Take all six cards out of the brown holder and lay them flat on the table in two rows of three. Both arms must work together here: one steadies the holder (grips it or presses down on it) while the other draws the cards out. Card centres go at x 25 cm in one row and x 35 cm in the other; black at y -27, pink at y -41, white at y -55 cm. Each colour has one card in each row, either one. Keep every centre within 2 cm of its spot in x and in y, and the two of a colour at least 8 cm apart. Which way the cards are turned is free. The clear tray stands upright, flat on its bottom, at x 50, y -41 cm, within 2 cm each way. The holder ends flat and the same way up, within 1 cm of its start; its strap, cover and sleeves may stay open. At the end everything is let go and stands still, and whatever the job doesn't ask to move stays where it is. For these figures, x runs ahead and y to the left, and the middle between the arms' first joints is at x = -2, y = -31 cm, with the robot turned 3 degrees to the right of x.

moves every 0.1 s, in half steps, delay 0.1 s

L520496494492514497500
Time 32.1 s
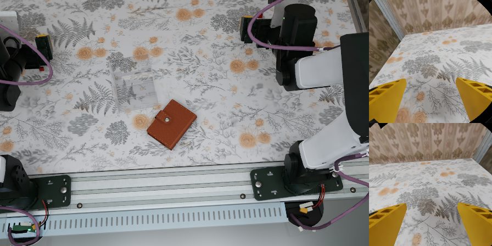C568 R552658384491542590600505508094 L397660373484543589598513512093

L538492487484528493500
L557482481479540490500
L568468483479548487500
L568458489480550486500
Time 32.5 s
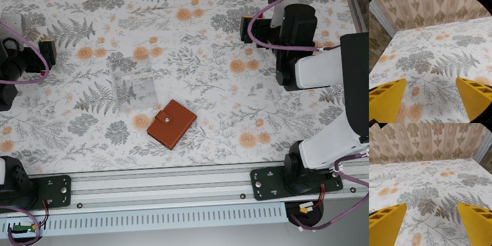C568 R552658384491542590600505508094 L402660371495550586599511500093

L567456488482552487500
L569458485482552487460
L574458481483552489460
L576462481484554490460
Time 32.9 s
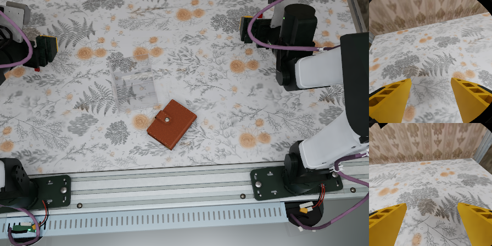C568 R552658384491542590600505508094 L410654370516557581597504477064

L581466479486554489478
L582474478486556489488
L588482475485556487500
L589492474482556487500
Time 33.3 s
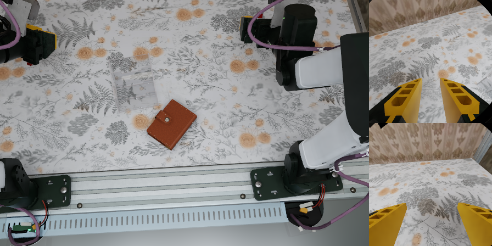C568 R552658384491542590600505508094 L420650368536561571590498456033

L589500471479556487500
L586500471479556487500
L586498471480556486500
L585496469480556486500
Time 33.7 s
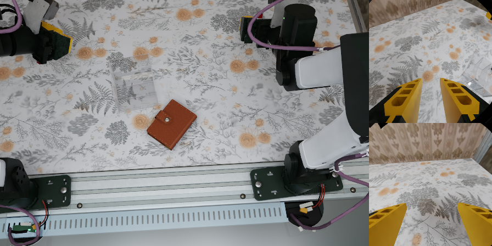C568 R552658384491542590600505508094 L431651366554565554576490436033

L585496467480556486500
L584496465480554486500
L582494464479554484500
L577494464479550484500
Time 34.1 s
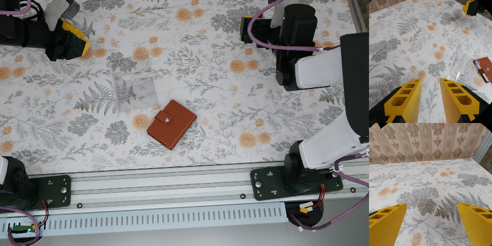C568 R552658384491542590600505508094 L442652364567566533558481420033

L568492464479546484500
L558492462480540486500
L548490469485534487500
L541488476487528487500
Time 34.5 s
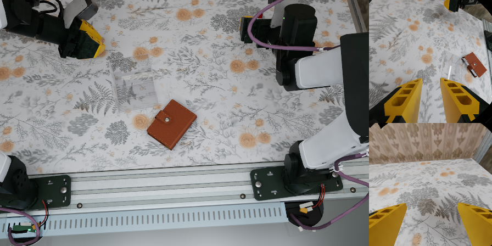C568 R552658384491542590600505508094 L452653362574566513538474411033

L535488482490522490500
L533488485490520490500
L533488485492518491500
L531488486492518489500
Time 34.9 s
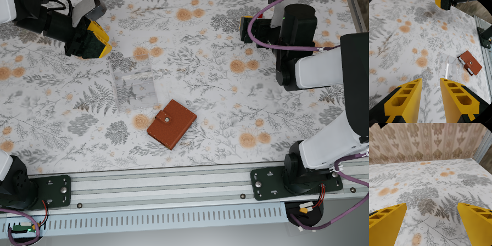C568 R552658384491542590600505508094 L455653362575565507531473409033

L530488485490518490500
L523488486490514490500
L518488485492510491500
L514488483492508491500
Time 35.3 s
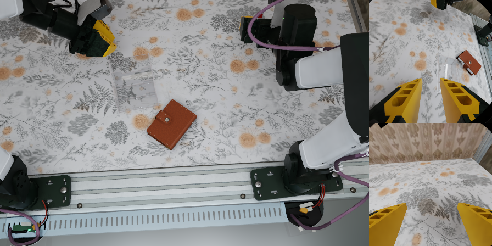C568 R552658384491542590600505508094 L458654363576565503526474407033

L514488483490506490500
L513486485489506491500
L513488485489506491500
L513488485489506491500
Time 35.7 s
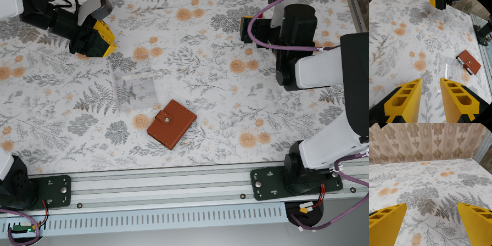C568 R552658384491542590600505508094 L458654363576565502525474407033

L513488485489504491500
L513488485489504491500
L513488485489504491500
L513488485489504491500
L513488485489504491500
L513488485490504490500
L510490487492504491500
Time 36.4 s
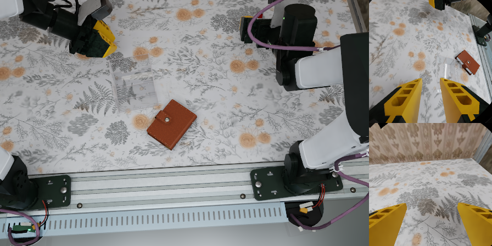C568 R552658384491542590600505508094 L458653362577564501524472407033

L507492490494502494500
L506494494494502497500
L504496496
L504496496
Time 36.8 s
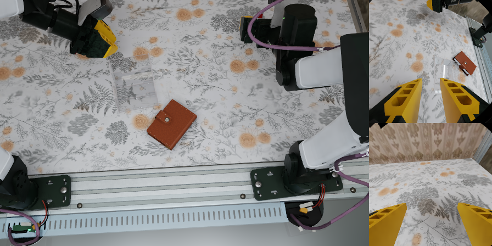C568 R552658384491542590600505508094 L459652361578563499523470407033

L504496496
L503498494
L504498496
L504498496
L504498496
L504498496
L504498496
L503498497
L503496497
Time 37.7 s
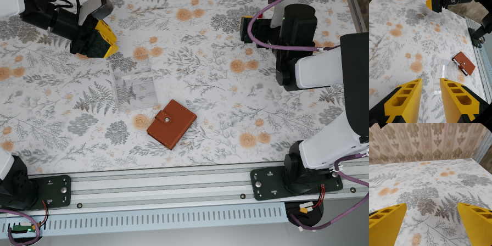C568 R552658384491542590600505508094 L459652361578562498523469408033

hold
hold
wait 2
L521508502504504499500
L544518504507508499500
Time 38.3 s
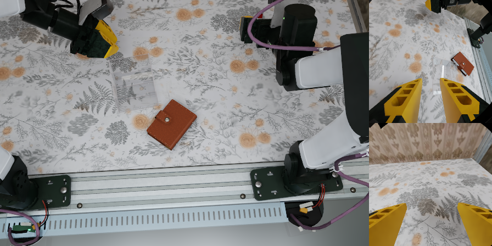C568 R552658384491542590600505508094 L460652361578562497522468408033

L541518507507506499500
L538524507507504499500
L531526509507500499500
L524526507
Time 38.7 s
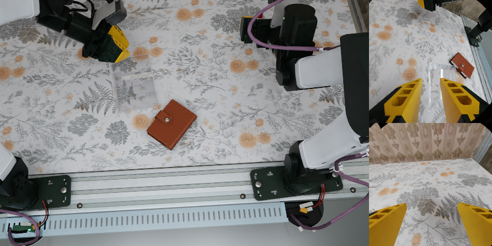C568 R552658384491542590600505508094 L466654359579562493516469406033

L514536500
L504542496
L499542499
L497538497500496503500
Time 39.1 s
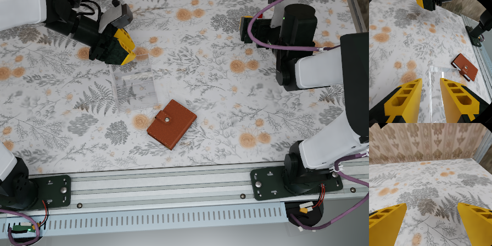C568 R552658384491542590600505508094 L469657359579561493515470406033

L499534496
L497532494499498501500
L497534491497498503500
L497534491
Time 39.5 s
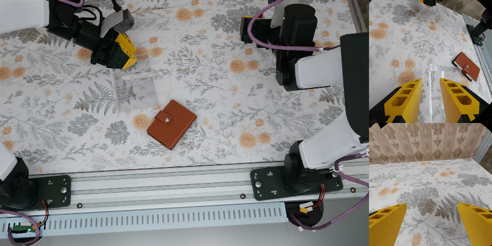C568 R552658384491542590600505508094 L469660358579561493515469406033

L497528491
L497524494
L496520499
L496518499
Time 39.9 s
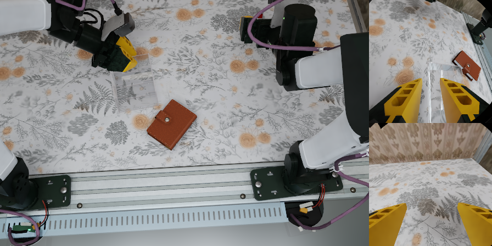C568 R552658384491542590600505508094 L469662357579561492515469406033

L496518499
L494518497
L494518497
L494518497
L494518497
L494518497
L496516499
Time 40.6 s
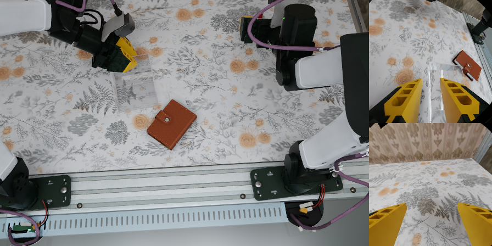C568 R552658384491542590600505508094 L469662357579561492515468406033

L497510503
L499506504
L497506503
L497506503
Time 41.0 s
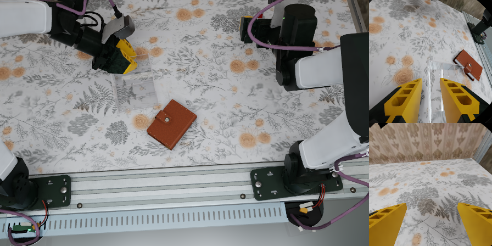C568 R552658384491542590600505508094 L469663356579561493516469406033

L496506501
L497506500
L497504500
L497504500
L497504500
L496504501
L496504501
L496504501
L497504500500498503468
L496504501500498503468
L497504500500498503487
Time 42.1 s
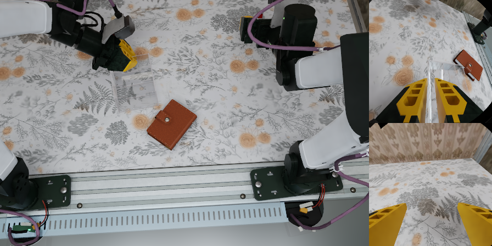C568 R552658384491542590600505508094 L469663357579561493516468407007

L496506501
L496506501
L497506500
L496486499500500503499
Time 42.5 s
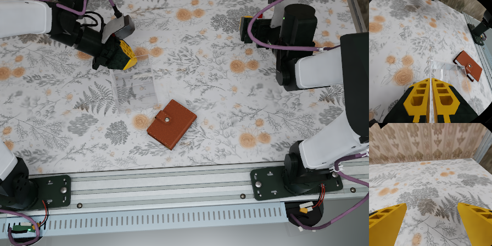C568 R552658384491542590600505508094 L469663357579561493517467407002

L494466497499500504499
L500444517504496504499
L507422541511492503499
L518422572514484500499
L526432586513478499499
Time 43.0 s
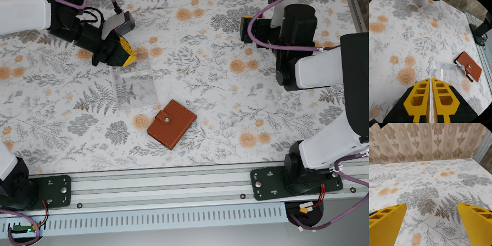C568 R552658384491542590600505508094 L469661359578563495520468407002

L524450569507480499499
L526466575504476499499
L528480588501472499499
L525482579504476499499
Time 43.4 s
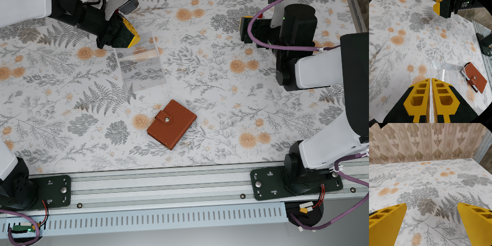C568 R552658384491542590600505508094 L472656369577563503529469409002

L528476591507474499499
L531470596509472497499
L528466588510476496499
L529468592509474497499
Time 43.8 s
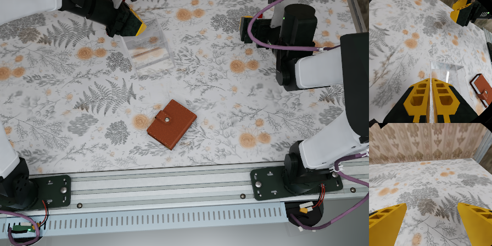C568 R552658384491542590600505508094 L475658379575565511540468414002

L531470596509472497499
L528470588510476499499
L528470591510474499499
L528470596509470497499
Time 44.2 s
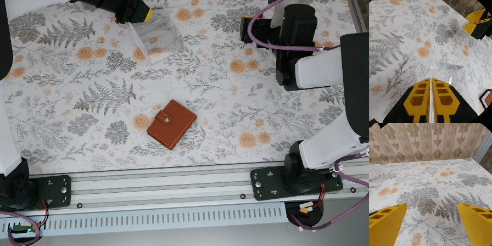C568 R552658384491542590600505508094 L479658390573566519550467420002

L525468588511474497499
L526468589511474497499
L529466595509472497499
L526464586511476497499
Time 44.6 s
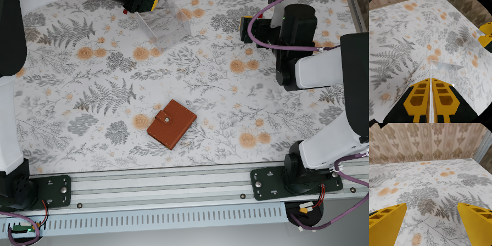C568 R552658384491542590600505508094 L482659400570567527560468427002

L525466585509474497499
L524470584507472499499
L532468598510472496499
L535468598513474493499
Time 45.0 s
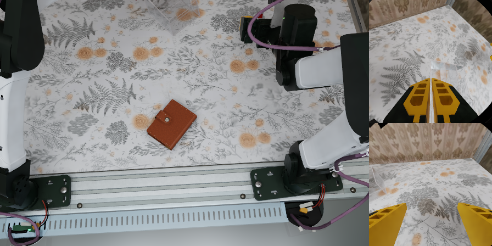C568 R552658384491542590600505508094 L486658413567565536567469433002

L524490569509480494499
L512510544506484497499
L504518524504490499499
L504516521507492499499
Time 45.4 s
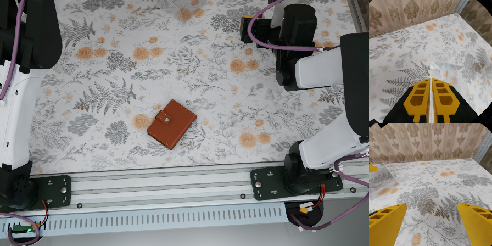C568 R552658384491542590600505508094 L489661421564565541572468439002

L506508520510494499499
L506508517510496499499
L504508516510496499499
L504506516508496500499
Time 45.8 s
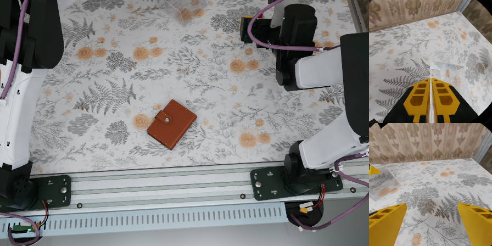C568 R552658384491542590600505508094 L489664421564564542573467440002

L503504514507496501521
L501504513507498501521
L501504513507498501515
L501504513507498501500
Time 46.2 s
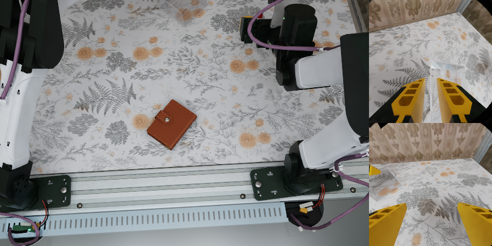C568 R552658384491542590600505508094 L489664421564564542573467440021

L501502513507498501500
L501502513507498501500
L497490511504498504500
L491474511501498504500
L487460513
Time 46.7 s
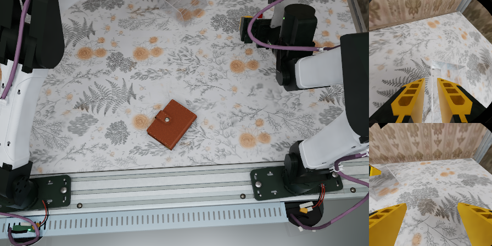C568 R552658384491542590600505508094 L489665421564564542573467440022

L484446515
L484436518
L483434520507498501500
L477436517507498501500
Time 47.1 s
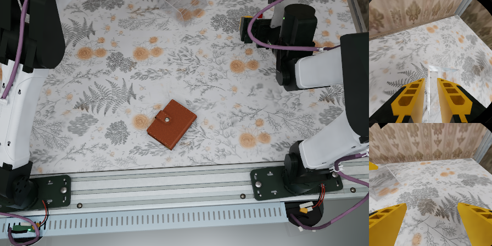C568 R552658384491542590600505508094 L490658423564564542573467440022

L473444510506498503500
L472440497
L473430490507500501500
L473422481508500500500
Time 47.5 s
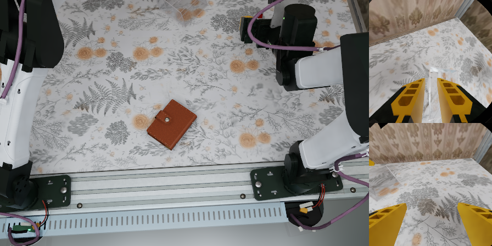C568 R552658384491542590600505508094 L488656423563565542573467441022

L473406476510500499500
L477400486514500497500
L483404497517500497500
L486420503514500497500
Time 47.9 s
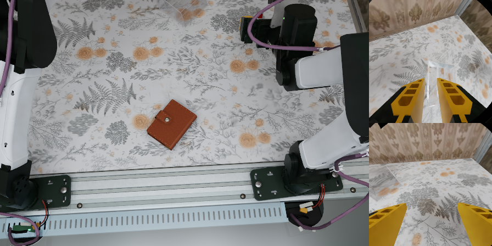C568 R552658384491542590600505508094 L486653420563566541574466442022

L486436503513500499500
L486440503510500499500
L486440503510500499500
L486440503510500499500
L486438503513500499500
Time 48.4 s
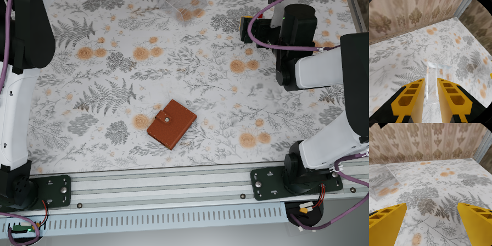C568 R552658384491542590600505508094 L486652420563566541574467441022

L487438504513500499500
L489440503511500497500
L491444503510500499500
L493446501510500499500
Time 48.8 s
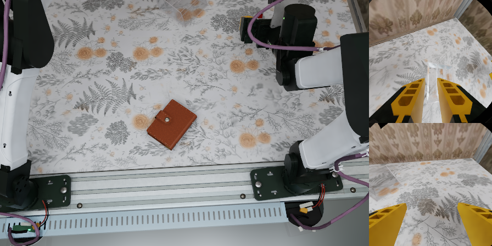C568 R552658384491542590600505508094 L485651420563566542574467441022

L493448501510500499500
L493446501510500499500
L493446501511500497500
L493446501511500497500
L493446501511500497500
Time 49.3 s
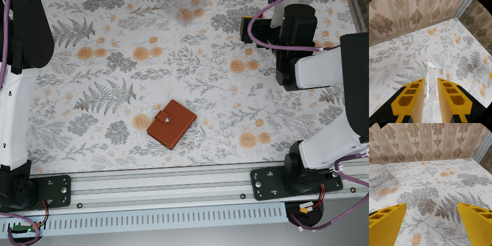C568 R552658384491542590600505508094 L485651420563566542574467441022

L494448503511500497500
L493448504510500499500
L496454504510500499500
L496462504508500500500
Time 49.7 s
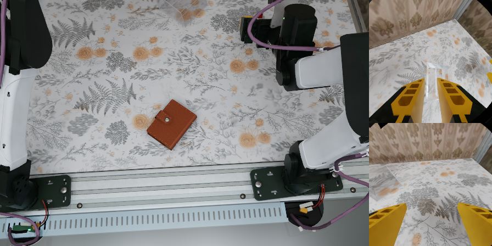C568 R552658384491542590600505508094 L485649420563565543574467441022

L496464504507500499500
L496464504507500499500
L496464504507500499500
L496464504507500499500
L496464504507500499500
L496466504507500499500
L499468504507500499500
L500474503507500499500
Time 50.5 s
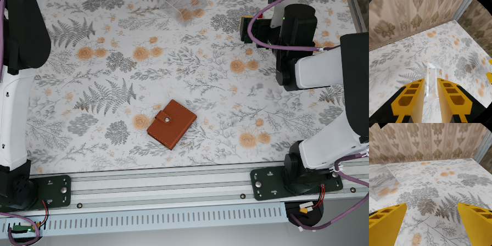C568 R552658384491542590600505508094 L484647420563565543574468440022

L500484503
L500490503
L501494504
L501496504
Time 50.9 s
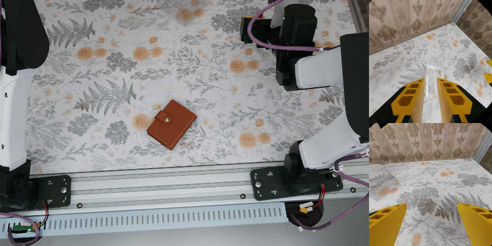C568 R552658384491542590600505508094 L484644420563564544573469440022

L501496504
L501496504
L501496504
L501496504
L500496503
L500496503
L500498503
L503494492506496500478
L503490480513494501478
L503492466516490501493
L506492463517488500500
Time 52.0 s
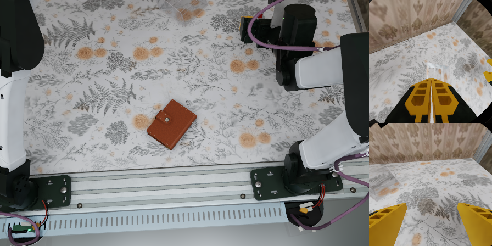C568 R552658384491542590600505508094 L483644417562564546575470440000

L516494453517488500500
L517502446516488501500
L514506438514484503500
L510506434516482501500
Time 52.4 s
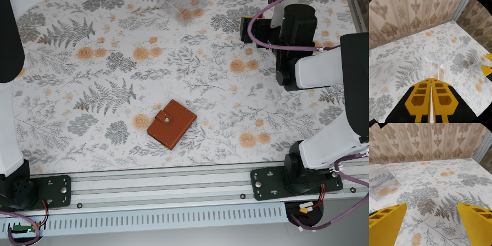C568 R552658384491542590600505508094 L483644407559563551577475441000

L507504431516480501500
L505504431516478501500
L503502455514480500500
L502504453514480500500
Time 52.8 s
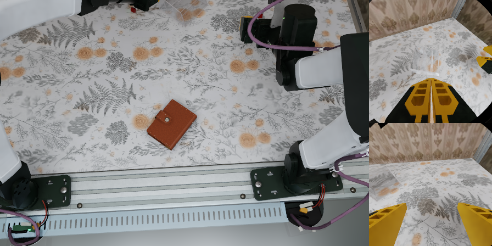C568 R552658384491542590600505508094 L484644393554562556580481444000

L500510446514478500500
L498516438511478503500
R489508480492496497460 L502512431511480503500
R476516462482490493460 L498510432513478501500
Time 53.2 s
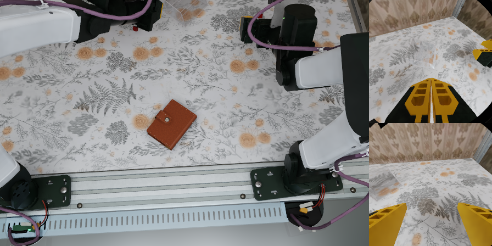C568 R552658384491542590600505508085 L484645382550561562584485447000

R468524445473488490460 L492514426513476501500
R475518452479488490481 L493512450510478501500
R478518452480490489490 L493512450510478501500
R480520449479490487500 L492514446510478501500
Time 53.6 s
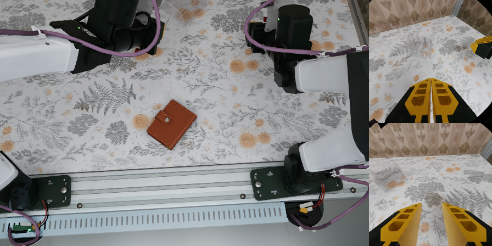C568 R547658379487549586599504513037 L485646370545559567586490451000

R471512445480486486500 L488522425508478503500
R480508455486490489500 L492518443507482501500
R482510456485490487500 L489516446510480501500
R480512452483488486500 L486518441511478503500
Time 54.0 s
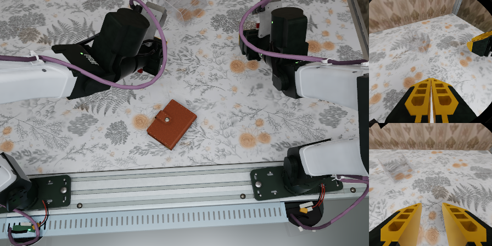C568 R542658374483555582598502519037 L486646359541558570588494454000

R473508445482486484500 L485524425510476504500
R471500445483484486500 L486522418511478506500
R469500443482484484500 L479522422511474506500
R473498448483486483500 L471528428510474510500
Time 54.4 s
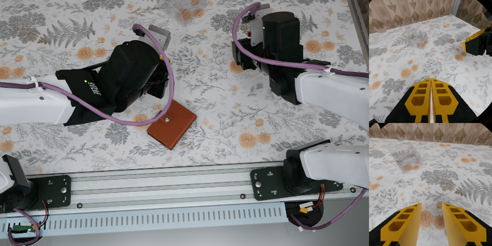C568 R537659366478562576596500527037 L488647346538555575590497456000

R471492450483484483500 L466532426510474513500
R471484453486484483500 L464536423510474516500
R469482455487484484500 L461538423510476516500
R464482446485482484500 L462536422510476516500
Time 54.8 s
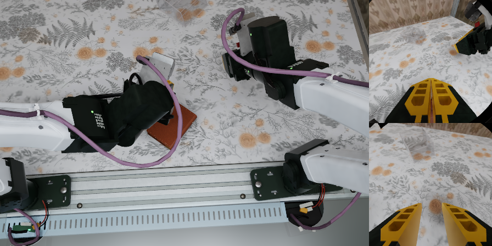C568 R530659358475569568593497537037 L489647332534552578592501460000

R459480439482480482500 L461536423511476517500
R466480446485484484500 L461534438511478517500
R466480443483486486500 L468530447513478516500
R465482439480486486500 L473524453514478514500
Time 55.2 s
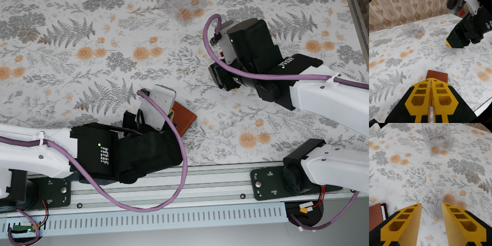C568 R522657349471576559586494550037 L489649318530551580593504463000

R466480443482486487500 L478520457515480513500
R464480443482486487500 L479522462515482513500
R464488438477486483500 L478524466517482514500
R465494439477486483500 L480524472518484516500
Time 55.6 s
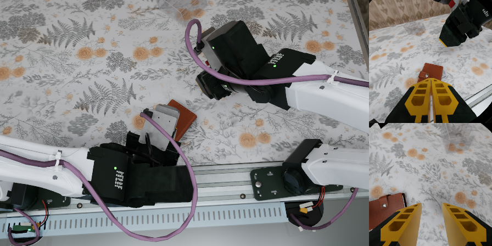C568 R513654340468581549579494561037 L490650310526550582594504467000

R465494439477486483500 L486528472521484516500
R466494435477486483500 L489530474521484516500
R466492438477486483500 L490530476521484516500
R456488442480488486500 L497532477520486511500
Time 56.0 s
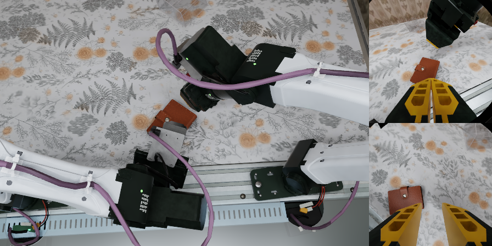C568 R505653331468587537571496571037 L493654303521549585596506473000

R451488445482488490500 L506532477521486507500
R444486446484486493500 L510534479521488504500
R465490462486492494500 L501526487521490507500
R479510467489496494500 L484516499520494511500
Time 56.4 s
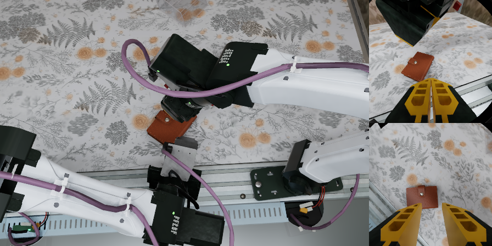C568 R495650324467590530563498577037 L498658298517548586598503479000

R490526470489498494500 L476508507520496514500
R490534470490496493500 L474508508518500516500
R500538477492498494500 L477508508520500517500
R506538483493500493500 L479508507520502517500
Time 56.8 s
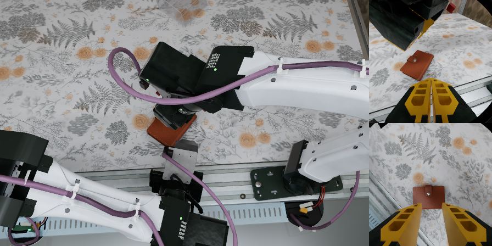C568 R492652320468591526561499579037 L499658298516547587598501481000

R511536486494500494500 L479508507520502517500
R507530487494500494500 L479510507520502517500
R507530487494500494500 L479510507520502517500
R507528487494502494500 L479510507518502518500
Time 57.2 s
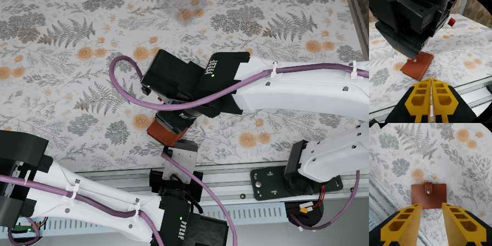C568 R493656319470592525561499579037 L498658298516547587598501482000

R510530487494502494500 L479510507518502518500
R510526487496502496500 L479510507518502518500
R507520490494500497500 L479510507518502518500
R504516490 L479510507518502518500
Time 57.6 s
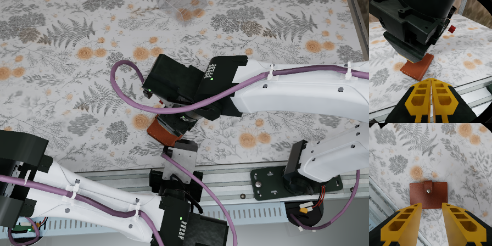C568 R494659319471593524561498579037 L498658298516547587598501482000

R503512492 L479510507518502518500
R504512493 L482510507515502516500
R506512492 L484506504513502513500
R507512493 L489502503507500507500
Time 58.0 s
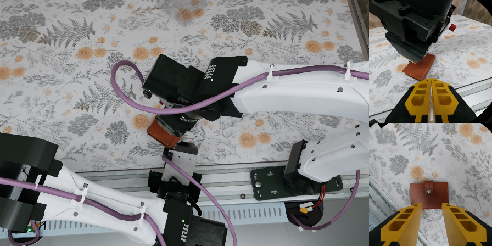C568 R494659319470592524561499579037 L497659298514543589598506481000

R507514493 L490502504506500506500
R507514493 L491504503506500506500
R507514493 L493504501504502504500
R507512493 L493504501503500506500
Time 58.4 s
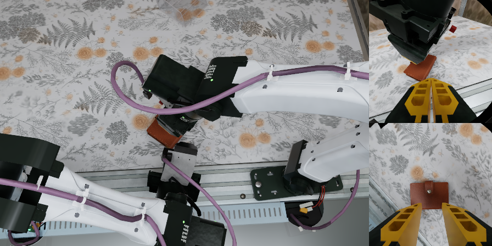C568 R494659318470592524561499579037 L497659298514542590598507481000

R507512493 L493504501
R506512494 L493504501
R506510494 L494504500
R506510494 L494504500
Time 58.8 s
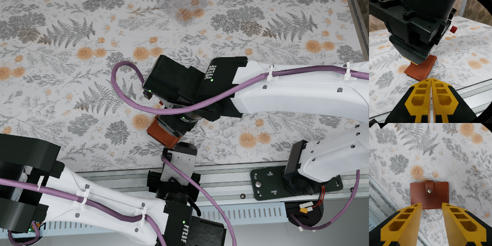C568 R494659318470593523561499580037 L497659298514542590598508482000

R506510494 L496504501
R506510494 L496504501
R506510494 L496504501
R506510494 L496504501
R504506496 L496504501
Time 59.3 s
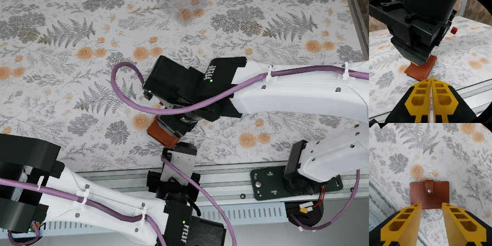C568 R494660318471593523560499580037 L496659299514542590598508482000

R503502497 L496504501
L496504501
L496504501
L497502500
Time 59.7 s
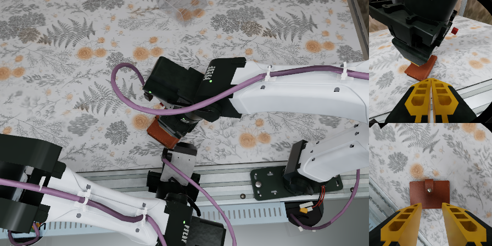C568 R494660318471593522561500580037 L496659299513542590598509482000

hold
hold
hold
hold
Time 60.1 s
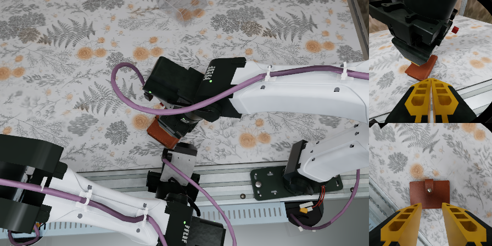C568 R494660318471593522561500579037 L496659299513541590598510482000

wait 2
R490508504 L506506517499502493500
R476512510501498501500 L513510533497500486500
R467518515 L511514548497500486500
R456510521504496507500 L514504557499500484500
R450504524506496511500 L511498554499502487500
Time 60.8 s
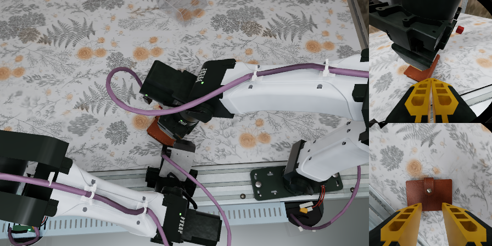C568 R494665318476595520561499579037 L495664303512541590598512482000

R450500527506496511500 L510494547500502489500
R455490522507496513500 L514486531500504489500
R465494518506494511500 L515490524500502486500
R472496511504494510500 L517494517500500483500
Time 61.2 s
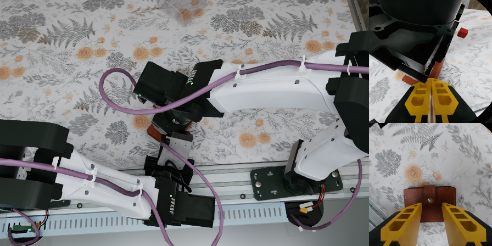C568 R491668320475594522561498579037 L493668308512542590597515480000

R476498510503494509500 L515490513499498482500
R483502508503494506500 L510496513500498486500
R487504507501494504500 L504500513500498489500
R490506507503494503500 L500506514501498493500
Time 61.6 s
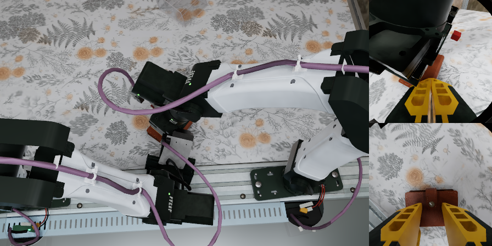C568 R489668320473594522561499579037 L494668309513542590597513480000

R493508504503494503500 L497510514
R494506503501494501500 L499510513
R496506504 L499504513
R499506504 L500498511
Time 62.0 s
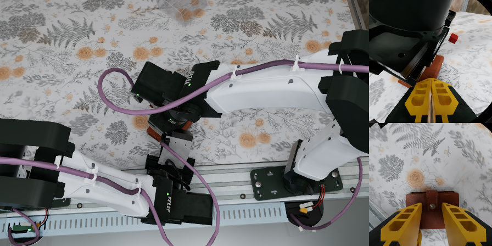C568 R488669320472594522561500579037 L494668309514540590597512480000

R499506504 L500496511
R500506503 L500496511
R499506501 L500496511
R499506501 L500496511
R500506503 L500496511
R499506504 L500496511
R500506503 L500496511
R500506503 L501496510497498494500
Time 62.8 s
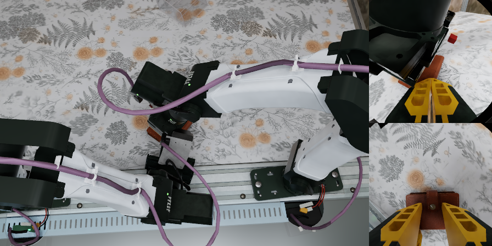C568 R488669321472593522561500579037 L494668309514540590597512480000

R501506501 L500498508497498494500
R504508501500494497500 L500498506
R504508501500494497500 L499498504497498494500
R504508501500494497500 L499498504497498494500
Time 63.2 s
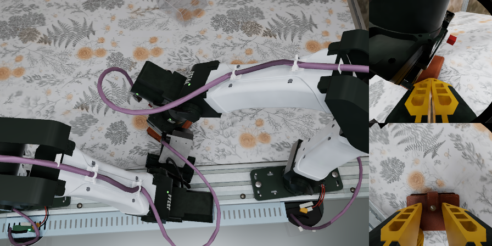C568 R487668321471593522561500579037 L494668310514540591597512480000

R504508499500494497500 L499498504497498494500
R504508499500494497500 L499498504497498494500
R506508500500494497500 L499498504497498494500
R504508501500494497500 L499498504497498494500
R504508501500494497500 L500498503
R506508500500494497500
R506508500501494496500
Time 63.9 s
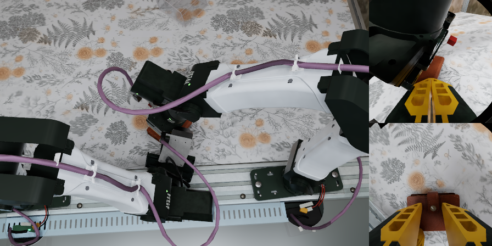C568 R487668321470593522561500579037 L494668310514540590597511480000

R507508499501494496500
R506508500501494496500
R510512499500492494500
R513518499500488492500
R513518499500490492500
R514518497500490492500
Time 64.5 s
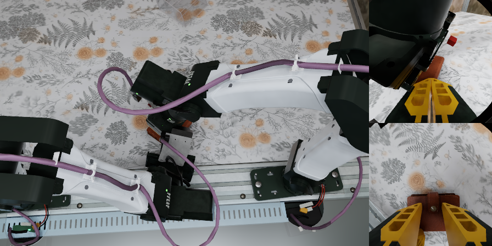C568 R487668321470593523561500580037 L494668310514541590598510480000

R511512497499494493500
R509508497499498496500
R509508497
R510508499
R510508499
R510508499
R510508499
R510508499
R510508499
R509508497
R507508496
R507508496
R506508497
R506508497
R506508497
R506508497
R506508497
R506508497
R506506497
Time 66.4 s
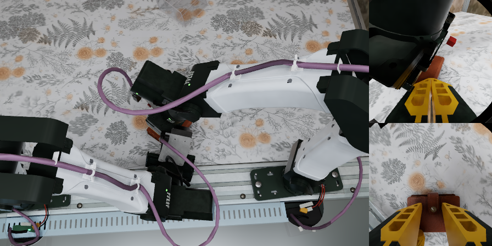C568 R487668321470593523560500580037 L494668310514541590598509481000

R506506497
R506506497
R506506497
R507506496
R506506497
R506506497
R507506496
R507506496
R507506496
R507504496
R507504496
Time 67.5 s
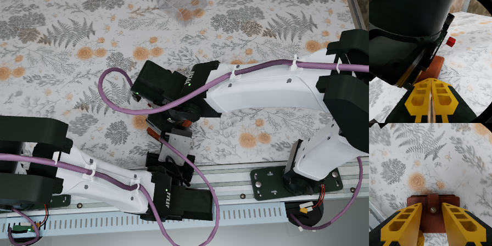C568 R487668321469592523560500580037 L494668310514541590598509481000

R507504496
R506504497
R511508497
R516512499
R514510497
R511506494
R510504493499496496500
R509504492499496496500
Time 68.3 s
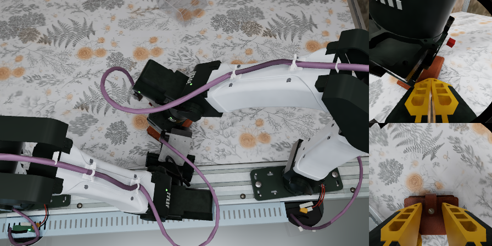C568 R487669322469592523560500580037 L494668310514541590598509481000

R509504492499496496500
R511504492497498494500
R511504492
R511504492
R511504492
R511504492
R510504493
R510504493
R510504493
R510504493
R510504493
R510504493499498496493
R510504493499498496493
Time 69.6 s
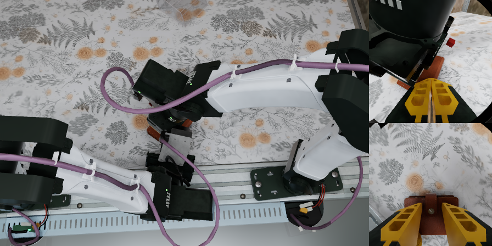C568 R487669322469592523560500580034 L494668310514541590598509481000

R507502493499498496486
R504500496499500499486
R506500497500500497486
R504500499501502499488
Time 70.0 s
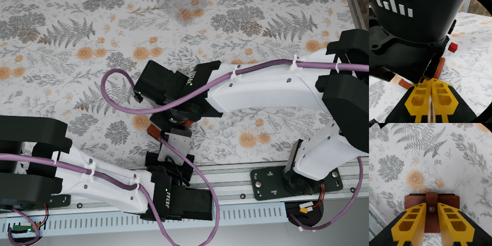C568 R488669321470593522558500581021 L494668311513540590598510481000

R504500499501502499493 L504502499
R504500499501502499493 L504502499
R500498503492504486493 L504512499
R496496507482504473490 L506520497500502500500
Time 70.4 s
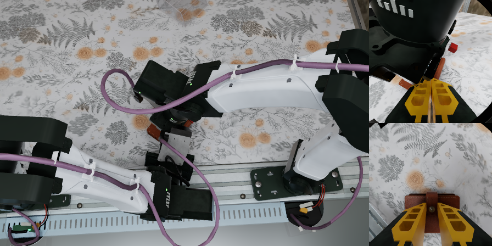C568 R488669321470593521558500581020 L494668311513540591598511481000

R493494510475504463490 L506520497
R491496511471504462490 L509520494
R493496507471504462490 L509522494
R497496506469504460490 L510524493
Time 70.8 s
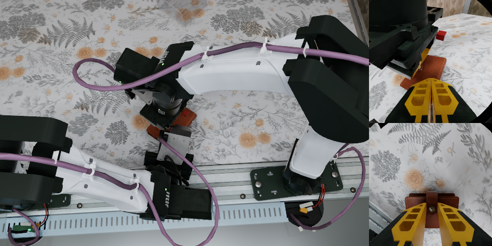C568 R487668322489599509558499581020 L493667311513539591598512481000

R500496506471504459490 L510524493494502497500
R503496503471504459490 L510524493494502497500
R496498507475504463490 L510524493494502497500
R491500511479504470490 L510524493494502497500
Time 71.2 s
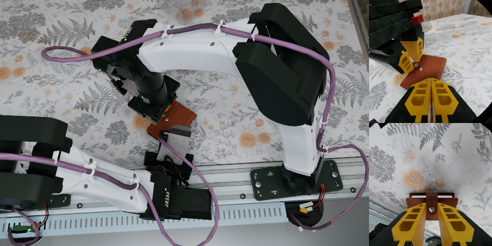C568 R485667323510599494558499581020 L493667311513538591598512481000

R490500513485504479490 L510524493494502497500
R489502514490504484490 L510518493494502497500
R487504515494504489490 L510510493494502497500
R484504515497504491490 L506506494
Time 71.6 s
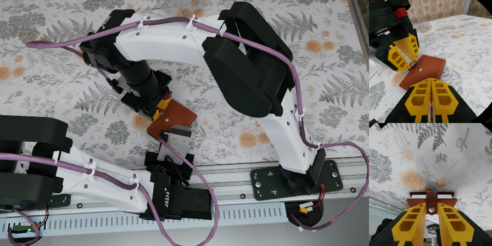C568 R485667324522596484558500581020 L494667311513538591598511481000

R482506518499504496490 L506508494
R477508520500504497490 L506508494
R476508521 L506508494
R477508520503504503490 L506506494
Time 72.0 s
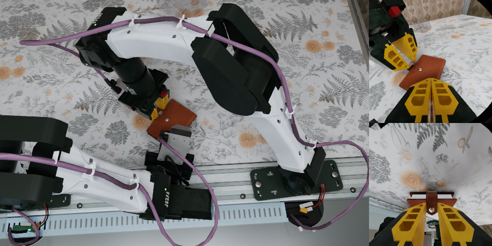C568 R484667324528594481558500581020 L494667311513538591598511481000

R479510521504506504490 L506508494
R479510521506506506490 L506508494
R479510521506506506490 L506506494
R479510518507506507490 L506506494
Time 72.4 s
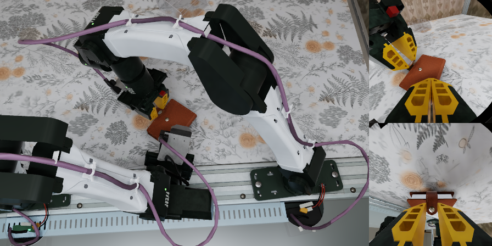C568 R484667324529594480558500581020 L494667311513538591598511481000

R479510518507504507490 L506506494
R479510518507504507490 L506506494
R479510521507506507490 L506506494
R479510521507506507490 L506506494
R479510521507506507490 L506504494
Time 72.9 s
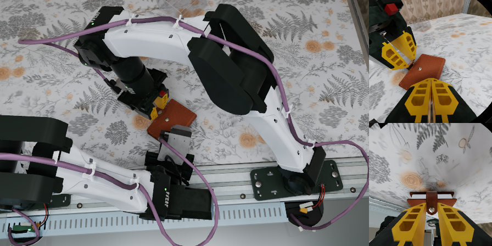C568 R484667324529594480558500581020 L494668311514539591598511481000

R479510518507506507490 L504502496
R477510520507506507490 L504500499
R479508518507504507490 L504500499
R479508518507504507490 L504500499
R479508518507504507490 L506500497
R479508518507504507490 L506500497
R479508518507504507490 L506500497
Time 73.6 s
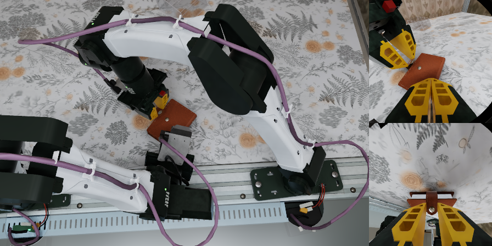C568 R484667324529594480558500581020 L494668311514540591598511481000

R477508517507504507490 L504500499
R479508515507504507490 L504500499
R479508515507504510490 L504500499
R479508515507504510490 L504500499
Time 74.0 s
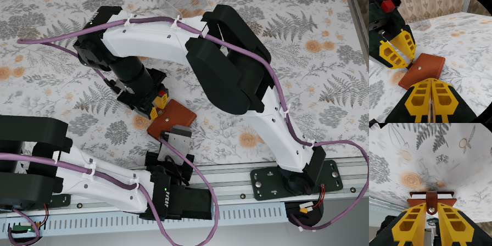C568 R484667324530593479558500581020 L494668311514540591598511481000

R479508515507504510490 L504500499
R479508515507504510490 L503500497
R479508515507504510490 L503500497
R479508515507504510490
R479508515507504510490
R479508515507504510490
R483508514507502507490
R483506514507502507490
R482506513507502507490
R482506513507502507490
R482506513507502507490
R482506513506502509490
R482506513506502509490
R483506511506502509490
R482506513507502507490
R482506513507502507490
R482506513507502507490
R483506511506502509490
R474508517508504511490
R470510521510504513490
R465512524513504516490
R466512522513504516490
R466512522513504516490
R472510520510504513490
R476508515508504511490
R482506513506502509490
R483506511506502509490
R483506511506502509490
R483506511506502509490
R483506511506502509490
R483506511506502509490
R483506511506502509490
R483506511506502509490
R483506511506502509490
R483506511506502509490
R483506511506502509490
R483506511506502509490
R483506511506502509490
R483506511507502507490
R483506511507502507490
R469510522511504514490
R457514528514504520490
R449518534517506523490
R449518534517506523490
R449516534517506523490
R449516534517506523490
R456514529514504520490
R463512525514504517490
R466512522511504514490
R472510520510502513490
R476508515508502511490
R482506513506502509490
R483506511506502509490
R483506511506502509490
R483506511506502509490
R483506511506502509490
R483506511506502509490
R483506511506502509490
R483506511506500509490
R483506511506500509490
R483506511506502509490
R483506511506502509490
R483506511506502509490
R483506511506500509490
R483506511506500509490
R483506511506500509490
R483506511506502509490
R483506511506502509490
R483506511506502509490
R483506511506500509490
R483506511506500509490
R483506511506502509490 L496486499500500508500
R483506511506502509490 L489472497501500516500
R483506511506502509490 L501464487500498514500
R483506511506502509490 L511462480499496513500
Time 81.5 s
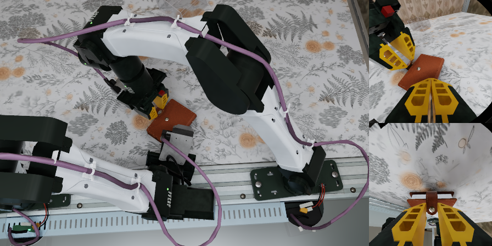C568 R484667324530593479559500581020 L495667311513541591597512481000

R482504513504500507490 L526468472497494511500
R482502513504500507490 L527484468496492513500
R479500515504500507490 L523496466496490516500
R479500515504500507490 L519496465496490516500
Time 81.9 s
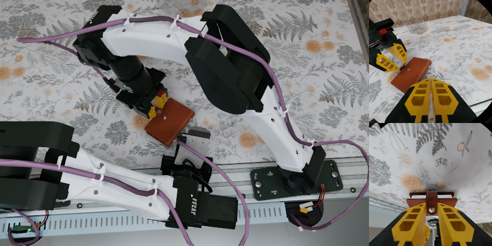C568 R483667325529594479560500580020 L504661306511542590598509483000

R486498511504498504540 L519492465496490516500
R496496504501498501540 L517490466497490514500
R499496501500496497527 L519490470497490511500
R514488492494494489500 L513494476497492508500
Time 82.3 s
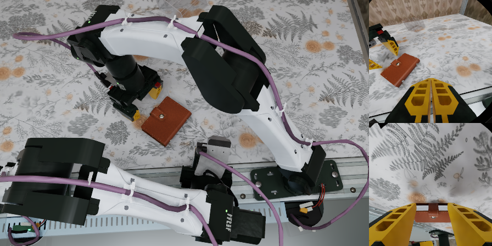C568 R476671329519597484561501579058 L512661301508544589599507488000

R518484490492494486500 L509494480497494508500
R527482485492492483500 L500496486499496510500
R538486479489492480500 L492498491500498511500
R545490475489492480500 L483500494501498513500
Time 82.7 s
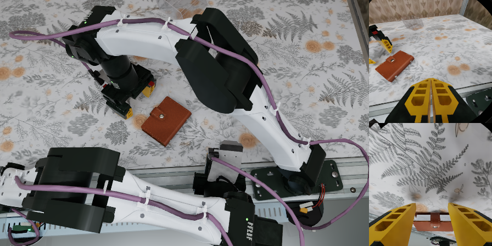C568 R471673331515598486561502579059 L517660298507545589599504491000

R548492472489492480500 L480500497500500514500
R550488473487492479500 L482502496500500514500
R560490466487492476500 L484500496500500514500
R567492462485492473500 L484500496501500513500
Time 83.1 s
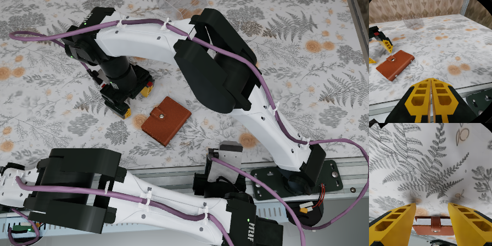C568 R470674332514598487561502579059 L517660298506545589600504491000

R571494461485492473500 L484500496501502513500
R572494459485492473500 L484500496501502513500
R572494459485492473500 L484500496501502513500
R572494459485492470500 L484500496501502513500
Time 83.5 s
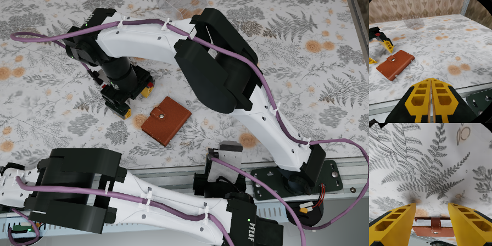C568 R470675332513598487561502579059 L517660298506546589600504492000

R572492459483492469500 L484500496501502513500
R572492459483492469500 L484500496501502513500
R572492459483492469500 L484500496501502513500
R572492459483492469500 L486500497501502513500
R572492459483492469500 L487502499500500511500
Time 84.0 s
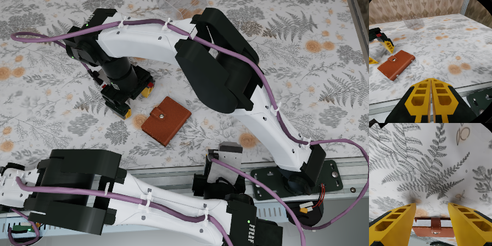C568 R470675332513598487561502579059 L517660297505545589599506491000

R572492459483492469500 L490502501500500508500
R572492459483492469500 L493502501
R572492459483492469500 L496502501
R572492459483492469500 L496502501
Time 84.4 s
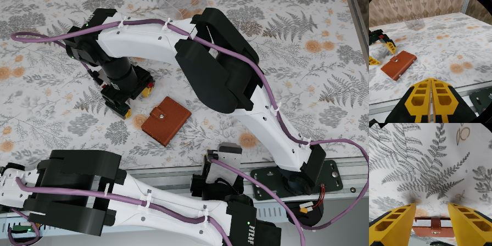C568 R470675332513598487561502579059 L516660297504545589599508491000

R572492459483492469500 L496502501
R572492459483492469500 L496502501
R572492459483492469500 L496502501
R572492459483492469500 L496502501
R572492459483492469500
R500500500500500500500 L500500500500500500500
hold
R506500497
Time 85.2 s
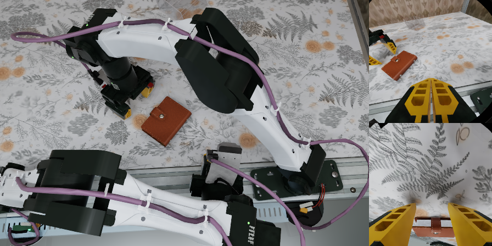C568 R470675332512599488562502579059 L515660297504546589599509491000

R510500493
R514500492496496493500
R518500490496494493500
R520500489494494491500 L500500500
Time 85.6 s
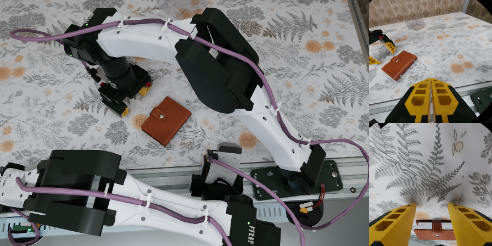C568 R468675333509599489563502578059 L515660297504546589599509491000

R523500486493494490500 L499502501
R523500486493494490500 L497502500501500501500
R523500486493494490500
R524500487493494490500
R524500487494494489500
R524500487494494489500
R524500487494494489500
R523500486493494490500
R523500486493494490500
R523500486493494490500
R524500487493494490500
R524500487494494489500
R523500489496494490500
R523500489496494490500
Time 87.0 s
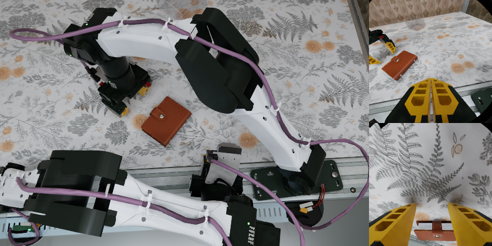C568 R468675333509599490563502578059 L515660297504545589599509491000

R524500487493494490500
R523500486493494490500
R541498476489492483500
R577496458482488467500
R594492450478486460500
R591492450479488462500
R588492450479490462500
R588492450479492462500
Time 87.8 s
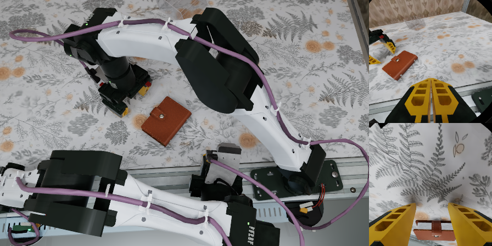C568 R468675333509599490561503579059 L515660297504545589599509491000

R588492450479492462500
R587492451480492463500
R584492451479492465500
R584492451479492465500
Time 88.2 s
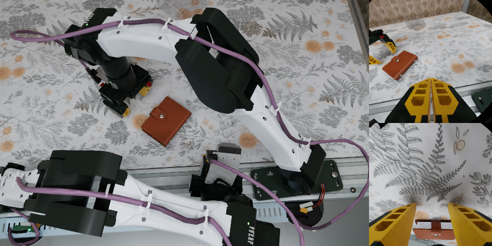C568 R469675333510599489561502579059 L515660297504545589599509491000

R584492451479492465500
R582492452480492463500
R582492452480492463500
R582492452480494463500
R582492452479494465500
R578492454480494466500
R577492455482494467500
R577492455482494467500
R577492455482494467500
R577492455482494467500
R577492455482494467500
R577492455482494467500
R577492455482494467500
R577492455482494467500
R577492455482494467500
R500500500500500500500
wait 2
R506500497
R504496499
R501492499500500500500
R500490500
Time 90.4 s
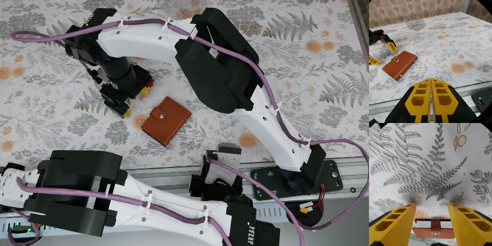C568 R469675333511599489561502579059 L515660297504545589599509491000

R506490497
R509490497
R513492493497498494500
R517490492496498493500
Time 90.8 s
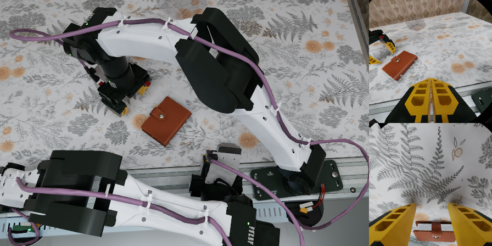C568 R467675334508599490561503579059 L515660297504545589599509491000

R517490492496498493500
R517490492496498493500
R517490492496498493500
R518492490496498493500
R518492490496498493500
R517492492496498493500
R517492492496498493500
R517492492496498493500
R517492492496498493500
R517492492496498493500
R511478497507498504477 L490502510504502493500
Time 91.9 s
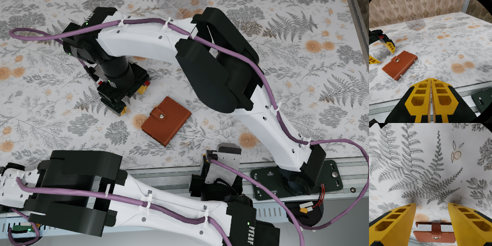C568 R467675334508599491561503579059 L515660297504545589599509491000

R506466500518498518477 L480504520509506486500
R509452497527496527487 L466500525510508482500
R507436490528496534500 L473474527509508472500
R500428494532496538500 L481454530509508463500
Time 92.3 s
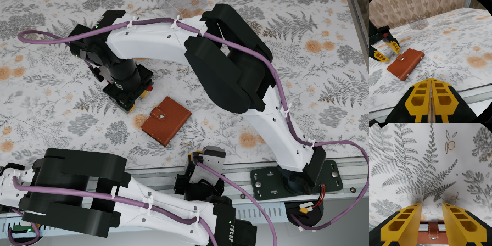C568 R470674334504600495561501579037 L506667300503540591598518489000

R494422494535496544500 L480454531510508465500
R496430490535496544500 L473466535511508469500
R499440490534498543500 L472472537511506472500
R501450490534498543500 L472474534510506476500
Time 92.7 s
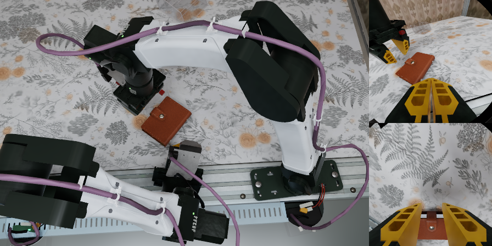C568 R474669331490599507560501580037 L496666304510535593598515484000

R501456490534500543500 L473476532507506479500
R501456487534500545500 L490486524504504479500
R500454489535502547500 L506498517502502479500
R500452489535502550500 L517506511502502482500
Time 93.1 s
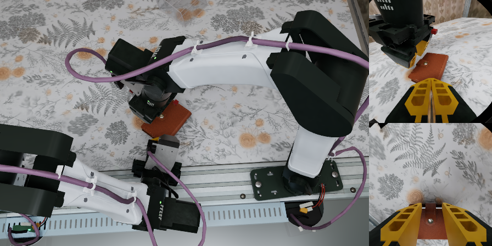C568 R480668328477596517559500581037 L487667309512531594597517482000

R500450489535504550500 L511514511501500487500
R500460489531504545500 L510508510497498489500
R499468490527504541500 L510502507496498490500
R496474493521502535500 L510500507493498490500
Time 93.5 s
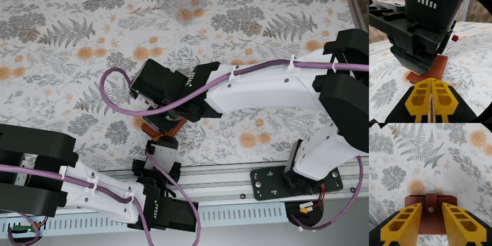C568 R484669324464589528558499581037 L487668309515527595597515481000

R490478499517502528500 L510500507493498490500
R489482500511502523500 L510500507493498490500
R492486497510502518500 L510500507492498489500
R494492497510502516500 L510500507492496489500
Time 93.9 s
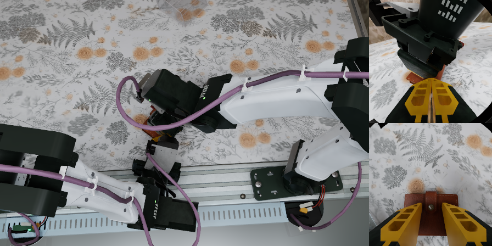C568 R485669323457585532559499581037 L487668309515527595597516480000

R496496496507502513500 L510500507492496489500
R499502496506502509500 L510500507492496489500
R500506494504502507500 L510500507492496489500
R500504494504502507500 L510500507492496489500
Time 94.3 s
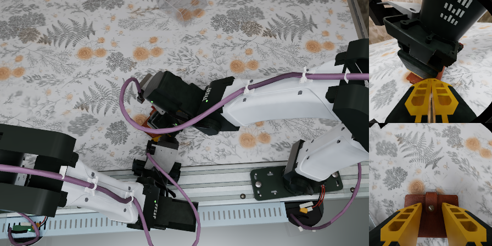C568 R485669323455583533559499581037 L487668309515527595597516480000

R501502493504502507500 L510500507492496489500
R501502493503502506500 L510500507492496489500
R501502493503502506500 L510500507492496489500
R501502493503502506500 L508500506492498489500
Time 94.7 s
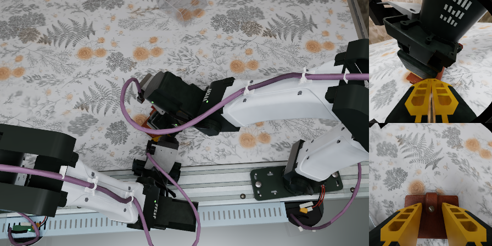C568 R485669323454582533559500581037 L487668309515527595597515481000

R501502493 L510500504493498490500
R503504492 L508500503493498490500
R504504490 L506500503493498493500
R504502490 L506500503493498493500
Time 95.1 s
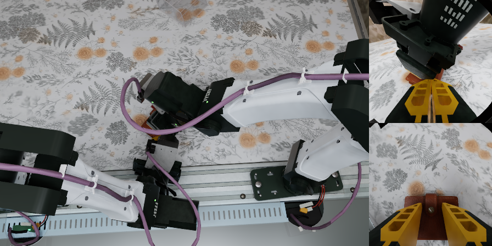C568 R484669324454582534559500581037 L488668310515527595597514481000

R504504490 L507500501493498493500
R504504490 L507500501493498493500
R504504490 L507500501493498493500
R504504490 L507500501493498493500
R504504490 L507500501493498493500
R504504490 L507500501494500494500
R506504489 L507500501494500494500
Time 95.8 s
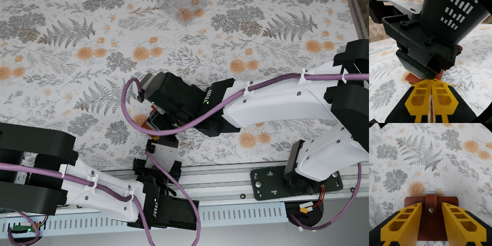C568 R484669324453581535560500580037 L488668310515527595597513481000

R506502489 L507500501494500494500
R506502489500500500493 L506500503494500494500
R506504489500500500493 L506500503494500494500
R507504490500500500486 L504500501496500496500
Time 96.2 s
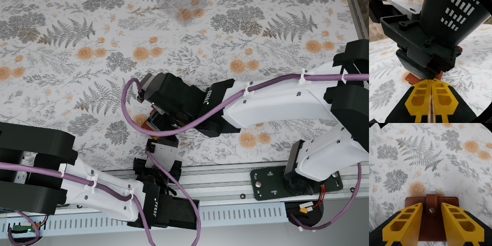C568 R484669324453581535560500580033 L488668310515528595597512481000

R509504492500500500486
R509504492500500500486
R509504492500498500488
R509504492500498500493
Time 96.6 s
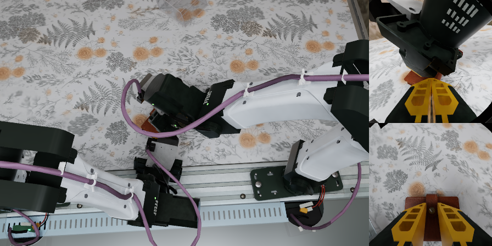C568 R484669324453581536560500580020 L488668310514528595598511482000

R507504490500498500493
R513506490489498486493 L499508496500500503500
R517510489479498473490 L496514496503502506500
R518508490471498462490 L496514496504502504500
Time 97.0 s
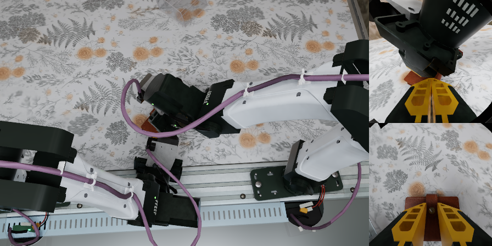C568 R484669324455582535560499580020 L488668310514529595598511482000

R523510489468498456490 L496514496
R523508489468498456490 L496514496503502506500
R523506486468498456490 L496514496503502506500
R523504486468498456490 L496514496503502506500
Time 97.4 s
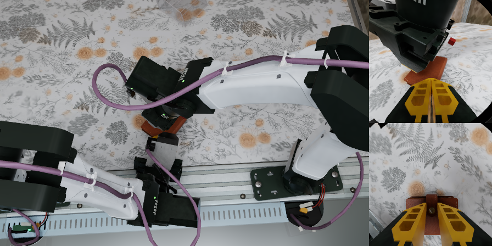C568 R483668324470592523560499580020 L488668310515528595598511482000

R523502486466498457490 L496514496503502506500
R523502486465498456490 L496506496503502506500
R523500486465500456490 L496500496503502506500
R523498486468500456490 L496500496503502506500
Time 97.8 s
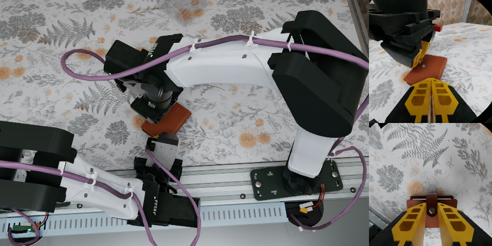C568 R482667325488599510560499580020 L488668310515528595598511482000

R521498487468500456490 L496500496
R520496489469500457490 L496500496503502506500
R518496490468500459490 L496500496503502506500
R516496493471500462490 L496500496
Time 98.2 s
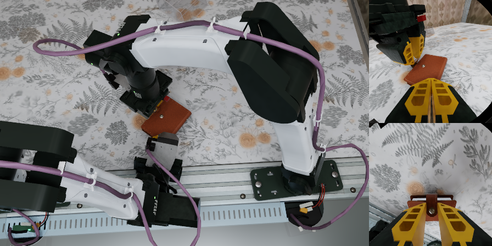C568 R481667326507600496560499580020 L488668310515528595598511482000

R511496494475500469490 L496500496
R511498494482500476490 L496500496
R509498494487500484490 L496500496
R504500499490500487490 L496500496
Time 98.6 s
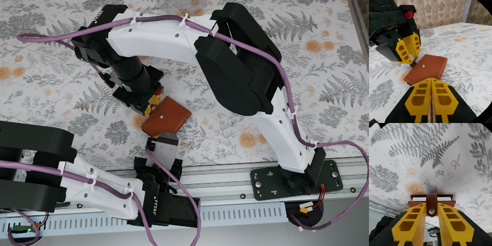C568 R480667327519597486559499580020 L488668310515528595598511482000

R500502500490500490490 L496500496
R497502503492500491490 L496500496
R499502501494500494490 L496500496
L496500496
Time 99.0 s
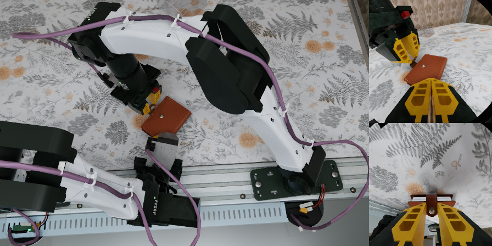C568 R479667327524596483559499580020 L488668310515528595598511482000

R499502501497500500540 L496500499
R499502501497500500540 L496500499
R500500500497500500527 L496500499
R504492499 L496500499
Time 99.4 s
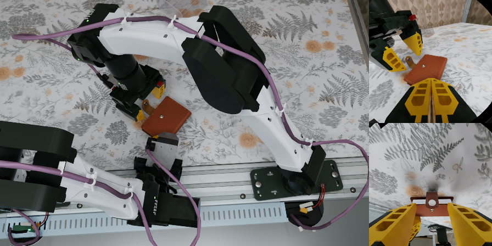C568 R479669327524595483559499580058 L488668310515528595598511482000

R504488499 L496500499
R506488497 L496500499
R507488496 L496500499
R507488496 L496500499
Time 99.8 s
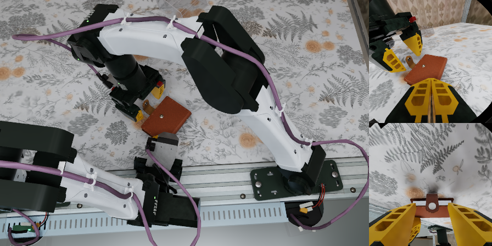C568 R478669328524596483560499580059 L488668310515528595598511482000

R507488496 L496500499
R507488496 L496500499
R507488496 L496502499
R507488496
R507488496
R507488496
R507488496
R507488496
R507488496
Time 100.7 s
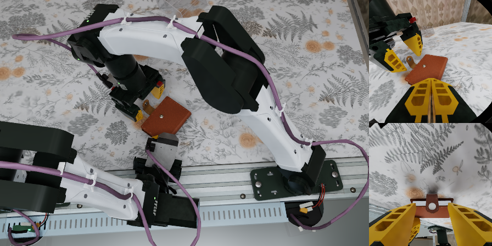C568 R478669328524596483560499580059 L488668310514528595597513481000

R507488496
R507488496
R507490493
R507490493
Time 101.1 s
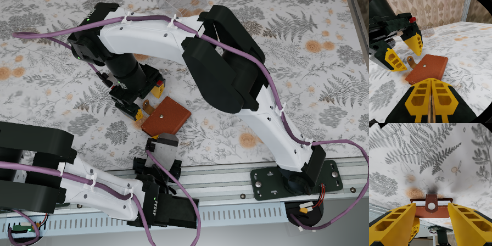C568 R478669328523596483560500580059 L487668310514528595597513481000

R507490493
R500500497 L497486497501500507500
R490510501499500499500 L493472496500498514500
R493518501 L510466487496496513500
R499528496 L534464480490494504500
R506528492 L557468472486492497500
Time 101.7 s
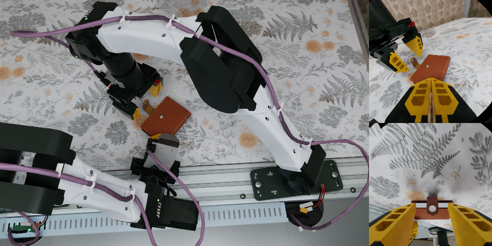C568 R477669329523596483560500580059 L487666309512529595596521482000

R511526489499500496500 L558480471483490497500
R510524490 L558484471483488497500
R509518492 L558484468483486497500
R503512494 L557482469483486497500
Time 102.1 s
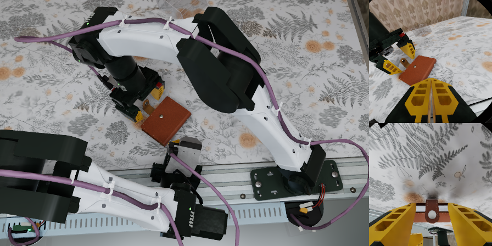C568 R478672328524595482560500580059 L498663304509535593597518484000

R503512494 L548482472484488499500
R504510493 L533484479487490499500
R504510493 L526486483490492499500
R504510493 L524488487493494496500
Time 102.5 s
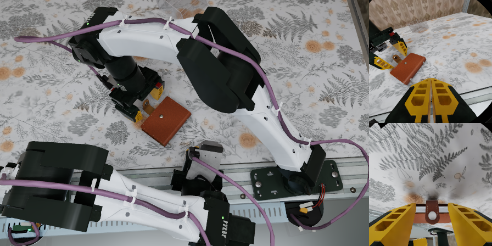C568 R477672329524596482560500580059 L506662300505541591598515488000

R504510493 L526488489494496494500
R504510493 L524488490493496493500
R504510493 L524486490494496491500
R504510493 L524488490494496491500
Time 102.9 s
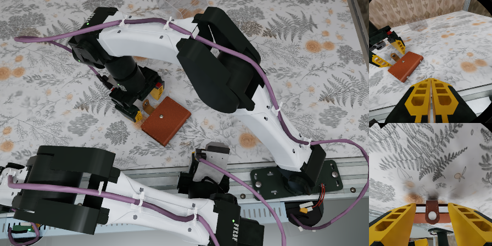C568 R478672328524595482560500580059 L509662299503543590598514490000

R506508494 L526488492496498493500
R503504497 L524488490496498493500
L518488493497498494500
L514488494497498494500
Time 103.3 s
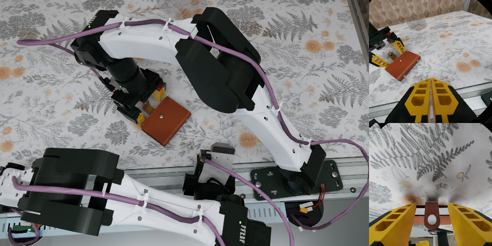C568 R478673328525595482560500580059 L512661298503544590599512490000

L510490496
L511490497
L511490497
L511490497
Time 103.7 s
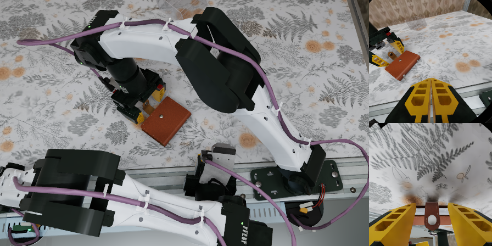C568 R478673328525595482560500580059 L512661298503545589599512491000

L511490497
L511490497
L511490497
L511490497
L511490497
L509492497
L504496499
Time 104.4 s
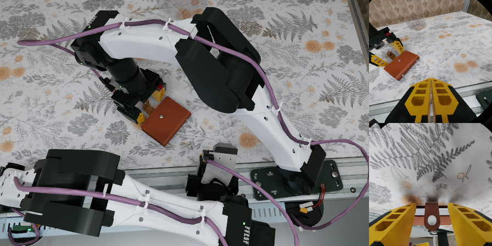C568 R479674328525595482560499580059 L513660297504545589599510491000

hold
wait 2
R506498494499500499500
R513500490497500497500
R517490486
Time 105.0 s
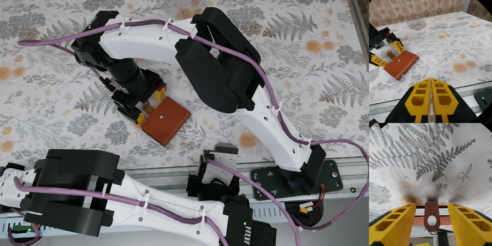C568 R479674328526595481560499580059 L513660297504545589599510491000

R516478487
R517468486
R516460485
R516456485501498504500
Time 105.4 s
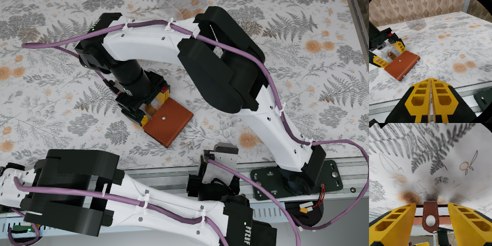C568 R481673326526595481561499580059 L514660297504545589599510491000

R516454482503498506500
R520452477506498509500
R521454476508498514500
R526456475511498517500
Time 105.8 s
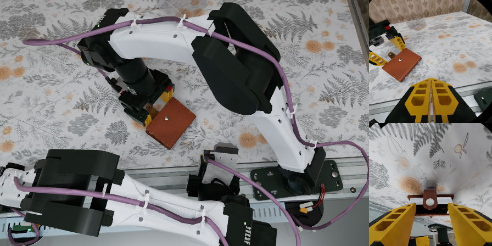C568 R484668324523596483560500580059 L514660297504545589599510491000

R527460473514498520500
R528466472514500520500
R530474470514500520500
R533482468513500518500
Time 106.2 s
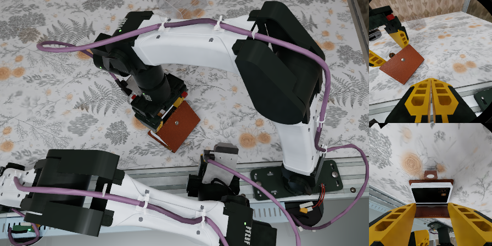C568 R491663319516598487560501580059 L514660297504545589599510491000

R537490466513500516500
R538502465510500513500
R538512465508500511500
R534530469506500509500
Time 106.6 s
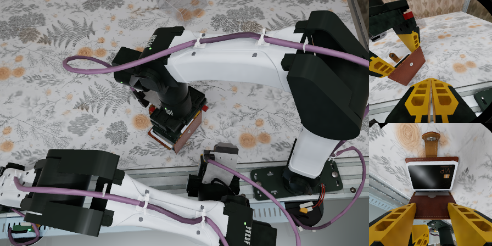C568 R500662311512599490560501580059 L514660297504545589599510491000

R533542470506500506500
R534546475501500499500
R538544476499500493500
R501504501
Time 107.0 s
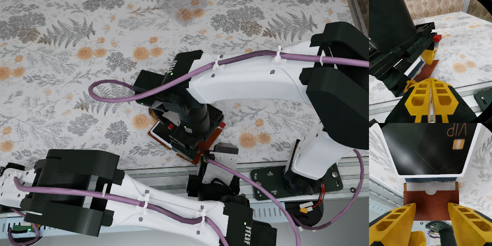C568 R510669305515598489560500580059 L514660297504545589599510491000

R467466521504498504500
R456452527503498506500
R447454538500498500500
R452468539494496489500
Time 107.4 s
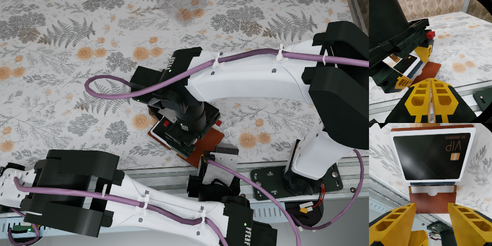C568 R505666307510599491561501579059 L514660297504545589599509491000

R453484544489496480500
R454494545487496479500
R459500541489494483500 L490506510500500497500
R464502535490494487500 L483512514
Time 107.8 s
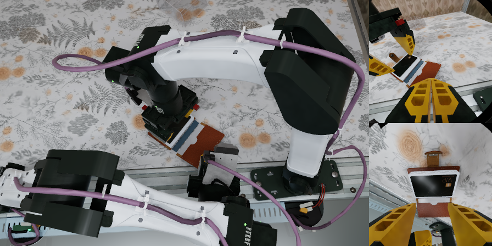C568 R494664315514598489562500578059 L514660297504545589599509491000

R470504530492492489500 L480516517499500493500
R479502521493492490500 L490504516499500487500
R493512513493494490500 L496492516497500483500
R506518506492494489500 L500484514497502483500
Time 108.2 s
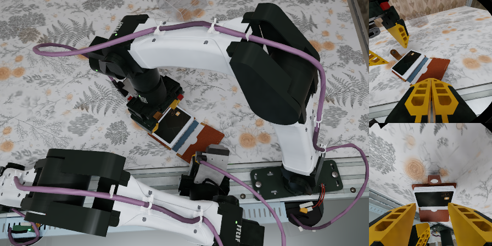C568 R487664319516598488562500579059 L509666299501545589599514491000

R510522504492494489500 L499482513497502486500
R507522504492494489500 L499482513499502487500
R504518504493494490500 L501484510499502487500
R504512504494494491500 L503486509499502490500
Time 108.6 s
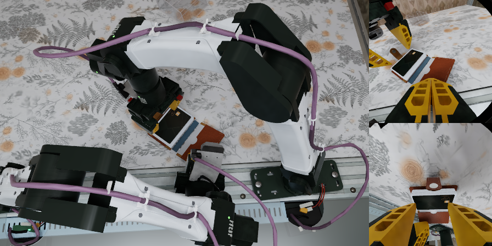C568 R488667320519597486562499579059 L507668300502545589599514491000

R501506504494494494500 L506486506500502489500
R501504504496494496500 L506488506500500489500
R501504504496494496500 L506488506499500490500
R501504504496496496500 L506486506499500490500
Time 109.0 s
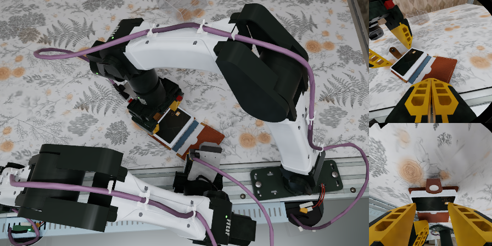C568 R488668320520597486562499579059 L506669300502545589599514491000

R501504504496496496500 L506486506499500490500
R501504504496496496500 L506486506499500490500
R503504506496496496500 L506486506499500490500
R503504506496496496500 L506486506499502490500
R503504503496496496500 L504486504499502490500
R504502501496496496500 L504486504500500492500
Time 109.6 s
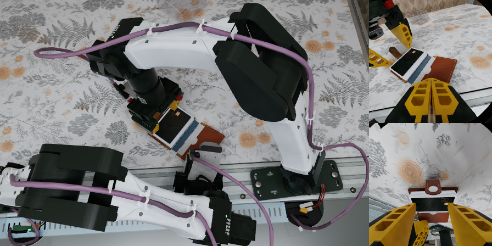C568 R488668320520597485562499579059 L506669301502545589599514491000

R503502500496496496500 L507482504499500490500
R503502500496496496500 L508480503500500489500
R503502500496496496500 L508480503499500490500
R503502500496496496500 L507480504499500490500
R503502500496496496500 L507480504499500490500
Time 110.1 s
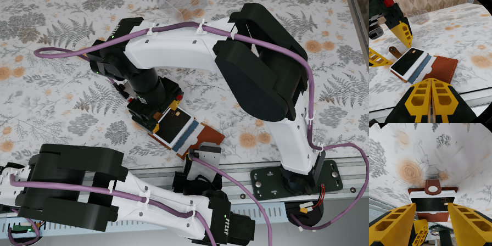C568 R488668320520597485561499579059 L506670301502545589599514491000

R503502500496496496500 L508480503499500490500
R506502500 L508480503499500490500
R503500500 L507480504499500490500
L508480503499500490500
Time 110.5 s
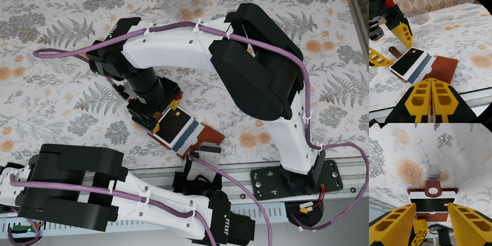C568 R488668320521596484560500580059 L506670301502545589599514491000

L508480503499500490500
L507480504499500490500
L524490496500500489500
L538498490500500489500
L538500490500500489500
L524512493500500494500
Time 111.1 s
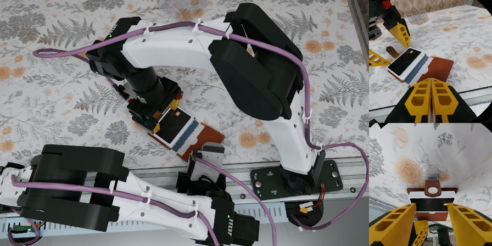C568 R488668320522596484560500580059 L509669300503546589599510491000

L509520497
L507524499
L509524497
L510516499499502493500
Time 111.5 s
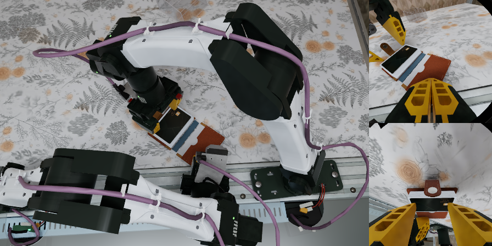C568 R488668320522596484560500580059 L510672300502545589599512491000

L509516497499500493500
L507522499
L504526499499500496500
L506520497
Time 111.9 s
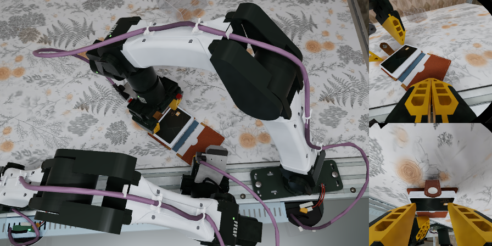C568 R488668320522596484560500580059 L510673300502545589599512491000

L507514499
L506516497
L506516497497500494500
L506516497497500494500
L506516497497500494500
L506516497
L506516497
L506516497
L506514497
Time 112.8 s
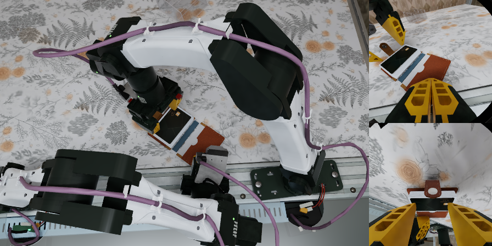C568 R488668320522596484560500580059 L510673300503544590599512491000

L504514499
L503514497
L503514497
L501514499
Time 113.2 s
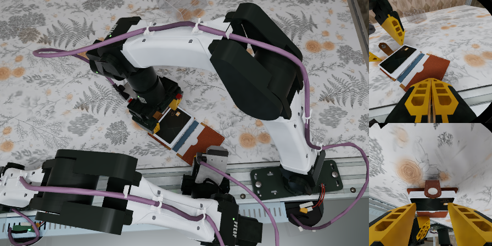C568 R488668320522596484560500580059 L511673300503544590599511491000

L501514499
R501508499501500501500 L501514499499500499500
R504514496 L500512500500500500500
R509522494503498503500 L500512500
R514528492 L500512500
R516528490 L500512500
R517526489504498504500 L500512500
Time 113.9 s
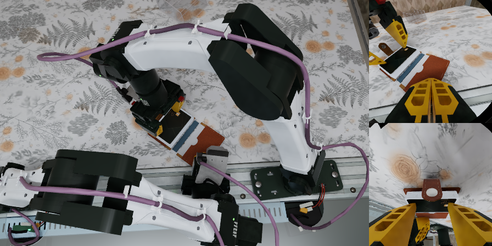C568 R490670319523596483560500580059 L511673300503544590599511491000

R518524487 L500512500
R521524485 L499512499
R526524483 L500512497
R527524482 L500512497
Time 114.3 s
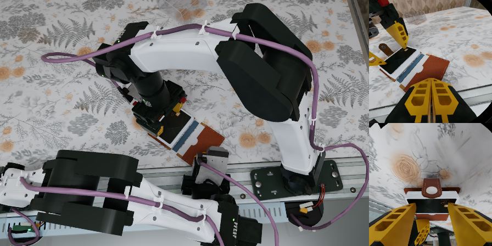C568 R490670319519597485560501580059 L511673300504543590599511491000

R531524480499498493500 L499512499
R534524478497498491500 L499512499
R538524476496498490500 L499512499
R541522473496498490500 L499512499
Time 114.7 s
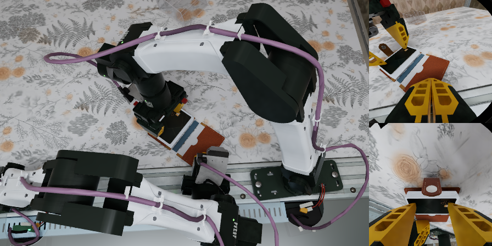C568 R490670319517598486560501580059 L511673300504543590599511491000

R543522472496498487500 L499512499
R545522469496498487500 L499512499
R548524469494498486500 L500512497
R547524468494498486500 L499512499
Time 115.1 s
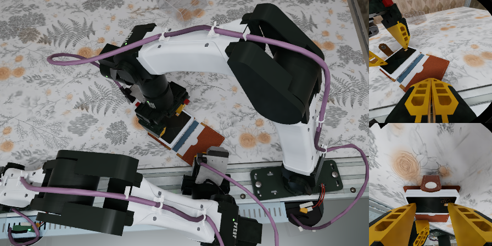C568 R491670318516598487560501580059 L511673300504543590599511491000

R540520472496498490500 L499512499
R537520472496500490500 L499512499
R538520471496500490500 L499512499
R537520472496500490500 L499512499
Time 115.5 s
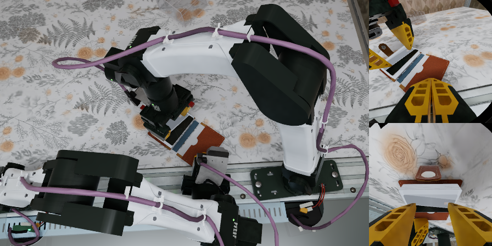C568 R494670317517597486559501580059 L511673300504543590599511491000

R538520471496498490500 L497512497
R537520469496498490500 L499512496
R545518466496498487500 L497512497
R555514462494500483500 L499512499
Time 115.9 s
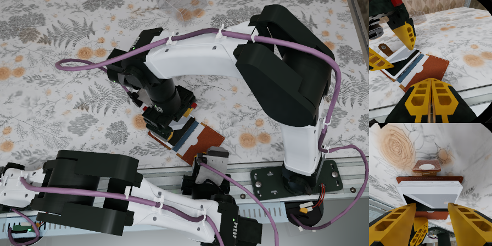C568 R495670316518597486559501580059 L511673300504543590599511490000

R534490475501500493500 L499512499
R511468489506500503500 L499512499
R500460494510500507500 L500512497
R494456500520500520534 L499506496
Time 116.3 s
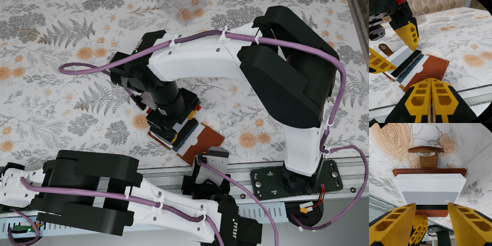C568 R498670315519597485559501581059 L511673300504543590599511490000

R489454503527502533534 L499500496
R487460504534502540518
R484472510538504544500
R476480518541506547500
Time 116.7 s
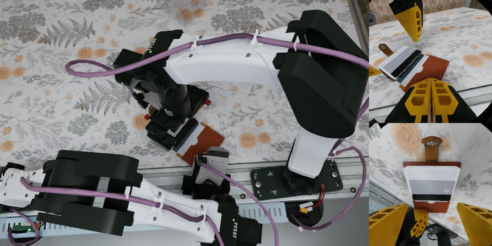C568 R499665313509599492558501582092 L511673300504543590599511490000

R470482521541506550500
R466480522541506553500
R465476521542506554500
R473486515534506545500
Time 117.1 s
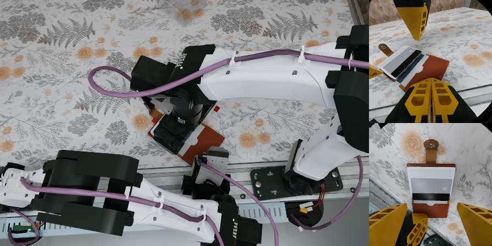C568 R500664313493600505557500582092 L511673300504543590599511490000

R477494511528508537500
R480500511521508530500
R482498510518506524500
R480496511514506523500
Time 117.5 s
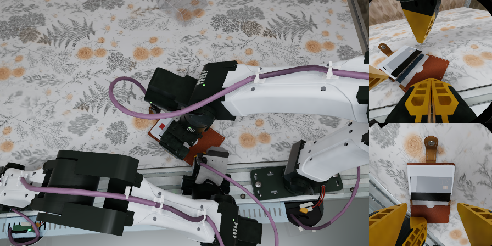C568 R501667312484598512557499582092 L511673300504543590599511491000

R477494511513506521500
R479494510511506520500
R480496508510504518500
R484498507510504516500
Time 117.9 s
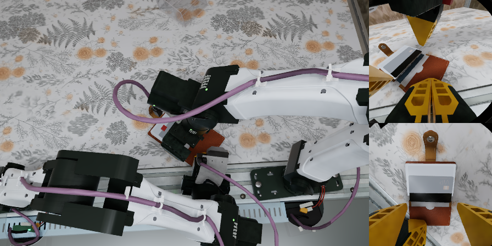C568 R501668312483598513558499582092 L511673300504543590599511491000

R486498506510504516500
R484496507510504516500
R482494507508504517500
R480490508510504518500
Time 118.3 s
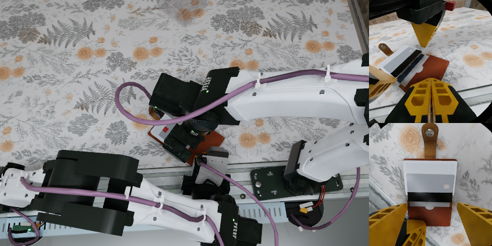C568 R502669311484598513558499582092 L511673300504543590599511491000

R480490508508504517500
R480490508508504517500
R480488508508504517500
R480488508508504517500
R480488508508504517500
R480488508508504517500
R479488507508504517500
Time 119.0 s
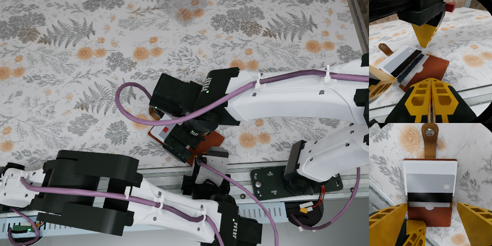C568 R502669311483598513558499582092 L511673300504543590599511491000

R480488508510504516500
R482488507507504513500
R484492507507502510500
R487492507507502510500
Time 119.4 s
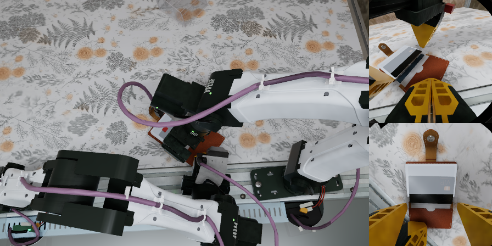C568 R501669312480597514558500581092 L511673300504543590599511491000

R487492507507502510500
R487492507506502509500
R487492507507502507500
R487492507507502507500
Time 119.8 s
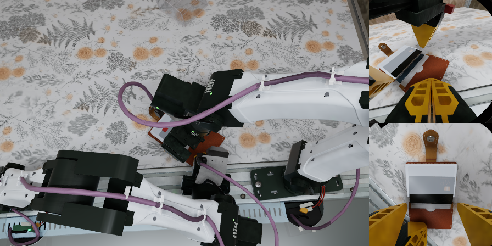C568 R501669312480597514558500581092 L511673300504543590599511491000

R487492507507502507500
R487492507507502507500
R487492507507502507500
R490492507506502509500
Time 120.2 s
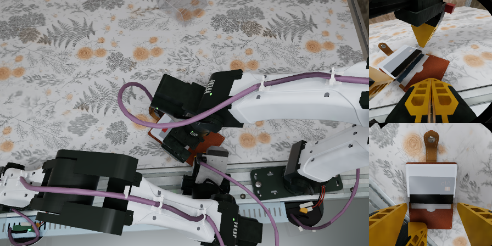C568 R501669312479597515558500581092 L511673300504544590599510491000

R493494507504502507500
R496496504
hold
hold
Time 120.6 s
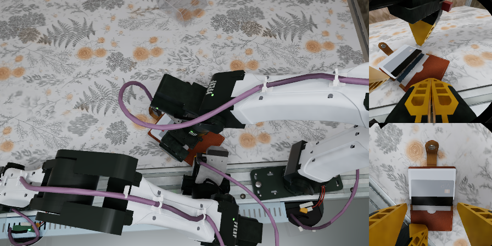C568 R499668312477596517559500581092 L511673300504544590599510491000

hold
R497506503
R494512503501502501500
R494512503
R499518501
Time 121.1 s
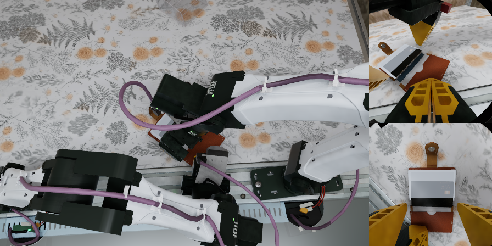C568 R499668313476595518559500581092 L511673300503544590599510491000

R501522499
R506526497
R504520499
R500514500
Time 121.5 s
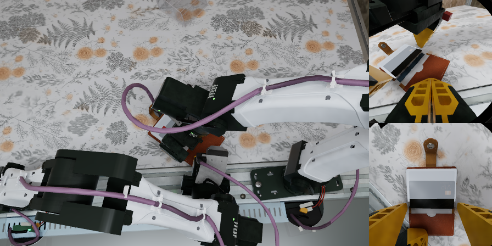C568 R499670312475595518559500580092 L511673300503544590599510491000

R499510499
R500510500
R501510499
R501510499497500494500
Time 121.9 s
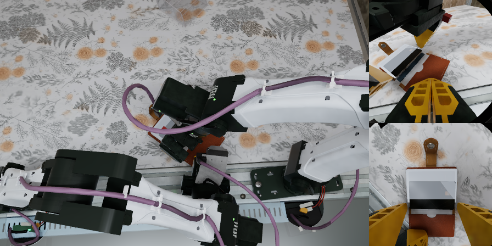C568 R499670313474595518560501580092 L511673300503545589599510491000

R501510499497500494500
R501510499
R501510499
R501510499497500494500
R501508499
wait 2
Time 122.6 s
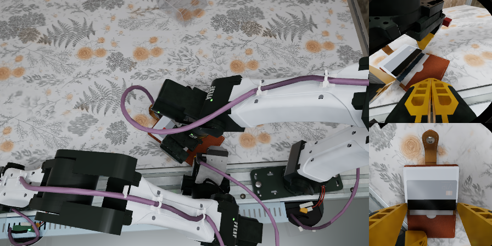C568 R500672312477596518560500580092 L511673300503545589599510491000

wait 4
R497498500
hold
hold
hold
R496494501
R494492500
R496494499
R501500499
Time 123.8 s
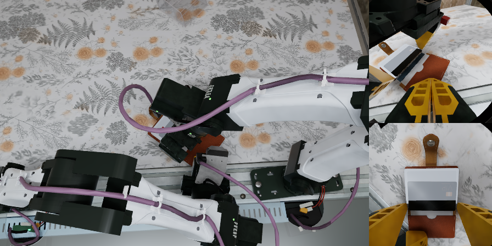C568 R499671313476596518560500580092 L511673300503545589599510491000

R506504497
R506504497
R506504497
R506504497
R506504497
R506504497
R506504497
R506504497
R506504497
R506502497
R506504497
R504504496
R504504496
R510508496
R514512494
R513510493
R504502499
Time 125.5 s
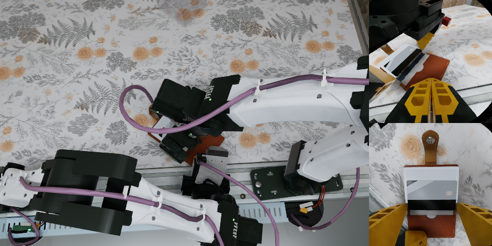C568 R500672312478596517560500580092 L511673300503545589599511491000

R494494503
R493492501
R493492501
R493494501
R493494501
R493492501
R493492501
R493494501
R493494501
R493492501
R493492501
R493492501
R493492501
R493492501
R486488503
R480484503
R486486503
R491492503
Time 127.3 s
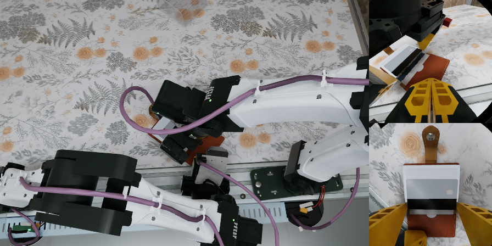C568 R499671312477596517559500580092 L510673300503545589599511491000

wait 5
R500500500
R500500500500500500495
R499500501500500500495
R500500500500500500494
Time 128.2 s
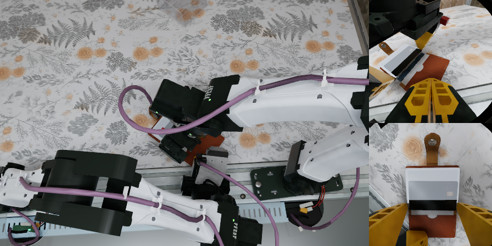C568 R499671312477596517559500580090 L511673299504544590599511491000

R500500500500500500494
R500500500500500500494
R500500500500500500494
R500500500500500500495
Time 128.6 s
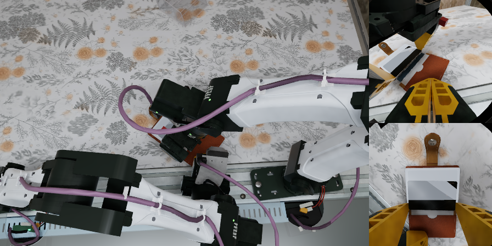C568 R499671312477596517559500580085 L511673300504544590599511491000

R500500500500500500495
R500500500500500500507
hold
hold
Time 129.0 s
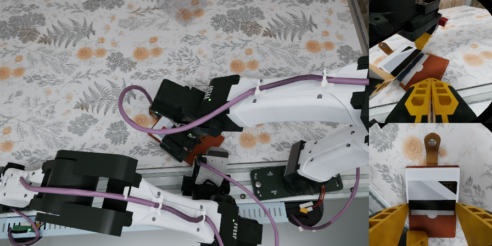C568 R499671312477596517559500580085 L511673300504544590599510491000

hold
R504500499 L499506501500500500507
R509500494 L499512501
R509500494 L499512501
R510500493 L500512500
R513500490 L499512501
R513500490 L499512501
R513500493 L497512500
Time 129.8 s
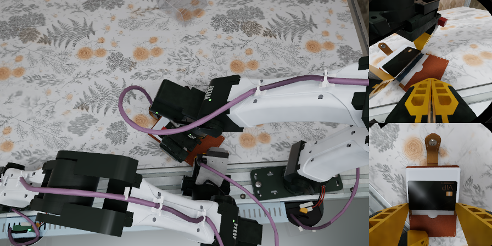C568 R499671312476596517559500580085 L511673300504543590599510490000

R513502493 L497506500
R511504494 L497500500
R511504494
R511504494
R511504494
R511504494
R511504494
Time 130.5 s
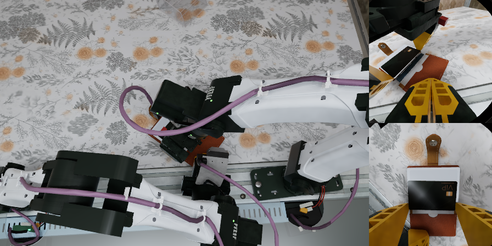C568 R499670311476596517559500581085 L511673300504543590599510490000

R510502496
R506500497
hold
hold
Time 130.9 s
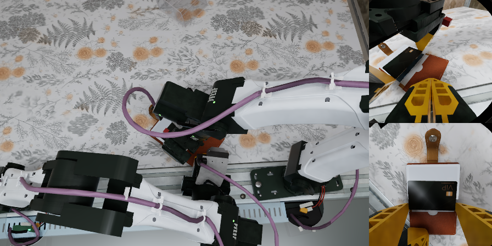C568 R500671311476595517559500581085 L511673300504543590599510490000

hold
R503502500
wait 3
R503496500 L499506501
R507492499499500496500 L499512501
R506482500497500491500 L497512500
R506474503496500490500 L497512500
R482446515500500497500 L497512500
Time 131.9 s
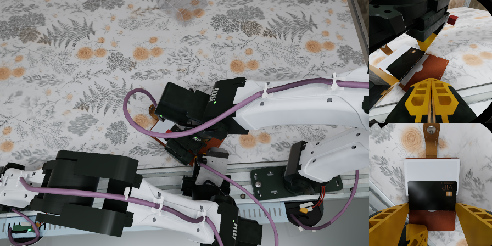C568 R502670310479596516559499581085 L511673300504543590599510490000

R463430528503502506500 L497512500
R452418534504502510500 L497512500
R466442528503502506500 L499512501
R470466547501506501500 L499512501
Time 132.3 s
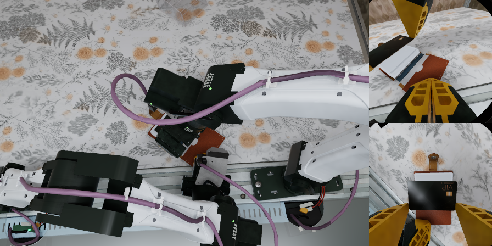C568 R497660313476595518560501580085 L511673300505543590599510490000

R471488565499512496500 L499512501
R461494583499514496500 L497512500
R453494589500514497500 L497512500
R450496589500512497500 L497512500
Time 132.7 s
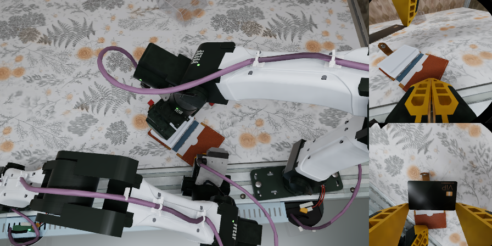C568 R493658322478596519567500574085 L511673300505543590599510490000

R450496589500510497500 L499512501
R451500590500512497500 L499508501
R456502589500512497500 L499504501
R457504587499512496500 L499500501
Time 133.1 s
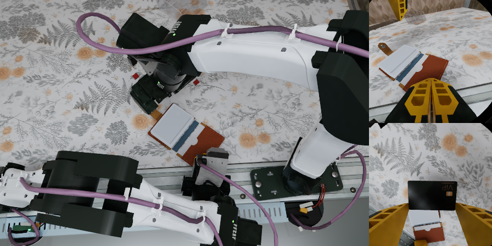C568 R486657335480596521573500568085 L511673299505543590599510490000

R459504589499512496500
R460506590499514496500
R468508579499514496500
R467510578500514497500
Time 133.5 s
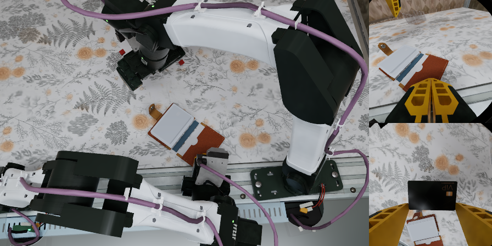C568 R478656348482596523578500563085 L511673299505543590599510490000

R464510580500514500500
R464510578500514500500
R464524580503516503500
R461538580503516503500
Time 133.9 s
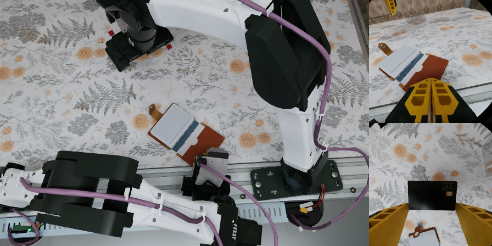C568 R472655358481595525582501558085 L511673299505543590599510490000

R463546576504514504500
R477560556503512500500
R491562537501508499500
R493558530503506500500
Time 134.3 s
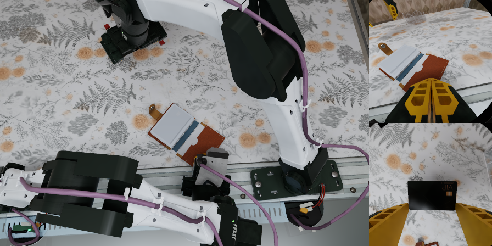C568 R469661364483595525584501554085 L511673299505543590599510490000

R496558527
R500564523
R501558524500504497500
R500554523
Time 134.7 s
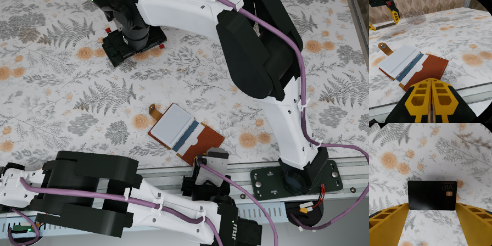C568 R468665364483595525585501553085 L511673299505543590599510490000

R500550523
R501548521501504499500
R503550520
R503552520500504497500
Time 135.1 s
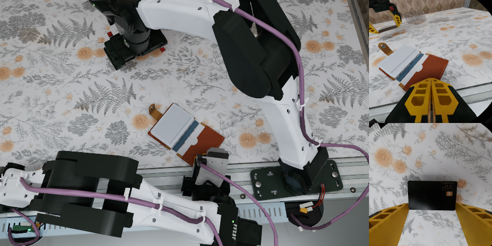C568 R469668364483596524585501553085 L511673299505543590599510490000

R503550520
R501544521
R501540521
R501536521
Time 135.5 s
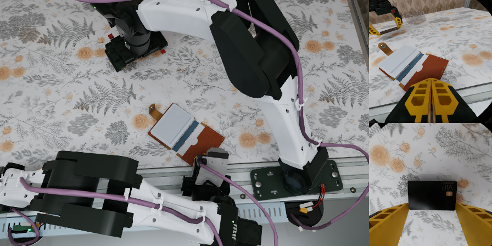C568 R469669364484596524585501553085 L511673299505543590599510490000

R503536523
R501536521
R501536521
R501536521
R501536521
R501536521
R501530518
R500516514
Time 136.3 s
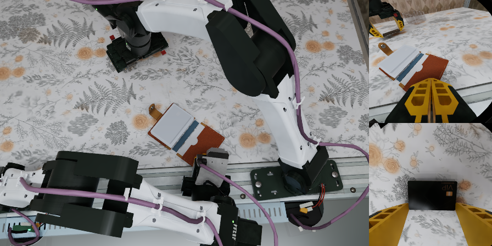C568 R469673365485596523585500552085 L511673299505543590599510490000

R497500508
R496494504
R499496501
R499496501
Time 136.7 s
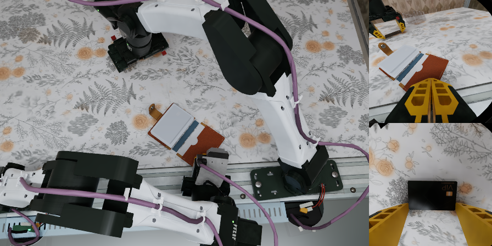C568 R469674367485596524586500552085 L511673299505543590599510490000

R500496500
hold
R500496500
R500496500
R500496500
R500496500
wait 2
R500496500501500499514 L499504501497498500490
R500496500500500500509 L499506501
R510476490496500496506 L499506501
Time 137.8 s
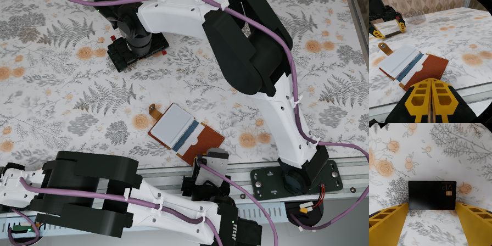C568 R469674367485596525586500552089 L511673299505543590599510490000

R520456480490500490500 L499506501
R516426479492498491464 L499506501
R507400479494496497464 L499506501
R504402479496494499480 L499506501
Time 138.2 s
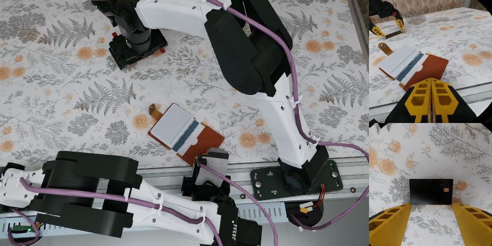C568 R470671367488597523586499552067 L511673299505543590599510490000

R513418448490488496500 L499506501
R522430420486480491500 L499506501
R523440410486476491500 L499506501
R523450395482470490500 L499506501
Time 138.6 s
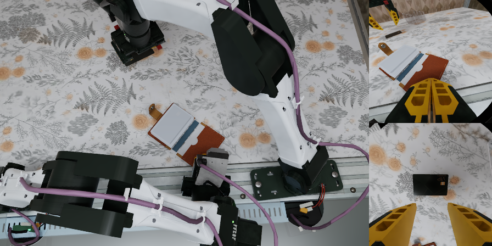C568 R471664363491598520585497553057 L511673299505543590599510490000

R529464387479468487500 L499506501
R532472393477468486500 L499506501
R533476386477468486500 L499506501
R532472384476466487500 L499506501
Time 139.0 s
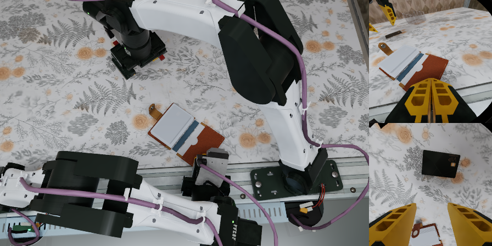C568 R474663351496599513578496562057 L511673299505543590599510490000

R532470393477468489500 L499506501
R523472393480466491500 L499506501
R522480388482464493500 L499506501
R519480411484472496500 L499506501
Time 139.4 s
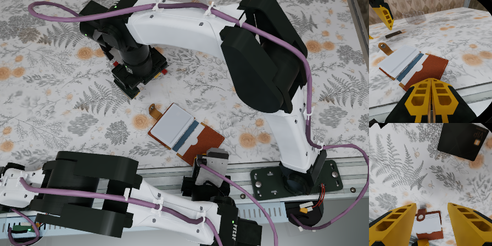C568 R476664339501600505569496572057 L511673299505543590599510490000

R522496428486478497500 L499506501
R523508449487484499500 L499506501
R523510458489488500500 L499506501
R511508469491490503500 L499506501
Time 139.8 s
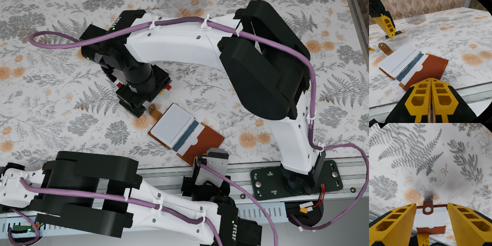C568 R480668330506600500563496578057 L511673299505543590599510490000

R504504473494490506500 L499506501
R503502475494490506500 L499506501
R504502473494492506500 L499506501
R503496475496492507500 L499506501
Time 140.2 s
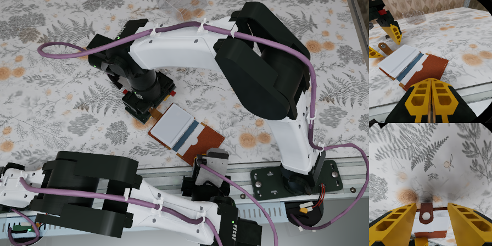C568 R482672328508600499563496578057 L511673299505543590599510490000

R503496475494492506500 L499506501
R504488473494492506500 L499506501
R506486472494492506500 L499506501
R511488469493492504500 L499506501
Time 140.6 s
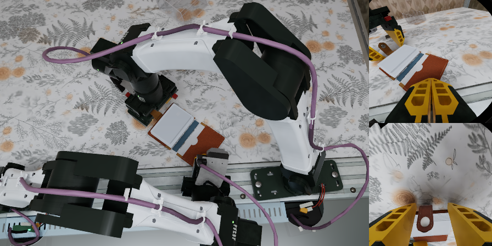C568 R483675328507600499563496578057 L511673299505543590599510490000

R511488469493492504500 L499506501
R511488469493492501500 L499506501
R511488469492492500500 L499506501
R510488470490492499500 L499506501
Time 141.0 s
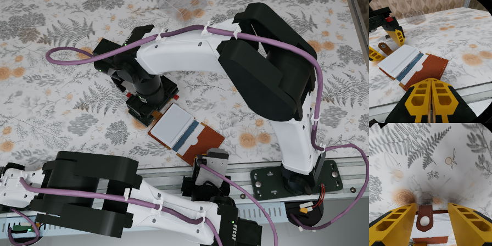C568 R483675328505600500563497578057 L511673299505543590599510490000

R511488469490492499500 L499506501
R511488469490492499500 L499506501
R511488469490492499500 L499506501
R510488470490492499500 L499506501
R510488470490492499500 L499506501
R511488472493492499500 L497506503
R511488475493492499500 L497506503
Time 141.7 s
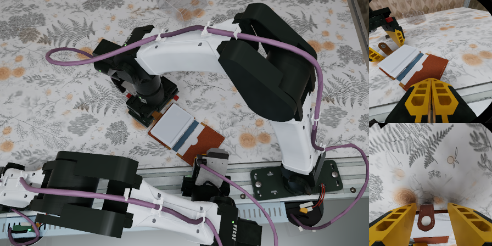C568 R483675327505600500562497578057 L511673299505543590599510490000

R511488475493492499500 L499506501
R509488477493492499500 L499506501
R509488477493494499500 L499506501
R509488477493494499500 L497506503
R510488479493494499500 L497506503
R509488477493494499500 L499506501
R510488479493494499500 L497506503
R510488479493494499500 L499506501
R509488477493494499500 L499506501
R509488477493494499500 L497506503
R510488479493494499500 L497506503
R513482470490490499500 L497506503
R517478463489488497500 L497506503
R519476459487488499500 L497506503
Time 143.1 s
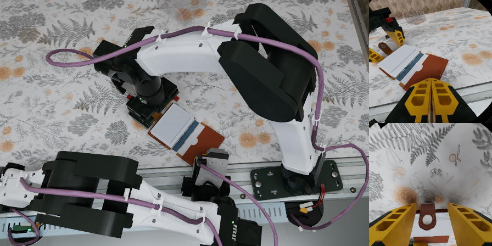C568 R483675326505600499562498579057 L511673299505543590599510490000

R519476462489488497500 L499506504
R517476469490490499500 L497506503
R516476473492492497500 L497506503
R513480482493494499500 L497506503
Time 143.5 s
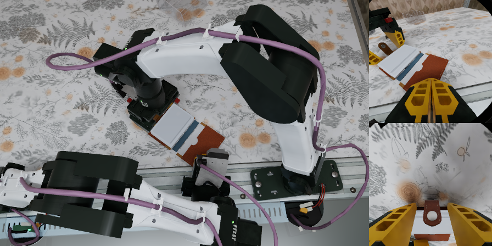C568 R483674324505600497560499580057 L511673299505543590599510490000

R511484486496496499500 L497506503
R509486492496498499500 L497506503
R506488494499500499500 L497506503
R506488497 L497506503
R506488497 L497506503
R504488496 L497506503
R506488494 L499506504
R506488494 L497506503
R506488494 L497506503
R506488494 L497506503
R504488493 L497506503
R506490494 L497506503
R504490496 L497506503
R506490497 L497506503
R506490497 L499506504
R504490496 L497506503
R504490496 L497506503
R511476489496496499500 L499506504
R518462482492494497500 L499506504
R518462482492494497500 L497506503
R518464482492494497500 L497506503
R514478486493496496500 L497506503
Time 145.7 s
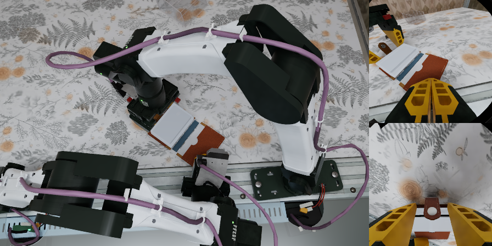C568 R484673324504600497560500580057 L511673299505543590599510490000

R511488489494496497500 L497506503
R509494492496498496500 L499506504
R506498494 L497506503
R503502497497500497500 L497506503
R503506500 L499506504
R503504497 L497506503
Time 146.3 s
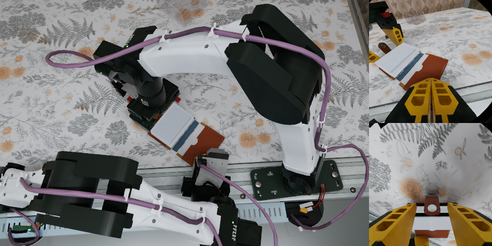C568 R484672324504600497560500580057 L511673299505543590599510490000

R503504497 L497506503
R501504496 L497506503
R503504497 L499506504
R503504497 L499506504
R503504497 L497506503
R501504496 L499506504
R501504496 L499506504
R503504497 L499506504
R503504497 L497506503
R503504497 L497506503
R501504496 L499506504
R501504496 L499506504
R506504494 L499512504
R509504492 L499516504
R516504487 L499516504
R524504485497500494500 L499516504
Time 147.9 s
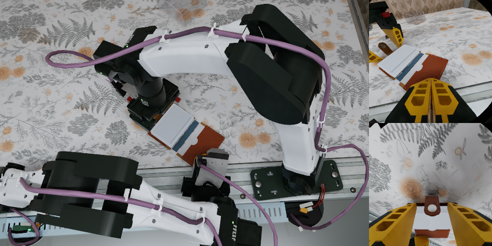C568 R484672324504600497560500580057 L511673299505543590599510490000

R524494485 L499516504
R527484482497500494500 L499516504
R533470479496500493500 L497516503
R535460476496500493500 L497516503
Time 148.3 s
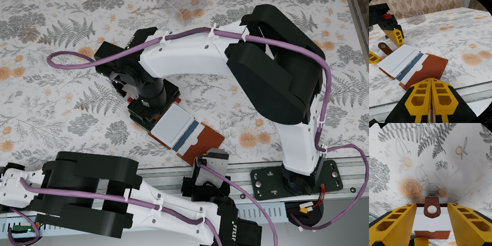C568 R484673324503600497560500580057 L511673299505543590599510490000

R540452472496500493500 L499516504
R543448469497500491500 L497516503
R548450463496500490500 L497516503
R553452462496500490500 L497516503
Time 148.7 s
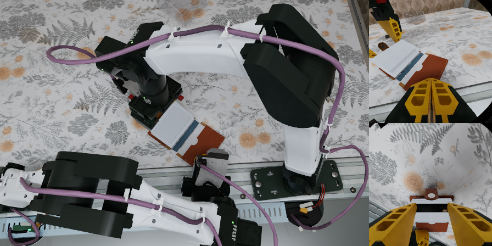C568 R485667323502600498560500580057 L511673299505543590599510490000

R558458456496500493500 L497516503
R561464454497500494500 L497516503
R574480444496500493500 L497516503
R578494440496500493500 L497516503
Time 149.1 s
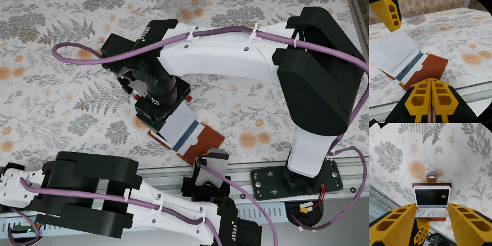C568 R490661319501600499559500581057 L511673299505543590599510490000

R580506441496502493500 L497516503
R575508445496504493500 L497516503
R567510451496504493500 L497516503
R533502473492504489500 L497508503
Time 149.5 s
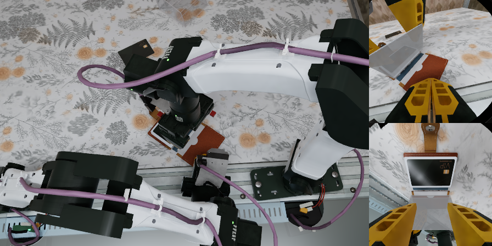C568 R503663310507600496558499581057 L511673299505543590599510490000

R503494494487504484500 L499500504
R469488517485504482505 L497500503
R449488531483502480505 L497500503
R450498535487502484500 L499500504
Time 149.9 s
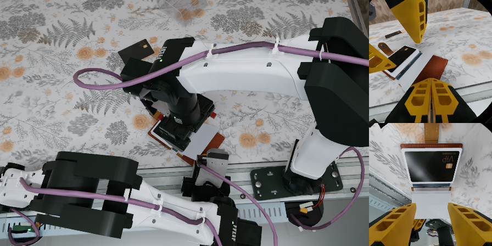C568 R502663310514599492559499581060 L511673299505543590599510490000

R463504528489500489500 L497502503
R474508520490498490500 L499500504
R479506515490498493500 L499502504
R483506514492498494500 L499502504
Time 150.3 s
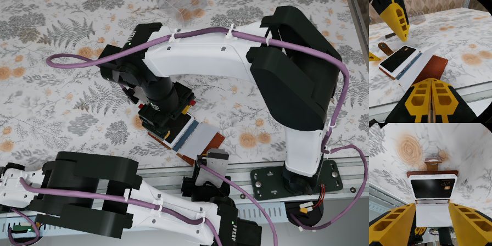C568 R493664316517598489560499580061 L511673299505543590599510490000

R491504508493498496500 L499500504
R500508503493498493500 L497502503
R506512497493498493500 L497502503
R509516497493498493500 L499502504
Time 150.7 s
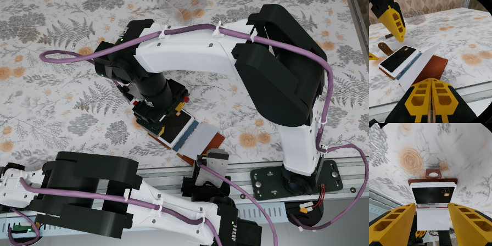C568 R491665318518598488560499580061 L511673299505543590599510490000

R509518497493498493500 L499502504
R509520497493500493500 L499502504
R509522497493500493500 L499502504
R509518497494500494500 L499502504
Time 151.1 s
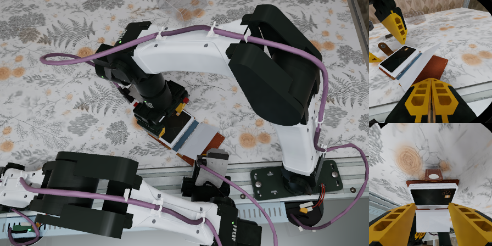C568 R491667318520597487559499580061 L511673299505543590599510490000

R506514497494500494500 L499502504
R506512497494500497500 L499502504
R506512497494500497500 L499502504
R506510497 L499502504
R506510497 L499502504
R506510497 L499502504
R506510497 L499500504
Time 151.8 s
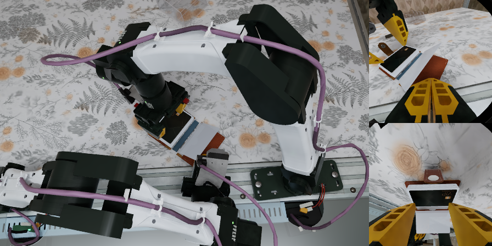C568 R491668318520597486560499580061 L511673299505543590599510490000

R506510497 L499502504
R504506499 L499502504
R503504500 L499502504
R501502499 L499502504
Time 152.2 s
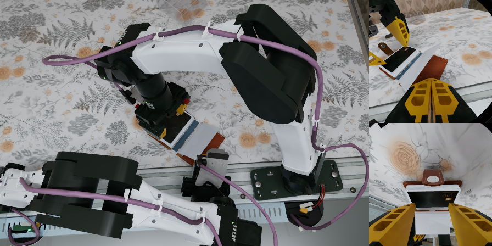C568 R492669317521596484560500580061 L511673299505543590599510490000

L499502504
L499502504
L494480506499498504500
L491460506499498507500
L490440504499498507500
L490422504497498508500
L490404504499498507500
L499386504501500504500
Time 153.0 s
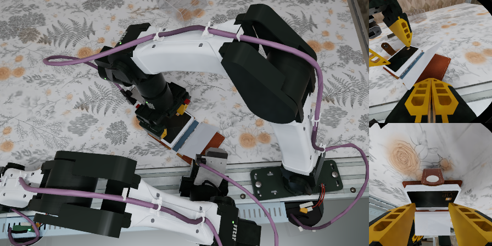C568 R492669317522596484560500580061 L509672299502545589599514491000

L527386490503500494500
L548398478503502486500
L540418480504502487500
L516446490507502496500
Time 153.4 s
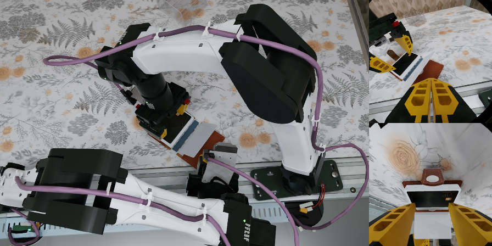C568 R492669317522596484560500580061 L514662297503548587599509491000

L496468496510502504500
L496470499510502504500
L496480507509502497500
L494488514509502494500
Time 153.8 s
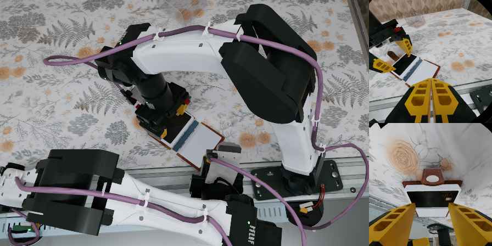C568 R492669317522596484560500580061 L515660297503549587599509492000

L486498523509502494500
L484492524509502494500
L496486521507502490500
L510480516506502486500
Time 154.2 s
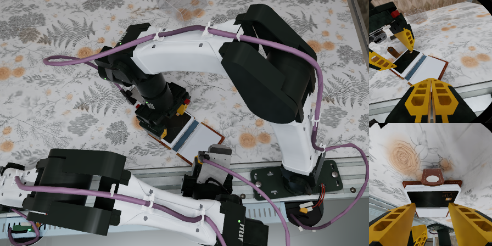C568 R492669317522596484560500580061 L510668298500548588599514492000

L517480509507504484500
L517484506507504484500
L516478507507504487500
L516480507507502490500
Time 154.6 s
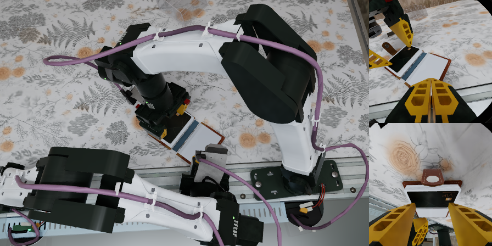C568 R492669317522596484560500580061 L509671299502549587599512491000

L516482507509502492500
L514488506509502492500
L514488506509502492500
L511494506509502494500
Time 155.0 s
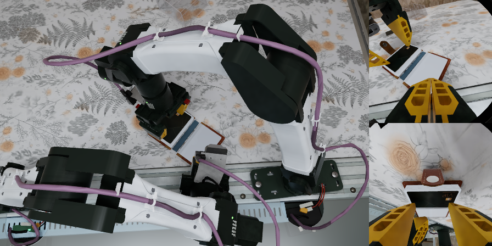C568 R492669317522596484560500580061 L510672299503549587599511491000

L508500506507502496500
L507504507509502497500
L504510507507502499500
L504512507507502499500
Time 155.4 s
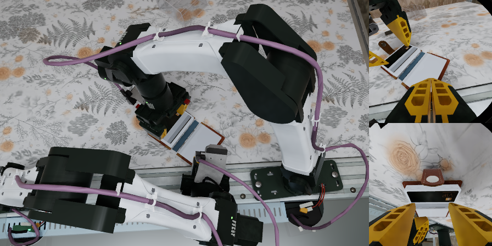C568 R492669317522596484560500580061 L510672299504548588599509491000

L504510504506502500500
L503510503
L503510503
L503510503
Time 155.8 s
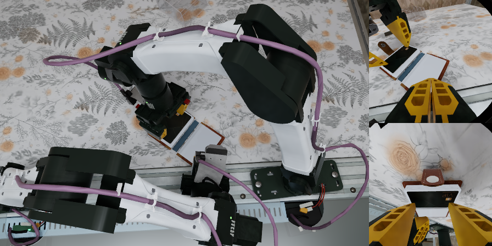C568 R492669317522596484560500580061 L511672300504547588599509490000

L503510503
L503510503
L503510503
L501510501
L501510501
L500510500
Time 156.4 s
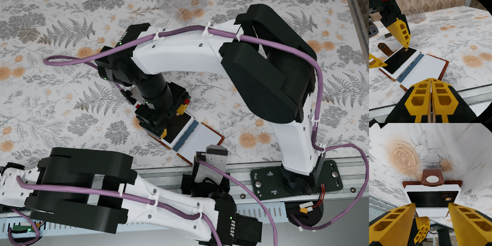C568 R492669317522596484560500580061 L511672300505545589599509490000

L500510500
L499510499
L499510499
R497506503 L500514500
R496514504501498501500 L500518500500500500500
R496518504 L500518500
R496520504 L499518499
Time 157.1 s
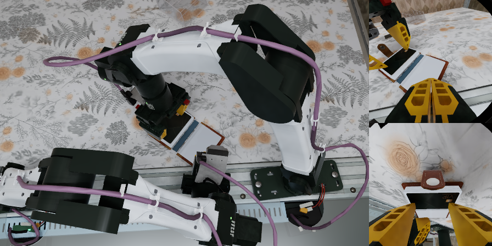C568 R492670317522596484560500580061 L511672300506543590599509490000

R497520503501496501500 L499518499
R497524503 L497518497
R500522500 L497518497
R504522499 L497518497
R507522496 L497518497
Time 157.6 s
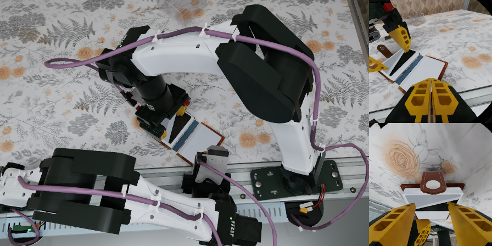C568 R492671317522596484559500580061 L511672301506542591599509489000

R510522496 L497518497
R510522496 L497518497
R511522494 L497518497
R514522492 L497518497
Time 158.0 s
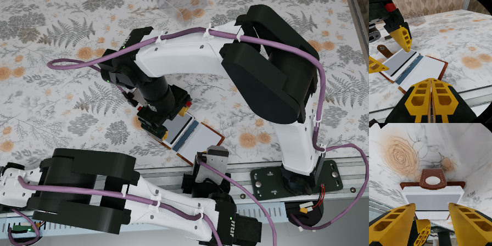C568 R493671317520597485560501580061 L511672301506542591599509489000

R518522490 L497518497
R520520489499496496500 L497518497
R521520487499496493500 L497518497
R524520485499496493500 L497518497
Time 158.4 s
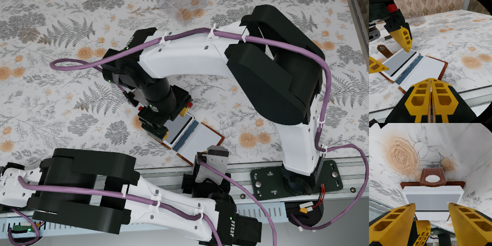C568 R493671317518597486560501580061 L511672301506542591599509489000

R528520483497496491500 L497518497
R531520480497498491500 L497518497
R534520478496498490500 L497518497
R538518476494498489500 L497518497
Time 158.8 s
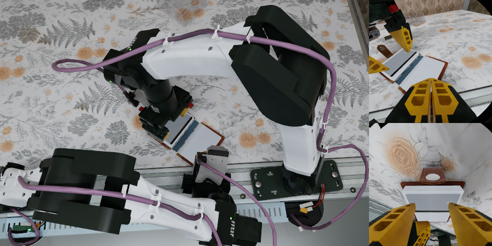C568 R493671317516598487559501581061 L511672301506542591599509489000

R540518475494498486500 L497518497
R543518472493498484500 L497518497
R547518471493498484500 L497518497
R558516465490498479500 L497518497
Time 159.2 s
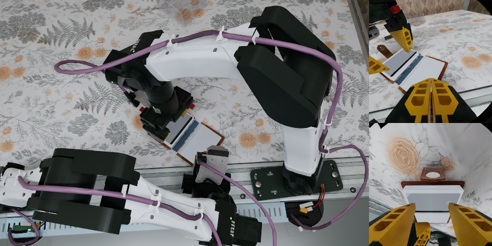C568 R493671317514598489559501581061 L511672301506542591599509489000

R570514459487498473500 L497518497
R550490471493498482500 L497518497
R531468480499498493500 L497518497
R523460486501498496500 L497518497
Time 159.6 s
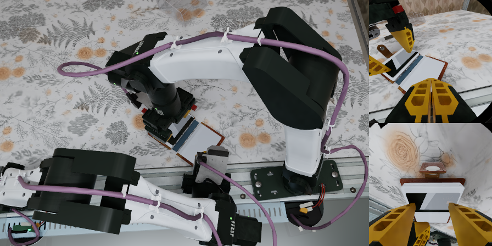C568 R495671316514598489559501581061 L511672301506541591599509489000

R516458490510500507532 L496512496
R506452497520500523532 L496506496493498501500
R499452501528502537517 L496506496493498501500
R482454513535502544500 L496506496493498501500
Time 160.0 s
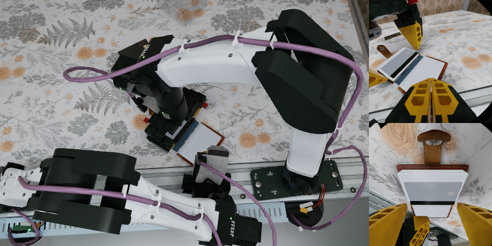C568 R498669313513599490558501582092 L512672301506541591599509489000

R472460520539504548500 L496506496493498501500
R465464524539504548500 L496506496493498501500
R466466522538506550500 L496506496493498501500
R463464525538506553500 L496506496494498503500
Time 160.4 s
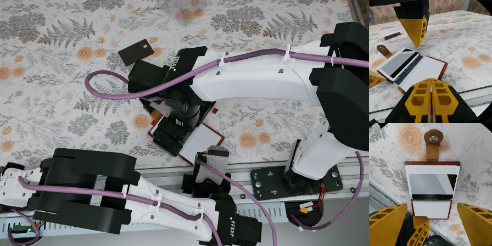C568 R499667312496600503557500582092 L512672301506541591599509489000

R472474517532506544500 L496506496494498503500
R476480513525504537500 L496506496493498501500
R479484513520504528500 L496506496493498501500
R479484513515504524500 L496506496493498501500
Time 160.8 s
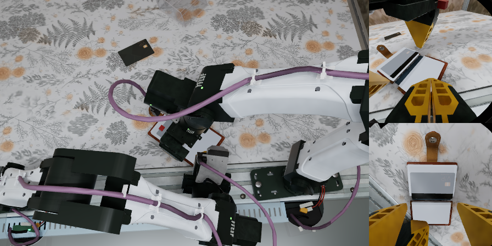C568 R501668311484598512557499582092 L512672301506541591599509489000

R476482513513504521500 L496506496494498503500
R476482513511504520500 L496506496494498503500
R476478513510504518500 L496506496493498501500
R479482510510504516500 L496506496493498501500
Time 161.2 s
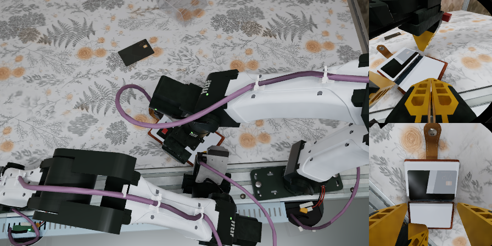C568 R502670311482597513557499582092 L512672301506541591599509489000

R482484510508502514500 L496506496493498501500
R483486508508502514500 L496506496494498503500
R482482510508502514500 L496506496493498501500
R480478511508502514500 L496506496494498503500
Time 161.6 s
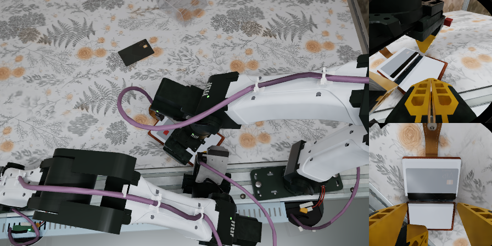C568 R502671311482598513557499582092 L512672301506541591599509489000

R477476511508502514500 L496506496493498501500
R477476511508502514500 L496506496494498503500
R477476511508502514500 L496506496494498503500
R477476511508502514500 L496506496493498501500
R477476511508502514500 L496506496493498501500
R479476510508502514500 L496506496494498503500
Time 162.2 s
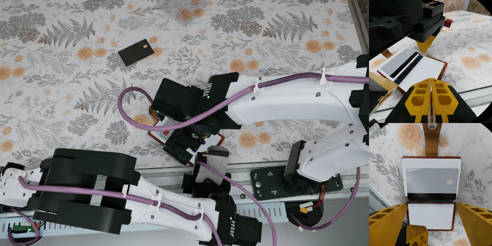C568 R502671311482597514557499582092 L512672301506541591599509489000

R484480510507502513500 L496506496494498503500
R489488508504502507500 L496506496493498501500
R494494506 L496506496493498501500
R497496506 L496506496493498501500
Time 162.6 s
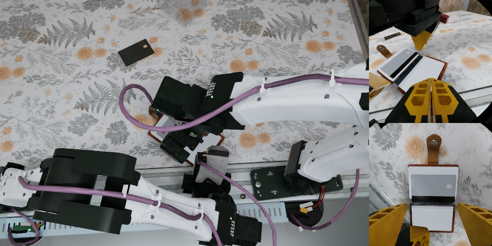C568 R500669312477596516557500582092 L512672301506541591599509489000

R497496506 L494506497494498503500
R497496506 L494506497494498503500
R497496506 L496506496494498503500
R497496506 L496506496494498503500
R496496504 L496506496494498503500
R497496503 L496506496494498503500
R497496503 L494506497494498503500
R497496503 L494506497493498501500
R497496503 L494506497493498501500
R496494504492502489470 L494506497494498503500
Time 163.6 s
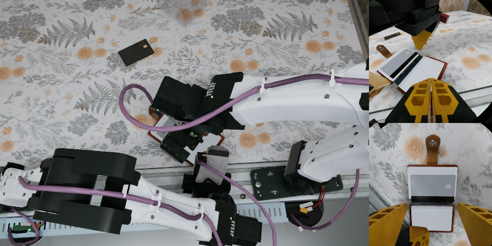C568 R500669312477596516558500582092 L512672301506541591599508489000

R494492506482502476470 L496506496494498503500
R496490504473502462483 L494506497494498503500
R508496500465500453500 L494506497494498503500
R520500492462498450500 L494506497494498503500
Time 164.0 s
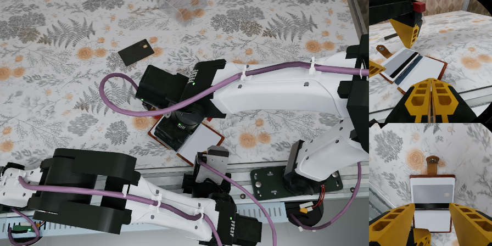C568 R495666315484598514559499581063 L512672301506541591599508489000

R523498489461498449500 L496506496493498501500
R520496486462496450500 L494506494494498503500
R518494487461496452500 L494506497494498503500
R516498490465496459500 L494506497494498503500
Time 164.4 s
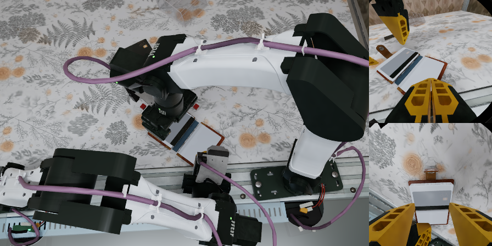C568 R491665318501600502561498580063 L512672301506541591599508489000

R513502490469496466500 L494506494493498501500
R514504489473496473500 L493506496494498503500
R513506487476494476500 L496506496494498503500
R517506486479496479500 L494506497494498503500
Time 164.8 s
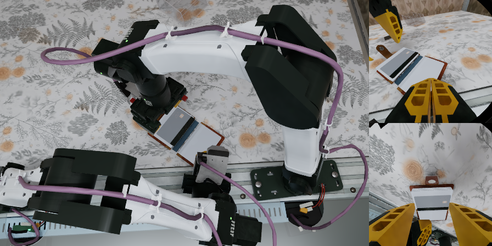C568 R488665320511599495560498580063 L512672301506541591599508489000

R521512485480496480500 L493506496494498503500
R526518483482496482500 L493506496494498503500
R526522483482496482500 L494506497494498503500
R523524486482496482500 L494506494494498503500
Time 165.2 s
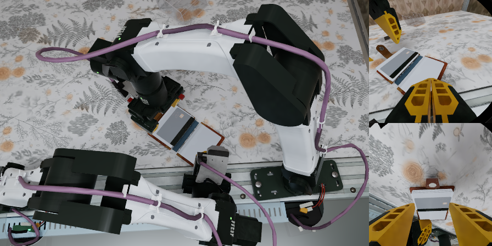C568 R488666320514599493560497580063 L512672301506541591599508489000

R521524485480498483500 L493506496494498503500
R520518486482498484500 L493506496494498503500
R520510486483498486500 L493506496494498503500
R518506485485496487500 L494506494494498503500
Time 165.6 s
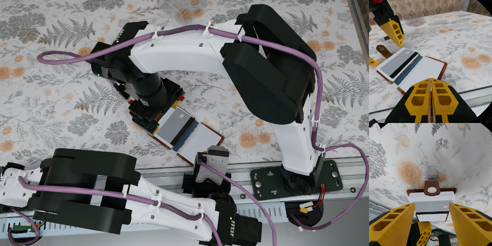C568 R488668321517598491560497580063 L512672301506541591599508489000

R520504483485496487500 L493506496494498503500
R523506483485496487500 L494506497494498503500
R523506483485496487500 L493506496494498503500
R523506483485496487500 L494506497494498503500
R523506483485498487500 L494506497494498503500
R523506483485498487500 L494506497494498503500
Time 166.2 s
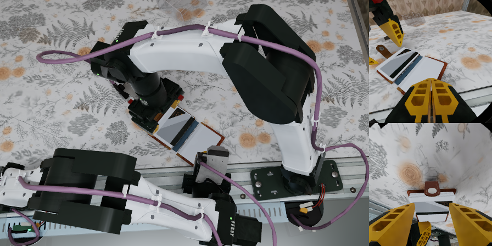C568 R488668321517598491560498580063 L512672301506541591599508489000

R520506486486498489500 L494506497494498503500
R518504487489498489500 L494506497494498503500
R518504487489498489500 L494506497494498503500
R518504487489498489500 L496506496494498503500
R518504487489498489500 L496506496494498503500
R518504487489498489500 L494506497494498503500
R517504486489498489500 L494506497494498503500
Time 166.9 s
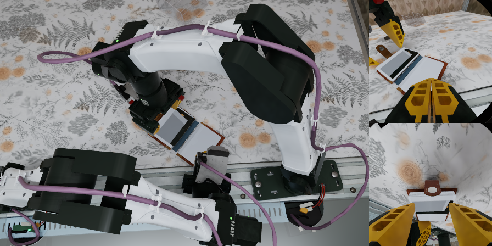C568 R488669320518598489559498580063 L512672301506541591599508489000

R516504487490498490500 L494506497494498503500
R511500492493500493500 L494506497494498503500
R509498494494500497500 L496506496494498503500
R507498496 L494506497494498503500
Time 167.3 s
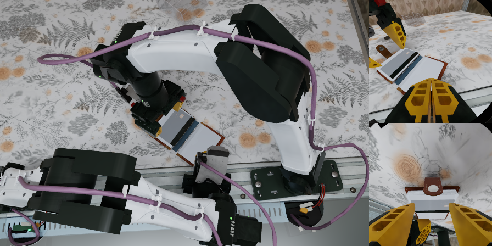C568 R490669319521597486559499581063 L512672301506541591599509489000

R507498496 L494506497494498503500
R507498496 L494506497494498503500
R506498494 L496506496494498503500
R506498494 L494506497494498503500
R506498494 L494506497494498503500
R506498494 L494506497493498501500
R507498496 L494506497494498503500
R506500497 L496506496493498501500
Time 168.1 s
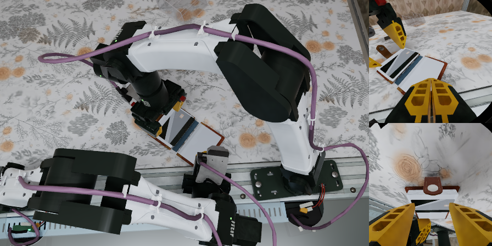C568 R490669319521597485559500581063 L512672301506541591599509489000

R504500499 L494506497493498501500
L494506497493498501500
L496506496493498501500
R501508499 L494512497493498501500
R501514499500500500500 L494518497493498501500
R503520497 L496518496493498501500
R504526496 L494518497493498501500
R509532494 L494518497493498501500
R510534493 L494516497494498503500
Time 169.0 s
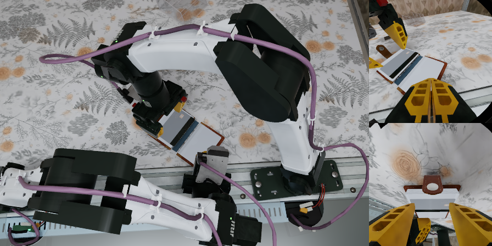C568 R491670318522596484559500581063 L512672301506541591599508489000

R507528493 L494518497494498503500
R507522493 L494518497493498501500
R510522490 L494518497493498501500
R513522490 L493518496493498501500
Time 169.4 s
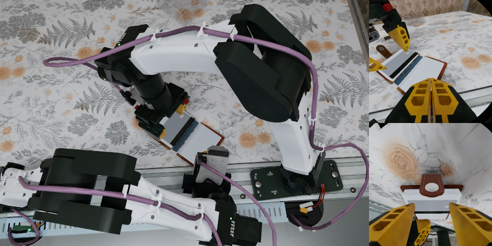C568 R492671318522596484559500581063 L512672301506541591599508489000

R516522487 L494518497493498501500
R518522485 L493518496493498501500
R521522482 L494518497493498501500
R524522482 L494518497493498501500
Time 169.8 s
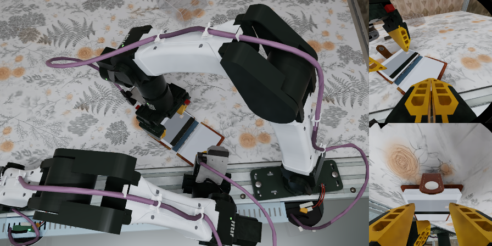C568 R492671318519597485559501581063 L512672301506541591599508489000

R528522480499498493500 L494518497493498501500
R531522480497500491500 L493518496493498501500
R534522478497500491500 L493518496493498501500
R537522475496500490500 L494518497493498501500
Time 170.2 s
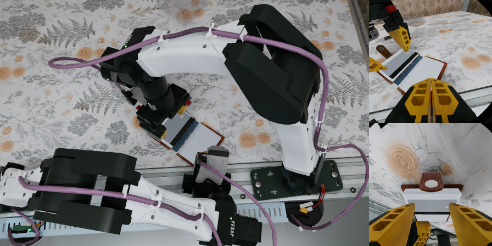C568 R492671318517598486559501581063 L512672301506541591599508489000

R538522473496500490500 L494518497493498501500
R538522473496500490500 L493518496493498501500
R538522473496500490500 L494518497493498501500
R540522472494500489500 L494518497493498501500
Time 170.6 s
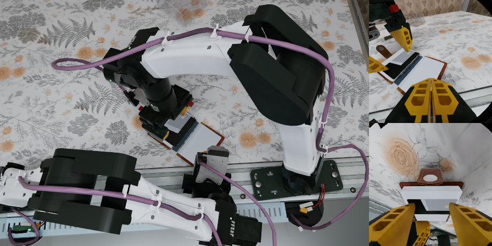C568 R493671317516598487559501581063 L512672301506541591599508489000

R541522471496500487500 L494518494493498501500
R543522469496500487500 L493518496493498501500
R551518464494500483500 L494518497493498501500
R560516461492498480500 L494518497494498503500
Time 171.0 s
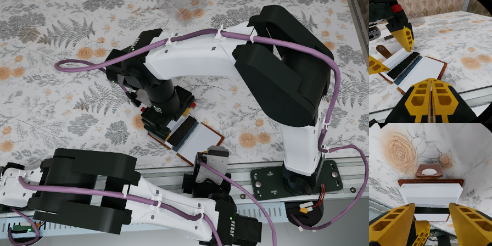C568 R494671317516598487559501581063 L512672301506541591599508489000

R538494473499500490500 L493518496493498501500
R518470485504500499500 L494518497493498501500
R507462490507500504500 L493518496493498501500
R500458497517500517530 L493510496493498501500
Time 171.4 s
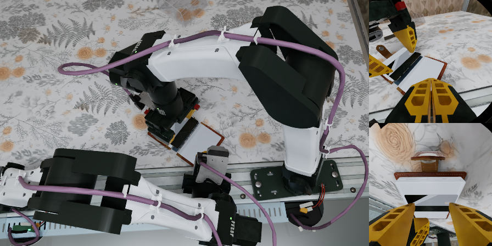C568 R497671315518597486558501581063 L512672301507541591599508489000

R491458503525502531530 L493506496491498503500
R490464504532502538517 L493506496493498504500
R482474510538504544500 L493506496493498504500
R474480517541504547500 L493506496493498504500
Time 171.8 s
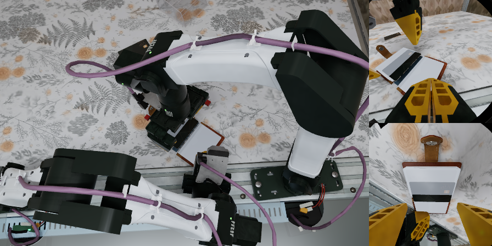C568 R498666313509599492557501582092 L512672301507541591599508489000

R469482522541506550500 L493506496493498501500
R465480524541508553500 L493506496491498503500
R463478522541508553500 L494506497494498503500
R470488515534506545500 L494506497494498503500
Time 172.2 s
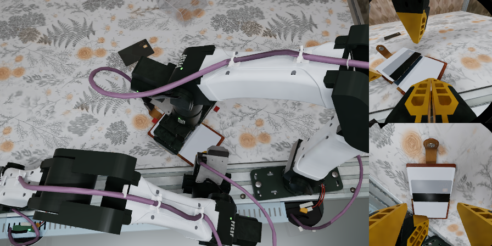C568 R500665313493600505557500582092 L512672301507541591599508489000

R476496513528506537500 L493506496491498503500
R479500510521508530500 L494506497493498501500
R479498510517508526500 L494506497493498501500
R477494511514506523500 L494506497493498501500
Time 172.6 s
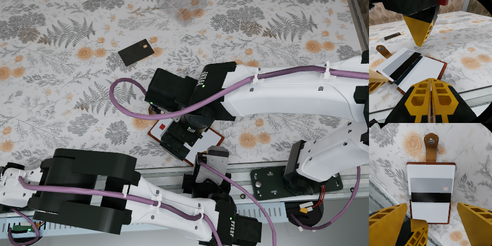C568 R501667312484598512557499582092 L512672301507541591599508489000

R477494511513506521500 L494506497491498503500
R477494511511506520500 L493506496491498503500
R480496508511504517500 L493506496493498501500
R483498508510504516500 L493506496493498501500
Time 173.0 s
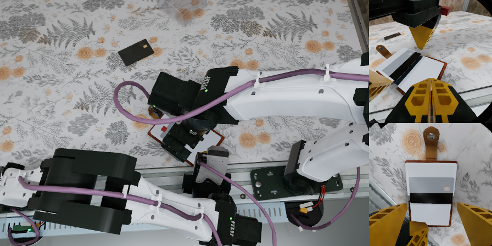C568 R501669312483598513557499582092 L512672301507541591599508489000

R483498508510504516500 L493506496493498504500
R483496508510504516500 L493506496491498503500
R480494508510504516500 L493506496491498503500
R479492510510504516500 L494506497493498501500
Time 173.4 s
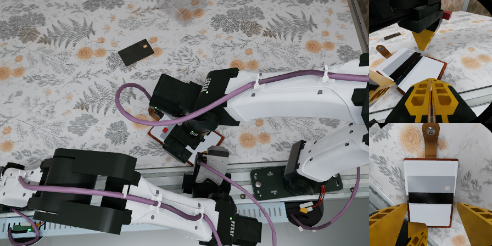C568 R502670311483598513557499582092 L512672301507541591599508489000

R479490510510504516500 L493506496493498501500
R479490510510504516500 L494506497494498503500
R479490510510504516500 L494506497491498503500
R479490510510504516500 L494506497491498503500
R479490510510504516500 L493506496491498503500
R480490508510504516500 L493506496494498503500
R482488510508504514500 L494506497494498503500
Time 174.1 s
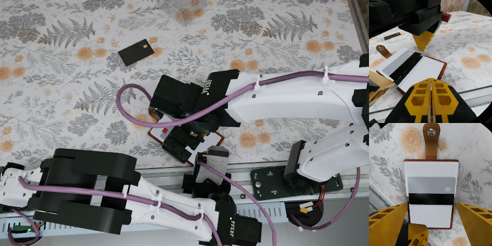C568 R501670311481597514557500582092 L512672301507541591599508489000

R486490508507504510500 L494506497491498503500
R490494507504502507500 L493506496491498503500
R491496506503502506500 L493506496493498501500
R493496504 L494506497494498503500
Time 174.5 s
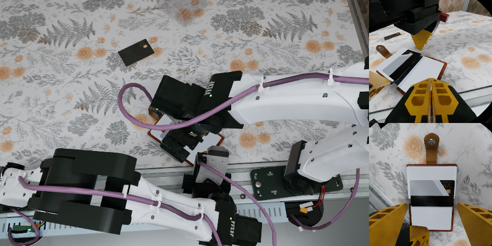C568 R500669312478596516558500581092 L512672301507541591599508489000

R493496504 L494506497493498504500
R494496506 L494506497491498503500
R494496506 L493506496491498503500
R493496504 L493506496493498501500
R493496504 L494506497493498501500
R494496506 L494506497491498503500
R494496506 L493506496494498503500
R494496506 L494506497493498501500
R493496504 L494506497493498501500
R493500504 L494506497493498504500
R491504506503502506500 L494506497491498503500
R493508504 L493506496491498503500
R493510504 L493506496494498503500
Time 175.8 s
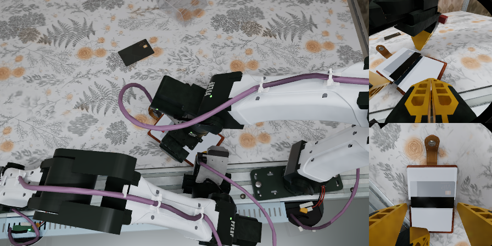C568 R500670312477596516558500581092 L512672301507541591599508489000

R496512504 L494506497493498501500
R497516503501502501500 L494506497491498503500
R499512501 L494506497491498503500
R497508503 L493506496491498503500
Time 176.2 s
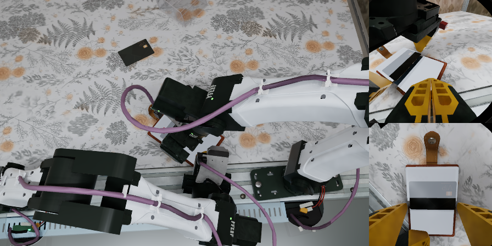C568 R500671312476596517558501581092 L512672301507541591599508489000

R497506503 L494506497493498501500
R497508503 L493506496491498503500
R497508503 L493506496491498503500
R499508501 L494506497493498504500
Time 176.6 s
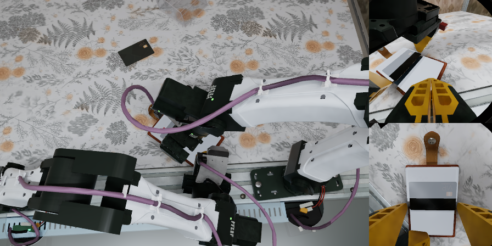C568 R499671312475595517558501581092 L512672301507541591599508489000

R500508503 L494506497493498501500
R500508503 L494506497493498501500
R499506501 L494506497493498501500
R499508501 L493506496491498503500
R499508501 L493506496491498503500
R499506501 L494506497493498501500
R500508503 L494506497491498503500
R500508503 L494506497494498503500
R499510501 L493506496494498503500
R499510501 L493506496491498503500
R499508501 L494506497493498504500
R499508501 L494506497493498504500
R500508503 L494506497491498503500
R499508501 L494506497491498503500
R499508501 L494506497493498501500
R499508501 L494506497493498501500
R499508501 L494506497491498503500
R499508501 L493506496493498504500
R499508501 L493506496493498501500
R500508500 L494506497491498503500
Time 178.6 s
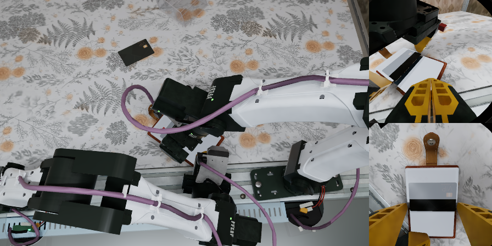C568 R499672312475595517559501581092 L512672301507541591599508489000

R500504500 L494506497494498503500
L493506496491498503500
L494506497494498503500
L494506497494498503500
R501500499 L494506497493498501500
L494506497493498501500
L493506496491498503500
L494506497494498503500
L493506496493498504500
L494506497491498503500
L494506497493498501500
L494506497493498501500
L493506496491498503500
L494506497494498503500
L493506496491498503500
L494506497491498503500
L494506497494498503500
L494506497494498503500
L494506497491498503500
R503500500 L493506496491498503500
L494506497494498503500
L494506497493498501500
L494506497493498501500
L494506497491498503500
L494506497491498503500
L494506497493498504500
L494506497494498503500
L494506497493498501500
L493506496493498501500
L494506497491498503500
L494506497493498504500
L493506496491498503500
L493506496491498503500
L494506497493498501500
R500498500 L494506497493498504500
L494506497493498504500
L494506497491498503500
L494506497491498503500
L493506496491498503500
L494506497494498503500
L494506497491498503500
L494506497491498503500
R499496501 L493506496491498503500
R499496501 L493506496491498503500
R497496500 L493506496491498503500
R497496500 L494506497493498501500
R496496501 L493506496493498504500
R497496503 L494506497491498503500
R499496501 L494506497491498503500
R497496500 L494506497493498501500
R497496500 L494506497493498501500
R497496500 L493506496491498503500
R499496501 L494506497493498504500
R499496501 L493506496493498504500
R499496501 L493506496491498503500
R497496500 L494506497493498501500
R497496500 L494506497491498503500
R497496500 L494506497491498503500
R497496500 L493506496491498503500
R497496500 L494506497494498503500
R499496501 L494506497494498503500
L494506497493498501500
R499496501 L494506497491498503500
L493506496491498503500
R497500500 L493506496491498503500
R500502500 L494504497494498503500
R500502500500500500495 L494506497494498503500
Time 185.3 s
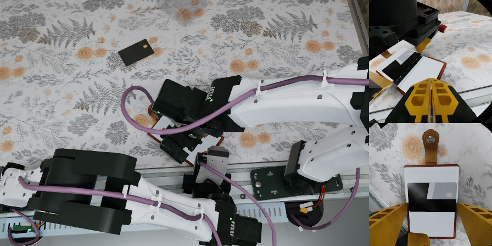C568 R499672312476595517559500581092 L512672301507541591599508489000

R500502500500500500495 L494506497491498503500
R501502499500500500494 L494506497491498503500
R501502499500500500494 L494506497491498503500
R501502499500500500494 L494506497494498503500
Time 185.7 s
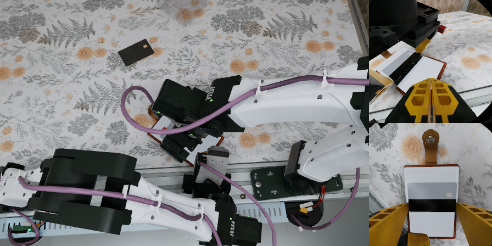C568 R499672312476595517559500581086 L512672301507541591599508489000

R503502500500500497494 L494506497493498501500
R503504500500500497495 L493506496491498503500
R501502501500500500495 L493506496491498503500
R501502501500500500507 L493506496491498503500
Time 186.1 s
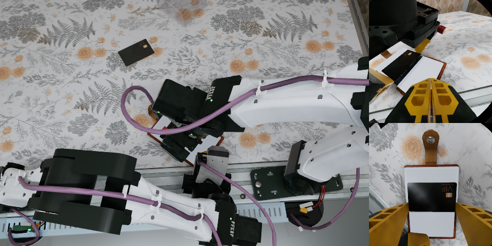C568 R499672312476595517559500581085 L512672301507541591599508489000

L493506496494498503500
L493506496493498504500
L494506497493498504500
L494506497491498503500
L494506497493498501500
L494506497493498501500
L494506497491498503500
L494506497493498501500
L494506497493498504500
L494506497493498504500
L494506497491498503500
L494506497493498501500
R506498497503500500500 L494512497494498503507
R513494493504498501500 L494518497493498504500
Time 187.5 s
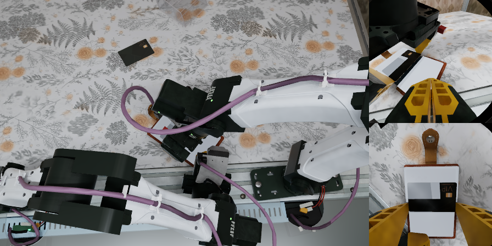C568 R499672312476595517559500581085 L512672301507541591599508489000

R514482494503500497500 L494518497491498503500
R511470500499500493500 L494516497493498501500
R490448513500502494500 L493516496494498503500
R467424524501504501500 L493518496493498504500
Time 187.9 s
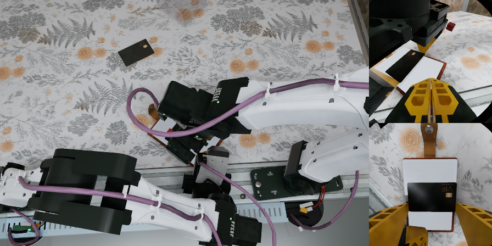C568 R503671311478596517559499581085 L512672301507541591599508489000

R452414531503504506500 L494518497491498503500
R449436545503512503500 L493518496491498503500
R447462558500518497500 L493518496491498503500
R450484561499522493500 L493516496493498504500
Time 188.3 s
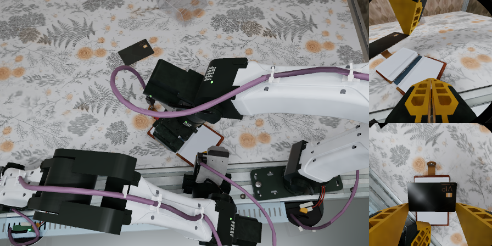C568 R495659315475595519560500580085 L512672301507541591599508489000

R446492568499528493500 L493516496493498504500
R442490572500532497500 L493516496491498503500
R442492572500534500500 L493518496491498503500
R440494573501534501500 L493514496491498503500
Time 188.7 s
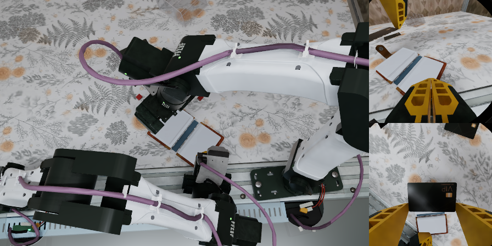C568 R487658325480596520568499573085 L512672301507541591599508489000

R437494573501534504500 L493510496493498504500
R432492576503534506500 L493506496493498504500
R452496556501528504500 L493506496493498504500
R453512552503526506500 L493506496493498504500
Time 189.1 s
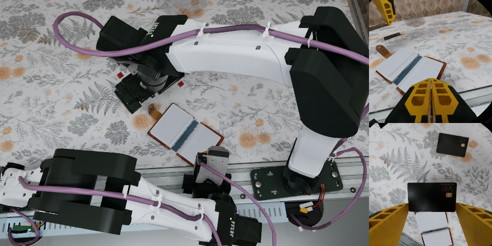C568 R478657335481595523577500564085 L512672301507541591599508489000

R452528553503526506500 L493506496491498503500
R443536559504526507500 L493506496493498504500
R457546548503522506500 L493506496491498503500
R470544535503516506500 L493506496493498504500
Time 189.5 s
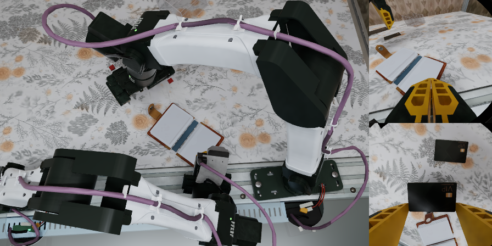C568 R473662340484596524582500557085 L512672301507541591599508489000

R476540527504512507500 L493506496493498504500
R480540523503510506500 L493506496491498503500
R487546518503510503500 L493506496491498503500
R491544517501510501500 L493506496491498503500
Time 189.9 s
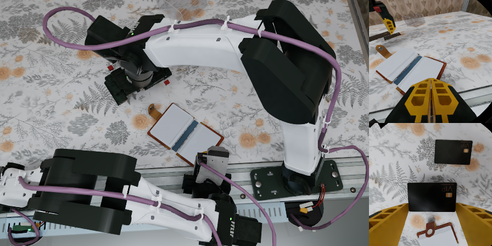C568 R472665341483595525583500555085 L512672301507541591599508489000

R493540516501508501500 L494506497493498504500
R493536516501508501500 L494506497491498503500
R493536516501508501500 L493506496491498503500
R494540514501508499500 L493506496491498503500
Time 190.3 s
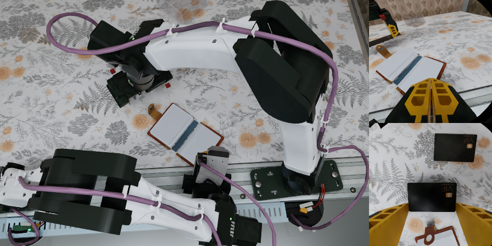C568 R472668341484596524584500555085 L512672301507541591599508489000

R496540513501508499500 L494506497493498504500
R494536514501508499500 L493506496491498503500
R493528513500508500500 L494506497491498503500
R491524514501508501500 L494506497491498503500
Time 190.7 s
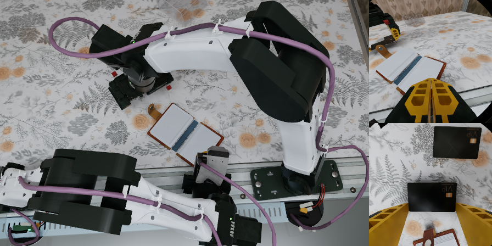C568 R473671341485596524584499555085 L512672301507541591599508489000

R491522514501508501500 L494506497491498503500
R491522514501508501500 L494506497491498503500
R491522514501508501500 L493506496491498503500
R491522514501508501500 L494506497491498503500
R491522514501508501500 L494506497491498503500
R493518513501508501500 L494506497491498503500
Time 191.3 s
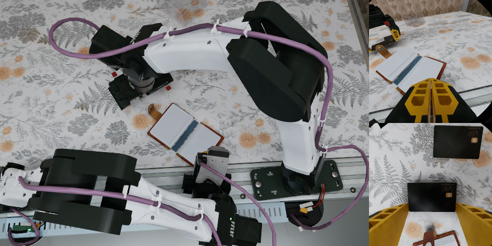C568 R472672341485596524584499554085 L512672301507541591599508489000

R494508511 L494506497491498503500
R494498508 L493506496491498503500
R494496506 L494506497491498503500
R496496504 L493506496491498503500
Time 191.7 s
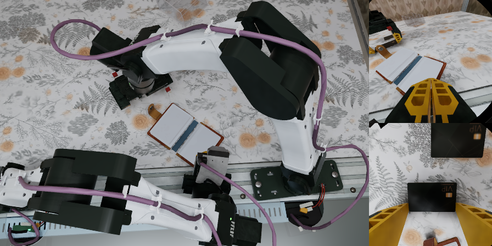C568 R472674342486596524585499552085 L512672301507541591599508489000

R496496504 L494506497491498503500
R497496503 L493506496491498503500
R497496503 L493506496491498503500
R497496503 L493506496491498503500
R497496503 L494506497491498503500
R497496503 L493506496491498503500
R497496503 L493506496491498503500
R497496503 L493506496491498503500
R496496501 L493506496491498503500
R496496501 L494506497491498503500
R496496501501498501514 L492510497491498503490
R496496501501498501509 L493514496491498503500
R510476493497498494506 L494514497491498503500
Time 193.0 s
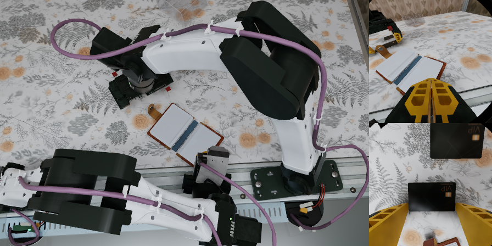C568 R472674342486596525586499551089 L512672301507541591599508489000

R523454483492498489500 L494514497491498503500
R521426479489496489500 L493514496491498503500
R521404473486492489500 L493514496491498503500
R519416473489492491500 L493514496491498503500
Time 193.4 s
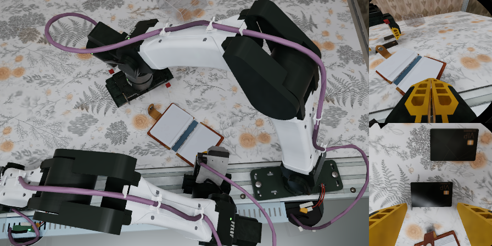C568 R472670342488596524586498551092 L512672301507541591599508489000

R526430461482482487464 L492514497491498503500
R533446448475474483464 L492514497491498503500
R536456437468466479480 L492514497491498503500
R537468432463462474500 L492514497491498503500
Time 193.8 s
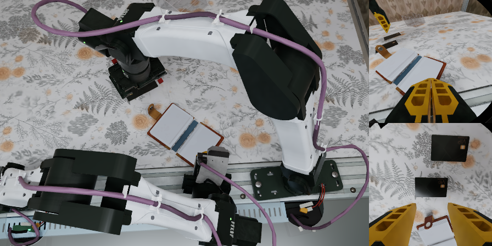C568 R473662341492598518583496555058 L512672301507540591599508489000

R540484430462460470500 L493514496491498503500
R543498427459460467500 L493514496491498503500
R536514431461458469500 L492514497491498503500
R527520434462458473500 L492514497491498503500
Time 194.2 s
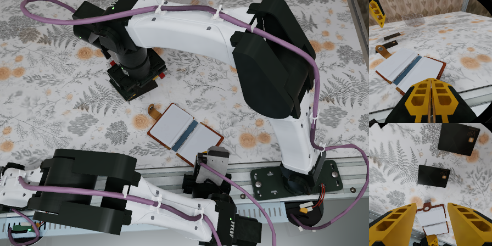C568 R476659336500600507574496567057 L512672301507540591599508489000

R524534439468462479500 L492512497491498503500
R523546444472468483500 L492514497491498503500
R521538448477474486500 L492514497491498503500
R526544449480480486500 L492512497491498503500
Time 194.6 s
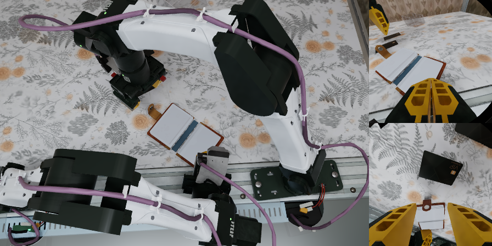C568 R477664333507600498565497576057 L512672301507540591599508489000

R524544453483486489500 L492514497491498503500
R523544458484488490500 L492512497491498503500
R516532465486490494500 L492514497491498503500
R511528466487490496500 L492514497491498503500
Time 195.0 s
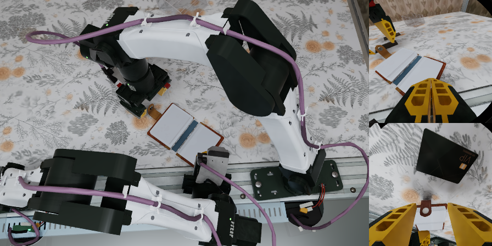C568 R480669330512599495562496578057 L512672301507540591599508489000

R513524465487490496500 L492514497491498503500
R516524465487490496500 L492512497491498503500
R519522462487490496500 L492514497491498503500
R520518461487492496500 L492514497491498503500
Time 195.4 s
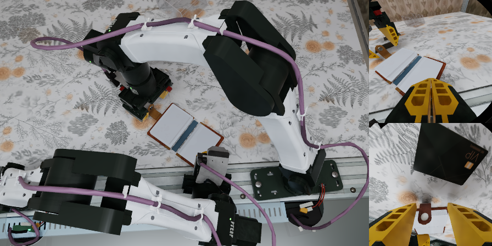C568 R481672330513599495562496578057 L512672301507540591599508489000

R520512461487492496500 L492512497491498503500
R516504462487492496500 L492514497491498503500
R511498466487492499500 L492514497491496503500
R511496466487492499500 L492512497491498503500
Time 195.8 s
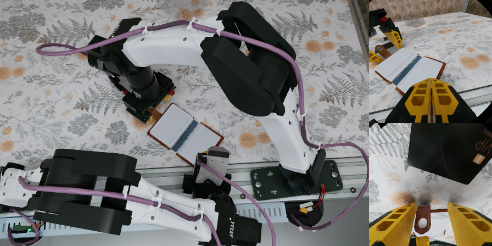C568 R483674329514599494562496578057 L512672301507540591599508489000

R510496465487492499500 L492514497490498504500
R511498466489492497500 L492514497490498504500
R510498465489492497500 L492514497491498503500
R511496466487492499500 L492514497491496503500
R511496466487492499500 L492512497491496503500
R511498466489492497500 L492512497491496503500
R511496466489492497500 L493514496490498504500
R511498466487492499500 L492514497490498504500
R510496465487492499500 L492514497490496504500
R511498466487492499500 L492512497491496503500
R511496466489492497500 L492512497491496503500
R514496452483488497500 L492512497491498503500
R519494442480486497500 L492514497490496504500
R522492434477484497500 L492514497490496504500
R522492436479484496500 L492512497491496503500
R519492445482486496500 L492512497491496503500
R519490453482488496500 L492514497490496504500
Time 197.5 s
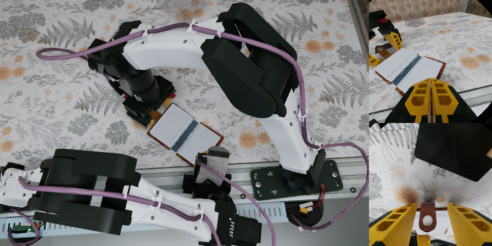C568 R483675326514599491560498580057 L512672301507540591599508489000

R517492463487492496500 L492512497491496503500
R516492470490494496500 L492514497491496503500
R514494477492496497500 L492514497491496503500
R513494485493496496500 L492514497491496503500
R511494489496498496500 L492512497491496503500
R509496492 L492514497491496503500
R507496487 L492512497491496503500
R507494487 L492514497491496503500
R507494487 L492514497491496503500
R507494487 L492514497491496503500
R507494487 L492514497491496503500
R507494487 L492514497491496503500
R507496487 L492512497491496503500
R507494487 L492514497491496503500
R507496490 L492514497491496503500
R509496492 L492514497491496503500
R509496492 L493514496491496503500
R507496490 L492514497491496503500
R507496490 L492514497491496503500
R511496489496498499500 L493520496491496503500
R514496486 L492528497491496503500
R521496482 L493528496491496503500
R524496479 L492528497491496503500
R526496480 L492528497491496503500
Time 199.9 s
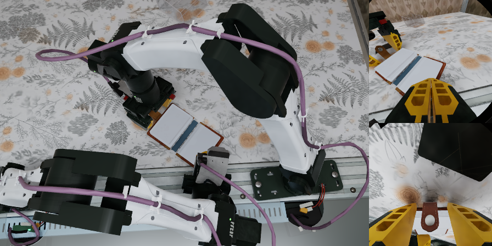C568 R483675325514599491559499580057 L512672301507540591599508488000

R520496483 L492528497490496504500
R524486482496498496500 L493528496490496504500
R527478479494498494500 L492528497490496504500
R528466478496498496500 L493528496489496503500
R531454475497498497500 L492528497489496503500
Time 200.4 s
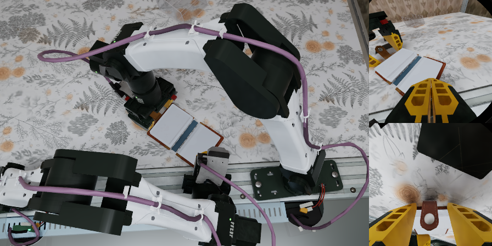C568 R484675325513599491559499580057 L512672301507539592599509488000

R537444472500498500500 L492528497490496504500
R538438468501498504500 L493528496490496504500
R553442456501498504500 L492528497490496504500
R565450447500498503500 L492528497489496503500
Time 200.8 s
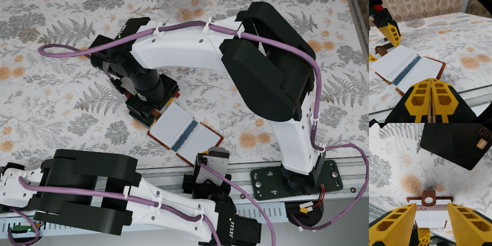C568 R485667324508599494559500580057 L512672301507539592599509488000

R578464437499498499500 L493528496489496503500
R591476427496498493500 L492528497489496503500
R607498417490498482500 L492528497489496503500
R622518410485498473500 L492528497489496503500
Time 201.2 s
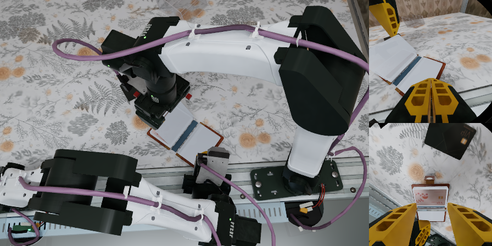C568 R491661319500600499559501581057 L512672301507539592599508488000

R601516428486500477500 L492528497489496503500
R554498461487502484500 L492528497489496503500
R520484483489504486500 L492528497489496503500
R484484504486502486505 L492516497489496503500
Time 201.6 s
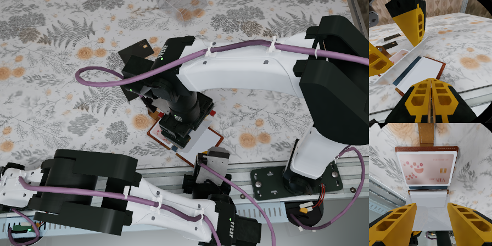C568 R503664311513599493558498581057 L512672301508539592599508488000

R457486522485502484505 L492504497489496503500
R469494514486502486500 L490504496489496503500
R479504513487502487500 L490506496489496503500
R489506506487500490500 L492506497489496503500
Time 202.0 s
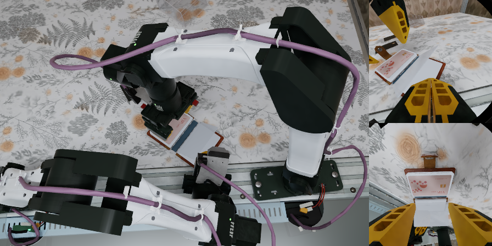C568 R495663316516598491559498581061 L512672301507539592599508488000

R480510511490498493500 L492506497489496503500
R482512510489498494500 L492506497489496503500
R487508507490498496500 L492506497489496503500
R494504500490498496500 L492506497489496503500
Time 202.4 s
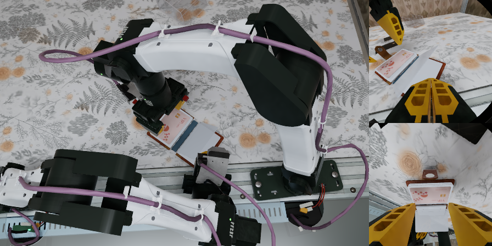C568 R490665319517598490560498580061 L512672301507539592599508488000

R506506494490498493500 L492506497489496503500
R510512490490498493500 L492506497489496503500
R514516489489498491500 L492506497489496503500
R514518489489498491500 L492506497489496503500
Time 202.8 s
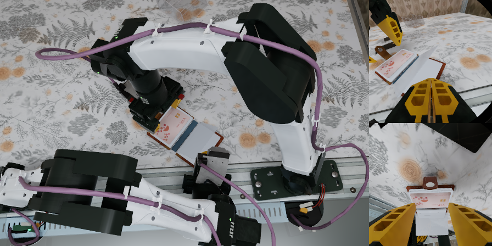C568 R488667320518598489560498580061 L512672301507539592599509488000

R514518489490498493500 L492506497489496503500
R513518487490498493500 L492506497489496503500
R511514489492498494500 L492506497489496503500
R511512489490498496500 L492506497489496503500
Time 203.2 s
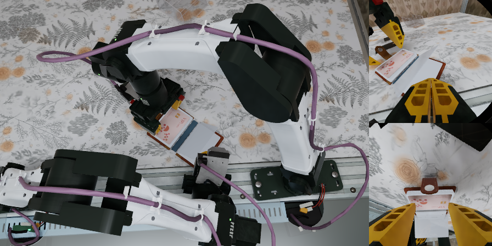C568 R489669320520597488560498580061 L512672301507539592599509488000

R511508489492498497500 L492506497489496503500
R511508489492498497500 L492506497489496503500
R511508489492498497500 L492506497489496503500
R511508489492498497500 L493506496489496503500
R511508489492498497500 L492506497489496503500
R511508489492498497500 L493506496489496503500
R510508490493498496500 L493506496489496503500
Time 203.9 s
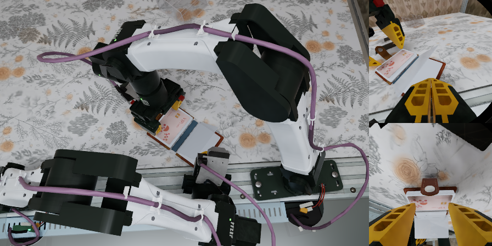C568 R489669320520597487559498581061 L512672301507539592599509488000

R509506492494498497500 L492506497489496503500
R507504493 L493506496489496503500
R509504494 L493506496489496503500
R507502496 L492506497489496503500
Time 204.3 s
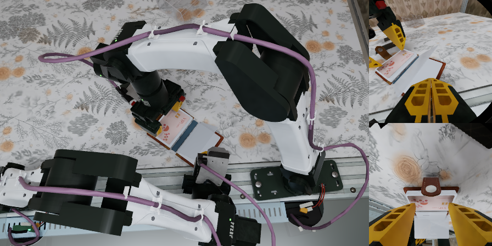C568 R489670319520597485559500581061 L512672301507539592599509488000

R507502496 L492506497489496503500
R506502497 L493506496489496503500
R506502497 L493506496489496503500
R506502497 L493506496489496503500
R506502497 L492506497489496503500
R504502496 L493506496489496503500
R504500496 L493506496489496503500
R503500497 L493506496489496503500
R503500497 L494506497490496501500
R503500497 L494506497490496501500
R503500497 L492506497489496503500
R503508497 L494512497490496501500
R501514496 L494518497489496503500
R501520496 L494518497490496501500
R499522496 L494518497490496501500
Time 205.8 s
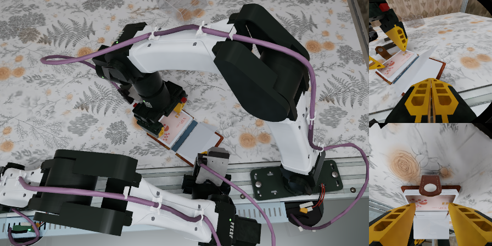C568 R491671319522596484558500581061 L512672301507539592599509488000

R496522496 L494516497490496501500
R497524494 L493518496489496503500
R500524492 L494518497489496503500
R503524492 L494516497490496501500
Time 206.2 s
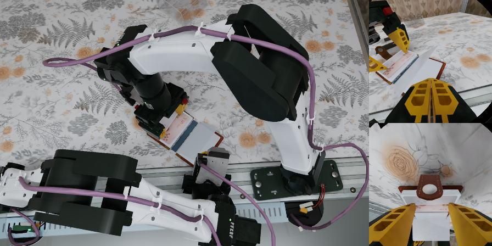C568 R492672318523596484558500581061 L512672301507539592599509488000

R506524492 L494518497490496501500
R506524492 L493518496489496503500
R510522490 L494518497489496503500
R513522487 L493518496489496503500
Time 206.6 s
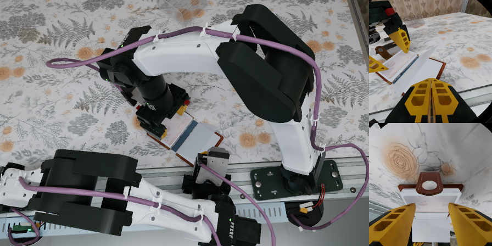C568 R492672318520597485559501581061 L512672301507539592599509488000

R516522485 L494518497489496503500
R517522483 L494516497490496501500
R518520482 L494516497490496501500
R523520480499500493500 L493518496489496503500
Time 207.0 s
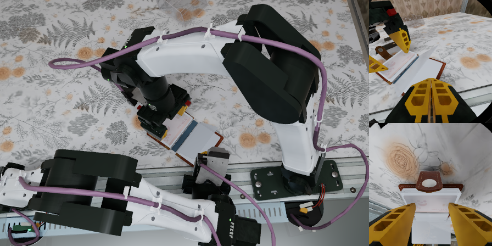C568 R492672318518597486559501581061 L512672301507539592599509488000

R526520478497500491500 L494518497489496503500
R528520475497500491500 L494518497489496503500
R533520473497500489500 L494518497489496503500
R534520472496500487500 L493518496490496501500
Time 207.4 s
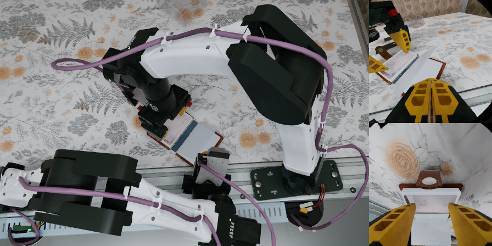C568 R492672318515598487558501581061 L512672301507539592599509488000

R537520469494500486500 L494516497490496501500
R540520466493500484500 L494518497490496501500
R544520465493500484500 L493518499489496503500
R545520463492502483500 L493518496489496503500
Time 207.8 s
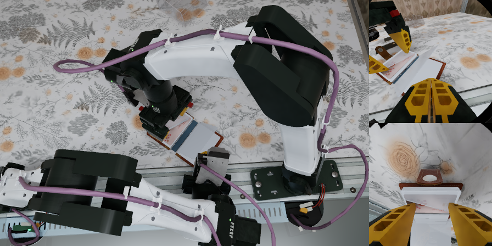C568 R493672317514598489558501581061 L512672301507539592599509488000

R553518459490502479500 L493518496489496503500
R560516458487502476500 L494518497490496501500
R554494461489502477500 L494518497489496503500
R548474463490502479500 L494518497489496503500
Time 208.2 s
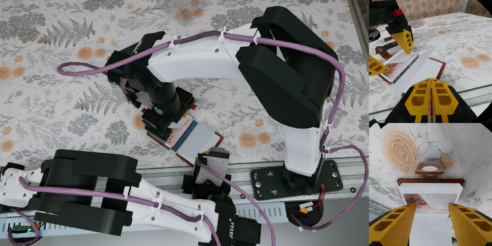C568 R494672316514598489558501582061 L512672301507539592599509488000

R530470476492502480500 L493510496489496503500
R507466490493502484500 L493506496490496501500
R489470503499502493500 L494504497490496501500
R472478511 L494506497489496503500
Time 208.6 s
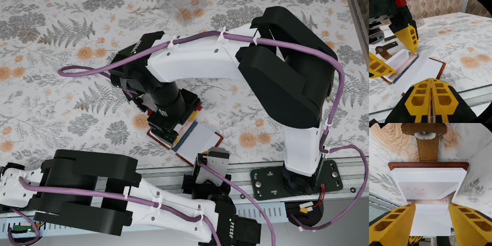C568 R498670314522596485557500582061 L512672301507539592599509488000

R476486513501502499500 L493506499489496503500
R473490515 L493506496490496501500
R474488514 L494506497490496501500
R476488513501502501500 L494506497490496501500
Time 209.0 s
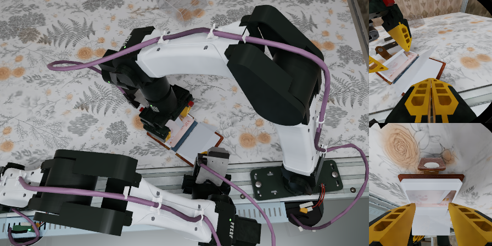C568 R494669316522596485557500582061 L512672301507539592599509488000

R483486508 L494506497490496501500
R486490508 L494506497490496501500
R486496508 L494506497490496501500
R484500510 L494506497490496501500
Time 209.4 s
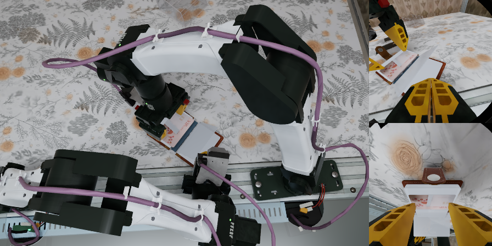C568 R492670317521597485557500582061 L512672301507539592599509488000

R486500511 L494506497490496501500
R487494510 L494506497490496501500
R487490510 L494506497490496501500
R489488508 L494506497490496501500
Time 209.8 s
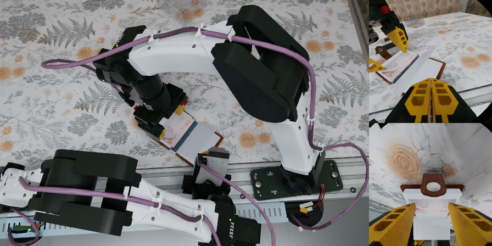C568 R491671318523596484558500582061 L512672301507539592599509488000

R490488507 L494506497490496501500
R490488507 L494506497490496501500
R489488506 L494506497490496501500
R489488506 L494506497490496501500
R489488506 L494506497490496501500
R490488507 L494506497490496501500
R490488507 L494506497490496501500
R493490504 L494506497490496501500
R496492504 L494506497490496501500
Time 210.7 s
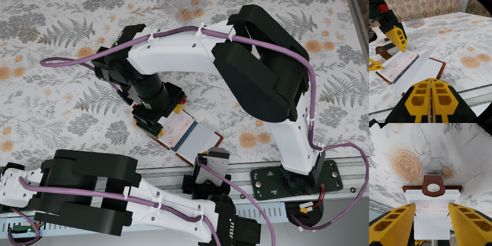C568 R490671318522596485558500582061 L512672301507539592599509488000

R496492504 L494506497490496501500
R496492504 L494506497490496501500
R497494503 L494506497490496501500
R497494503 L494506497490496501500
R499494501 L494506497490496501500
R499494501 L494506497490496501500
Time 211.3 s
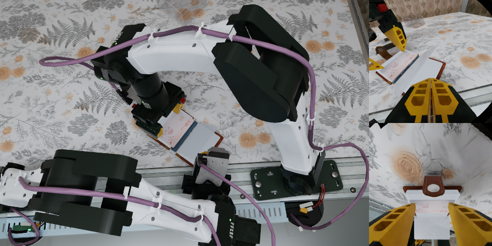C568 R490670318521597485558500582061 L512672301507539592599510488000

R499494501 L494506497490496501500
R499494501 L494506497490496501500
R499496501 L494506497489496500500
R499496501 L494506497490496501500
L494506497489496500500
L494506497490496501500
L494506497490496501500
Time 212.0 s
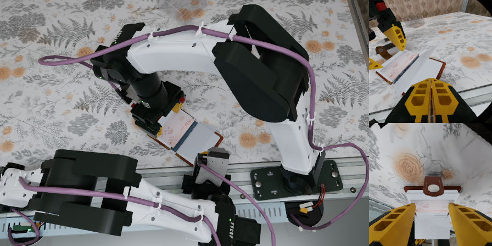C568 R489670319521597485558500582061 L512672301507539592599510488000

R500504500 L494512497489496500500
R500512500 L494518497489496500500
R501518499 L494518497490496501500
R503522497 L494516497489496500500
R507526496 L494516497490496501500
R510530493 L494518497490496501500
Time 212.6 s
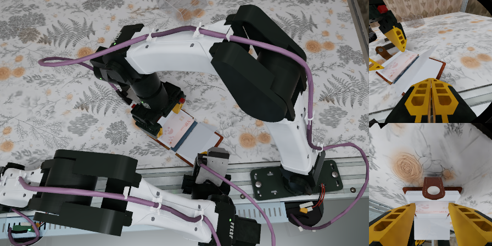C568 R490671318522596485558500582061 L512672301507539592599510488000

R510526493 L494516497490496501500
R511526492 L494516497489496500500
R511524492 L494516497489496500500
R514524489 L494518497490496501500
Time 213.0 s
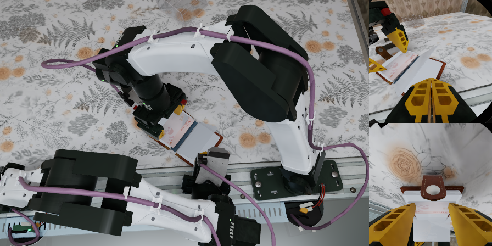C568 R491672318522596485558500582061 L512672301507539592599510488000

R517522486 L494518497490496501500
R520522483 L494518497490496501500
R524522482 L494518497489496500500
R527522482 L494518497490496501500
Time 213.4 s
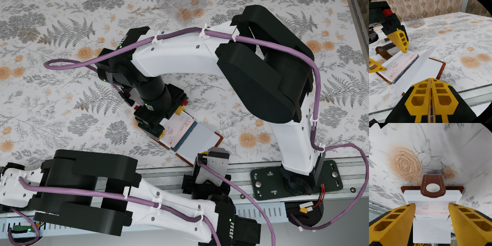C568 R491672318519597486558501582061 L512672301507539592599510488000

R530522479499502493500 L494518497490496501500
R534522478497502491500 L494516497489496500500
R535522476497502491500 L494518497489496500500
R538522473496502490500 L494518497490496501500
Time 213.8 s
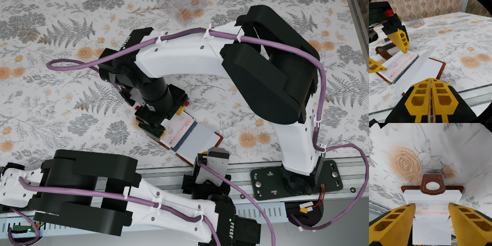C568 R491672318517598487558501582061 L512672301507539592599510488000

R540522472496502490500 L494518497490496501500
R540522472494502489500 L494516497490496501500
R541520471494502489500 L494518497490496501500
R541520471494502489500 L494518497490496501500
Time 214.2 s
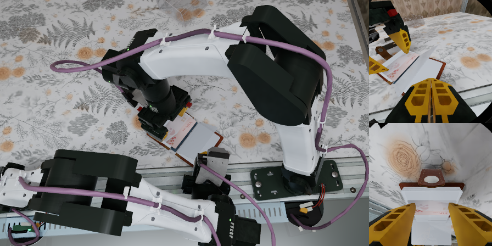C568 R492672317516598487558501582061 L512672301507539592599510488000

R543520469494502489500 L494516497489496500500
R541520468494502489500 L494516497490496501500
R550518465493502484500 L494518497490496501500
R560516461492502480500 L494518497490496501500
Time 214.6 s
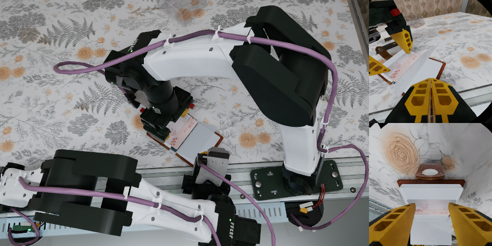C568 R494672316516598487558501582061 L512672301507539592599510488000

R540492472499502490500 L494516497489496500500
R518470485506502500500 L494516497490496501500
R507462490507502504500 L494518497490496501500
R499458496517500517532 L494510497490496501500
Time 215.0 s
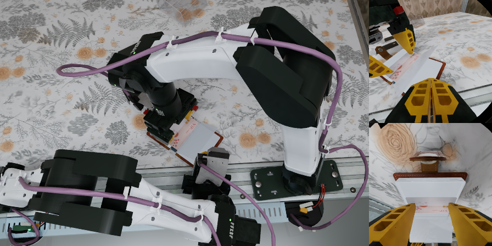C568 R496671315518597486558501581061 L512672301507539592599509488000

R494456500525502531532 L494504497490496501500
R491462503531502540517 L494506497490496501500
R483470508537502545500 L494506497490496501500
R472478517539502548500 L494506497490496501500
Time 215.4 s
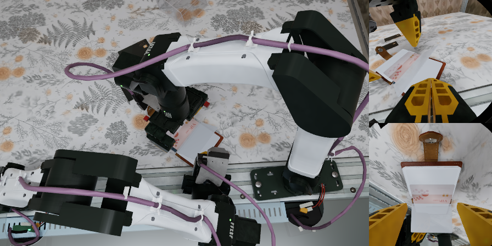C568 R498666313509599492558501581092 L512672301507539592599510488000

R466480520541504550500 L494506497490496501500
R465480521541504553500 L494506497490496501500
R463476522542506554500 L494506497490496501500
R470486515534504545500 L494506497490496501500
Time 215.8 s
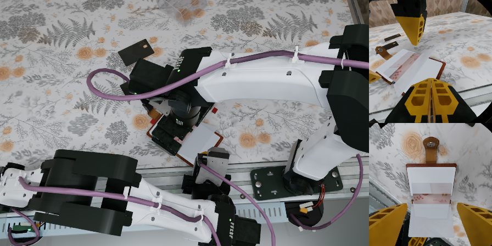C568 R499666313493600505558500582092 L512672301507539592599510488000

R474494511528504537500 L494506497489496500500
R479498510521504530500 L494506497489496500500
R480498508517504526500 L494506497490496501500
R479494510514504523500 L494506497490496501500
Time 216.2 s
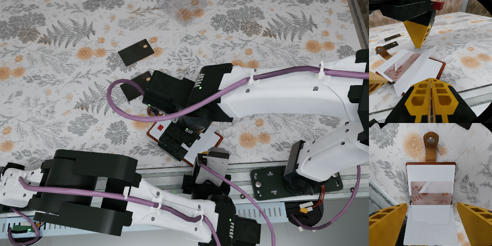C568 R500668312484598513558499582092 L512672301507539592599510488000

R476492510513504521500 L494506497490496501500
R476492510511502520500 L494506497489496500500
R480494508510502518500 L494506497489496500500
R483498506510502516500 L494506497490496501500
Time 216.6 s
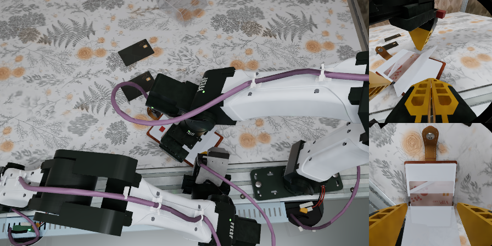C568 R500669312483598513558499581092 L512672301507539592599510488000

R486498506510502516500 L494506497489496500500
R483496506510502516500 L494506497489496500500
R480492508510502516500 L494506497490496501500
R480490508510502516500 L494506497489496500500
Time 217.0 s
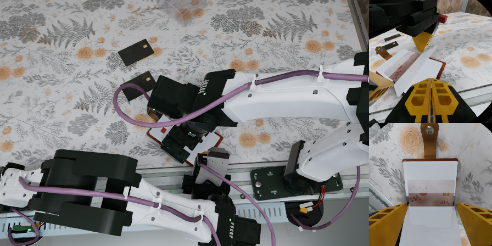C568 R501670311483598513558499581092 L512672301507539592599510488000

R480490508510502516500 L494506497489496500500
R480490508510502516500 L494506497490496501500
R480490508510502516500 L494506497490496501500
R480490508510502516500 L494506497489496500500
R482490507510502516500 L494506497489496500500
R482488507508500514500 L494506497490496501500
R484488507507500513500 L494506497490496501500
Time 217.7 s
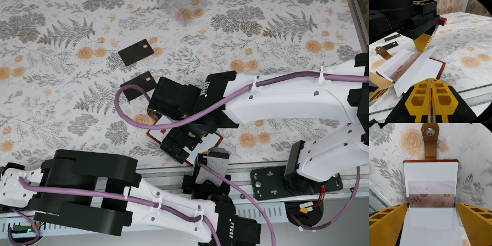C568 R500671311481597514558500581092 L512672301507539592599510488000

R483490508507502510500 L494506497489496500500
R484490507507502510500 L494506497489496500500
R486490508507502510500 L494506497489496500500
R486490508507502510500 L494506497489496500500
R487490507506500509500 L494506497489496500500
R487490507506500509500 L494506497489496500500
R487490507506500509500 L494506497489496500500
R487490507506500509500 L494506497489496500500
R487490507506500509500 L494506497489496500500
R487490507506500509500 L494506497489496500500
R489490506506500509500 L494506497489496500500
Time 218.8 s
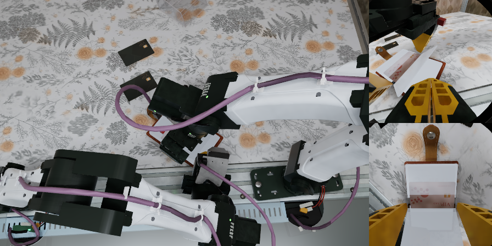C568 R500670312479597515558500581092 L512672301507539592599510488000

R491492506504500507500 L494506497489496500500
R494496503 L494506497489496500500
L494506497489496500500
L494506497489496500500
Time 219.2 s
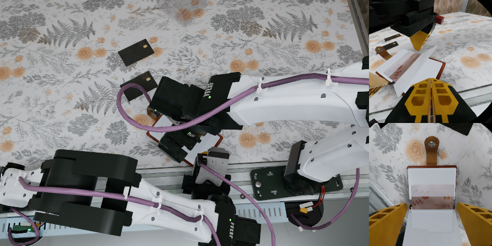C568 R499669312477596517558500581092 L512672301507539592599510488000

L494506497489496500500
R497504503 L494506497489496500500
R496508501 L494506497489496500500
R496510501 L494506497489496500500
R497514503 L494506497489496500500
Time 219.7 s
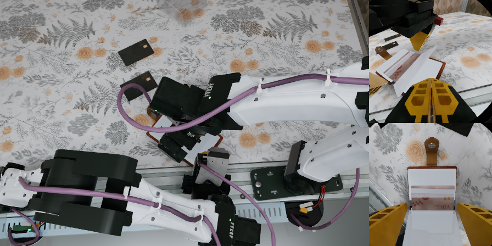C568 R498669312476595517558500581092 L512672301507539592599510488000

R500518500 L494506497489496500500
R503520500 L494506497489496500500
R503518500 L494506497489496500500
R501514501 L494506497489496500500
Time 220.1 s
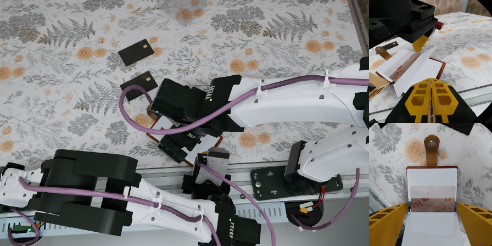C568 R498671312475595518558500581092 L512672301507539592599510488000

R501510501 L494506497489496500500
R501510501 L494506497489496500500
R503510500 L494506497489496500500
R503510500 L494506497489496500500
R503512500 L494506497489496500500
R503512500 L494506497489496500500
R503510500 L494506497489496500500
R503510500 L494506497489496500500
R503510500 L494506497489496500500
R503510500 L494506497489496500500
R503510500 L494506497489496500500
R503510500 L494506497489496500500
R503510500 L494506497489496500500
R503510500 L494506497489496500500
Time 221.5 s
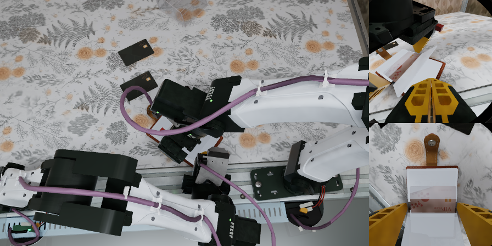C568 R498671312475595518558500581092 L512672301507539592599510488000

R501508501 L494506497489496500500
R500504500 L494506497490496501500
L494506497489496500500
L494506497489496500500
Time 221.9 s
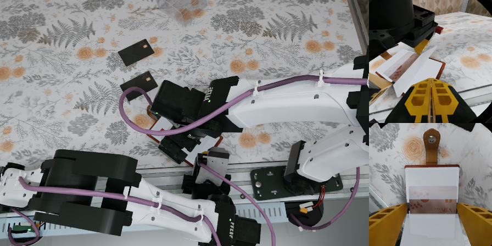C568 R498672312476595517558500581092 L512672301507539592599510488000

L494506497490496501500
L494506497490496501500
L494506497489496500500
L494506497490496501500
L494506497490496501500
L494506497490496501500
L494506497490496501500
L494506497490496501500
L494506497489496500500
R500500500 L494506497489496500500
R500500500500500500495 L494506497490496501500
R500500500500500500495 L494506497490496501500
R500500500500500500494 L494506497490496501500
R500500500500500500494 L494506497489496500500
R500500500500500500494 L494506497489496500500
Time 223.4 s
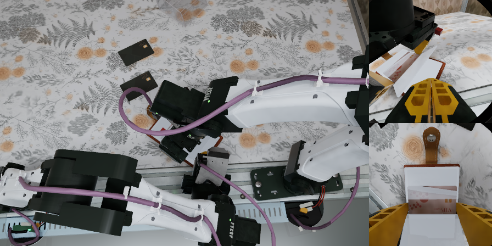C568 R498672312476595517558500581086 L512672301507539592599510488000

R500500500500500500494 L494506497489496500500
R500500500500500500495 L494506497490496501500
R500500500500500500495 L494506497490496501500
R500500500500500500507 L494506497489496500500
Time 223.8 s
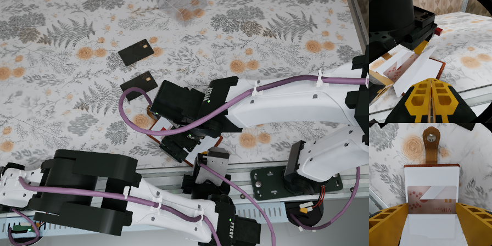C568 R498672312476596517558500581085 L512672301507539592599510488000

L494506497490496501500
L494506497490496501500
L494506497489496500500
L494506497490496501500
L494506497489496500500
L494506497489496500500
L494506497489496500500
L494506497489496500500
L494506497489496500500
L494506497489496500500
L494506497489496500500
L494506497489496500500
R494496503504500507500 L494512497489496500507
R489492506510500513500 L494518497489496500500
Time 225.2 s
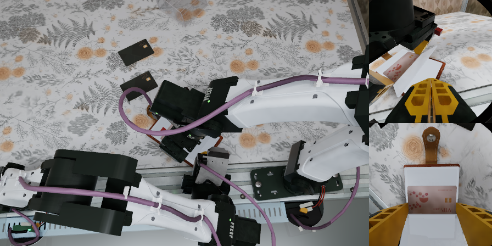C568 R498672312476595517558500581085 L512672301507539592599510488000

R494492503510500516500 L494518497489496500500
R497492500511500517500 L494516497489496500500
R494490503508500514500 L494516497489496500500
R490490507506500509500 L494518497489496500500
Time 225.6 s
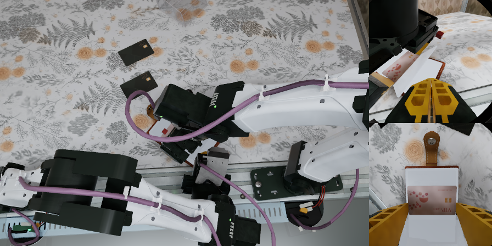C568 R498673312471593521558500582085 L512672301507539592599510488000

R486488508 L494510497489496500500
R483488511 L494504497489496500500
R483488511 L494504497489496500500
R479488513 L494506497489496500500
R474486514 L494506497489496500500
R474486514 L494506497489496500500
R474486514503500506500 L494506497489496500500
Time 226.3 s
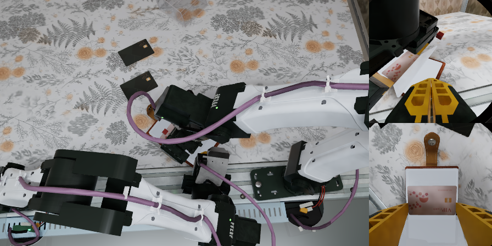C568 R498673312471593521558499582085 L512672301507539592599510488000

R474486514503502509500 L494506497489496500500
R474486514503502509500 L494506497489496500500
R474486514503502509500 L494506497489496500500
R474486514503502509500 L494506497489496500500
R474486514503502509500 L494506497489496500500
R474486514503502509500 L494506497489496500500
R474486514503502509500 L494506497489496500500
R474486514503502509500 L494506497489496500500
R474486514503500509500 L494506497489496500500
R474486514503500509500 L494506497489496500500
R474486514503502509500 L494506497489496500500
R477486511503502509500 L494512497489496500500
R480486511503502509500 L494518497489496500500
R483488508503502509500 L494518497489496500500
R486488508504500507500 L494518497489496500500
R489488506504500507500 L494516497489496500500
R491488506504502507500 L494518497489496500500
R494488506503502509500 L494510497489496500500
R497488503503502509500 L494506497489496500500
R499488501503502509500 L494506497489496500500
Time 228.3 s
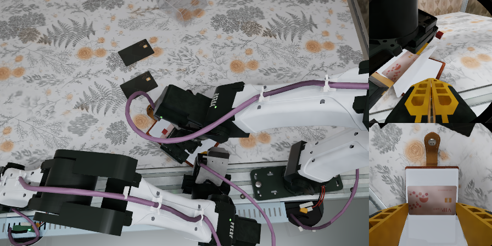C568 R498673312471593521558499582085 L512672301507539592599510488000

R500488500503502509500 L494506497489496500500
R496486504503502506500 L494506497489496500500
R493486507 L494506497489496500500
R487486510 L494506497489496500500
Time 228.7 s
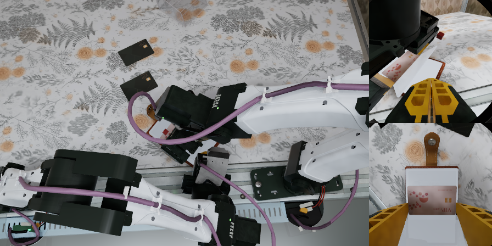C568 R498673312470593522558499582085 L512672301507539592599510488000

R484484513 L494506497490496501500
R480484514 L494506497490496501500
R474484517 L494506497489496500500
R476484515 L494506497490496501500
R476484515503502506500 L494506497490496501500
R476484515503502509500 L494506497490496501500
R476484515503502509500 L494506497490496501500
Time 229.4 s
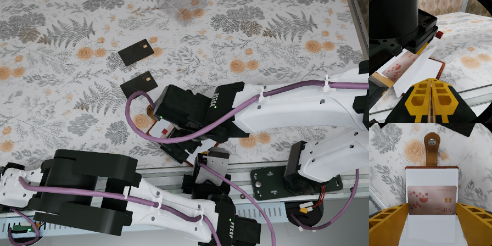C568 R498673312471593521558499582085 L512672301507539592599510488000

R476484515503502509500 L494506497490496501500
R476484515503502509500 L494506497490496501500
R476484515503502509500 L494506497490496501500
R477484514503502509500 L494506497490496501500
R477484514503502509500 L494506497490496501500
R477484514504502510500 L494506497490496501500
R477484514504502510500 L494506497490496501500
R477484514504502510500 L494506497490496501500
R477484514504502510500 L494506497490496501500
R480484514503502509500 L494512497490496501500
R483484511503502509500 L494518497490496501500
R484484510504502510500 L494518497490496501500
R487484507504502510500 L494518497490496501500
R490484507503502509500 L494516497490496501500
R493484504503502509500 L494518497490496501500
R494484503503502509500 L494510497490496501500
R497486500503502509500 L494504497490496501500
R500484500504502510500 L494506497489496500500
R501484499504502510500 L494506497490496501500
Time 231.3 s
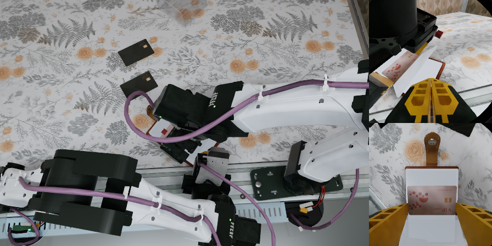C568 R498672313472594521557499582085 L512672301507539592599510488000

R497484503503502509500 L494506497490496501500
R493486504501502507500 L494506497490496501500
R490488507500502506500 L494506497490496501500
R486486508 L494506497490496501500
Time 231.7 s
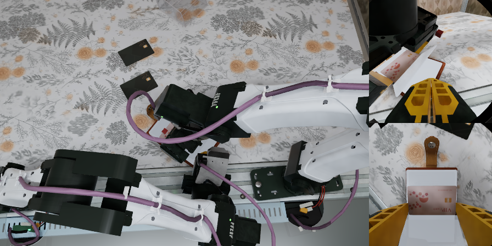C568 R498672313470593522558499582085 L512672301507539592599510488000

R484486510 L494506497490496501500
R479486513 L494506497490496501500
R480484511 L494506497489496500500
R483484508501500507500 L494506497490496501500
R486486508501500507500 L494506497490496501500
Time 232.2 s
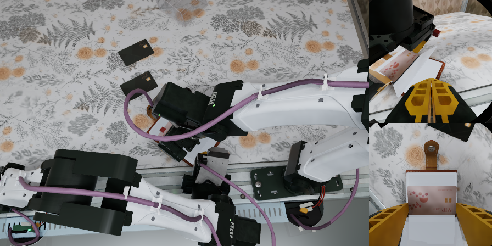C568 R497672313470593522558499581085 L512672301507539592599510488000

R487486507 L494506497490496501500
R487486507 L494506497489496500500
R487486507 L494506497489496500500
R487486507 L494506497489496500500
R487486507 L494506497489496500500
R489486506 L494506497489496500500
R490488504 L494506497489496500500
R494492500 L494506497489496500500
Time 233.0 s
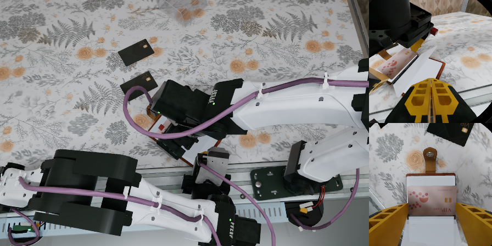C568 R496671315469592523559500581085 L512672301507539592599510488000

R497494497 L494506497489496500500
R497494497 L494506497489496500500
R497496497 L494506497489496500500
R497496497 L494506497489496500500
R497496497 L494506497489496500500
R497496497 L494506497489496500500
R499496496 L494506497489496500500
R499496496 L494506497489496500500
R500496497 L494506497489496500500
R500496497 L494504497489496500500
R507492496493498487500 L494512497489496500500
R514488494485498476500 L494518497489496500500
R507464499485498476500 L494518497489496500500
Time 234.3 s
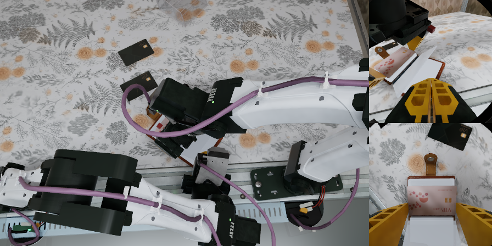C568 R494669316468592523559500581085 L512672301507539592599510488000

R510454499485498479500 L494516497489496500500
R516462493486498483500 L494516497489496500500
R524474516487504484500 L494516497489496500500
R534490537489508483500 L494516497489496500500
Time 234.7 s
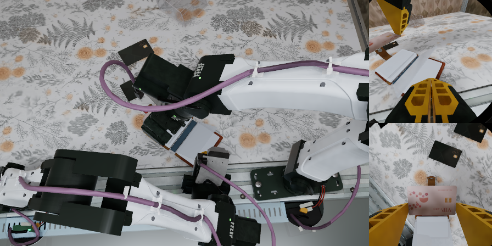C568 R489659319470593522559501580085 L512672301507539592599510488000

R534494548490510484500 L494516497490496501500
R534502554490510487500 L494516497490496501500
R535508555490510487500 L494516497490496501500
R536512557489512489500 L494518497490496501500
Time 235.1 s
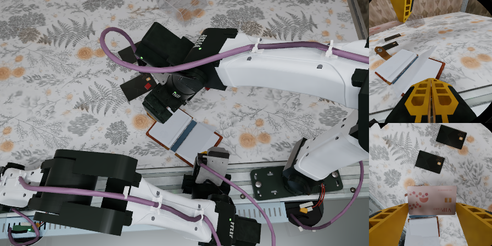C568 R492656331473593524566500575085 L512672301507539592599509488000

R535514558490512490500 L494516497490496501500
R534512560490512490500 L494516497490496501500
R531512557489512491500 L494516497490496501500
R528512560489512491500 L494512497490496501500
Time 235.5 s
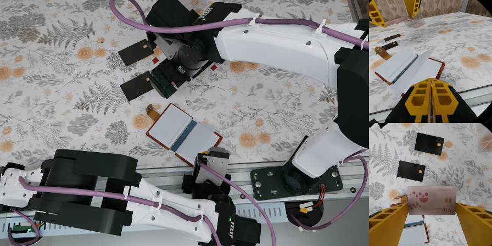C568 R496656344477594526574499568085 L512672301507539592599509488000

R529512558489512491500 L494508497490496501500
R528514554487512493500 L494504497490496501500
R525514557490512496500 L494504497490496501500
R521512558492512497500 L494506497490496501500
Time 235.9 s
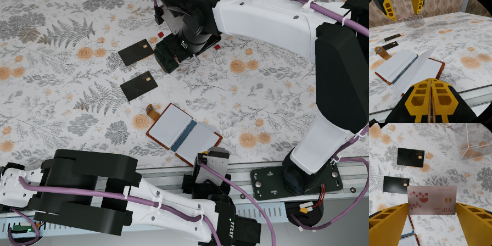C568 R499655358480594528580499560085 L512672301507539592599509488000

R517512562493512499500 L494506497490496501500
R510512541493506499500 L494506497490496501500
R508534534493506499500 L494506497490496501500
R507552530493506499500 L494506497490496501500
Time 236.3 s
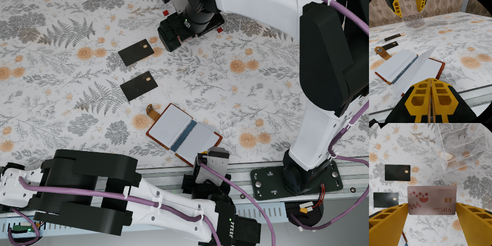C568 R501655370482593531584499554085 L512672301507539592599510488000

R506554528494506500500 L494506497490496501500
R503556517494502500500 L494506497490496501500
R500550503 L494506497490496501500
R497550491494498500500 L494504497490496501500
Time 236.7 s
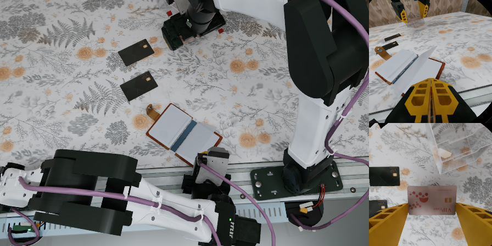C568 R502662375484594530586499551085 L512672301507539592599510488000

R503558483490498499500 L494504497490496501500
R506562477487498496500 L494506497490496501500
R509556475487498496500 L494506497490496501500
R509550475489498497500 L494506497490496501500
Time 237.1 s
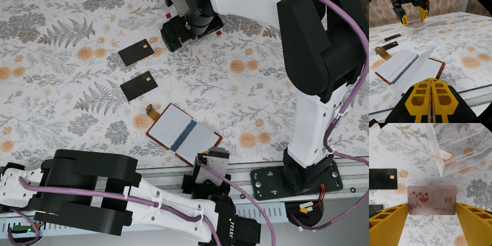C568 R502666376483594531586499551085 L512672301507539592599510488000

R509546475489498497500 L494506497490496501500
R509548475487498496500 L494506497490496501500
R510550473487498496500 L494506497489496500500
R511550472487498496500 L494506497489496500500
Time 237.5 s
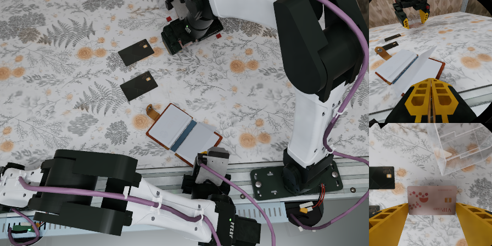C568 R502668376483594530586499551085 L512672301507539592599510488000

R511544472487498496500 L494506497489496500500
R510538476489498497500 L494506497490496501500
R509534477489498497500 L494506497490496501500
R510534476489498497500 L494506497490496501500
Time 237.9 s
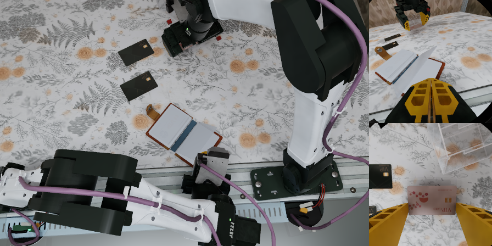C568 R502670375483594530586499551085 L512672301507539592599510488000

R510534476489498494500 L494506497489496500500
R509534475489498494500 L494506497489496500500
R510534473489498494500 L494506497489496500500
R510534476489498494500 L494506497489496500500
R510532476489498494500 L494506497489496500500
R509532475489498494500 L494506497489496500500
R510532476490500496500 L494506497489496500500
R510532476490500496500 L496506496489496500500
R509532475490498496500 L494506497489496500500
R500500500500500500500 L500500500500500500500
hold
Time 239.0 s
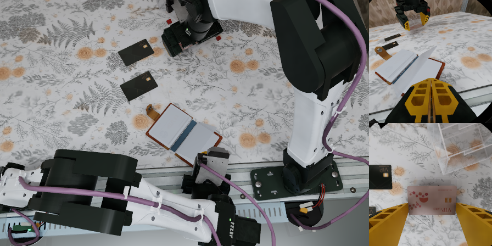C568 R502670375483594530586499551085 L512672301507539592599510488000

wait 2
R503510492497500500500
R507528479492498497500
R511536472490498496500
R513536470490498496500
R513536470490498496500
R510528476492498497500
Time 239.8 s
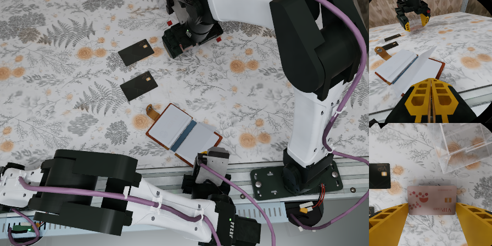C568 R502671375483594530586499551085 L512672301507539592599510488000

R507524479492498497500
R507524479492498497500
R509524477492500497500
R509524477492498497500
R507524479492498497500
R507524479492498497500
R509524477492500497500
R509524477492500497500
R509524477492500497500
R507524479492498497500
R509524477492498497500
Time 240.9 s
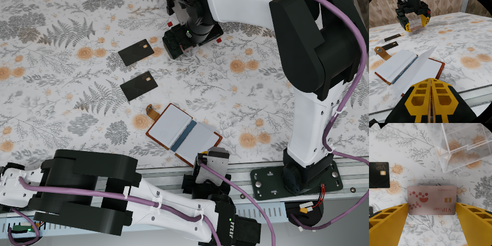C568 R503671375483594530586499551085 L512672301507539592599509488000

R507520482492500497500
R506518483494500497500
R506518483494500497500
R506518483494500497500
R504516484494500497500
R504516484494500497500
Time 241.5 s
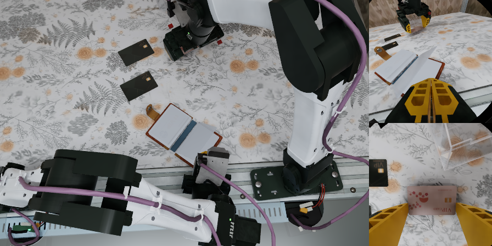C568 R503672374484594529586499551085 L512672301507539592599509488000

R504514487
R506512489
R506512489
R504512487
R503512489
R504512487
R504512487
R504512487
R503512489
R503512489
R504510490
R503510492
R503510492
R503510492
R503510492
R503510492
R503510492
R503510492
R503510492
R503508494
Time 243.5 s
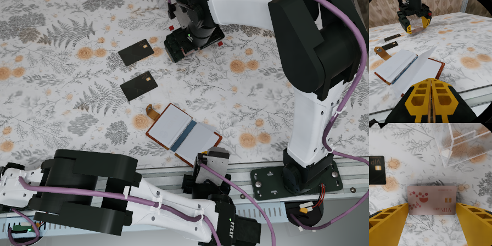C568 R504673373484595528586499551085 L512672301507539592599509488000

R501506496
R501504496
R501502496
R501502496
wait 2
R501502499497500500514 L496506499493498501490
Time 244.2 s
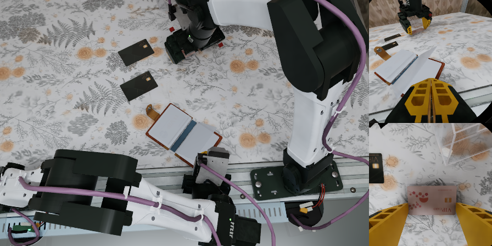C568 R504674373485595527586499551085 L512672301507539592599509488000

R500502497497500500509 L493512496487496501500
R509480486493500496506 L493512496489496503500
R516460473486500491500 L493512496489496503500
R514430472486498491464 L493512496489496503500
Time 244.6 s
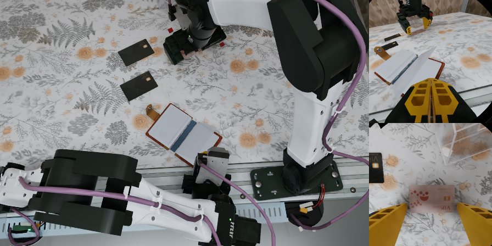C568 R504674372486596526586499551092 L512672301507539592599509488000

R503398480492498494464 L493512496489496503500
R496396487499498499480 L493512496490496501500
R482410462494490494500 L493512496490496501500
R471428433489484489500 L493512496490496501500
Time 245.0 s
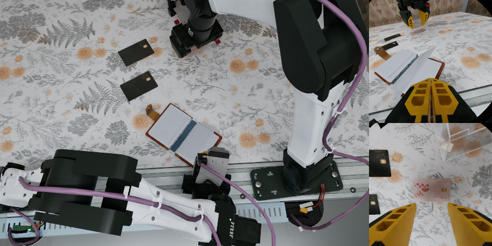C568 R505667370489597520585499552057 L512672301507540592599509488000

R468442428487484487500 L493512496490496501500
R468454422485484484500 L493512496490496501500
R475464421482486482500 L493512496490496501500
R478470426482488482500 L493512496490496501500
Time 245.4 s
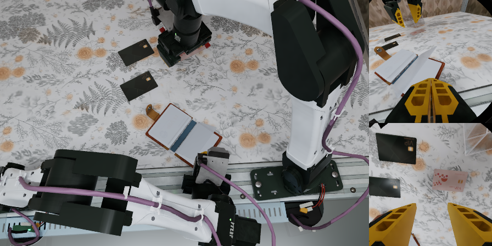C568 R498662359493599512579498561057 L512672301507540592599510488000

R476480422479486479500 L494510497490496501500
R478490415476486476500 L494512497490496501500
R481492421477486477500 L494512497490496501500
R478490418477486477500 L494510497490496501500
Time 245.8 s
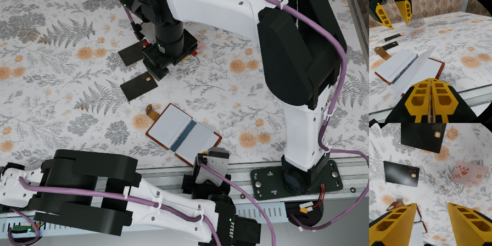C568 R491660348499600504572498569057 L512672301507540592599510488000

R476486416476486476500 L494512497490496501500
R478486424477488477500 L494512497490496501500
R471492425479486481500 L494512497490496501500
R465498431482486484500 L494510497490496501500
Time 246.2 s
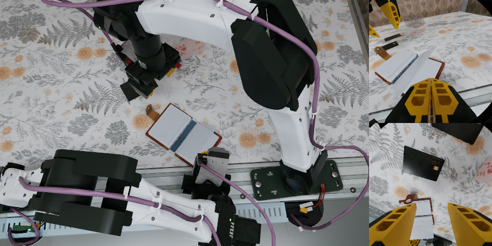C568 R484661338508600496564498577057 L512672301507540592599510488000

R462500439486488489500 L494512497490496501500
R479520448489492489500 L494512497489496500500
R500534458490496487500 L494512497489496500500
R511530472492500489500 L494512497489496500500
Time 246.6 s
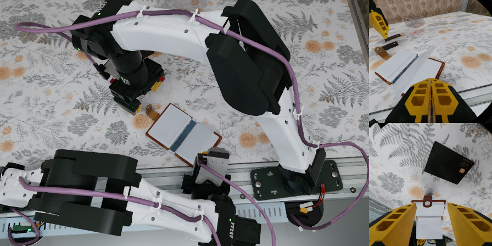C568 R477664330511599492558500582057 L512672301507540592599510488000

R519538479493502490500 L494512497489496500500
R514536483494502491500 L494512497489496500500
R513534485496502493500 L494510497490496501500
R510528487497502494500 L494512497490496501500
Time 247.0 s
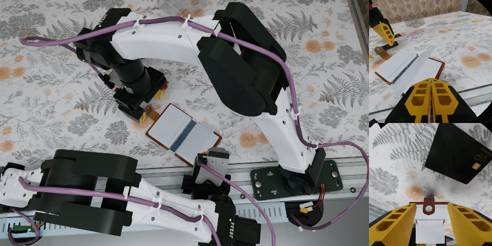C568 R479669327515598490557500582057 L512672301507540592599510488000

R511524486 L494512497489496500500
R511520486 L494512497489496500500
R513514485 L494512497489496500500
R514508483 L494512497489496500500
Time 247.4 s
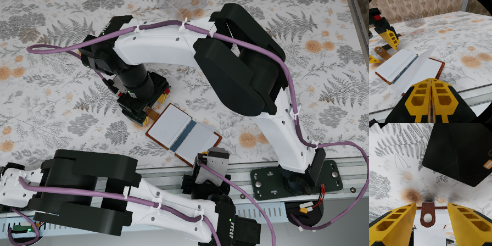C568 R481673327516598489558500582057 L512672300507540592599510488000

R516504482497502497500 L494512497489496500500
R513498485 L494512497490496501500
R513498485 L496510499492496500500
R513498485497502494500 L494512497489496500500
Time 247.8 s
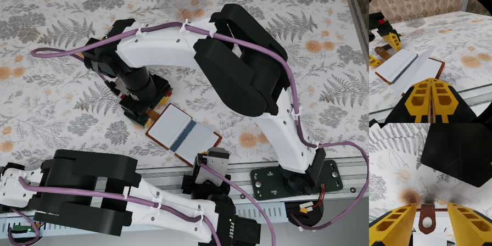C568 R481675326516598489558500582057 L512672300507540591599510488000

R513498485497502494500 L494512497489496500500
R513498485497502494500 L496512499489496500500
R513498485497502494500 L496512499490496499500
R513498485497502494500 L496512499490496499500
R513498485497502494500 L494512497490496499500
R513498485497502494500 L496512499492496500500
R513498485497502494500 L496512499489496500500
R513498485497502494500 L496512499490496499500
R513498485497502494500 L496512499492496500500
R513498485497502494500 L496512499490496499500
R513498485497502494500 L496512499490496499500
R513498485497502494500 L496512499490496499500
R513498485497502494500 L496512499490496499500
R516498482497502494500 L496520499490496499500
R519498479497502494500 L496530499490496499500
R524498476497500494500 L496528499490496499500
R528498472496500493500 L496528499490496499500
R527498473494500491500 L496528499492496500500
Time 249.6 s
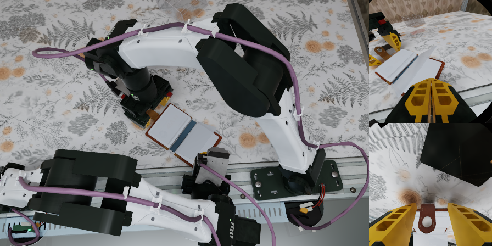C568 R482675326515598490558500581057 L512672300507540591599510488000

R524498476494500491500 L496528499490496501500
R520498480497500491500 L496528499492496500500
R521498479497500491500 L494528497492496500500
R524488479496500490500 L494528497490496501500
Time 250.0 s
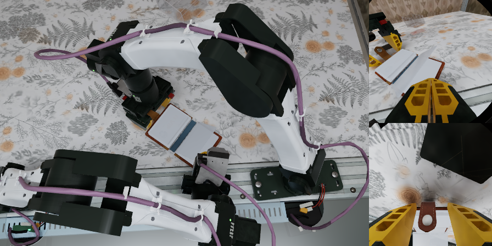C568 R482675325514598489558500581057 L512672300507540591599510488000

R526478478496500490500 L494528497489496500500
R527468476497500491500 L494528497489496500500
R528456475497500494500 L494528497490496501500
R534444472501500499500 L494528497490496501500
R537432472504500504500 L494528497490496501500
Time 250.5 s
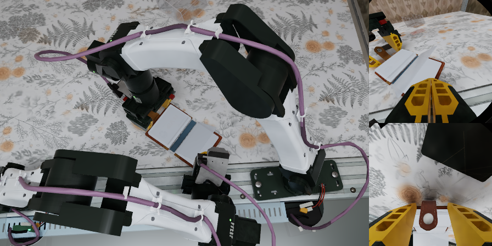C568 R483674324514598490558500581057 L512672300507540591599510488000

R551426461506500506500 L494528497490496501500
R568428449506500503500 L494528497490496501500
R585444438 L493528499490496501500
R597460430497500491500 L494528497490496501500
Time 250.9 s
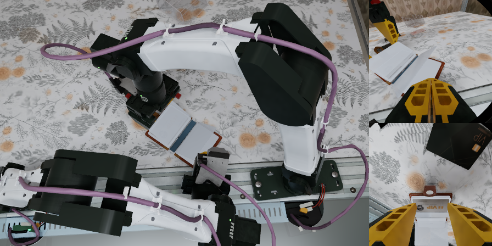C568 R485665323502600497558501581057 L512672300507540592599510488000

R614484421490500479500 L493528499490496501500
R626502414485500470500 L493528499490496501500
R604498431487502476500 L493528499490496501500
R553480465489504483500 L493528499490496501500
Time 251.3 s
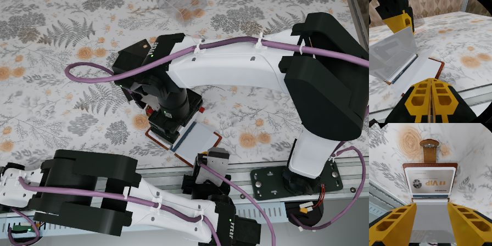C568 R499665313509599494557499582057 L512672300507540592599510488000

R517468489489504483500 L493528499490496501500
R482472513489502483505 L493516499490496501500
R457478531487502482505 L493506499490496501500
R472484522489502483500 L493504499490496501500
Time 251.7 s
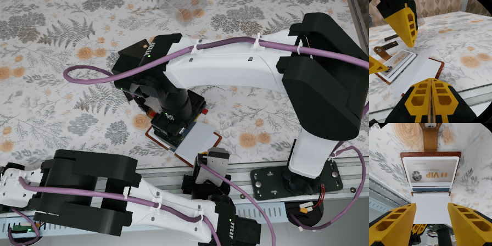C568 R498664312514599491557499582059 L512672300507540591599510488000

R481492521490502487500 L493504499490496501500
R490492516492498489500 L493506499490496501500
R483496517492498491500 L493506499490496501500
R483498517493498493500 L493506499490496501500
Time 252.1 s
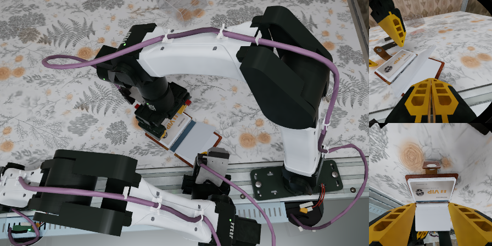C568 R491666317517598489559499581061 L512672300507540591599510488000

R490496513493498493500 L493506499490496501500
R499490507493498493500 L493506499490496501500
R507494501493498493500 L494506497490496501500
R516498496493498490500 L494506500490496501500
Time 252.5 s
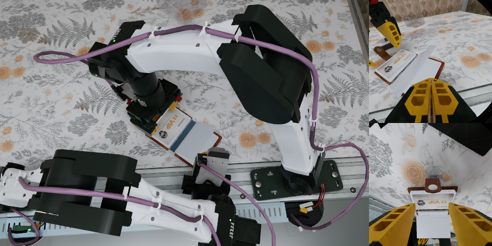C568 R487668319517598488559500581061 L512672300507540591599510488000

R518502496493496490500 L494506500490496501500
R520506494493496490500 L494506500492496500500
R520508494493498490500 L494506500492496500500
R520508494493498490500 L494506500492496500500
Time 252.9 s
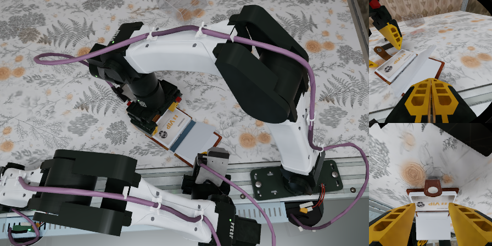C568 R487669319518598487559500581061 L512672300507540591599510488000

R520506494493498490500 L496506499490496501500
R518504496494498491500 L496506499492496500500
R518500496494498491500 L496506499492496500500
R518500496494498491500 L494506500492496500500
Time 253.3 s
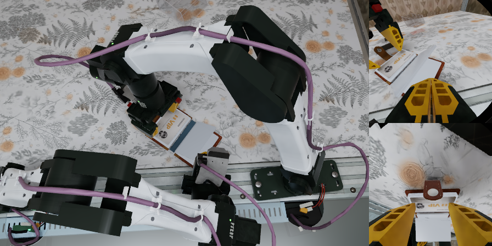C568 R487670319519597487559499581061 L512672300507540591599510488000

R518500496494498491500 L496506499492496500500
R518500496494498491500 L494506500492496500500
R518498496496498493500 L494506500492496500500
R517498497496498493500 L494506500492496500500
R516498496496498493500 L496506499492496500500
R516498496496498493500 L496506499492496500500
R516498496496498493500 L496506499492496500500
R516498496496498493500 L496506499492496500500
R516498496496498493500 L496506499492496500500
R516496496496500493500 L496506499492496500500
R514496494497500494500 L494506500492496500500
R510496496 L494506500492496500500
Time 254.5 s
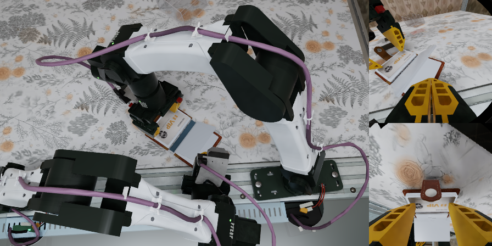C568 R488671319521597486558499581061 L511672300507540591599510488000

R507496496 L496506499492496500500
R507496496 L496506499492496500500
R507496496 L496506499492496500500
R507496496 L496506499492496500500
R507496496 L496506499492496500500
R506498497 L496506499492496500500
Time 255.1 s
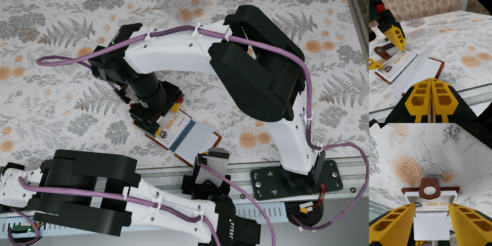C568 R489671319522597485558499581061 L511672300507540591599510488000

L496506499492496500500
L496506499492496500500
L496506499492496500500
R501504499 L496512499492496500500
R500510497500498503500 L496518499492496500500
R499516496 L497518500492496500500
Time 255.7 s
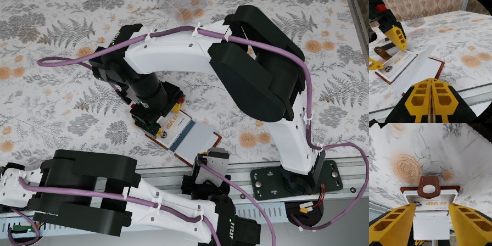C568 R490671319523596485558499581061 L511672300507540591599510488000

R496518496 L496516499492496500500
R490518499501498507500 L496516499492496500500
R492522497503498506500 L496516499492496500500
R493520496504498507500 L496518501492496500500
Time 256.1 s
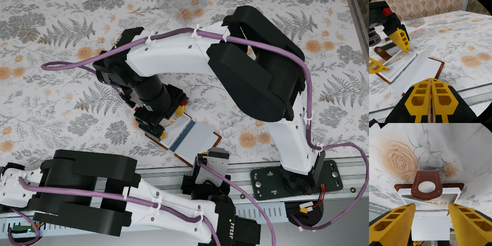C568 R492672317525595483558499582061 L511672300507540591599510488000

R496520496504498507500 L496516501492496500500
R499520496503500506500 L496518499492496500500
R501520493 L496516499492496500500
R506520492 L496516499492496500500
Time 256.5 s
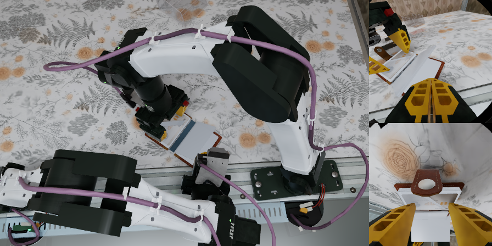C568 R492672317523596484558500582061 L511672300507540591599510488000

R509520489 L496518499492496500500
R511518486 L496518501492496500500
R516518485 L496516499492496500500
R517518483 L496518499492496500500
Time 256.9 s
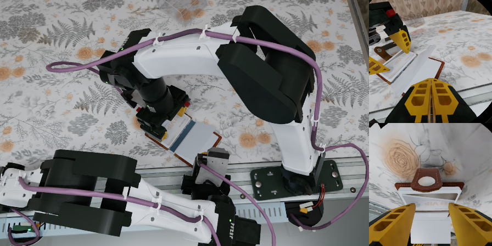C568 R492672317521597485558500582061 L511672300507540591599510488000

R518518482 L496518499492496500500
R518518482 L494516500492496500500
R520518480 L496516501492496500500
R521516479 L496518499492496500500
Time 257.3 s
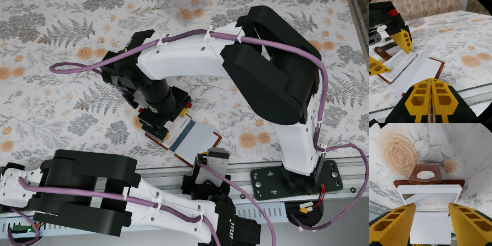C568 R493672317519597486558500582061 L511672300507540591599510488000

R521516479 L496516499492496500500
R523516477497500494500 L494516500492496500500
R523516477497500494500 L497516500492496500500
R524516476497500494500 L496518499492496500500
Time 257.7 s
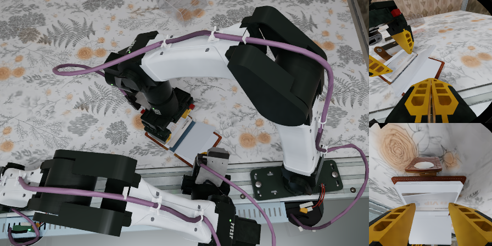C568 R494672316519597486558501582061 L511672300507540591599510488000

R524516476499500493500 L496516499492496500500
R531512472496500490500 L494516500492496500500
R540510469494500486500 L494516500492496500500
R533490473496500487500 L494516500492496500500
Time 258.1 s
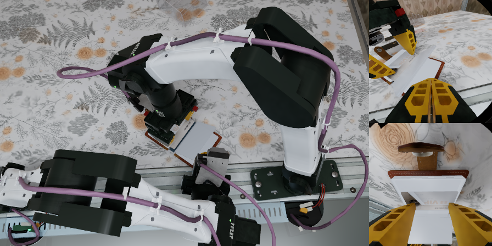C568 R496672315519597486557501582061 L511672300507540591599510488000

R524470479496500490500 L494516500492496500500
R504466493497500491500 L496510501492496500500
R484462504 L496504499492496500500
R479466507 L496504499492496500500
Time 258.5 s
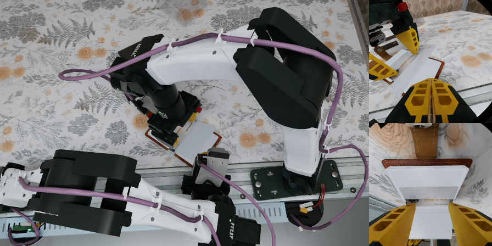C568 R499670313523596484557500582061 L511672300507540591599510488000

R467482515 L494506500492496500500
R470492515501502501500 L496506501492496500500
R465496518 L497506500492496500500
R465494518504500504500 L496504499492496500500
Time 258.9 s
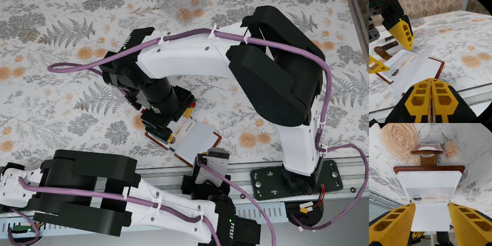C568 R495668315524596484557500582061 L511672300507540591599510488000

R466492517504500504500 L496506499492496500500
R473492513504500504500 L497506500492496500500
R477496514 L497506500492496500500
R479502513 L497504500492496500500
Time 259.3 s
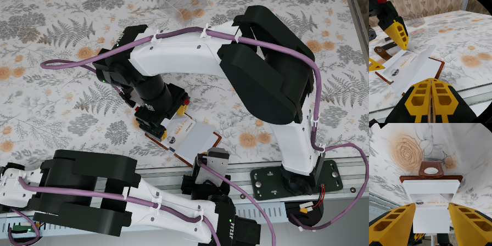C568 R492669316523596484557500582061 L511672300507540591599511488000

R476506515 L497504500492496500500
R476506515 L497506500492496500500
R477502514 L497506500492496500500
R479496513503500506500 L497504500493496499500
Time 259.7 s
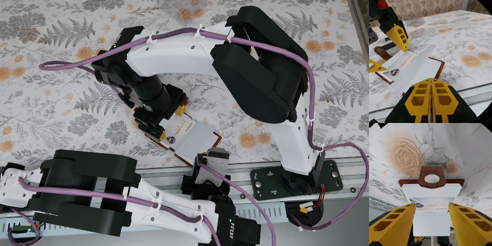C568 R492670317525595483557499582061 L511672300507540591599511488000

R480494514504500507500 L497506500490496499500
R480494514504500507500 L497506500490496499500
R482494513503500506500 L497506500490496499500
R482494513503500506500 L497506500493496499500
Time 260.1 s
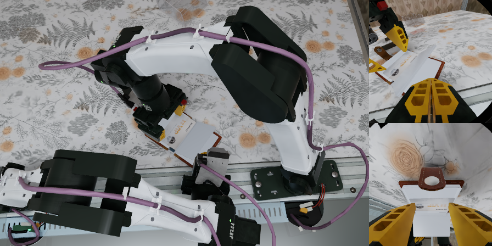C568 R491670317525595483557500582061 L511672300507541591599511488000

R480494511503500506500 L497504500493496499500
R483496511504500504500 L497504500493496499500
R484496510504500504500 L497504500493496499500
R484494510504500504500 L497506500492496497500
R484494510504500504500 L497506500492496497500
R484494510504500504500 L497506500493496499500
R484494510504500504500 L497506500493496499500
R484494510504500504500 L497504500493496499500
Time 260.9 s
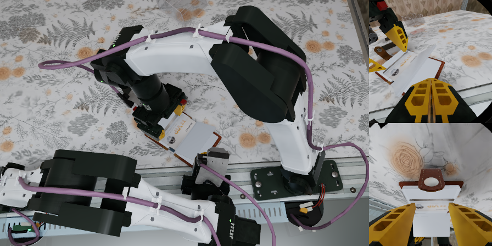C568 R491670317524596484557500582061 L511672300507541591599511488000

R486496508 L497506500492496497500
R491498506 L497506500492496497500
R496500501 L497506500492496497500
L497506500492496497500
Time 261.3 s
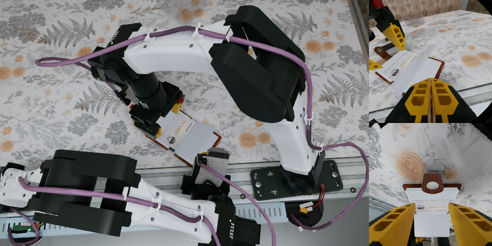C568 R489670318523596484557500582061 L511672300507541591599511488000

L497506500492496497500
R500496500510500516532 L497506500493496499500
R503492497520500528532 L497506500492496497500
R504486496529500541517 L497506500492496497500
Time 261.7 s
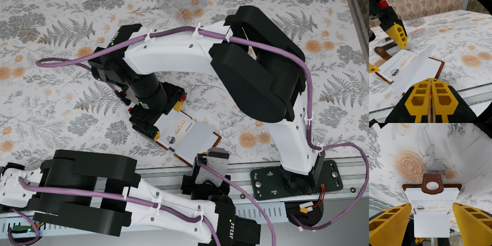C568 R491671317523596484557500582084 L511672300506541591599511488000

R489468506538500555500 L497506500492496497500
R472460511542502562500 L497504500493496499500
R467464513543504564500 L497506500492496497500
R473468510541504561500 L497504500493496499500
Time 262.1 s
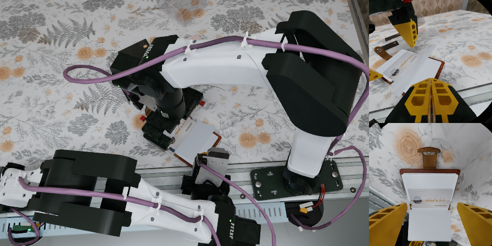C568 R495668315505600496556500583092 L511672300506541591599511488000

R477468506539504560500 L497506500492496497500
R480476506532506550500 L497506500492496497500
R480486506527506541500 L497506500492496497500
R477494508520506534500 L497506500492496497500
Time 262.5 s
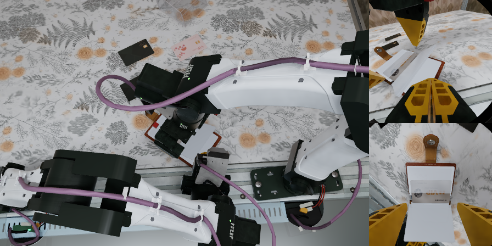C568 R498667312487599509555499584092 L511672300506541591599511488000

R479496507517506528500 L497506500492496497500
R477494508513506524500 L497504500493496499500
R476492510511506523500 L497506500492496497500
R479496510511504520500 L497506500492496497500
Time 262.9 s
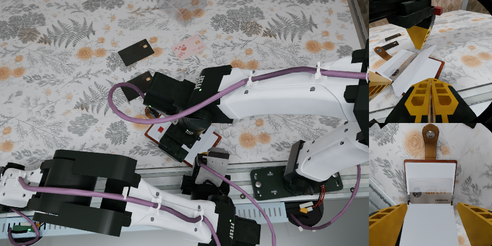C568 R500669312484598512555499583092 L511672300506541591599511488000

R483498508510504518500 L497504500492496497500
R483498508508504517500 L497506500492496497500
R484494507510504516500 L497506500492496497500
R484494507508504514500 L497506500492496497500
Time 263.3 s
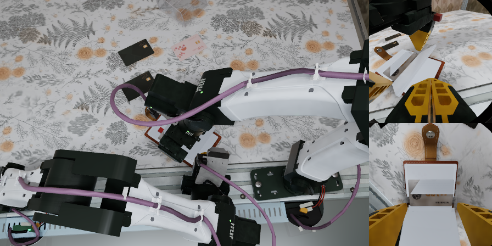C568 R499670312482597513556500583092 L511672300506541591599511488000

R487492507508504514500 L497504500492496497500
R487492507508504514500 L497506500492496497500
R487492507507504513500 L497506500492496497500
R487492507507504513500 L497506500493496499500
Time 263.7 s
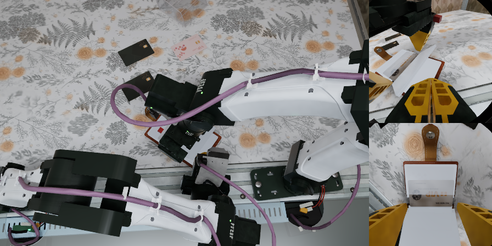C568 R499670312481597513556500583092 L511672300506541591599511488000

R487492507507504513500 L497506500493496499500
R487492507507504513500 L497504500492496497500
R489492506507504513500 L497506500492496497500
R487492507507504513500 L497506500492496497500
R489490506507504513500 L497506500493496499500
R489490506507502510500 L497506500492496497500
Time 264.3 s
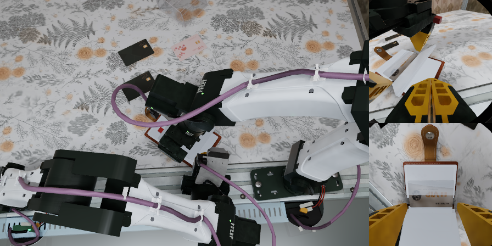C568 R499671312481597513556500583092 L511672300506541591599511488000

R489490506507502510500 L497506500492496497500
R480484511514504517500 L497506500492496497500
R472478517518506524500 L497506500492496497500
R472478517518506524500 L497506500492496497500
R473478515515506521500 L497506500492496497500
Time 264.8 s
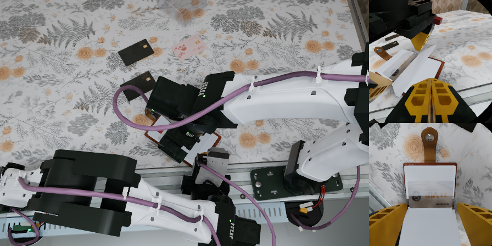C568 R499671312479596516557498582092 L511672300506541591599511488000

R479484510507504516500 L497506500492496497500
R486488506501502510500 L497506500492496497500
R492492500499500507500 L497504500492496497500
R494494497496500504500 L497506500492496497500
R494494497 L497504500493496499500
R493494499 L497506500493496499500
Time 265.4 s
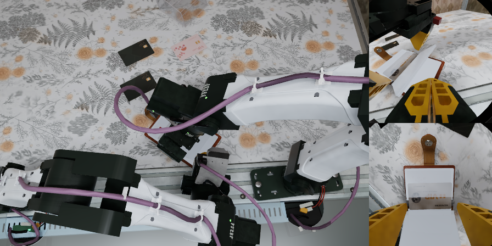C568 R498670313478596518557498582092 L511672300506541591599511488000

R489492500 L497504500493496499500
R487492501500500506500 L497506500492496497500
R487492501500500506500 L497506500492496497500
R487492501499500507500 L497506500492496497500
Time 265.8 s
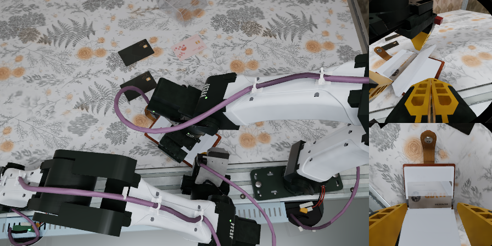C568 R499670313479596518557498582092 L511672300506541591599511488000

R487492501499500507500 L497506500492496497500
R486492503499500507500 L497504500492496497500
R486492503499500507500 L497506500492496497500
R486490503500500508500 L497506500493496499500
R486490503500500508500 L497506500492496497500
R486492503499500507500 L499504501492496497500
R486490503500500508500 L499506501492496497500
R486490503500500508500 L497506500492496497500
R486492503500500508500 L497506500493496499500
R486492503501500507500 L497506500492496497500
R486492503500500506500 L497506500492496497500
R487492501499500507500 L497506500492496497500
R486490503499500507500 L499506501493496499500
R486490503500500508500 L497506500493496499500
R486490503500500508500 L497506500492496497500
R486490503500500508500 L499506501492496497500
R486492503501500507500 L499506501492496497500
R482494501500500508500 L497504500493496499500
R477498500500500511500 L497506500492496497500
R477502500500500511500 L499506501492496497500
R480506500499500510500 L499506501492496497500
R483510500499500510500 L497504500493496499500
R484512499499500510500 L497506500492496497500
R484510499500500508500 L499504501493496499500
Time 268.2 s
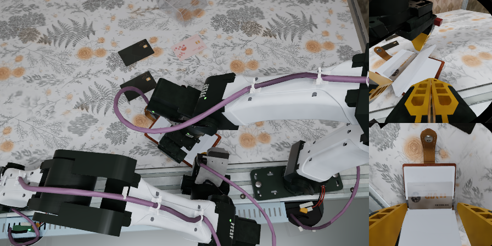C568 R498671312478596517557498582092 L511672300506541591599511488000

R486510497499500507500 L499506501492496497500
R487508499499500507500 L499504501492496497500
R490506499499500507500 L497506500492496497500
R490506499499500507500 L499506501493496499500
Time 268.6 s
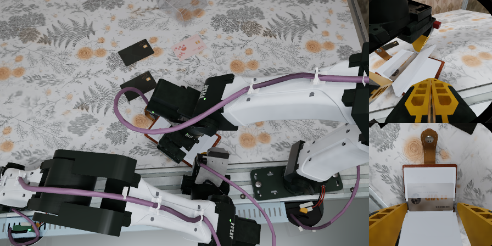C568 R498672313478596517557498582092 L511672300506541591599511488000

R490506499499500507500 L497506500492496497500
R489506497499500507500 L499506501492496497500
R490506496499500507500 L499506501493496499500
R490506496499500507500 L497506500492496497500
R490506499499500507500 L499504501492496497500
R490506499499500507500 L499504501492496497500
R490506499499500507500 L499506501493496499500
R490506496499500507500 L499506501493496499500
R492506497 L499506501492496497500
R493506496497500503500 L499504501492496497500
R496504496 L497506500493496499500
R496504496 L497506500493496499500
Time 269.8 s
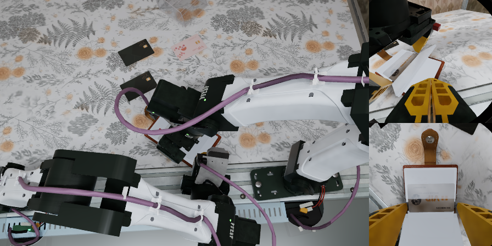C568 R497672313477596517557499582092 L511672300506541591599511488000

R496504496 L497506500493496499500
R496504496 L499504501492496497500
R496504496 L499506501492496497500
R497504497 L499506501493496499500
R497504497 L499504501493496499500
R497502497 L499504501492496497500
R497502497 L497504500492496497500
R497502497 L499506501493496499500
R497502497 L499506501493496499500
R497502497 L497504500493496499500
L499506501493496499500
L499506501493496499500
L499504501492496497500
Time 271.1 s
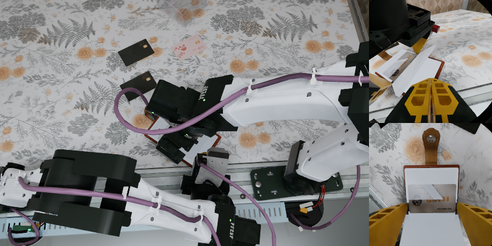C568 R497672312477596516557500582092 L511672300506541591599511488000

L499504501492496497500
L499506501492496497500
L499504501493496499500
L499504501493496499500
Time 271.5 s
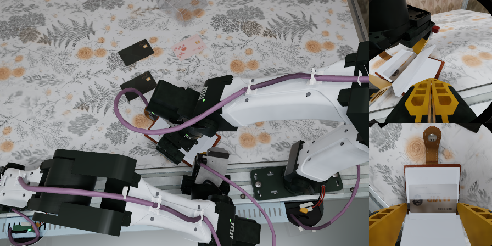C568 R497673312476596516557500582092 L511672300506541591599511488000

L499506501493496499500
R499502501 L499504501493496499500
R500502500501500501495 L499506501492496497500
R500502500501500501495 L499506501492496497500
R501500501503500500494 L497506500493496499500
R503500503501500499494 L499506501493496499500
R503500503501500499494 L499504501493496499500
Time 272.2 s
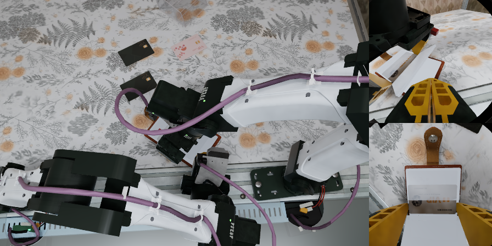C568 R497673312475596516557501582087 L511672300506541591599511488000

R503500500501500499494 L499506501492496497500
R503500500501500499494 L499506501493496499500
R503500500501500499495 L499506501493496499500
R503500500501500499495 L499504501493496499500
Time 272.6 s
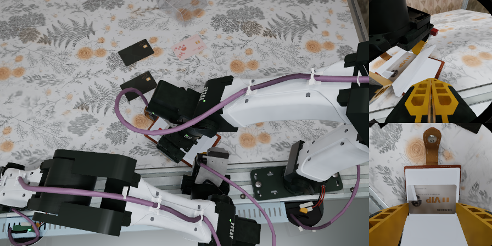C568 R497673312475596516557501582085 L511672300506541591599511488000

R503500500501500499507 L500504500493496499500
L499504501492496497500
L500504500492496497500
L499506501493496499500
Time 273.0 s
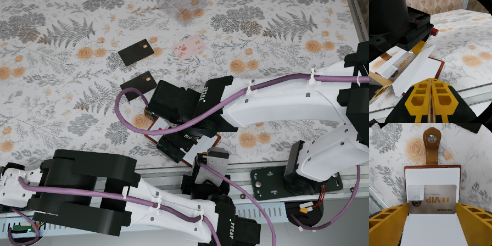C568 R497673312475596516557501582085 L511672300506541591599511488000

L499506501493496499500
L499504501493496499500
L499504501493496499500
L499504501493496499500
L499506501493496499500
L497506500493496499500
L500504500493496499500
L499504501493496499500
L499506501492496497500
R500496503501498501500 L499512501492496497507
R499494504504498504500 L497518500493496499500
R497492503507498507500 L499516501493496499500
R496490504508498509500 L499516501493496499500
R497490503508498509500 L500516500493496499500
R497488503506498509500 L497516500493496499500
R493488507504498507500 L499510499493496499500
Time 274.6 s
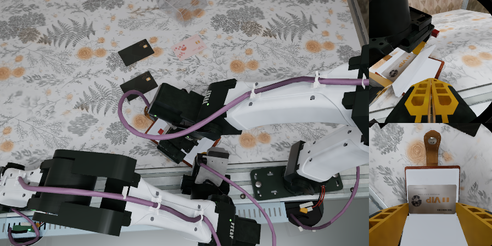C568 R496673312473594519557500582085 L511672300506541591599511488000

R489488508 L497504500493496499500
R487488510 L499504499493496499500
R484486513 L499506501493496499500
R480486517 L499504501493496499500
R480486517 L497506500493496499500
R477486514 L500506500493496499500
R480486514 L497506500493496499500
R480486514 L499504501493496499500
R480484514 L500504500494496497500
R480484514 L500504500493496499500
R480486514 L500504500493496499500
R480486514 L500506500494496497500
R480486514 L500506500494496497500
R480484514 L499506501494496497500
R480484514 L499504501494496497500
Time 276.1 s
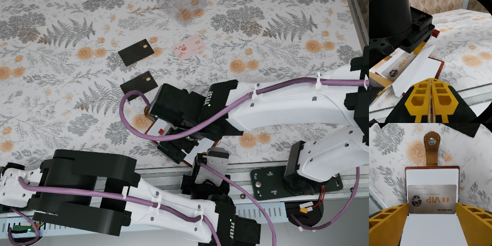C568 R496673312472594519557500582085 L511672300506541591599511488000

R482486513 L499504501494496497500
R483486511 L500504500494496497500
R483486511 L499506501494496497500
R483486511 L499506501493496496500
R483486511 L500506500494496497500
R483486511 L500506500494496497500
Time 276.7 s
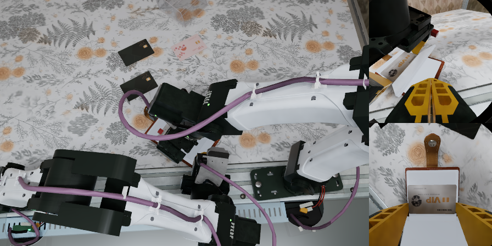C568 R496672312472594519557500582085 L511672300506541591599511488000

R484488510 L500506500494496497500
R491494506 L500504500493496496500
R496498501 L500504500494496497500
L500504500494496497500
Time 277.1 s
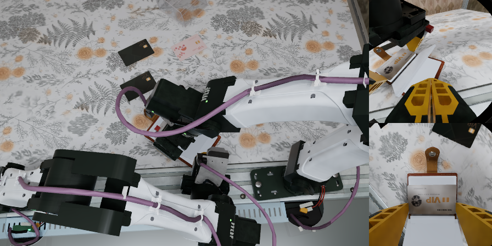C568 R494671314471593520556500583085 L511672300506541591599511488000

L500504500493496496500
R507494499496500493500 L500510500494496497500
R516490496492500483500 L500518500493496496500
R504464501490500484500 L500518500493496496500
R496442501490500487500 L500516500493496496500
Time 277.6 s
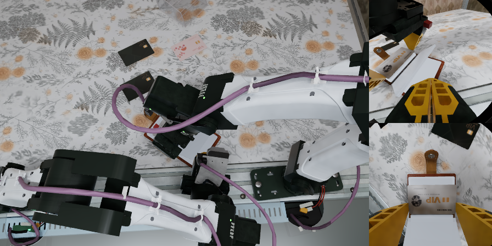C568 R494669314473594519556499583085 L511672300506541591599511488000

R497448500492500491500 L500516500494496497500
R515458518492502494500 L500516500494496497500
R537472537492506494500 L500516500494496497500
R538476538493508496500 L500516500493496496500
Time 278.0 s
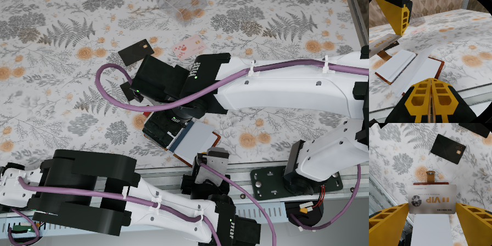C568 R491660319474595519558500581085 L511672300506541591599511488000

R541480541496506499500 L500516500493496496500
R544484541496506501500 L500516500493496496500
R551486548497508503500 L500516500493496496500
R553484554499508504500 L500516500494496497500
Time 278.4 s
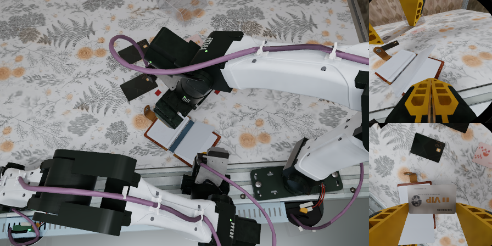C568 R498659328479596519564499577085 L511672300506541591599511488000

R552484553500506506500 L500516500494496497500
R551486551499506504500 L500516500494496497500
R551486551500506503500 L500512500494496497500
R549486553501506504500 L499508499494496497500
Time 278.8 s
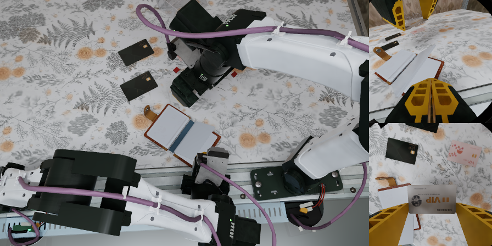C568 R508659339481596520571499570085 L511672300506541591599511488000

R545486554501504504500 L499504499492496497500
R544488555499506504500 L500504500492496497500
R542490557499506504500 L500506500493496499500
R542498554497506503500 L500504500494496497500
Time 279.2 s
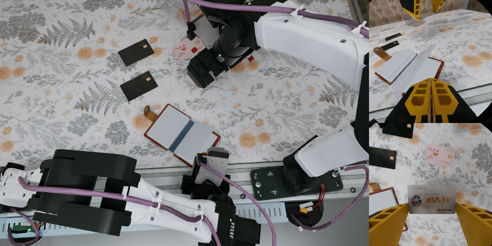C568 R517657350482595523576499565085 L511672300506541591599511488000

R545502554496506501500 L500506500494496497500
R544500555496506501500 L500504500494496497500
R542498554497506503500 L500504500493496496500
R539498557499506504500 L500506500494496497500
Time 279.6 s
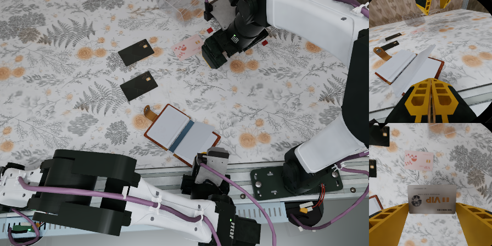C568 R526657361484596524581499559085 L511672300506541591599511488000

R536498560501506504500 L500504500494496497500
R535498567503506506500 L500504500493496496500
R522498548503502506500 L500506500493496496500
R518518547506502506500 L500506500493496496500
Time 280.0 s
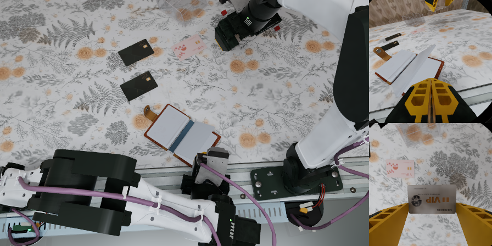C568 R534657371486595526585498553085 L511672300506541591599511488000

R514536543506502506500 L500504500493496496500
R511540542506502506500 L500504500494496497500
R504546527503500506500 L500506500494496497500
R496544513503498506500 L500506500493496496500
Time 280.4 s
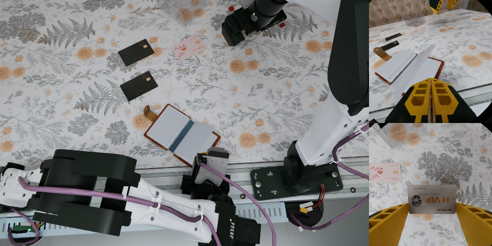C568 R539662377487595527586498551085 L511672300506541591599511488000

R490544501501498504500 L500506500493496496500
R493548493 L500504500493496496500
R492546491 L500506500493496496500
R493538493499498504500 L500504500493496496500
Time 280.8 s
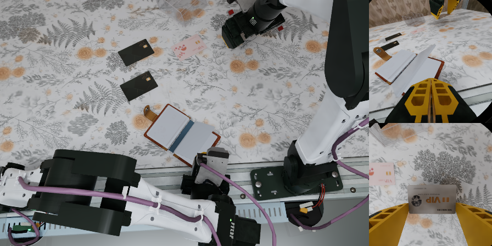C568 R539666378487595527586498551085 L511672300506541591599511488000

R493532493 L500504500493496496500
R492532491497498506500 L500504500494496497500
R493534487496498504500 L500506500493496496500
R493536487494498503500 L500506500493496496500
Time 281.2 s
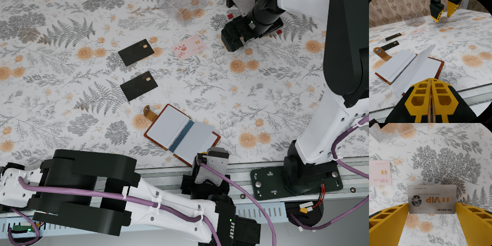C568 R539669378487595527586498551085 L511672300506541591599512488000

R494532486496498504500 L500504500493496496500
R493526487 L500506500493496496500
R494522489 L500504500493496496500
R493518490 L500506500493496496500
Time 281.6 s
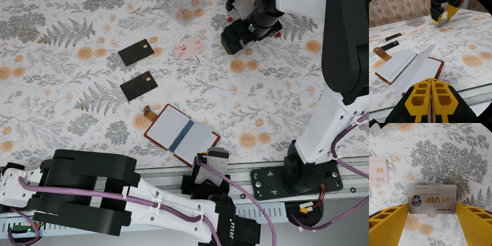C568 R539671377487596526586498551085 L511672300506541591599512488000

R493518490 L500506500493496496500
R493518490 L500504500493496496500
R494518489 L500506500493496496500
R494518489 L500506500493496496500
R494518489 L500504500493496496500
R494518489 L500506500493496496500
R494518489 L500506500493496496500
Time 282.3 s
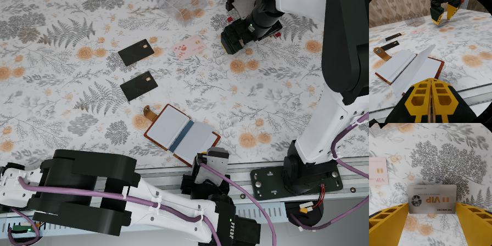C568 R539671377486596526586498551085 L511672300506541591599512488000

R494516491 L500504500493496496500
R496508496 L500506500493496496500
R497504500 L500504500493496496500
L500506500493496496500
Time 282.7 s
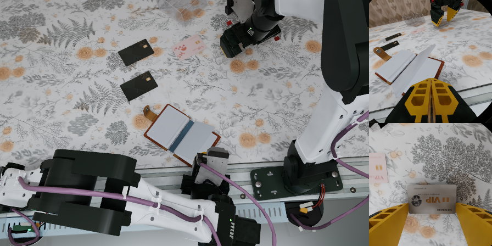C568 R538673376485596525586500552085 L511672300506541591599512488000

L500506500493496496500
L500504500493496496500
L500506500493496496500
R500502497499500499514 L506508503493496496490
R500502497499500499509 L508508506493496496500
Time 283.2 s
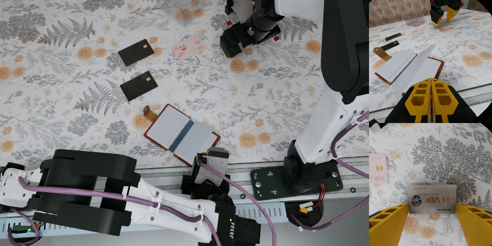C568 R538673376485596525586500552086 L511672300506541591599512488000

R504480484492500497506 L508508506493496496500
R509458469484500496500 L508510506493496496500
R503428472489500494464 L508508506493496496500
R496400484496500493464 L508508506493496496500
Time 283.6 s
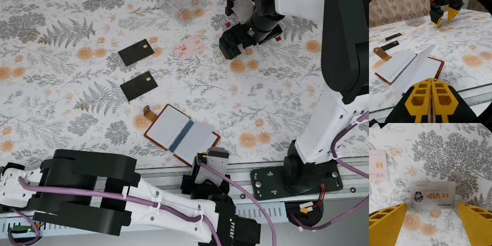C568 R538673374485597521586502552084 L511672300506541591599512488000

R492390494503498494480 L508508506493496496500
R470408476500494492500 L508508506493496496500
R451434450494490489500 L508508506493496496500
R442456433490490484500 L508510506493496496500
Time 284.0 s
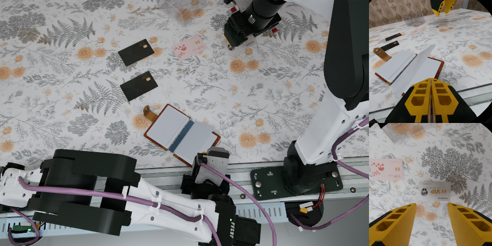C568 R535663374485597520584501555057 L511672300506541591599512488000

R442462430489492483500 L508508506493496496500
R447460437492496483500 L508508506494496494500
R448458442492496483500 L508508506494496494500
R447462440492496483500 L507508504494496494500
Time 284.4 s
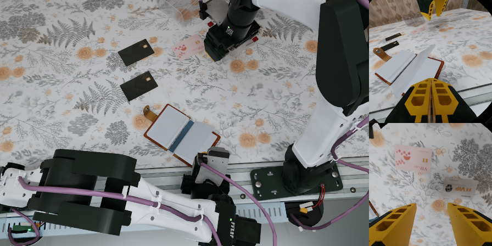C568 R523662363489599511577501563057 L511672300506541591599512488000

R449468437490496482500 L507508504494496494500
R451478436487498479500 L507508504494496494500
R451484433486498477500 L507508504493496496500
R451488433485498476500 L507508504493496496500
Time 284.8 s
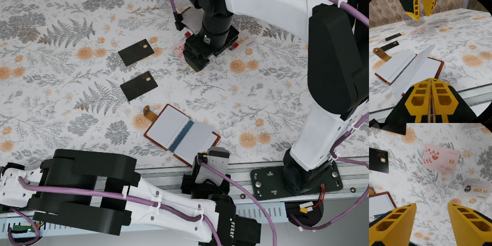C568 R512660354493600506572501569057 L511672300506541591599512488000

R455488432485496476500 L507508504494496494500
R457486433485496476500 L507508504493496496500
R457486433485496476500 L507508504493496496500
R459486433485496473500 L507508504493496496500
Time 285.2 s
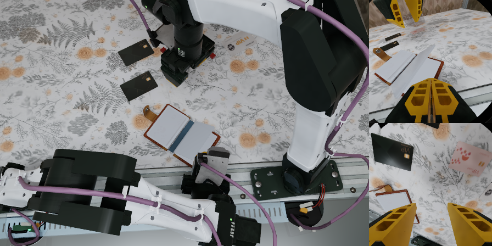C568 R500660345500600499567501575057 L511672300506541591599512488000

R458486432486496474500 L507508504493496496500
R457484430486496474500 L507508504493496496500
R458484432485496476500 L507508504493496496500
R452490440489496480500 L507508504493496496500
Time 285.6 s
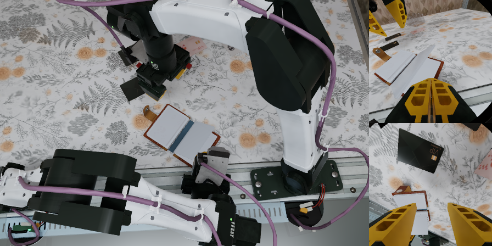C568 R489661337507600494561501579057 L511672300506541591599512488000

R451496445492496483500 L507508504493496496500
R447500449493496487500 L507508504493496496500
R466496460494498489500 L507508504493496496500
R490514467494502486500 L507508504493496496500
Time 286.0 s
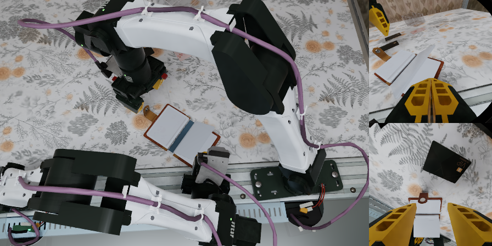C568 R477663330509599492556501583057 L511672300506542591599512488000

R511530472494504486500 L507508504493496496500
R516530476494504486500 L507508504493496496500
R520536475494502486500 L507508504493496496500
R517536477497502489500 L506508503493496496500
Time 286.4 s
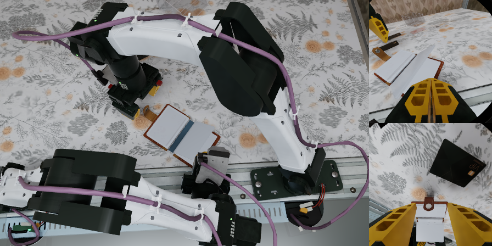C568 R476667328512599490555502583057 L511672300506542591599512488000

R517536477497504489500 L506508503493496496500
R516530479499504490500 L506508503494496497500
R513524482500504492500 L506508503494496497500
R514518483499502493500 L506508503494496497500
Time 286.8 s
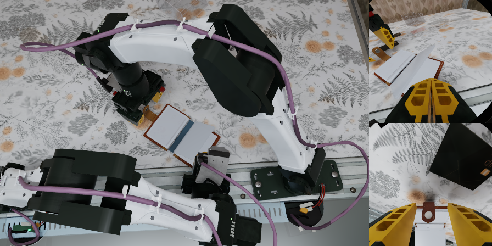C568 R478672327514598489556501583057 L511672300506542591599512488000

R516512482499502493500 L506508503494496497500
R520508480499502493500 L506508503494496497500
R521504479500502492500 L506508503494496497500
R520500480500502492500 L506508503494496497500
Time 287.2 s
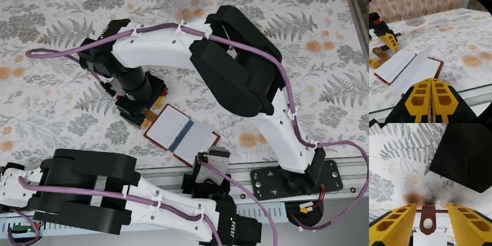C568 R479675326515598489556501583057 L511672300506542591599512489000

R520500480499502490500 L506508503496498496500
R520500480499504490500 L506508503496498496500
R520500480499502490500 L507508504496496496500
R520500480499502490500 L506508503496496496500
R520500480499502490500 L506508503496496496500
R520500480499502490500 L506508503496498496500
R520500480497502489500 L506508503496498496500
R520500480497502489500 L506508503496498496500
R520500480497502489500 L506508503496496496500
R520500480497502489500 L506508503496496496500
R520500480497502489500 L506508503496498496500
R520500480497502489500 L506508503496498496500
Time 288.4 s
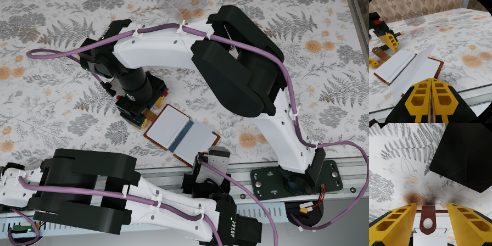C568 R479675326514598489556501583057 L511672300506542591599512489000

R520500480496502490500 L506508503496498496500
R518500485497502491500 L506508503496496496500
R518500485497500491500 L506508503496496496500
R518500487497500491500 L506508503496498496500
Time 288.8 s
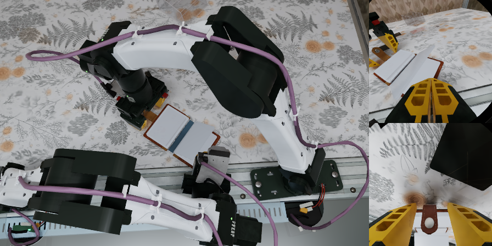C568 R479675325515598489557500582057 L511672300506542591599511489000

R517500489497500491500 L506508503496498496500
R517500489496498493500 L504508504496498496500
R517500489496498493500 L506508503496496496500
R517500489496498493500 L506508503496498496500
R517500489497498491500 L504508504496498496500
R516500490497498491500 L504508504494498497500
R516500490497498491500 L504508504496496496500
R516498490497498491500 L503508503496496496500
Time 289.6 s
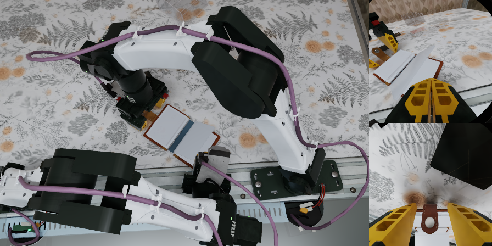C568 R479675325515598489557500582057 L512672301506542591599512488000

R516498490497498491500 L503508503496496496500
R516498490497498491500 L503508503494496497500
R518500487497498494500 L500518500496496496500
R520500483497498494500 L496528499496496496500
R526500480497500494500 L496528499496496496500
R524500482499500493500 L496528499494496497500
R518500487 L496528499494498497500
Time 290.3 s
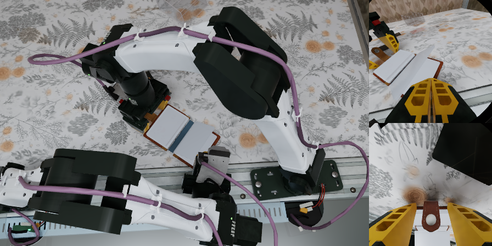C568 R481675323516598489557500582057 L512672301506542591599511489000

R518500487499500493500 L496528499494498497500
R518500487497500491500 L496528499494496497500
R518500487497500491500 L496528499493496499500
R521492487497500491500 L496528499493496499500
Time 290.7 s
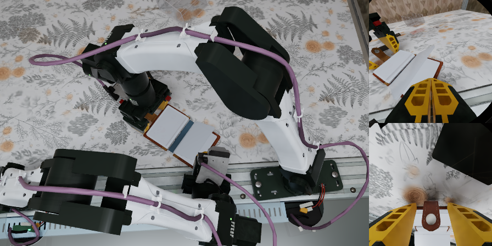C568 R481675323515598489557500582057 L512672301506541591599511488000

R524482487497500491500 L496528499493496499500
R527470487499500493500 L496528499493496499500
R531458489499500496500 L496528499493496499500
R535446487503500500500 L496528499493496499500
R537434489506500506500 L496526499493496499500
R555428476506500506500 L496528499493496499500
R572430465506500503500 L496528499493496499500
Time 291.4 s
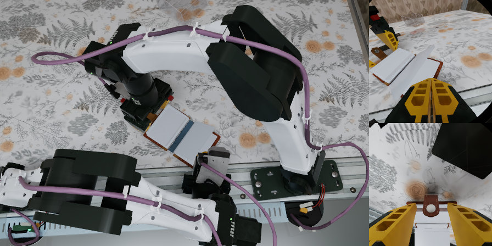C568 R482671323509599492557501582057 L512672301506541591599511488000

R588442452 L494528500493496499500
R601458443499500490500 L494528500493496499500
R618482434493500479500 L494528500493496499500
R631502427486500469500 L494528500492496500500
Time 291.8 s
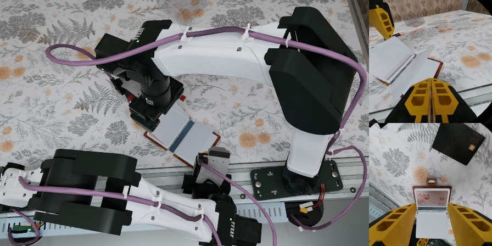C568 R487662319498600499556502583057 L512672300507541591599510488000

R616508436486502469500 L494528500492496500500
R544484476492504483500 L494528500492496500500
R491466503494504491500 L494528500492496500500
R449468528496504496505 L494516500492496500500
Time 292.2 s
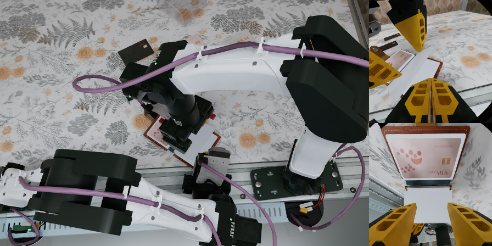C568 R504665309518598490555498583057 L512672300507541591599510488000

R426478542494502494505 L494506500492496500500
R443486536494502494500 L494504500492496500500
R453494532 L494504500492496500500
R464496532 L494506500492496500500
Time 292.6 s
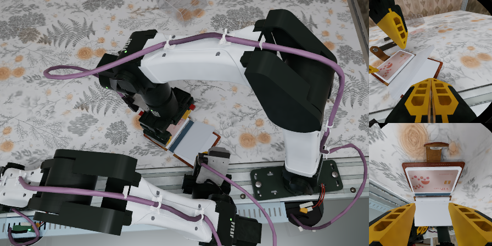C568 R494665313521597487556499583061 L512672300507541591599510488000

R460500537 L494506500492496500500
R463502537 L494504500492496500500
R467498532 L494504500492496500500
R477492525 L494504500492496500500
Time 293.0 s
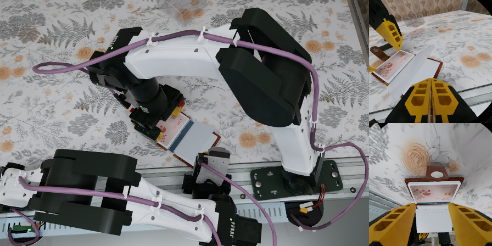C568 R489668316523596486557498582061 L512672300507541591599510488000

R487494521 L494504500492496500500
R494498517 L494504500492496500500
R497502517 L494504500492496500500
R499508516499498501500 L494504500492496500500
R499514516 L494504500492496500500
R499516516 L494504500492496500500
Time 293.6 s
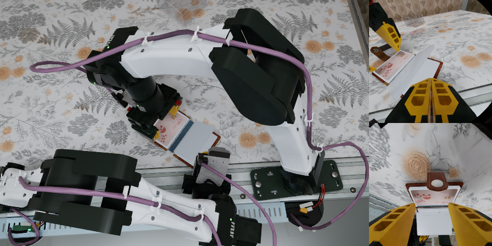C568 R488669316523596486557498582061 L512672300507541591599510488000

R496512516 L494504500492496500500
R491506517 L494504500492496500500
R490502518 L494504500492496500500
R490502518 L494504500492496500500
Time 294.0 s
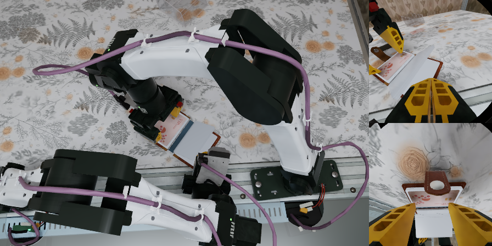C568 R489670316525596485556498583061 L512672300507541591599510488000

R491502514 L494504500492496500500
R491502511 L494504500493496499500
R491500511 L494504500493496499500
R493500510 L494504500493496499500
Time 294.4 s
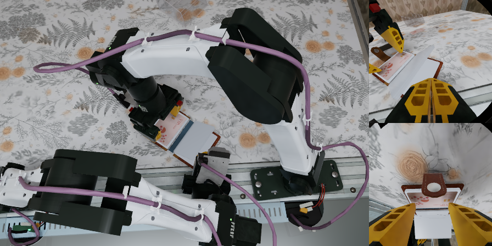C568 R489671317524596485556499583061 L512672300507541591599511488000

R493500510 L494504500493496499500
R493500510 L494504500493496499500
R493500510 L494504500493496499500
R493500510 L494504500493496499500
R493500510 L494504500493496499500
R494500508 L494504500493496499500
R494498506 L494504500493496499500
R493498504 L496504501493496499500
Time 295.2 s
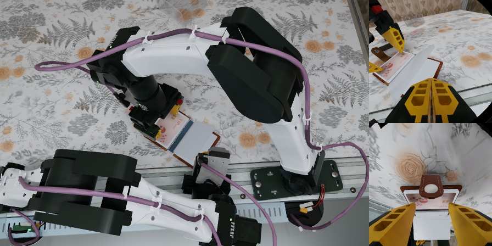C568 R489671318523596485556499583061 L512672300507541591599511488000

R494498503 L494504500493496499500
R494498503 L494504500493496499500
R494498503 L496504501493496499500
R494498503 L496504501493496499500
R494498503 L496504501493496499500
R494498503 L496504501493496499500
R494496503 L496504501493496499500
R496496504 L496504501493496499500
R496496504 L496504501493496499500
R494496503 L496504501493496499500
R494496503 L493484501493496501500
R494496503 L489466503493496504500
R494496503 L489446503493496504500
R494496503 L489428503493496504500
R496496501 L484412501496496507500
R497496503 L486396503499498507500
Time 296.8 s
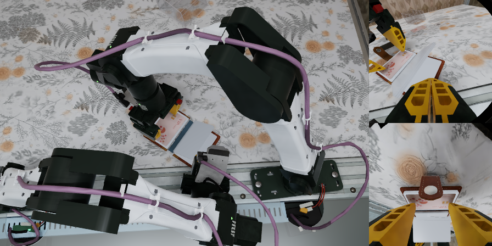C568 R488671318523596486556499583061 L510672300503545589598514489000

L507390487503498494500
L530388470504498482500
L531398475507500479500
L518418485510502484500
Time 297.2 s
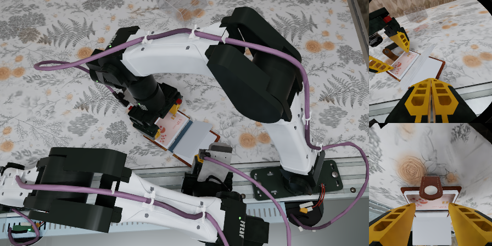C568 R488671318522596486556499583061 L511666298500550586599514492000

L501438496511502494500
L500442503513502496500
L500450511513504490500
L500458517511504486500
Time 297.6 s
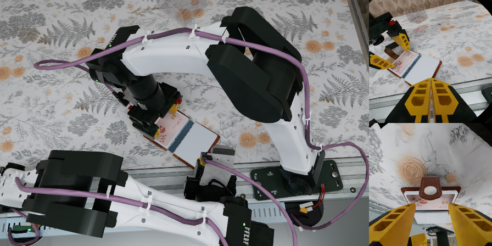C568 R488671318522596486556499583061 L511664296500551586599513492000

L491466525513504487500
L493460527511504486500
L504454524511504483500
L513454518511504480500
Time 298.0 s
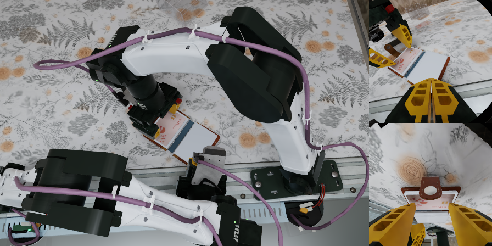C568 R488671318522596486556499583061 L507670298498550586598517492000

L520460511511506480500
L521472510513506482500
L521470510511504483500
L520480509510504484500
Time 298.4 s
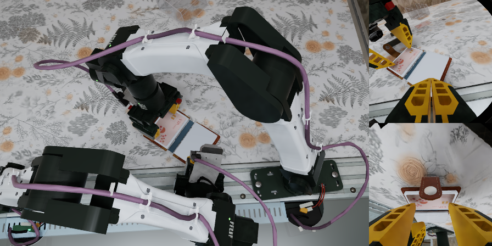C568 R488671318522596486556499583061 L506671299500550587599515492000

L520486509510502484500
L518492510510502484500
L518492510507502484500
L517498509507502487500
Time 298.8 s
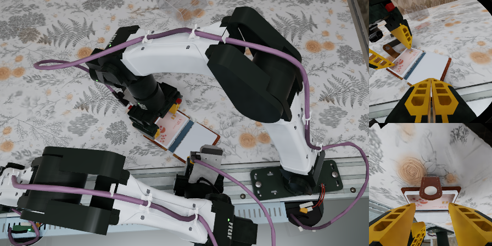C568 R488671318522596486556499583061 L506671299501548588599515491000

L516504510506502489500
L514510509504500490500
L513514510504500490500
L513514510504500490500
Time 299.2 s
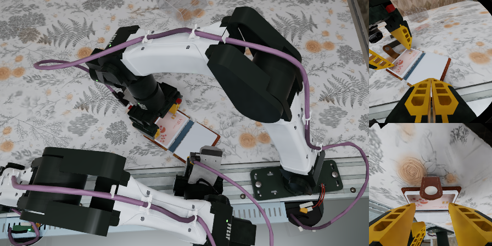C568 R488671318522596486556499583061 L506671299502547588598514490000

L513514510504500490500
L513514510501500490500
L513514510501498490500
L511514509500498492500
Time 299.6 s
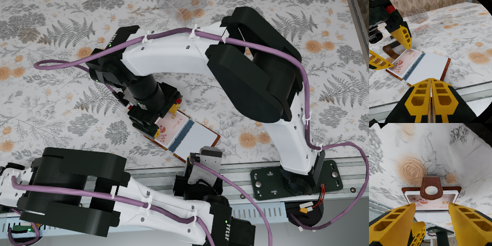C568 R488671318522596486556499583061 L506671299503546589598514490000

L513512510500498492500
L513512510500498492500
L513512510500498492500
L511512509500498492500
L511512509500498492500
L511512509500498492500
L511512509500498492500
L511512509500498492500
R500506500 L510516507501498493500
R499514499 L507522504500498494500
R501520499 L507522504
R503526497 L506520506
R504530496500498500500 L506520506
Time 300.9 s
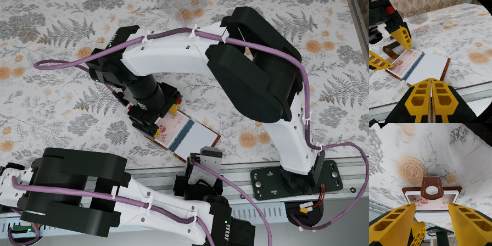C568 R488671319522597486556499583061 L507671299503545589598514489000

R510534493 L507520504
R514530492 L506520506
R516526490 L506520506
R518524487 L506520506
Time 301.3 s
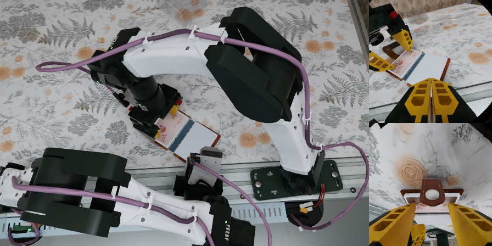C568 R488672318521597486556500583061 L507671299503545589598514489000

R520524486 L506520506
R524524485 L506520506
R521520485 L506520506
R523520486 L506522506
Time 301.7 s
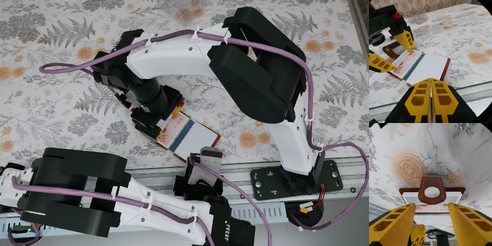C568 R489673318521597486556500583061 L507671299503545589598514489000

R523520486 L506520506
R524520485 L506520506
R527520482499498493500 L506520506
R531520480497498491500 L506520506
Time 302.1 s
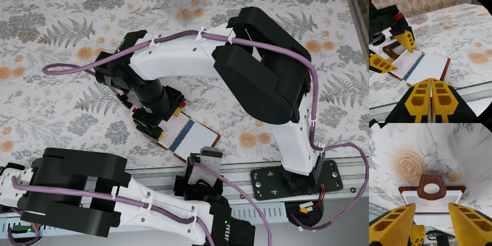C568 R490673317519597487556501583061 L507671299503545589598514489000

R534520480497498491500 L506520506
R537520478497498491500 L506522506
R537520478497498491500 L506520506
R533520479497498491500 L506520506
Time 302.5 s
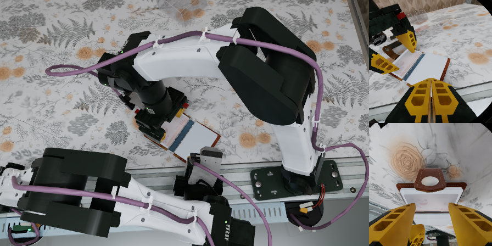C568 R491673317519597487556501583061 L507671299503545589598514489000

R533520479497498491500 L506520506
R534518478497498491500 L506522506
R537518475496498490500 L506520506
R544516471494498486500 L506520506
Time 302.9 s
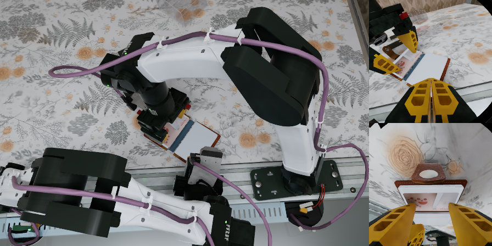C568 R492673316518598487556501583061 L507671299503545589598514489000

R550514468494498483500 L506520506
R544494471494498486500 L506520506
R537474475496498487500 L506520506
R518468487497500489500 L506514506
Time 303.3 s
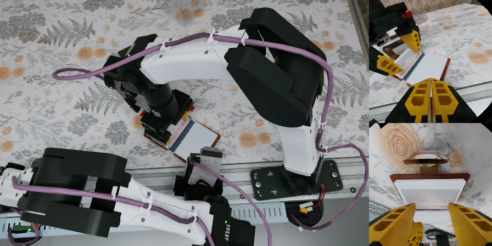C568 R495673315520597486556500583061 L507671299503545589598514489000

R496464499499500493500 L506508506
R487468504 L506508506
R482484507 L507510504499498496500
R491502503499498493500 L507510504497498494500
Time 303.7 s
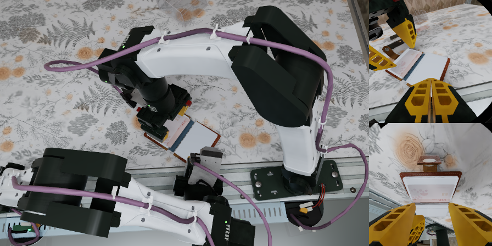C568 R492667316520597486556500583061 L507671299503545589598514489000

R489508506497498491500 L507510504499498493500
R491510506499498493500 L507510504497498494500
R493510504499498493500 L507510504497498494500
R499508501499498493500 L507510504497498494500
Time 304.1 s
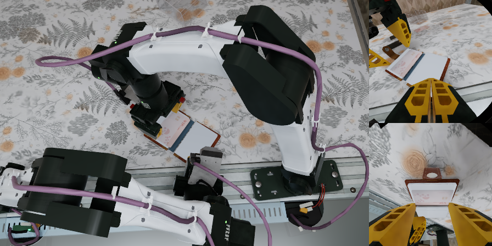C568 R489667318519597486556501583061 L507671299503545589598514489000

R500512500499498493500 L507510504497498494500
R501518501497498491500 L507510504497498494500
R500522503497498491500 L507510504497498494500
R500522503497498491500 L507510504497498494500
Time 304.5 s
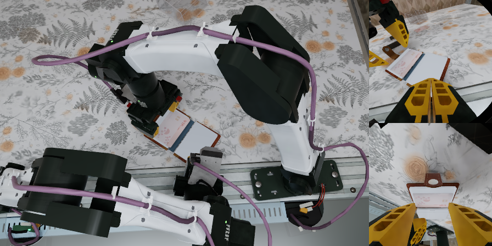C568 R487668318519597486555501583061 L507671299503545589598514489000

R504516501499500493500 L507510504499498493500
R506510500499500493500 L507510504497498494500
R507508499 L507510504497498494500
R507508499 L507510504497498494500
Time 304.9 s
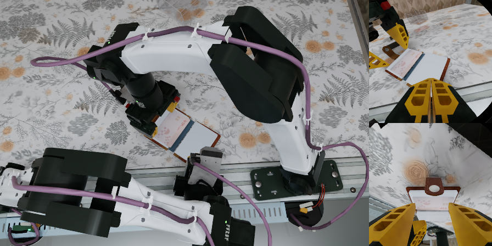C568 R486669319520597486555501583061 L507671299503545589598514489000

R510510499499500493500 L507510504497498494500
R510510499499500493500 L507510504497498494500
R510510499499500493500 L507510504497498494500
R510510499499500493500 L507510504497498494500
R510510499499500493500 L507510504497498494500
R510508499499500493500 L507510504497498494500
R507506499 L507510504497498494500
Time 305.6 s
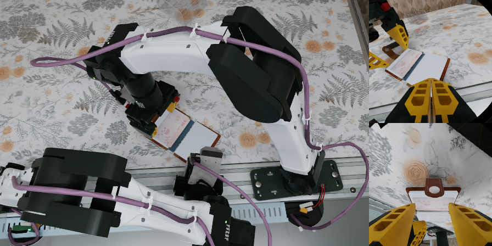C568 R487670319521597486555500583061 L507671299503545589598514489000

R504502499 L507510504497498494500
L507510504497498494500
L507510504497498494500
L507510504497498494500
R501508499501500501500 L507516504497498494500
R500516500 L507522504497498494500
R504522499 L507522504497498494500
R506528497 L506520506
R509534497 L504520504
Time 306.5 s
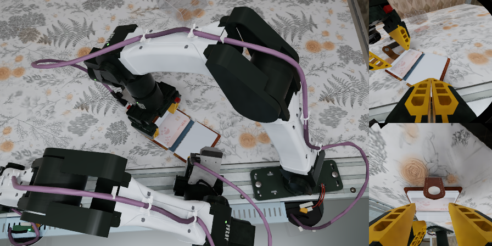C568 R488671318523596485555500583061 L507671299503545589598514489000

R509534497 L504520504
R507526499 L504520504
R509520497 L506520506
R511520494 L504520504
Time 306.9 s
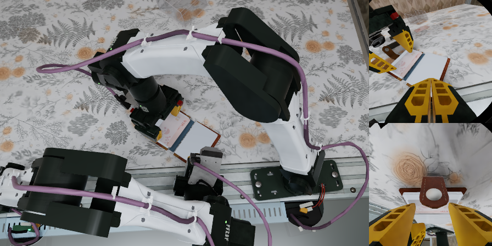C568 R489673317523596484555500583061 L507671299504545589598514489000

R513520493 L504520504
R517520492 L504520504
R520520489 L504520504
R523520486 L504520504
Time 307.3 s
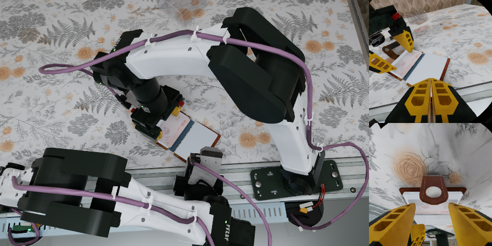C568 R489673317521597486555500583061 L507671299504545589598514489000

R527520485 L506520506
R528520483 L504520504
R531518480497500494500 L504520504
R535520479497500491500 L504520504
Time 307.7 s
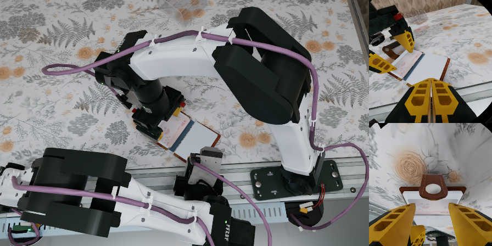C568 R489673317519597487555501583061 L507671299504545589598514489000

R537518478497500491500 L504520504
R538520476497500491500 L504520504
R538518476497500491500 L504520504
R538520476496500490500 L504522504
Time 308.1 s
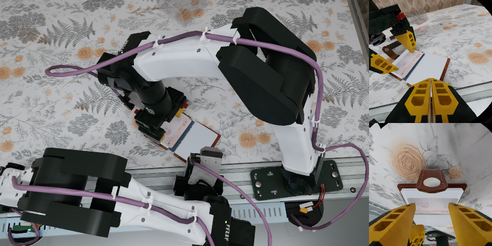C568 R491673317518597487555501583061 L507671299504545589598514489000

R540518475496500490500 L504520504
R540518475496500490500 L504520504
R543518475496500490500 L504520504
R550516471494500486500 L504520504
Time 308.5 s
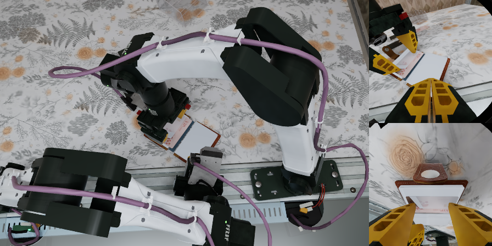C568 R492673316518598487555501583061 L507671299504545589598514489000

R557514466493500484500 L504520504
R537490478499500493500 L504520504
R513468490504500504500 L504520504
R500460497508500509500 L504520504
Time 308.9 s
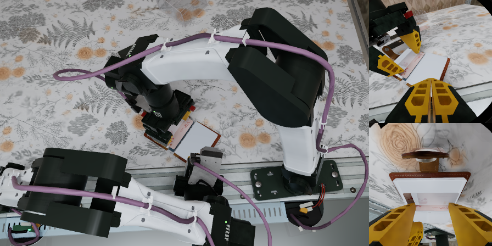C568 R495673315520597486555500583061 L507671299504545589598514489000

R490456501517500523532 L504514504
R487454504525500534532 L504508504
R487460504531500543517 L504508504
R479470507534502548500 L506510506
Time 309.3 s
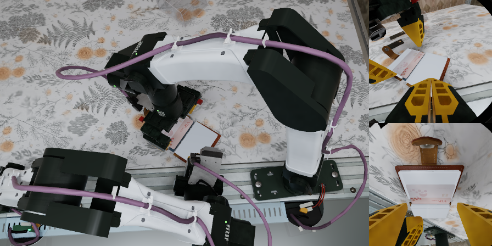C568 R496668314514599490554500584092 L507671299504545589598514489000

R469478514536504551500 L506510506497498494500
R462480518538504555500 L506510506497498494500
R459478518538506555500 L506510506
R459474518536506557500 L506510506
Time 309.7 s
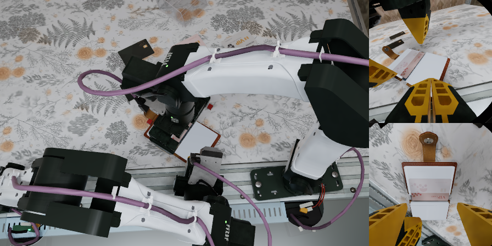C568 R497667314498600503554499584092 L507671299504545589598514489000

R465484513531506548500 L504510504
R473494510522504540500 L504510504
R477500506517504531500 L506510506
R477496506515504527500 L506510506
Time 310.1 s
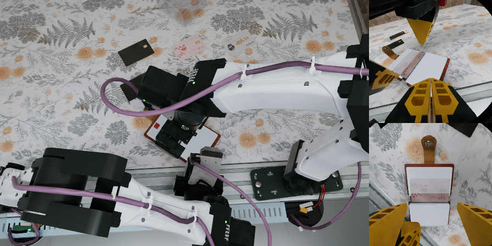C568 R498668313485598512554498584092 L507671299504545589598514489000

R475492506513504524500 L507510504497498494500
R475492506510504524500 L506510506
R476492507508504523500 L506510506
R479494504508502520500 L506510506
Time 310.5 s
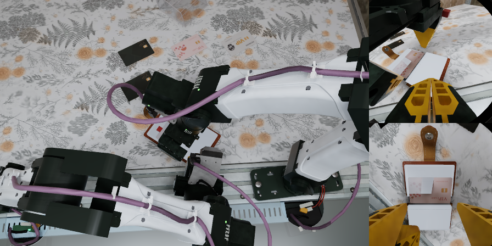C568 R499670313483598513554498584092 L507671299504545589598514489000

R479494504507502518500 L506510506
R482496504507502518500 L504510504
R482494504507502518500 L504510504
R479492504507502518500 L506510506
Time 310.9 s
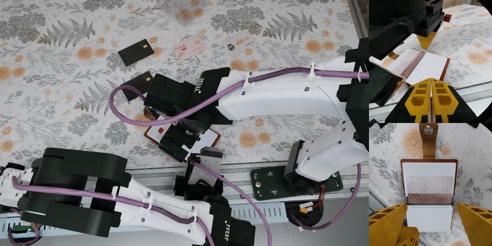C568 R499671312483598513554498584092 L507671299504544589598514489000

R477488506507502518500 L504510504
R477488506507502518500 L504510504
R477488506507502518500 L504510504
R477488506507502518500 L504510504
R477488506507502518500 L506510506
R479488504506502517500 L504510504
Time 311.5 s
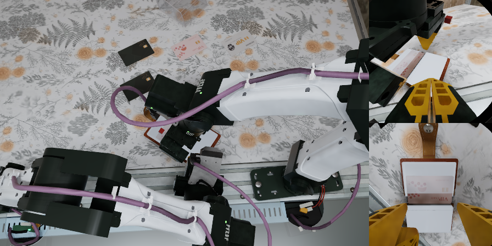C568 R499671312482597513554498584092 L507671299504544589598513489000

R479488504506502514500 L504510504
R482490504504502510500 L504510504
R486494503503502509500 L504510504
R489494503503502506500 L504510504
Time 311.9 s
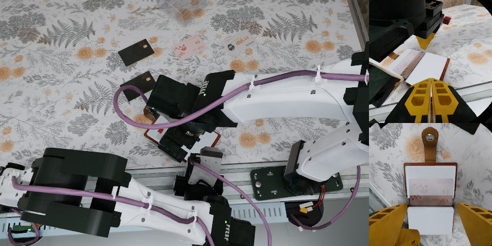C568 R498671312478597515554499584092 L507671299504544589598513489000

R490494504503500506500 L504510504
R490494504503500506500 L506510506
R490494504503500506500 L504510504
R490494504503500506500 L504510504
R491494503503500506500 L504510504
R490494504503500506500 L504510504
R491496503 L504510504
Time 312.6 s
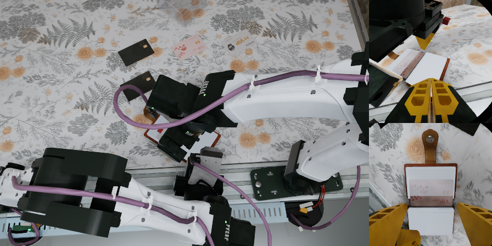C568 R498671313478596515555500584092 L507671299504544590599513489000

R493496501 L504510504
R494496503 L504510504
R494496503 L504510504
R496496501 L504510504
R496496501 L504510504
R496496501 L504510504
R494496503 L504510504
R494496503 L504510504
R496496501 L504510504
R496496501 L504510504
R496498501 L504510504
R496498501 L504510504
R496498501 L504510504
R493504501 L504510504
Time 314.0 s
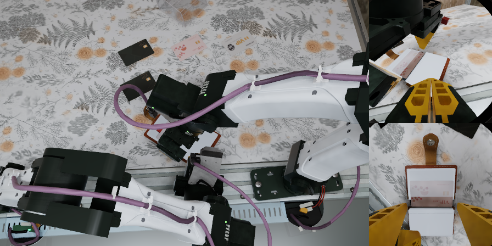C568 R497670313476596515555500584092 L507671299504544590599513489000

R491508503501500504500 L504510504
R493514501 L504510504
R497518500 L504510504
R497516500500500500500 L504510504
R497512500 L504510504
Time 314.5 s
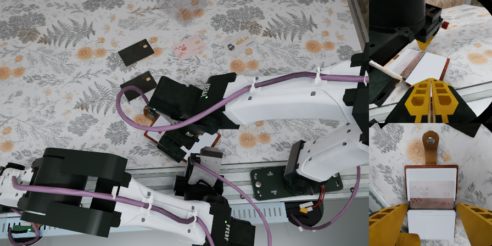C568 R497672313475596516555500584092 L507671299504544590599513489000

R496508501 L504510504
R497510500 L504510504
R499510499 L504510504
R500510500 L504510504
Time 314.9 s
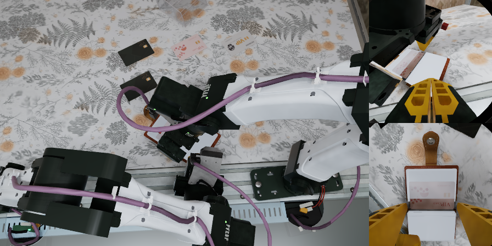C568 R497672313474595516555500584092 L507671299504544590599513489000

R500510500 L504510504
R500510500 L504510504
R499510499 L504510504
R500510500 L504510504
R500510500 L504510504
R500510500 L504510504
R499508499 L504510504
R499508499 L504510504
R500510500 L504510504
R500510500 L504510504
R500510500 L504510504
R500510500 L504510504
R500510500 L504510504
R501508499 L504510504
R501506499 L504510504
L504510504
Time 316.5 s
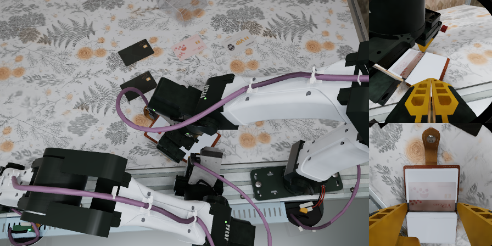C568 R497673313475596516555500584092 L507671299504544590599513489000

L504510504
L504510504
R500504500 L504510504
L504510504
L504510504
R500500500500500500495 L504510504
R500500500500500500495 L504510504
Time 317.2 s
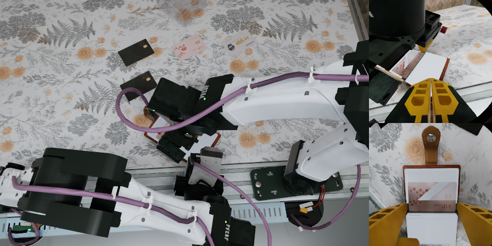C568 R497673313475596516555500584091 L507671299504544590599513489000

R500500500500500500494 L504510504
R500500500500500500494 L504510504
R500500500500500500494 L504510504
R501500499500500500494 L504510504
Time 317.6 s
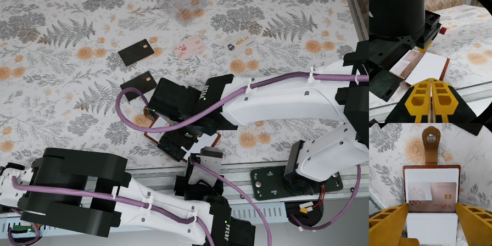C568 R497673313475596516555500584085 L507671299504544590599513489000

R501500499500500500495 L504510504
R501500499500500500495 L504510504
R500500500500500500507 L504510504
L504510504
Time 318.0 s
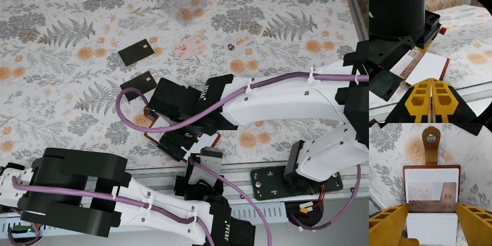C568 R497673313475596516555500584085 L507671299504544590599513489000

L504510504
L504510504
L504510504
L504510504
L504510504
L504510504
L504510504
L504510504
L504510504
L504510504
L504510504
R503500497 L504516504497498497507
R506500497 L504522504
R507500496 L504522504
R509498494 L504520504
R509498494 L504514504
R509498494 L504508504
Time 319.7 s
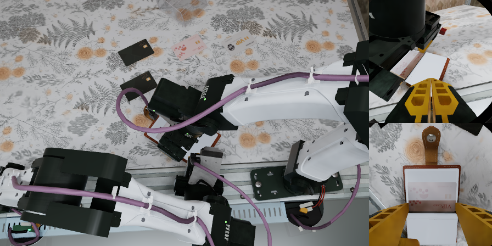C568 R497673313475595516555500584085 L507671299504544590599513489000

R509498494 L504510504
R509498494 L504510504
R509498494 L504510504
R507498496 L504510504
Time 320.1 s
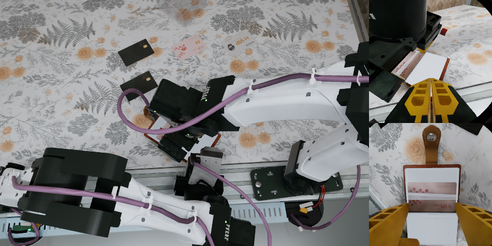C568 R497673313474595516555500584085 L507671299504544590599513489000

R506498497 L504510504
R504498499 L504510504
R504498499 L504510504
R504498499 L504510504
R503498500 L504510504
L504510504
L504510504
L504510504
L504510504
L504510504
L504510504
L504510504
L504510504
L504510504
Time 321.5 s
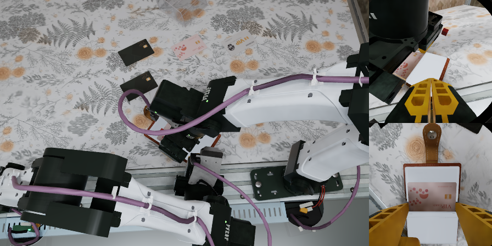C568 R497673312475595516555500584085 L507671299504544590599513489000

L504510504
R500496500 L504516504
R499494501503500503500 L504522504
R499492501 L504522504
R499492501 L504520504
R494492503 L504520504
R491492506 L503520503
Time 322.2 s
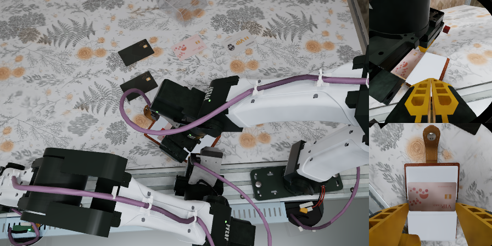C568 R498672312474595516555500584085 L507671299504544590599513489000

R486488508503500503500 L503514503
R480484511 L504510504
R480484511 L504510504
R480484511 L504510504
R480486511504500504500 L503510503
R480486511504500507500 L504510504
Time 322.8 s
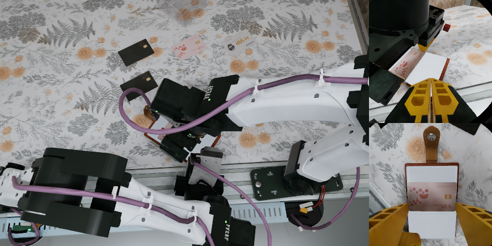C568 R498672312475595516555500584085 L507671299504544590599513489000

R482490510504500507500 L504510504
R484492510504500504500 L503510503
R483492508504500504500 L504510504
R484492510504500504500 L503510503
R483492511504500504500 L503510503
R484492510504500504500 L503510503
R484492510504500504500 L504510504
R484492510504500504500 L504510504
R484492510504500504500 L503510503
R484492510504500504500 L503510503
R484492510504500504500 L503510503
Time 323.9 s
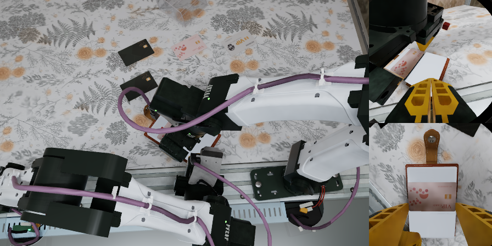C568 R497671312475595516555500584085 L507671299504544590599513489000

R487494507 L503510503
R491500506 L503510503
R493500504 L503510503
R493502504 L503510503
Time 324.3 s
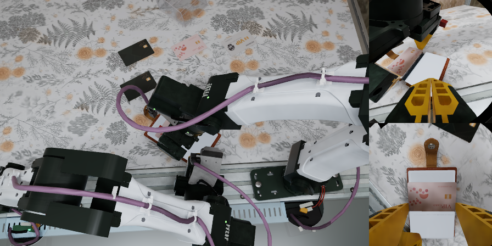C568 R497670313474595517555500584085 L507671299504544590599513489000

R493502504 L503510503
R493500504 L503510503
R493502504 L503510503
R491502503 L503510503
R491502503 L503510503
R493500504 L503510503
R493500504 L503510503
R493500504 L503510503
R504494499499500496500 L503516503
R516486496497498491500 L503522503
R506462503497500491500 L503522503
R496442510496500493500 L503522503
R490440510 L503520503
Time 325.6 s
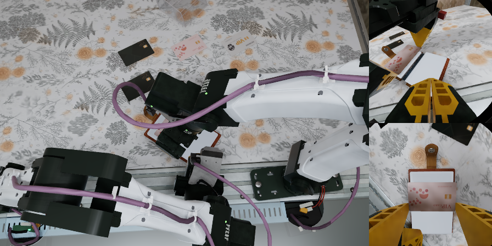C568 R496666314475595517555499584085 L507671299504544590599513489000

R507454533497510497500 L503522503
R531476551496520493500 L503522503
R538488555494522491500 L503520503
R538492561494524494500 L503520503
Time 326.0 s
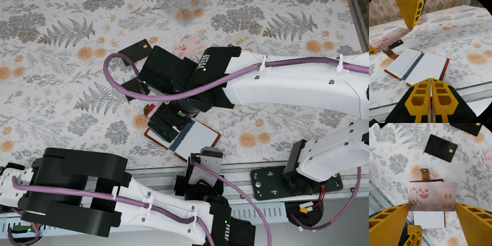C568 R494657321474595520562500579085 L507671299504544590599513489000

R535500564496524496500 L503520503
R536508560494524494500 L503520503
R532510564496524496500 L503520503
R525506568497524500500 L503520503
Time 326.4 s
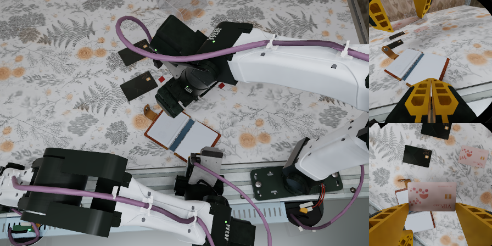C568 R500656332478595524573500568085 L507671299504544590599513489000

R522504574500524503500 L503520503
R519524571501524504500 L503516503
R512542564503520506500 L503510503
R504544552503516506500 L503510503
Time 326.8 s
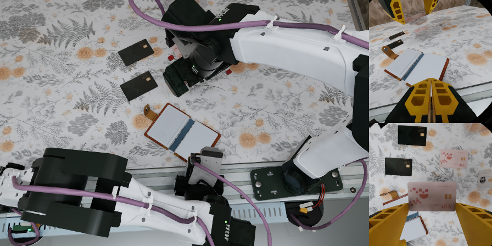C568 R505657345482595527583500555085 L507671299504544590599513489000

R501554530500510503500 L503510503
R503560506 L503510503
R506564494496502499500 L503510503
R507560493 L503510503
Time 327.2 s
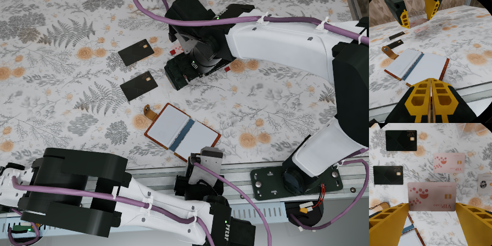C568 R505662348483594528585500553085 L507671299504544590599513489000

R504550496 L503510503
R504540496497502500500 L503510503
R506538494 L503510503
R506538492496502499500 L503510503
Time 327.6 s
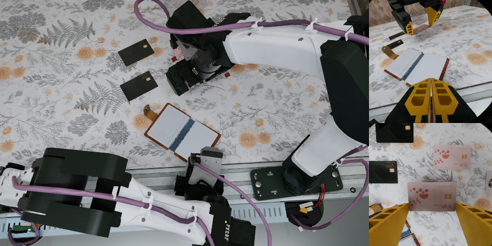C568 R505667348483595528585500553085 L507671299504544590599513489000

R509542489494502497500 L503510503
R510542487493502496500 L503510503
R510540487494502497500 L503510503
R509534489494502497500 L503510503
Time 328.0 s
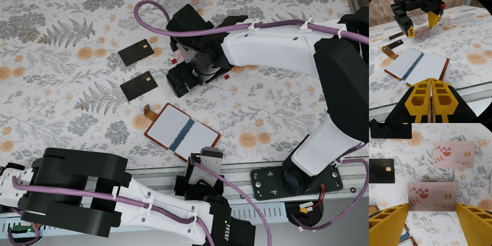C568 R505669347484595527585500553085 L507671299504544590599513489000

R507530490 L503510503
R506526492 L503510503
R506524492 L503510503
R506524492 L503510503
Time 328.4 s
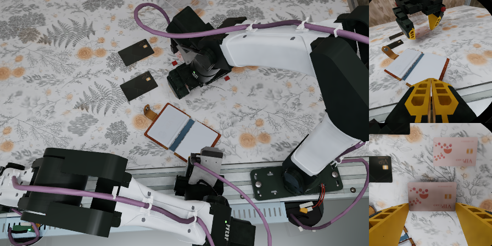C568 R506670347484595526585499553085 L507671299504544590599513489000

R506524492 L503510503
R506524492 L503510503
R506524492 L503510503
R506524492 L503510503
R506520492 L503510503
R504516493 L503510503
R504516493 L503510503
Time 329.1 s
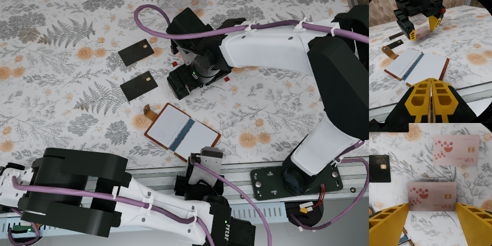C568 R506671347485595526585499553085 L507671299504544590599513489000

R504516493 L503510503
R506516492 L503510503
R506516492 L503510503
R506516492 L503510503
R506516492 L503510503
R506516492 L503510503
R506516492 L503510503
R504512493 L503510503
R500508497 L503510503
L503510503
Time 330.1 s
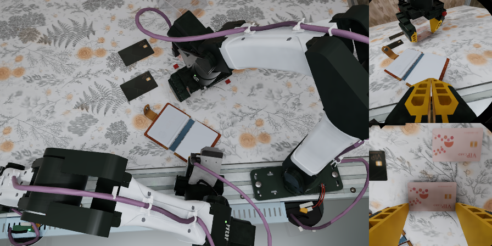C568 R507673346486596525585499552085 L507671299504544590599513489000

L503510503
L503510503
L503510503
R500502497499500501514 L503510503497498497490
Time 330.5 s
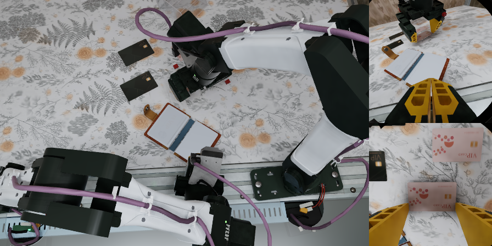C568 R506673346485596525586499552085 L507671299504544590599513489000

R500500497499500501509 L503512503
R511480486493500496506 L503512503
R523458475487500490500 L503512503
R516428476487498490464 L503512503
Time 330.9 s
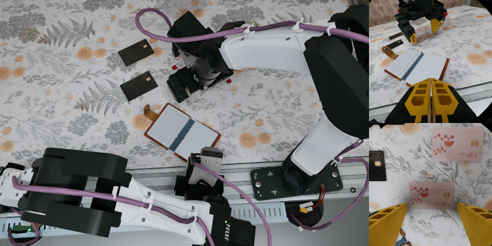C568 R507673346486596524586499552092 L507671299504544590599513489000

R502398482490496493464 L503512503
R494398489496496499480 L503512503
R478420472490486493500 L503512503
R464446449479478484500 L503512503
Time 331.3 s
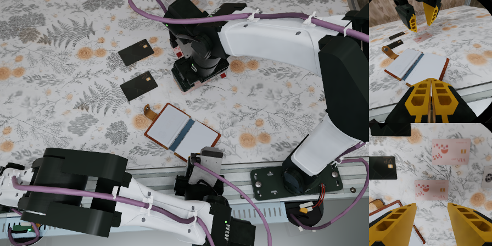C568 R506664346489597521585498552057 L507671299504544590599513489000

R449464437470472476500 L503512503
R448486433465470470500 L503512503
R459496428462470464500 L503512503
R462494425462468464500 L503512503
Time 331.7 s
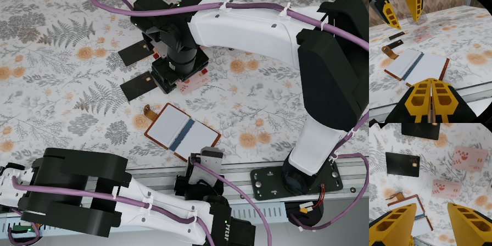C568 R495659341495599512577496563057 L507671299504544590599513489000

R462488428463468466500 L503512503
R464486429463468466500 L503512503
R459494439469468472500 L503512503
R455500449473468479500 L503512503
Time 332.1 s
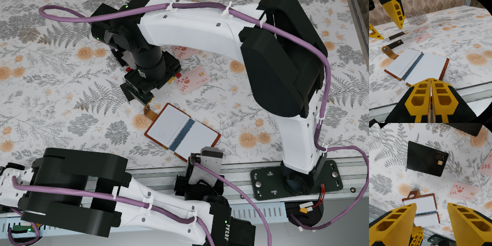C568 R483660334507600499567496574057 L507671299504544590599513489000

R469498457477474483500 L503512503
R487516462480478486500 L501512504
R504532465483482486500 L503512503
R513532468486486486500 L503512503
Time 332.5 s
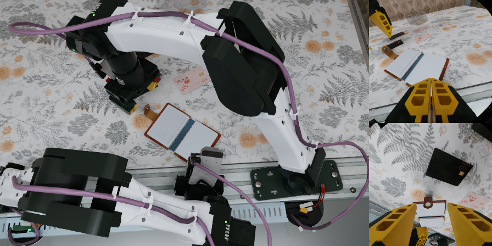C568 R475664330511599494560498580057 L507671299504544590599513489000

R519536470487488487500 L503512503
R521536470489490489500 L501512504
R523536475489492491500 L501512504
R516524479490492493500 L503512503
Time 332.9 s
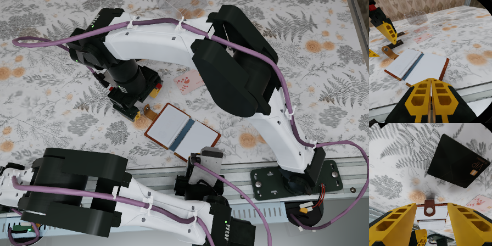C568 R476669328516598492558498581057 L507671299504544590599513489000

R511520480492492494500 L503512503
R511516480490492496500 L503512503
R516518479492492494500 L503512503
R519516476490492493500 L501512504
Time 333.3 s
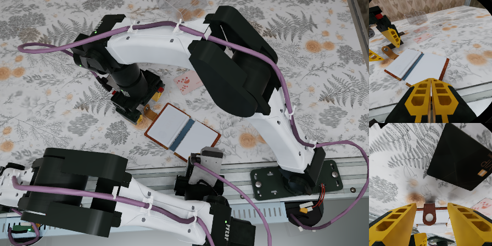C568 R477672328516598491558498581057 L507671299504544590599513489000

R521510476492492494500 L503512503
R523506475492492494500 L503512503
R521502476492492494500 L503512503
R520500477492492494500 L501512504
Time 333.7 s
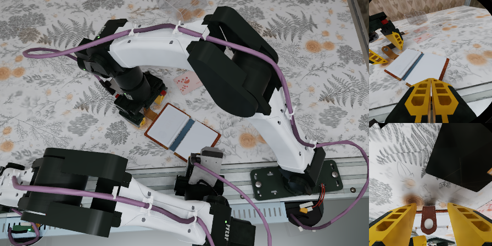C568 R478674327517598491558498582057 L507671299504544590599513489000

R519500476490492493500 L501512504
R519500476490492493500 L503512503
R519500476490492493500 L501512504
R520500477490492493500 L501512504
R520500477490492493500 L503512503
R519500476490492493500 L501512504
R519500476490492493500 L501512504
R519500476490492493500 L503512503
R520500477490492493500 L501512504
R520500477490492493500 L501512504
R520500477490494493500 L501512504
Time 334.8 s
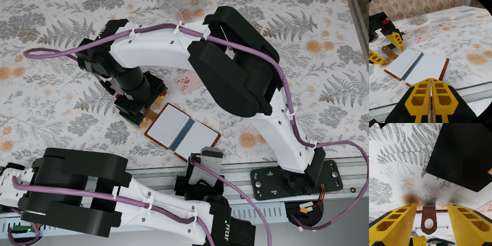C568 R479675327517598490557498582057 L507671299504544590599513489000

R519500479493494493500 L503512503
R519500479493494493500 L501512504
R519500479493494493500 L501512504
R519500479493494493500 L501512504
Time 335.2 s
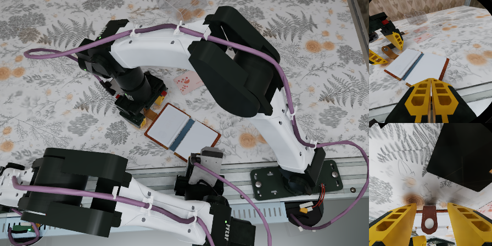C568 R479675326516598490557499582057 L507671299504544590599513489000

R519500479493494493500 L501512504
R517500480493494493500 L501512504
R517500480492494491500 L501512504
R517500480492494491500 L501512504
R517500480493494493500 L501512504
R517500480492494491500 L501512504
R517500480492494491500 L501512504
R517500480493494493500 L501512504
R517500480493494493500 L501512504
R517500480492494491500 L501512504
R517500480492494491500 L501512504
R517500480492494491500 L501512504
R524500473489492489500 L501512504
R530500468486490486500 L501512504
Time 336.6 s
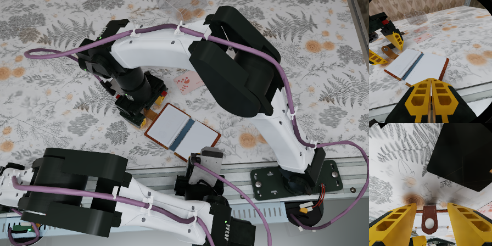C568 R479675326516598490557499582057 L507671299504544590599512489000

R536500465486490483500 L501512504
R534500466487492484500 L501512504
R533500473489494486500 L501512504
R528500478490494487500 L501512504
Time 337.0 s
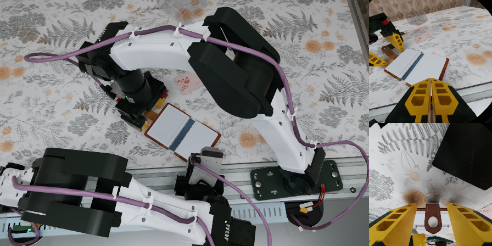C568 R479675324518598488555500584057 L507671299504544590599512489000

R524500482492496489500 L501512504
R520500489496498490500 L501512504
R516498493499500493500 L501512504
R511498497499502496500 L501512504
R511498497 L501512504
R511498497 L500512503
R511498497 L501512504
R511498497 L501512504
R511498497 L501512504
R510498496 L501512504
R511498497 L501512504
R511498497 L501512504
R510500496 L500512503
R510498496 L501512504
R510498496 L501512504
R510500496 L501512504
R510498496 L500512503
R510498496 L501512504
R514500494 L500522503
R517500492 L500534503
R521498490 L500534503
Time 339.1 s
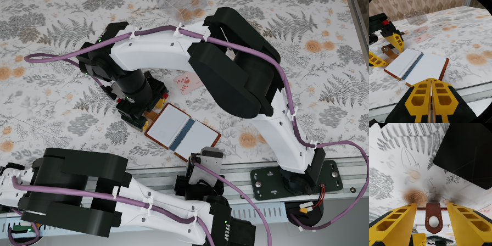C568 R480675324518598488555500584057 L507671299505544590599512489000

R520498489 L500532503
R518498490 L500532503
R518498490499500493500 L500532503496496499500
R521490490497500491500 L500532503496496499500
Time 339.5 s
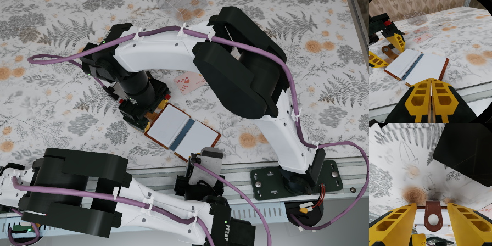C568 R481675324516598488555501584057 L507671299505543590599512489000

R521482490497500491500 L500532503496496499500
R524470490499500493500 L500532503494496497500
R526460489501500496500 L500532503494496497500
R530448487503500500500 L500532503494496497500
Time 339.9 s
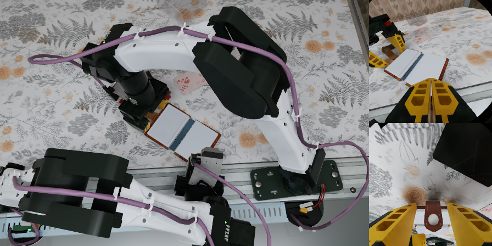C568 R481675323517598488555501584057 L508671299505543590599513489000

R528438489504500504500 L500532503493496499500
R537432483506500506500 L499532504493496499500
R547436476506500506500 L499532504493496499500
R561444465504500501500 L499532504493496499500
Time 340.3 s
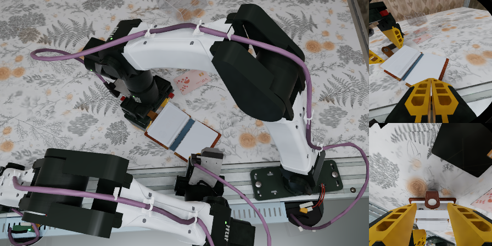C568 R482669323509599492555502583057 L508671299505543590599513489000

R575452457501498496500 L499532504493496499500
R588462447499498490500 L499532504493496499500
R599472438496500484500 L497532503493496499500
R616492427489500474500 L497532503493496499500
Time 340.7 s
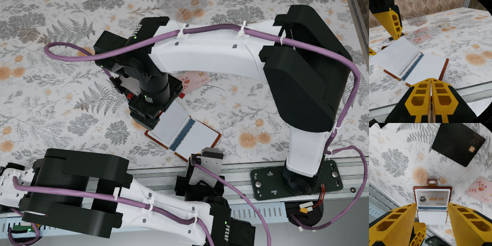C568 R486661321497600498555503584057 L508671299505543590599512489000

R631510422483500463500 L497532503493496499500
R598506443489500472500 L497532503493496499500
R518480487493502487500 L497520503493496499500
R463468517496502493500 L497508503493496499500
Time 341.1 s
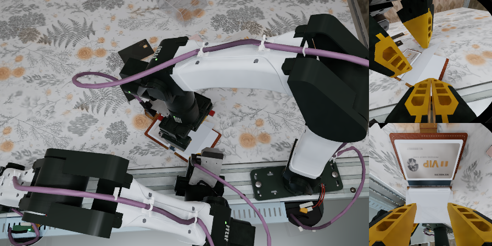C568 R505665310517598490554499584057 L508671299505542590599512489000

R428474538496504496505 L499508504493496499500
R419492543494504494505 L500510503493496499500
R442496532494502494500 L500510503493496499500
R456500529 L500510503493496499500
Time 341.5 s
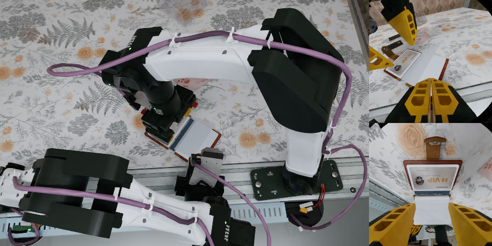C568 R495665314520597488554499584061 L508671299505542590599512489000

R464502527 L500510503493496499500
R464506527 L500510503493496499500
R467506524 L500510503493496499500
R470502521 L500510503493496499500
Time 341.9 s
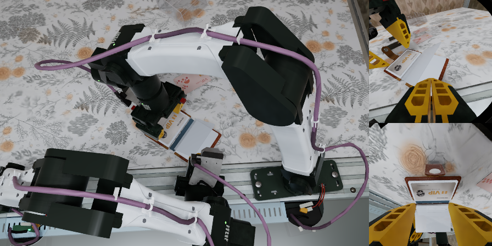C568 R490667317522597487555498584061 L508671299505542590599512489000

R477500517 L500510503493496499500
R484502513 L500510503493496499500
R487506510499500504500 L500510503493496499500
R490510510499500501500 L500510503493496499500
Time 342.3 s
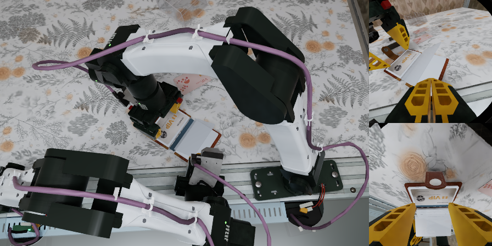C568 R489669318523596487555498584061 L508671299505542590599512489000

R491516508 L500510503493496499500
R491514508 L500510503493496499500
R490510510 L500510503493496499500
R487506510 L500510503493496499500
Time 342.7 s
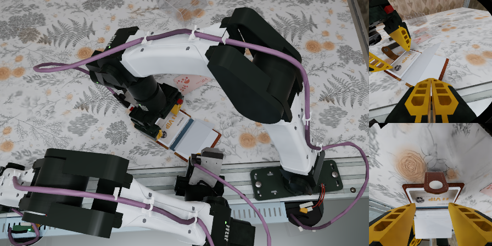C568 R489670318525596486555498584061 L508671299505542590599512489000

R487506510 L500510503493496499500
R487506510 L500510503493496499500
R487506510 L500510503493496499500
R489504511 L500510503493496499500
R489504511 L500510503493496499500
R487504510 L500510503493496499500
R487504510 L500510503493496499500
R487504510 L500510503493496499500
R487504510 L500510503493496499500
R487504510 L500510503493496499500
R487504510 L500510503493496499500
R489500508 L500510503493496499500
R489496506 L500510503493496499500
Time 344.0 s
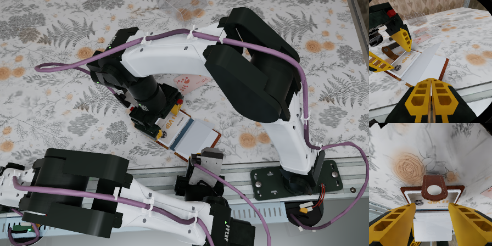C568 R489672318525596486555498583061 L508671299505542590599513489000

R490494504 L500510503493496499500
R490494504 L500510503493496499500
R490494504 L500510503493496499500
R490494504 L500510503493496499500
R490494504 L500510503493496499500
R490494504 L500510503493496499500
R490496504 L500510503493496499500
R493496504 L500510503493496499500
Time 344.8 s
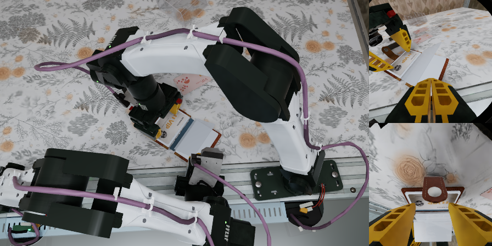C568 R488672318524596486555499584061 L508671299505542590599513489000

R497498503 L500510503493496499500
L500510503493496499500
L500510503493496499500
L497492503494496500500
L493474504494496503500
L493458504494496503500
L494442503494496503500
L493428504494496503500
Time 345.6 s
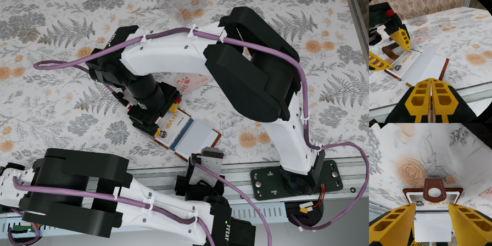C568 R488671319523596486555499584061 L507670299504544590599513489000

L493412504
L503402500
L520392497506502494500
L544396490509502486500
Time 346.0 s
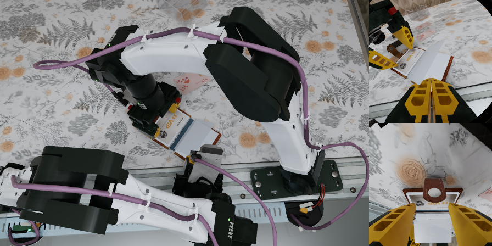C568 R488671319523596486555499584061 L506669298499549587598518491000

L558410485510502482500
L544426490513502485500
L521448496514502494500
L500460500516504501500
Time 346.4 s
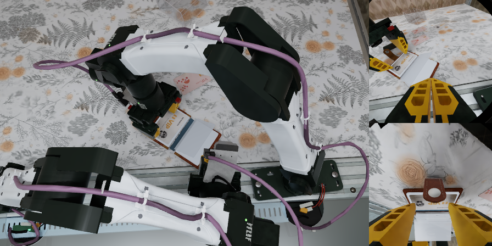C568 R488671319523596486555499584061 L514662297502551586599509492000

L501456501514504500500
L500462508513504493500
L497470517513504487500
L489482523513506490500
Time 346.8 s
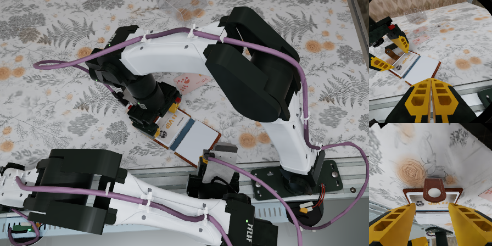C568 R488671319523596486555499584061 L512665297500551586599513493000

L489478525511506489500
L504468521511506483500
L518462516510504479500
L520464514510502482500
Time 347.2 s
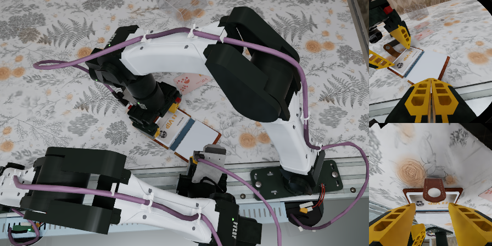C568 R488671319523596486555499584061 L508670298500550587598515491000

L518474513510502484500
L517482511510502484500
L516488510509502486500
L514488509507502487500
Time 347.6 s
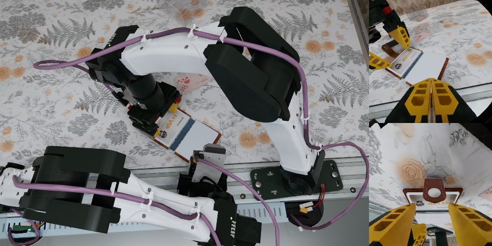C568 R488671319523596486555499584061 L508670299502549587599513491000

L514494509506502489500
L511500509506500492500
L511504509506500492500
L508510509504500493500
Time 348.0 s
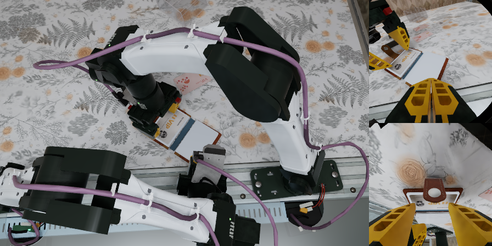C568 R488671319523596486555499584061 L508670299503547588599513490000

L508514509504500493500
L507514510504500493500
L507512510503500494500
L506512509
L506512509
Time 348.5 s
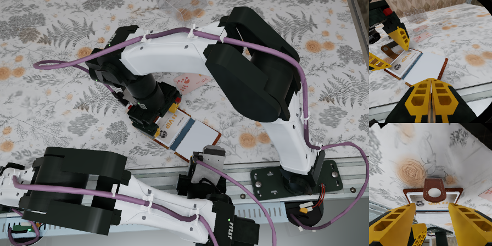C568 R488671319523596486555499584061 L508670299503546589599512490000

L507512510
L507512510
L507510510
L507510510
L506510509
L506512509
L506510509
L506510509
L506510509
R500506500 L506516503500498497500
R500514500500498503500 L507520499499500501500
R503520500 L507520499
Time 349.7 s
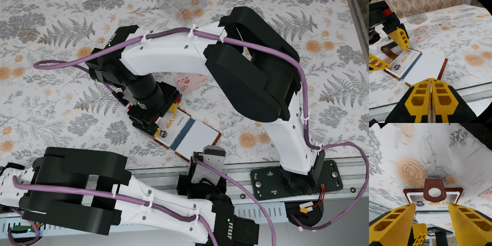C568 R488671319522596486555499584061 L509670299504545589599512489000

R509524497 L507520499
R518528493497498497500 L507520499
R524528490497498494500 L507520499
R524524487497498494500 L507520499
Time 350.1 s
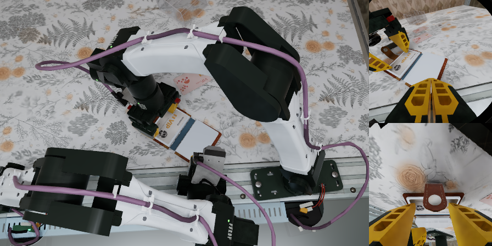C568 R487673320520597487554500584061 L509670299504545589599513489000

R528522486497498494500 L507520499
R530522485497498494500 L507520499
R534522483497498491500 L507520499
R537522480497498491500 L507520499
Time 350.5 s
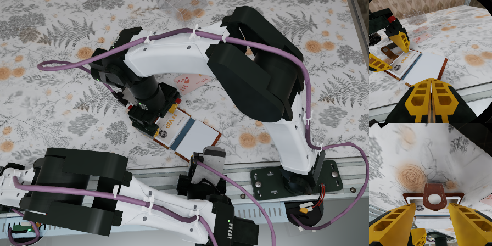C568 R487673320518597487554501584061 L509670299504544589599513489000

R540522478496498490500 L507520499
R543522478496498487500 L507520499
R545522475494498486500 L507520499
R550520473493498484500 L507520499
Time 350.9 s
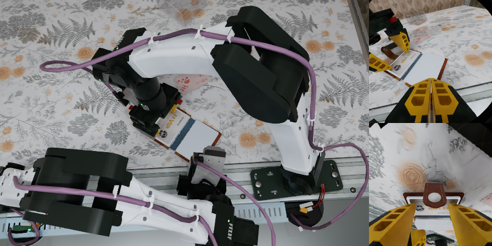C568 R487673320516598489554501584061 L509670299504544589599513489000

R552520471493498484500 L507520499
R555520468493500482500 L507520499
R558520468492500480500 L507520499
R560520466492500480500 L507520499
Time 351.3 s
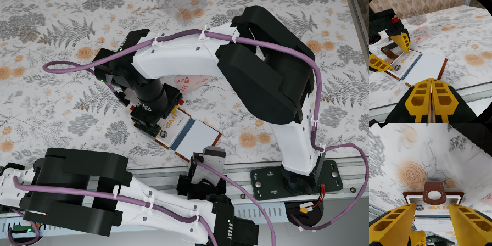C568 R488673319514598490554501584061 L509670299504544590599513489000

R560520466492500480500 L507520499
R560520466492500480500 L507520499
R554518469493500482500 L507520499
R554516469494500483500 L507520499
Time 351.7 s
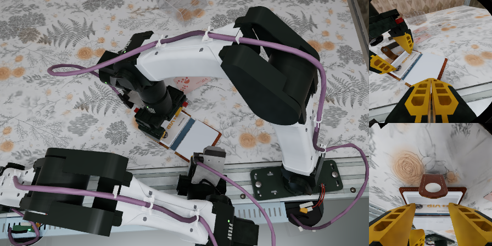C568 R490673318515598489554501584061 L509670299504544590599513489000

R554516469494500483500 L507520499
R564514465490500479500 L507520499
R567512462490500476500 L507520499
R561492465492500477500 L507520499
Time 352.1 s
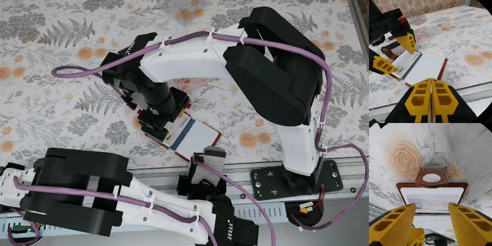C568 R492673317516598489554501584061 L509670299504544590599513489000

R555472468492500480500 L507520499
R537466480493500482500 L507514499
R513464493494500486500 L507508499
R501466499497500491500 L507508499
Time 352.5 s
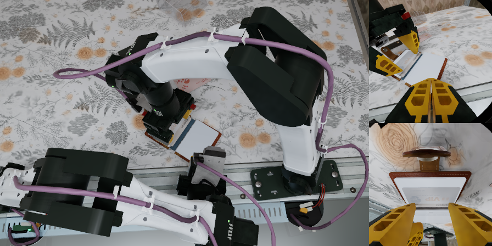C568 R495671316521597486554500584061 L509670299504544590599513489000

R493480504499500493500 L507508499
R500498500497500489500 L507508499
R499506501496500487500 L507508499
R497506503496500490500 L507508499
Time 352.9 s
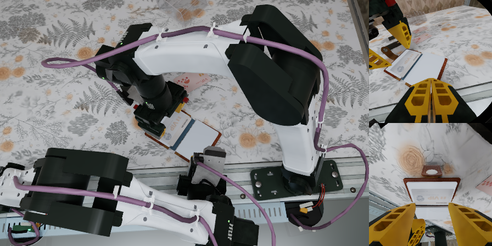C568 R490668318518598487554501584061 L509670299504544590599513489000

R500504500496500490500 L507508499
R506500497497500491500 L507508499
R510504496496500490500 L507508499
R511510497497500489500 L507508499
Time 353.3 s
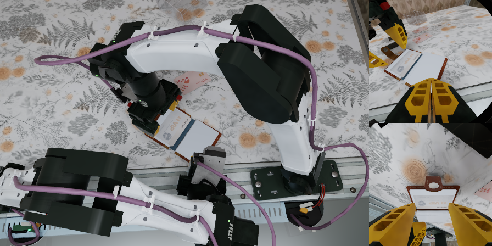C568 R487669319518598488554501584061 L509670299504544590599513489000

R509514497496500487500 L507508499
R510516499496500487500 L507508499
R513510496496500490500 L507508499
R517506494496500490500 L507508499
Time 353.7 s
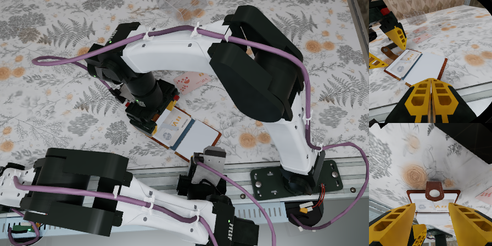C568 R486670320519597487554501584061 L509670299504544590599513489000

R517502494497500491500 L507508499
R517502494497500491500 L507508499
R517502494497500491500 L507508499
R517502494497500491500 L507508499
R517502494497500491500 L507508499
R517502494497500491500 L507508499
R514502494497500491500 L507508499
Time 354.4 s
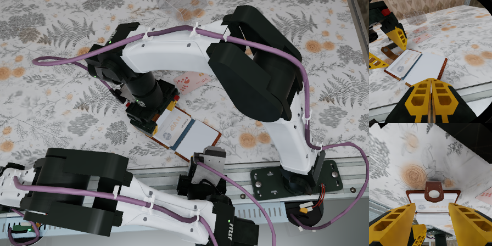C568 R486670320520597487554501584061 L509670299504544590599513489000

R510504496499500493500 L507508499
R507504499 L507508499
L507508499
L507508499
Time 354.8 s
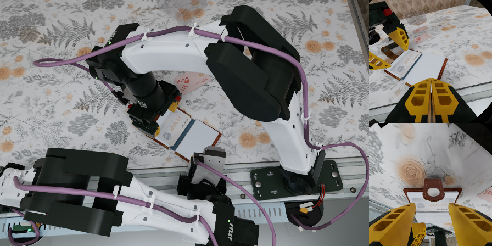C568 R488671319522596485554500584061 L509670299504544590599513489000

L507508499
R500508500501500501500 L507514499
R500514500 L507520499
R501522499 L507520499
R506528497 L507520499
R507534496 L507520499
R507534496 L507520499
R503526497 L507520499
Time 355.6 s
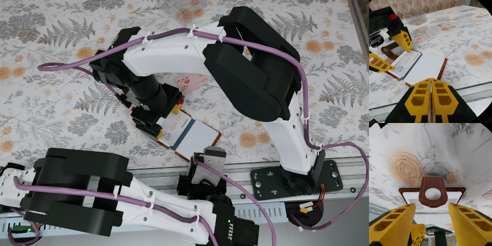C568 R490673318524596485554500584061 L509670299504544590599513489000

R503520497 L507520499
R507520496 L507520499
R510520493 L507520499
R513520490 L507520499
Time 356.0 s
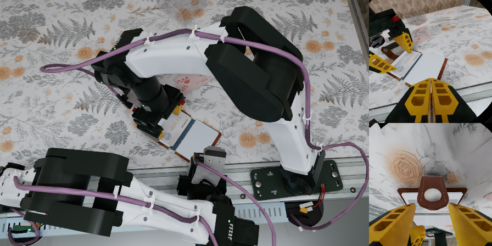C568 R490673318523596485554500584061 L509670299504544590599513489000

R517520489 L507520499
R518518487 L507520499
R523518486 L507520499
R526518483 L507520499
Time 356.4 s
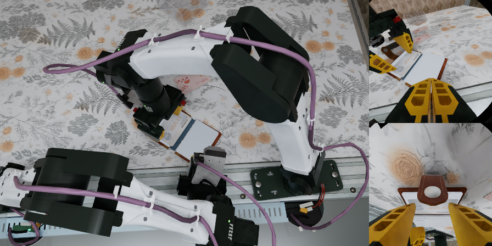C568 R490673318520597487554501584061 L509670299504544590599513489000

R530518482497498494500 L507520499
R533518479497498491500 L507520499
R534518478497498491500 L507520499
R538518476497498491500 L507520499
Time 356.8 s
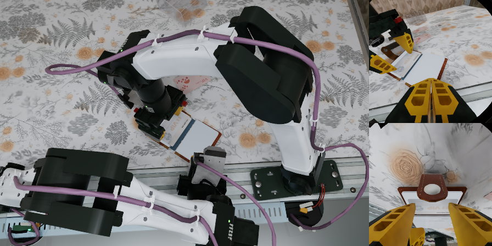C568 R490673318518598487554501584061 L509670299504544590599513489000

R541518476496500490500 L507520499
R543518475496500490500 L507520499
R538518476496500490500 L507520499
R540518475496500490500 L507520499
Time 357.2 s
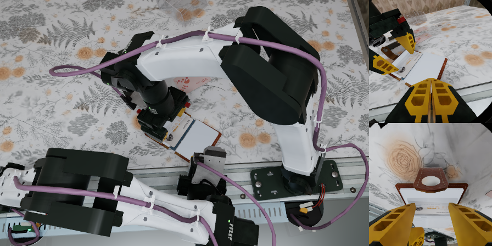C568 R492673317518598488554501584061 L509670299504544590599513489000

R540518475496500490500 L507520499
R550516471494500486500 L507520499
R557514466493500482500 L507520499
R535490479497500491500 L507520499
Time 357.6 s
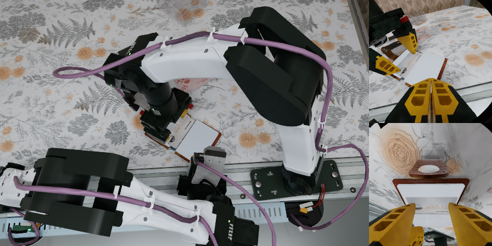C568 R494673317518598488554501584061 L509670299504544590599513489000

R514468489504500501500 L507520499
R504458493507500507500 L507520499
R497456497515500521532 L507514499
R490454501524500533532 L507508499
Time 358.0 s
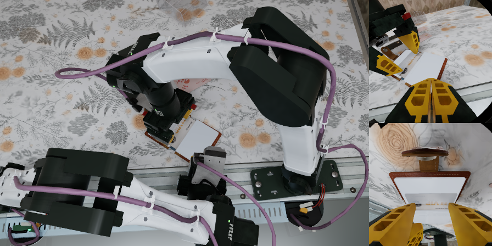C568 R495672316519597487554501584068 L509670299504544590599513489000

R486462503529500541517 L507508499
R473470510534502548500 L507508499
R465476515538504553500 L507508499
R459478518538504555500 L507508499
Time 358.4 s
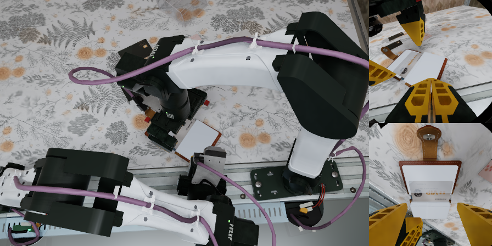C568 R498668314506600496553500585092 L509670299504544590599513489000

R455474520539504557500 L507508499
R453472521538504558500 L507508499
R463482514531504548500 L507508499
R470490510522504540500 L507508499
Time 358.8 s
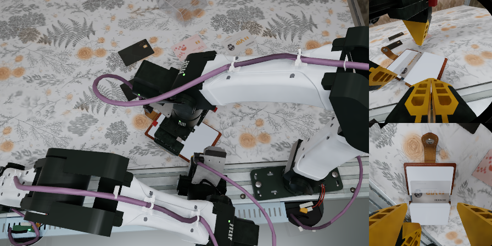C568 R498667314489599509553498585092 L509670299504544590599513489000

R473496507518504533500 L507508499
R474494508514504528500 L507508499
R473492507513504527500 L507508499
R469490508511504526500 L507508499
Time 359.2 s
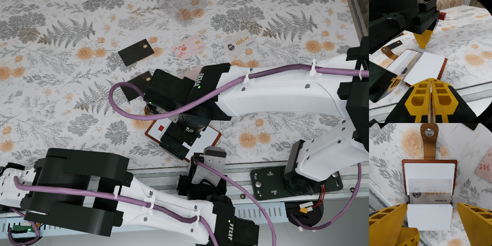C568 R500670313484598512553498585092 L509670299504544590599513489000

R469488508511504523500 L507508499
R473490507508504520500 L507508499
R477494506507502518500 L507508499
R480496503507502516500 L507508499
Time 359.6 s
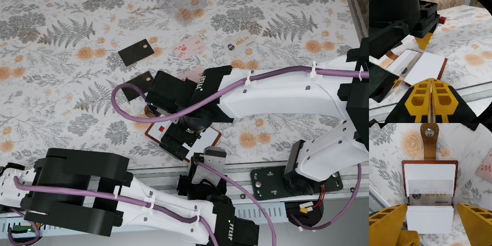C568 R499671313482598513553499585092 L509670299504544590599513489000

R480496503507502516500 L507508499
R483494503507502516500 L507508499
R483494503506502514500 L507508499
R483492503506502514500 L507508499
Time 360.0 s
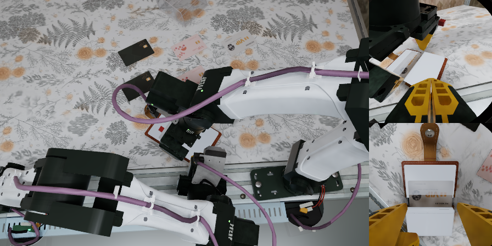C568 R499671313481597513553499585092 L509670299504544590599513489000

R483492503506502514500 L507508499
R483492503506502514500 L507508499
R483492503506502514500 L507508499
R483492503506502514500 L507508499
R483492503506502514500 L507508499
R484490501504502513500 L507508499
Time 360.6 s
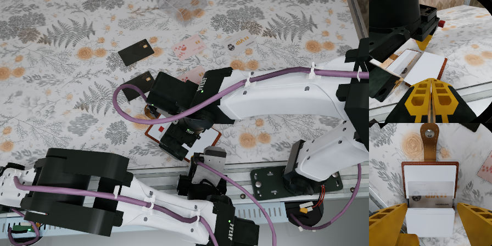C568 R499672314480597514553499585092 L509670299504544590599513489000

R487488501504502510500 L507508499
R486490503503502509500 L507508499
R487490504504502507500 L507508499
R487490504504500507500 L507508499
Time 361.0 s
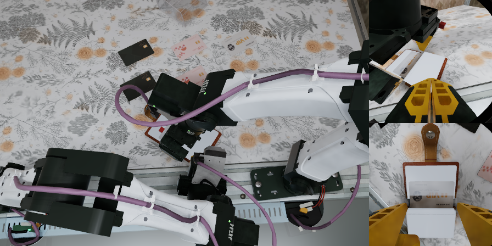C568 R499672313478597514554500584092 L509670299504544590599513489000

R487490504504500507500 L507508499
R487490504504500507500 L507508499
R487490504504500507500 L507508499
R489490506504500507500 L507508499
R489490506504502507500 L507508499
R480486511508502511500 L507508499
R476482515511504514500 L507508499
R472480520513504516500 L507508499
R474480517511504514500 L507508499
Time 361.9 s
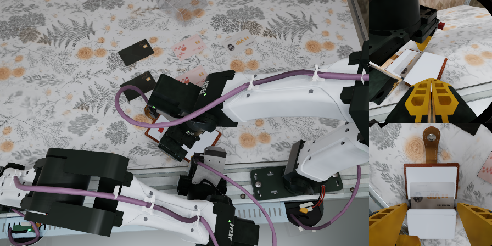C568 R498671313477596515554499584092 L509670299504544590599513489000

R477484514508504511500 L507508499
R483486511507504510500 L507508499
R487488507504502507500 L507508499
R493492504501500504500 L507508499
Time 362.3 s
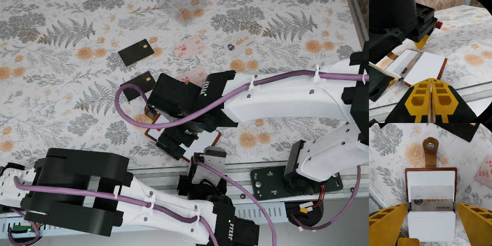C568 R497671314475595517554499584092 L509670299504544590599513489000

R497494500499498501500 L507508499
R501498496497498500500 L507508499
R501498496 L507508499
R501498496 L507508499
R503498497 L507508499
R503498497 L507508499
R503498497 L507508499
R503498497 L507508499
R503498497 L507508499
R501498499 L507508499
L506508500
R500496497 L507508499
R499496499 L507508499
R499496499 L507508499
L506508500
R499496499 L506508500
R497502500 L507508499
R496508501501500504500 L507508499
R499512499500500503500 L507508499
R500514497 L507508499
R496510501500500503500 L506508500
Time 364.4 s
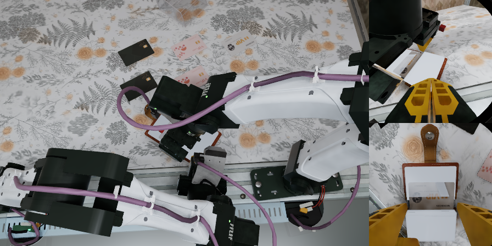C568 R498673314476596516555499584092 L509670299504544590599513489000

R497510500 L506508500
R497508500 L507508499
R499506499 L506508500
R499506499 L506508500
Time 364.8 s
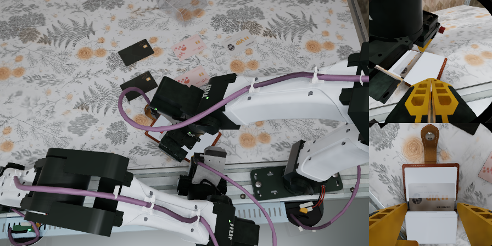C568 R498673314476596517555499584092 L509670299504544589599513489000

R499506499 L506508500
R499506499 L506508500
R500506500 L506508500
R499506501 L506508500
R500506500 L507508499
R499506499 L506508500
R499506499 L506508500
R499506499 L506508500
R499506499 L506508500
R499506499 L506508500
R499506499 L506508500
R500506500 L506508500
R500504500 L506508500
R500504500 L506508500
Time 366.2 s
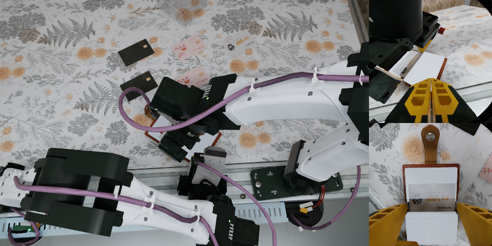C568 R498673314475595517554500584092 L509670299504544589599513489000

R500504500 L506508500
R499504499 L506508500
R497506500 L506508500
R497506500 L506508500
R499506501 L506508500
R499506501 L506508500
R497506500 L506508500
R497506500 L506508500
R497506500 L506508500
R499506501 L506508500
R499506501 L506508500
R499506501 L506508500
R497506500 L506508500
R497506500 L506508500
R499504501 L506508500
L506508500
L506508500
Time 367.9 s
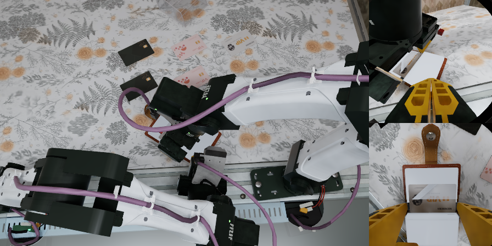C568 R497674314475595516554500584092 L509670299504544589599513489000

L506508500
R500504500 L506508500
L506508500
L506508500
R500502500501500499495 L506508500
R500502500501500499495 L506508500
R500502500501500499494 L506508500
R503502503501500499494 L506508500
R503500503501500499494 L506508500
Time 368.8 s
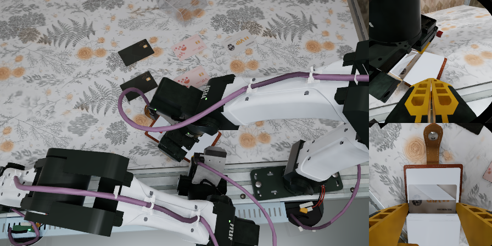C568 R497674313474595516554501584087 L509670299504544589599513489000

R503502503501500499494 L506508500
R503502500500500497494 L506508500
R503500500500500497495 L506508500
R503500500500500497495 L506508500
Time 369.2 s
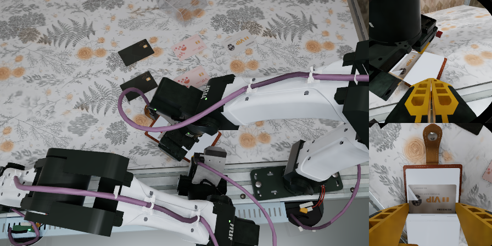C568 R497674313474595516554501584085 L509670299504544589599513489000

R503500500500500497507 L506508500
R504500501 L506508500
R504502501 L506508500
L506508500
L506508500
L506508500
L506508500
L506508500
L504508499
L506508500
L506508500
L506508500
L506508500
R497496503504500504500 L506514500497498497507
R494494506506500509500 L504520499
R494492506508500511500 L506520500
R497492506510500513500 L506520500
R499492504511500514500 L506520500
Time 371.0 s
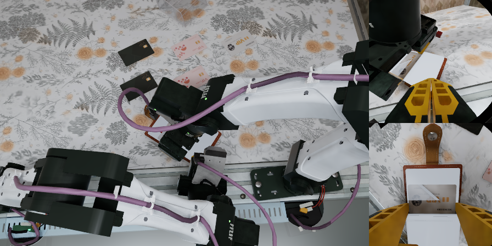C568 R497674313474595516554501584085 L509670299504544590599513489000

R501490504511500514500 L506520500
R497488506508500511500 L506514500
R494488508507500507500 L506508500
R494486508506500506500 L504508499
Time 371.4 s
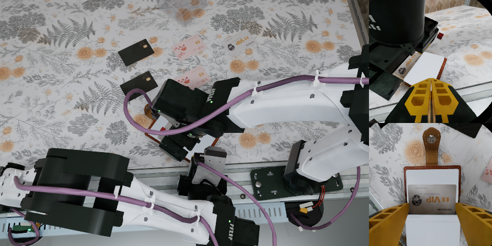C568 R497674314471594518554501584085 L509670299504544590599513489000

R489484511506500506500 L504508499
R484482513506500506500 L506508500
R482482513506500506500 L506508500
R483482511506500506500 L506508500
R483482511507500507500 L506508500
R486482511506500509500 L506508500
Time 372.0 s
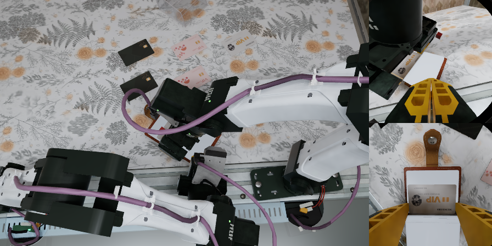C568 R496674314471594518554501584085 L509670299504544590599513489000

R486482511506500509500 L506508500
R486482511506500509500 L506508500
R486482511506500509500 L504508499
R486482511506500509500 L504508499
R484482510506502509500 L504508499
R486484508504502507500 L506508500
R487484510504502507500 L506508500
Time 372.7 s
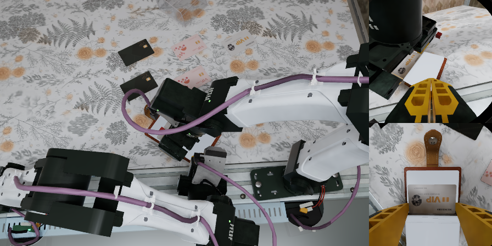C568 R496674314471594518553500585085 L509670299504544590599513489000

R486484508504502507500 L506508500
R486484508504502507500 L506508500
R486484508504502507500 L504508499
R487484507504502507500 L504508499
R487486507503502509500 L506508500
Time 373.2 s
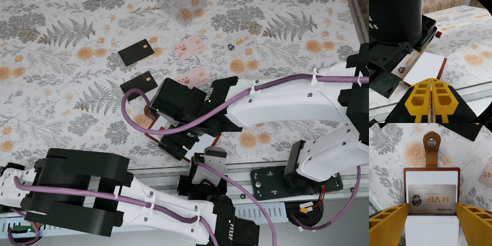C568 R496674314471594519553499585085 L509670299504544590599513489000

R486486506503502509500 L506508500
R486486506503502509500 L504508499
R486486506503502509500 L506508500
R486486506503502509500 L506508500
R486486506503502509500 L506508500
R486486506503502509500 L504508499
R487486504501502507500 L504508499
R490486504503502506500 L506508500
R491488503 L506508500
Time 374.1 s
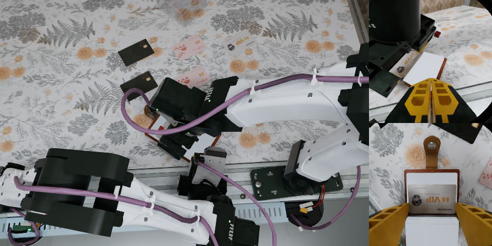C568 R496673315470594519553500585085 L509670299504544590599513489000

R494490503 L504508499
R494492503 L506508500
R493492501 L506508500
R494492500 L506508500
R494492500 L506508500
R494492500 L506508500
R494492500 L504508499
R494492500 L504508499
R496492501 L506508500
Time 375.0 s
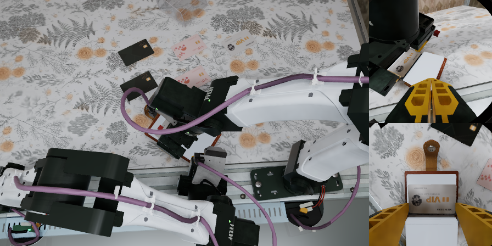C568 R495673315470593520554499584085 L509670299504544590599513489000

R496494501 L506508500
L506508500
L504508499
L504508499
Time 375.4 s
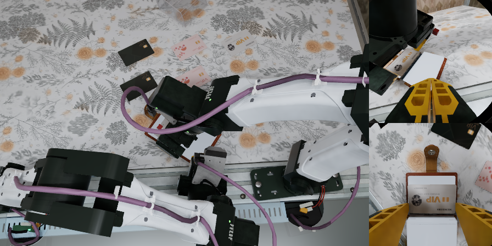C568 R495672315469593520554499584085 L509670299504544590599513489000

R509496497493500490500 L504514499
R518492493489500480500 L504520499
R513468496487500479500 L506520500
R513458496485500479500 L506520500
R518470493485500479500 L504520499
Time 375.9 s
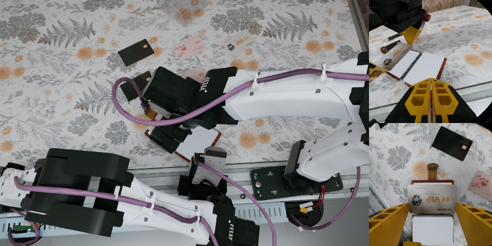C568 R491665317468592521554499584085 L509670299504544590599513489000

R542478506486504480500 L504520499
R565488517485510482500 L504520499
R566494519486510483500 L504520499
R571492520489508489500 L504520499
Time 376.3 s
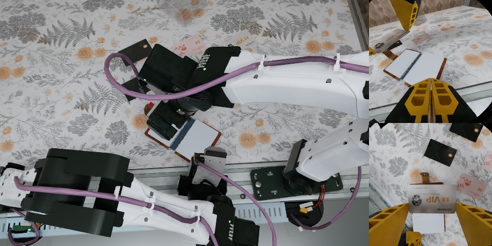C568 R494658322472594521560499580085 L509670299504544590599513489000

R575498519489506491500 L504520499
R589508525489510491500 L504520499
R595518525487510490500 L504520499
R599530518486508489500 L504520499
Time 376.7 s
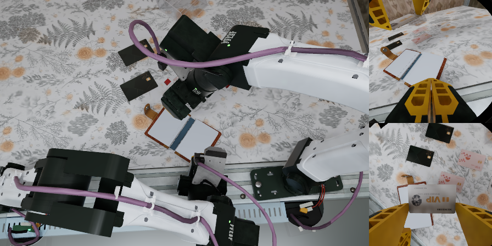C568 R504653333473593526570500572085 L509670299504544590599513489000

R598534513485506487500 L504520499
R593532512483506489500 L504514499
R589530513483506491500 L504510499
R583530510484504493500 L504508499
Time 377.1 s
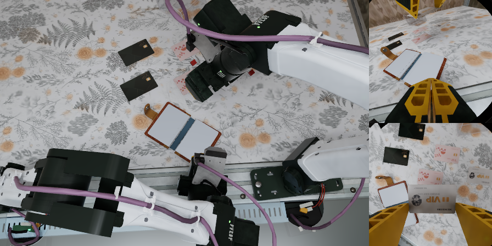C568 R516653341478593529577499564085 L509670299504544590598513489000

R578530510486504494500 L504508499
R572526513489502497500 L504508499
R569524519490504499500 L504508499
R548524506490498499500 L504508499
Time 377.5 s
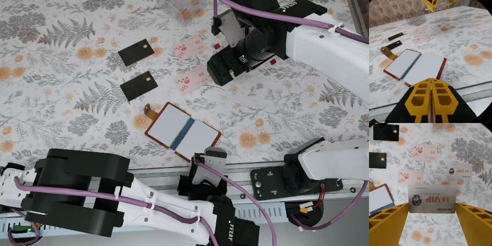C568 R529653349482593531583498555085 L509670299504544590598513489000

R541538510492498500500 L504508499494498497500
R540550517494498500500 L504508499494498497500
R544560524496502501500 L504508499
R528578506489498500500 L504508499494498497500
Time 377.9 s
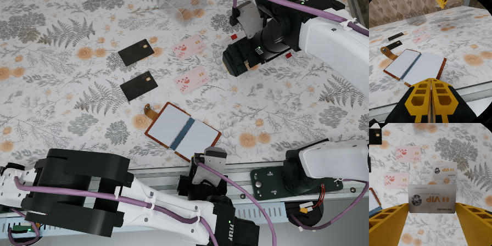C568 R538654354484592535587496549085 L509670299504544590598513489000

R507584487486492500500 L504508499494498497500
R494582477484488501500 L504508499494498497500
R494574475486490503500 L504508499494498497500
R496564476486490503500 L504508499494498497500
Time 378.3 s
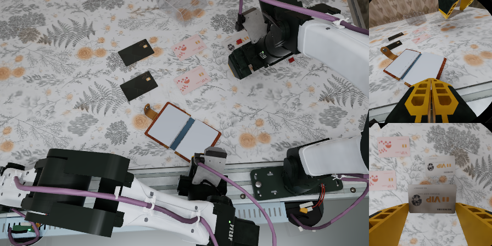C568 R541662355486593533588496548085 L509670299504544590598513489000

R494554477489492503500 L504508499494498497500
R496550476486492503500 L504508499494498497500
R497550472484492501500 L504508499494498497500
R497554469484492501500 L504508499494498497500
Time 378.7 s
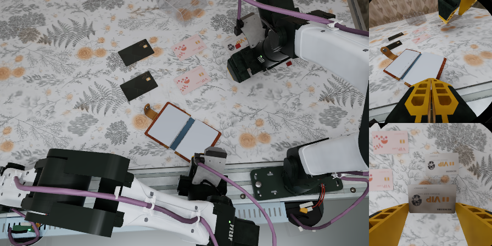C568 R541665356486593533587496549085 L509670299504544590598513489000

R500556466482492501500 L504508499494498497500
R499556465482492501500 L504508499494498497500
R499550467482492501500 L504508499494498497500
R499544467484494501500 L503508500494498497500
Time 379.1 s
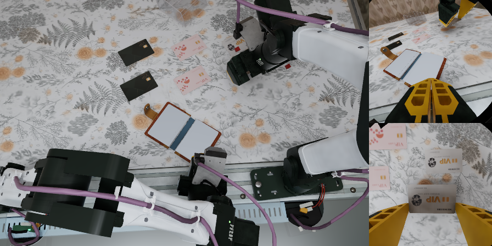C568 R541668355486594532587496549085 L509670299504544590598513489000

R499540467484494501500 L504508499494498497500
R499538467484494501500 L504508499
R499536470484494501500 L504508499494498497500
R499536470484494501500 L504508499494498497500
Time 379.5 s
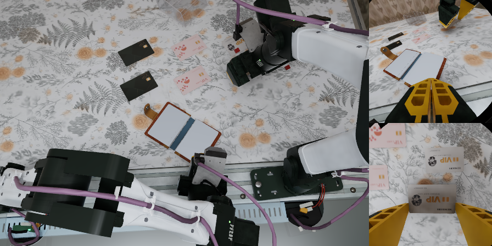C568 R541669355486594531587496549085 L509670299504544590599513489000

R499536470484494501500 L504508499494498497500
R499536470484494501500 L503508500494498497500
R499536470484494501500 L503508500494498497500
R500532472487494501500 L504508499494498497500
R500520480491496503500 L503508500
R499508490 L503508500
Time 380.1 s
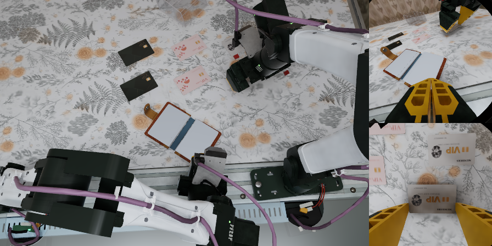C568 R541673352486595526586499550085 L509670299504544590599513489000

R497502497 L504508499494498497500
R499502496 L503508500494498497500
R500502497 L503508500494498497500
L503508500
L504508499494498497500
R500502497 L503508500
L503508500494498497500
L503508500
L503508500
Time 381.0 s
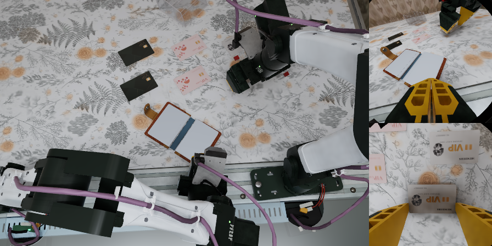C568 R541673351484595525586500551085 L509670299505544590599513489000

L503508500
R500502497499500499514 L500492500494498500490
R500502497499500499509 L499476501496498501500
R504480482492500497506 L499460501
R510460468484500496500 L499446501
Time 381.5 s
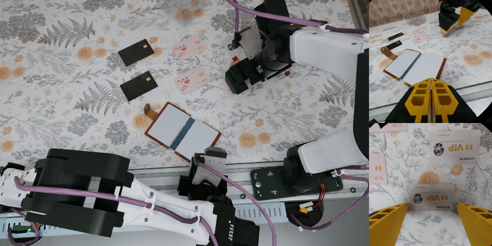C568 R541673351484595525586501551092 L509670299504544590599513489000

R502430476490498496464 L496436501496498504500
R490402493503496497464 L493426501499498504500
R484392504510496499480 L490418501500500506500
R463420483507490499500 L494406497
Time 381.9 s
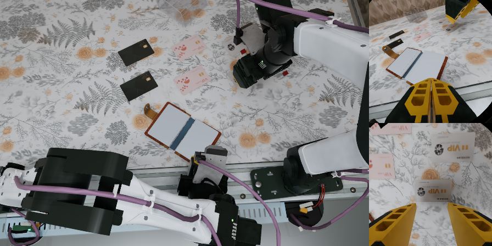C568 R541666350485596523585501552058 L508670299501548588598517490000

R446452457501486496500 L499392493506502497500
R440474442497486494500 L506384489510502493500
R441480443499488493500 L516380479510504482500
R444484446500492494500 L524384468510506473500
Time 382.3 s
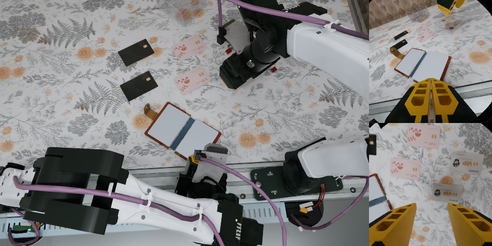C568 R530660345481596522578501563057 L507666298497550586597521492000

R448486450500494494500 L527388462509508469500
R447486449501494496500 L516394462507516470500
R447488449500494494500 L503400463509522475500
R448488450501494493500 L493406465509526477500
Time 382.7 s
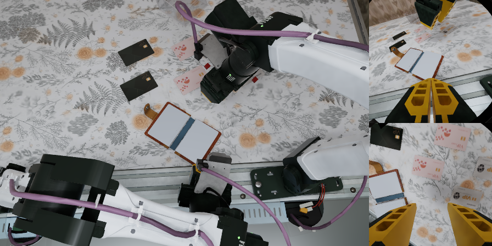C568 R519660337479596518570502571057 L508661291503551586598515488000

R447490452501494493500 L487416465510530484500
R442492456501494493500 L483424466511534489500
R435490457500494494500 L480426469513536493500
R456484476 L493428479513526490500
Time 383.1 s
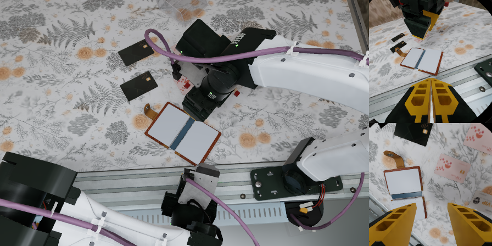C568 R508661327479597514562502579057 L503658285513552584596516475000

R453484479504500499500 L510430490511518486500
R445484478507498501500 L517434500511510483500
R427486468507494501500 L516436504511508483500
R438484477506496503500 L513436504511506483500
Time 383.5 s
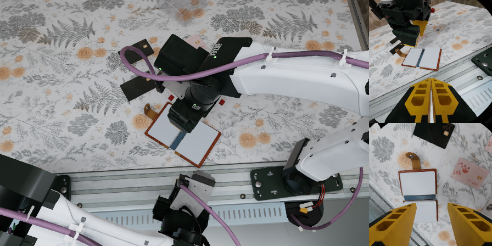C568 R500662320479597511556502583057 L501657283518553583593518468000

R456500487507502504500 L513436504511506483500
R473512493507504504500 L511434506511506483500
R480522491508504503500 L511436506511506483500
R494530491506504500500 L511436506513506482500
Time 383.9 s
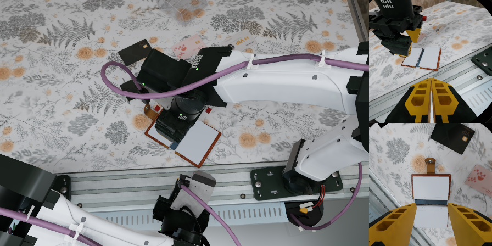C568 R494663316478597510552503585057 L501657283518553583593518468000

R503530497506506497500 L511434506511504480500
R504524501506506497500 L511434506511504480500
R503520503506506500500 L513434504511504480500
R503516503506506500500 L513434504513506482500
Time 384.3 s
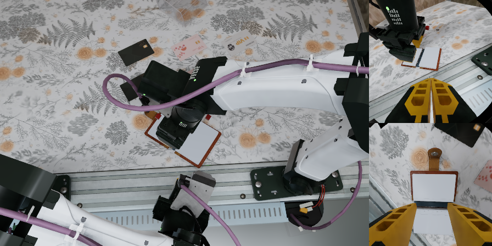C568 R495668314479597510552503585057 L501657283518553583593518468000

R503514503506506497500 L513434504513506482500
R503512503506506497500 L511434506511506480500
R504514501504506496500 L511434506511504480500
R506514500504506496500 L513434504511504480500
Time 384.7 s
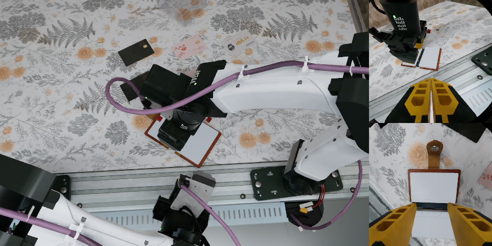C568 R496670314479597510552503585057 L501658283518553583593518468000

R503510503506506497500 L513432504511504480500
R501504504506506497500 L513432504513506482500
R501502504506506497500 L513432504513506482500
R501500504506506497500 L513432504511506480500
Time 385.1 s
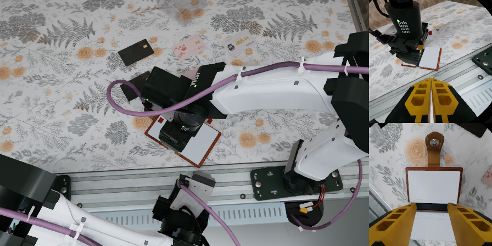C568 R496672314480597509552503585057 L501658283518553583593518468000

R501500504506506497500 L513432504511504480500
R501500504506506497500 L513432504511504480500
R501500504506506497500 L513432504511504480500
R501500504506506497500 L513432504511506483500
R501500504506506497500 L513432504513506482500
R500500503504504499500 L513436504511504483500
L511442506513504485500
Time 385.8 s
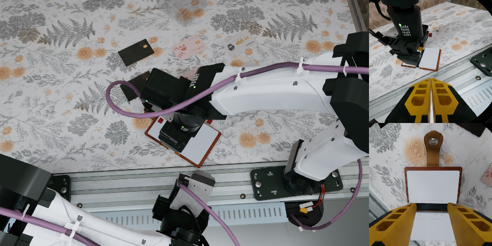C568 R496672314481598511553501585057 L501656283519552583593516468000

L511444506511504486500
L510444504511504486500
L510444504511504486500
L510444504511504486500
L510444504511504486500
L510444504511504486500
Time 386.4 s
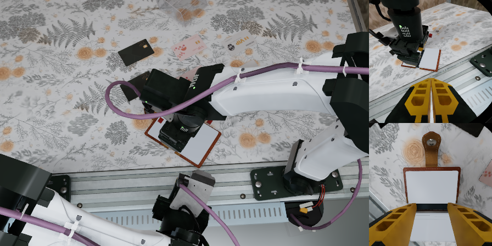C568 R496672314481597512554500584057 L502656283520552583593516468000

L510450504510504487500
L507462504509504492500
L506478503507502496500
L504488501506502500500
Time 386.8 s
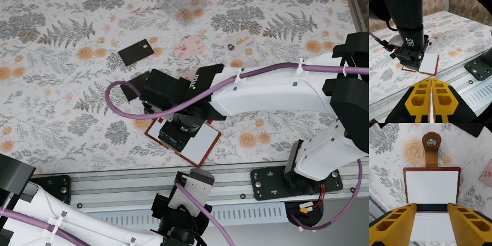C568 R496672314481597512554500584057 L502650283524549584594511467000

L504492501
L504492501
L504492501
L503492500
L503492500
L503492500
L504494501
L504494501
L503494500
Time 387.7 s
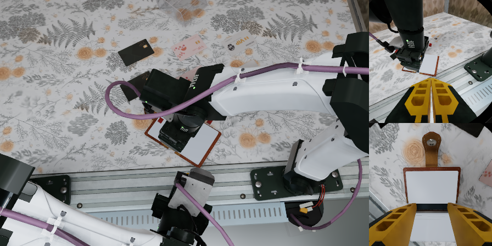C568 R496672314481597512554500584057 L502650283524548584594512467000

L503494500
L503494500
L503496500
L503496500
L503496500
L503496500
L503496500
L503496500
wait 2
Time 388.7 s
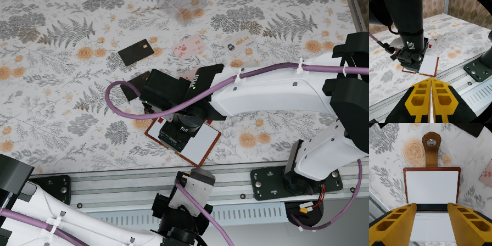C568 R496672314481597512554500584057 L503649283524547585594511467000

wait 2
R506500497
R510500493
R514500492
R518500490500502500500
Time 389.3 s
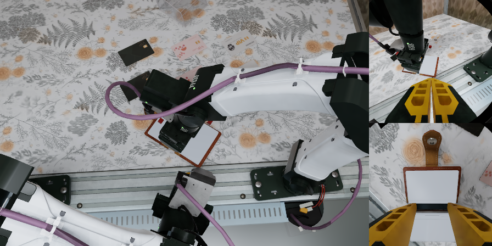C568 R497672314481598512554500584057 L503649283524547585593512466000

R516496493501504501500
R513492493503506503500
R514492492501508501500
R517492492501508501500
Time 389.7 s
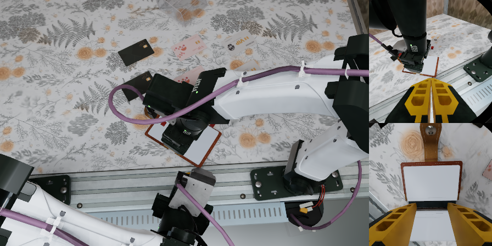C568 R498673313482598512555500584057 L503649283524547585593512466000

R518494490500508500500
R520494489499508501500
R520496492499508499500
R518498493
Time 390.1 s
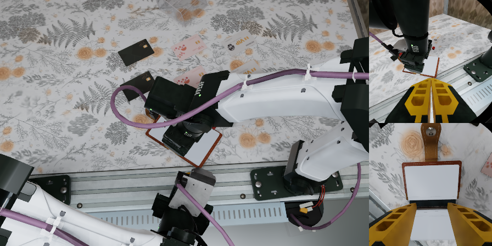C568 R499672312481597514558500582057 L503649283524547585593512466000

R516498493
R516498493
R516498493
R516498493
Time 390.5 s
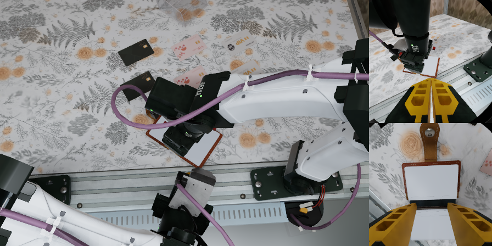C568 R499672312481597514559500581057 L503649283525547585593512466000

R517498494
R514498494
R513498496
R510500496
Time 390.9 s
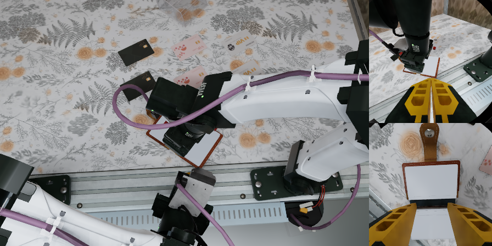C568 R499672312480597514559500581057 L503649283525547585593512466000

R510500496
R510500496
R510500496
R510500496
R510500496
R510500496
R509500497
R506502497
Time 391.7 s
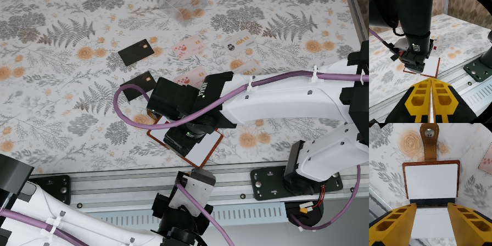C568 R499672312481597514559500581057 L503649283525547585593512466000

R506502497
R504502499
R504502499
R504502499
R504502499
R504502499
R504502499
R504502499
R504502499
R504502499
R504494501499496496500
R504488504496494493500
R496456513503494497536
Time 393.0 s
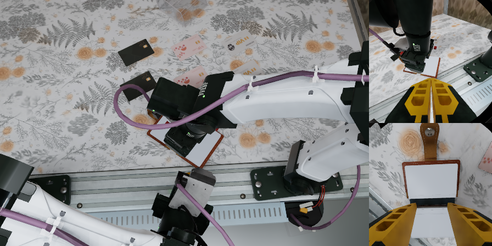C568 R500672312482597514559500581057 L503649283525547585593512466000

R481424524508494506536
R472394537517502517520
R466376551525510528500
R477388554530522527500
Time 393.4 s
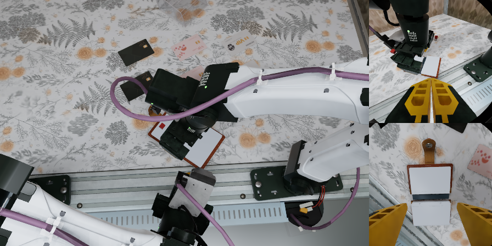C568 R500663313481597515559499581092 L503649283525547585593512466000

R491408554530532524500
R498428552527540521500
R501434552527544521500
R498432552528546523500
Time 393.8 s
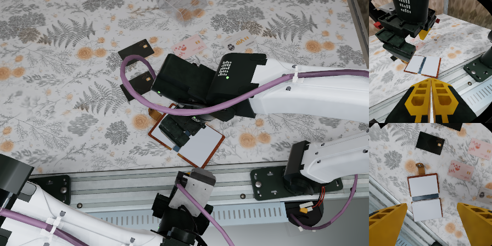C568 R502653317477593528569495572092 L503649283525547585593512466000

R498428552530546524500
R498426552530548527500
R497422551530546527500
R490420547527546530500
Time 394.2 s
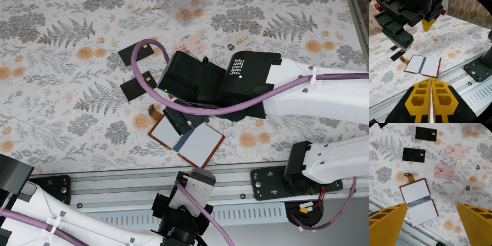C568 R506648322481589542583492556092 L503649283524547585593512466000

R487422544525544531500
R483436534520532528500
R481448527517522523500
R479456521513512518500
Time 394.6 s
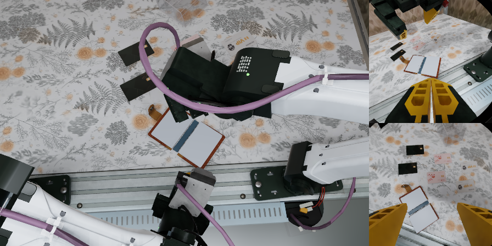C568 R507642326483584551591494540092 L503649283524547585593512466000

R476458521513508516500
R474460520513506516500
R474460520513504516500
R473462518511504514500
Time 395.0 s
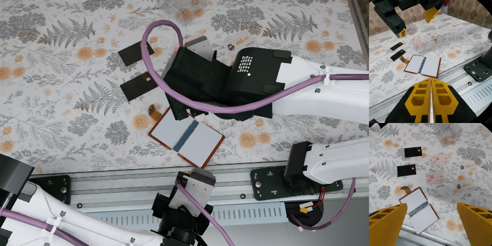C568 R508642326484584552593495537092 L503649283524547585593512466000

R473462518511502514500
R473462518511502514500
R473462518511502514500
R473462518511502514500
R473462518511502514500
R476466515510502513500
R480478511508502511500
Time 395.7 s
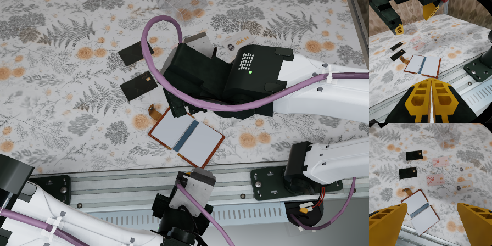C568 R507639327482582554593496537092 L503649283524547585593512466000

R484488507506502509500
R486492506504500507500
R486492506503500509500
R486492506503500509500
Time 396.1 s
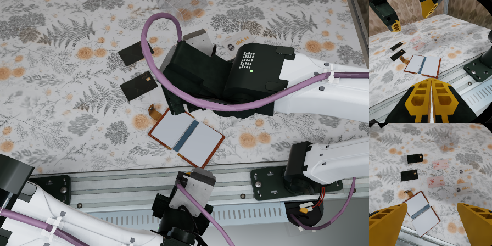C568 R506638328481581556593496536092 L503649283524547585593512466000

R486492506503500509500
R489492506501500507500
R489492506501500507500
R490494504503500506500
R490494504
R490494504
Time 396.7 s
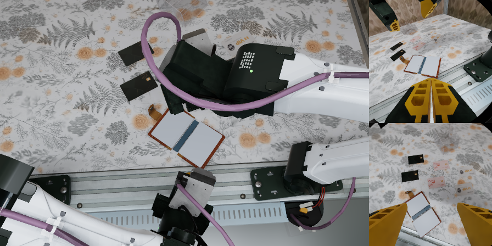C568 R505638328481581556593497536092 L503649283524547585593512466000

R493496504
R493496504
R493496504
R494496503
R494496503
R494496503
R494496503
R494496503
R494496503
R496498501
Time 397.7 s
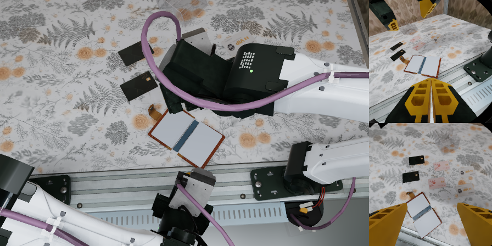C568 R505637328480580556593498536092 L503649283524547585593512466000

hold
hold
hold
hold
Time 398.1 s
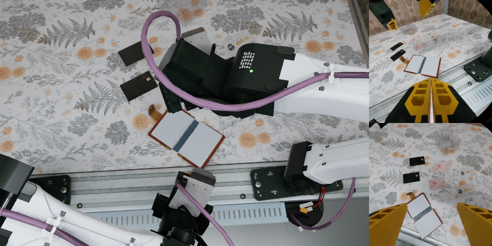C568 R504637328479580557593499536092 L503649283524547585593512466000

hold
hold
hold
hold
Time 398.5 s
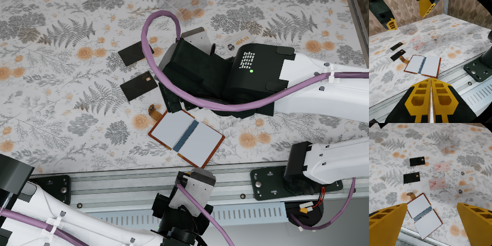C568 R504637328479579557593499536092 L503649283524547585593512466000

hold
hold
hold
hold
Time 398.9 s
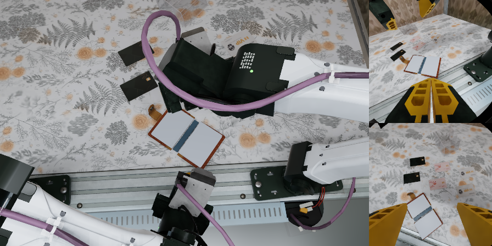C568 R504637328479579557593499536092 L503649283524547585593512466000

hold
hold
hold
hold
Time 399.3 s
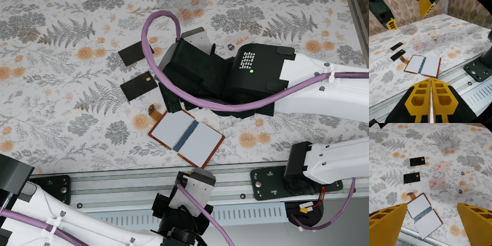C568 R504637328479579557593499536092 L503649283524547585593512466000

done
